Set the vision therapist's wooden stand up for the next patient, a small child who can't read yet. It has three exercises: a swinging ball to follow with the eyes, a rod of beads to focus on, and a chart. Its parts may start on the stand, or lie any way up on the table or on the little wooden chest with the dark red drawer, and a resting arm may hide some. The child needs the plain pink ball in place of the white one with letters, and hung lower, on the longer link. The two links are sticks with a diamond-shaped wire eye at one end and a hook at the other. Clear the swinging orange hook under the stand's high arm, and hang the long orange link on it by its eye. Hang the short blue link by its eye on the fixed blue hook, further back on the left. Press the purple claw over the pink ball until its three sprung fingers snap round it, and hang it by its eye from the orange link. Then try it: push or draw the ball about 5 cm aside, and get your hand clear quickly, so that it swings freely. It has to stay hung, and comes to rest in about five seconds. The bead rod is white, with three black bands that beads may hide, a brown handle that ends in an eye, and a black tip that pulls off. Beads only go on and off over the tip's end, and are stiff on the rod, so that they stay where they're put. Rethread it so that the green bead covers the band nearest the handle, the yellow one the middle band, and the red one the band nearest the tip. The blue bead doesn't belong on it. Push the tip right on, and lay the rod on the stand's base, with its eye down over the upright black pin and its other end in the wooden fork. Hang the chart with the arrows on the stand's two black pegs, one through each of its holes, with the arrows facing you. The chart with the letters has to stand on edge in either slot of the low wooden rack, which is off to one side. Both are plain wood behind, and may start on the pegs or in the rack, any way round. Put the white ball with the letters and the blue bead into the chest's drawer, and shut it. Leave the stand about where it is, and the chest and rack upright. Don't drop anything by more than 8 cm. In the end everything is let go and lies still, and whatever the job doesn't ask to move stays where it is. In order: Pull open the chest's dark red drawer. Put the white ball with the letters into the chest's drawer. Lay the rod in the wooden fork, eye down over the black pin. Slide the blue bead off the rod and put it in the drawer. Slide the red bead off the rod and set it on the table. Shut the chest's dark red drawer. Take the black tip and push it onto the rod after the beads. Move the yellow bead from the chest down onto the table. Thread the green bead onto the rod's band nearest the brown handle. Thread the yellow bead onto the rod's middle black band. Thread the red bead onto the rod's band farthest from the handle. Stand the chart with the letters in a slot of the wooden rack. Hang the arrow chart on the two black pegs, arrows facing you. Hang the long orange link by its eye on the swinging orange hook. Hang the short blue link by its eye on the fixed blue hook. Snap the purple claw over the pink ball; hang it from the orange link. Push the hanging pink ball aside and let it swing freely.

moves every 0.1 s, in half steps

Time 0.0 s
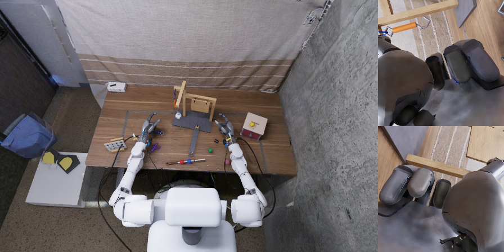C559 R558805440421470553464451420094e597783297 L457805439589484543470549582095e422781297

R504502491506496485500
R508502482513494470500
R516504480515494462494
R516508480514494463494
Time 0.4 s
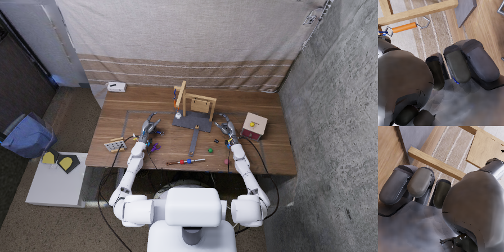C559 R559805437414483548459466415090e601781297 L457805439589484543470549582095e422781297

R515508478514492463495
R515508478514492463500
R517508477516492463500
R515506478516492463500
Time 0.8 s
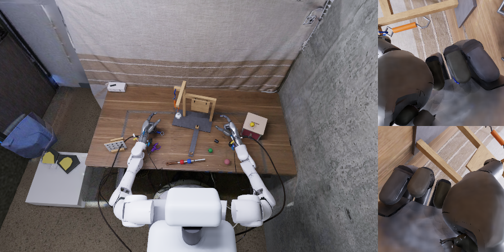C559 R561806433409498543458484411086e606779296 L457805439589484543470549582095e422781297

R516506480514494463494
R517502481514494463494
R515502478514492463495
R518504479515490464500
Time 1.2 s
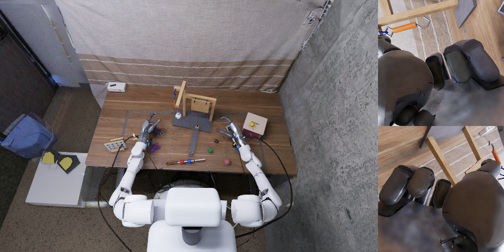C559 R563807428410521538462507408078e613774295 L457805439589484543470549582095e422781297

R519504480515490464500
R521504484514490463500
R522500486514490463495
R523500487515490464495
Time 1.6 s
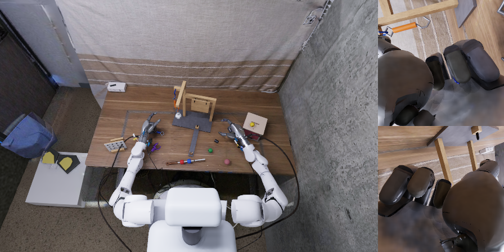C559 R567809425415540534473524407073e618769295 L457805439589484543470549582095e422781297

R525500488515490464500
R525500488514488463500
R526498490514488463500
R528496493514488463500
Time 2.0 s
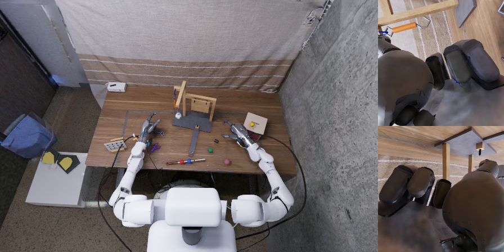C559 R570810422424556532487536408072e622764295 L457805439589484543470549582095e422781297

R529498495512486464495
R531498494512486464495
R532498496512488464500
R531500494512486464500
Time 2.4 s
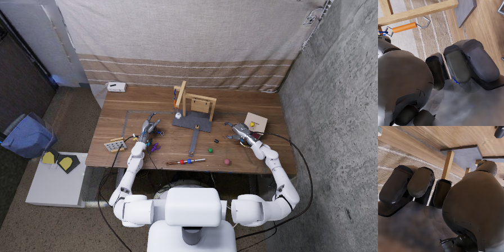C559 R576812420437572531507544410067e627758296 L457805439589484543470549582095e422781297

R532498496512486464500
R530498497512486464500
R529500495512486464495
R529500495512488464495
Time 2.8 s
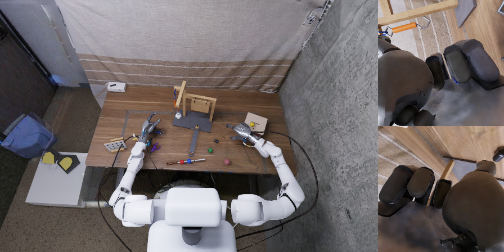C559 R582813418457585531530546416063e630752296 L457805439589484543470549582095e422781297

R529500495512488464500
R528500493512486464500
R529502491511486462500
R528500493512486464500
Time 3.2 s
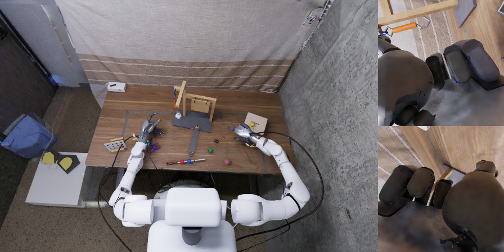C559 R588814417477591535549542424062e633747295 L457805439589484543470549582095e422781297

R528502493512486464500e507490487
R527504492512486464500e504496486
R525504491510488465494
R524506489510488465494
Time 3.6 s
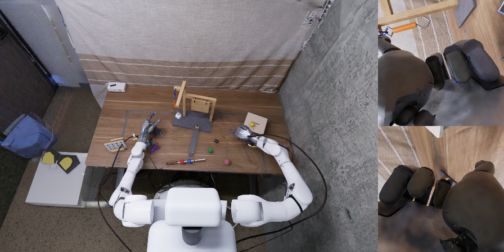C559 R593815415498591542566533432057e634744293 L457805439589484543470549582095e422781297

R526506490509486463500
R525508488509486463500e505494484
R526506490510486465500e501500481
R523508487511488466500
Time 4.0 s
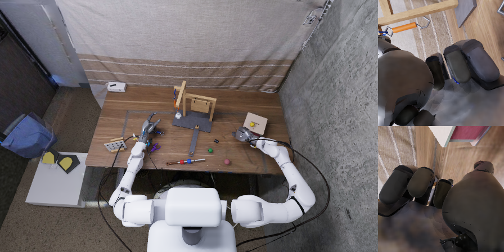C559 R599816414517586549579518441055e635742291 L457805439589484543470549582095e422781297

R522510486510486465500
R523510485509486463500
R527510487509486463494e501504481
R527510487509486463494e497512479
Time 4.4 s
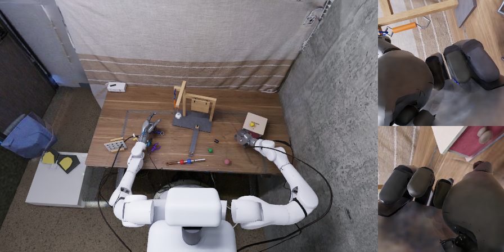C559 R605818412534574558587499451051e636739288 L457805439589484543470549582095e422781297

R520512487509488467500
R519512485508486466500
R522512486509488467500
R518510488507490471500e498514480
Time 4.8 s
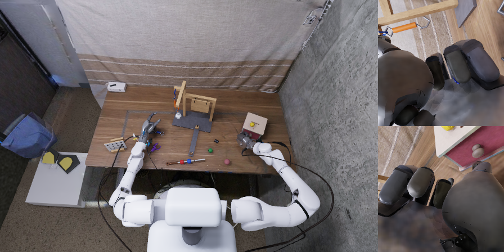C559 R610819411545560566588481457049e637738285 L457805439589484543470549582095e422781297

R513512486503490477500e495528478
R501508490502496492500
R503506494502496492496
R510504494505494484500
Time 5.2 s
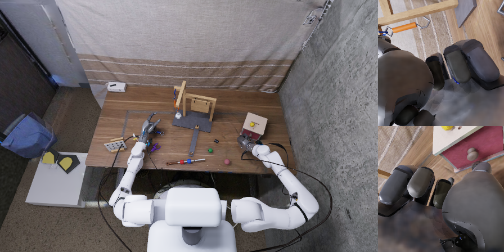C559 R612820410548554569588473460046e636741283 L457805439589484543470549582095e422781297

R513504495505494481500e493524483
R511508491504494482500e490534478
R501508493502498495500
R495504496
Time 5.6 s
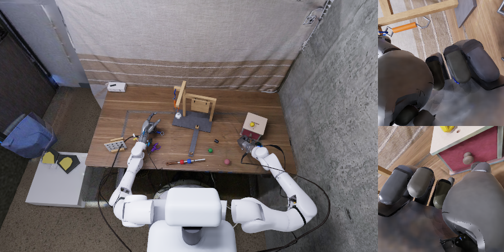C559 R614821409550547572586466463045e635745280 L457805439589484543470549582095e422781297

hold
hold
hold
R513514523
R527528544
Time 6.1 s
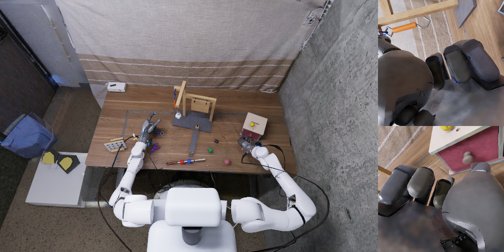C559 R616823411550548572586465463045e635746282 L457805439589484543470549582095e422781297

R525520541
R517508539
R516510537e482534521
R520516532e481532520
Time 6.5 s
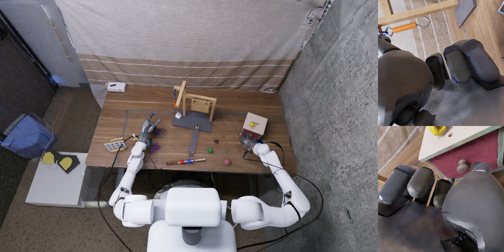C559 R620827417550547573586465463045e632751286 L457805439589484543470549582095e422781297

R516514528
R508506518500500500460
R503498510502500499460
R498498505503500501482
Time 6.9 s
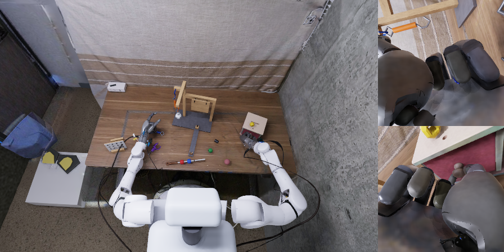C559 R621829420550547572586465463021e631754288 L457805439589484543470549582095e422781297

R499498503501500502482
R499496503500500500482
R488496475
R475496447
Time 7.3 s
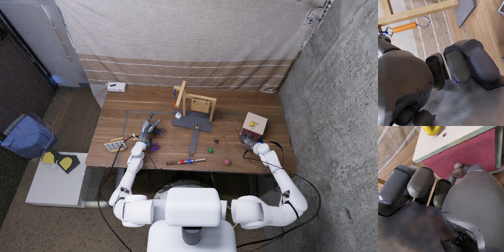C559 R620829417550548572586466462021e631753286 L457805439589484543470549582095e422781297

R481498453
R480500452
R479498450
R480500452
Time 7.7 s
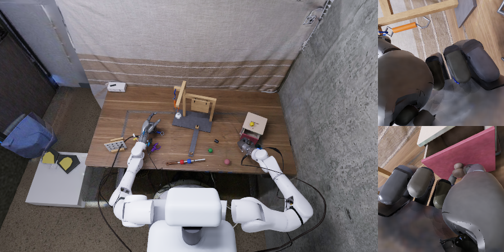C559 R616829407550548572586466463021e633750279 L457805439589484543470549582095e422781297

R484500459e498502460
R487498464e496508463
R488498470
R490500478
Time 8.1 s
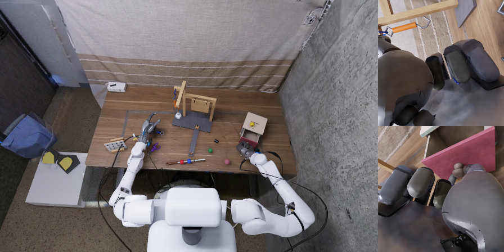C559 R613829401550547572586465463021e633750273 L457805439589484543470549582095e422781297

R494500485
R495498487
R495498487
R495498487
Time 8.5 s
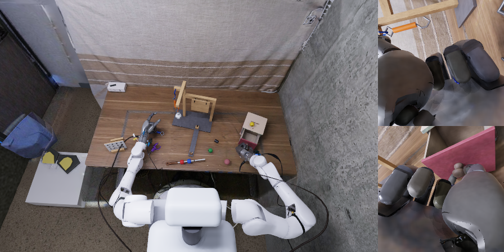C559 R612829398550547572586465463021e633749271 L457805439589484543470549582095e422781297

R494498485e495508482
R496498489e496508484
R497498495
hold
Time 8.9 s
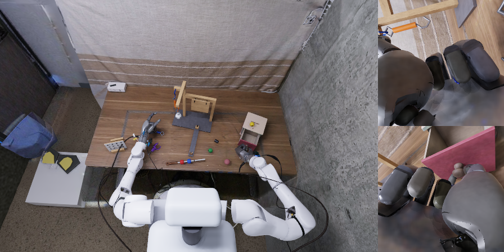C559 R611828396550547572586465463021e633750269 L457805439589484543470549582095e422781297

hold
hold
R501498502500500500526
R501498502500500500526
R501500502502500499520
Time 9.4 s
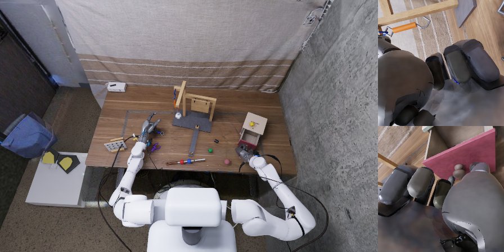C559 R611828397550547573586465463041e633750269 L457805439589484543470549582095e422781297

R500502500
hold
R501502497
hold
hold
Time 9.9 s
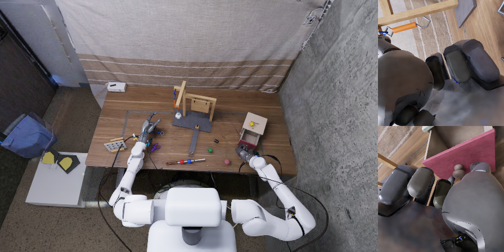C559 R611828397550547573586465463043e633750269 L457805439589484543470549582095e422781297

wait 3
R484486479
R466472459
R463474459
R455476477499500503500
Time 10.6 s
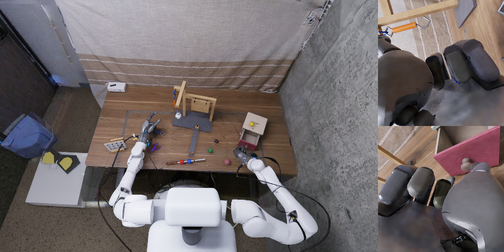C559 R606824392550546573586466463043e633749264 L457805439589484543470549582095e422781297

R445470496500498504500
R437464510501496506500
R438462516503498505500
R436460520505498504500
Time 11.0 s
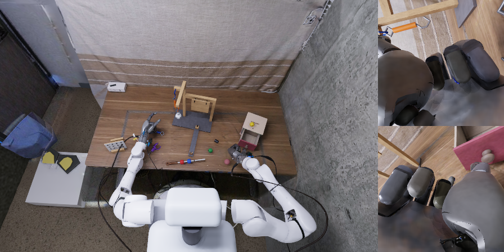C559 R596819391548549573588469463043e633750266 L457805439589484543470549582095e422781297

R431458520505496504500e501504538
R431458520503496505500e500504541
R434458521504496503500
R433456524505496504500
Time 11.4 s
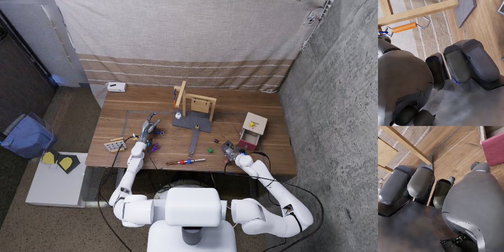C559 R581812394545550574589472465043e632752274 L457805439589484543470549582095e422781297

R430456523506496506500
R430454523505496504500
R429456521503496505500
R429452524504496507500
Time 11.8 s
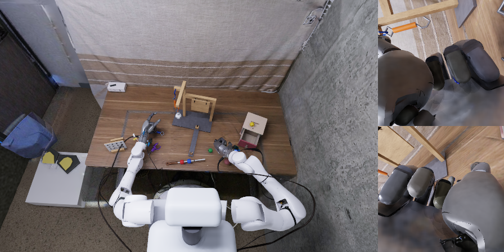C559 R568805397541551576591476466043e629758283 L457805439589484543470549582095e422781297

R429452525506496506500
R429454524506496506500e475524558
R428454522504496507500e471522559
R430454523505496504500
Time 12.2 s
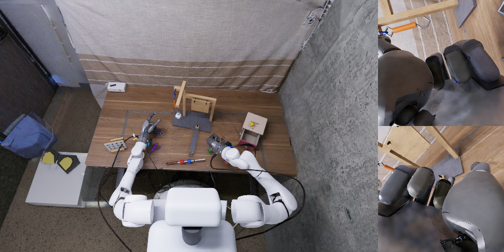C559 R557799399538551577592480468043e624763291 L457805439589484543470549582095e422781297

R430452523506496506500
R427454520504496507496
R427456520504496507500e465508565
R427456520504496507500e468498566
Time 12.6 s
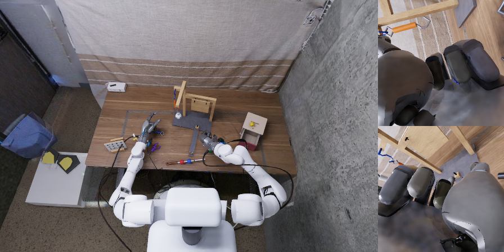C559 R542791403534551579594484469041e616767304 L457805439589484543470549582095e422781297

R432454522505496504500
R432456522505496504500
R428456519503496505500e463492562
R427458518503496505500e469482563
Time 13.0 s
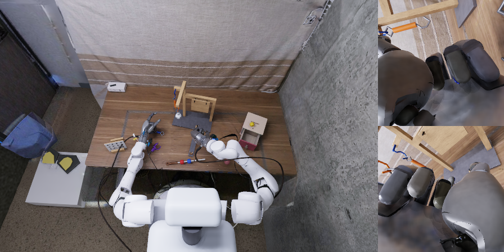C559 R529785406531552580595488471041e608768315 L457805439589484543470549582095e422781297

R432454522505498504500
R431456520504496507500
R427460518504496507500e466478553
R431460516503496505500e469470556
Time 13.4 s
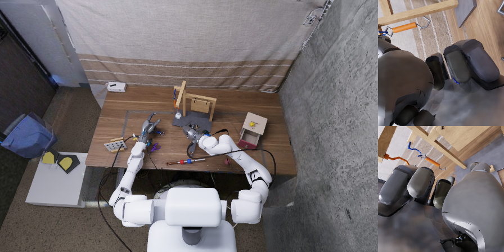C559 R517778408528552581596492472041e602766323 L457805439589484543470549582095e422781297

R432458517504496503500
R433456519505496504500
R429460517503496505500
R435464515503498505500e464470543
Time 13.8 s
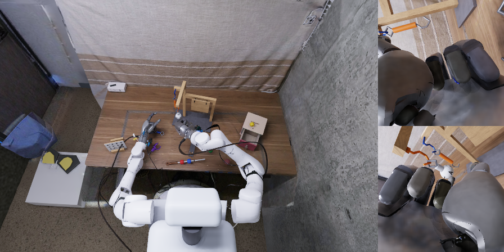C559 R503771412524551582597496474041e592762333 L457805439589484543470549582095e422781297

R455474509e484468534
R466476510503498501500
R472480511
R468480509501498502500
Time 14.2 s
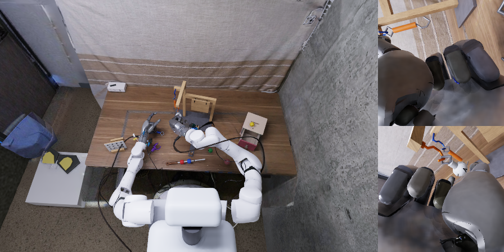C559 R496767413523551583597498475041e589758337 L457805439589484543470549582095e422781297

R473484506
R478486505
R482488505501498502500
R483490503e499486510
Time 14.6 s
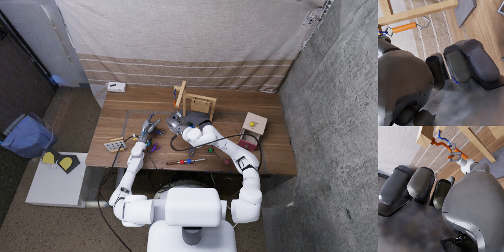C559 R492764414521551583597499476041e585757340 L457805439589484543470549582095e422781297

R486492503e499486510
R490492506
R490490506
R492494502
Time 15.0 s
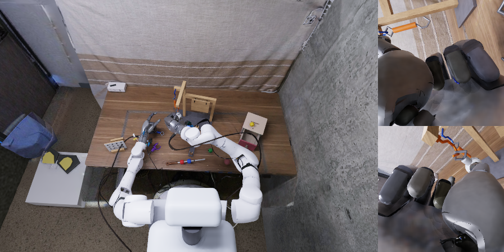C559 R490763415521551583597499476041e584755341 L457805439589484543470549582095e422781297

R497496502
hold
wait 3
R504512520501498502500
R509522536504496503500
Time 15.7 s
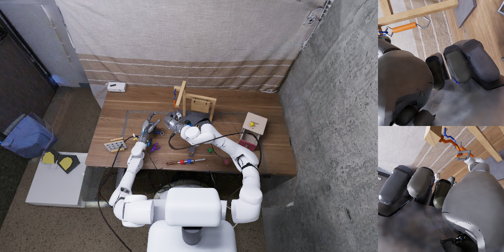C559 R489763417519550585598501478041e585755341 L457805439589484543470549582095e422781297

R518530540
R515530531498498501500
R509522525
R511516519500498500500
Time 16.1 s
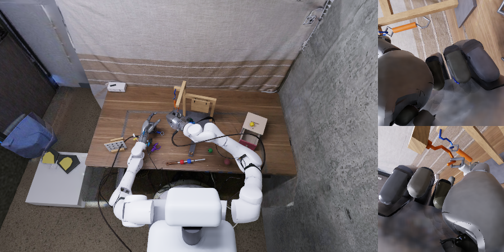C559 R491768423517550585598502480041e588754340 L457805439589484543470549582095e422781297

R506512515
R506510515
R506508515
R506508515
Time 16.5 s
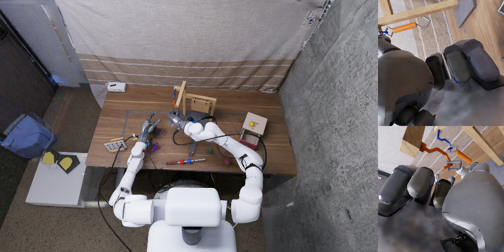C559 R491769426516550585598502480041e589754340 L457805439589484543470549582095e422781297

R505508513
R504508511
R504504507500500500461
R504502503500500500461
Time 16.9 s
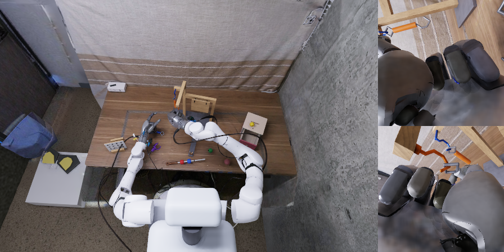C559 R492771427516550585598502480013e590754340 L457805439589484543470549582095e422781297

R501500502500500500490
R501498502500500500490
R501498502500500500490
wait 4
R501496497
R499490494
R497478483
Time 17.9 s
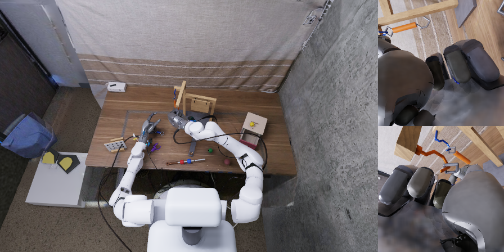C559 R492770427517550585598501480013e590753340 L457805439589484543470549582095e422781297

R493466474
R489460467
R490458466
R490462469
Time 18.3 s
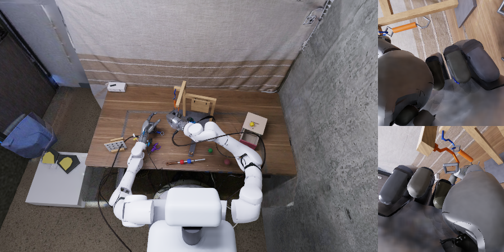C559 R491764420517551585598501480013e588753341 L457805439589484543470549582095e422781297

R492466473
R494480485
R497490495
hold
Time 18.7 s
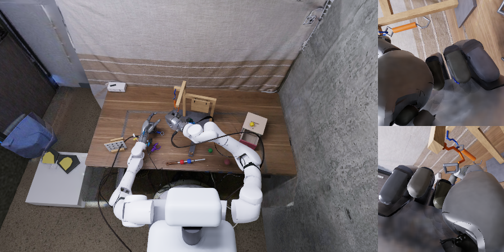C559 R490760418516550585598502480013e588753341 L457805439589484543470549582095e421781297

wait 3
R529508498496506505490 L503504485500504509494
R555518497490512510490 L509508470502508520494
R576528501486516512490 L510514460500508525500
R554522502490510508490 L508512473499506514500
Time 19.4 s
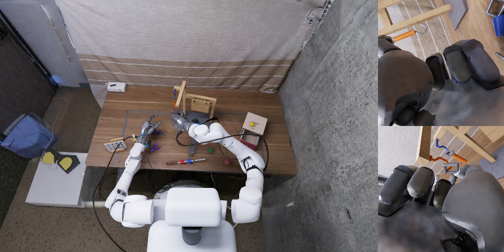C559 R498762417518556581597506475013e592755338 L458806434592493539468545583090e418780294

R553522500490512508490 L510510472499506514495
R560526496488512511490 L513512465502508520495
R577530498486516512490 L512514459501510522500
R555524499490512506490 L508512473499506514500
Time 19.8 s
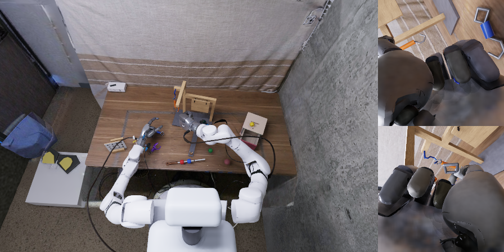C559 R510767417521563575593510466013e600758332 L460808428594505534467540585085e412777290

R555522499490512506490 L508510473499506514496
R560524496488512511490 L511510466502508520500
R579528502486516512490 L512514459502508524500
R552524499490510508490 L508510473499506514500
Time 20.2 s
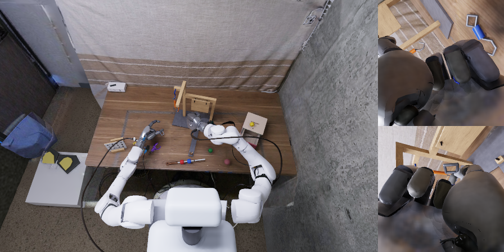C559 R521770416522570568590513458013e606759326 L461809422594517530466535587081e408774286

R553522500490510508490 L510510472499506514495
R562526496487512510490 L511512466500508521495
R580530499485516510490 L512512459501510522500
R555522499490512508490 L508508473501506513500
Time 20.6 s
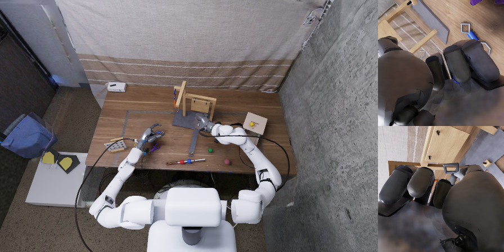C559 R532774416522577561585516450013e612760320 L463811416592529525466530589075e404771283

R555522499490512508490 L508510473499506514495
R562526496487512510490 L509512467500508521495
R580530499485516510490 L511510462502508524500
R555522499490512508490 L507506476502506515500
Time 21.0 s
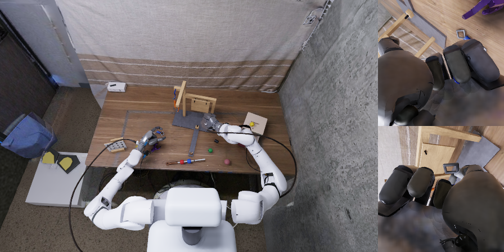C559 R542777415521582553580517442013e617759314 L465813410589541521467525591070e400767281

R555524499490512508490 L508506473501506513496
R560526496488512511490e532486466 L507508467500508521500
R580530499485516510490e536482462 L510510460499508523500
R556524498490512506490 L507504476502506515500
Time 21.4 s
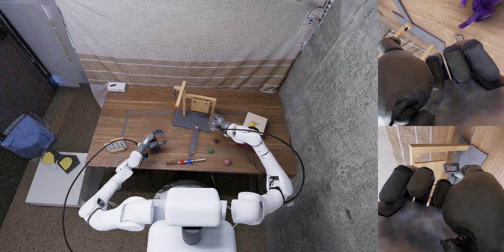C559 R553781415519587545574518435013e622757308 L466815404584552517468521592066e396762279

R556524498490512506490 L509506475502506515495
R561526494488512511490 L508508468502508520495
R580528499486516512490 L512510459501510522500
R554522498490512506490 L509506475501506513500
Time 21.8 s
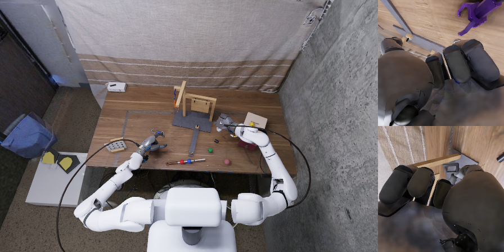C559 R564785414516592537568517428013e625755303 L468816399578562514470516594061e393757277

R554522498490510506490 L509506475501506513495
R560524496488512511490 L508508468502506520495
R581530498485516510490 L511508462502508524500
R554522498490510506490 L510504474499506514500
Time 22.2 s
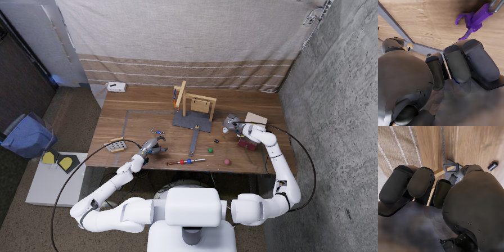C559 R574789414512595529561516423013e627754301 L469818393570570511472512595056e391753277

R553522496490510508490 L510504474499506514496
R559522495488512511490 L508508468502508520495
R580530496483516511490 L513508461502510524500e493486488
R554520498490510508490 L508506473501506513500e501500486
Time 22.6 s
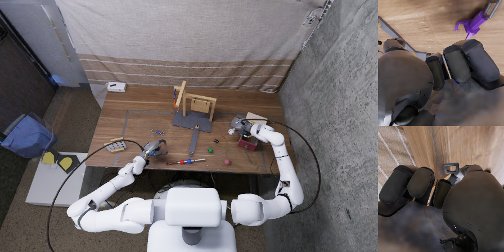C559 R586793413507598520554513417013e629752299 L471820387560580508476508597051e389749276

R554518498490512508490 L510504474500506512500
R559522495487512510490 L509510467502508520500
R579530497485516510490 L514510460501510522500
R553518500492510507490 L513508470499506514500e502504487
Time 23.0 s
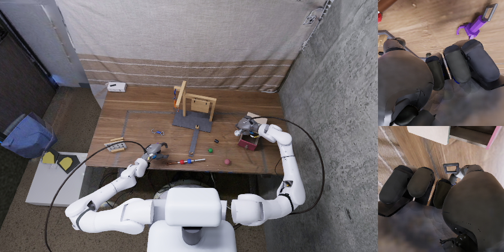C559 R597797413502599512546510412013e630750299 L472821382550586506480504598051e388747275

R550516500490510508490 L510508469499506514491e503510485
R558520497488512511490 L509508467501506518491
R580524499485516510490 L514508460500508521500
R553514500492510507490 L513508470498506513500
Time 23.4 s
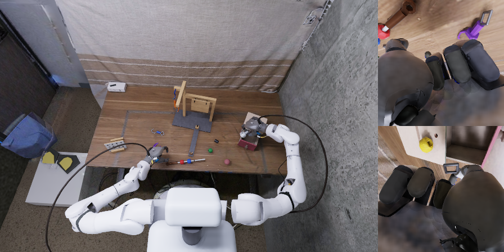C559 R608801412496600504539505408013e630748301 L474823376539592505484502599041e389748274

R548518501492510507490 L514508467499508514495
R555528499490512510490 L511512462502510524495e505514493
R559532499487514510490 L516512459501510522500e508522489
R533544502494508506490 L515508473498504508500
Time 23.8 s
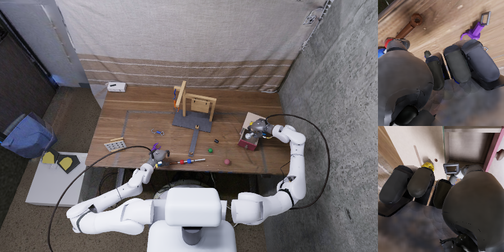C559 R618807412491600498532501405013e630747304 L476825370526596504490499599036e389749273

R509556504 L507504487
R497562499
R496538497e499502503
R499530498 Le507514487
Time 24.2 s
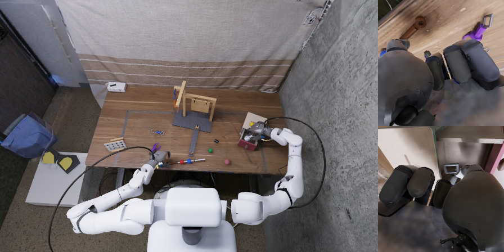C559 R618816412490600498532501405013e628749305 L476825369526597503490499599036e389750272

R504530500 Le507516484
R502532499
R498528501
R500524500
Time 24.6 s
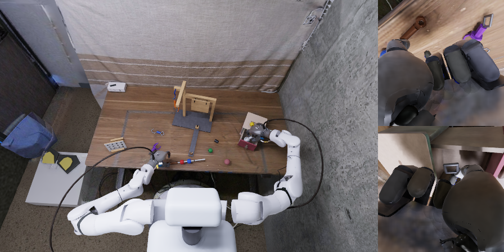C559 R619821412491600498532501405013e628750306 L476825369526596503490500599036e390751271

R500518500
R498512501
R501512502 Le507514487
R500516500 Le507514487
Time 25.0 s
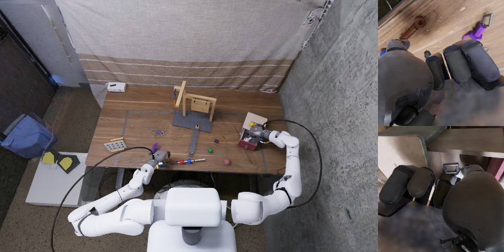C559 R619824412491600498531501405013e627751306 L476825369526597503490499599036e391752270

R500516500
R498510501
R500506500
hold
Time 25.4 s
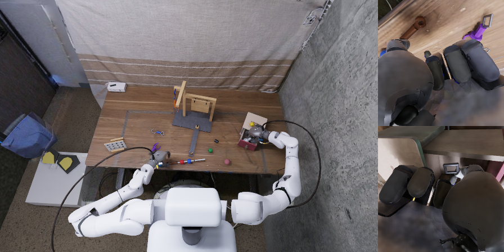C559 R618825412491600498531501405013e627751306 L476825369526596503490499599036e391753269

hold
hold
hold
R501500502500500500516
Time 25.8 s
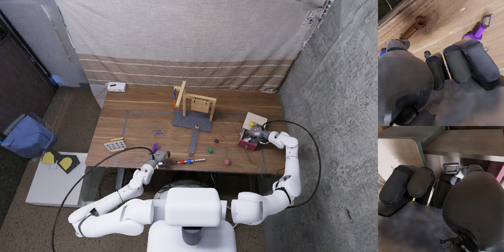C559 R618826412491600498531501405013e627751306 L476825369526596503490499599036e391753269

R500500500500500500516
R500498500500500500512
hold
hold
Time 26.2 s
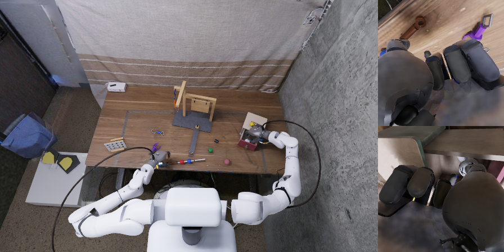C559 R618825412490600498531501405025e627751306 L476825369526596503490499599036e391754269

hold
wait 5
R501480502 L508530502496500500500
R503460501 L515558503493500499500
R505462504 L515552498492500498500
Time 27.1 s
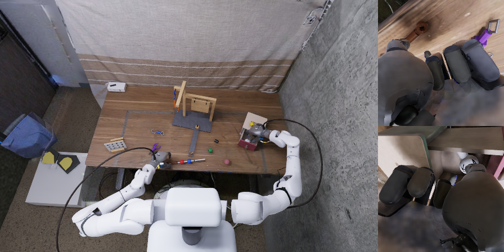C559 R619821412490599498531501405025e628750306 L477831369526597501490502599036e393758270

R506460503 L513542499495500498500
R505454502 L513540502496500500500
R505462504 L511532499
R505482504 L510524497
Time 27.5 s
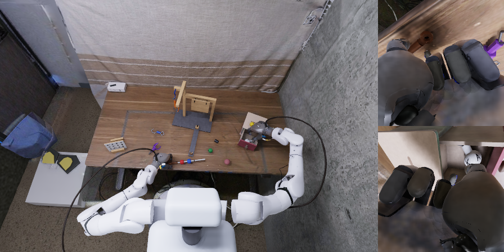C559 R620815412490600498531501405025e629748306 L479838369526597498490505599036e396762271

L509522500
L506518499499500498465
L504506500499500498465
L502502499500500500490
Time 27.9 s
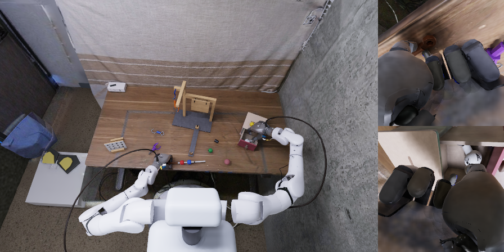C559 R620814412491600498531501405025e629748306 L480840369526596498490505599012e397764271

L502502499500500500491
L501502497500500500491
L499490498
L499480498
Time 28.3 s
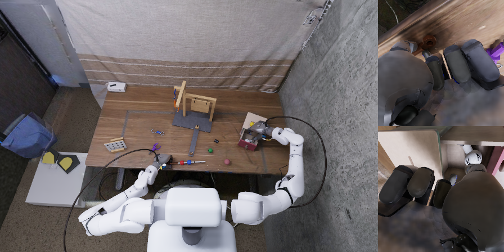C559 R619814412491600498531501405025e629748306 L480840369526596498490505599012e397764271

L501474502
L502478503
L502482503
L501482502
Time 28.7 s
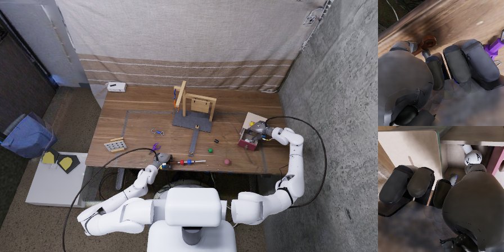C559 R619814412491600498531501405025e629748306 L480836369526596497490506599012e396762271

L500480504
L499480503
L499478503
L501484502
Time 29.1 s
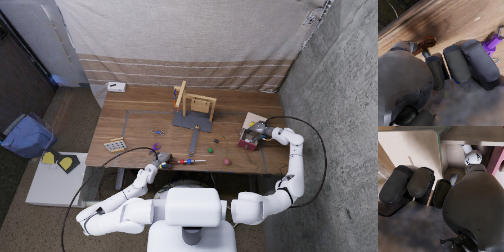C559 R619814412491600498531501405025e629748306 L480834369526596497490506599012e395761271

L502490503
L501496502
L499496503
L499496503
L499496503
L501496502
L501496502
hold
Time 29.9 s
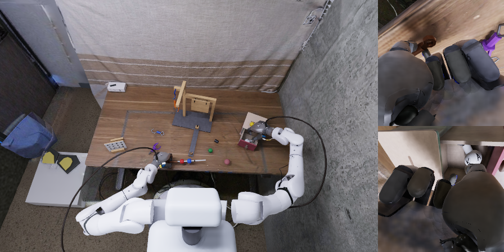C559 R619814412491600498531501405025e629748305 L480833369526596498490505599012e395761271

hold
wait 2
R474492487504490500500
R449484474510482497500
R436482463511478496500
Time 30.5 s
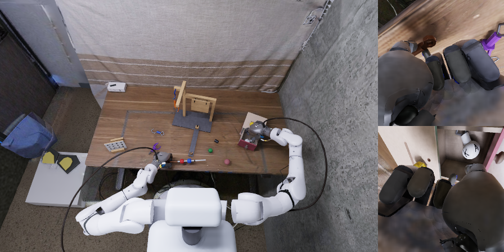C559 R613811410492600502538505408025e630748301 L480833369526596498490505599012e395761271

R435490458510476494500
R434494459512476493500
R443496468510480494500
R441498469510478497500
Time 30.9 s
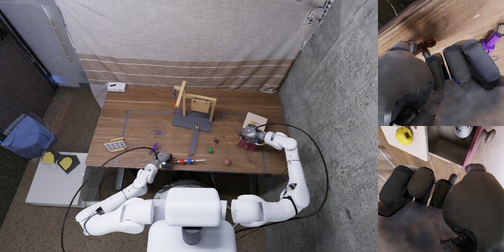C559 R601809404495599509553511416025e632748294 L480833369526596498490505599012e395761271

R436500471511476496500
R438498475511478496500
R433502478511476496500
R428504478513474495500
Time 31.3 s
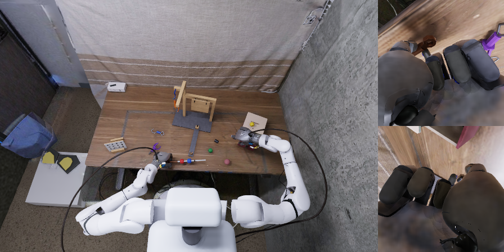C559 R591809400497599516564514425025e632749291 L480833369526596498490505599012e395761271

R437502482512478498500
R437502482512478498500
R433502482514474497500
R438500484511478499500
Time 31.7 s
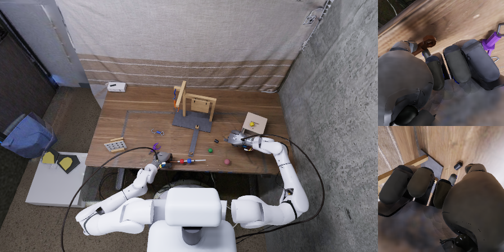C559 R578809396497597525578518440025e631751289 L480833369526596498490505599012e395761271

R438502484511478499505
R431502483513476495505
R438500484511478499500
R437498485511478499500 L505496509500514500491
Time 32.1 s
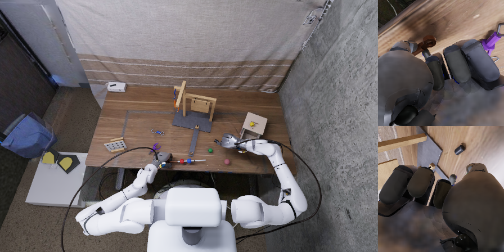C559 R567810393495595532587520454029e631753290 L481833369527596497492505600012e395760272

R432498485514476497500 L509492520502528499491
R437496485512478498500 L499490528504522503491
R437498485512478498500 L494490531504522503491
R432498485514474497500 L505492525503528501491
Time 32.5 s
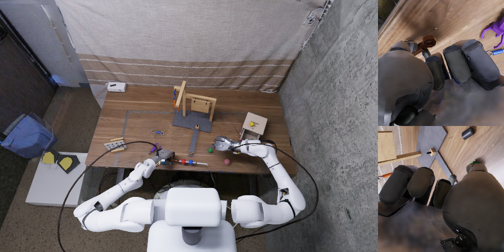C559 R556811390493592539593520470029e630754291 L483831372526596493510504599012e393757277

R437496485511478499500 L498494526504522503491
R437496485512478498500 L499494528502522503491
R430496486516474496500 L505494525501528502491
R436496483511478499500 L503492526503522501491
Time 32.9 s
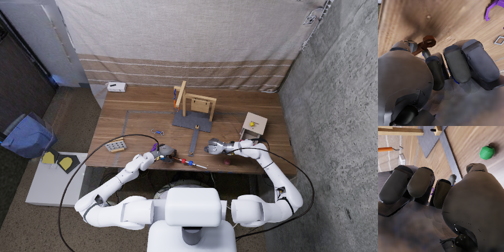C559 R544811387490588546597518487029e628756294 L484829376524597491528502596012e393756284

R437496485511478499500 L501492527503522501491
R430496486514474497500 L506492524501528502491
R436496483511478499500 L505492525501522502491
R434494484511478499500 L505490529503522501491
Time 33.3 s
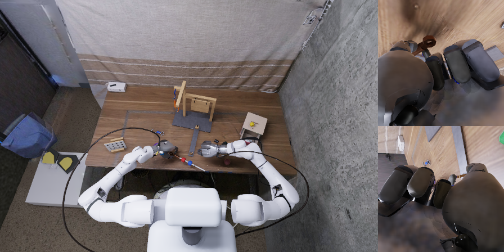C559 R534812384485586550599516501029e626758297 L485828380522597488542502591012e395757291

R429496484514474497500 L509492525502528499491
R436494483511476499500 L505494525502522499491
R434492484512476498500 L505492529503522501491
R429494487516474496500 L507492528501528502491
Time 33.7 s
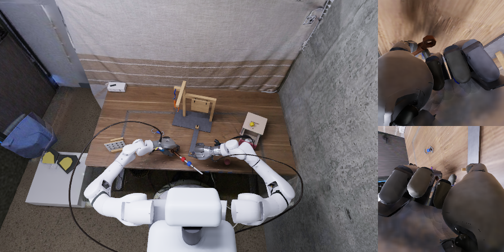C559 R524812382481582555598511517029e623760302 L487827383520597486558500582012e398759300

R434494484511478499500 L507492526503522501491
R436492483511478499505 L507490528503522501491
R439494486512478498505 L508492523501524502491
R436494480511478499500 L507492526501522502491
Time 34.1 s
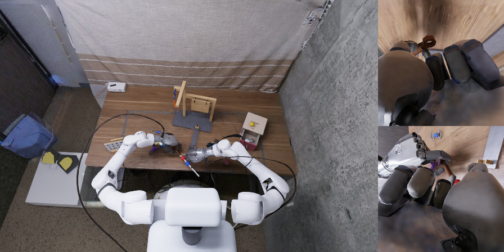C559 R511813379474577558594505534033e619762309 L489825387516597483573500569012e405759313

R459494488505486502500 L502494520503512501491
R466494492504488500500 L503498514500510500491
R470496496506488499500 L506498510500512500491
R467496491504488500500 L505496513500512500491
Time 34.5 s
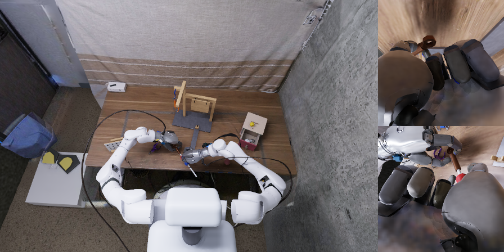C559 R506812377471575559591503542033e616763312 L489824389515597483578499563012e409758319

R473496492504492500500 L502496512500508500491
R476498495504492500500 L503498510501506502491
R479498496504492500500 L504498507501506502491
R481496495503494501500 L506498506500508500491
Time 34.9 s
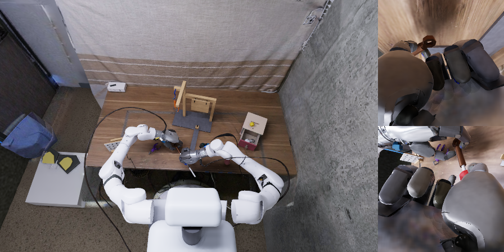C559 R502812376468574559588501547033e614763314 L490823391513598483582499558012e412757324

R481496495503494501500 L504498507500508500491
R481498495502494499500 L502498508
R486498496 L501498506
R493496499
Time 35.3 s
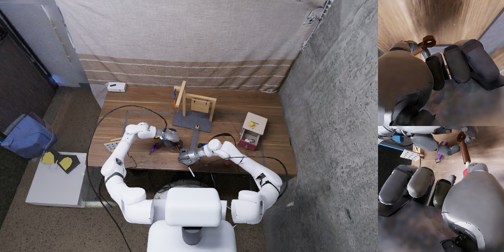C559 R499812376467573559587500549033e613763316 L490823392513598483583499556012e414755327

hold
hold
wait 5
R492516514499500503500
R485528527497500504500
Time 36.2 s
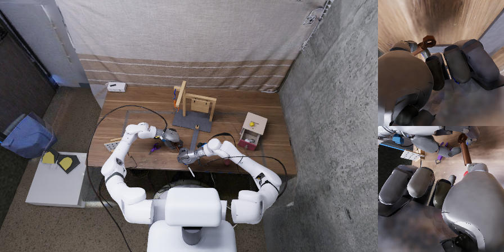C559 R498814378466573559587501549033e612764317 L490823392513598482583499556012e414755327

R483532528496500505500
R485524522
R487520518497500504500
R490512510
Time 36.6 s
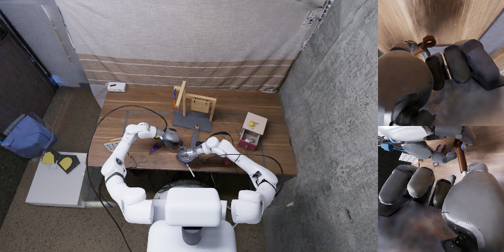C559 R496819382464574557587504549033e608765318 L490823392513598482583499556012e414755327

R491510509
R491510509
R491510509
R493510508
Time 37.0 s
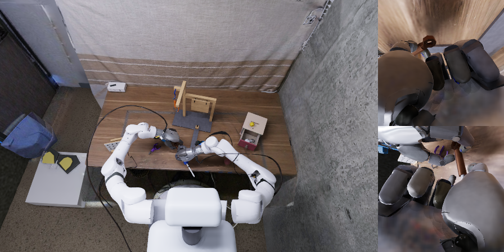C559 R495821383464574557587504549033e607766319 L490823392513598482583499556012e414755327

R493510508
R495508507
R495502503500500500466
R497498502500500500466
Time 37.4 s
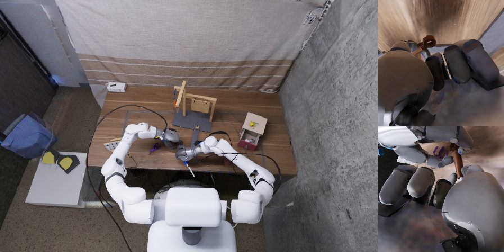C559 R494822384464574557587504549013e606766320 L490823392513598482583499556012e414755327

R498498501500500500490
R498500501500500500490
R498500501500500500490
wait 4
L501500497500502500527
L501500497500502500527
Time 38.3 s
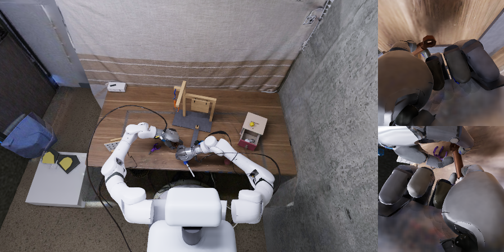C559 R494822384464574557587504549013e605766320 L490823392513598482583499555023e414755327

L502500499500500500520
hold
hold
L497502499
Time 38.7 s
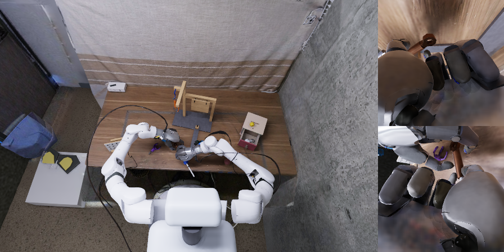C559 R494822385464574557587504549013e605766320 L490823392513598482583499555034e414755327

hold
hold
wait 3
L495470507
L491440512
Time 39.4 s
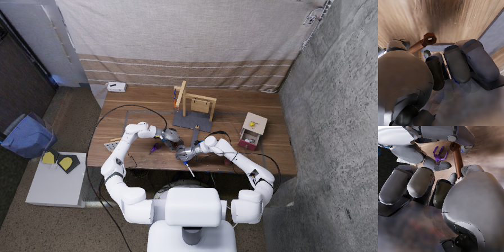C559 R494822385464574557587504549013e605766320 L490820392513597482583500556034e413755327

L493438516
R521494521500514500490 L483448511499496494500
R539490542502528499490 L475452509493490488500
R551490554503534498490 L459464509489482483500
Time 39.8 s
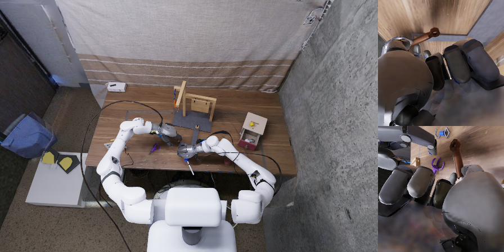C559 R497821389470574561591504541013e606766319 L487809394519596480581496558034e410751327

R549494551502534499490 L456478506485478481500
R530498529500520500490 L467496502489486488500
R530500529500520500490 L469496501490486485500
R535502542500526500490 L469484501487480480500e478494480
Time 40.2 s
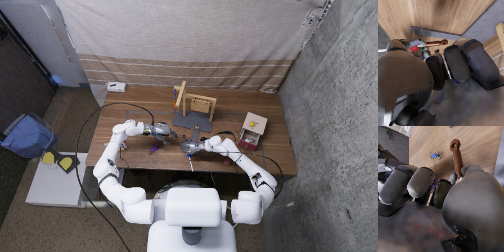C559 R506820399484573567598503521013e608768316 L480804395535590475571491569034e407750323

R529502536502520499490 L468494500488484486500e479492482
R525506537500518500490 L467498498489486488500
R531510547499524498490 L468488500487482480500
R527508540499520498490 L469494501490484485500
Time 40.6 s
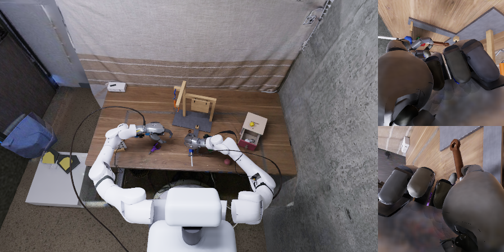C559 R513820409496572569600501505013e606769315 L474801396549583473561489578034e403750319

R521508538500518500490 L471502498489486488500
R524514548500522500490 L474490498489484483500
R528514551500520500490e489502509 L470494499488484486500
R524512551501520502490e486500512 L469498497487484484500
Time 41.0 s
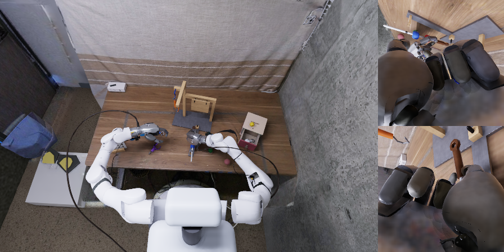C559 R518823418506572569600501491013e603770316 L469798397560575473551489585034e400750315

R529512560503524501490 L469494497486482483500
R527512553502522499490 L469498497488484486500
R510504526500510500490 L467494498486482483500
R498498508 L463486500485478477500
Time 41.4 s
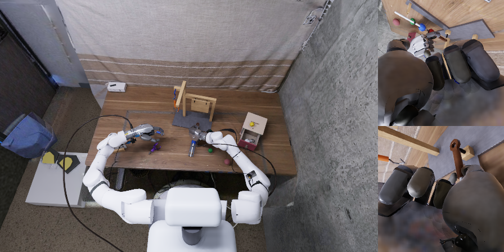C559 R523825426514571569598500480013e601771318 L462795397573564476538491592034e398750310

R497496502 L455490497482476476500
L458492494480476477500
L476500495488486486500
L480500493489490488500
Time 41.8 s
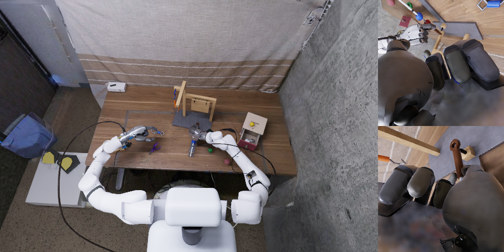C559 R522824426514571569598500480013e600771318 L455792398584550481524496597034e394750304

L478492498490486485500
L473496497488486486500
L485502494493492492500
L491502496494494494500
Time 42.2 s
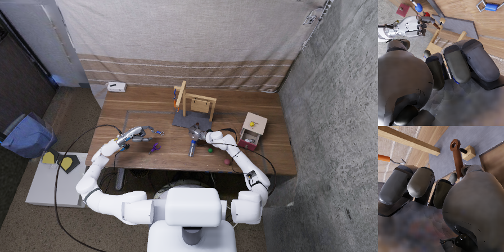C559 R522824426514571569598500480013e600771318 L451791398589542485516500599034e393749301

L490498499493492492500
L486496499493492492500e496506481
L487498498493494492500e497506483
L488494500495492491500
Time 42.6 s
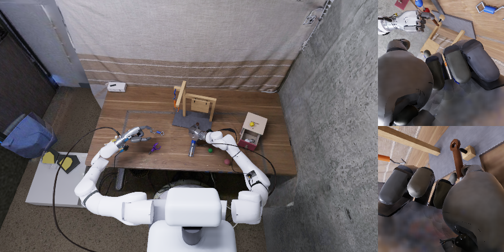C559 R522824426514571569598500480013e600771318 L448790398592537489511503599034e392749298

L488496500495492491500
L492498498497496495500
hold
hold
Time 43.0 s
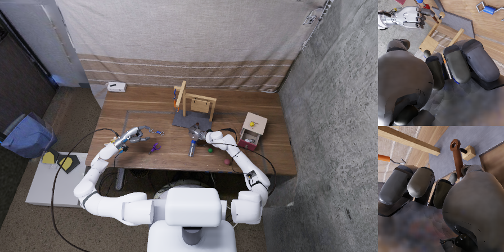C559 R522824426514571569598500480013e600771318 L447789398594534491508505600034e391749296

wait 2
R497506499500500509490
R497510499502500515490
R503520498500502509490
R507526496
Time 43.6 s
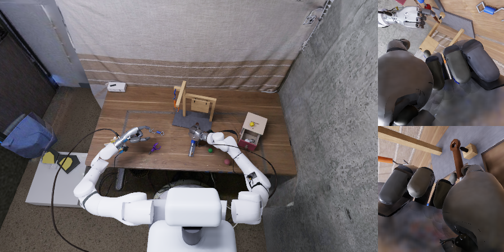C559 R522826427509571569598507480013e601772316 L447789398594534490508505600034e391749296

R503518496
R498516497
R498518497
R497516495
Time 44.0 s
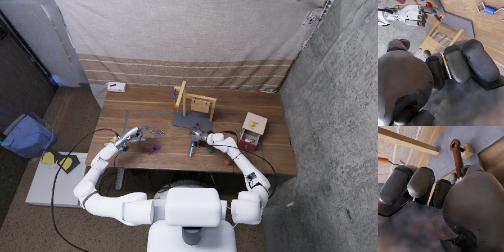C559 R522828427509571569598507480013e601772316 L447789398594534490509505600034e391749296

R497516495
R500518496
R501516497
R500500500
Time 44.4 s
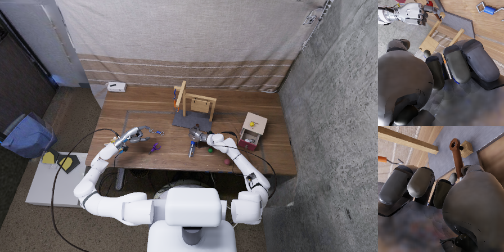C559 R522829426509571569598507480013e600773316 L447789398594534490508505600034e391749296

hold
hold
hold
hold
R500500500497498499490
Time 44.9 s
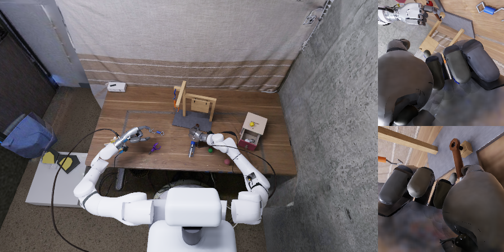C559 R522829426509572569598507480013e600772316 L447789398594534490508505600034e391749296

R501502497494496497490
R500504500496498497490
R498506501
R499510498
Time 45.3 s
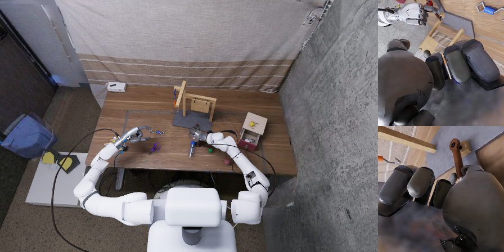C559 R522830426509573568598505481013e600772317 L447789398594534490508505600034e391749296

R499510498
R499512498
R500512500
R500512500
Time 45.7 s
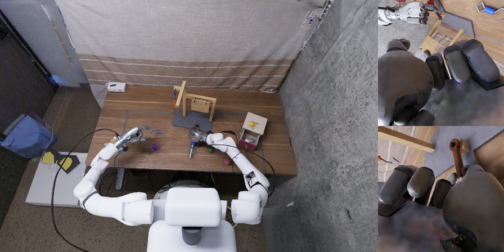C559 R522831426509573568598505481013e600772317 L447789398594534490508505600034e391749296

R500510500
R500508500
R499504498
hold
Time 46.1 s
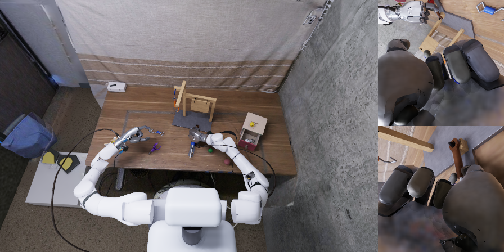C559 R522832426509573568598505481013e600772317 L447789398594534490508505600034e391749296

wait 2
R500502500500498500525
R500502500500498500525
R500500500500500500517
R503504498
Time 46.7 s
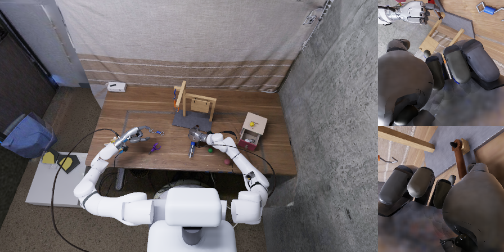C559 R522832427509573568598505481033e600772317 L447789398594534490508505600034e391749296

R503504496
R501504497
R501504497
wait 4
R497478479
R496456459
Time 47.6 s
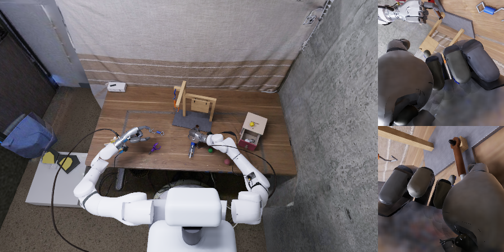C559 R522832425510573567598505481033e600772316 L447789398594534490508505600034e391749296

R490446446496500500500
R491454439493500499500
R489466435487500501509
R488478438484500500509
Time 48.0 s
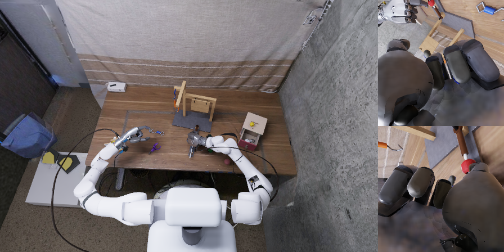C559 R519823412509578562598504481037e603773313 L447789398594534490508505600034e391749296

R491482450486502499505
R491486475494500501500
R492488482494500501506e501498502
R495490475493502499506
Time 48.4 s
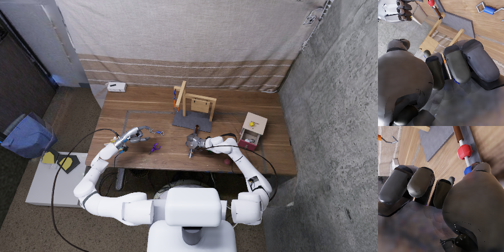C559 R518822403510583554598502480045e602774312 L447789398594534490508505600034e391749296

R497488479495500498500
R496490484496500500500
R495492487
R496492489496502500500
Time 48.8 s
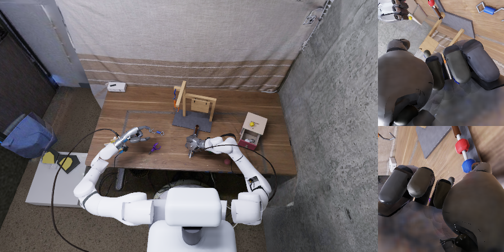C559 R517820400510585551598500480046e602774312 L447789398594534490508505600034e391749296

R495494487e508492507
R496494489497500502500e513488507
R501494493
R502494499
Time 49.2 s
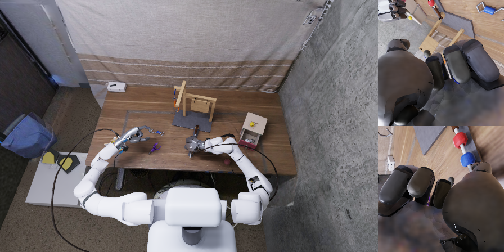C559 R516820397509587549598501480046e603773313 L447789398594534490508505600034e391749296

R500494500
hold
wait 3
R503520514499500498500
R506538524
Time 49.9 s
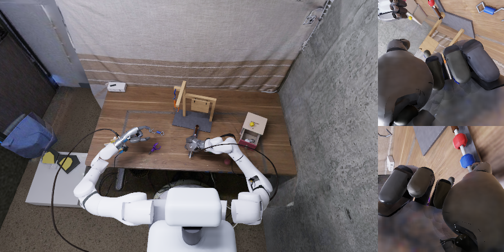C559 R517822398510586549598500480046e603773313 L447789398594534490508505600034e391749296

R505542525
R502532520
R501526518
R502518515
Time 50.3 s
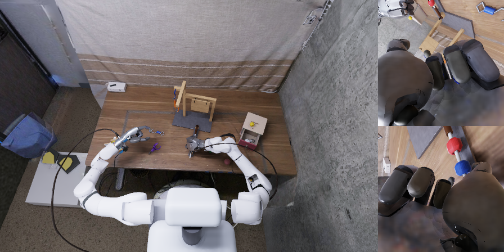C559 R518828402510587549598500480046e602772314 L447789398594534490508505600034e391749296

R500514512
R499510510
R500512509
R499510510
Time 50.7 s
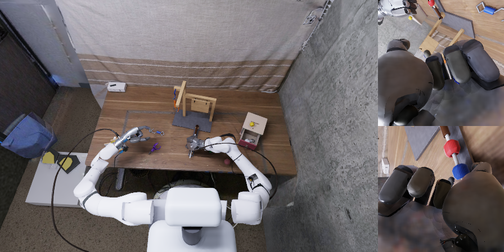C559 R518831403510587549598500480046e602772315 L447789398594534490508505600034e391749296

R499512510
R499510510
R497504506500502500460
R497498504500502500460
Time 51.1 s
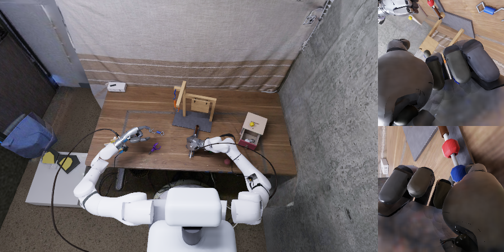C559 R518833404510587548598500480027e602772315 L447789398594534490508505600034e391749296

R503498505500500500476
R500496504501500502476
R500496504503500501476
R498496505
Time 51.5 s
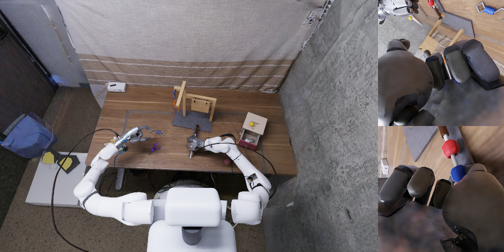C559 R518833404510587549598500480027e602772315 L447789398594534490508505600034e391749296

hold
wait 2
R500494500494500501490
R500488496488500502490
R500488500492500502490
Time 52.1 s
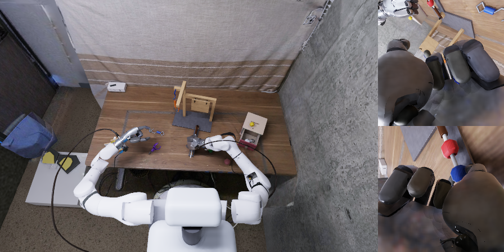C559 R518832404509589545598500479027e601772316 L447789398594534490508505600034e391749296

R496492497
R495500487
R495500482
R495502478
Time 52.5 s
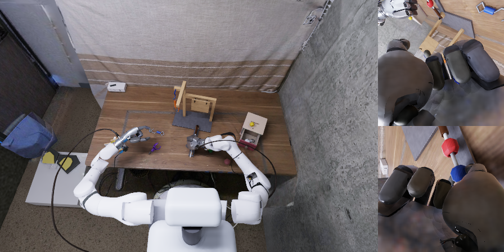C559 R518831403509589545598500479027e601772316 L447789398594534490508505600034e391749296

R496502477
R496504480
R496504480
R496504480
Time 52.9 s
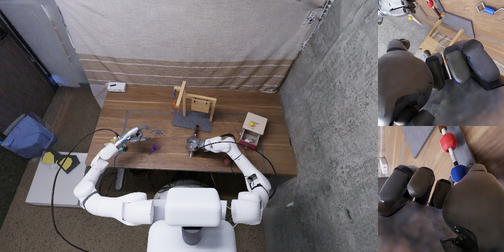C559 R517831401509589545598500479027e602773315 L447789398594534490508505600034e391749296

R495504478
R496504477
R495504475
R496504480
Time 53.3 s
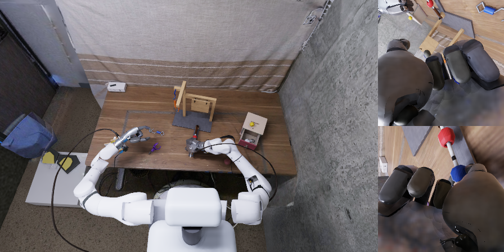C559 R517831398509589545598500479027e602774313 L447789398594534490508505600034e391749296

R497504486
R500502491
R498502492
R498504492
R499504494
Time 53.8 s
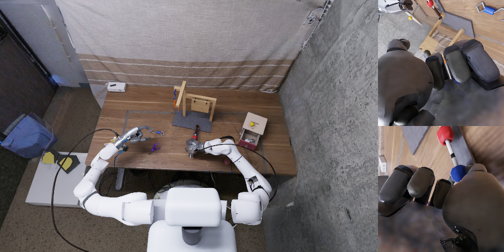C559 R517831397509589545598500479027e602774312 L447789398594534490508505600034e391749296

R498502497
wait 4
R498480497488500502490
R498460492475500505490
R498458492488502502490
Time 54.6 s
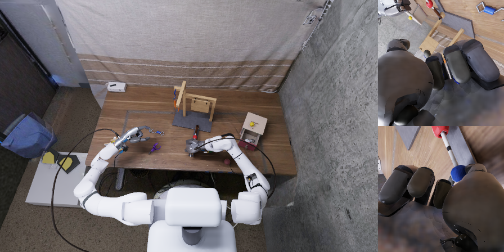C559 R516827394507593535598500480027e601773315 L447789398594534490508505600034e391749296

R492474477e516492496
R491492455e528496480
R497498449
R496498452
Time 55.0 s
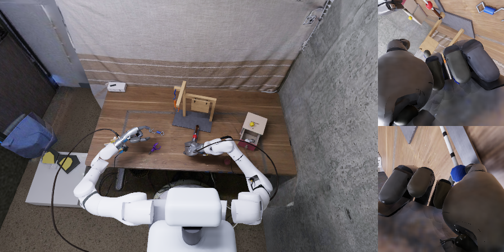C559 R514824386507593535598500480027e603773313 L447789398594534490508505600034e391749296

R491494450
R496512468506500499490e520504470
R499530487514500497490e523504467
R505544493516502496490
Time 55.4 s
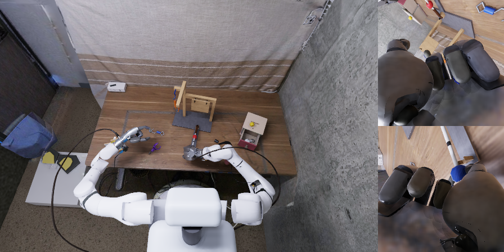C559 R513827381509591541598500480027e606774307 L447789398594534490508505600034e391749296

R501544490514502497490
R497528474508500498490
R495512462
R494504464
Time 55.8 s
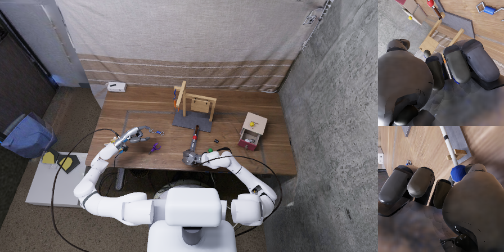C559 R512831377510588546598500480027e608776302 L447789398594534490508505600034e391749296

R496502480
R497500486
R498500488
R499500487
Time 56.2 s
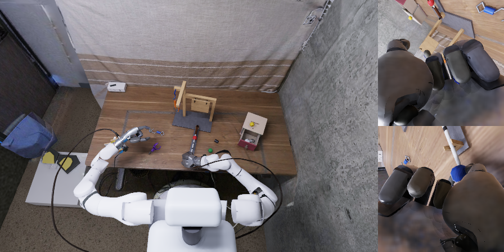C559 R511832373509589545598500480027e608776299 L447789398594534490508505600034e391749296

R500502488
R500500488
R500500488502502499490
R502500492
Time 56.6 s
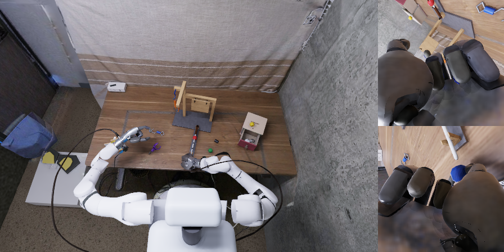C559 R510832370509589545598500480027e608777297 L447789398594534490508505600034e391749296

hold
R505502504
R504500507
R504500507
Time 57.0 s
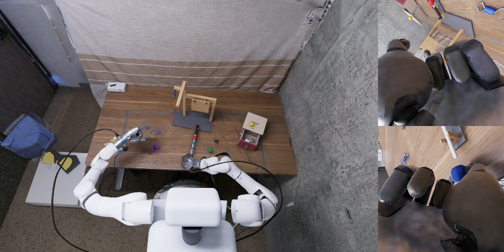C559 R510832369510588546598500480027e608777297 L447789398594534490508505600034e391749296

R505500504
hold
hold
hold
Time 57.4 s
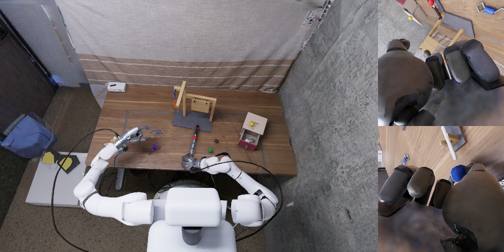C559 R511832370510588546598500479027e609777296 L447789398594534490508505600034e391749296

R505502493497502504490e508498489
R516508475487508514490e525492468
R534510454474514528490e547478440
R555504447468520536490e564464421
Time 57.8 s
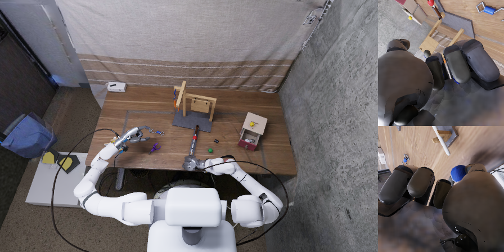C559 R513831364498594535595512473027e614774290 L447789398594534490508505600034e391749296

R572492453469526538490e570448413
R576476464474528535490e569436418
R569466475481524531490e561430432
R556464485486518524490e546438451
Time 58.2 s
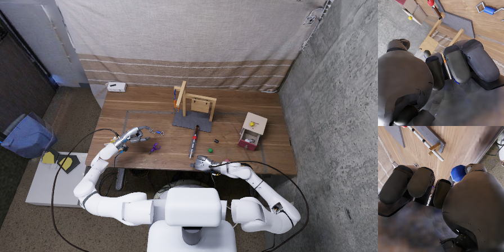C559 R524823359477595522584531454027e626763276 L447789398594534490508505600034e391749296

R538478490492512514490e527458471
R520496496497506504490e513480486
R506504494
R500500496
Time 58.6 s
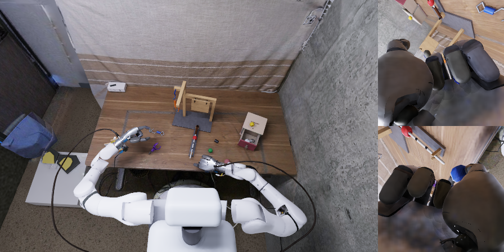C559 R528822359475595521580532450027e629758273 L447789398594534490508505600034e392749297

hold
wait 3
R524494514498506497490 L518504504507504505500
R549490530499512494490 L536508507516508512500
R567488543500516491490 L546502513520510512500
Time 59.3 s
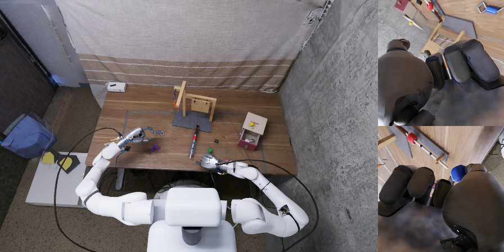C559 R533820362477595521578531446027e630756273 L452792398591540489513499599034e393750298

R547494527499512494490 L526494513513506507500
R547494527498512492490 L525494511513506507500
R554492532498514492490 L530502509517508511500
R567488543500516491490 L540502510520512512500
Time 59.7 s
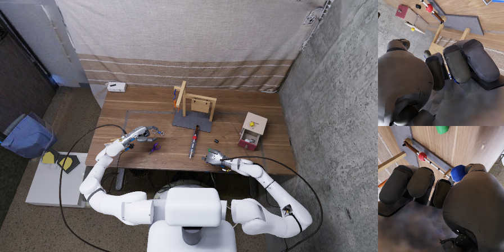C559 R543818368483596521574526439027e632753272 L458793398587547487520490598034e396753302

R545494528499512494490 L523496512514506508500
R547494527499512494490 L517496514516506507500
R554492532498514492490 L521504509517508511500
R569488542499518489490 L528506510520510512500
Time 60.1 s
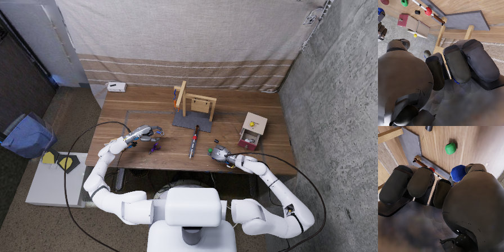C559 R552816374490597521570522432027e633750272 L463795399582555487527482595034e399755307

R545492528501512493490 L515496510515506506500
R545492528501510493490 L513496511515506506500
R554492532498514492490 L518504508517508511500
R567486543498518492490e500500504 L524504507520510512500
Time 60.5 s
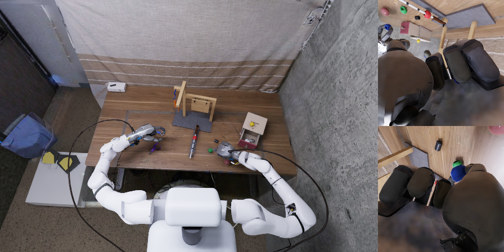C559 R561815379496598521565519426027e634749273 L467796400578561488533475591034e402757310

R544488530500512496490e497506502 L512496509513506507500
R544486530502510495490 L513496511513506507500
R552486533498514492490 L518506508517510511500
R567482543500518491490 L525504509520510512500
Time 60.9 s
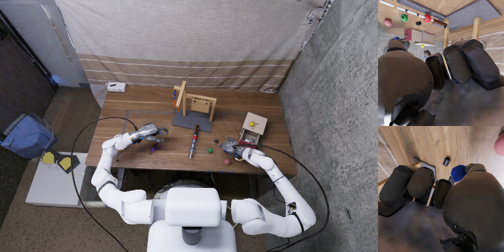C559 R570813384502598520559515421027e634749274 L470799400572568489542469585034e405757315

R544486533502512495490 L513494511515504506500
R544488530499512494490 L513494511515506506500
R553488534498514492490 L519504505517510511500
R568482544500516491490e497506520 L525502509520510512500
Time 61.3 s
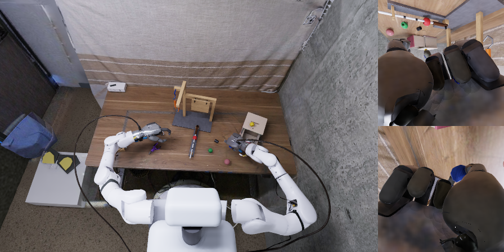C559 R582810391509598518551511415027e634747276 L474801401565575493550463578034e408758318

R544486530502510495490e495514512 L515492510515506506500
R542488530501512497490 L518494508515508506500
R553492534497514495490 L520502507517510511500e499484514
R567490543496518493490 L527502508520510512500e496482514
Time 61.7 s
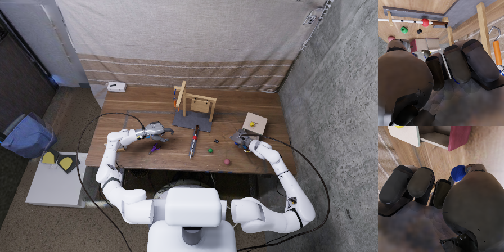C559 R591809397514598516543508410027e634748279 L478802402560580499557458571034e409757320

R544490530500512496490e496506518 L515500503512508509500
R546492529499512498490e494512517 L518506499511508508500
R554498532496514500490 L520510503517510511500
R571496541495518498490 L528506505520512512500
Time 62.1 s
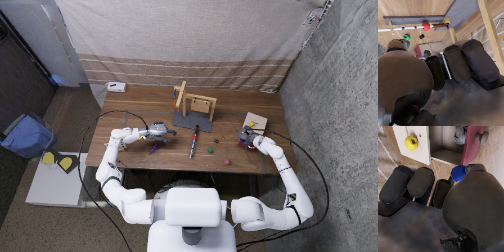C559 R602808403516598512535506406027e633748283 L482805402553585503565457562034e409755322

R545494528497510499490 L519494505513508507500e495484507
R544496526497510499490 L519496505513508507500e493482508
R555502529494514501490e493510529 L520510503517510514500
R572504535494518501490e491510537 L528512501519512514500
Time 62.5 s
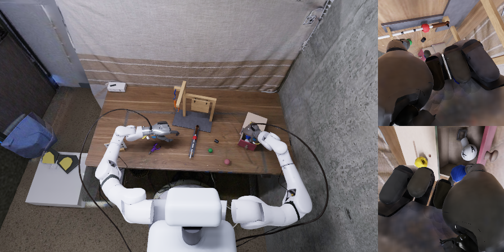C559 R612809408517598507526502404027e633748288 L485806403547588509572456553034e409754323

R543496529497512504490 L519502501513508507500
R536518523498508501490 L526504502517510509500
R537542521497508502490 L532514505525514516500
R526538513497506502490 L530504501519512510500e500488509
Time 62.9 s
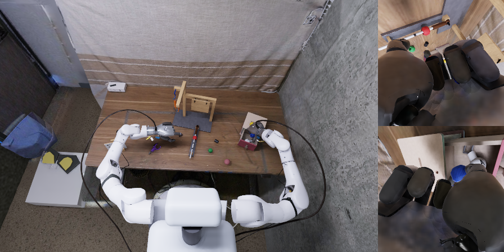C559 R620813412517598504520501402027e632750292 L489808403541590516579456543034e409754324

R507542508 L530502501517512511500e499488510
R497558504 L529516502523516517500
R498554497 L527508499517512511500
R495536496 L532506500517512511500
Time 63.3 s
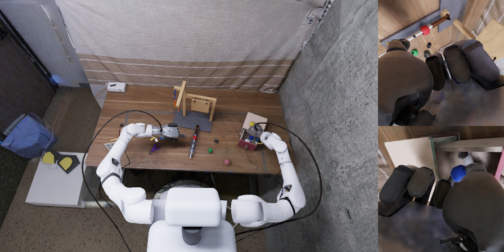C559 R621822413517599504520500402027e630753293 L495810404534590526586459529034e410753326

R500522500 L531514503526516518500
R500514500 L544516501530520520500
R498506501 L548512501530520520500
L547514502530518520500
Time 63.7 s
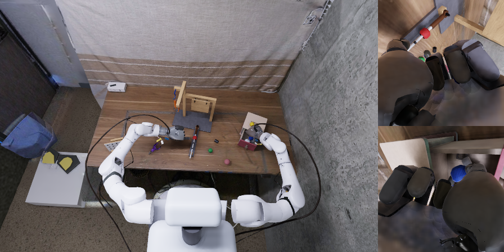C559 R621825412516599504520500402027e630754294 L501814405526589538593467513034e412753327

L546514500530520520500
L545516498530520520500
L546516500530520520500
L530508497517512511500
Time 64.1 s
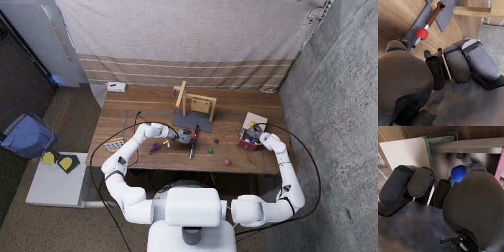C559 R620825413516599504520500402027e629754294 L509818405519582554598481494034e415754329

L528506496514510508500
L523510503518510513500
L530510500518512513500
L521504497510508506500
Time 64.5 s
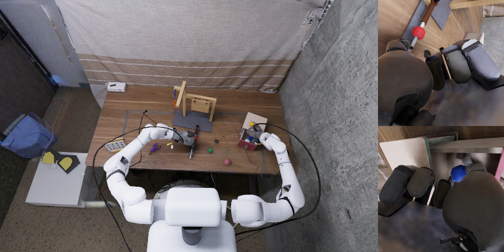C559 R620825413516599504520500402027e629754294 L514820406516577562599490487034e417754330

L515504498507506505500
L512506500511506508500
L518506499511508508500
L518506499510508506500
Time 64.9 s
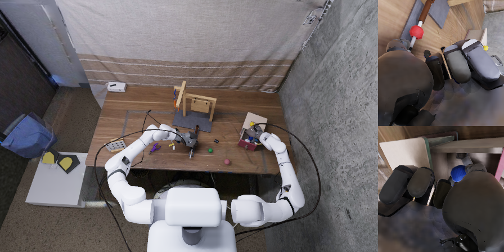C559 R620825413516599504520500402027e629754294 L516821406515574566598496482034e418755331

L516504500510508506500
L515504498508506507500
L511502496505504504500
L505500497
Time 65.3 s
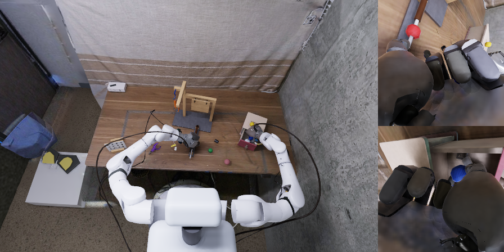C559 R620825413516599504520500402027e629754294 L518822406515571569598500479034e419755332

hold
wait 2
R500500500500500500516
R500500500500500500516
R500500500500500500515
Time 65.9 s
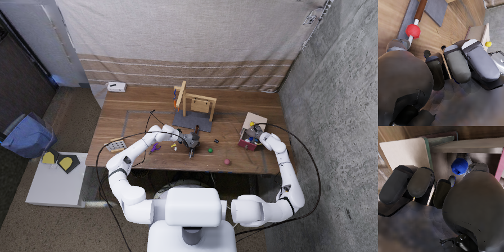C559 R620825413516599504520500402037e629754294 L518822406515571569598500478034e419755332

hold
hold
hold
hold
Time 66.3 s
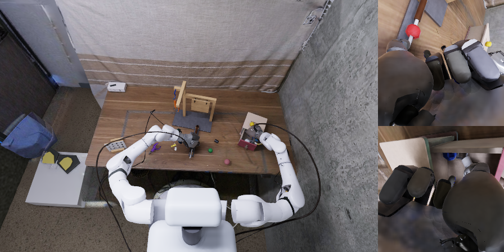C559 R620825413516599504520500402038e630754294 L518822406515571569598500478034e419755332

hold
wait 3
R497482499 L500500500500498500513
R495468498 L502500499500498500513
R496460500 L503500498499498498507
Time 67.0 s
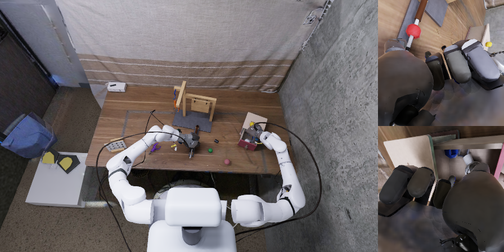C559 R620822413516599503519500402038e630753294 L518822406515571569598500479045e419755332

R497478499
R496484497
R495484496
R497480499
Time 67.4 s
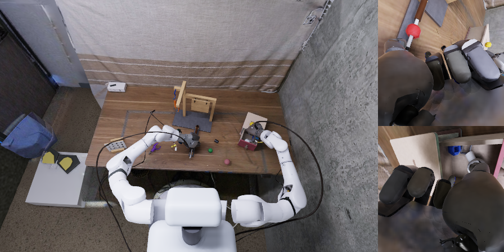C559 R619817413516599504519500402038e631752293 L518822406515571569598500479046e419755332

R499484498
R496484497
R496482497
R496486497
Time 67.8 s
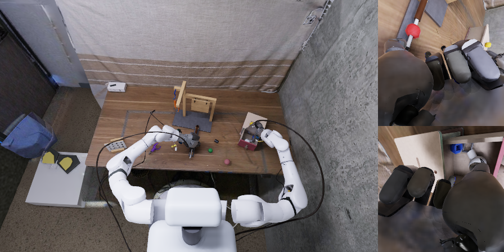C559 R619814412516599504519501402038e631751293 L518822406515571569598500480046e419755332

R499492498
hold
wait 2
L504518519
L506532531
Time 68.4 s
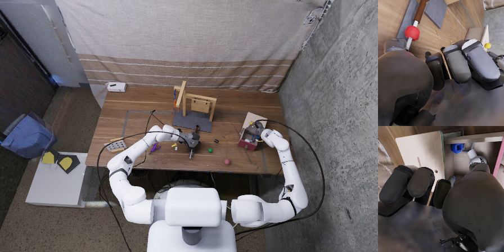C559 R619813412516599504519500402038e631750293 L519824408515571569598499480046e421755332

L506538531
L505532525
L504524520
L502518515
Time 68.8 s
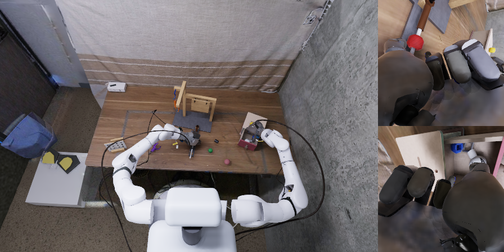C559 R619813412516599504520500402038e631750293 L520829413515571569598499480046e426756335

L501514511
L500512509
L500512509
L501512511
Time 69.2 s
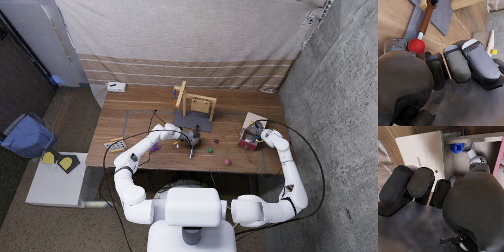C559 R619813412516599504520500402038e631750293 L520831415515571569598499480046e428756336

L503514510
L502512508
L499508503501502502460
L498502501501502502460
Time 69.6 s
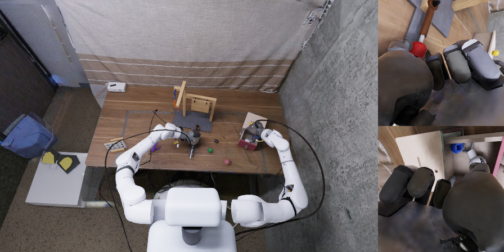C559 R619813412516599504520500402038e631750293 L521833417515571569598500480027e430756337

L500500500500502500476
L500500500500500500476
L500500500500500500476
hold
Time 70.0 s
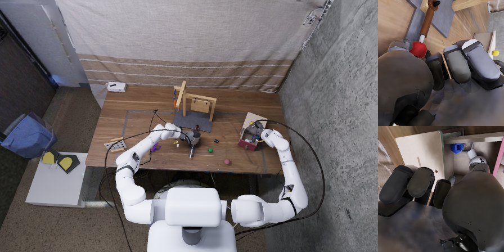C559 R619813412516599504520500402038e631750293 L521833417515571569598500480027e430756337

hold
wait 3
L499496498494500501490
L499492498489500504490
L499492494490500503490
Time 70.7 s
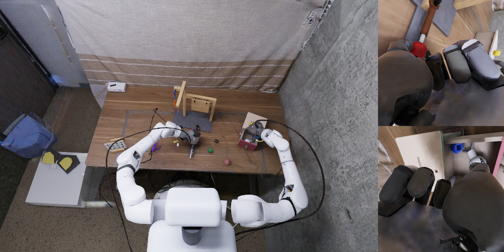C559 R619813412516599504520500402038e631750293 L521832416514574566598500479027e431754338

L497496490
L496500484
L496500481
L497500483
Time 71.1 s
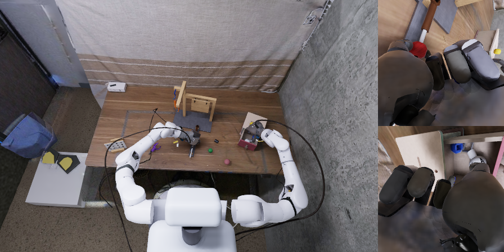C559 R619813412516599504520500402038e631750293 L520832414514575565598500479027e430754338

L497500483
L497500483
L497502483
L497500483
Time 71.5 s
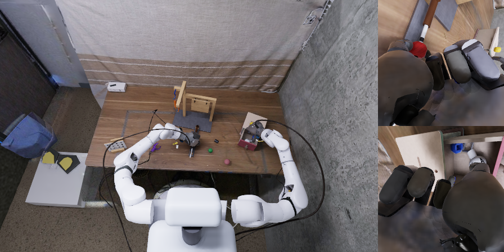C559 R619813412516599504520500402038e631750293 L520831411514575565598500479027e427755336

L497502486
L497500486
L496500484
L497500483
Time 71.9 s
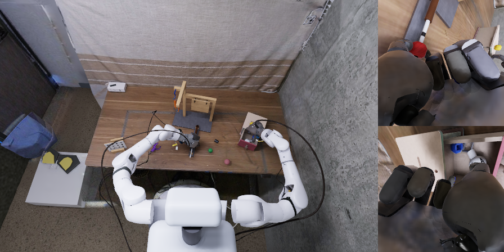C559 R619813412516599504520500402039e631750293 L519831408514575565598500479027e425756335

L497502483
L497502483
L496502481
L496500481
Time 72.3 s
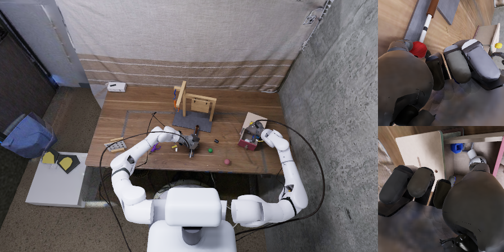C559 R619813412516599504520500402039e631750293 L518831406514575565598500479027e423756333

L495500482
L496500484
L498502488
L498500488
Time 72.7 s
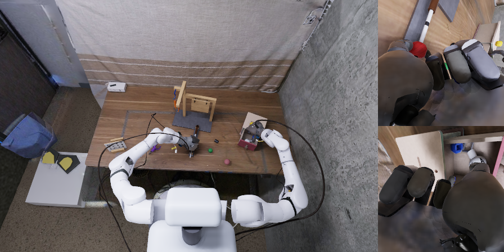C559 R619813412516599504520500402039e631750293 L518831403514575565598500479027e421757331

L497500486
L496500481
L496502481
L497502483
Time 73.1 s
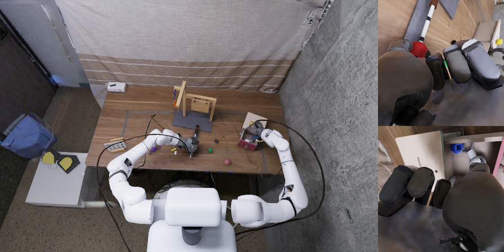C559 R619813412516599504520500402039e631750293 L517831401514575565598500479027e420757330

L495502482
L496500481
L496500481
L497500483
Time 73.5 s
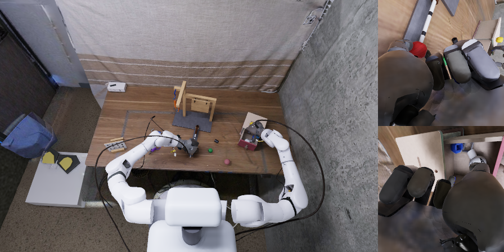C559 R619813412516599504520500402039e631750293 L517831398514575565598500479027e418758328

L497502486
L498502492
L498502497
hold
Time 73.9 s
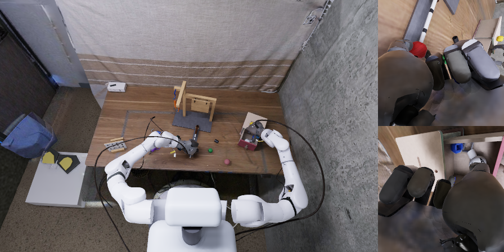C559 R619813412516599504520500402039e632750292 L516831396514575565598500479027e417758328

hold
R493494479505488493500 L499482494489500501490
R487486457510474485500 L500462491478500505490
R485488440513466482500 L497460486486500503490
R486494434510466481500 L492474470
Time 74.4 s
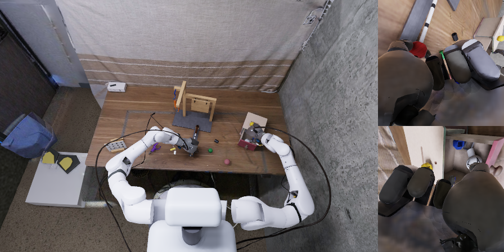C559 R616809406524596516537506407039e634746284 L516825393512581557598500479027e418755330

R486500434510468481500e503500432 L489492451
R486500437511468483500e497512433 L489496447
R481502444511468487500 L490494449
R480504452510468485500 L490494449
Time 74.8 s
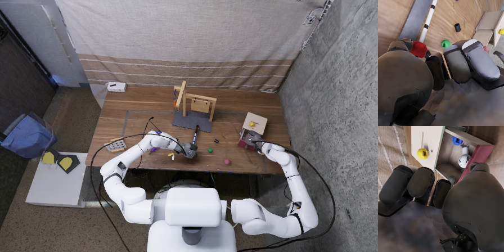C559 R614808396531590531558508419039e634746272 L514824383512581557598500479027e412756324

R481510458512468484500 L493512467508500498490
R481514462512468484500 L497530483514500497490
R480522468510470485500 L498542488514500497490
R482524476513470486500 L501542486514500497490
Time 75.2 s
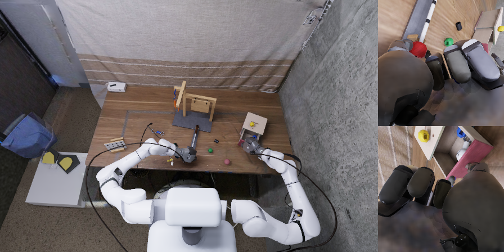C559 R611810391534582547576506435039e634746264 L513829381514575565598500480027e408758318

R480530481513468486500 L498528467508500498490
R480534481512468484500 L493514447
R479534482512468484505 L491506443502502499490
R479534482510468485505 L490504446
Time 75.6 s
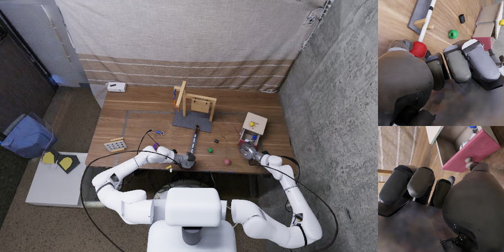C559 R608814389531573560588502452041e634745260 L512831374515573567598500479027e404759312

R488524486504480491500 L523502471
R495514491499494498500 L556498494
L579492506
L578496512502500499490
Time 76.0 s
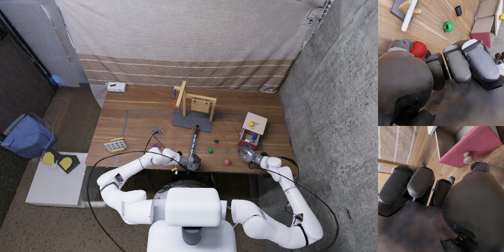C559 R606817387529571564592500460043e634744260 L522831371515572567598500479027e410764314

L571500513
L561502512503502501490
L549502509
L536510507
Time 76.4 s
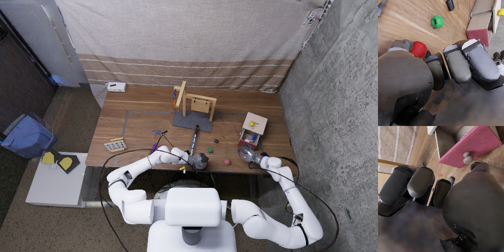C559 R606817387528571564591500460043e634744260 L533831373515572568598500478027e418768319

L526516506
L519518505
L516514505502500499490
L514512504
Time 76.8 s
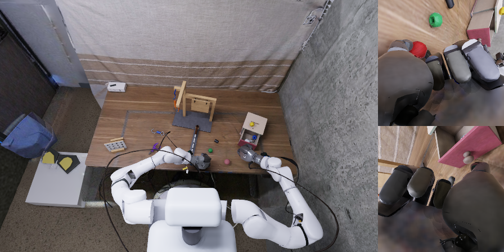C559 R606817387528571564592500460043e634744260 L537834374515571569598500478027e422769320

L509510500
L505512497
L502514499
L502518499
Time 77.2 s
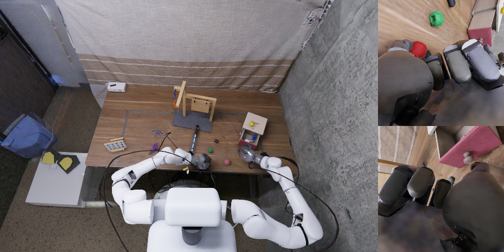C559 R606817387528571564592500460043e634744260 L537836374516571569598500478027e423770320

L502516499
L501508497
hold
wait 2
L502502499500500500525
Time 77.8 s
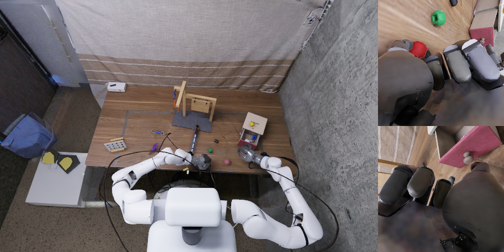C559 R606817387528571564592500460043e634744260 L537837374516571569598500478027e423770320

L500502500500500500525
L500502500500500500520
hold
hold
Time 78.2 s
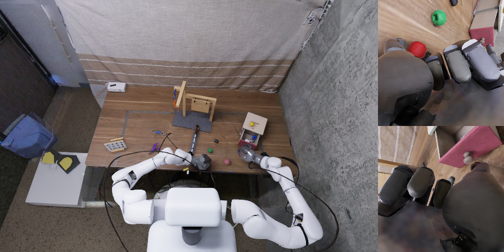C559 R606817387528571564592500460043e634744261 L537837374516571569598500478046e423770320

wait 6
R508522518
R515542540
R514536533
R513526532502500499500
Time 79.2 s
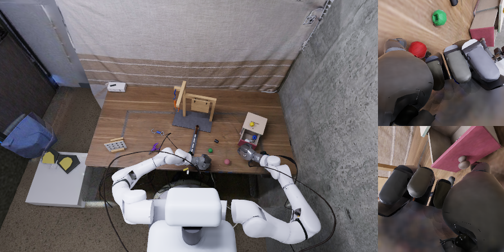C559 R608823392528572564591500460043e634746266 L537837374516571569598500478046e423770320

R511526533
R514530529
R510522526
R505510518502500499460e492518511
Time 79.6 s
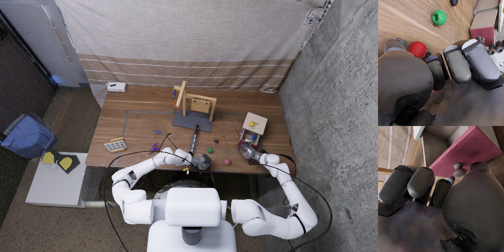C559 R610828396528571564591500460043e634748271 L537837374516571569598500478046e423770320

R502502508502500499460e495514503
R499498503500500500481
R498498501500500500481
R498498501500500500481
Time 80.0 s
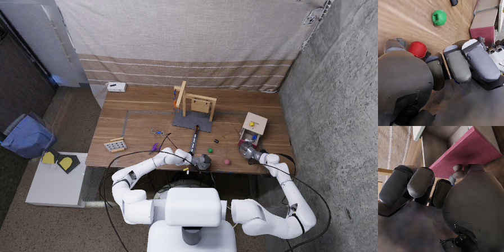C559 R611829397529571564591500460022e633749272 L537837374516571569598500478046e423770320

R511498528
R524498555
R522496552
R521496555
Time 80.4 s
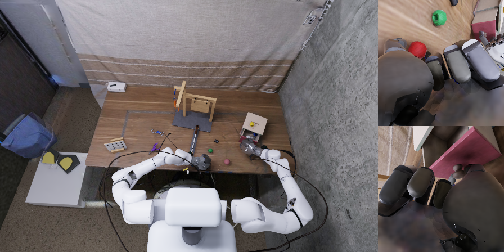C559 R614829404529571564592500460022e633750278 L537837374516571569598500478046e423770320

R523498558
R521496555
R518496545
R514496538
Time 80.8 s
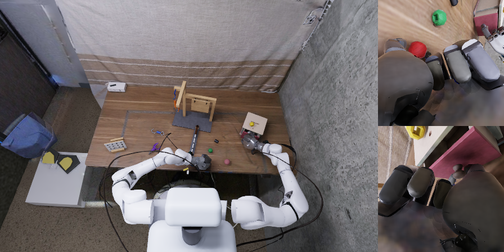C559 R618829414529571564592499460022e631753287 L537837374516571569598500478046e423770320

R511498533
R508498527
R506498519
R504498516
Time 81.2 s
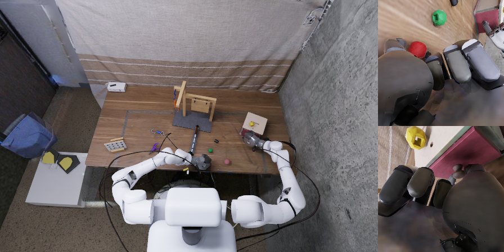C559 R620829418529571564591500460022e630754291 L537837374516571569598500478046e423770320

R504498516
R505498518
R505498518
R503498514
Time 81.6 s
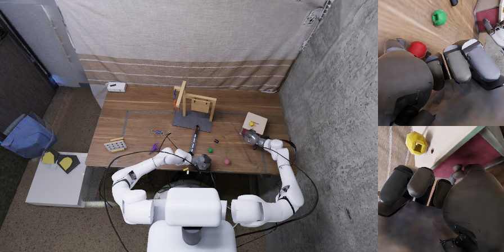C559 R621829421529571564592500460022e629755294 L537837374516571569598500478046e423770320

R502498508
R501498506
R502498503
R502498503
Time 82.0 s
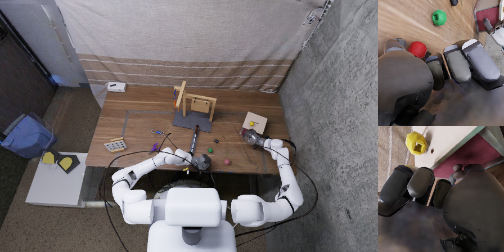C559 R621829421528571564592500460022e629755295 L537837374516571569598500478046e423770320

hold
R501498502
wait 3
R501498502502500499525
R501498502502500499525
R501498502500500500519
R500504496
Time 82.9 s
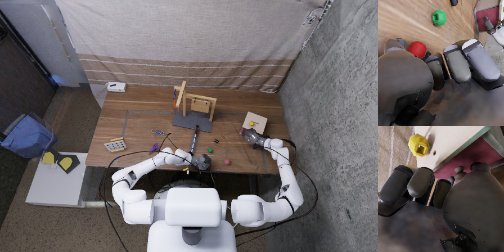C559 R621828422529570565592500460042e629755295 L537837374516571569598500478046e423770320

R499504498
hold
hold
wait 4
Le492480518
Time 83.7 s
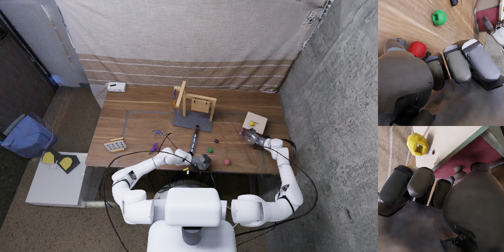C559 R621828422529571564592500460042e629755295 L537837374516571569598500478046e423770320

Le484458537
L496502505e483442548
L493502504e487438551
L494502501e489434550
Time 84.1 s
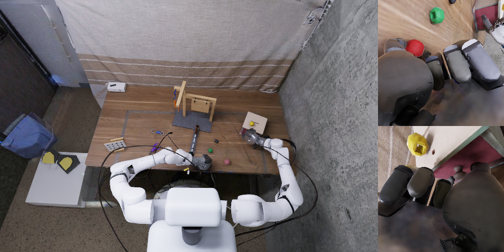C559 R621828422529571564592500460042e629755295 L539837373517571569597499477046e421762327

L490502503
L490504506
L491504505
L495502503
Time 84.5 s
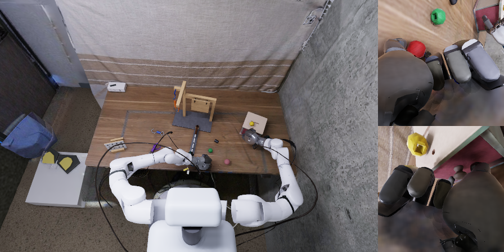C559 R621828422529571564592500460042e629755295 L538837373516571569597500478046e420758330

hold
hold
hold
hold
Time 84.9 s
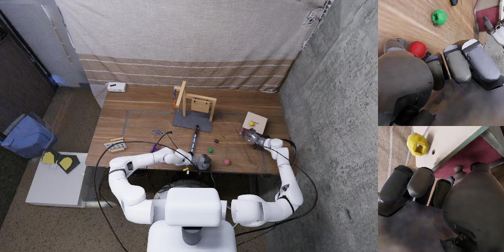C559 R621828422529571564592500460042e629755295 L538837374516571569598500478046e420757331

hold
hold
R491478480 L495472475
R482456460 L492446449
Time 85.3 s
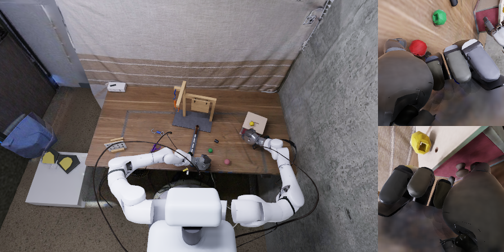C559 R619825420528571565591501459042e630754293 L536835371514571569598500479046e419756330

R483438469 L509448467496488497500
R484438484 L523466503493476495500
R489454497 L520482516495482496500
R499450514497500499500 L522490522493482495500
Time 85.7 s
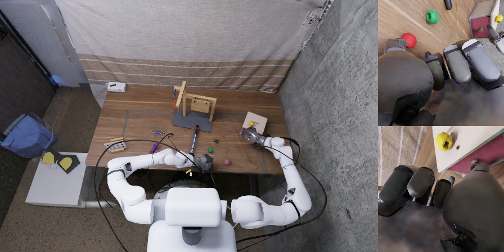C559 R617815417528572564592500460042e633748289 L539829370507574567600498491046e419757330

R504446523492500502500 L526494534490474494500
R504436532 L526494534493476495500
R508426539497498502505e495490544 L526494531493478495500
R509430536493498504505e492488555 L528494535490474494500
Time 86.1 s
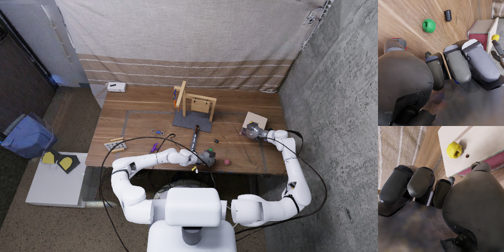C559 R618806421526576559592498461045e633745296 L543829377498578562599495509046e424760331

R504430541497500506500 L526492534491476496500
R502452529 L528494537491474496500
R501480513 L534494545487466493500
R499496503 L539492549486462492500
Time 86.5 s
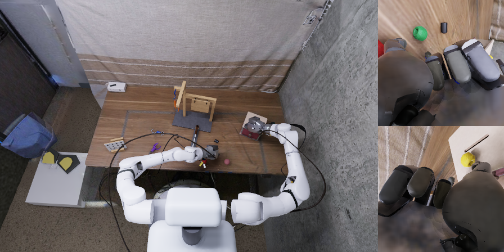C559 R618799425525577559592500461046e632743301 L548828385488583554595493531046e433763333

L539490549487462493500
L539492549487464493496
L541492548486464492500
L537492550486462492500
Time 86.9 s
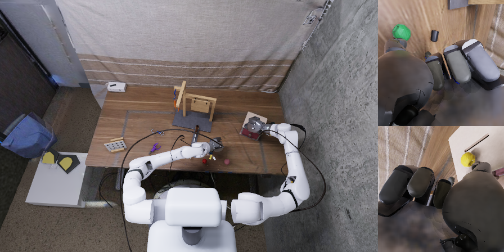C559 R618799425525577559592500461046e632743301 L555827395479588542583494555044e445766334

L537492550485462494500
L537492546487466493500
L531492540490470494500
L523494533491476496500
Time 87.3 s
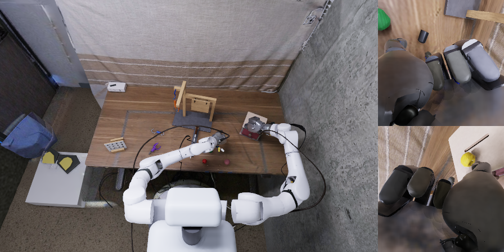C559 R618799425525577559592500461046e632743301 L560826403474592530570496571044e457766335

L514496517494486497500
L511494517496488497500
L511496517496488497500
L516494516496488497500
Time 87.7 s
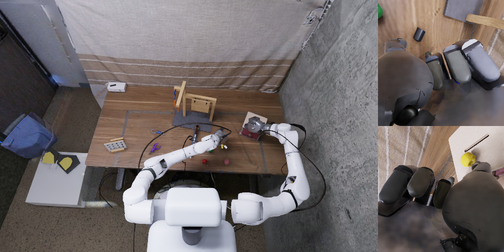C559 R618799425525577559592500461046e632743301 L563826406473593524563498578044e463765335

L513494516496490497500
L512494514496490497500
L510494515496490497500
L510494515496490497500
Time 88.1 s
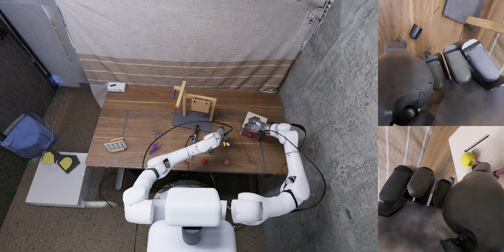C559 R618799425525577559592500461046e632743301 L565825409472594519556500583044e468763335

L508496510496494497500
L505496504
L501496502
L503496501
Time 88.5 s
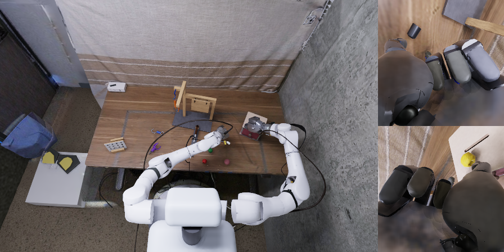C559 R618799425525577559592500461046e632743301 L565825410473595518555500584044e470763335

L504496500
hold
hold
hold
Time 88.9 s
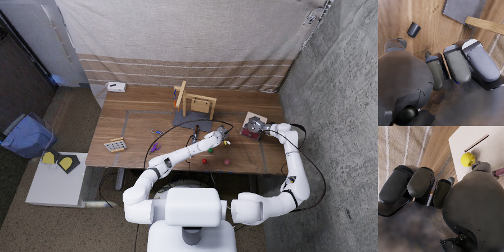C559 R618799425525577559592500461046e632743301 L566825410473595518555500584044e470763335

hold
L493524504
L489542509502498499500
L482552505
L483546503
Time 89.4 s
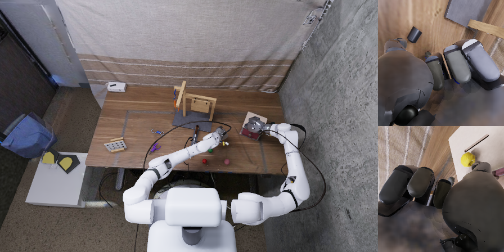C559 R618799425525577559592500461046e632743301 L564831411474595518554499584044e470764334

L488538502
L490528503
L493522499
L497518499
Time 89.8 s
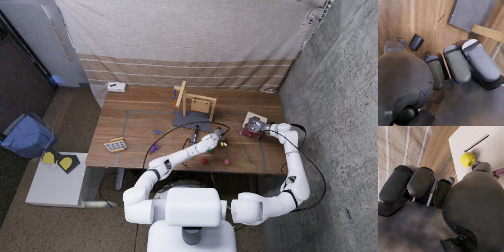C559 R618799425525577559592500461046e632743301 L562835412473595518554499584044e470764334

L497518499
L495520498
L495520498
L495518498
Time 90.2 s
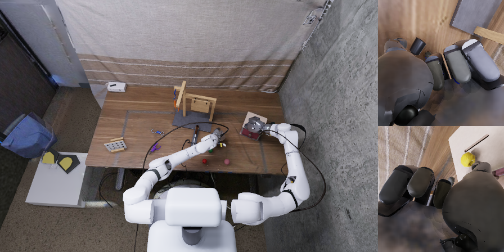C559 R618799425525577559592500461046e632743301 L562838413473595518554499584044e470765333

L497512499499500503460
L501506497499500503460
L501502497500500500486
L499502498500500500487
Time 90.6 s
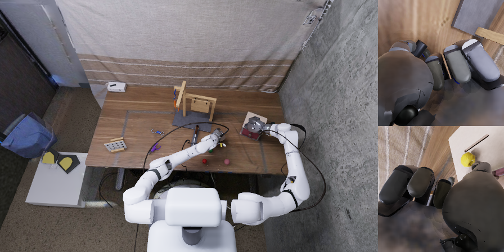C559 R618799425525577559592500461046e632744302 L562839412473595518554500584016e471765333

L499502498500500500487
L499502498500500500487
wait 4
R506520515502496499500
R511534528502492499500
R509538532500492500500
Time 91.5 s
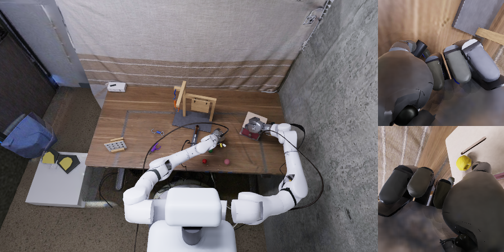C559 R620804428524577560593499464046e631745304 L561839412473595518554500584016e470765333

R501518527
R500510525
R501512522501496502500
R501514518e495490524
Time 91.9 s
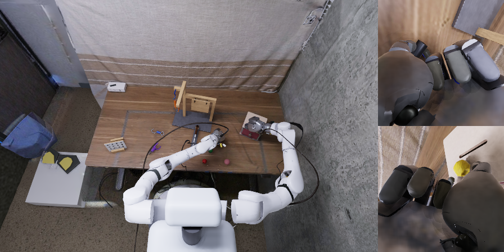C559 R621808431521577560594500467046e628746309 L561839412473595518554500584016e470765333

R501510518e499486519
R508506514
R509506511
R502506512
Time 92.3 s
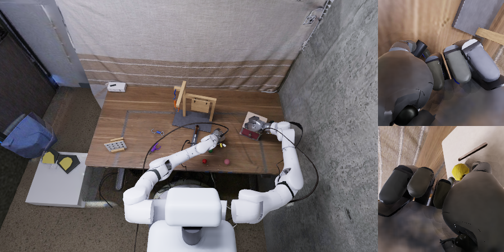C559 R622809433522577560594500467046e628744312 L561839412473595518554500584016e470765333

R501510513
R500508512
R498502508500498500460e500490509
R496498505500498500460e503488505
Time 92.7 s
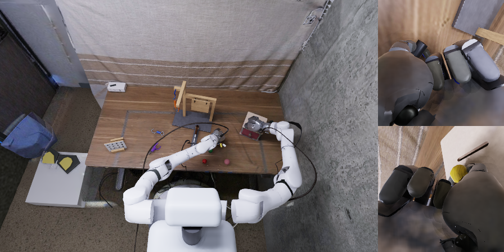C559 R621811435521577560595500467030e627744314 L561839412473595518554500584016e470765333

R503496505502500499473
R505496504502500499473
R501498502502500499473
hold
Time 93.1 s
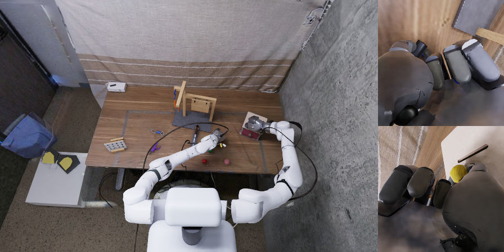C559 R622811435521577560594500467030e627743314 L561839412473595518554500584016e470765333

hold
hold
hold
R499476494 L496474500
R494452490 L493448499501502502490
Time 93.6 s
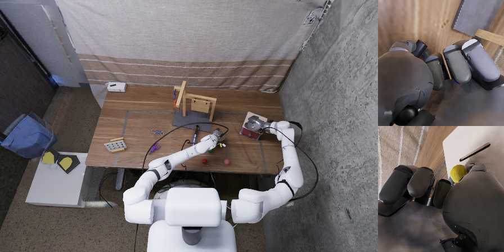C559 R621808434521577560595500467030e628743312 L560838411472594517554501584016e468765333

R479458470500504500490 L474444490502512499490
R463480454499508498490 L454454482501520497490
R455506436498506497490 L432468476500522500490
R474514453 L458478487502514499490
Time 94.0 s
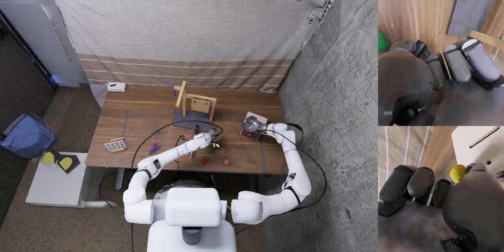C559 R614803428523576560593501463030e633740303 L551831408474594521564501577016e453766334

R475528459496504497490 L463476486502514499490
R461534462497510499490 L452474476501520497490
R445542455497508499490 L436468476501524497490
R464534465e495532471 L456476488502514499490
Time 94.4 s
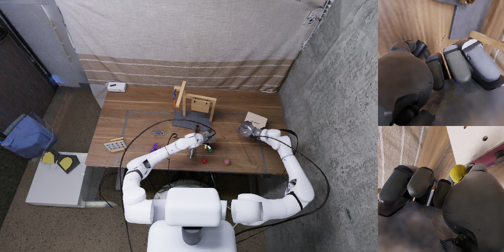C559 R607808421528577558591500458030e634741296 L542828403478595523573501568016e440765333

R465536467499504498490e491542471 L459474488502514499490
R452538467501510502490 L452470479502520499490
R437550457497510504490 L432468481502524499490
R459538468497506502490 L456474490502514499490
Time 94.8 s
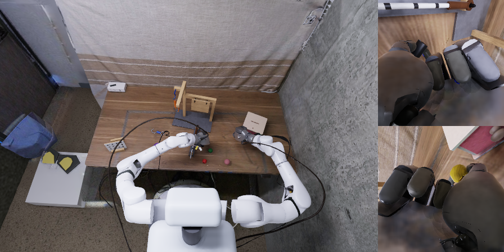C559 R600815416531577556588499452030e633748291 L532824398481595526582501558016e428762331

R458532470498506501490 L456476490503514501490
R454534471500510500490e484540472 L451476477502520499490
R438546459499510503490e480548468 L433476478502524499490
R457534469499504503490 L457480492502514499490
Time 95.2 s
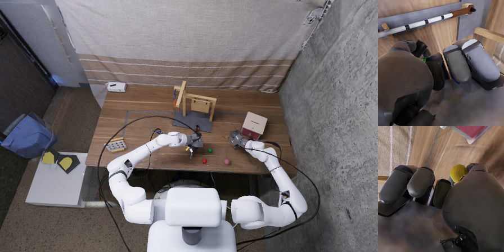C559 R592821410535577554584499446030e630754287 L522821393485595528589501546016e419757329

R458532470499504503490 L457484492503514501490
R457534471501510502490 L449484478502522499490
R439546461499510503490 L432486476502524499490
R455534468498506501490 L456486490502512499490
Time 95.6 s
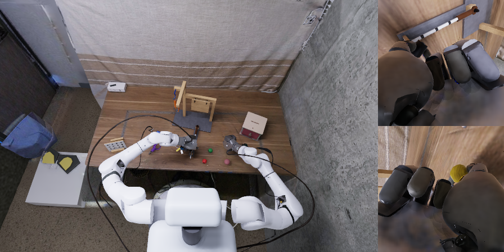C559 R584828405538576552581499441030e628760283 L512820388489595530594500534016e411752326

R465532478498504501490 L457490489503514501490
R472534483501504502490 L449492478502522499490
R465544478499504503490 L430496477503524501490
R476532481 L454496491503512501490
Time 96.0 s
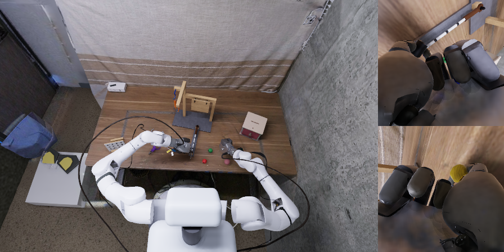C559 R580833402540576551579500439030e625764281 L503820384493595531598500522016e405748324

R486520492 L457498489500514500490
R497514499 L449500478501522497490
R497518499 L428506478501522502490
R497512499 L453500490501512502490
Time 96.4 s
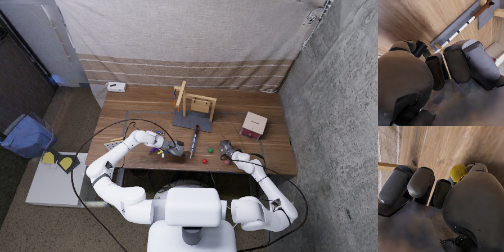C559 R579837401540577551579500439030e624766280 L492822379497595532600500509016e401745321

R498506501 L458500487500514500490
L448502481502522499490
L435506477500522500490
R497498502 L458500487502514499490
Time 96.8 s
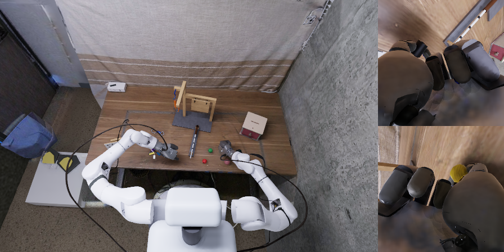C559 R579838401539577550579500439030e624766280 L481824374502595532600500494016e398742318

R497498502 L467498491502510499490
L471500489502512499490
L468502488500512500490
L477502488500510500490
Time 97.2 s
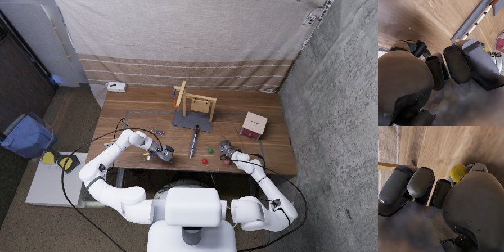C559 R578838401539577551579500439030e623766280 L475824371504595532599500486016e396740315

L482498492500508500490
L485498494
L489498497502504499490
L489500497502506499490
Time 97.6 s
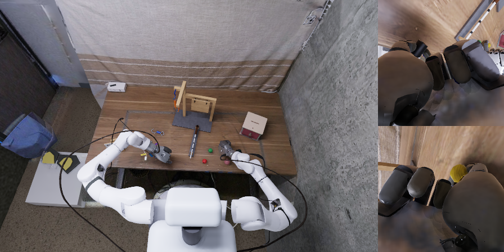C559 R578838401539577551579500439030e623766280 L471825370506595532598500483016e395739314

L490500494500506500490e496486500
L488500495500504500490e496486500
L491496500
L498496501
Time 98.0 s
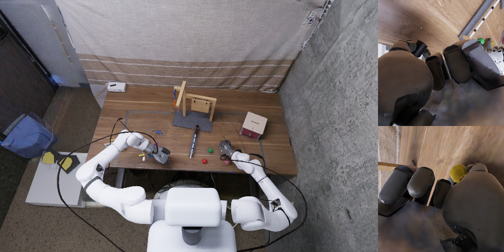C559 R578838401539577551579500439030e623766280 L469825369506595531598500481016e394737314

L504496503
L502496503
L502496503
L502496503
L502498503
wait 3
R500500500500500500521
R500500500500500500521
R500500500500500500517
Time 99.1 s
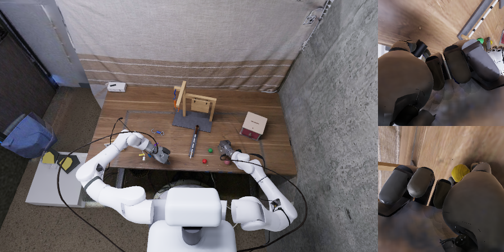C559 R578838401539577551579500439045e624766280 L470825369507595532598500480016e394737314

hold
hold
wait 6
R486472483
R473446464
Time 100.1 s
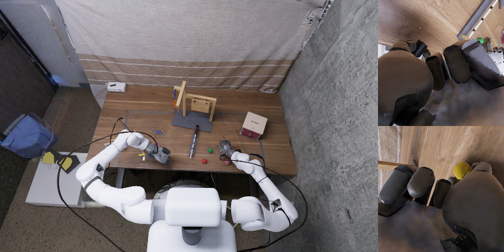C559 R576834399539577551579500439046e623766280 L469825369507595532598500480016e394737314

R458448466496508505500
R452466472491518509500
R438476484488524516500
R435478495488526520500
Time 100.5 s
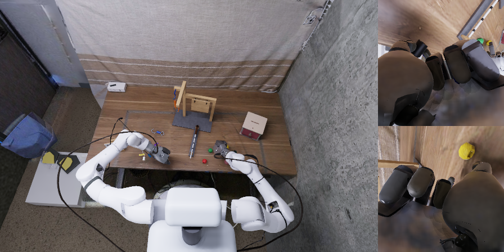C559 R567828394539583539570501428046e619770279 L469825369507595532598500480016e394737314

R433480498487526521500
R431480499487526521500
R454484503493516513500
R458486503495514512500
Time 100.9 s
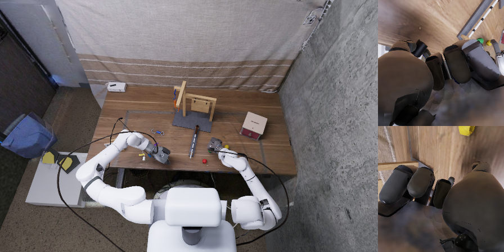C559 R557826393535590527558502419046e610779283 L469825369507595532598500480016e394737314

R462492498491518512500
R457490497492516514500
R473492501495510507500
R479496500497508506500
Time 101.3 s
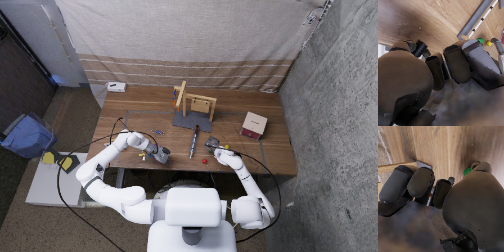C559 R551824393531593520550502413046e603782285 L469825369507595532598500480016e394737314

R478496498497508506500
R479498496494508506500
R480496497494508506500
R484496500497508506500
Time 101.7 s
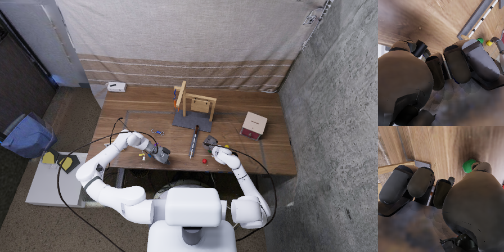C559 R547823392529595515545501411046e600784287 L469825369507595532598500480016e394737314

R484498500497508506500
R485498497496508505500
R487498498497504502500
R493500499
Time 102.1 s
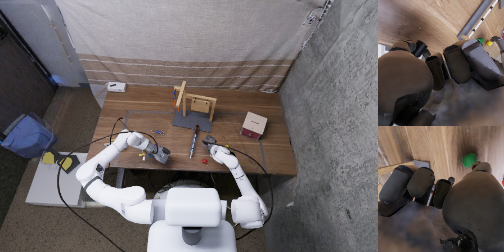C559 R545823392527596513542500409046e597785287 L469825369507595532598500480016e394737314

hold
hold
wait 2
R510526501
R514544504
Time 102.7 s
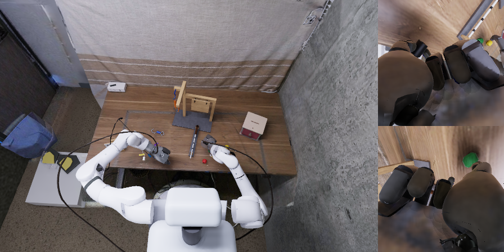C559 R545825393526596513542501409046e597785287 L469825369507595532598500480016e394737314

R518552499498498501500
R514544497
R515536498
R511526499
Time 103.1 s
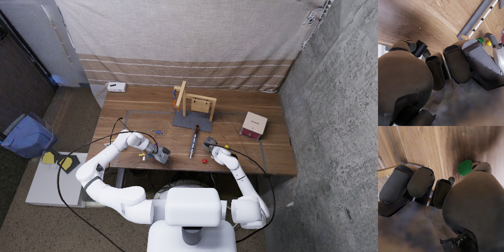C559 R547832394526596513543501410046e598785285 L469825369507595532598500480016e394737314

R506520499
R506518499
R506520499
R506520499
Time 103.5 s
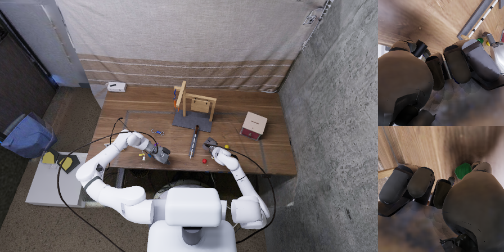C559 R548835394526596513543501410046e599785284 L469825369507595532598500480016e394737314

R505518497
R506516499
R505512497499500498460
R503506498499500498460
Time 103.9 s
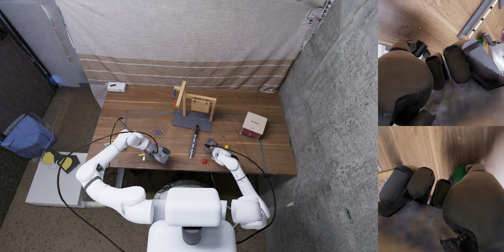C559 R549837394526596513543500410028e599785284 L469825369507595532598500480016e394737314

R501502497500500500475
R501502497500500500475
R501502497500500500475
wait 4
R501478497
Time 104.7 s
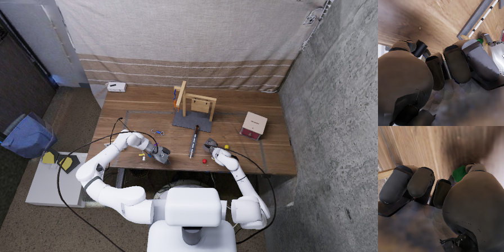C559 R549837394526596513543501410028e599785284 L469825369507595532598500480016e394737314

R498452497498498501490
R483444482500486500490
R471450468503476501490
R471468464502478499490
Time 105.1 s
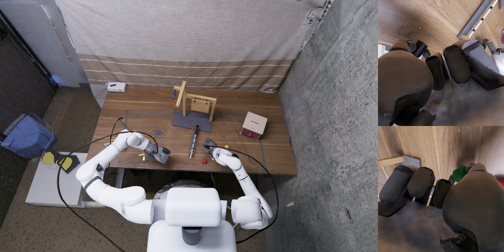C559 R545829388524596514552500415028e602783284 L469825369507595532598500480016e394737314

R472472458502478499490
R464470451500474500490
R469472456502474499490
R468474458502474499490
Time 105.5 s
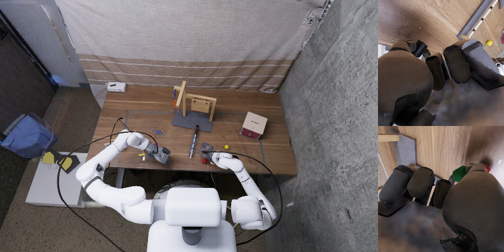C559 R538824379521596518566499425028e606781283 L469825369507595532598500480016e394737314

R460472453500470500490
R471480468500480500490
R470488480502478499490
R458496478503470501490
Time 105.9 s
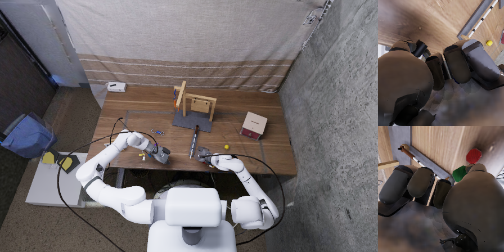C559 R531822371517596521578499437028e608780285 L469825369507595532598500480016e394737314

R445508483501462502490
R444520494500460500490
R451526507500464500490
R457522513502470499490
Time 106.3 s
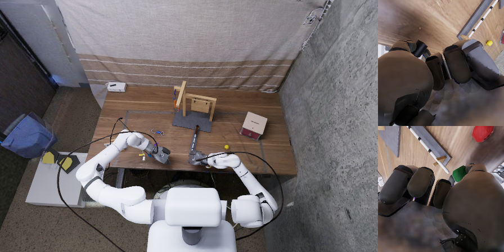C559 R521826369511596524591500459028e607779293 L469825369507595532598500480016e394737314

R464520513502476499490
R475508509501486502490
R482506508501488502490
R482508508500488500490
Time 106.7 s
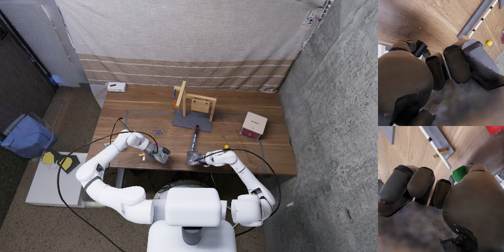C559 R516830370508596525595500469028e605778298 L469825369507595532598500480016e394737314

R481508506500488500490
R482504508501490502490
R483504507501490502490e505488525
R485504506500492500490e506486527
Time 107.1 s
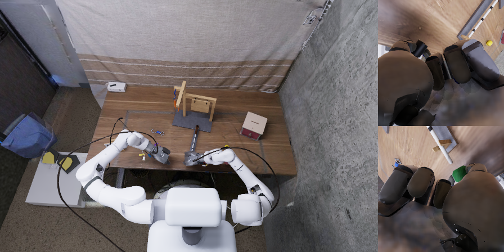C559 R513832370506597525597500476028e605777302 L469825369507595532598500480016e394737314

R489504509502492499490
R489502509502492499490
R494500506
R496496505
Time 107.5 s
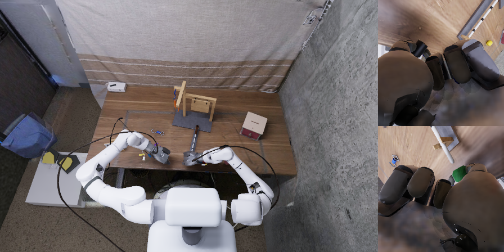C559 R512833371506596526598499480028e605776305 L469825369507595532598500480016e394737314

R497496504
R497496504
R497496504
R497496504
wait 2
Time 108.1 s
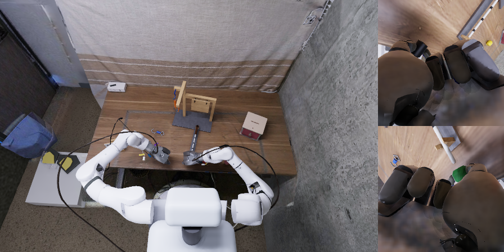C559 R512832371506596526598500480028e604776305 L469825369507595532598500480016e394737314

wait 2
R500500504
R501500511
R502500515
R501500513
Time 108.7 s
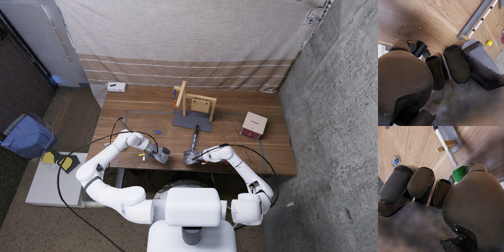C559 R512833373506596526598500480028e604775307 L469825369507595532598500480016e394737314

R502498512e509488516
R503498514e510484517
R506498519
R506498515
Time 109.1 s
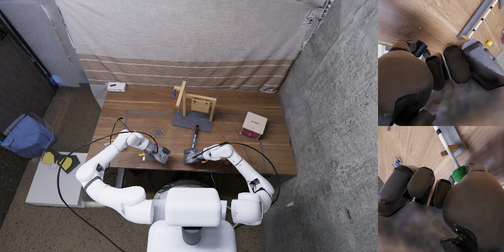C559 R512832375505596526598500481028e605774309 L469825369507595532598500480016e394737314

R504494511498500501490
R503490510494500501490
R502486512
R502490512
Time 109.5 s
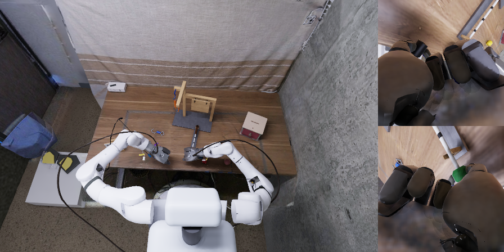C559 R512831377505597523598500481028e604772312 L469825369507595532598500480016e394737314

R502490508498500501490e510484517
R502488508494500501490e510480522
R508484514496502500490
R508488514
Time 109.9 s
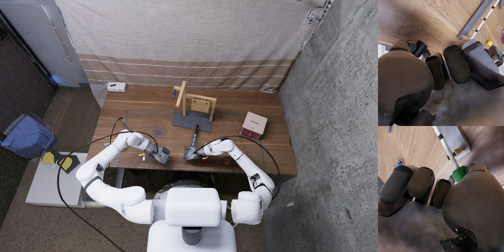C559 R512829378504598520598500480028e605770315 L469825369507595532598500480016e394737314

R506490510496500500490
R506488510494500501490e505480522
R504484516496502500490e506478524
R505488513
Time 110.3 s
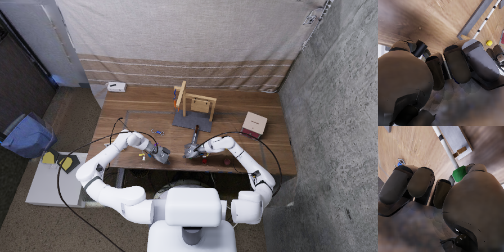C559 R512826379503599516598500481028e606767318 L469825369507595532598500480016e394737314

R506490515497500499490
R505488513496500500490
R504484516494502501490
R503488514e507480517
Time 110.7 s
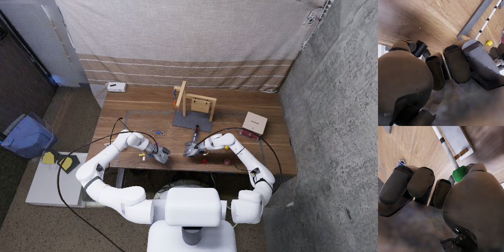C559 R513824380502599512598500481028e605765321 L469825369507595532598500480016e394737314

R505496518e509480516
R508500518
R509500520
R507500521
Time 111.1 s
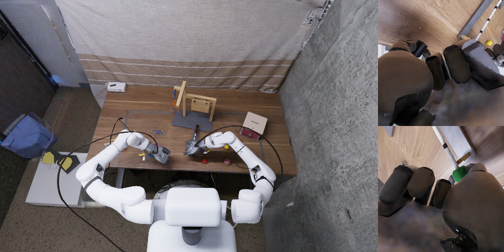C559 R514824383502599512598500480028e606763323 L469825369507595532598500480016e394737314

R506500519
R504500519
R503500517e505484513
R503500517e506482515
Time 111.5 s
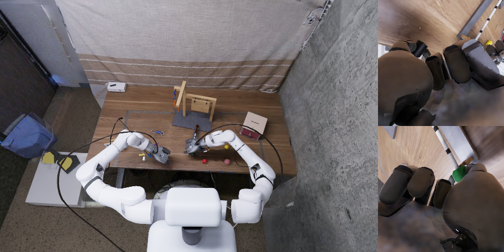C559 R514825385502599512598500481028e605761325 L469825369507595532598500480016e394737314

R508500518
R510502522
R507502521
R504500519
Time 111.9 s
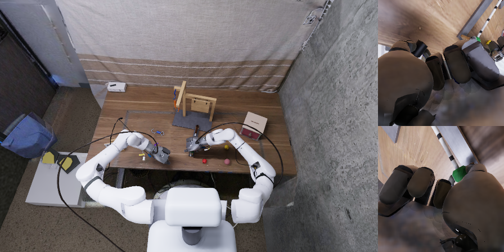C559 R515825388503599512598500480028e605760327 L469825369507595532598500480016e394737314

R504500519
R503500517
R504500516e502484512
R503500517e503482514
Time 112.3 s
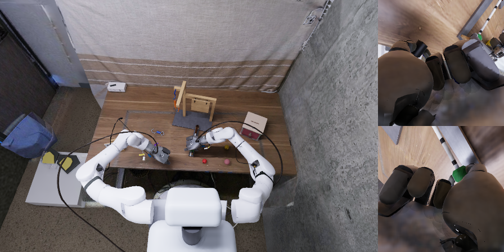C559 R515826391502599512598500481028e604758329 L469825369507595532598500480016e394737314

R507500521
R508500523
R505500522
R504500519
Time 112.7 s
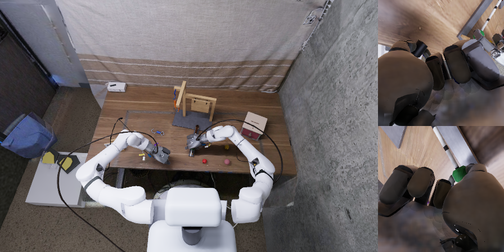C559 R516826394503599512598500480028e604757331 L469825369507595532598500480016e394737314

R503498517
R501504511504500500490
R501510506508500498490
R500516500508500498490
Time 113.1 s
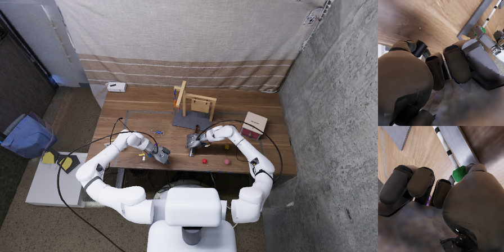C559 R516827396503599515598500481028e604757331 L469825369507595532598500480016e394737314

R501518497508500498490
R501518497509502500490
R501516497509502500490
R504510503e509498495
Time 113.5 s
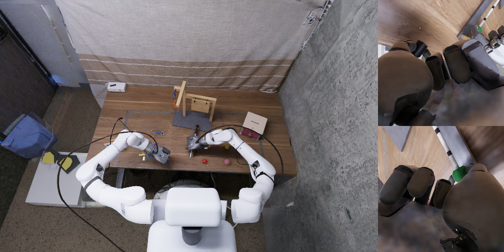C559 R516830396504598521598500480028e605759328 L469825369507595532598500480015e394737314

R505504509e503492505
R504500516
R506500519
R504498520
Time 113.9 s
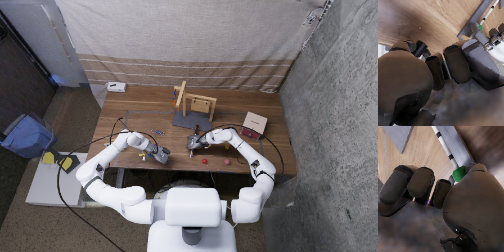C559 R517831398504598521598500480028e605757329 L469825369507595532598500480015e394737314

R504498519
R504498520
R502498515
R503498514
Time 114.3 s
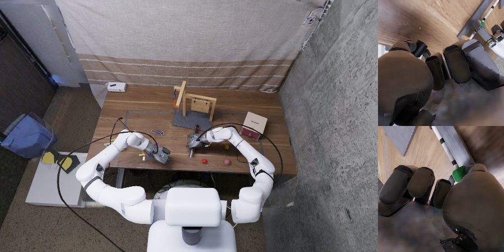C559 R517831401504598521598500480028e604757331 L469825369507595532598500480015e394737314

R503498517
R504498520
R504498520
R504498519
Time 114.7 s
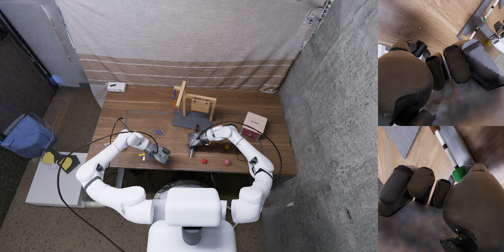C559 R518831403504598521598500480028e603756332 L469825369507595532598500480015e394737314

R504498519
R504498519
R503498514
R503498514
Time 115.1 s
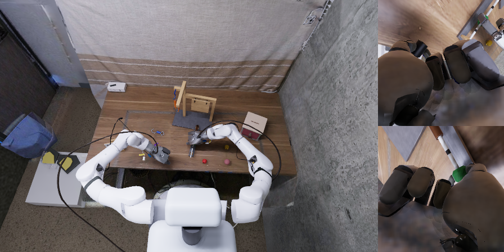C559 R519831406504598521598500480028e602755334 L469825369507595532598500480015e394737314

R503498517
R504498519
R504498520
R504498519
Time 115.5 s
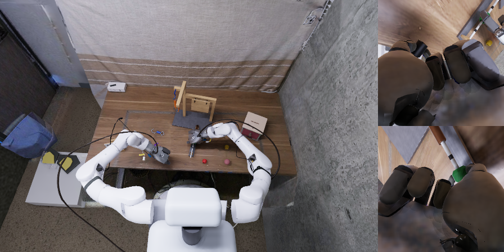C559 R519832409504598521598500480028e600754335 L469825369507595532598500480015e394737314

R504498520
R504498520
R503498517
R502498515
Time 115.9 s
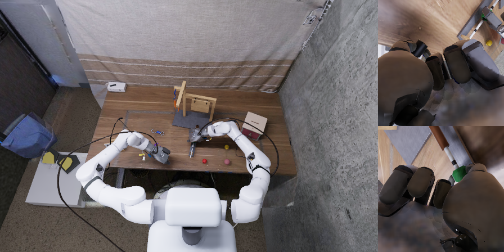C559 R520832411504598521598500480028e599753337 L469825369507595532598500480015e394737314

R503498517
R504498519
R504496520
R504496520
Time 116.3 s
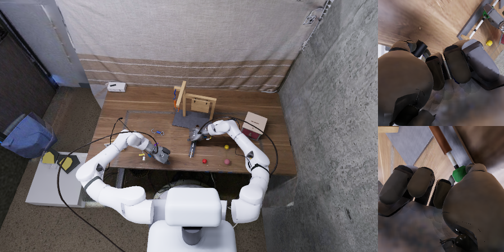C559 R520832414504598521598500481028e597752338 L469825369507595532598500480015e394737314

R504496523
R504498523
R503496517
R501498511506500499490
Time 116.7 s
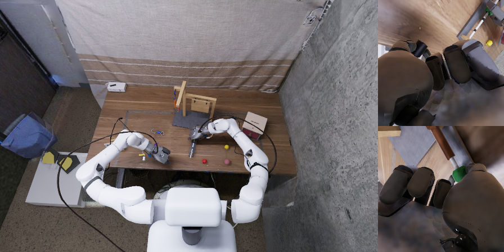C559 R521832416505598521598500481028e596751340 L469825369507595532598500480015e394737314

R501502506508500498490
R501504502
hold
hold
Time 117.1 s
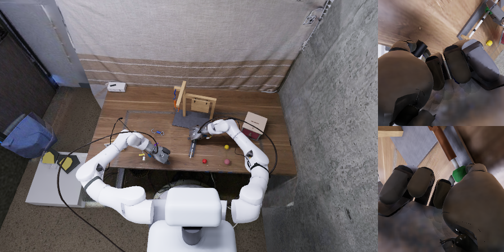C559 R521832417505597524598499481028e596751339 L469825369507595532598500480015e394737314

hold
R501500502501502502523
R501500502501502502523
R503500501500500500519
hold
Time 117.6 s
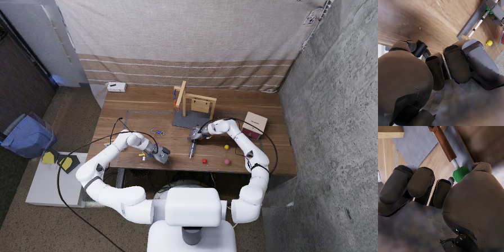C559 R521832417505597524598500480046e597752339 L469825369507595532598500480015e394737314

hold
hold
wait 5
R501464490
R502426478
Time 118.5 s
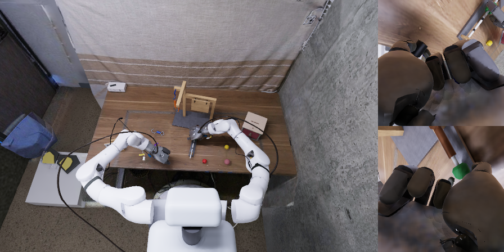C559 R520828415505597523598499480046e599751338 L469825369507595532598500480015e394737314

R530438481
R565474485
R580502479
R580504479
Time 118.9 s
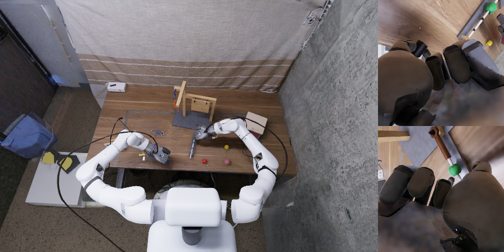C559 R530822411504597524598500481046e608749334 L469825369507595532598500480015e394737314

R578502480
R582504479
R560504485
R560504485502504499500
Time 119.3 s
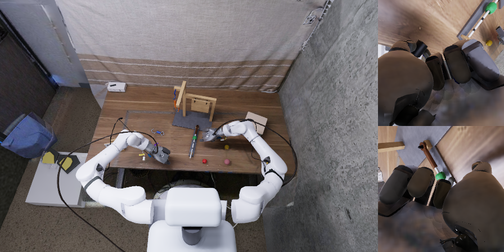C559 R543822408505597524598500481046e616747328 L469825369507595532598500480015e394737314

R565502482
R580506479
R560506485
R557504484
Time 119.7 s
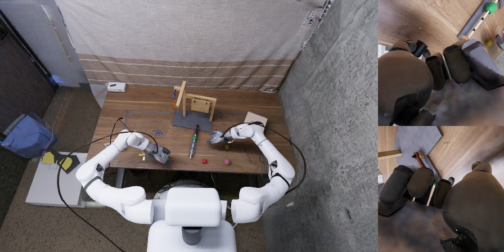C559 R554823404505597525598500480046e622744322 L469825369507595532598500480015e394737314

R565502482
R579504481
R560502485
R548502487
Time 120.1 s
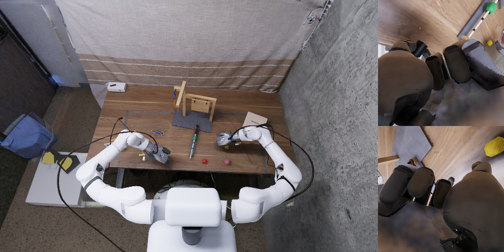C559 R566823401505597525598500480046e627741316 L469825369507595532598500480015e394737314

R542502488
R541502491
R534502490
R526502493
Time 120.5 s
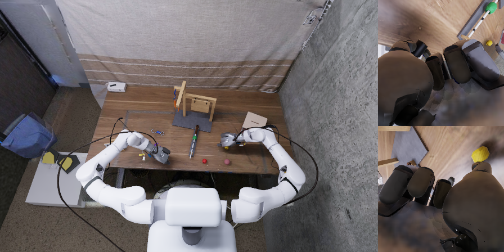C559 R572823400505597525598500480046e629739314 L469825369507595532598500480015e394737314

R524502494
R518502495
R518502495e502508487
R518502495e502508487
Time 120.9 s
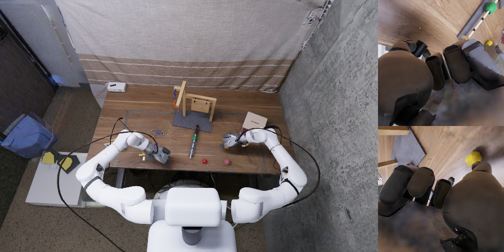C559 R576823399505597525598500480046e630739312 L469825369507595532598500480015e394737314

R515504494
R510504494
R508502498
hold
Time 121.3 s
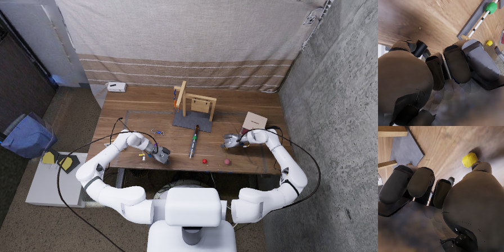C559 R578823398505597525598500480046e631739311 L469825369507595532598500480015e394737314

hold
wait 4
R503524505
R504542511
R501550506498498501500
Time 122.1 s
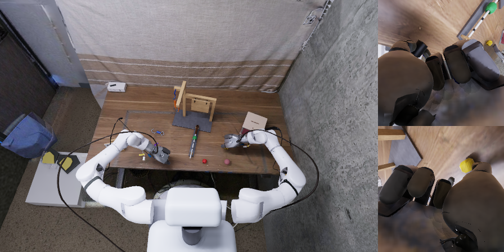C559 R579828400506597526598500480046e630741312 L469825369507595532598500480015e394737314

R497542504
R498532505
R500524504500498500500
R497518504
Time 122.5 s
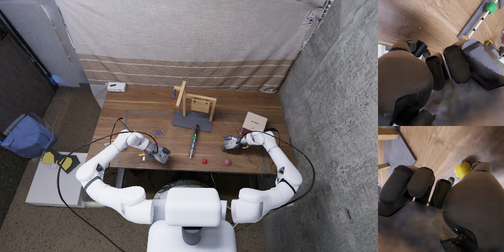C559 R579834400505597525598500481046e628744313 L469825369507595532598500480015e394737314

R497516504
R498514505
R500514504
R498514505
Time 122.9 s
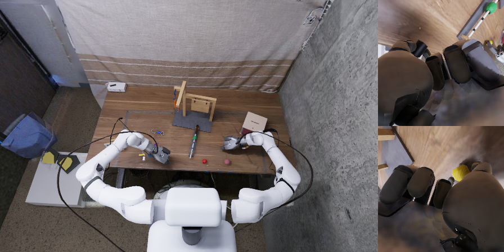C559 R579836401505597525598500481046e627745314 L469825369507595532598500480015e394737314

R498514505
R497508504500500500460
R498502501500500500460
R498500501500500500475
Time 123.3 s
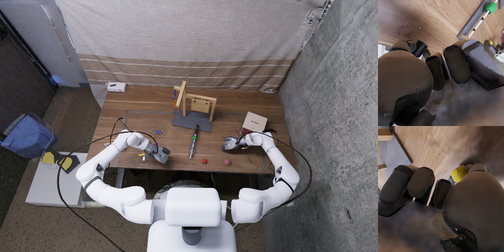C559 R579838401505597525598500481028e626746315 L469825369507595532598500480015e394737314

R498500501500500500475
R498500501500500500475
R498500501
R498500501
R501500502
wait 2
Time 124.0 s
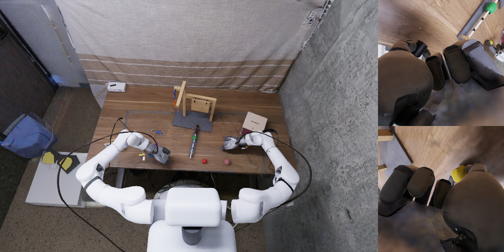C559 R579838402505597525598500481028e626745315 L469825369507595532598500480015e394737314

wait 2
R498474497
R494448494
R478446480
R463462466
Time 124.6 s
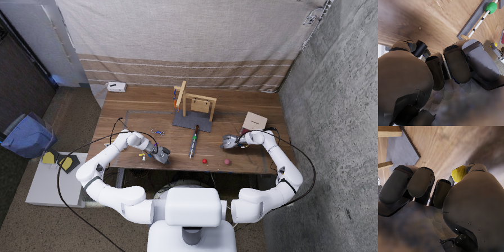C559 R575830399504597526598501481028e629743313 L469825369507595532598500480015e394737314

R453480448
R453486444
R449484446
R448484447
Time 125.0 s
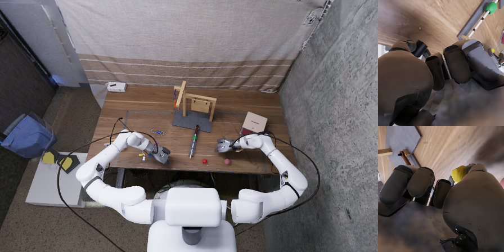C559 R564825390504597525598501481028e631741308 L469825369507595532598500480015e394737314

R470492466e504508479
R467496470e499516482
R453496464
R433494453
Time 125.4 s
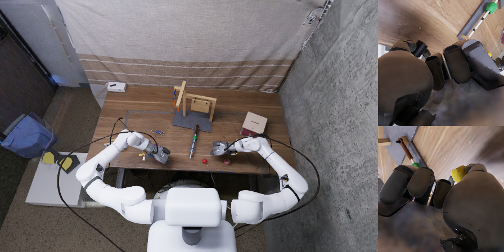C559 R556824384505597525598500481028e632743305 L469825369507595532598500480015e394737314

R433498457
R431498463
R428500462
R454500475e488530495
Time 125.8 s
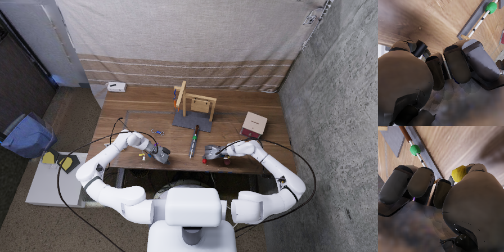C559 R544823377505597525598500481028e630747305 L469825369507595532598500480015e394737314

R451504477499500503490e483536498
R442508477
R423508469
R422516475497498502490
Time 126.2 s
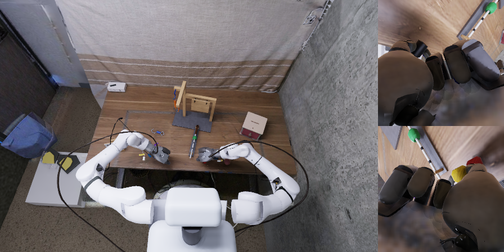C559 R533825373505597525598500480028e626754306 L469825369507595532598500480015e394737314

R421520482
R426520486
R450510493
R460510497
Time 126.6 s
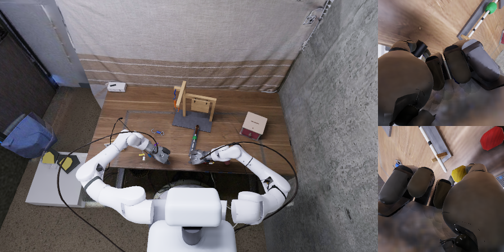C559 R522828371504597524598500481028e620761309 L469825369507595532598500480015e394737314

R467514502498502501490
R464514497
R470512499
R475508500
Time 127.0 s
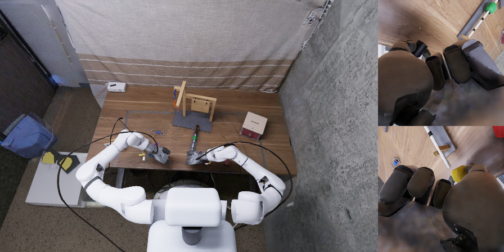C559 R516830371504597523598500480028e616764311 L469825369507595532598500480015e394737314

R482506501
R485506502
R485506502
R485506502
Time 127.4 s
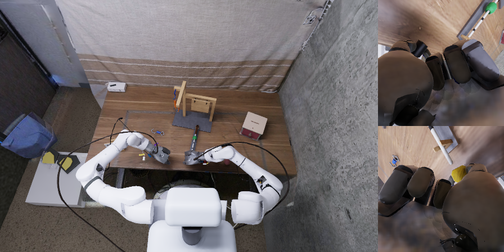C559 R513832371504597523598501480028e613766311 L469825369507595532598500480015e394737314

R487506501
R492504502
hold
hold
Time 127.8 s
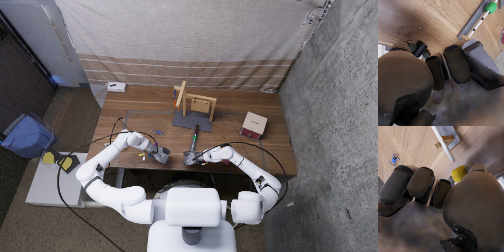C559 R511832371504597523598501480028e612767312 L469825369507595532598500480015e394737314

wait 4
R501500506
R501502511
R499500514
R499500510
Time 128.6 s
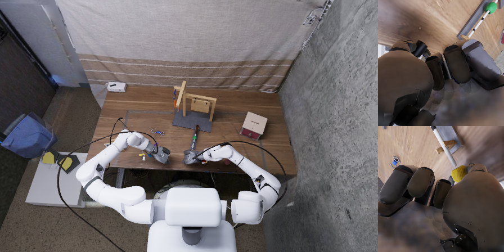C559 R512833373504597523598500480028e611766313 L469825369507595532598500480015e394737314

R499498510
R501500511
R502500512
R503498510
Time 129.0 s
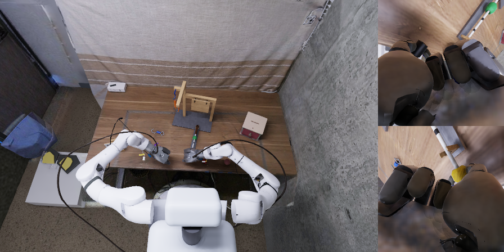C559 R512833376504597523598500480028e611766315 L470825369507595532598500480015e394737314

R502492508497498502490
R499488507495498503490
R501486511494500501490
R500490509
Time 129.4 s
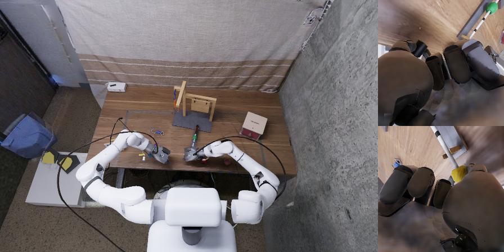C559 R512831377503598520598501480028e610765317 L469825369507595532598500480015e394737314

R502490508
R501488506497498502490
R501484506494498501490
R502486508
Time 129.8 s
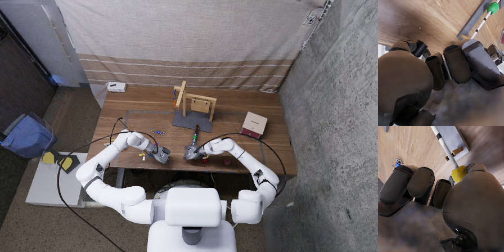C559 R512829378503599517598501481028e609764319 L469825369507595532598500480015e394737314

R500486509497500502490
R502488508494500501490
R502484512494500501490
R502488512
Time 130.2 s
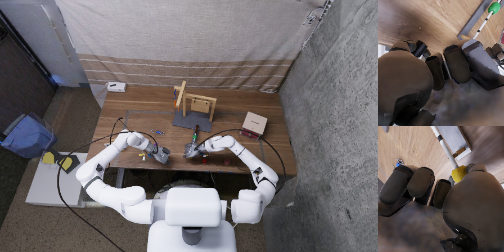C559 R513827379502599513598501481028e609762321 L469825369507595532598500480015e394737314

R504488511498500501490
R502488508496500500490
R501484511494500501490
R501488511
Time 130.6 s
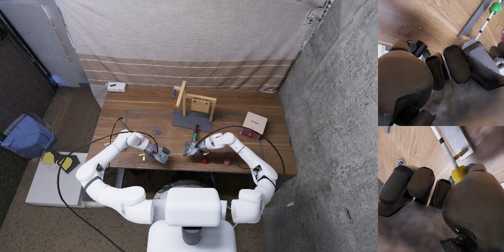C559 R513825380501600510598501481028e608761324 L469825369507595532598500480015e394737314

R503494514
R502498512
R503500514
R503500514
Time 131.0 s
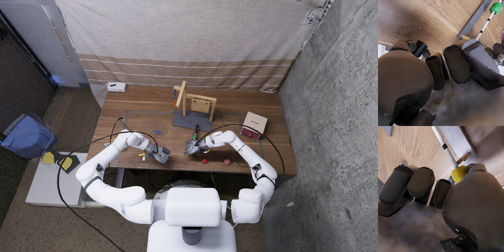C559 R514825383501600510598501481028e607760325 L469825369507595532598500480015e394737314

R504500516
R503500517
R502500515
R502500512e502486512
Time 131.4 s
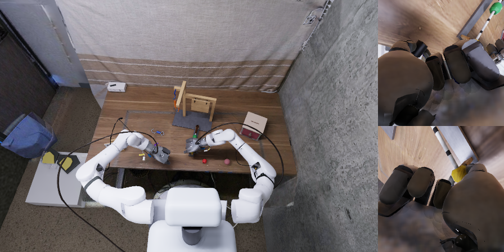C559 R514825386501600510598501481028e606760327 L469825369507595532598500480015e394737314

R502500512e502484512
R507500517
R506500519
R504500519
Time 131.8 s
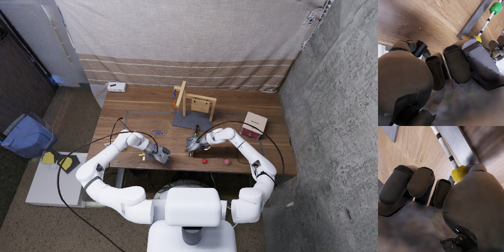C559 R515825388501600510598501481028e606758328 L469825369507595532598500480015e394737314

R502500515
R502500512
R502500512
R503500514
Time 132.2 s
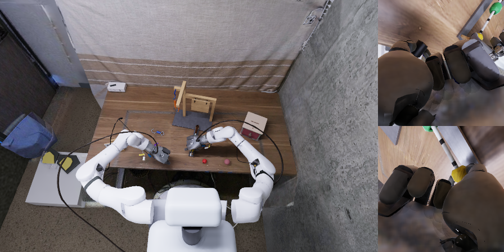C559 R515826391501600510598501481027e605757330 L469825369507595532598500480015e394737314

R503500517e499484514
R503500517e499482514
R506500519
R508500518
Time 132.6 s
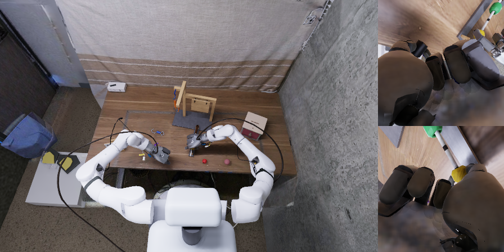C559 R516827394501600510598501481027e604755332 L469825369507595532598500480015e394737314

R503498514
R499504507503500501490
R500510504506500499490
R499514498508500498490
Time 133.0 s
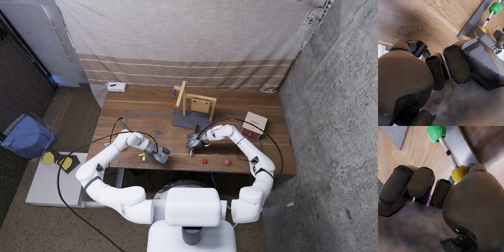C559 R516827396502599513598501481027e604755332 L470825369507595532598500480015e394737314

R500516496508500498490
R502518495508500498490
R502518495509500500490
R503510501
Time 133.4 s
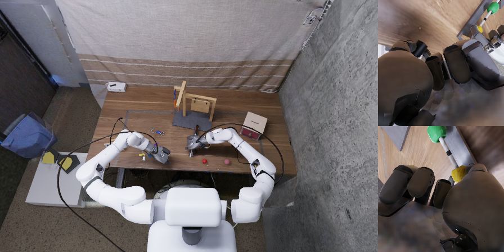C559 R516831396503598519598501481027e605757330 L469825369507595532598500480015e394737314

R504504507
R503500514
R503500517
R502498515
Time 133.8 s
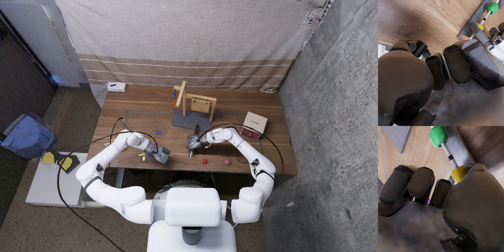C559 R517831398503598519598501481027e605756330 L469825369507595532598500480015e394737314

R502498515
R503498517
R502498512
R502498512
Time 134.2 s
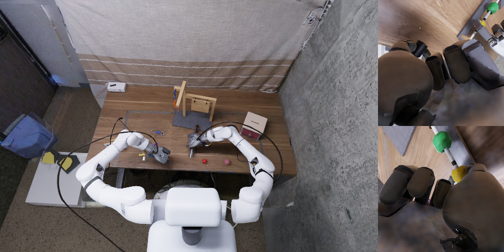C559 R517831401503598519598501481027e604756332 L469825369507595532598500480015e394737314

R502500512
R503500514
R503498517
R503498517
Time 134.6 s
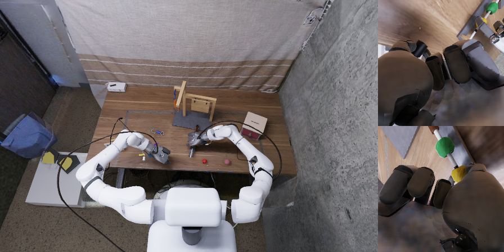C559 R518832403503598519598501481027e602755333 L469825369507595532598500480015e394737314

R503498517
R502498515
R502498512
R501500506503500498490
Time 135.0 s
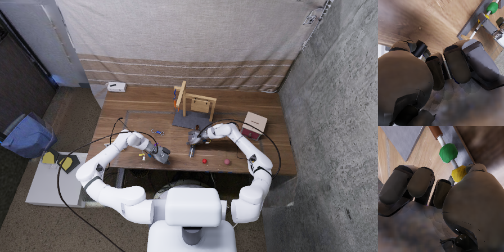C559 R518832406503598519598501481027e601754335 L469825369507595532598500480015e394737314

R500504500506500499490
R499506498
R503504496
hold
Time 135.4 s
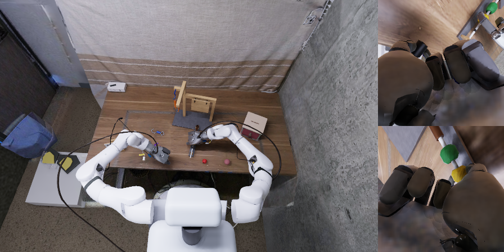C559 R519832406504597522598501481027e602755334 L469825369507595532598500480015e394737314

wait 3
R499500498498500501523
R499500498500500500523
R499500498500500500519
hold
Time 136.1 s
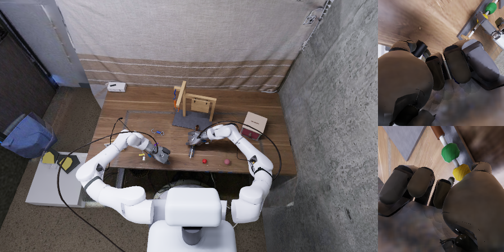C559 R518832406503598522598501481046e602755333 L469825369507595532598500480015e394737314

hold
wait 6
R500468491
R499434482
R510436465
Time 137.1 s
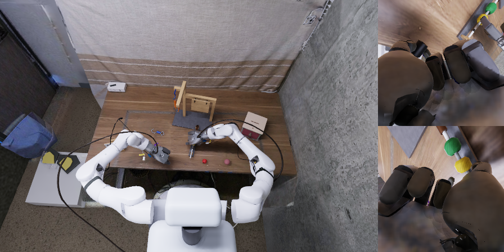C559 R518827404503598520598501480046e604754333 L470825369507595532598500480015e394737314

R523458451503496498500
R526486451
R527496446
R532498439502498499500
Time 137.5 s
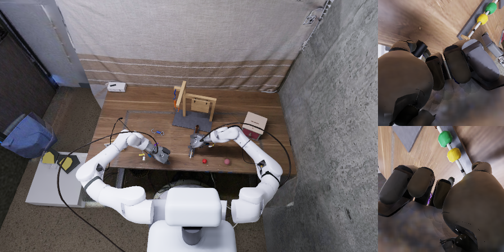C559 R522821395503597522598501482046e612753327 L470825369507595532598500480015e394737314

R533500436
R538506437502496499500
R539508439
R540510444501496497500
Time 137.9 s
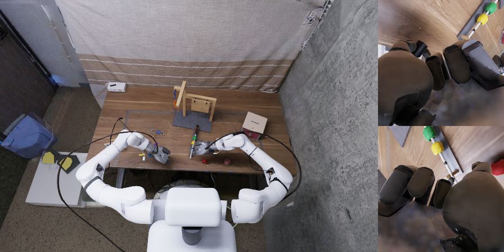C559 R529821382503597524599501484046e622751317 L470825369507595532598500480015e394737314

R526508460
R520506470
R518504471503498501500
R518504471
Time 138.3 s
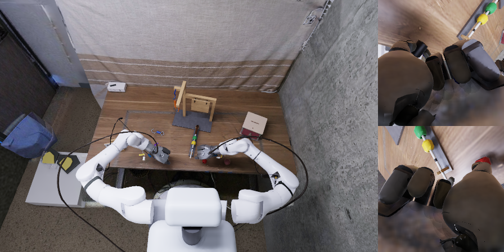C559 R533822376503597525599500485046e626749311 L470825369507595532598500480015e394737314

R517506472
R512504480
R511504483
R508502486
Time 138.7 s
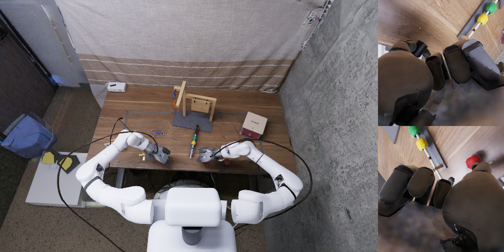C559 R536823373503597525599500485046e629747308 L470825369507595532598500480015e394737314

R508502486
R508500486502498499500e505504484
R508500489e501506486
R500502491
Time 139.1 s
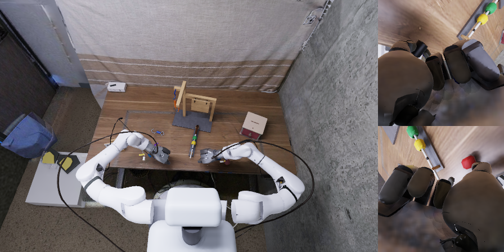C559 R538823371504597526599500486046e630747305 L470825369507595532598500480015e394737314

R496502493
R495500496
hold
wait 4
R497500499500512500500
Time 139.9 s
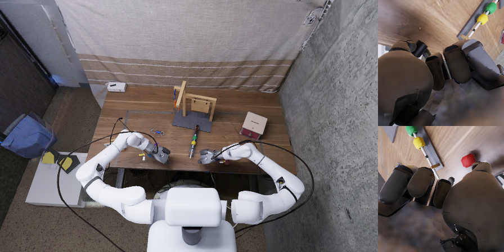C559 R537823370504597525599500485046e630747305 L470825369507595532598500480015e394737314

R495500498500524500500
R497502495500516500500
R501504493
hold
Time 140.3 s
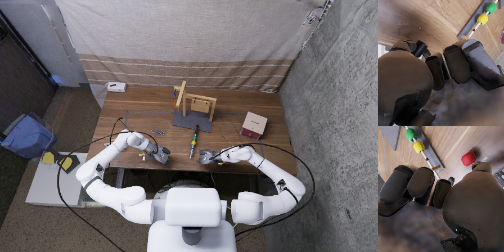C559 R536823370506597525597500477046e631748302 L470825369507595532598500480015e394737314

hold
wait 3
R502524508500504500500
R503544514
R502550508498506501500
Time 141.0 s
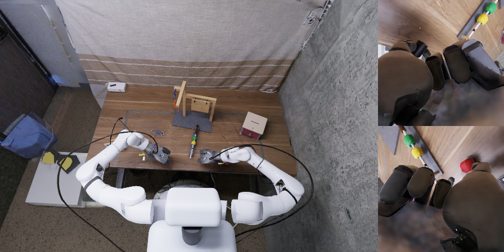C559 R538828372507596526597500474046e630749302 L470825369507595532598500480015e394737314

R497532502
R498526501
R497524504
R500526504498502501500
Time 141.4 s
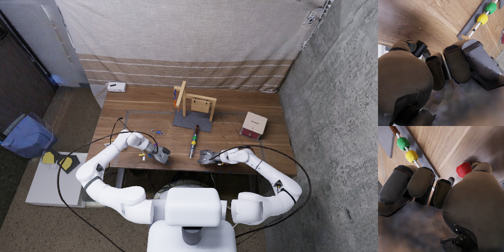C559 R538833373507596525596500473046e629752302 L470825369507595532598500480015e394737314

R499520503
R498516501
R498514501
R498516501
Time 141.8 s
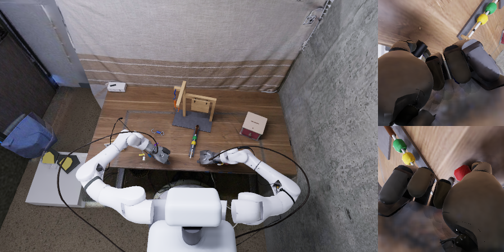C559 R538836374507597525596500472046e628753302 L470825369507595532598500480015e394737314

R498516501
R498514501
R497508499498502501460
R497504499498502501460
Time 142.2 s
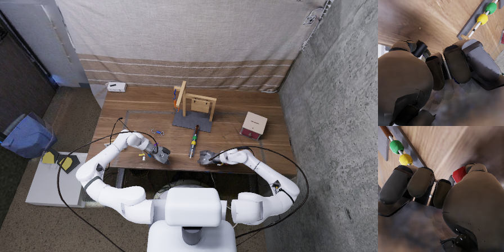C559 R538838374507597525596500472028e627754302 L470825369507595532598500480015e394737314

R497502499500500500475
R498502501500500500475
R499502498500500500475
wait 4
R499478498
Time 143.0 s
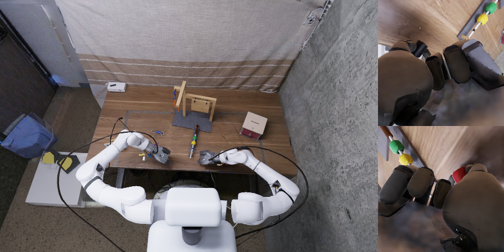C559 R538837374507597524596500471028e627755302 L470825369507595532598500480015e394737314

R497454499
R474452494500496500490
R452462488502492499490
R452476483501492502490
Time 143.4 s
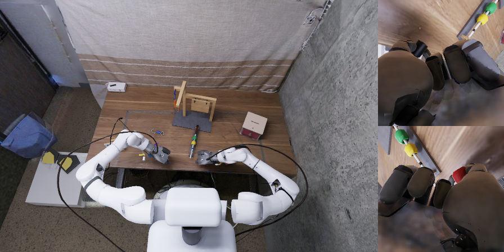C559 R532831371507597523597499474028e626754304 L470825369507595532598500480015e394737314

R442488491499494503490
R441498501500494500490
R432498501499494503490
R444498506
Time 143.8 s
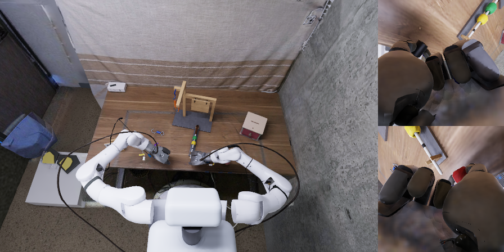C559 R522831370506597523597499477028e621760308 L470825369507595532598500480015e394737314

R456500508501496502490
R465502508
R473500508
R477500508
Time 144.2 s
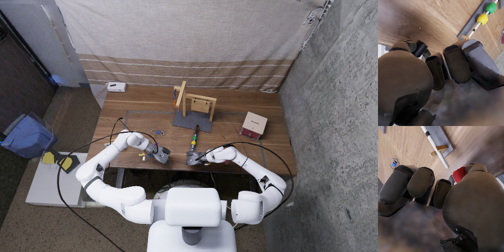C559 R516832371505597523598500479028e616763311 L470825369507595532598500480015e394737314

R481500506500498500490
R482500505
R483498507
R485500506
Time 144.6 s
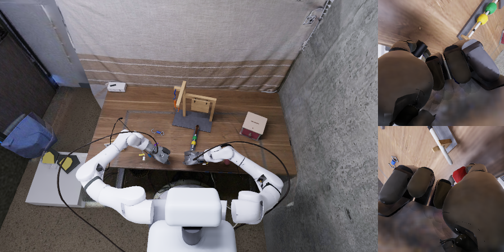C559 R513833371505597523598500479028e614764313 L470825369507595532598500480015e394737314

R490498506
R494498506
R498496505
R500498504
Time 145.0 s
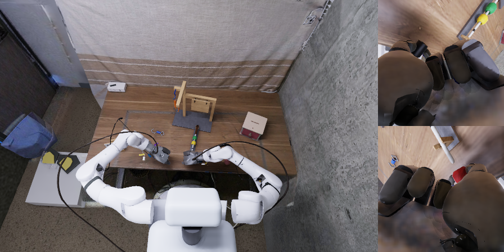C559 R512833371505597523598500480028e613765314 L470825369507595532598500480015e394737314

R500498504
R500498504
R500496504
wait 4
R498500505
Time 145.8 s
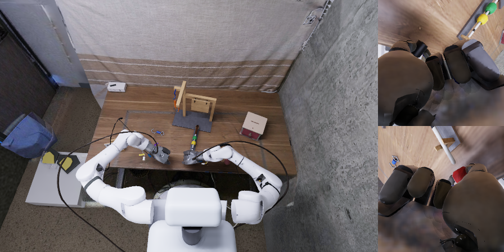C559 R512832372505597523598500479028e613765314 L470825369507595532598500480015e394737314

R500500512
R499500514
R500502512
R500502512
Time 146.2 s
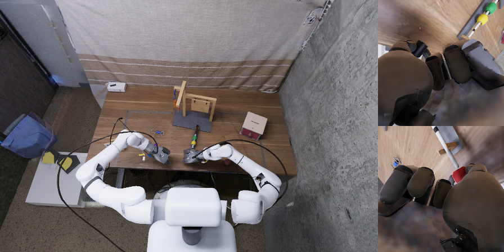C559 R512833374505597523598500479028e612764315 L470825369507595532598500480015e394737314

R500500512
R502498515498500501490
R501500511
R501494511497500499490
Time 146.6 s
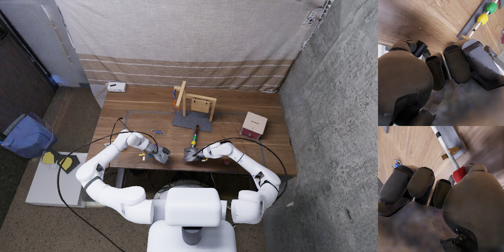C559 R512832376505597522598500479028e611764317 L470825369507595532598500480015e394737314

R501490506496498500490
R501486511497498502490
R501492511
R500490509496500500490
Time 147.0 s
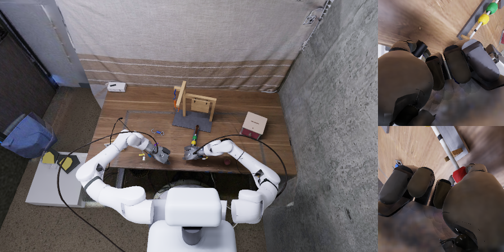C559 R512831378504598519598500480028e611763319 L470825369507595532598500480015e394737314

R501488506
R501484511496500500490
R502488508
R501488511497500502490
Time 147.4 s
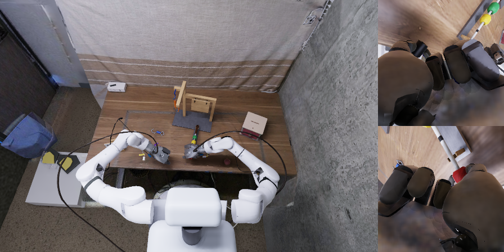C559 R513828379504599516598500480028e610761321 L470825369507595532598500480015e394737314

R502488508494500501490
R502486512
R502490512498502501490
R503490510497502502490
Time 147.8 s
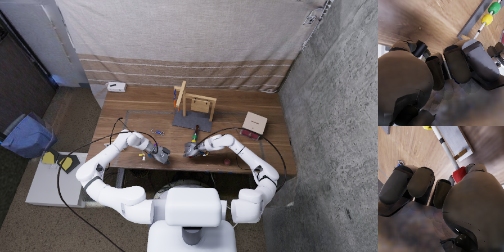C559 R513826380503599512598500480028e609760323 L470825369507595532598500480015e394737314

R503488510494500501490
R502486512
R501488513497500499490
R502496512
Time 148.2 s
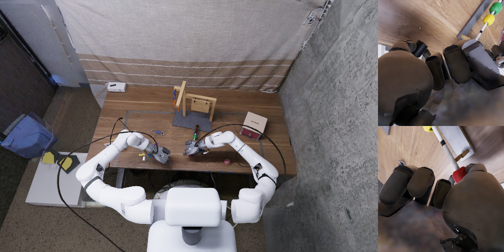C559 R513824381502600509598500480028e608759325 L470825369507595532598500480015e394737314

R504500516
R504502516
R503502517
R503502517
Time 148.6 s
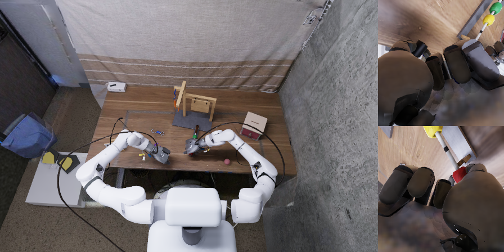C559 R514825384502600509598499480028e607758327 L470825369507595532598500480015e394737314

R503502517
R502500515
R502500515
R503502517
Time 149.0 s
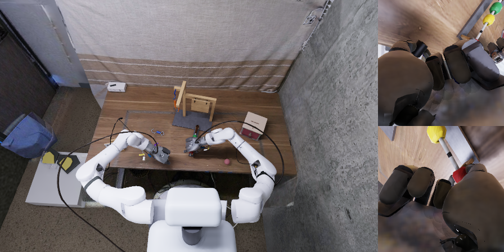C559 R514825386502600509598499480028e606758329 L470825369507595532598500480015e394737314

R504502516
R504502516
R503502517
R503502517
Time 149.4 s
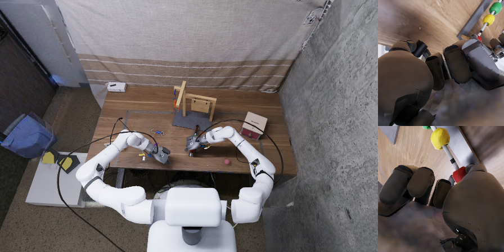C559 R515826390502600509598499480028e605757330 L470825369507595532598500480015e394737314

R502500515e501486511
R503500514e501484511
R506502519
R507502521
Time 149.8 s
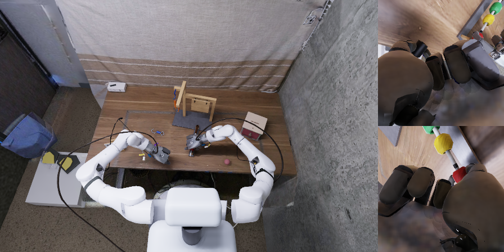C559 R515826392502600509598499481028e604755332 L470825369507595532598500480015e394737314

R504502519
R503500517
R504502516
R503500514
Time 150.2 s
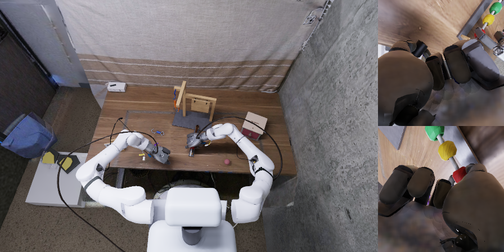C559 R516826395502600509598499480028e603754333 L470825369507595532598500480015e394737314

R500506509504500500490
R500512504509500500490
R499516498509500500490
R502518495508500498490e514504488
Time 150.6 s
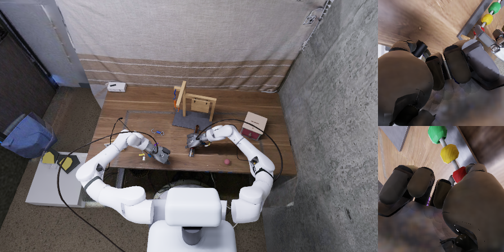C559 R516828397503599514598500480028e604755332 L470825369507595532598500480015e394737314

R501518497508500498490
R503520496508500498490
R501518497508500498490
R500518496506500499490
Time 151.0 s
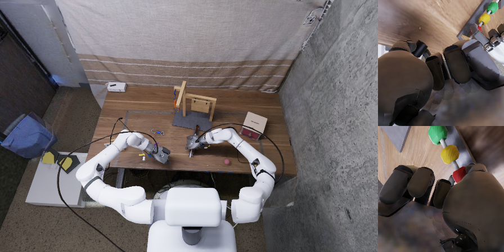C559 R516831397505598520598499480028e606756330 L470825369507595532598500480015e394737314

R500510496
R500506496
R500502496
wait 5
R499502498500500500523
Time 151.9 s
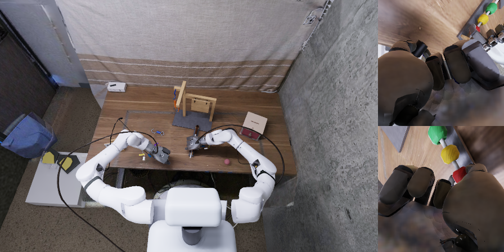C559 R516832396505598521598499480028e606757329 L470825369507595532598500480015e394737314

R500502500500500500523
R500500500500500500519
hold
hold
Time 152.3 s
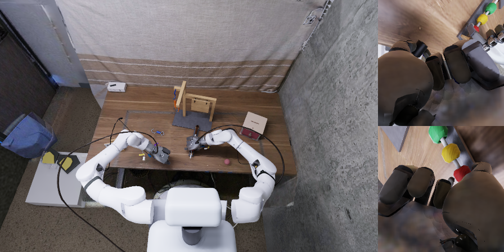C559 R516832396504598521598500480046e606756329 L470825369507595532598500480015e394738315

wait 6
R500476496 L530504501499502494490
R500452488 L558510502497502490490
R499438489 L572514499496500489490
R519440501504504507500 L571518500496500489490
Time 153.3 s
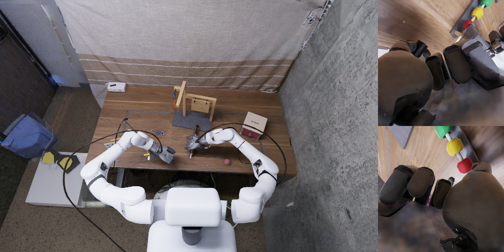C559 R516824394504598520598501480046e609755328 L480826370513594531598493480015e398741318

R536444507503506514500 L571518500498500488490
R549452509504508516500 L571518500498500488490
R553454509503510517500 L570518498496500489490
R556454510502510520500 L571518500495500487490
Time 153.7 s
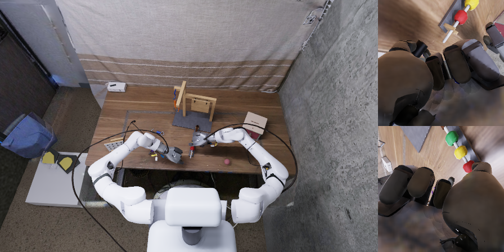C559 R524813396492597522596513475046e618751322 L494829371521593529597485480015e403747322

R560456513504512519500 L569518501495500487490
R561456512504512519500 L570518498496500489490
R561456507502510520500 L572518499496500489490
R560458510501510518500 L570518498498500488490
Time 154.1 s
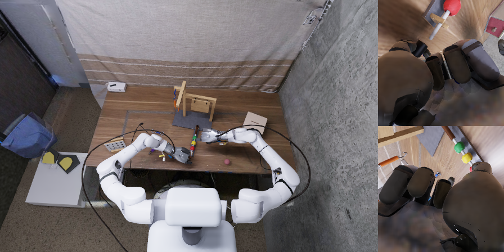C559 R534803398480595525591527469046e627745313 L508832371529592527595476480015e409752325

R561458512503512517500 L539512496498500492490
R561456512504512519500 L511508496
R560458510504510519500e522482458
R560458510502510520500e517488461
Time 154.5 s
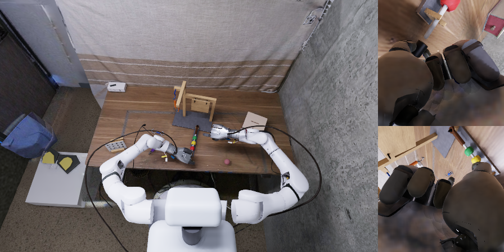C559 R544793400469590529584541464046e632740306 L511833371531591527594474481015e412754326

R560458510500512521500
R558462509501512518500
R559460511503510517500
R558458509502510520500
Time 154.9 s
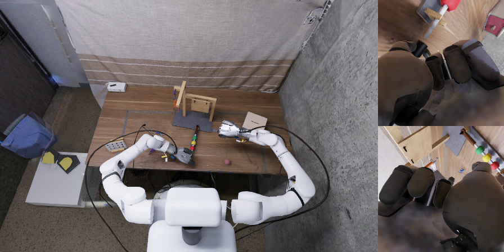C559 R554783402458584533574553460046e635737300 L511833371531591527594474480015e412754326

R556462510501510518500e506500474
R540482505500508509500e498518480
R527484503500506509500
R522484502500504512500
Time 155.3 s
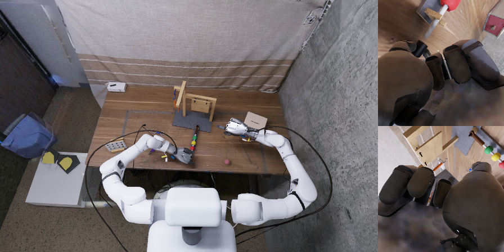C559 R561778404454581536569559457046e636737296 L511833371531591527594474480015e412754326

R524482503501504511500
R522486502499504507500e494524490
R517488502498504505500e491534491
R511488503499504507500
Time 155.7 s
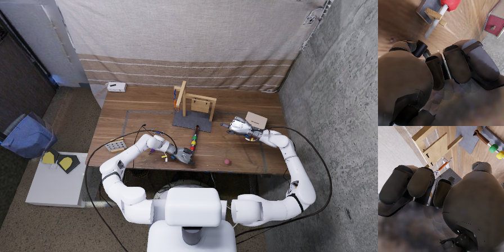C559 R565774405450578537564562455046e635740295 L511833371531591527594474480015e412754326

R511490503501502506500
R512492500501502506500
R512490500e491528496
R510492501500502504500e489532497
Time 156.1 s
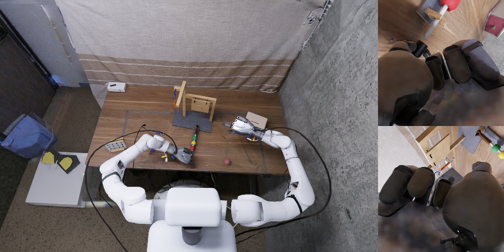C559 R568772405449577538562564455046e634742294 L511833371531591527594474480015e412754326

R504490503501502506500
hold
hold
hold
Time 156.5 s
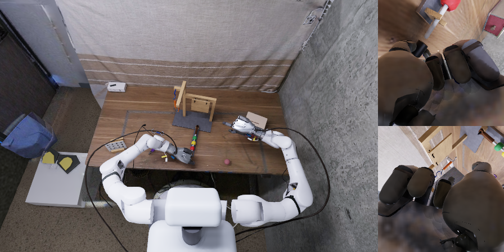C559 R568772405447576539560566455046e634744294 L511833371531591527594474480015e412754326

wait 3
L503500505498498501490
L506500510498494501490
L506500515498492501490
L503500514500494500490
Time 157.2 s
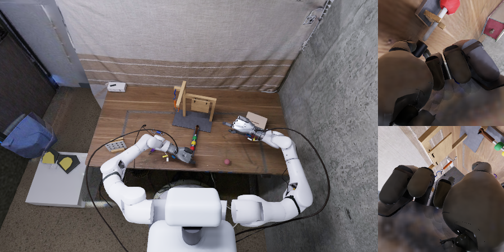C559 R568772405447575539560566455046e634744294 L512833372530592526595474484015e413755326

L502498515
L503496517
L502494520
L502494520
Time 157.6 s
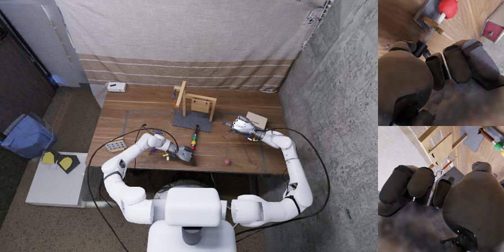C559 R568772405447575539560566455046e634744294 L513834374529592526595474485015e414755327

L504492519500500500490
L503492517497500499490
L503492517
L502492515
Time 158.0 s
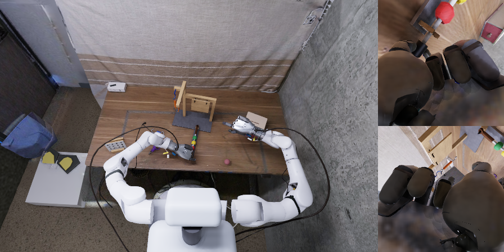C559 R568772405447575539560566455046e634744294 L513833377530592525595473485015e416754329

L502494520
L502494520
L503496521
L503496517
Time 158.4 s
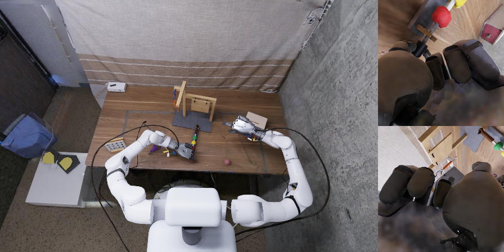C559 R568772405447575539560566455046e634744294 L513833379530592524595473485015e418754331

L503494517
L500500500500500500490
hold
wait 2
L502498503504498500490
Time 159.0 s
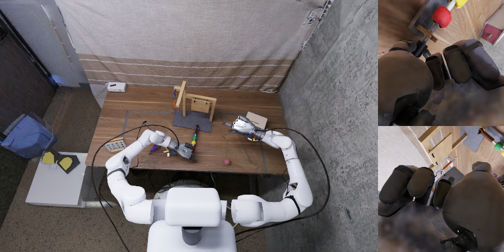C559 R568772405447575539560566455046e634744294 L513833379530592524595474485015e418754331

L502498508506498499490
L502498508
L501496506
L501496506
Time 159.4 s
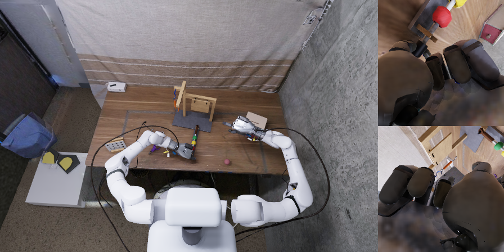C559 R568772405447575539560566455046e634744294 L513834379530592525595473485015e417754330

L501496506
L501496506
L501496506
L501496506
L501496506
L501496506503498501528
L501496506503498501528
L501496506502500499521
hold
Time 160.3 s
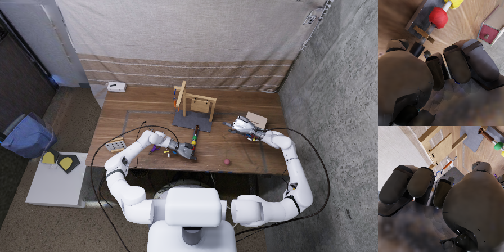C559 R568772405447575539560566455046e634744294 L514833380530592527595473485038e417754330

hold
L501502497
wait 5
L490468490
L479434482
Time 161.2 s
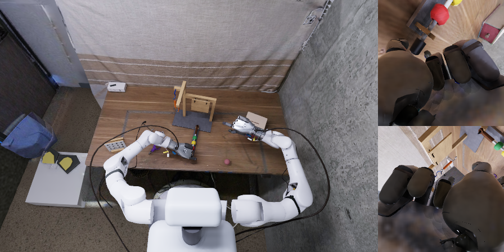C559 R568772405447575539560566455046e634744294 L513832378530592526595474485038e416754330

L486422512503486494500
L500428541507476487500
L508442555506470483500
L512446559504468482500
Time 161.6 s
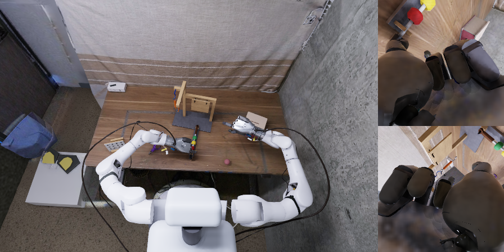C559 R568772405447575539560566455046e634744294 L513816385533588533594465500038e409752325

L513448561504466482500
L513448561505466481500
L512450559505466481500
L512450559504466482500
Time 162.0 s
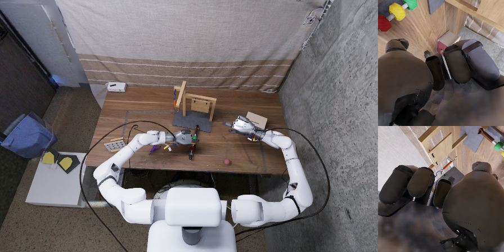C559 R568772405447575539560566455046e634744294 L516806398535583544586453520038e406754320

L512448559503468480500
L512446559504468479500
L514448558505466481496
L518448557505466481500
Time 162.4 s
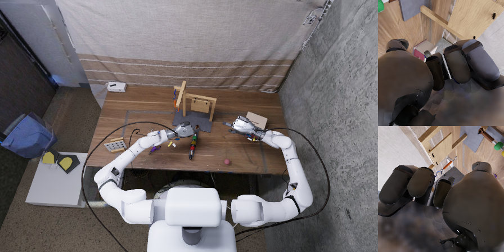C559 R568772405447575539560566455046e634744294 L518795410534576555572441537038e407758317

L519446556504468479500
L518446557503468480500
L518446557503468480500
L518444557504468479500
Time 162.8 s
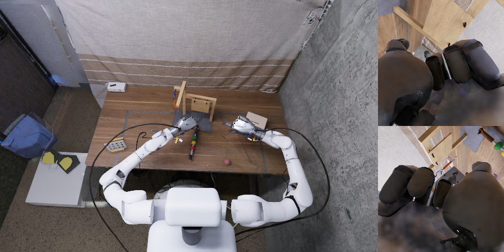C559 R568772405447575539560566455046e634744294 L522785422530570565554432550037e413765316

L519446558504466479500
L519446558503466480500
L520446557503468480500
L517446559504468479500
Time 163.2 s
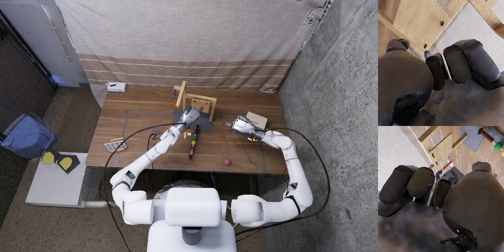C559 R568772405447575539560566455046e634744294 L525774434522564573531424557037e424771318

L515448560504466479500
L517452559503466480500
L514472533499482487500
L509492511500496496500
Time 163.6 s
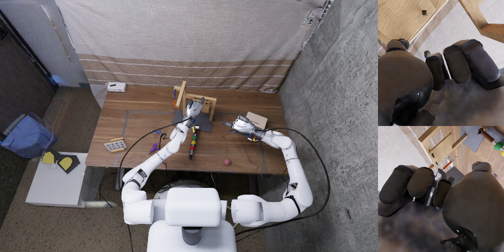C559 R568772405447575539560566455047e634744294 L528766443516561577513421560037e436775321

L497502504
hold
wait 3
L501516522
L503530542
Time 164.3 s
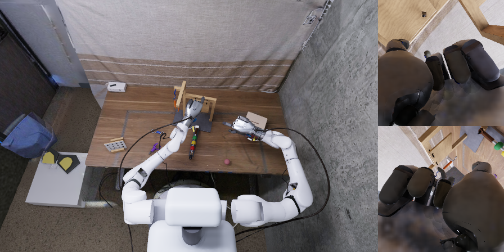C559 R568772405447575539560566455047e634744294 L528768446517561578513420559037e438775322

L501528534
L502524529500498500500
L505520529
L503526530
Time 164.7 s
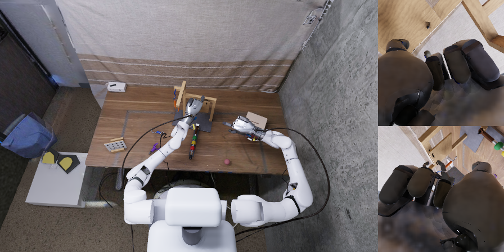C559 R568772405447575539560566455047e634744294 L528772452516560578512420559037e441773325

L499518523
L500516512
L500516504
L502512499
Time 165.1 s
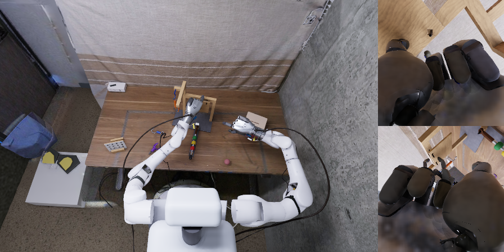C559 R568772405447575539560566455047e634744294 L528775454516560578513420559037e443773326

L501514497
L501516497
L500516500
L500516500
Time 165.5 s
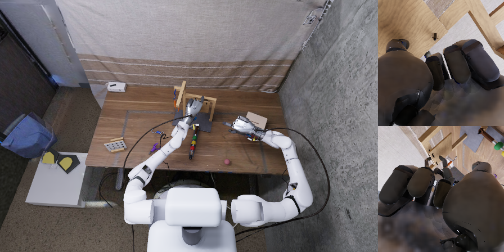C559 R568772405447575539560566455047e634744294 L528777454516560578513420559037e443773326

L499516498
L499516498
L499510498
L500504500
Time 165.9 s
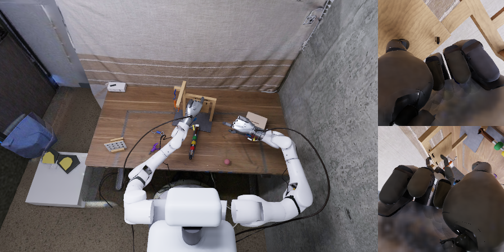C559 R568772405447575539560566455047e634744294 L528779454516560578513420559037e444774325

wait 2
L498502497
L499502494
L500496496487500501492
L502494499471498505492
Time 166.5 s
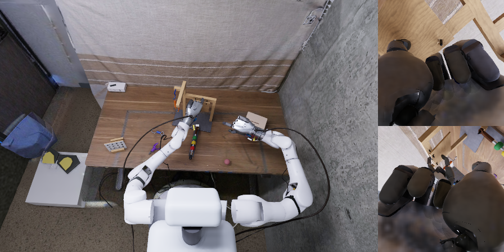C559 R568772405447575539560566455047e634744294 L529781453515567573513426565030e443773326

L501478502467500507494
L503466505470500508500
L499468507470500508500
L501470506469500506500
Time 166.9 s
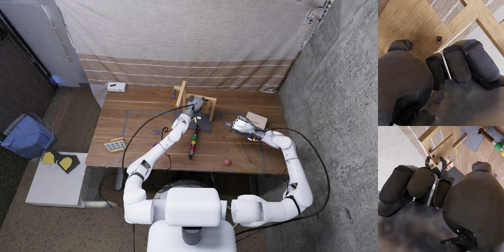C559 R568772405447575539560566455047e634744294 L529779453511583554517445582025e442768331

L502474508483500503476
L502478508497500499476
L497494504
L497498502
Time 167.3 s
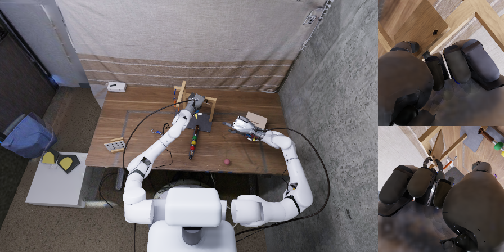C559 R568772405447575539560566455047e634744294 L530776453510586550517449584005e443765334

L497498502
L497498504
L497498504
L497498502
L497498502
L497498502
L497498502
L497498502
L497498502
L497498502
L498498497489498504498
L498500492476494506498
L496498481472494507498
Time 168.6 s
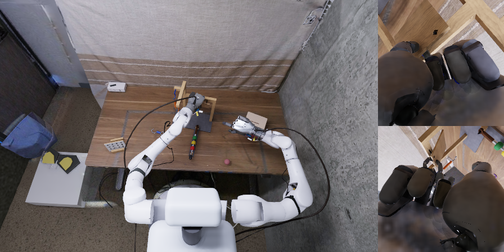C559 R568772405447575539560566455047e634744294 L529776452507591541516458589005e444763336

L496496472475498505498
L493496454481500504498
L490494441486500503498
L488498429491500500498
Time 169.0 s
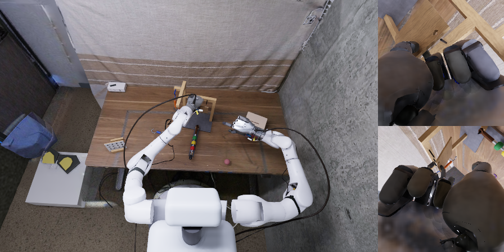C559 R568772405447575539560566455047e634744294 L527776443504596529515471594005e442762336

L486504425
L484508422497500499498
L492508445
L490506446497500499498
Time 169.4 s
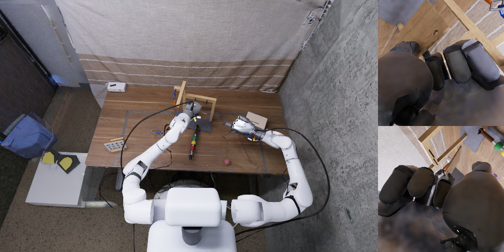C559 R568772405447575539560566455047e634744294 L523776431504596527514472595005e437767330

L483508436
L482510426497498499498
L474512428496498497498
L465512433496498497498
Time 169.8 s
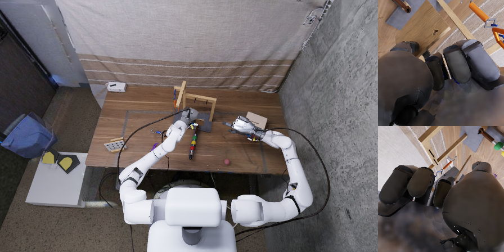C559 R568772405447575539560566455047e634744294 L519777420505596526512473596005e432771324

L464514447
L455514456497498499498
L444516460496496500498
L446514468496494500498
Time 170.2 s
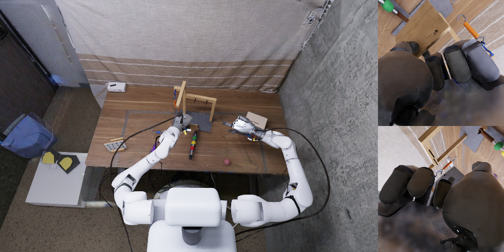C559 R568772405447575539560566455047e634744294 L508780411504597525509475596005e423773315

L447516479496496500498
L438518487496496500498
L429516491497494502498
L428516494498494501498e447478463
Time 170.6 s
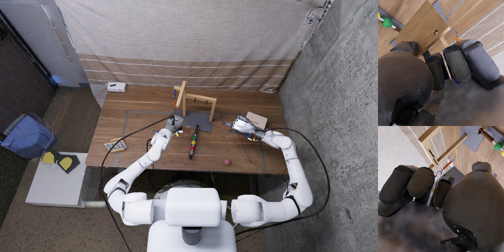C559 R568772405447575539560566455047e634744294 L495782409504597522505478597005e415772308

L429516496497496499498e447476463
L423518497497494502498
L451510498
L452512497498496501498
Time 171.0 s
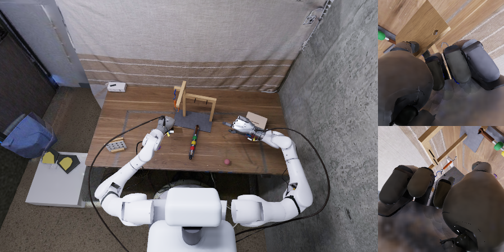C559 R568772405447575539560566455047e634744294 L483785409503598521502479598005e406768302

L445514496496498500498
L426518498497494502498
L449512499
L451516498497496502498
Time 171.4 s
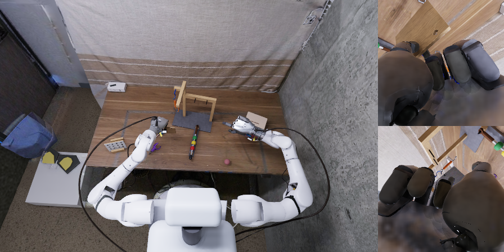C559 R568772405447575539560566455047e634744294 L472787409502598519499481598005e401764296

L442518495496496500498
L424518499496494500498
L449514499
L449514499497496502498
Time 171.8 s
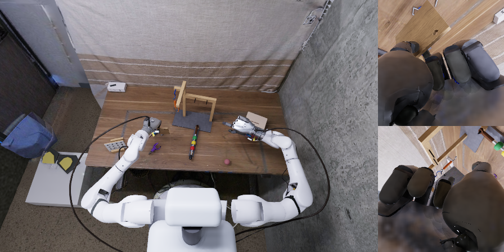C559 R568772405447575539560566455047e634744294 L461789409502599517496483598005e397760291

L441516496497496502498
L424520499497494502498
L449516499
L451516498497496502498
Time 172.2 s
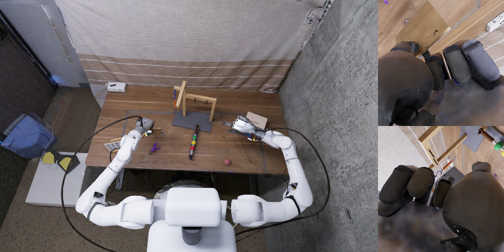C559 R568772405447575539560566455047e634744294 L449792409500599516493484599005e394756286

L442516495496496500498
L426520498496494500498
L449514499
L451516498497496502498
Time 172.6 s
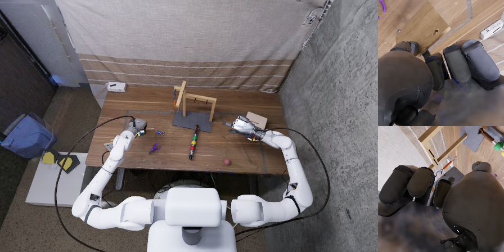C559 R568772405447575539560566455047e634744294 L438794409500599514490486599005e392754282

L443516497496496500498
L426520498496494500498
L451514498
L451514498498496501498
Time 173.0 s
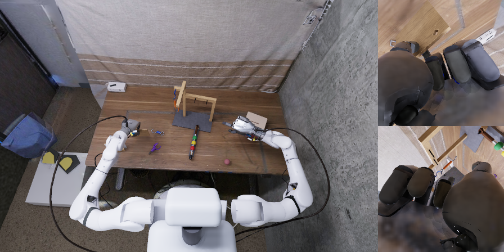C559 R568772405447575539560566455047e634744294 L426796409499599512487488598005e391752280

L443516497497496499498
L426520498496492500498
L451514498496496500498
L453514498496496500498
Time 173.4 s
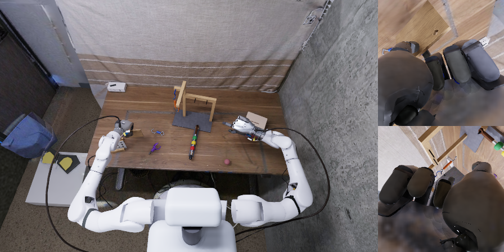C559 R568772405447575539560566455047e634744294 L415799409499599510483490598005e390751278

L442514498
L426518498496494500498
L451514498497494499498
L453514498498496501498
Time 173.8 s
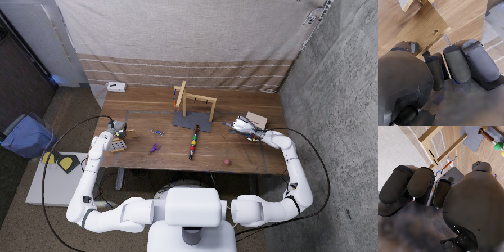C559 R568772405447575539560566455047e634744294 L403801409498600508480491598005e390750278

L444516499497496499498
L431518499496494500498
L453510501
L463508500498498501498
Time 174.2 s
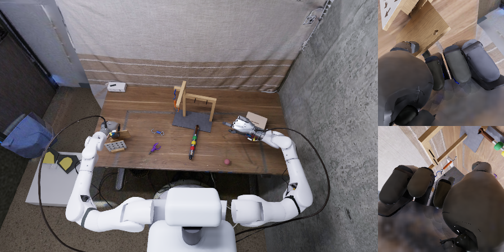C559 R568772405447575539560566455047e634744294 L393803410497600507477493597005e389748279

L467512498497498499498
L468512500
L475510500497498499498
L481508499
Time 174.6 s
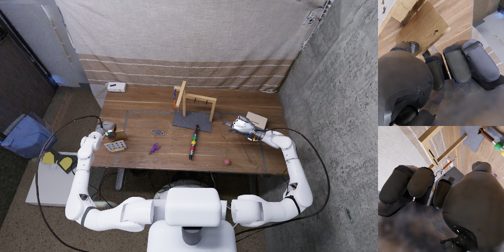C559 R568772405447575539560566455047e634744294 L386805410497600506475494597005e389748280

L487508498
L490508499
L490508499497500499498
L490508499
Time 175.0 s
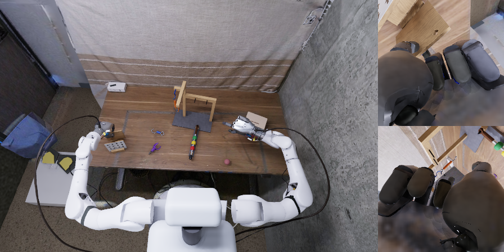C559 R568772405447575539560566455047e634744294 L383805410497600505475494597005e389747281

L490508499
L495506498
L502504499
L506504499
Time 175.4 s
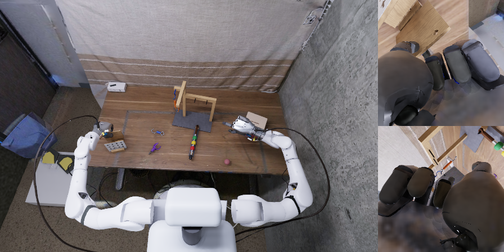C559 R568772405447575539560566455047e634744294 L381806410497600505474495596005e389747282

L506504499
L506504499
L506504499
L504504500
L504502500
L502500499
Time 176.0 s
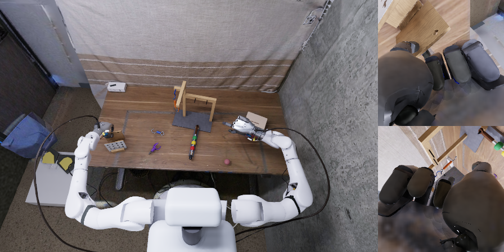C559 R568772405447575539560566455047e634744294 L382806410498600504475495597005e389747282

hold
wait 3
L498506501495494498498
L499512503487492498498
L502510503490494499498
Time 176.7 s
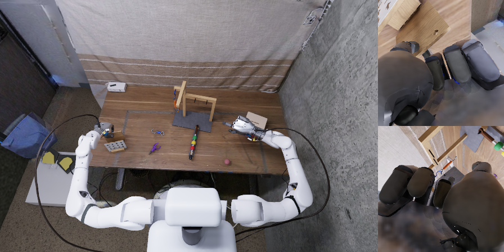C559 R568772405447575539560566455047e634744294 L381808409498600500472499596005e389747283

L502504503
hold
hold
hold
hold
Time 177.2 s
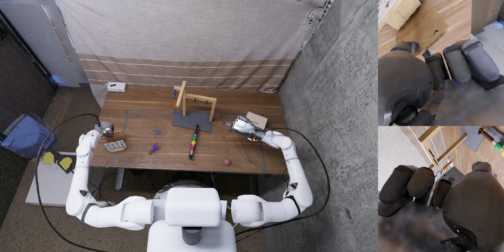C559 R568772405447575539560566455047e634744294 L382808410499600499471501596005e389747284

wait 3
L500504500
L500508500
L500514500
L500516500
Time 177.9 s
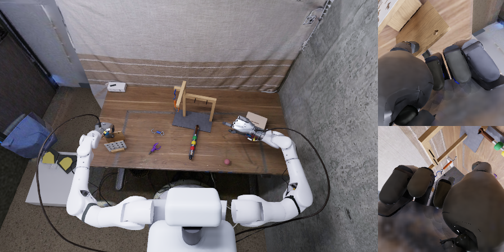C559 R568772405447575539560566455047e634744294 L382810410498600499471501596005e389747284

L500510500
L500510500
L498512501
L500512500
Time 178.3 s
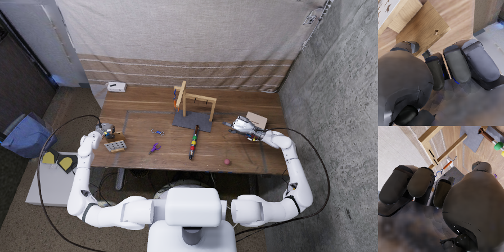C559 R568772405447575539560566455047e634744294 L382812410498600499471501596005e390748284

L500512500
L500514500
L500510500
L500510500
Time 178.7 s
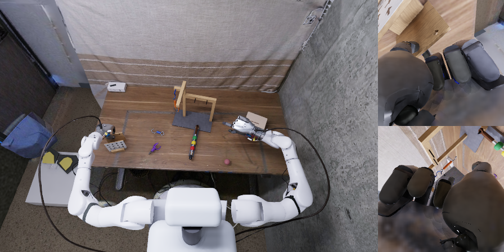C559 R568772405447575539560566455047e634744294 L382814410498600499471501596005e390749285

L500512500
L500512500
L500506500
hold
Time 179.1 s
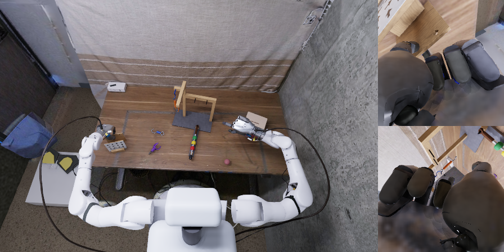C559 R568772405447575539560566455047e634744294 L382815410498600499471501596005e390750285

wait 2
L498500501500502500529
L498500501500502500529
L499500498500500500520
hold
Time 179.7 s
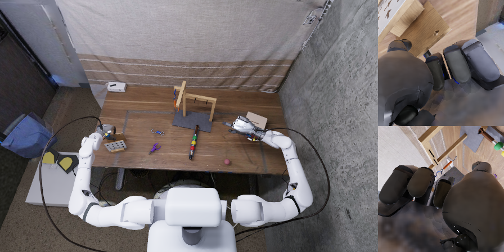C559 R568772405447575539560566455047e634744294 L382816410498600499471501596029e390750285

hold
hold
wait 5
L501462502
L501424502
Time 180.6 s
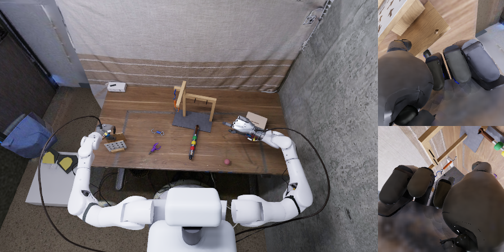C559 R568772405447575539560566455047e634744294 L382811409499600498471502596029e390748284

L510418481501502513500
L523442455500504525500
L532476446497508523494
L526492456495506516494
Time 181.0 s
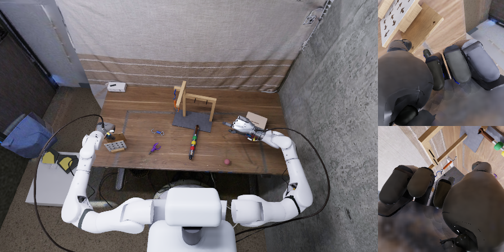C559 R568772405447575539560566455047e634744294 L385801403486599498474498597027e388744277

L515496469498502513500
L515498478499502510500e504514479
L511498483498502508500e506514485
L510498485
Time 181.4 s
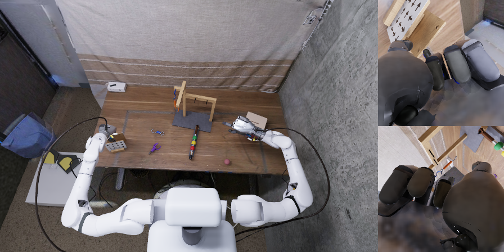C559 R568772405447575539560566455047e634744294 L388800399479598497475498597025e388745273

L508496486500500504500
L507498484499500507500
L509498483499502507500
L506500490
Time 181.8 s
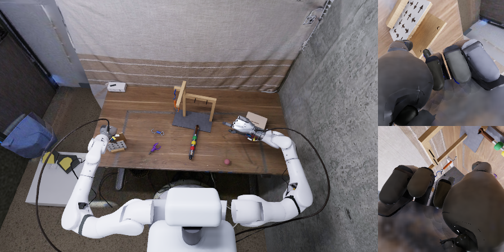C559 R568772405447575539560566455047e634744294 L389799396475597497476496597025e388746271

L502502495
hold
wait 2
L494526497497500499500
L486544496496500500500
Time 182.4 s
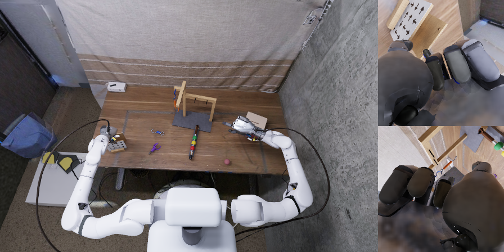C559 R568772405447575539560566455047e634744294 L388802396475597497476497597025e389746270

L484552495
L492532498497500499500
L495526498
L494524501497500499500
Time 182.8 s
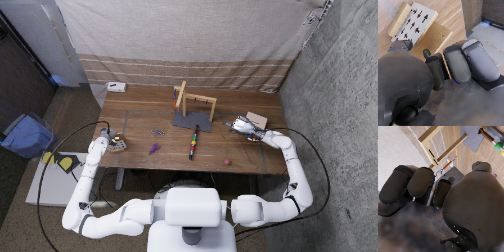C559 R568772405447575539560566455047e634744294 L386808395475597495476499597025e389747271

L493526499
L496520500
L497516499
L497516499
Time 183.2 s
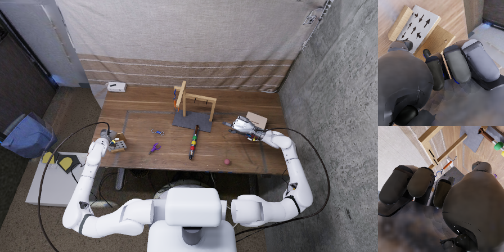C559 R568772405447575539560566455047e634744294 L385811395475597494476500597025e389747271

L497516499
L497518499
L497514499
L499510498499500498476
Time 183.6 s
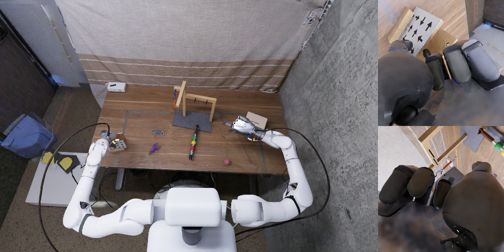C559 R568772405447575539560566455047e634744294 L385814395475597494476500597015e389748271

L500504500500500500476
hold
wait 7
R492510493489502513500 L500474500
R482518485480504525500 L500446500
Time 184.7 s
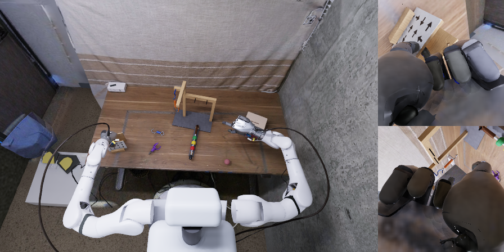C559 R567771405443573537556567452047e633745293 L385812395475597493476501597004e389748271

R480530481477506529500 L519432494497500490499
R482532480478506526500 L542438486496500481499
R488526486483504519500 L536458487498500485499
R490524487485502518500e487528493 L541470487497500483499
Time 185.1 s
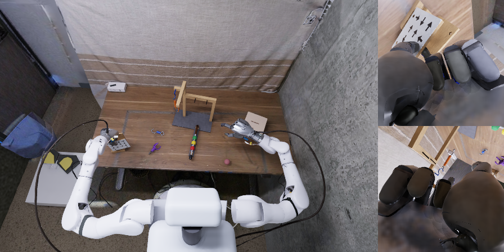C559 R564775402432567529543569441047e632750292 L393803392486599491477506597004e389747270

R488518486484504520500e486530492 L555474483495500475499
R486518487482504521500 L560472485495500475499
R486520487484504520496 L561478494496500477499
R485522485482504521500 L566486500497500474499e510526510
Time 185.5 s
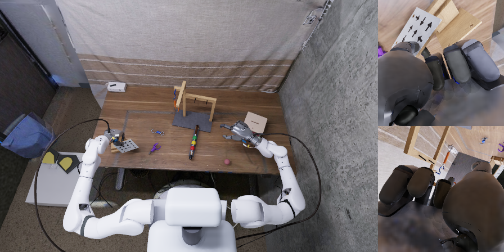C559 R561777399423559524531567433046e629755290 L405800389504599487479514597004e390749270

R487524484482504521500 L568492499494502473499e511530512
R487526484484504520500 L571494500494502473499
R487524484482504521500 L571494504494500473499
R485524485482504521500 L572498501494500473499
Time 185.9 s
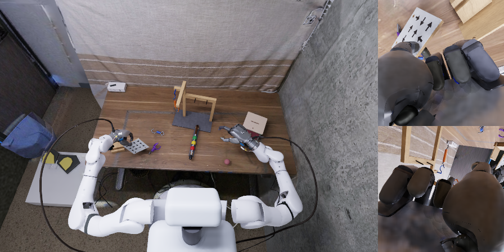C559 R559780397416551521520564426045e628759288 L418799389521596483482521596004e391753272

R485524485481504520500 L572498501494500473499
R485524485482504521500 L573498500494500473499
R485524485484504520500 L571498500495502475499
R484524484484504520500 L571498500494502473499
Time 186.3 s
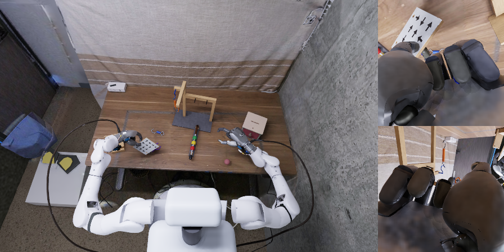C559 R556783395409538518507556418045e626763284 L435799389540589479488528595004e394759275

R485522485482504521500 L572498501494500473499
R484522484481502520500 L572498501494500473499
R482524485481502520496 L573498500494502473499
R482522485482504521500 L573498500494502473499
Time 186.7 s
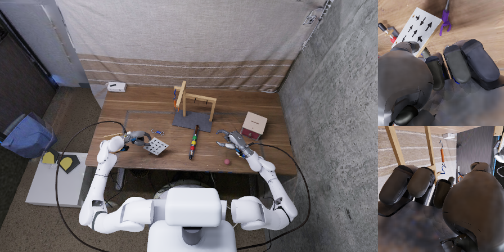C559 R554786392405527517498547412041e624766282 L449799388556579475495534594004e398764277

R481522483484504520500 L572498501494500473499e531540510
R482522480484504520500 L572500501494500473499e534540508
R483520482482504521500 L575498499493502472499
R481522483482502521500 L571498500494500473499
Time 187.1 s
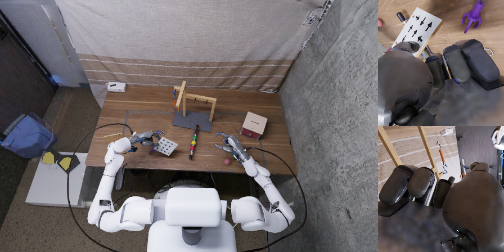C559 R551789390402514517489535407040e621769278 L464799388570566471502538592004e404771279

R481522483482502521500 L569500501494500473499
R482520485482504521500 L573500500493500472499
R481522483484504520500 L573500500494500473499
R480522481484502520500 L572500499493502474499
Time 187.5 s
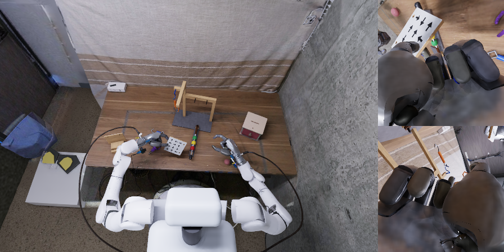C559 R548792387402501519482523404040e618772275 L479799388581550469510541591004e411778280

R481520483482502521500 L572500499492502473499
R481518483482502521500 L572502501493500472499
R481520483482504521495 L572502501494500473499
R480520481482504521495 L573502500494500473499
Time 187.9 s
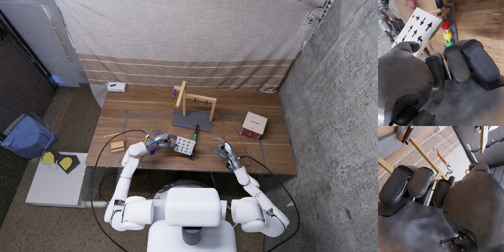C559 R546795385403490522477510403037e616774272 L491800388588535466517543589004e418782281

R480518481484502520500 L572500499494502473499
R486512487491500512500 L543500499496502484499
R483516486486502517500 L513500502499500494499
R482518485481506527500 L496498505
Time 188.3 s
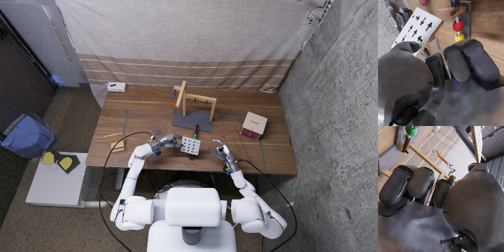C559 R543797383406479526474496404035e613777268 L501800387591523465523542588004e424786282

R472528474475504532500 L497500502
R471528473475504532500 L497500502
R473524476477504529500 L497500502
R475520480480504525500 L497500502
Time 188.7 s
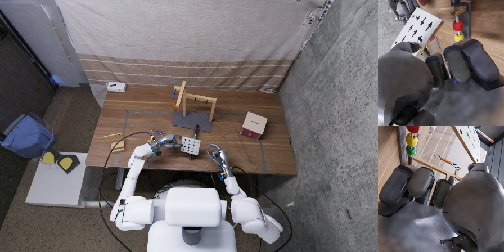C559 R539802379413464535473475407035e608779263 L501800388591523465523542588004e424786282

R480516484484502520500
R486508487491500512500
R490508490493500508500
R491508491491502512500
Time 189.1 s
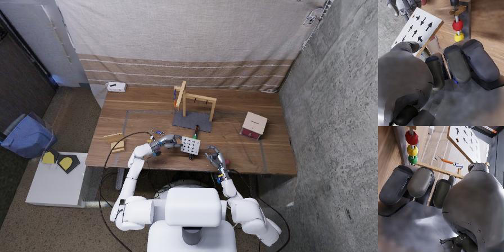C559 R537804378417459538475466409035e606780261 L501800388591523465523542588004e424786282

R487512489490502515500
R484512488490502515500
R488508491491502512500
R492504493494500506500
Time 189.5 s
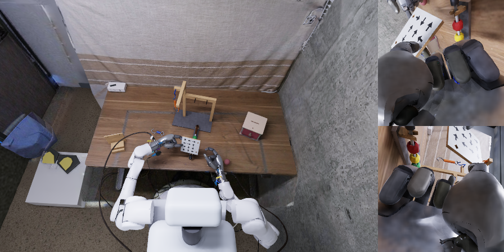C559 R535805376422455542477458412035e604781259 L500800388591523465523542588004e424786281

R495502496
hold
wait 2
R481492511503500501500
R467482518
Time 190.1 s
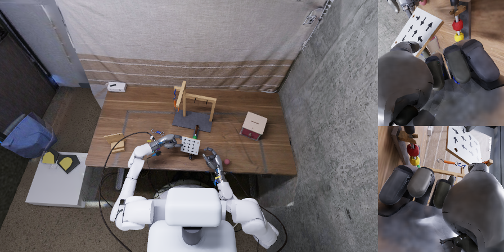C559 R533805377421455542477458412035e603782259 L500800388591523465523542588004e424786281

R461476524504500500500
R476480518
R481484515
R482486512503500501500
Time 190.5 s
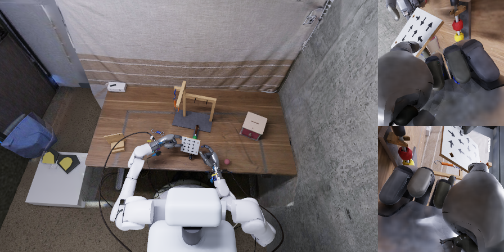C559 R528802379421454541477460411035e601783261 L500800388591523465523542588004e424786281

R481484511
R485488510
R487490510
R487490510
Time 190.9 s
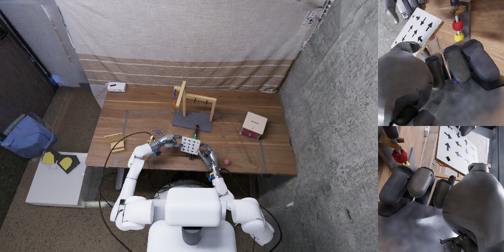C559 R525801381421454541477460411035e599784262 L500800388591523465523542588004e424786281

R487488510
R487488510
R490490506
R495494503503500501466
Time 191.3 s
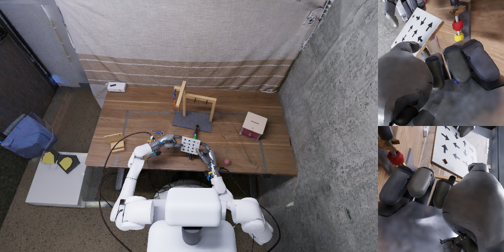C559 R523799382421454541477460411021e599785262 L500800388591523465523542588004e424786281

R499496503502500499466
R499498503500500500493
hold
hold
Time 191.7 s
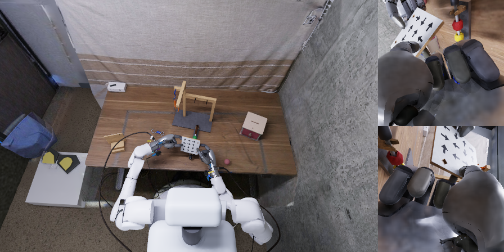C559 R523799382421454541477461411004e598785263 L500800388591523465523542588004e424786281

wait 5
L500500500498500501527
L500500500498500501527
L499498498500500500518
L499500498
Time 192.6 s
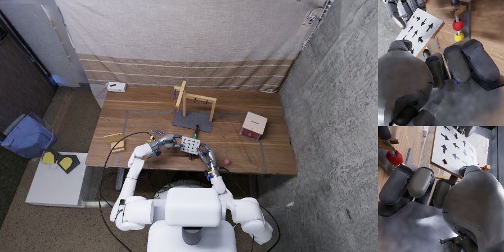C559 R523799382421454541477461411004e598785263 L501800388591523465523543588026e424786282

hold
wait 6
L472492511
L445486521
L439484530
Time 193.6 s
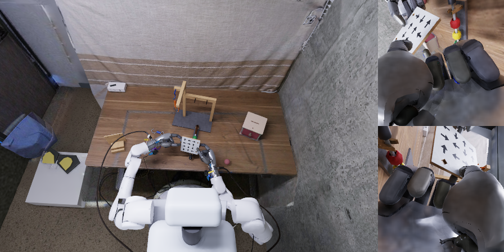C559 R523799382421453541477461411004e599785263 L494798390591523465523543587026e422784283

R502492520500496484499 L450490534503496510500
R503482542500494470499 L460496538504494519500
R511470558502494462499 L474502544507490528500
R510466559502492462499 L490506547509486536500
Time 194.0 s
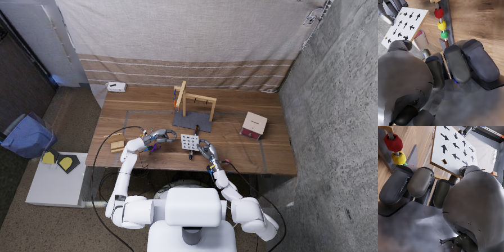C559 R523797390413470538474464411004e606781267 L487799398588538472510543589026e418782287

R507468558501492461499 L503506542509488536500
R506468556501490461499 L508506539509490536500
R506466556504490461499 L507506537511492535500
R507466558504492461499 L509504536512494534500
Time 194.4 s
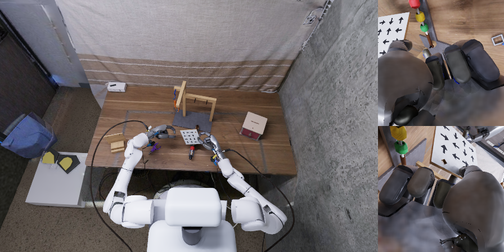C559 R524793400406495533470470409004e615775277 L486802406577561482492538592026e416779291

R505466559501492461499 L509502532514496533500
R505464559501492461499 L508500530517498530500
R507460562504492461499 L507500526520502528500
R507460562504492461499 L506502524521506530500
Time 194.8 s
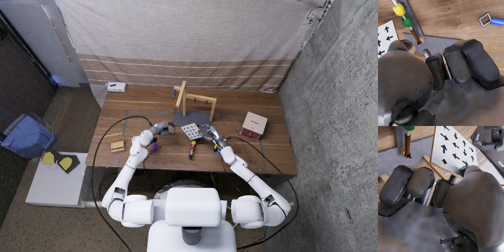C559 R524790409405517528469476408004e619770287 L485802412564576490484526595026e414777295

R504462562502492462499 L506498519523510529500
R504460562502490462499 L508494518526512527500
R504458564503490464499 L506494515528514526500
R505458566505492463499 L505496513528516526500
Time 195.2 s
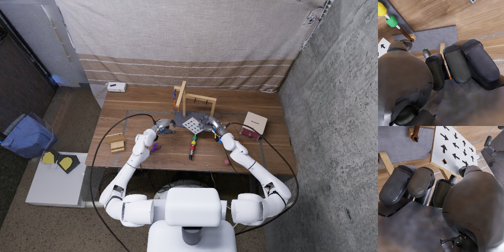C559 R525785421413545520470484406004e620763304 L485801416546589503489502599026e411774298

R506460565504494461499 L503496514528516526500
R504460564502494462499 L502498515528514526500
R502458565501492465499 L501498513527514524505
R502458565501492465499 L502498512527516524505
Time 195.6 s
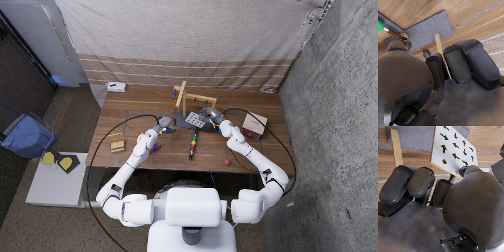C559 R526782430425564516472490404004e618755318 L485800419532593516498484599028e409771299

R504458564502492462499 L502498515528516526500
R501458564502492462499 L502500515528514526500
R501458564503494464499 L501500513526514527500
R501460564503494464499 L502500512526514527500
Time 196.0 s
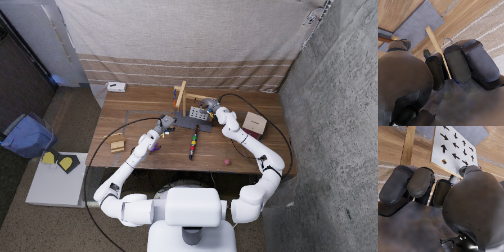C559 R527777442446583511477498403004e611744334 L485798423515592535514463592030e406769300

R500470541502496478499 L502498515527516524500
R497478520501498493499 L502500512527516524500
R501492506 L499502514526514527500
L501500513526514527500
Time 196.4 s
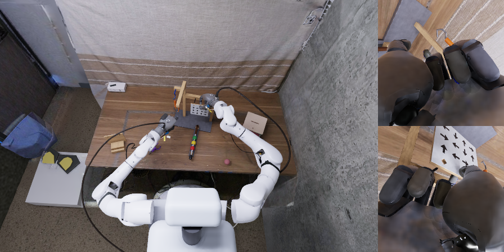C559 R526774446451586511478499402004e608739338 L484797426503585552531450581030e405767301

L502500515527514524500
R504500503 L500500516527514524500
R504500503 L499502514526514527500
L499500514526514527500
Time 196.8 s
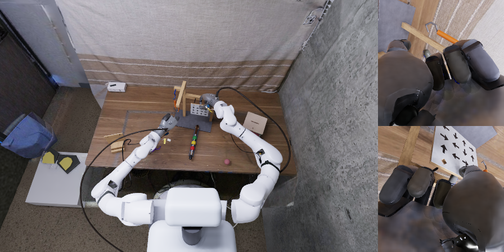C559 R527774446451586511478499402004e608739339 L484796430495573568548442566030e404765302

L501500513525516525500
L501502513527516524500
L497500515528514526500
L497502515525512525500
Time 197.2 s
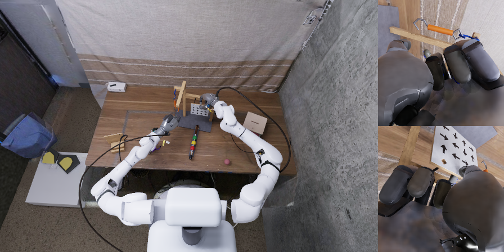C559 R527774446451587511478500402004e608739339 L484795432491558581563440550030e404764303

L498500517525514525500
L498500517528514526500
L498500517528514526500
L500500516527514524500
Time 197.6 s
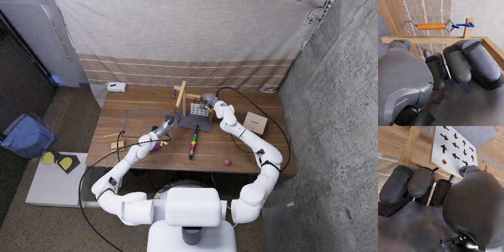C559 R527774446451587511478500402004e608739339 L483794436491536593579446529030e404763306

L500498516527514524500
L498498517525512525500
L499500519525512525500
L499498519527514524500
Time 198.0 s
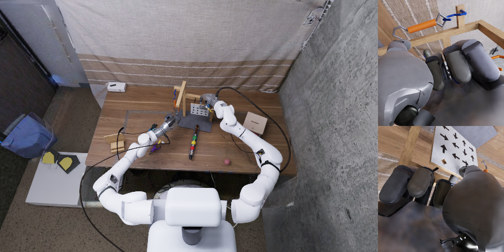C559 R527774446451587511478500402004e608739339 L483793438494519598589456513030e405763308

L499500519527514524500
L496500518528514526500
L499498519528514526505
L497498520527512524505
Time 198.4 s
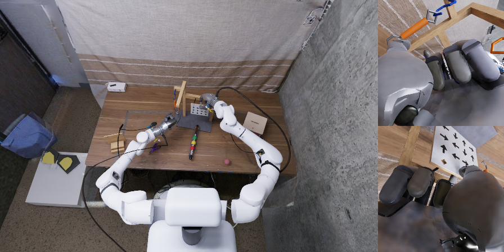C559 R527774446451587511478500402004e608739339 L483792442504495600596474495033e408763313

L498500513515508515500
L500500512512508514500
L502498512520510519500
L500498512518508515500
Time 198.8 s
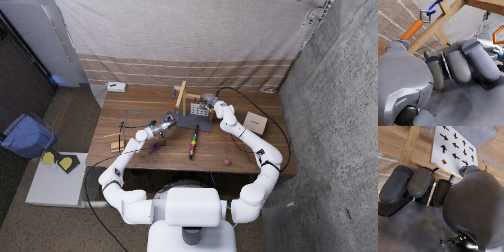C559 R527774446451587511478500402004e608739339 L482791444512484598598486486034e411762317

L498500513517508514500
L499498514520510519500
L499500514516508516500
L499498510508504507500
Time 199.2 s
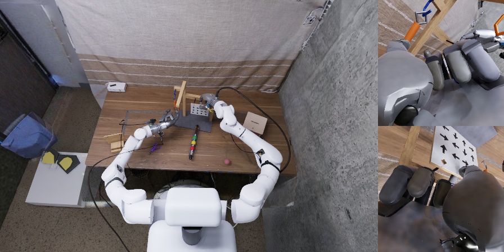C559 R527774446451587511478500402004e608739339 L482790446519475595598498480034e414762321

hold
L503504498
L503504498
L503504498
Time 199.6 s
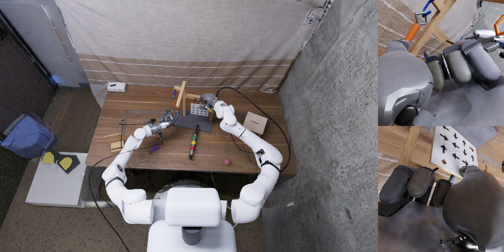C559 R527774446451587511478500402004e608739339 L482790447519474595598498480034e414762321

L503504498
hold
hold
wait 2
R501500506501502502499
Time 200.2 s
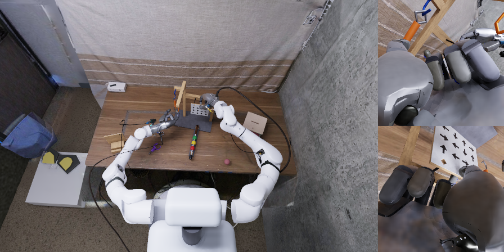C559 R527774446451587511478500403004e608739339 L482791446520474595598498479034e414762321

R501498511501504502499
R499498514499506503499
R497500515
R499498514
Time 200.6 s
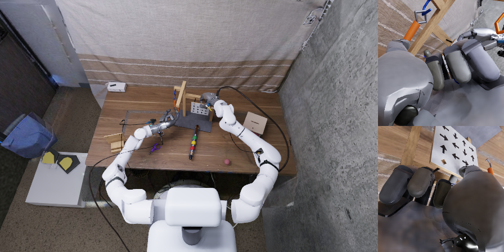C559 R528774449451586512475499403004e607739340 L482791446520474595598498479034e414762321

R499498510
R497498511503500501499
R499500514
R500500512
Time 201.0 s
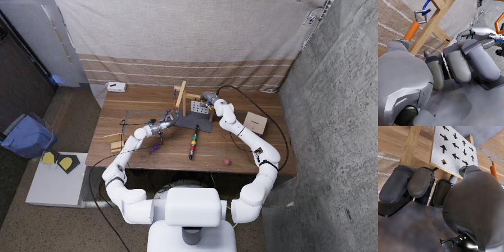C559 R528774451450586513475500403004e606739340 L482791446520474595598498479034e414762321

R499502507508500498499
R501502506516500496499
R500504504519500496499
R503506505519500496499
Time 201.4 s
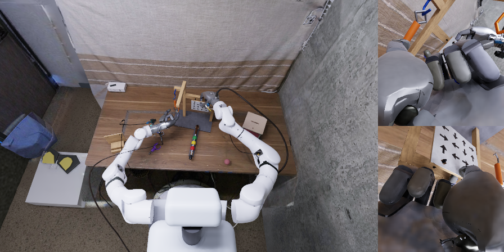C559 R528774453452585522475511404004e607742338 L482791446520474595598498479034e414762321

R503506505520500496499
R503506505520500496499
R501506502512500498499
R502504499
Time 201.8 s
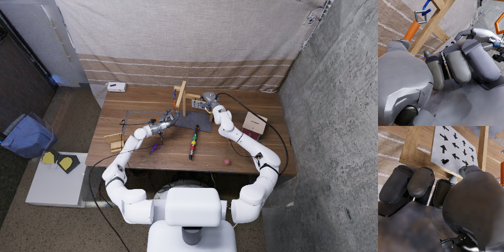C559 R528774454454584531476522405004e608745336 L482791446520474595598498479034e414762321

hold
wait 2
R500502500500500500516
R500502500500500500516
R500502500500500500511
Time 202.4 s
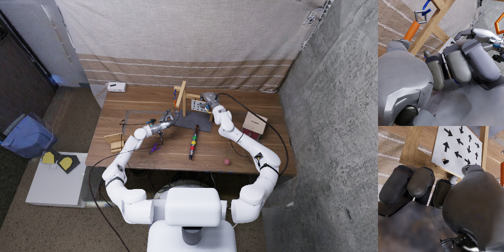C559 R528774454454583531476522406014e608745336 L482791446520474595598498479034e414762321

hold
hold
hold
hold
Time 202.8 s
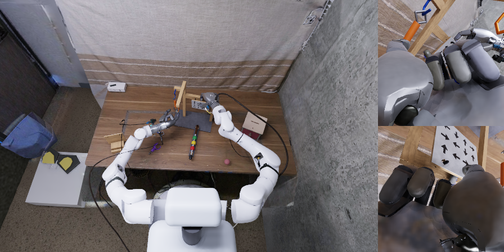C559 R528774454454583531476522406015e608745336 L482791446520474595598498479034e414762321

hold
hold
hold
hold
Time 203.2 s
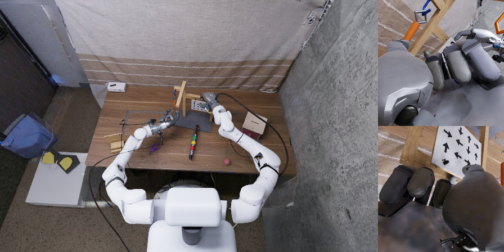C559 R528774454454583531476522406015e608745336 L482791446520474595598498479034e414762321

hold
hold
hold
hold
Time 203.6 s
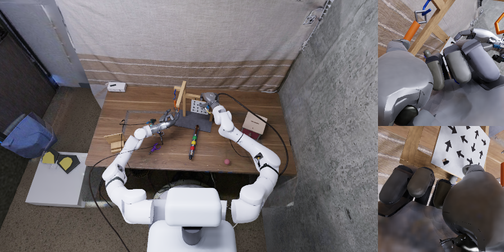C559 R528774454454583531476522406015e608745336 L482791446520474595598498479034e414762321

hold
hold
hold
hold
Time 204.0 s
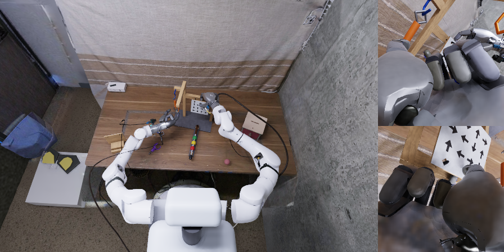C559 R528774454454583531476522406015e608745336 L482791446520474595598498479034e414762321

hold
hold
hold
hold
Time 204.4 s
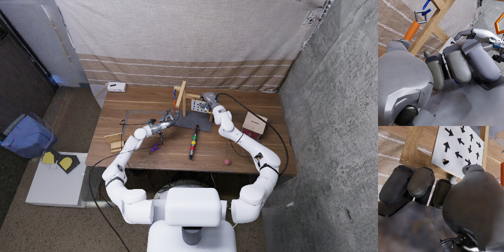C559 R528774454454583531476522406015e608745336 L482791446520474595598498479034e414762321

hold
hold
hold
hold
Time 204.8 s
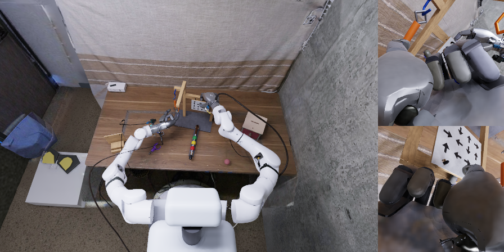C559 R528774454454583531476522406015e608745336 L482791446520474595598498479034e414762321

hold
hold
hold
hold
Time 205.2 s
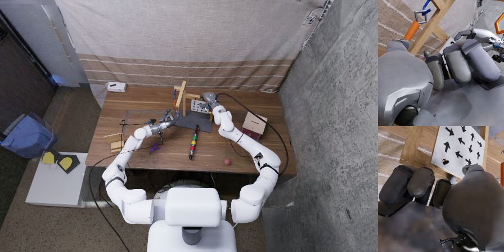C559 R528774454454583531476522406015e608745336 L482791446520474595598498479034e414762321

hold
hold
hold
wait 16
L505494525
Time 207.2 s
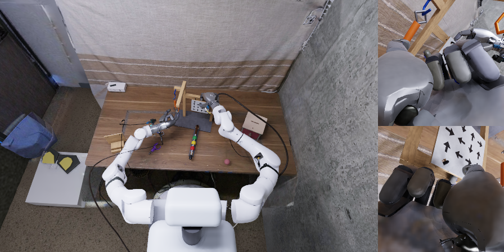C559 R528774454454583531476522406016e608745336 L482791447520474595598499479034e415762322

L508488544
L509482550500498500500
L504482541
L504488532
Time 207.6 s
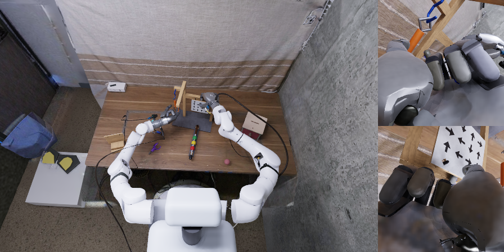C559 R528774454454583531476522406016e608745336 L484789455519474595598498480034e421760328

L504492523
L504494519
L503494517
L503494517
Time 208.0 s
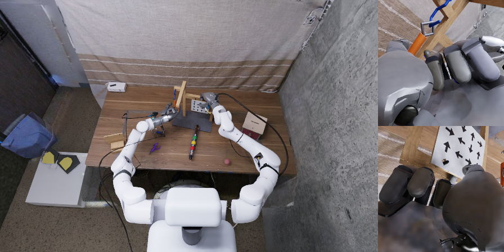C559 R528774454454583531476522406016e608745336 L485788458519474595598499480034e425759332

L503492517
L503494514
L503494514
L502496508500500500465
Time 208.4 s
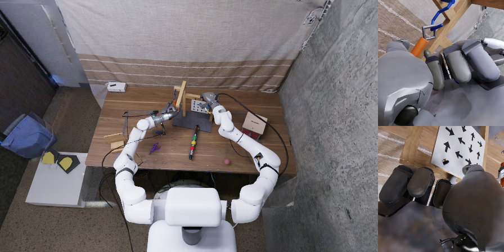C559 R528774454454583531476522406016e608745336 L485787461519474595598499480023e428757335

L500496504500498500465
L498498501500500500490
L499500498500500500490
L500500500500500500490
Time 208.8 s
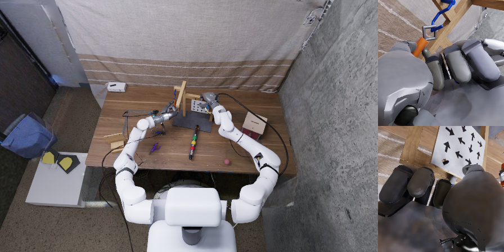C559 R528774454454583531476522406016e608745336 L485787461518474595598498481013e428757335

hold
hold
hold
hold
R504474495 L500494496
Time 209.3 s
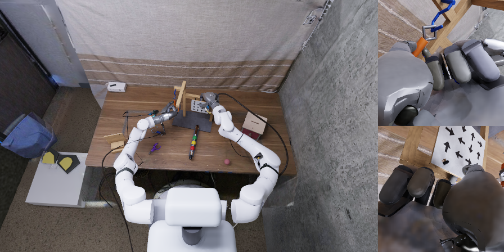C559 R528774453454584531476522405016e608745336 L485787461519474595598499480013e427757334

R511448491 L500490491
R533438482498504505500 L495486487
R552448471497506511500 L494482481
R552470471498506508500 L495482482
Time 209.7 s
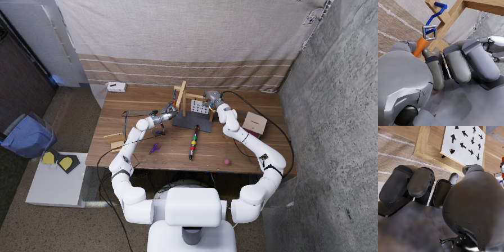C559 R533764449451582530473519405016e614742333 L485784458519475595598499480013e422758331

R558494465494506510500 L496482484
R561506457490506515500 L494484485
R571510456490510515500 L493482483
R550508470494508510500 L493488488
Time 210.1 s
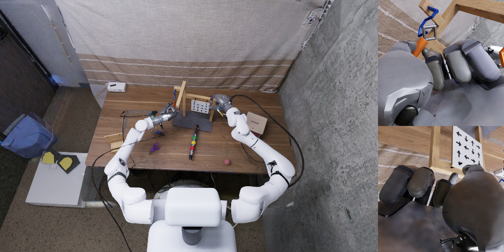C559 R543764442445578528468511406016e622742323 L484781455519474595598499480013e417758327

R549508468492506511500 L494492490
R556508460490506515500 L493496488
R571508456490510515500 L492496486
R552508471495508507500 L494496490
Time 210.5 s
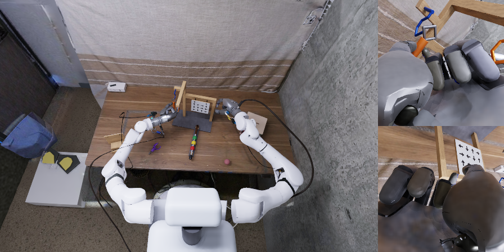C559 R552765435438574525464501407016e628741315 L484780453519474595598499480013e414758325

R549510468493506508500 L494496490
R552510457490506515500 L493496488
R571510456490510515500e531488423 L492496486
R554510470495506507500e516502446 L493498492
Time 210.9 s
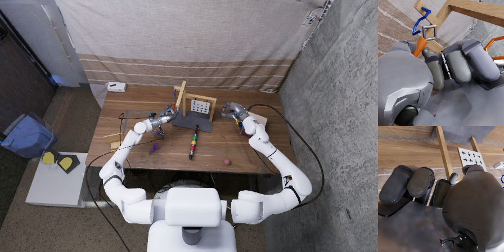C559 R562765428432569525460493409016e634738303 L483779450519474595598499480013e411758322

R550516466491506509500 L494490473
R553518455488506516500 L495484455
R570514454490510515500 L498480439
R553518468492508507500e501522449 L499488457e465484469
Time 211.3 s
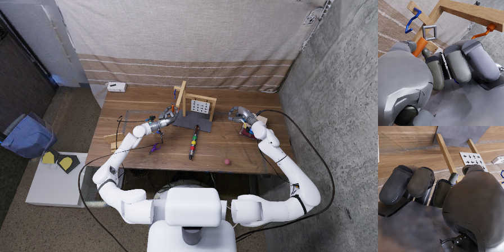C559 R572766421426563524457484411016e637735292 L483777442518474595598498481013e405756316

R550526463490506506500e492554452 L499488457e467482470
R545518454488506520500 L499486448
R563512453488510520500 L502484437502500499490
R545516466491508512500 L500490459
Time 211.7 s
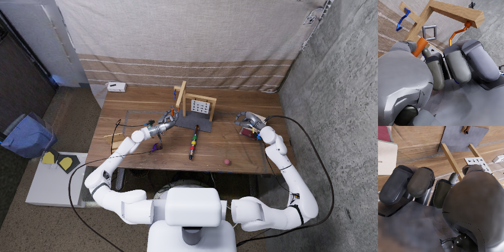C559 R581768413422558523456475414016e635743282 L483774433518474595598498481013e398752309

R542514465491506512500e491534459 L503490460
R552512457491506517500e487538452 L501484452500498500490
R564508455491510521500 L502480442
R546508468492508514500 L503490460
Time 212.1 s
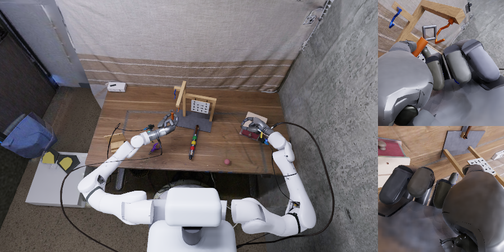C559 R590769407418552523455466417016e634748274 L483771425517473595598498481013e394749304

R543508467491506512500 L520492470503496496490
R550506458490506515500 L537492475505492493490
R561508457489508517500 L550492467505496493490
R544508469493506513500 L537498475
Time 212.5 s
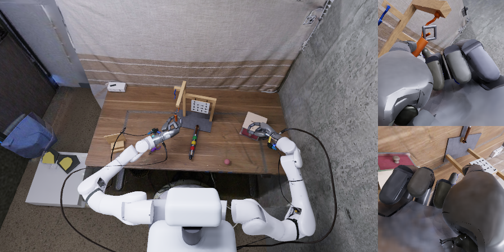C559 R600771399414544524456456422016e632751267 L490769419513470594599495484013e394750301

R537506475494506510500 L516500487
R531504474494504510500
R532504475494506510500
R526504481496504509500
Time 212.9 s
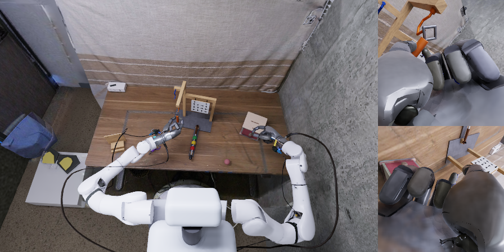C559 R605771394412539525457450425016e631752264 L491769418513470594599495484013e394751301

R521504484497502506500
R518502488497502504500
R515500490497502504500
R512500489497502504500
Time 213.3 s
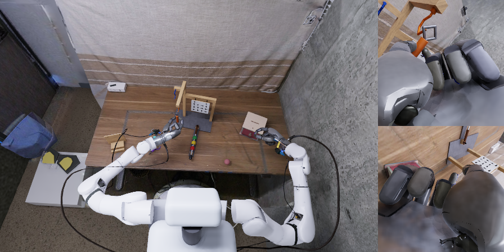C559 R609772392411537526457448426016e631753262 L491769418513470594599495484013e394751301

R512502489497502504500
R512502489497502504500
R510502492
R504500495
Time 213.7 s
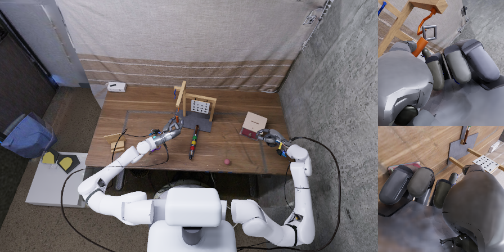C559 R611772391410536526457446427016e630753261 L491769418513470594599495484013e394751301

hold
hold
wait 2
L501502506496492500490
L504502511494486501490
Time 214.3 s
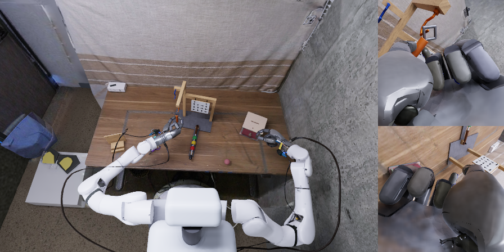C559 R611772390410536526457446427016e630753261 L490770419509472595599495489013e394751301

L507498505496490500490
L508496507497494499490
L507496512496494500490
L506496515
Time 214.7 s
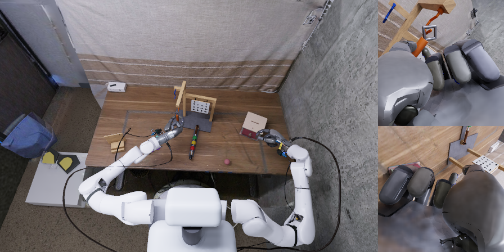C559 R611772390410536526457446427016e630753261 L491770421504475597600495494013e394751302

L508492514
L504496511
L504500511
L503502514
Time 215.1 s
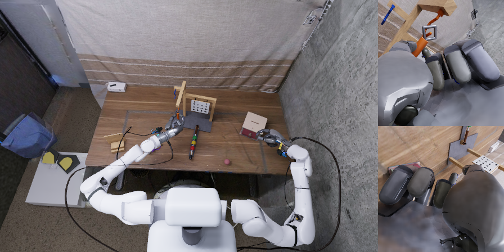C559 R611772390410536526457446427016e630753261 L492769423504475597600495494013e396752303

L503502510
L504506507
L505510509
L504512507
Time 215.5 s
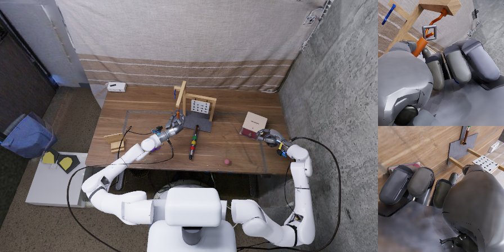C559 R611772390410536526457446427016e630753261 L492770425504475597600495495013e397753305

L504512507
L506512506
L505514504
L504516503
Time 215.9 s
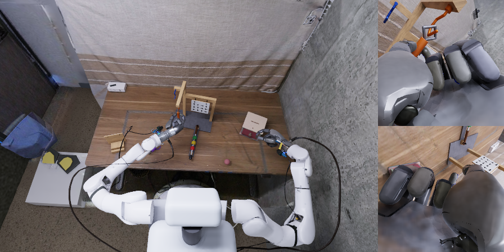C559 R611772390410536526457446427016e630753261 L492772426504475597600495495013e398755305

L503518501
L504518500
L504518500
L504518500
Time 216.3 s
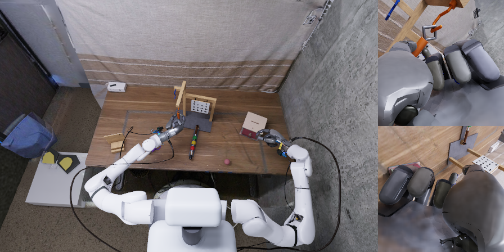C559 R611772390410536526457446427016e630753261 L492774427504474597600495495013e399756306

L503514498
L503510496
L503510496
L501510497
L501510497
L501510497
L502510499
L502510499
L500500500
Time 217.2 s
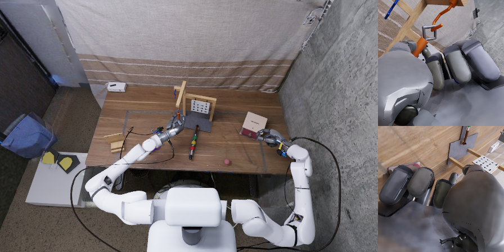C559 R611772390410536526457446427016e630753261 L493775427504474596600495494013e399756306

L500500500500500500490
hold
hold
hold
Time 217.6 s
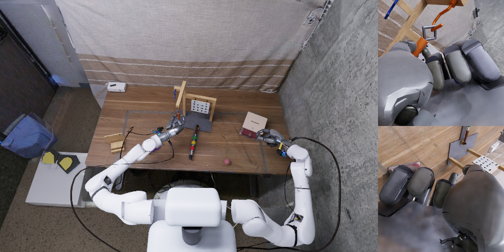C559 R611772390410536526457446427016e630753261 L493775427504474596600495494013e399756306

hold
L500500500500500500526
L500500500500500500526
L500500500500500500519
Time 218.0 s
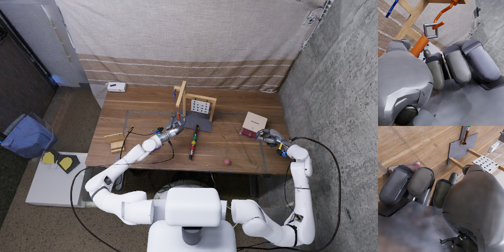C559 R611772390410536526457446427016e630753261 L493776427504475597600495494032e399756306

L501494502
L501492502
L501492502
L500492500
L500494500
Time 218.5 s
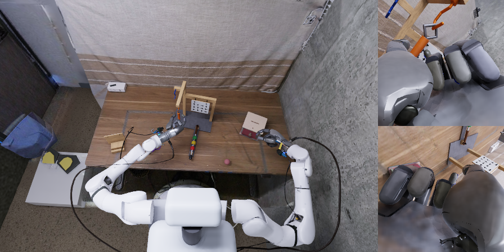C559 R611772390410536526457446427016e630753261 L493775427504474597600495494033e399756306

hold
hold
hold
L498508471
L497516442
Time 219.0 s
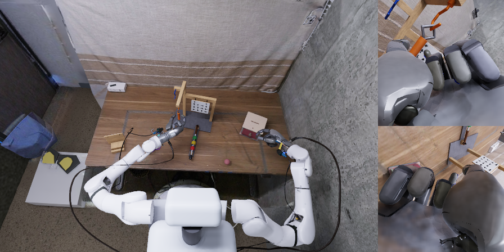C559 R611772390410536526457446427016e630753261 L492775425504473596600495494034e398756305

L501522436
L496528440494498497500
L491530443489494492500
L485536465479488487500
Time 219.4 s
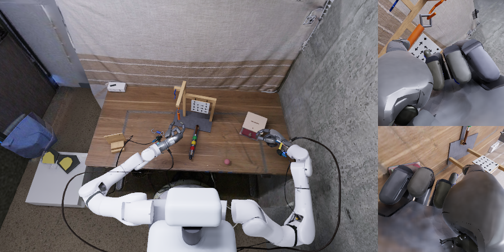C559 R611772390410536526457446427016e630753261 L491779414500478598600491498034e394753298

L480538488471482484500
L475534500470480483500
L476526502471480482500
L477528504472480483500
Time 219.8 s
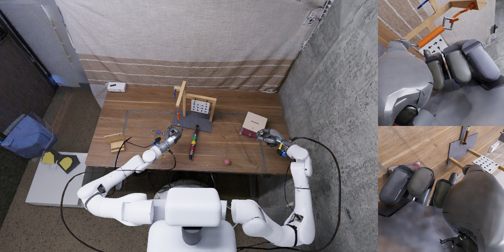C559 R611772390410536526457446427016e630753261 L486786414484500599597479515034e393753296

L477528504472480483500
L477528504471480482500
L477528504471480482500
L478528505471480482500
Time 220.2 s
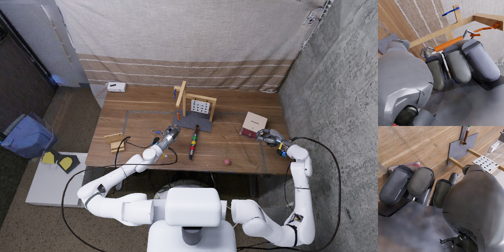C559 R611772390410536526457446427016e630753261 L480792415472524593590472534034e393753296

L477526508471482482500
L476526511472482483500
L474528515472480483500
L474530515472478483500
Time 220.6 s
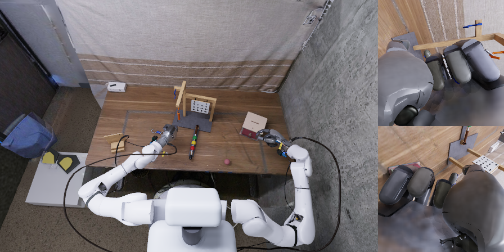C559 R611772390410536526457446427016e630753261 L476798416465547581580470552034e394753298

L473530517472478483500
L473532517472480483500
L472532520472480483500
L472534520471480482500
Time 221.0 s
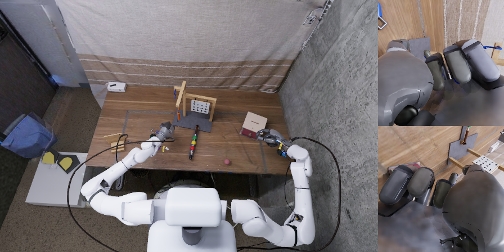C559 R611772390410536526457446427016e630753261 L471806419462567564568473569034e396755302

L473534522473480481500
L470536524472478483500
L470540524472478483500
L472538524472480483500
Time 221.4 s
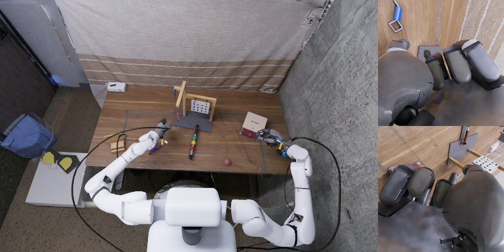C559 R611772390410536526457446427016e630753261 L466813423464583543553480582034e399756306

L470540524471480482500
L480522518483486491500
L481518515484488493500
L488524511483488489500
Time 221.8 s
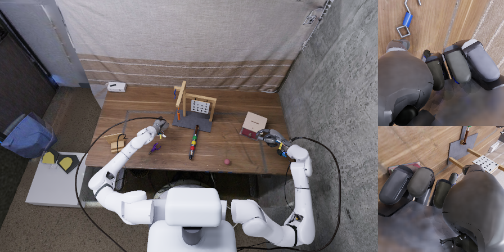C559 R611772390410536526457446427016e630753261 L462819426468591527543488589034e402757311

L480526513483486489500
L487516510490492494500
L490512508491494496500
L494512506490494494500
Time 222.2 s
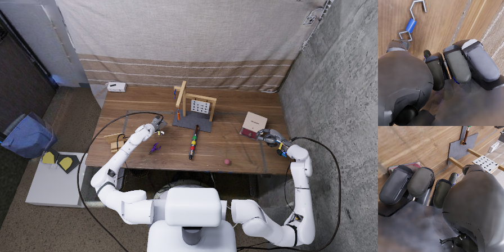C559 R611772390410536526457446427016e630753261 L459822427471594518537494593034e404757313

L492514507490494494500
L492514507491494496500
L491514505491494496500
L495516503490494494500
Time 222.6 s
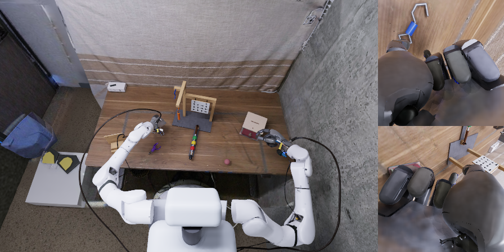C559 R611772390410536526457446427016e630753261 L458824429475596511533498594034e406757316

L494514501493496495500
L497510499
L502506499
L503504498
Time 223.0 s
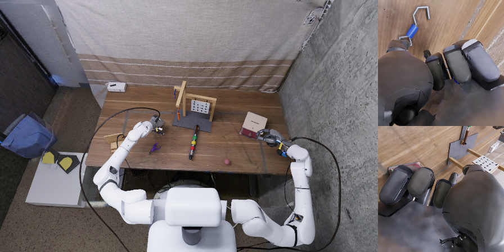C559 R611772390410536526457446427016e630753261 L457825429476597509532499595034e406757317

L503504498
L503504496
L503504496
L503502498
L503502498
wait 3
L494524501
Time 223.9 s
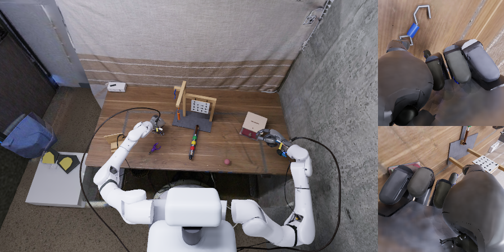C559 R611772390410536526457446427016e630753261 L457826429476597509532499595034e407758317

L490544503500498500500
L487552501
L490544499
L491534500498498501500
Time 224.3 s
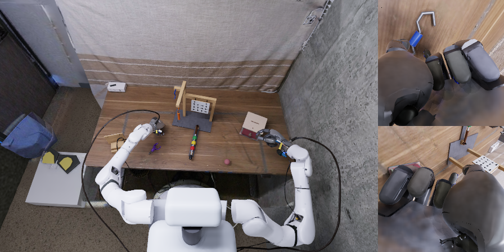C559 R611772390410536526457446427016e630753261 L455834430476597508531499595034e408759317

L493524499
L496518500
L495516503
L496518500
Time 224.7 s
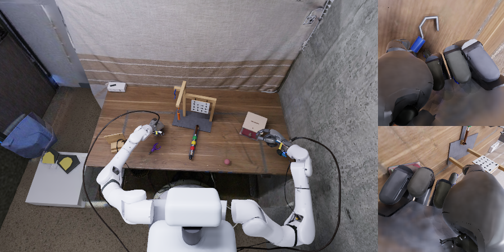C559 R611772390410536526457446427016e630753261 L454838430476597508530500595034e409760317

L496516500
L496516500
L496514500
L498508501500500500465
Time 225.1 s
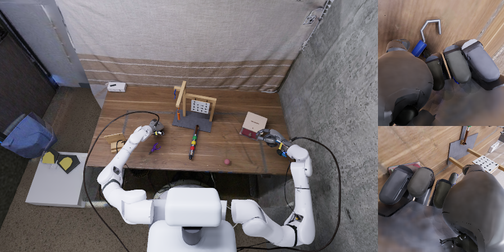C559 R611772390410536526457446427016e630753261 L454840430476597508530500595024e410761318

L498504501500498500465
L498502501500500500489
L500502500501500502489
L500502500501500502489
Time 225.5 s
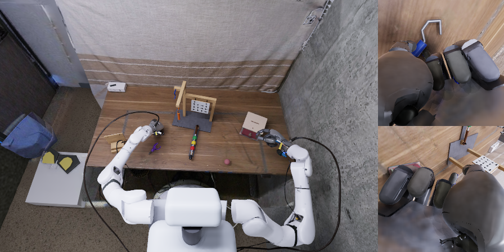C559 R611772390410536526457446427016e630753261 L454840430476597508530500595014e410761318

hold
hold
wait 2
L499474498499500498490
L500448500501498497490
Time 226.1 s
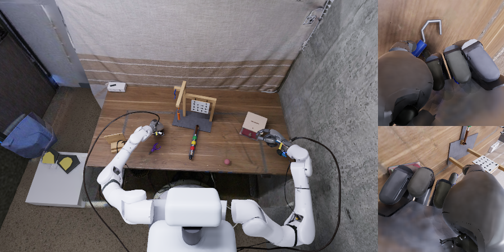C559 R611772390410536526457446427016e630753261 L454839429476597507530501595014e409760317

L498438513508494482490
L498448522513490470490
L489462517513488465490
L493464516512488464490
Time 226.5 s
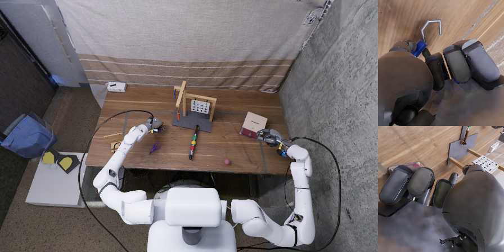C559 R611772390410536526457446427016e630753261 L456829432496599513523488596014e406760313

L491464517513486465490
L492464518513486465490
L494464517514488463490
L491464517514488463490
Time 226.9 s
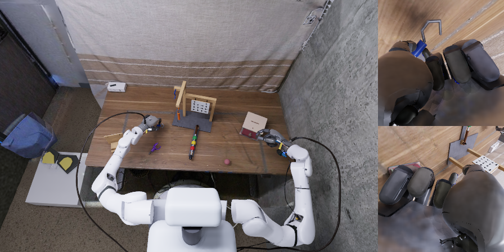C559 R611772390410536526457446427016e630753261 L456822435520595523511475596014e405762308

L493466516513488465490
L497466515513488465490
L501464518512486464490
L503464517510484465490
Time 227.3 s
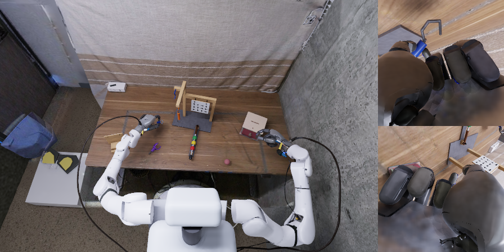C559 R611772390410536526457446427016e630753261 L456816438538587532497467594014e406765306

L507462517508484466490
L510460517508482466490
L512458518508480466490
L517458518508480466490
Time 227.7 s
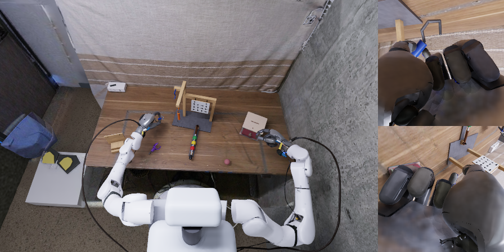C559 R611772390410536526457446427016e630753261 L459808441555572543475465590014e411771302

L523456517507480467490
L526456518505478468490
L530452517505478468490
L533452518505476468490
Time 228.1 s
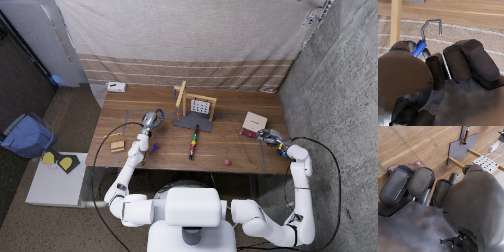C559 R611772390410536526457446427016e630753261 L465800445562557554454470584014e418778300

L536452519503474469490
L540450519500474468490
L542448518499474469490
L542446518500474468490
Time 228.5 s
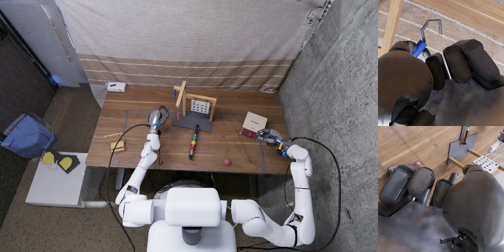C559 R611772390410536526457446427016e630753261 L473792448561545565434483573014e431784299

L545446519500474468490
L545450519499474469490
L547446519499474469490
L547446519500474468490
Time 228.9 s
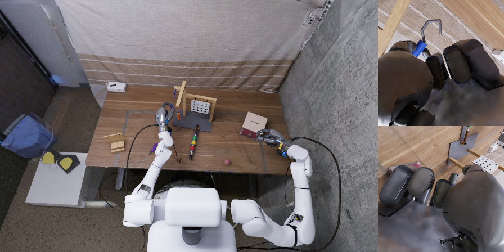C559 R611772390410536526457446427016e630753261 L481784452556533576420500560014e447787302

L530462513501484481490
L511484508501496493490
L493496504
L493496504
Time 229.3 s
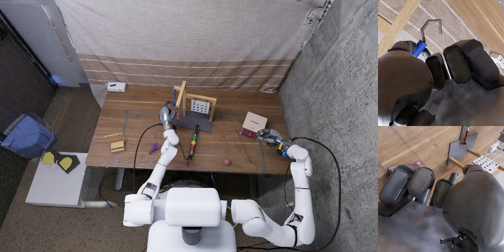C559 R611772390410536526457446427016e630753261 L484781453555529578418505556013e454787304

L495496503
L495496503
L494496501
L496498500
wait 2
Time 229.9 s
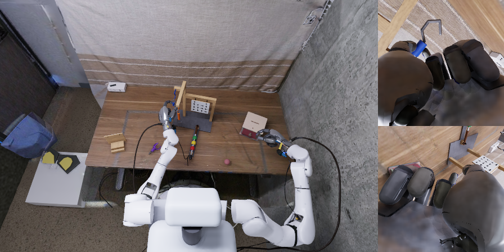C559 R611772390410536526457446427016e630753261 L483781453555529578417504556013e453787304

hold
L500500500499512498490
L500500500497524499490
L491500500498516501490
L491498500
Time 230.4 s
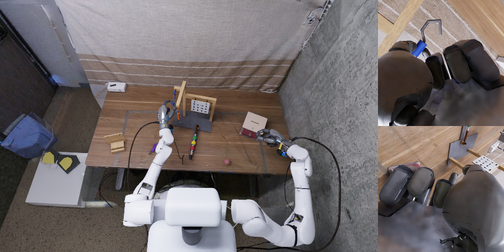C559 R611772390410536526457446427016e630753261 L483780453563530572424505564013e448787304

hold
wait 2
L503502505500506500490
L504502511502510499490
L497502515502508499490
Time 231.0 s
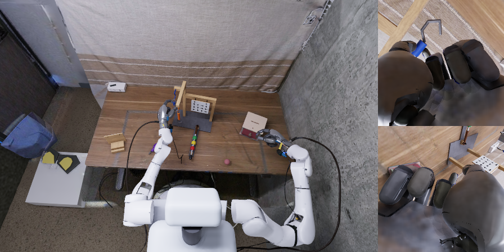C559 R611772390410536526457446427016e630753261 L485781454566529569427506568013e447787304

L496502518500506500490
L498500517
L499498514
L501498513
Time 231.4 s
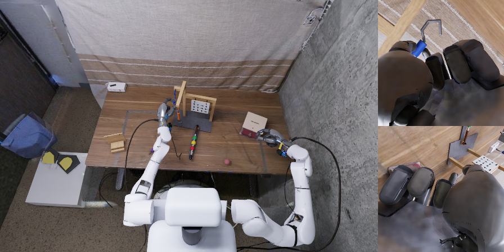C559 R611772390410536526457446427016e630753261 L484781457568529568428506570013e446785307

L503498517
L502498512
L503502510
L505508509
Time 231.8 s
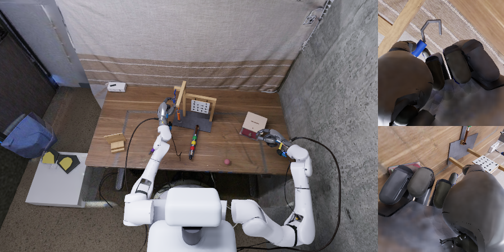C559 R611772390410536526457446427016e630753261 L484781459568529568428506570013e446785309

L503508510
L505508509
L504508511
L505508509
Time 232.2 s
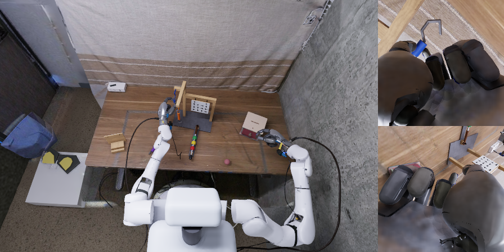C559 R611772390410536526457446427016e630753261 L485783461568529567428506570013e447784310

L504508507
L505510504
L504512503
L504514503
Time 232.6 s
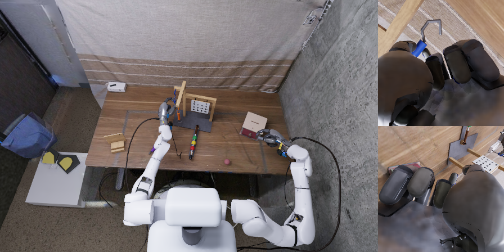C559 R611772390410536526457446427016e630753261 L485785461568529568428506570013e447784311

L503514501
L501516502
L500514500
L500514500
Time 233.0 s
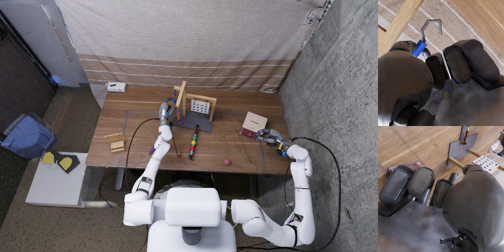C559 R611772390410536526457446427016e630753261 L485785461568528568428505570013e448784311

L500500500500500500490
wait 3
L500502500500500500525
L500502500500500500525
L500502500500500500519
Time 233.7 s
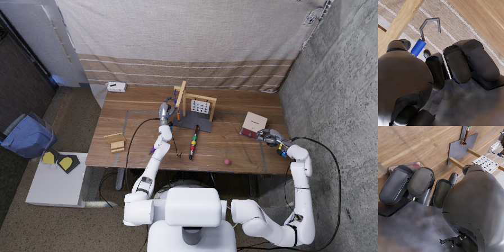C559 R611772390410536526457446427016e630753261 L485785461568528568429505570032e448784311

hold
hold
hold
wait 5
L479490479
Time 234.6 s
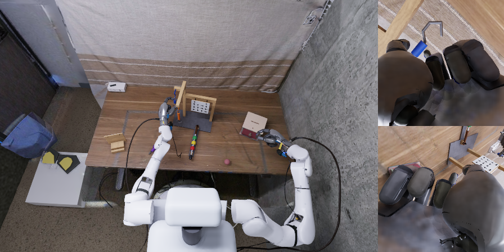C559 R611772390410536526457446427016e630753261 L485786461568528568428505570034e448784311

L459482459
L451482457
L452494451496498505500
L455504443490498508500
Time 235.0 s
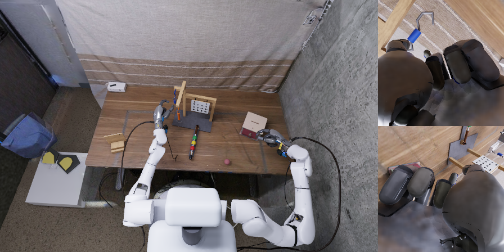C559 R611772390410536526457446427016e630753261 L477783452567531567428505569034e442787302

L461504451492500507500
L468516451488500511500
L471532448482498517500
L473534444481498520500
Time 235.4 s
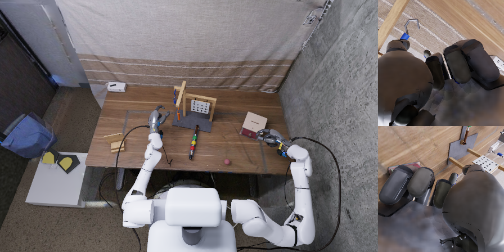C559 R611772390410536526457446427016e630753261 L470788442563543565427506568034e435788293

L475534443481498520500
L479536441480498518500
L480536443480498518500
L480536443480500518500
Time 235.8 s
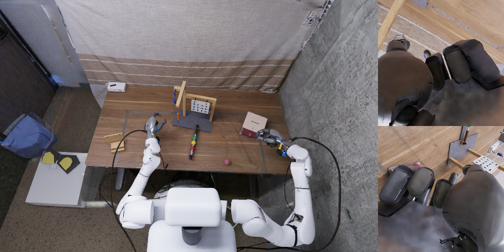C559 R611772390410536526457446427016e630753261 L464795431555559559425505566034e429787287

L479536441481500520500
L478536444480500518500
L481538444480500518500
L480536443479498521500
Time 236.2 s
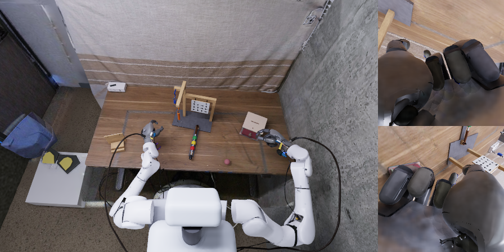C559 R611772390410536526457446427016e630753261 L458802420545574550423504564034e423785284

L481536444480498518500
L483536445480500518500
L480536443480500518500
L481534444480500518500
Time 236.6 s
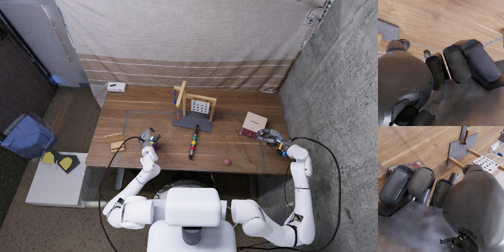C559 R611772390410536526457446427016e630753261 L453810409534585539421503562034e416781284

L482534446480500518500
L480534447481500520500e501502493
L482532451482500517500e524520477
L494534460484500509500
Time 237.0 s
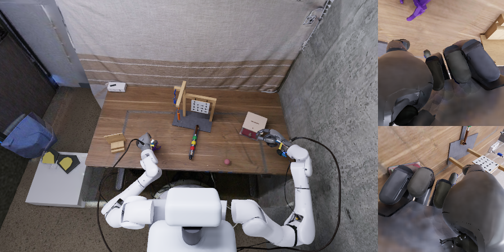C559 R611772390410536526457446427016e630753261 L448813402523592531421499561034e415781283

L497538463485500506500
L489522472489498509500
L489522472490498508500e513510486
L495522475492500507500
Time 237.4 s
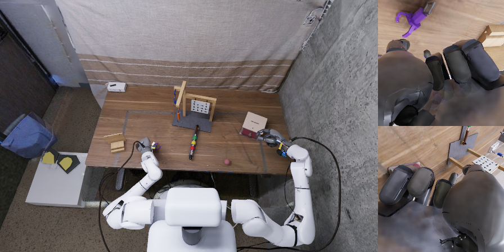C559 R611772390410536526457446427016e630753261 L447819395518596523420500560034e417782281

L496518480491500505500
L494512485493500504500e512508489
L494508490496500505500e520514482
L492512486495498503500
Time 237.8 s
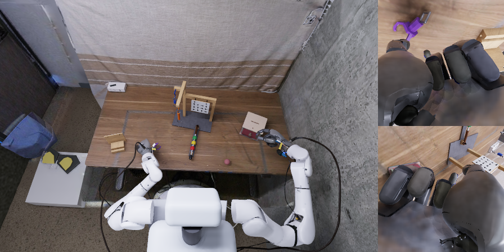C559 R611772390410536526457446427016e630753261 L446821392514597519420500561034e419783279

L492512486495498503500
L494506490e520512482
L499504494e522512481
L499506494
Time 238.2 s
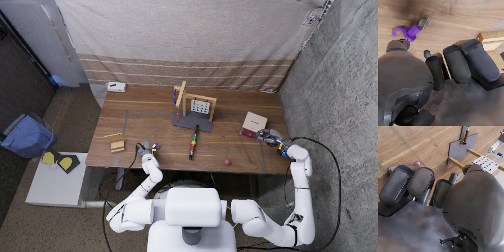C559 R611772390410536526457446427016e630753261 L445823390513598518420500560034e421785276

L497502499
hold
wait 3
L503522505
L505542509
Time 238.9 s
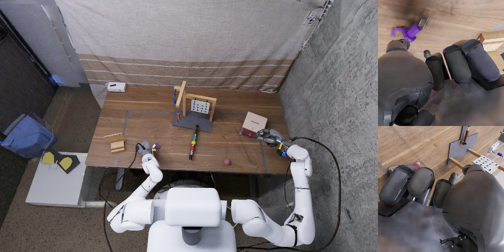C559 R611772390410536526457446427016e630753261 L445825391513597518420500560034e423786276

L506550506
L504542503498500501500e548522471
L502534503e551522469
L499528498
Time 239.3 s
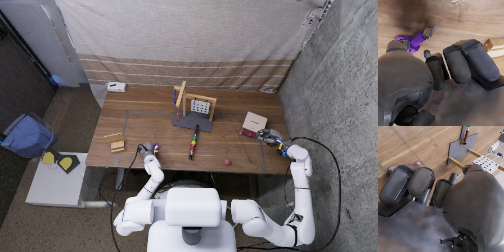C559 R611772390410536526457446427016e630753261 L447832393513598518421500561034e430789272

L497522499
L501516502
L503518501e526508485
L501518502e530508483
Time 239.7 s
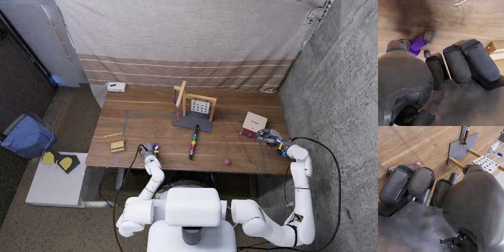C559 R611772390410536526457446427016e630753261 L447835393513598518421500561034e433790271

L499520498
L497516499
L499510498498502501465
L500504500500502500465
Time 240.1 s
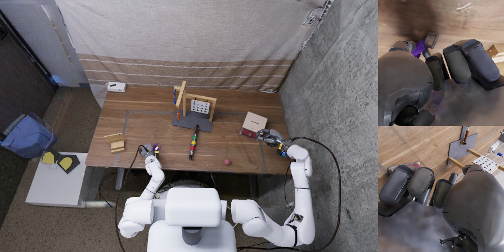C559 R611772390410536526457446427016e630753261 L447837394513598517421500561015e436790270

L499502498500500500487e506502494
L501502497500500500487
L501502497499500498487
hold
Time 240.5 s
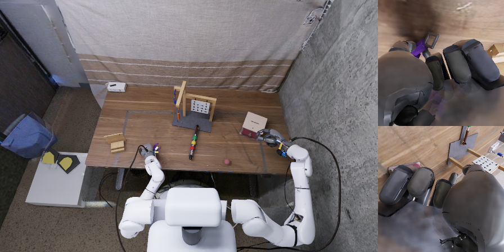C559 R611772390410536526457446427016e630753261 L447837394513598517421500561015e436791269

hold
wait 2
L503476498501500502490
L506452499499502503490
L535448506506514510490
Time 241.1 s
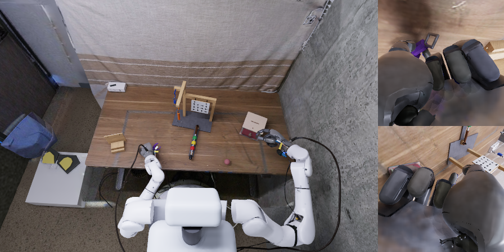C559 R611772390410536526457446427016e630753261 L447833393511598517421498562015e435790270

L560456510512524518490
L554482502510518513490e509502488
L555484499510518513490e509502488
L562478500510522517490
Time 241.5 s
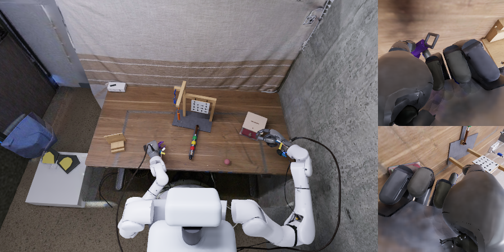C559 R611772390410536526457446427016e630753261 L457827394502597523431485571015e435790269

L552484499507518512490
L555484499508518514490
L564474503513524520490
L554484502508520514490
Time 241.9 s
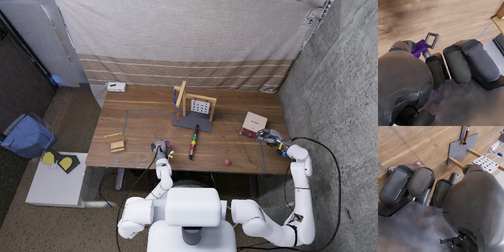C559 R611772390410536526457446427016e630753261 L468824394495596529444474578015e435790268

L553484500508518514490
L561474503511522519490
L553482500508520514490
L551484501508520514490
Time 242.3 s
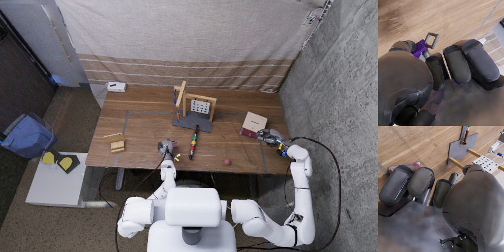C559 R611772390410536526457446427016e630753261 L477820394489593535457464583015e434790269

L562474504512524518490
L552480503510518513490
L550484500508518514490
L557480500511522519490
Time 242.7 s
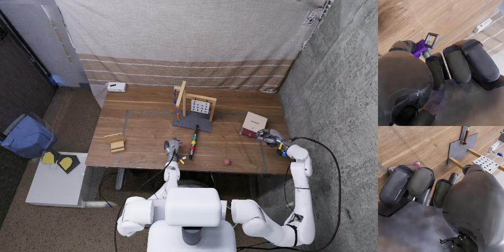C559 R611772390410536526457446427016e630753261 L485817394485590541470456585015e434790271

L572478499513528523490
L571480497515528523490
L571482495515528523490
L570488493513530523490
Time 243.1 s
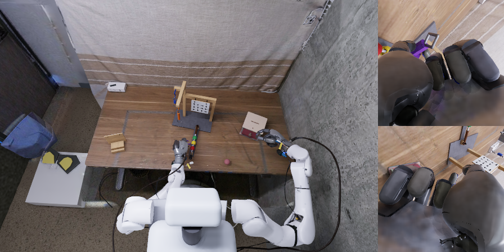C559 R611772390410536526457446427016e630753261 L500813393479581554497444583015e432790274

L569490492513530523490
L566488491514530524490
L567492488514530524490
L567492488515530523490
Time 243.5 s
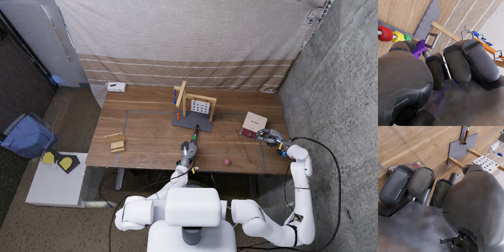C559 R611772390410536526457446427016e630753261 L513811391478572566524439575015e430789278

L566496486516530525490
L562500484515530526490
L559502483514530524490
L557500484514530524490
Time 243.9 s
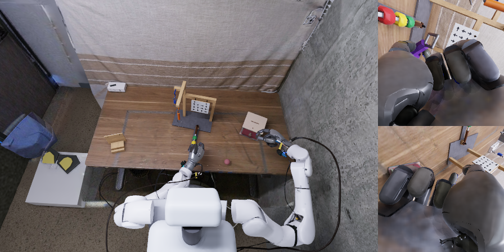C559 R611772390410536526457446427016e630753261 L524812388480562576549438562015e428788282

L557502484514530524490
L557502484514528524490
L557500484514528524490
L559500483515530523490
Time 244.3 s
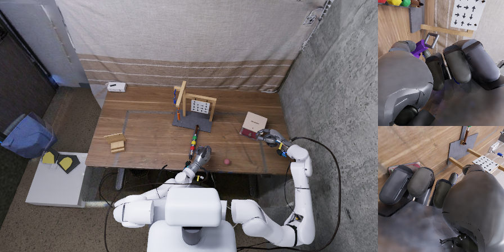C559 R611772390410536526457446427016e630753261 L535812385486551585569444545015e427786288

L557500484515530523490
L557502482514528524490
L557500484513528523490
L559498483514530522490
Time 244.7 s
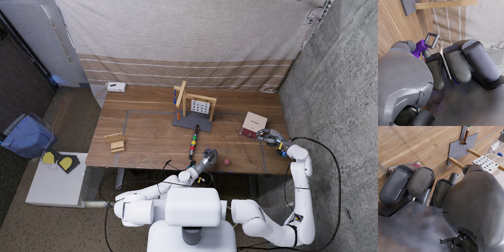C559 R611772390410536526457446427016e630753261 L545814381494543590583452528015e427785294

L560496485515530523490
L559498483514530524490
L559496483513530523490
L557496484515530523490
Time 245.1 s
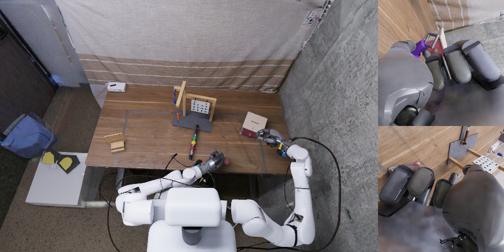C559 R611772390410536526457446427016e630753261 L557814378508534594595468503015e430783304

L558498486515528523490
L559498483515528523490
L538496490510518513490
L534496490507516512490
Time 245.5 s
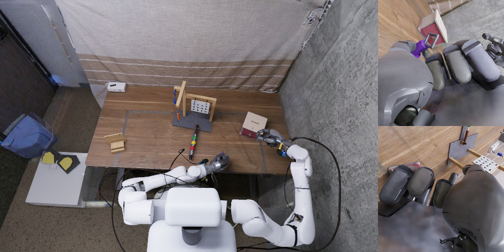C559 R611772390410536526457446427016e630753261 L566815375518528594597481487015e434780312

L535500489508518514490
L539496488510520513490
L522496495507512508490
L518500495505508509490
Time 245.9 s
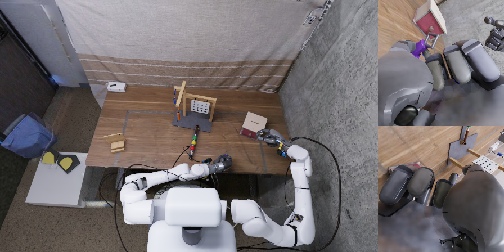C559 R611772390410536526457446427016e630753261 L571815374525526593597489477015e437778317

L519500494505510509490
L521498493504510507490
L518498495504508507490
L518500495504508507490
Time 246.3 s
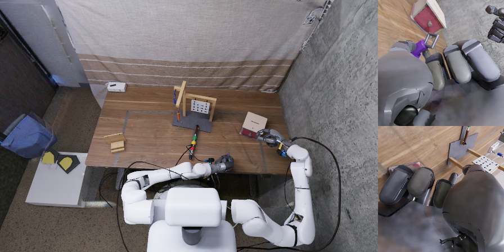C559 R611772390410536526457446427016e630753261 L574815373528525593596494472015e439777320

L519498494504510507490
L518498495504510507490
L511498496504506503490
L505498497
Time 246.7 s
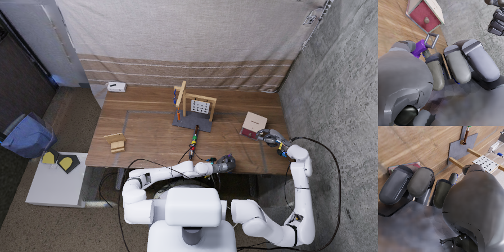C559 R611772390410536526457446427016e630753261 L577815372532524592595498467015e441776322

hold
hold
hold
L501508497501500497490
L501512497
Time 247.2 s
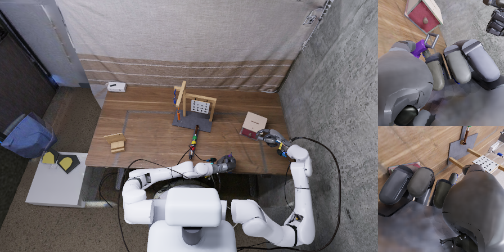C559 R611772390410536526457446427016e630753261 L577815372532522592595497467015e441776322

L499520494500500496490
L500518496502500495490
L498520497
L500520496499500498490
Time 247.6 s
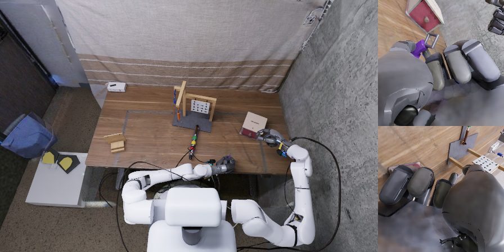C559 R611772390410536526457446427016e630753261 L577818372533521592595495468015e441777320

L501518497
L501512497
L501512497
L503512496
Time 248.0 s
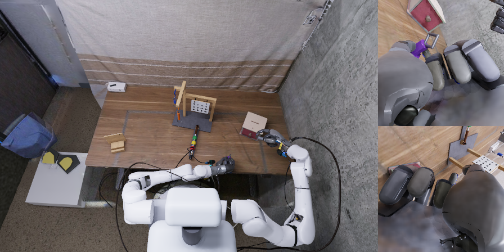C559 R611772390410536526457446427016e630753261 L577820372533521592595494468015e441778319

L501514497
L501518497
L499518498
L501518497
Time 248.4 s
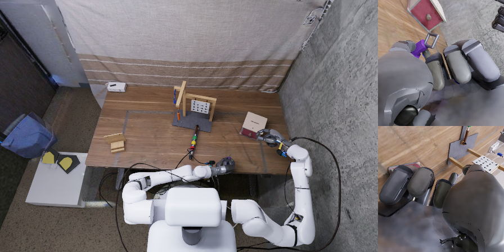C559 R611772390410536526457446427016e630753261 L577822371533521592594494467015e441778319

L497520499
L497522502
L497518499
L501518497
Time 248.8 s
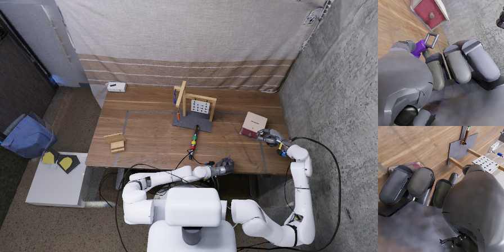C559 R611772390410536526457446427016e630753261 L577825372533521592595494468015e442779318

L501518497
L501516497
L501508497
L500508496
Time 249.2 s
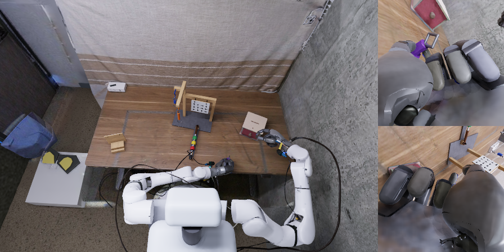C559 R611772390410536526457446427016e630753261 L577827372533520592594494468015e442779318

L500508496
L500508496
L500508496
L500508496
L498508497
L498508497
L498482497
L496458497
L481446515
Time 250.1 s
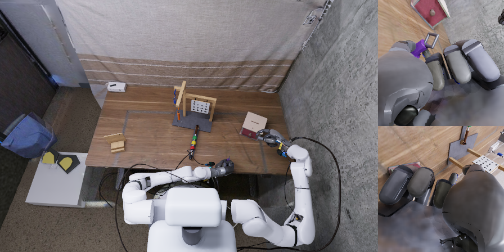C559 R611772390410536526457446427016e630753261 L576824370533523592594495467015e440778318

L468440536504496495490
L449456552505494497490
L442468553503492498490
L441472554502492499490
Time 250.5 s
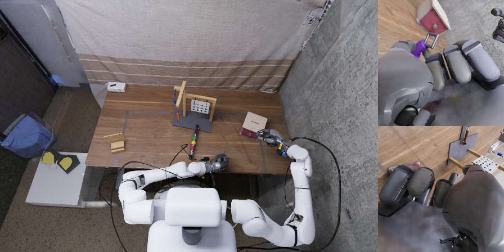C559 R611772390410536526457446427016e630753261 L566819377530522593595495470015e433775319

L443468550503494496490
L442468553503494496490
L441472554503494498490
L442470553503494498490
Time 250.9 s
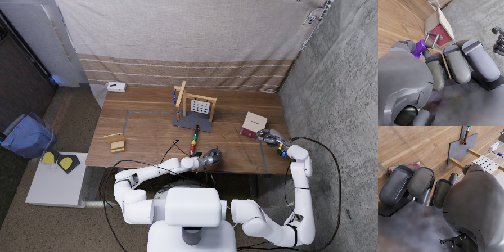C559 R611772390410536526457446427016e630753261 L556817385527522594596495473015e426772319

L441468551503494498490
L441468551503494498490
L440470552503494498490
L440470552503494498490
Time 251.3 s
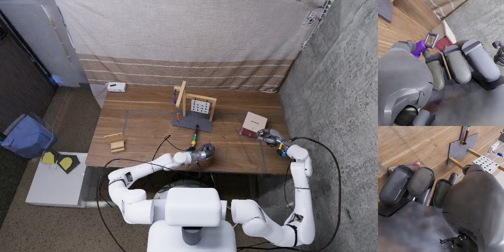C559 R611772390410536526457446427016e630753261 L543814394523522595597495477015e418767318

L441470551503492498490
L442468553503492498490
L441470551502494499490e471468505
L442470553503494498490
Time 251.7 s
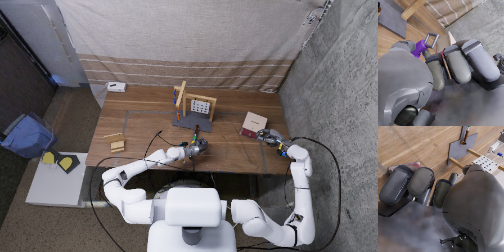C559 R611772390410536526457446427016e630753261 L531812402519523596598495481015e412763318

L441470554504494500490
L440474549503494501490
L438470553504494500490
L438470553503494498490
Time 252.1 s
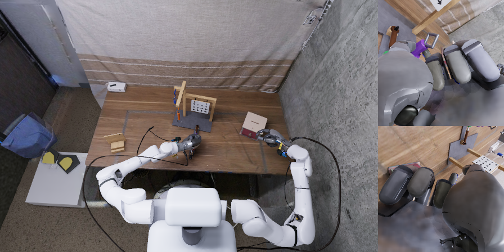C559 R611772390410536526457446427016e630753261 L519809410516523596599496485015e407758317

L440472552503494498490
L445472549504494500490
L465476536
L471476530503496498490
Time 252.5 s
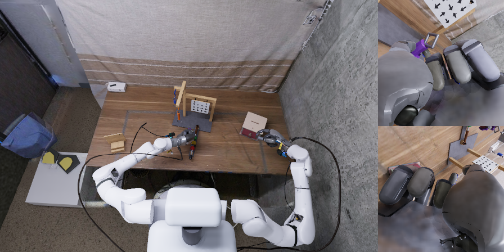C559 R611772390410536526457446427016e630753261 L510807417513522597599496488015e405755317

L473478526
L470478528
L477480524502496499490
L482480521
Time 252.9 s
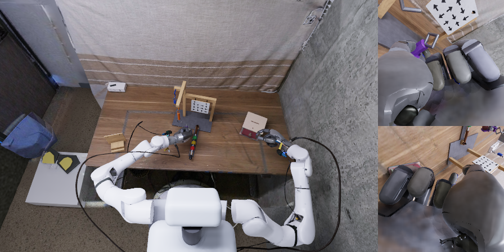C559 R611772390410536526457446427016e630753261 L505807421511523597599496489015e403753317

L487480518
L487482518
L489480517
L488480516504498500490
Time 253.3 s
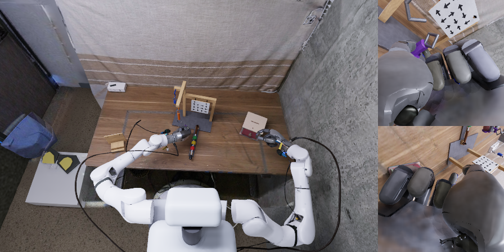C559 R611772390410536526457446427016e630753261 L503806422511523597599496490015e403753317

L488480516
L493482513
L499482510
L502484508
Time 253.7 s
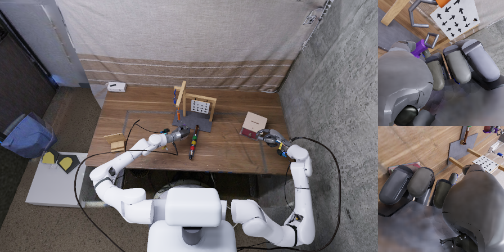C559 R611772390410536526457446427016e630753261 L501806423510523597599497490015e403752317

L501484506
L501484506
L503484505
L503488505
L502492503
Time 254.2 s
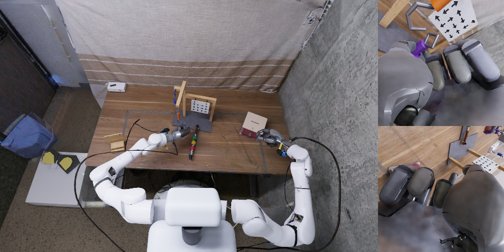C559 R611772390410536526457446427016e630753261 L501804424510521597599496490015e403752317

L501496502
hold
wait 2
L495498503499498498490
L489498504501496497490
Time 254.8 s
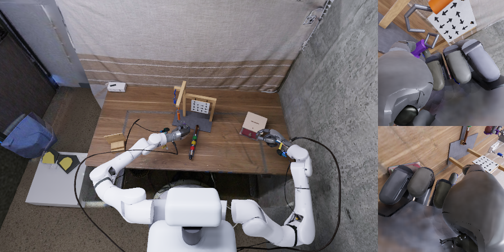C559 R611772390410536526457446427016e630753261 L501803425510521597599495491015e403752317

L484500504502494499490
L487506501
L489504501
L486504503
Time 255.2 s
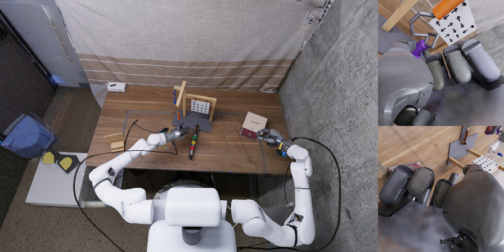C559 R611772390410536526457446427016e630753261 L499803425508520598600495493015e402752316

L484504504
L481504504
L481504504
L484504504
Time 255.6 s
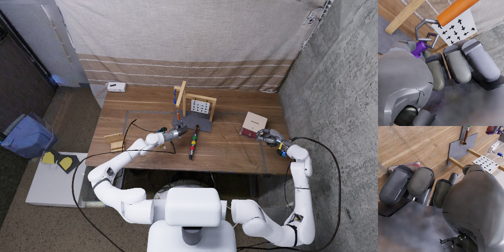C559 R611772390410536526457446427016e630753261 L496803426508520598600495493015e401751315

L486508503
L488512502
L488514502
L489516501
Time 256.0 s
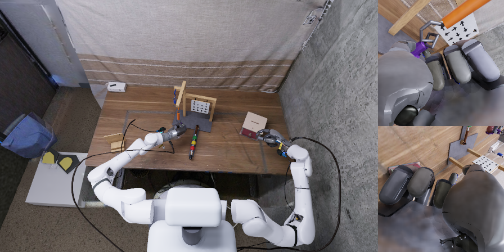C559 R611772390410536526457446427016e630753261 L495804427508520598600495493015e401751315

L491516500
L495520498
L496522497
L498522497
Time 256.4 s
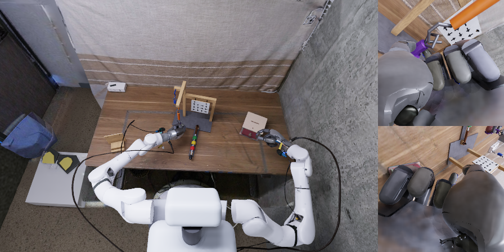C559 R611772390410536526457446427016e630753261 L494806427507520598600495493015e401752315

L500522496
L500522496
L500522496
L500518496
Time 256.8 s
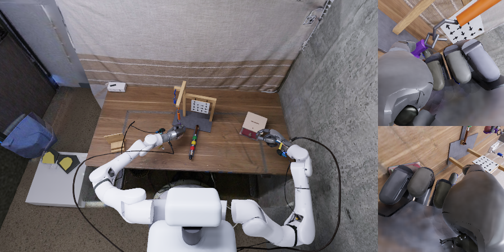C559 R611772390410536526457446427016e630753261 L494808428507519598600495493015e402753315

L500514496
L499514494
L499514494
L499514494
L499514494
L499512494
L500500500500500500490
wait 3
L500502500500500500526
L500502500500500500526
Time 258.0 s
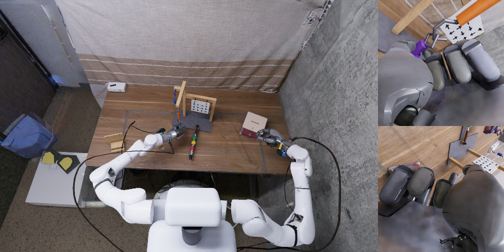C559 R611772390410536526457446427016e630753261 L494809428508519598600495493025e402753315

L500500500500500500520
L501496502
L501494502
L501494502
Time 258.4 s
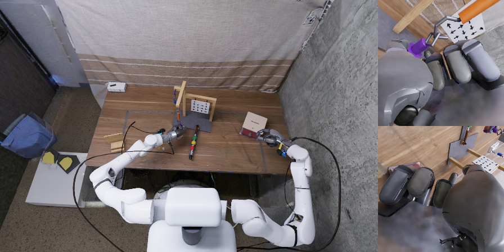C559 R611772390410536526457446427016e630753261 L494809427508520598600495493036e402753315

L501494502
L501494502
L499496503
hold
hold
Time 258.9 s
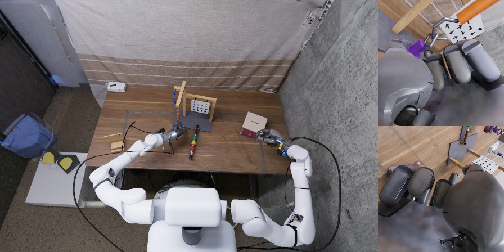C559 R611772390410536526457446427016e630753261 L494809428508519598600495493036e402753315

hold
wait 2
L499500498505506502500
L499500498512514500500
L496504497513516502500
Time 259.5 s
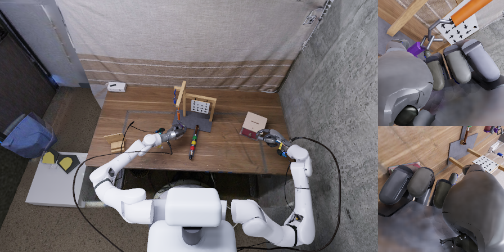C559 R611772390410536526457446427016e630753261 L494807428514513598599496486036e403754315

L494512497511516503500
L497508495512516500500
L495506496512516500500
L497508495513516502500
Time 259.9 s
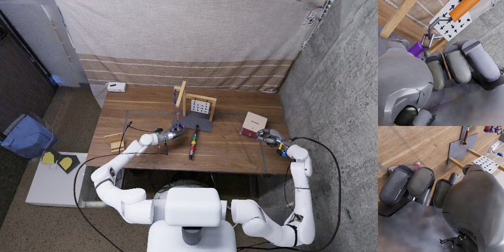C559 R611772390410536526457446427016e630753261 L493807427524505597597498476036e404755316

L496508497513516502500
L497506499507510501463
L498506501503502501463
L502504499500500500487
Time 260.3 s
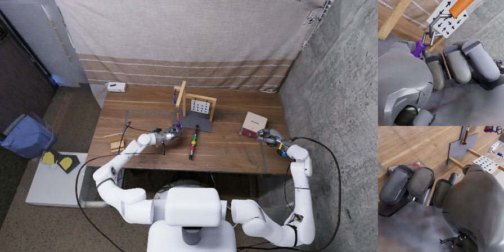C559 R611772390410536526457446427016e630753261 L493808427531500595595501469015e405755317

L503504498500500500487
L503504496500500500487
L497502483492500502490
L491500468484500504490
L489498465483502507490
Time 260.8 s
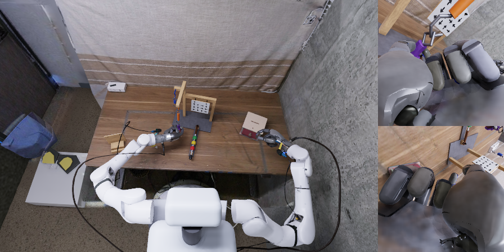C559 R611772390410536526457446427016e630753261 L492808424530506595595500469015e402753315

L491496468487502505490
L494496473489502504490
L498498485495500503490
L498498488495500503490
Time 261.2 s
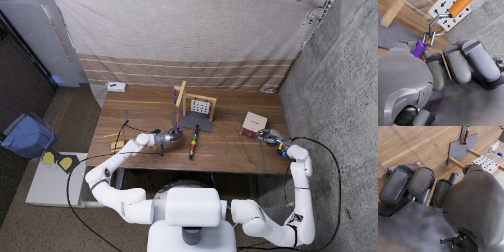C559 R611772390410536526457446427016e630753261 L491807420531513594595501469015e399750313

L497500486494500501490
L494498485492500502490
L494498485492500502490
L494498485493500504490
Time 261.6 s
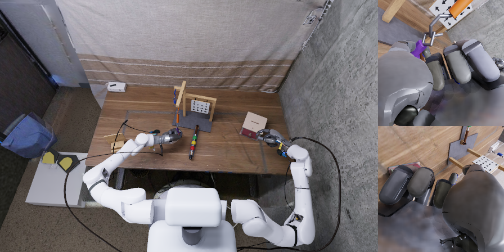C559 R611772390410536526457446427016e630753261 L490807417530518594595500469015e397748312

L497500490
L500500496
hold
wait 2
L497502499500500500521
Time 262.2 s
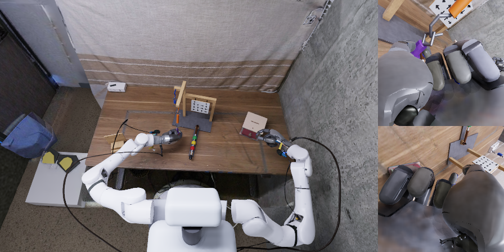C559 R611772390410536526457446427016e630753261 L490806416530520593595501469016e397747312

L498502501500500500521
L500502500500500500517
hold
hold
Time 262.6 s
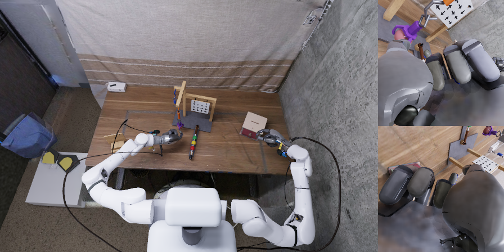C559 R611772390410536526457446427016e630753261 L489807416530520593595501469032e396747312

hold
hold
L491494471500500500517
L481490444500500500517
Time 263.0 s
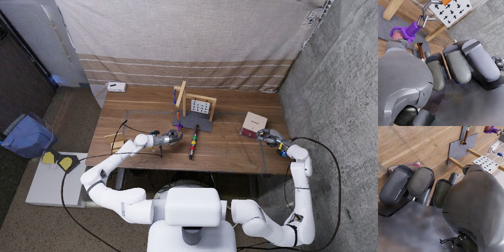C559 R611772390410536526457446427016e630753261 L488806413530519593595501469043e395746310

L476490433500500500509
L485494453
L489498460
L489498465
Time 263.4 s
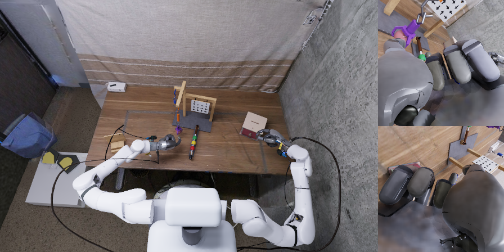C559 R611772390410536526457446427016e630753261 L485804404530519593595501469048e390741303

L489502465
L491502471
L494502476
L494500481
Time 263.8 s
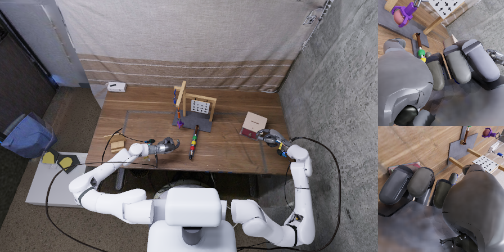C559 R611772390410536526457446427016e630753261 L484805399530519593595501469048e388739299

L495500482
L494500485
L494500485
L494500485
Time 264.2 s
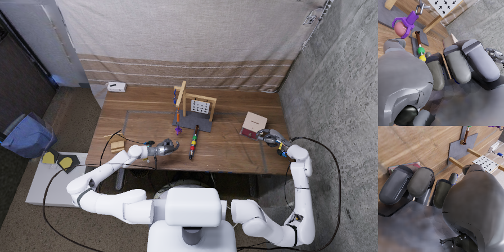C559 R611772390410536526457446427017e630753261 L483804396530519593595501469048e388737297

L497500490
L498502497
hold
hold
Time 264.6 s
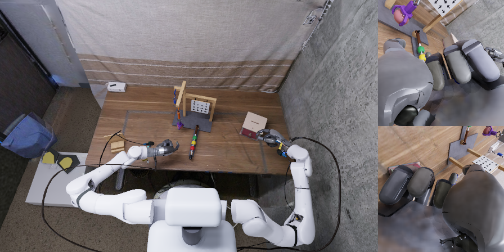C559 R611772390410536526457446427017e630753261 L483804395530519593595501469048e387737297

hold
hold
hold
hold
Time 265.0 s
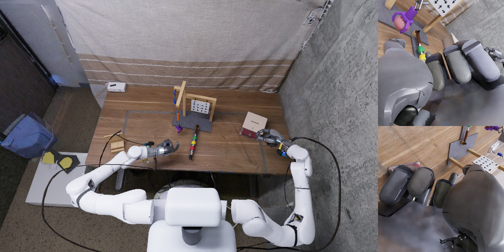C559 R611772390410536526457446427017e630753261 L483805395530519593595501469048e387737297

hold
hold
hold
hold
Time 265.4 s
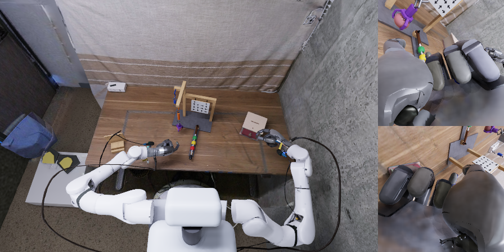C559 R611772390410536526457446427017e630753261 L483805395530519593595501469048e387737297

hold
hold
hold
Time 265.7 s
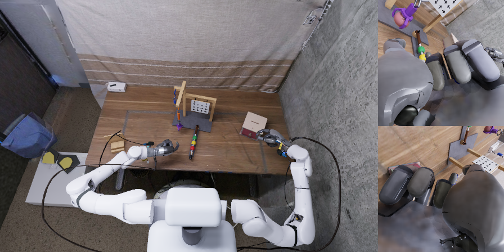C559 R611772390410536526457446427017e630753261 L483805395530519593595501469048e387737297

hold
hold
hold
hold
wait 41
done
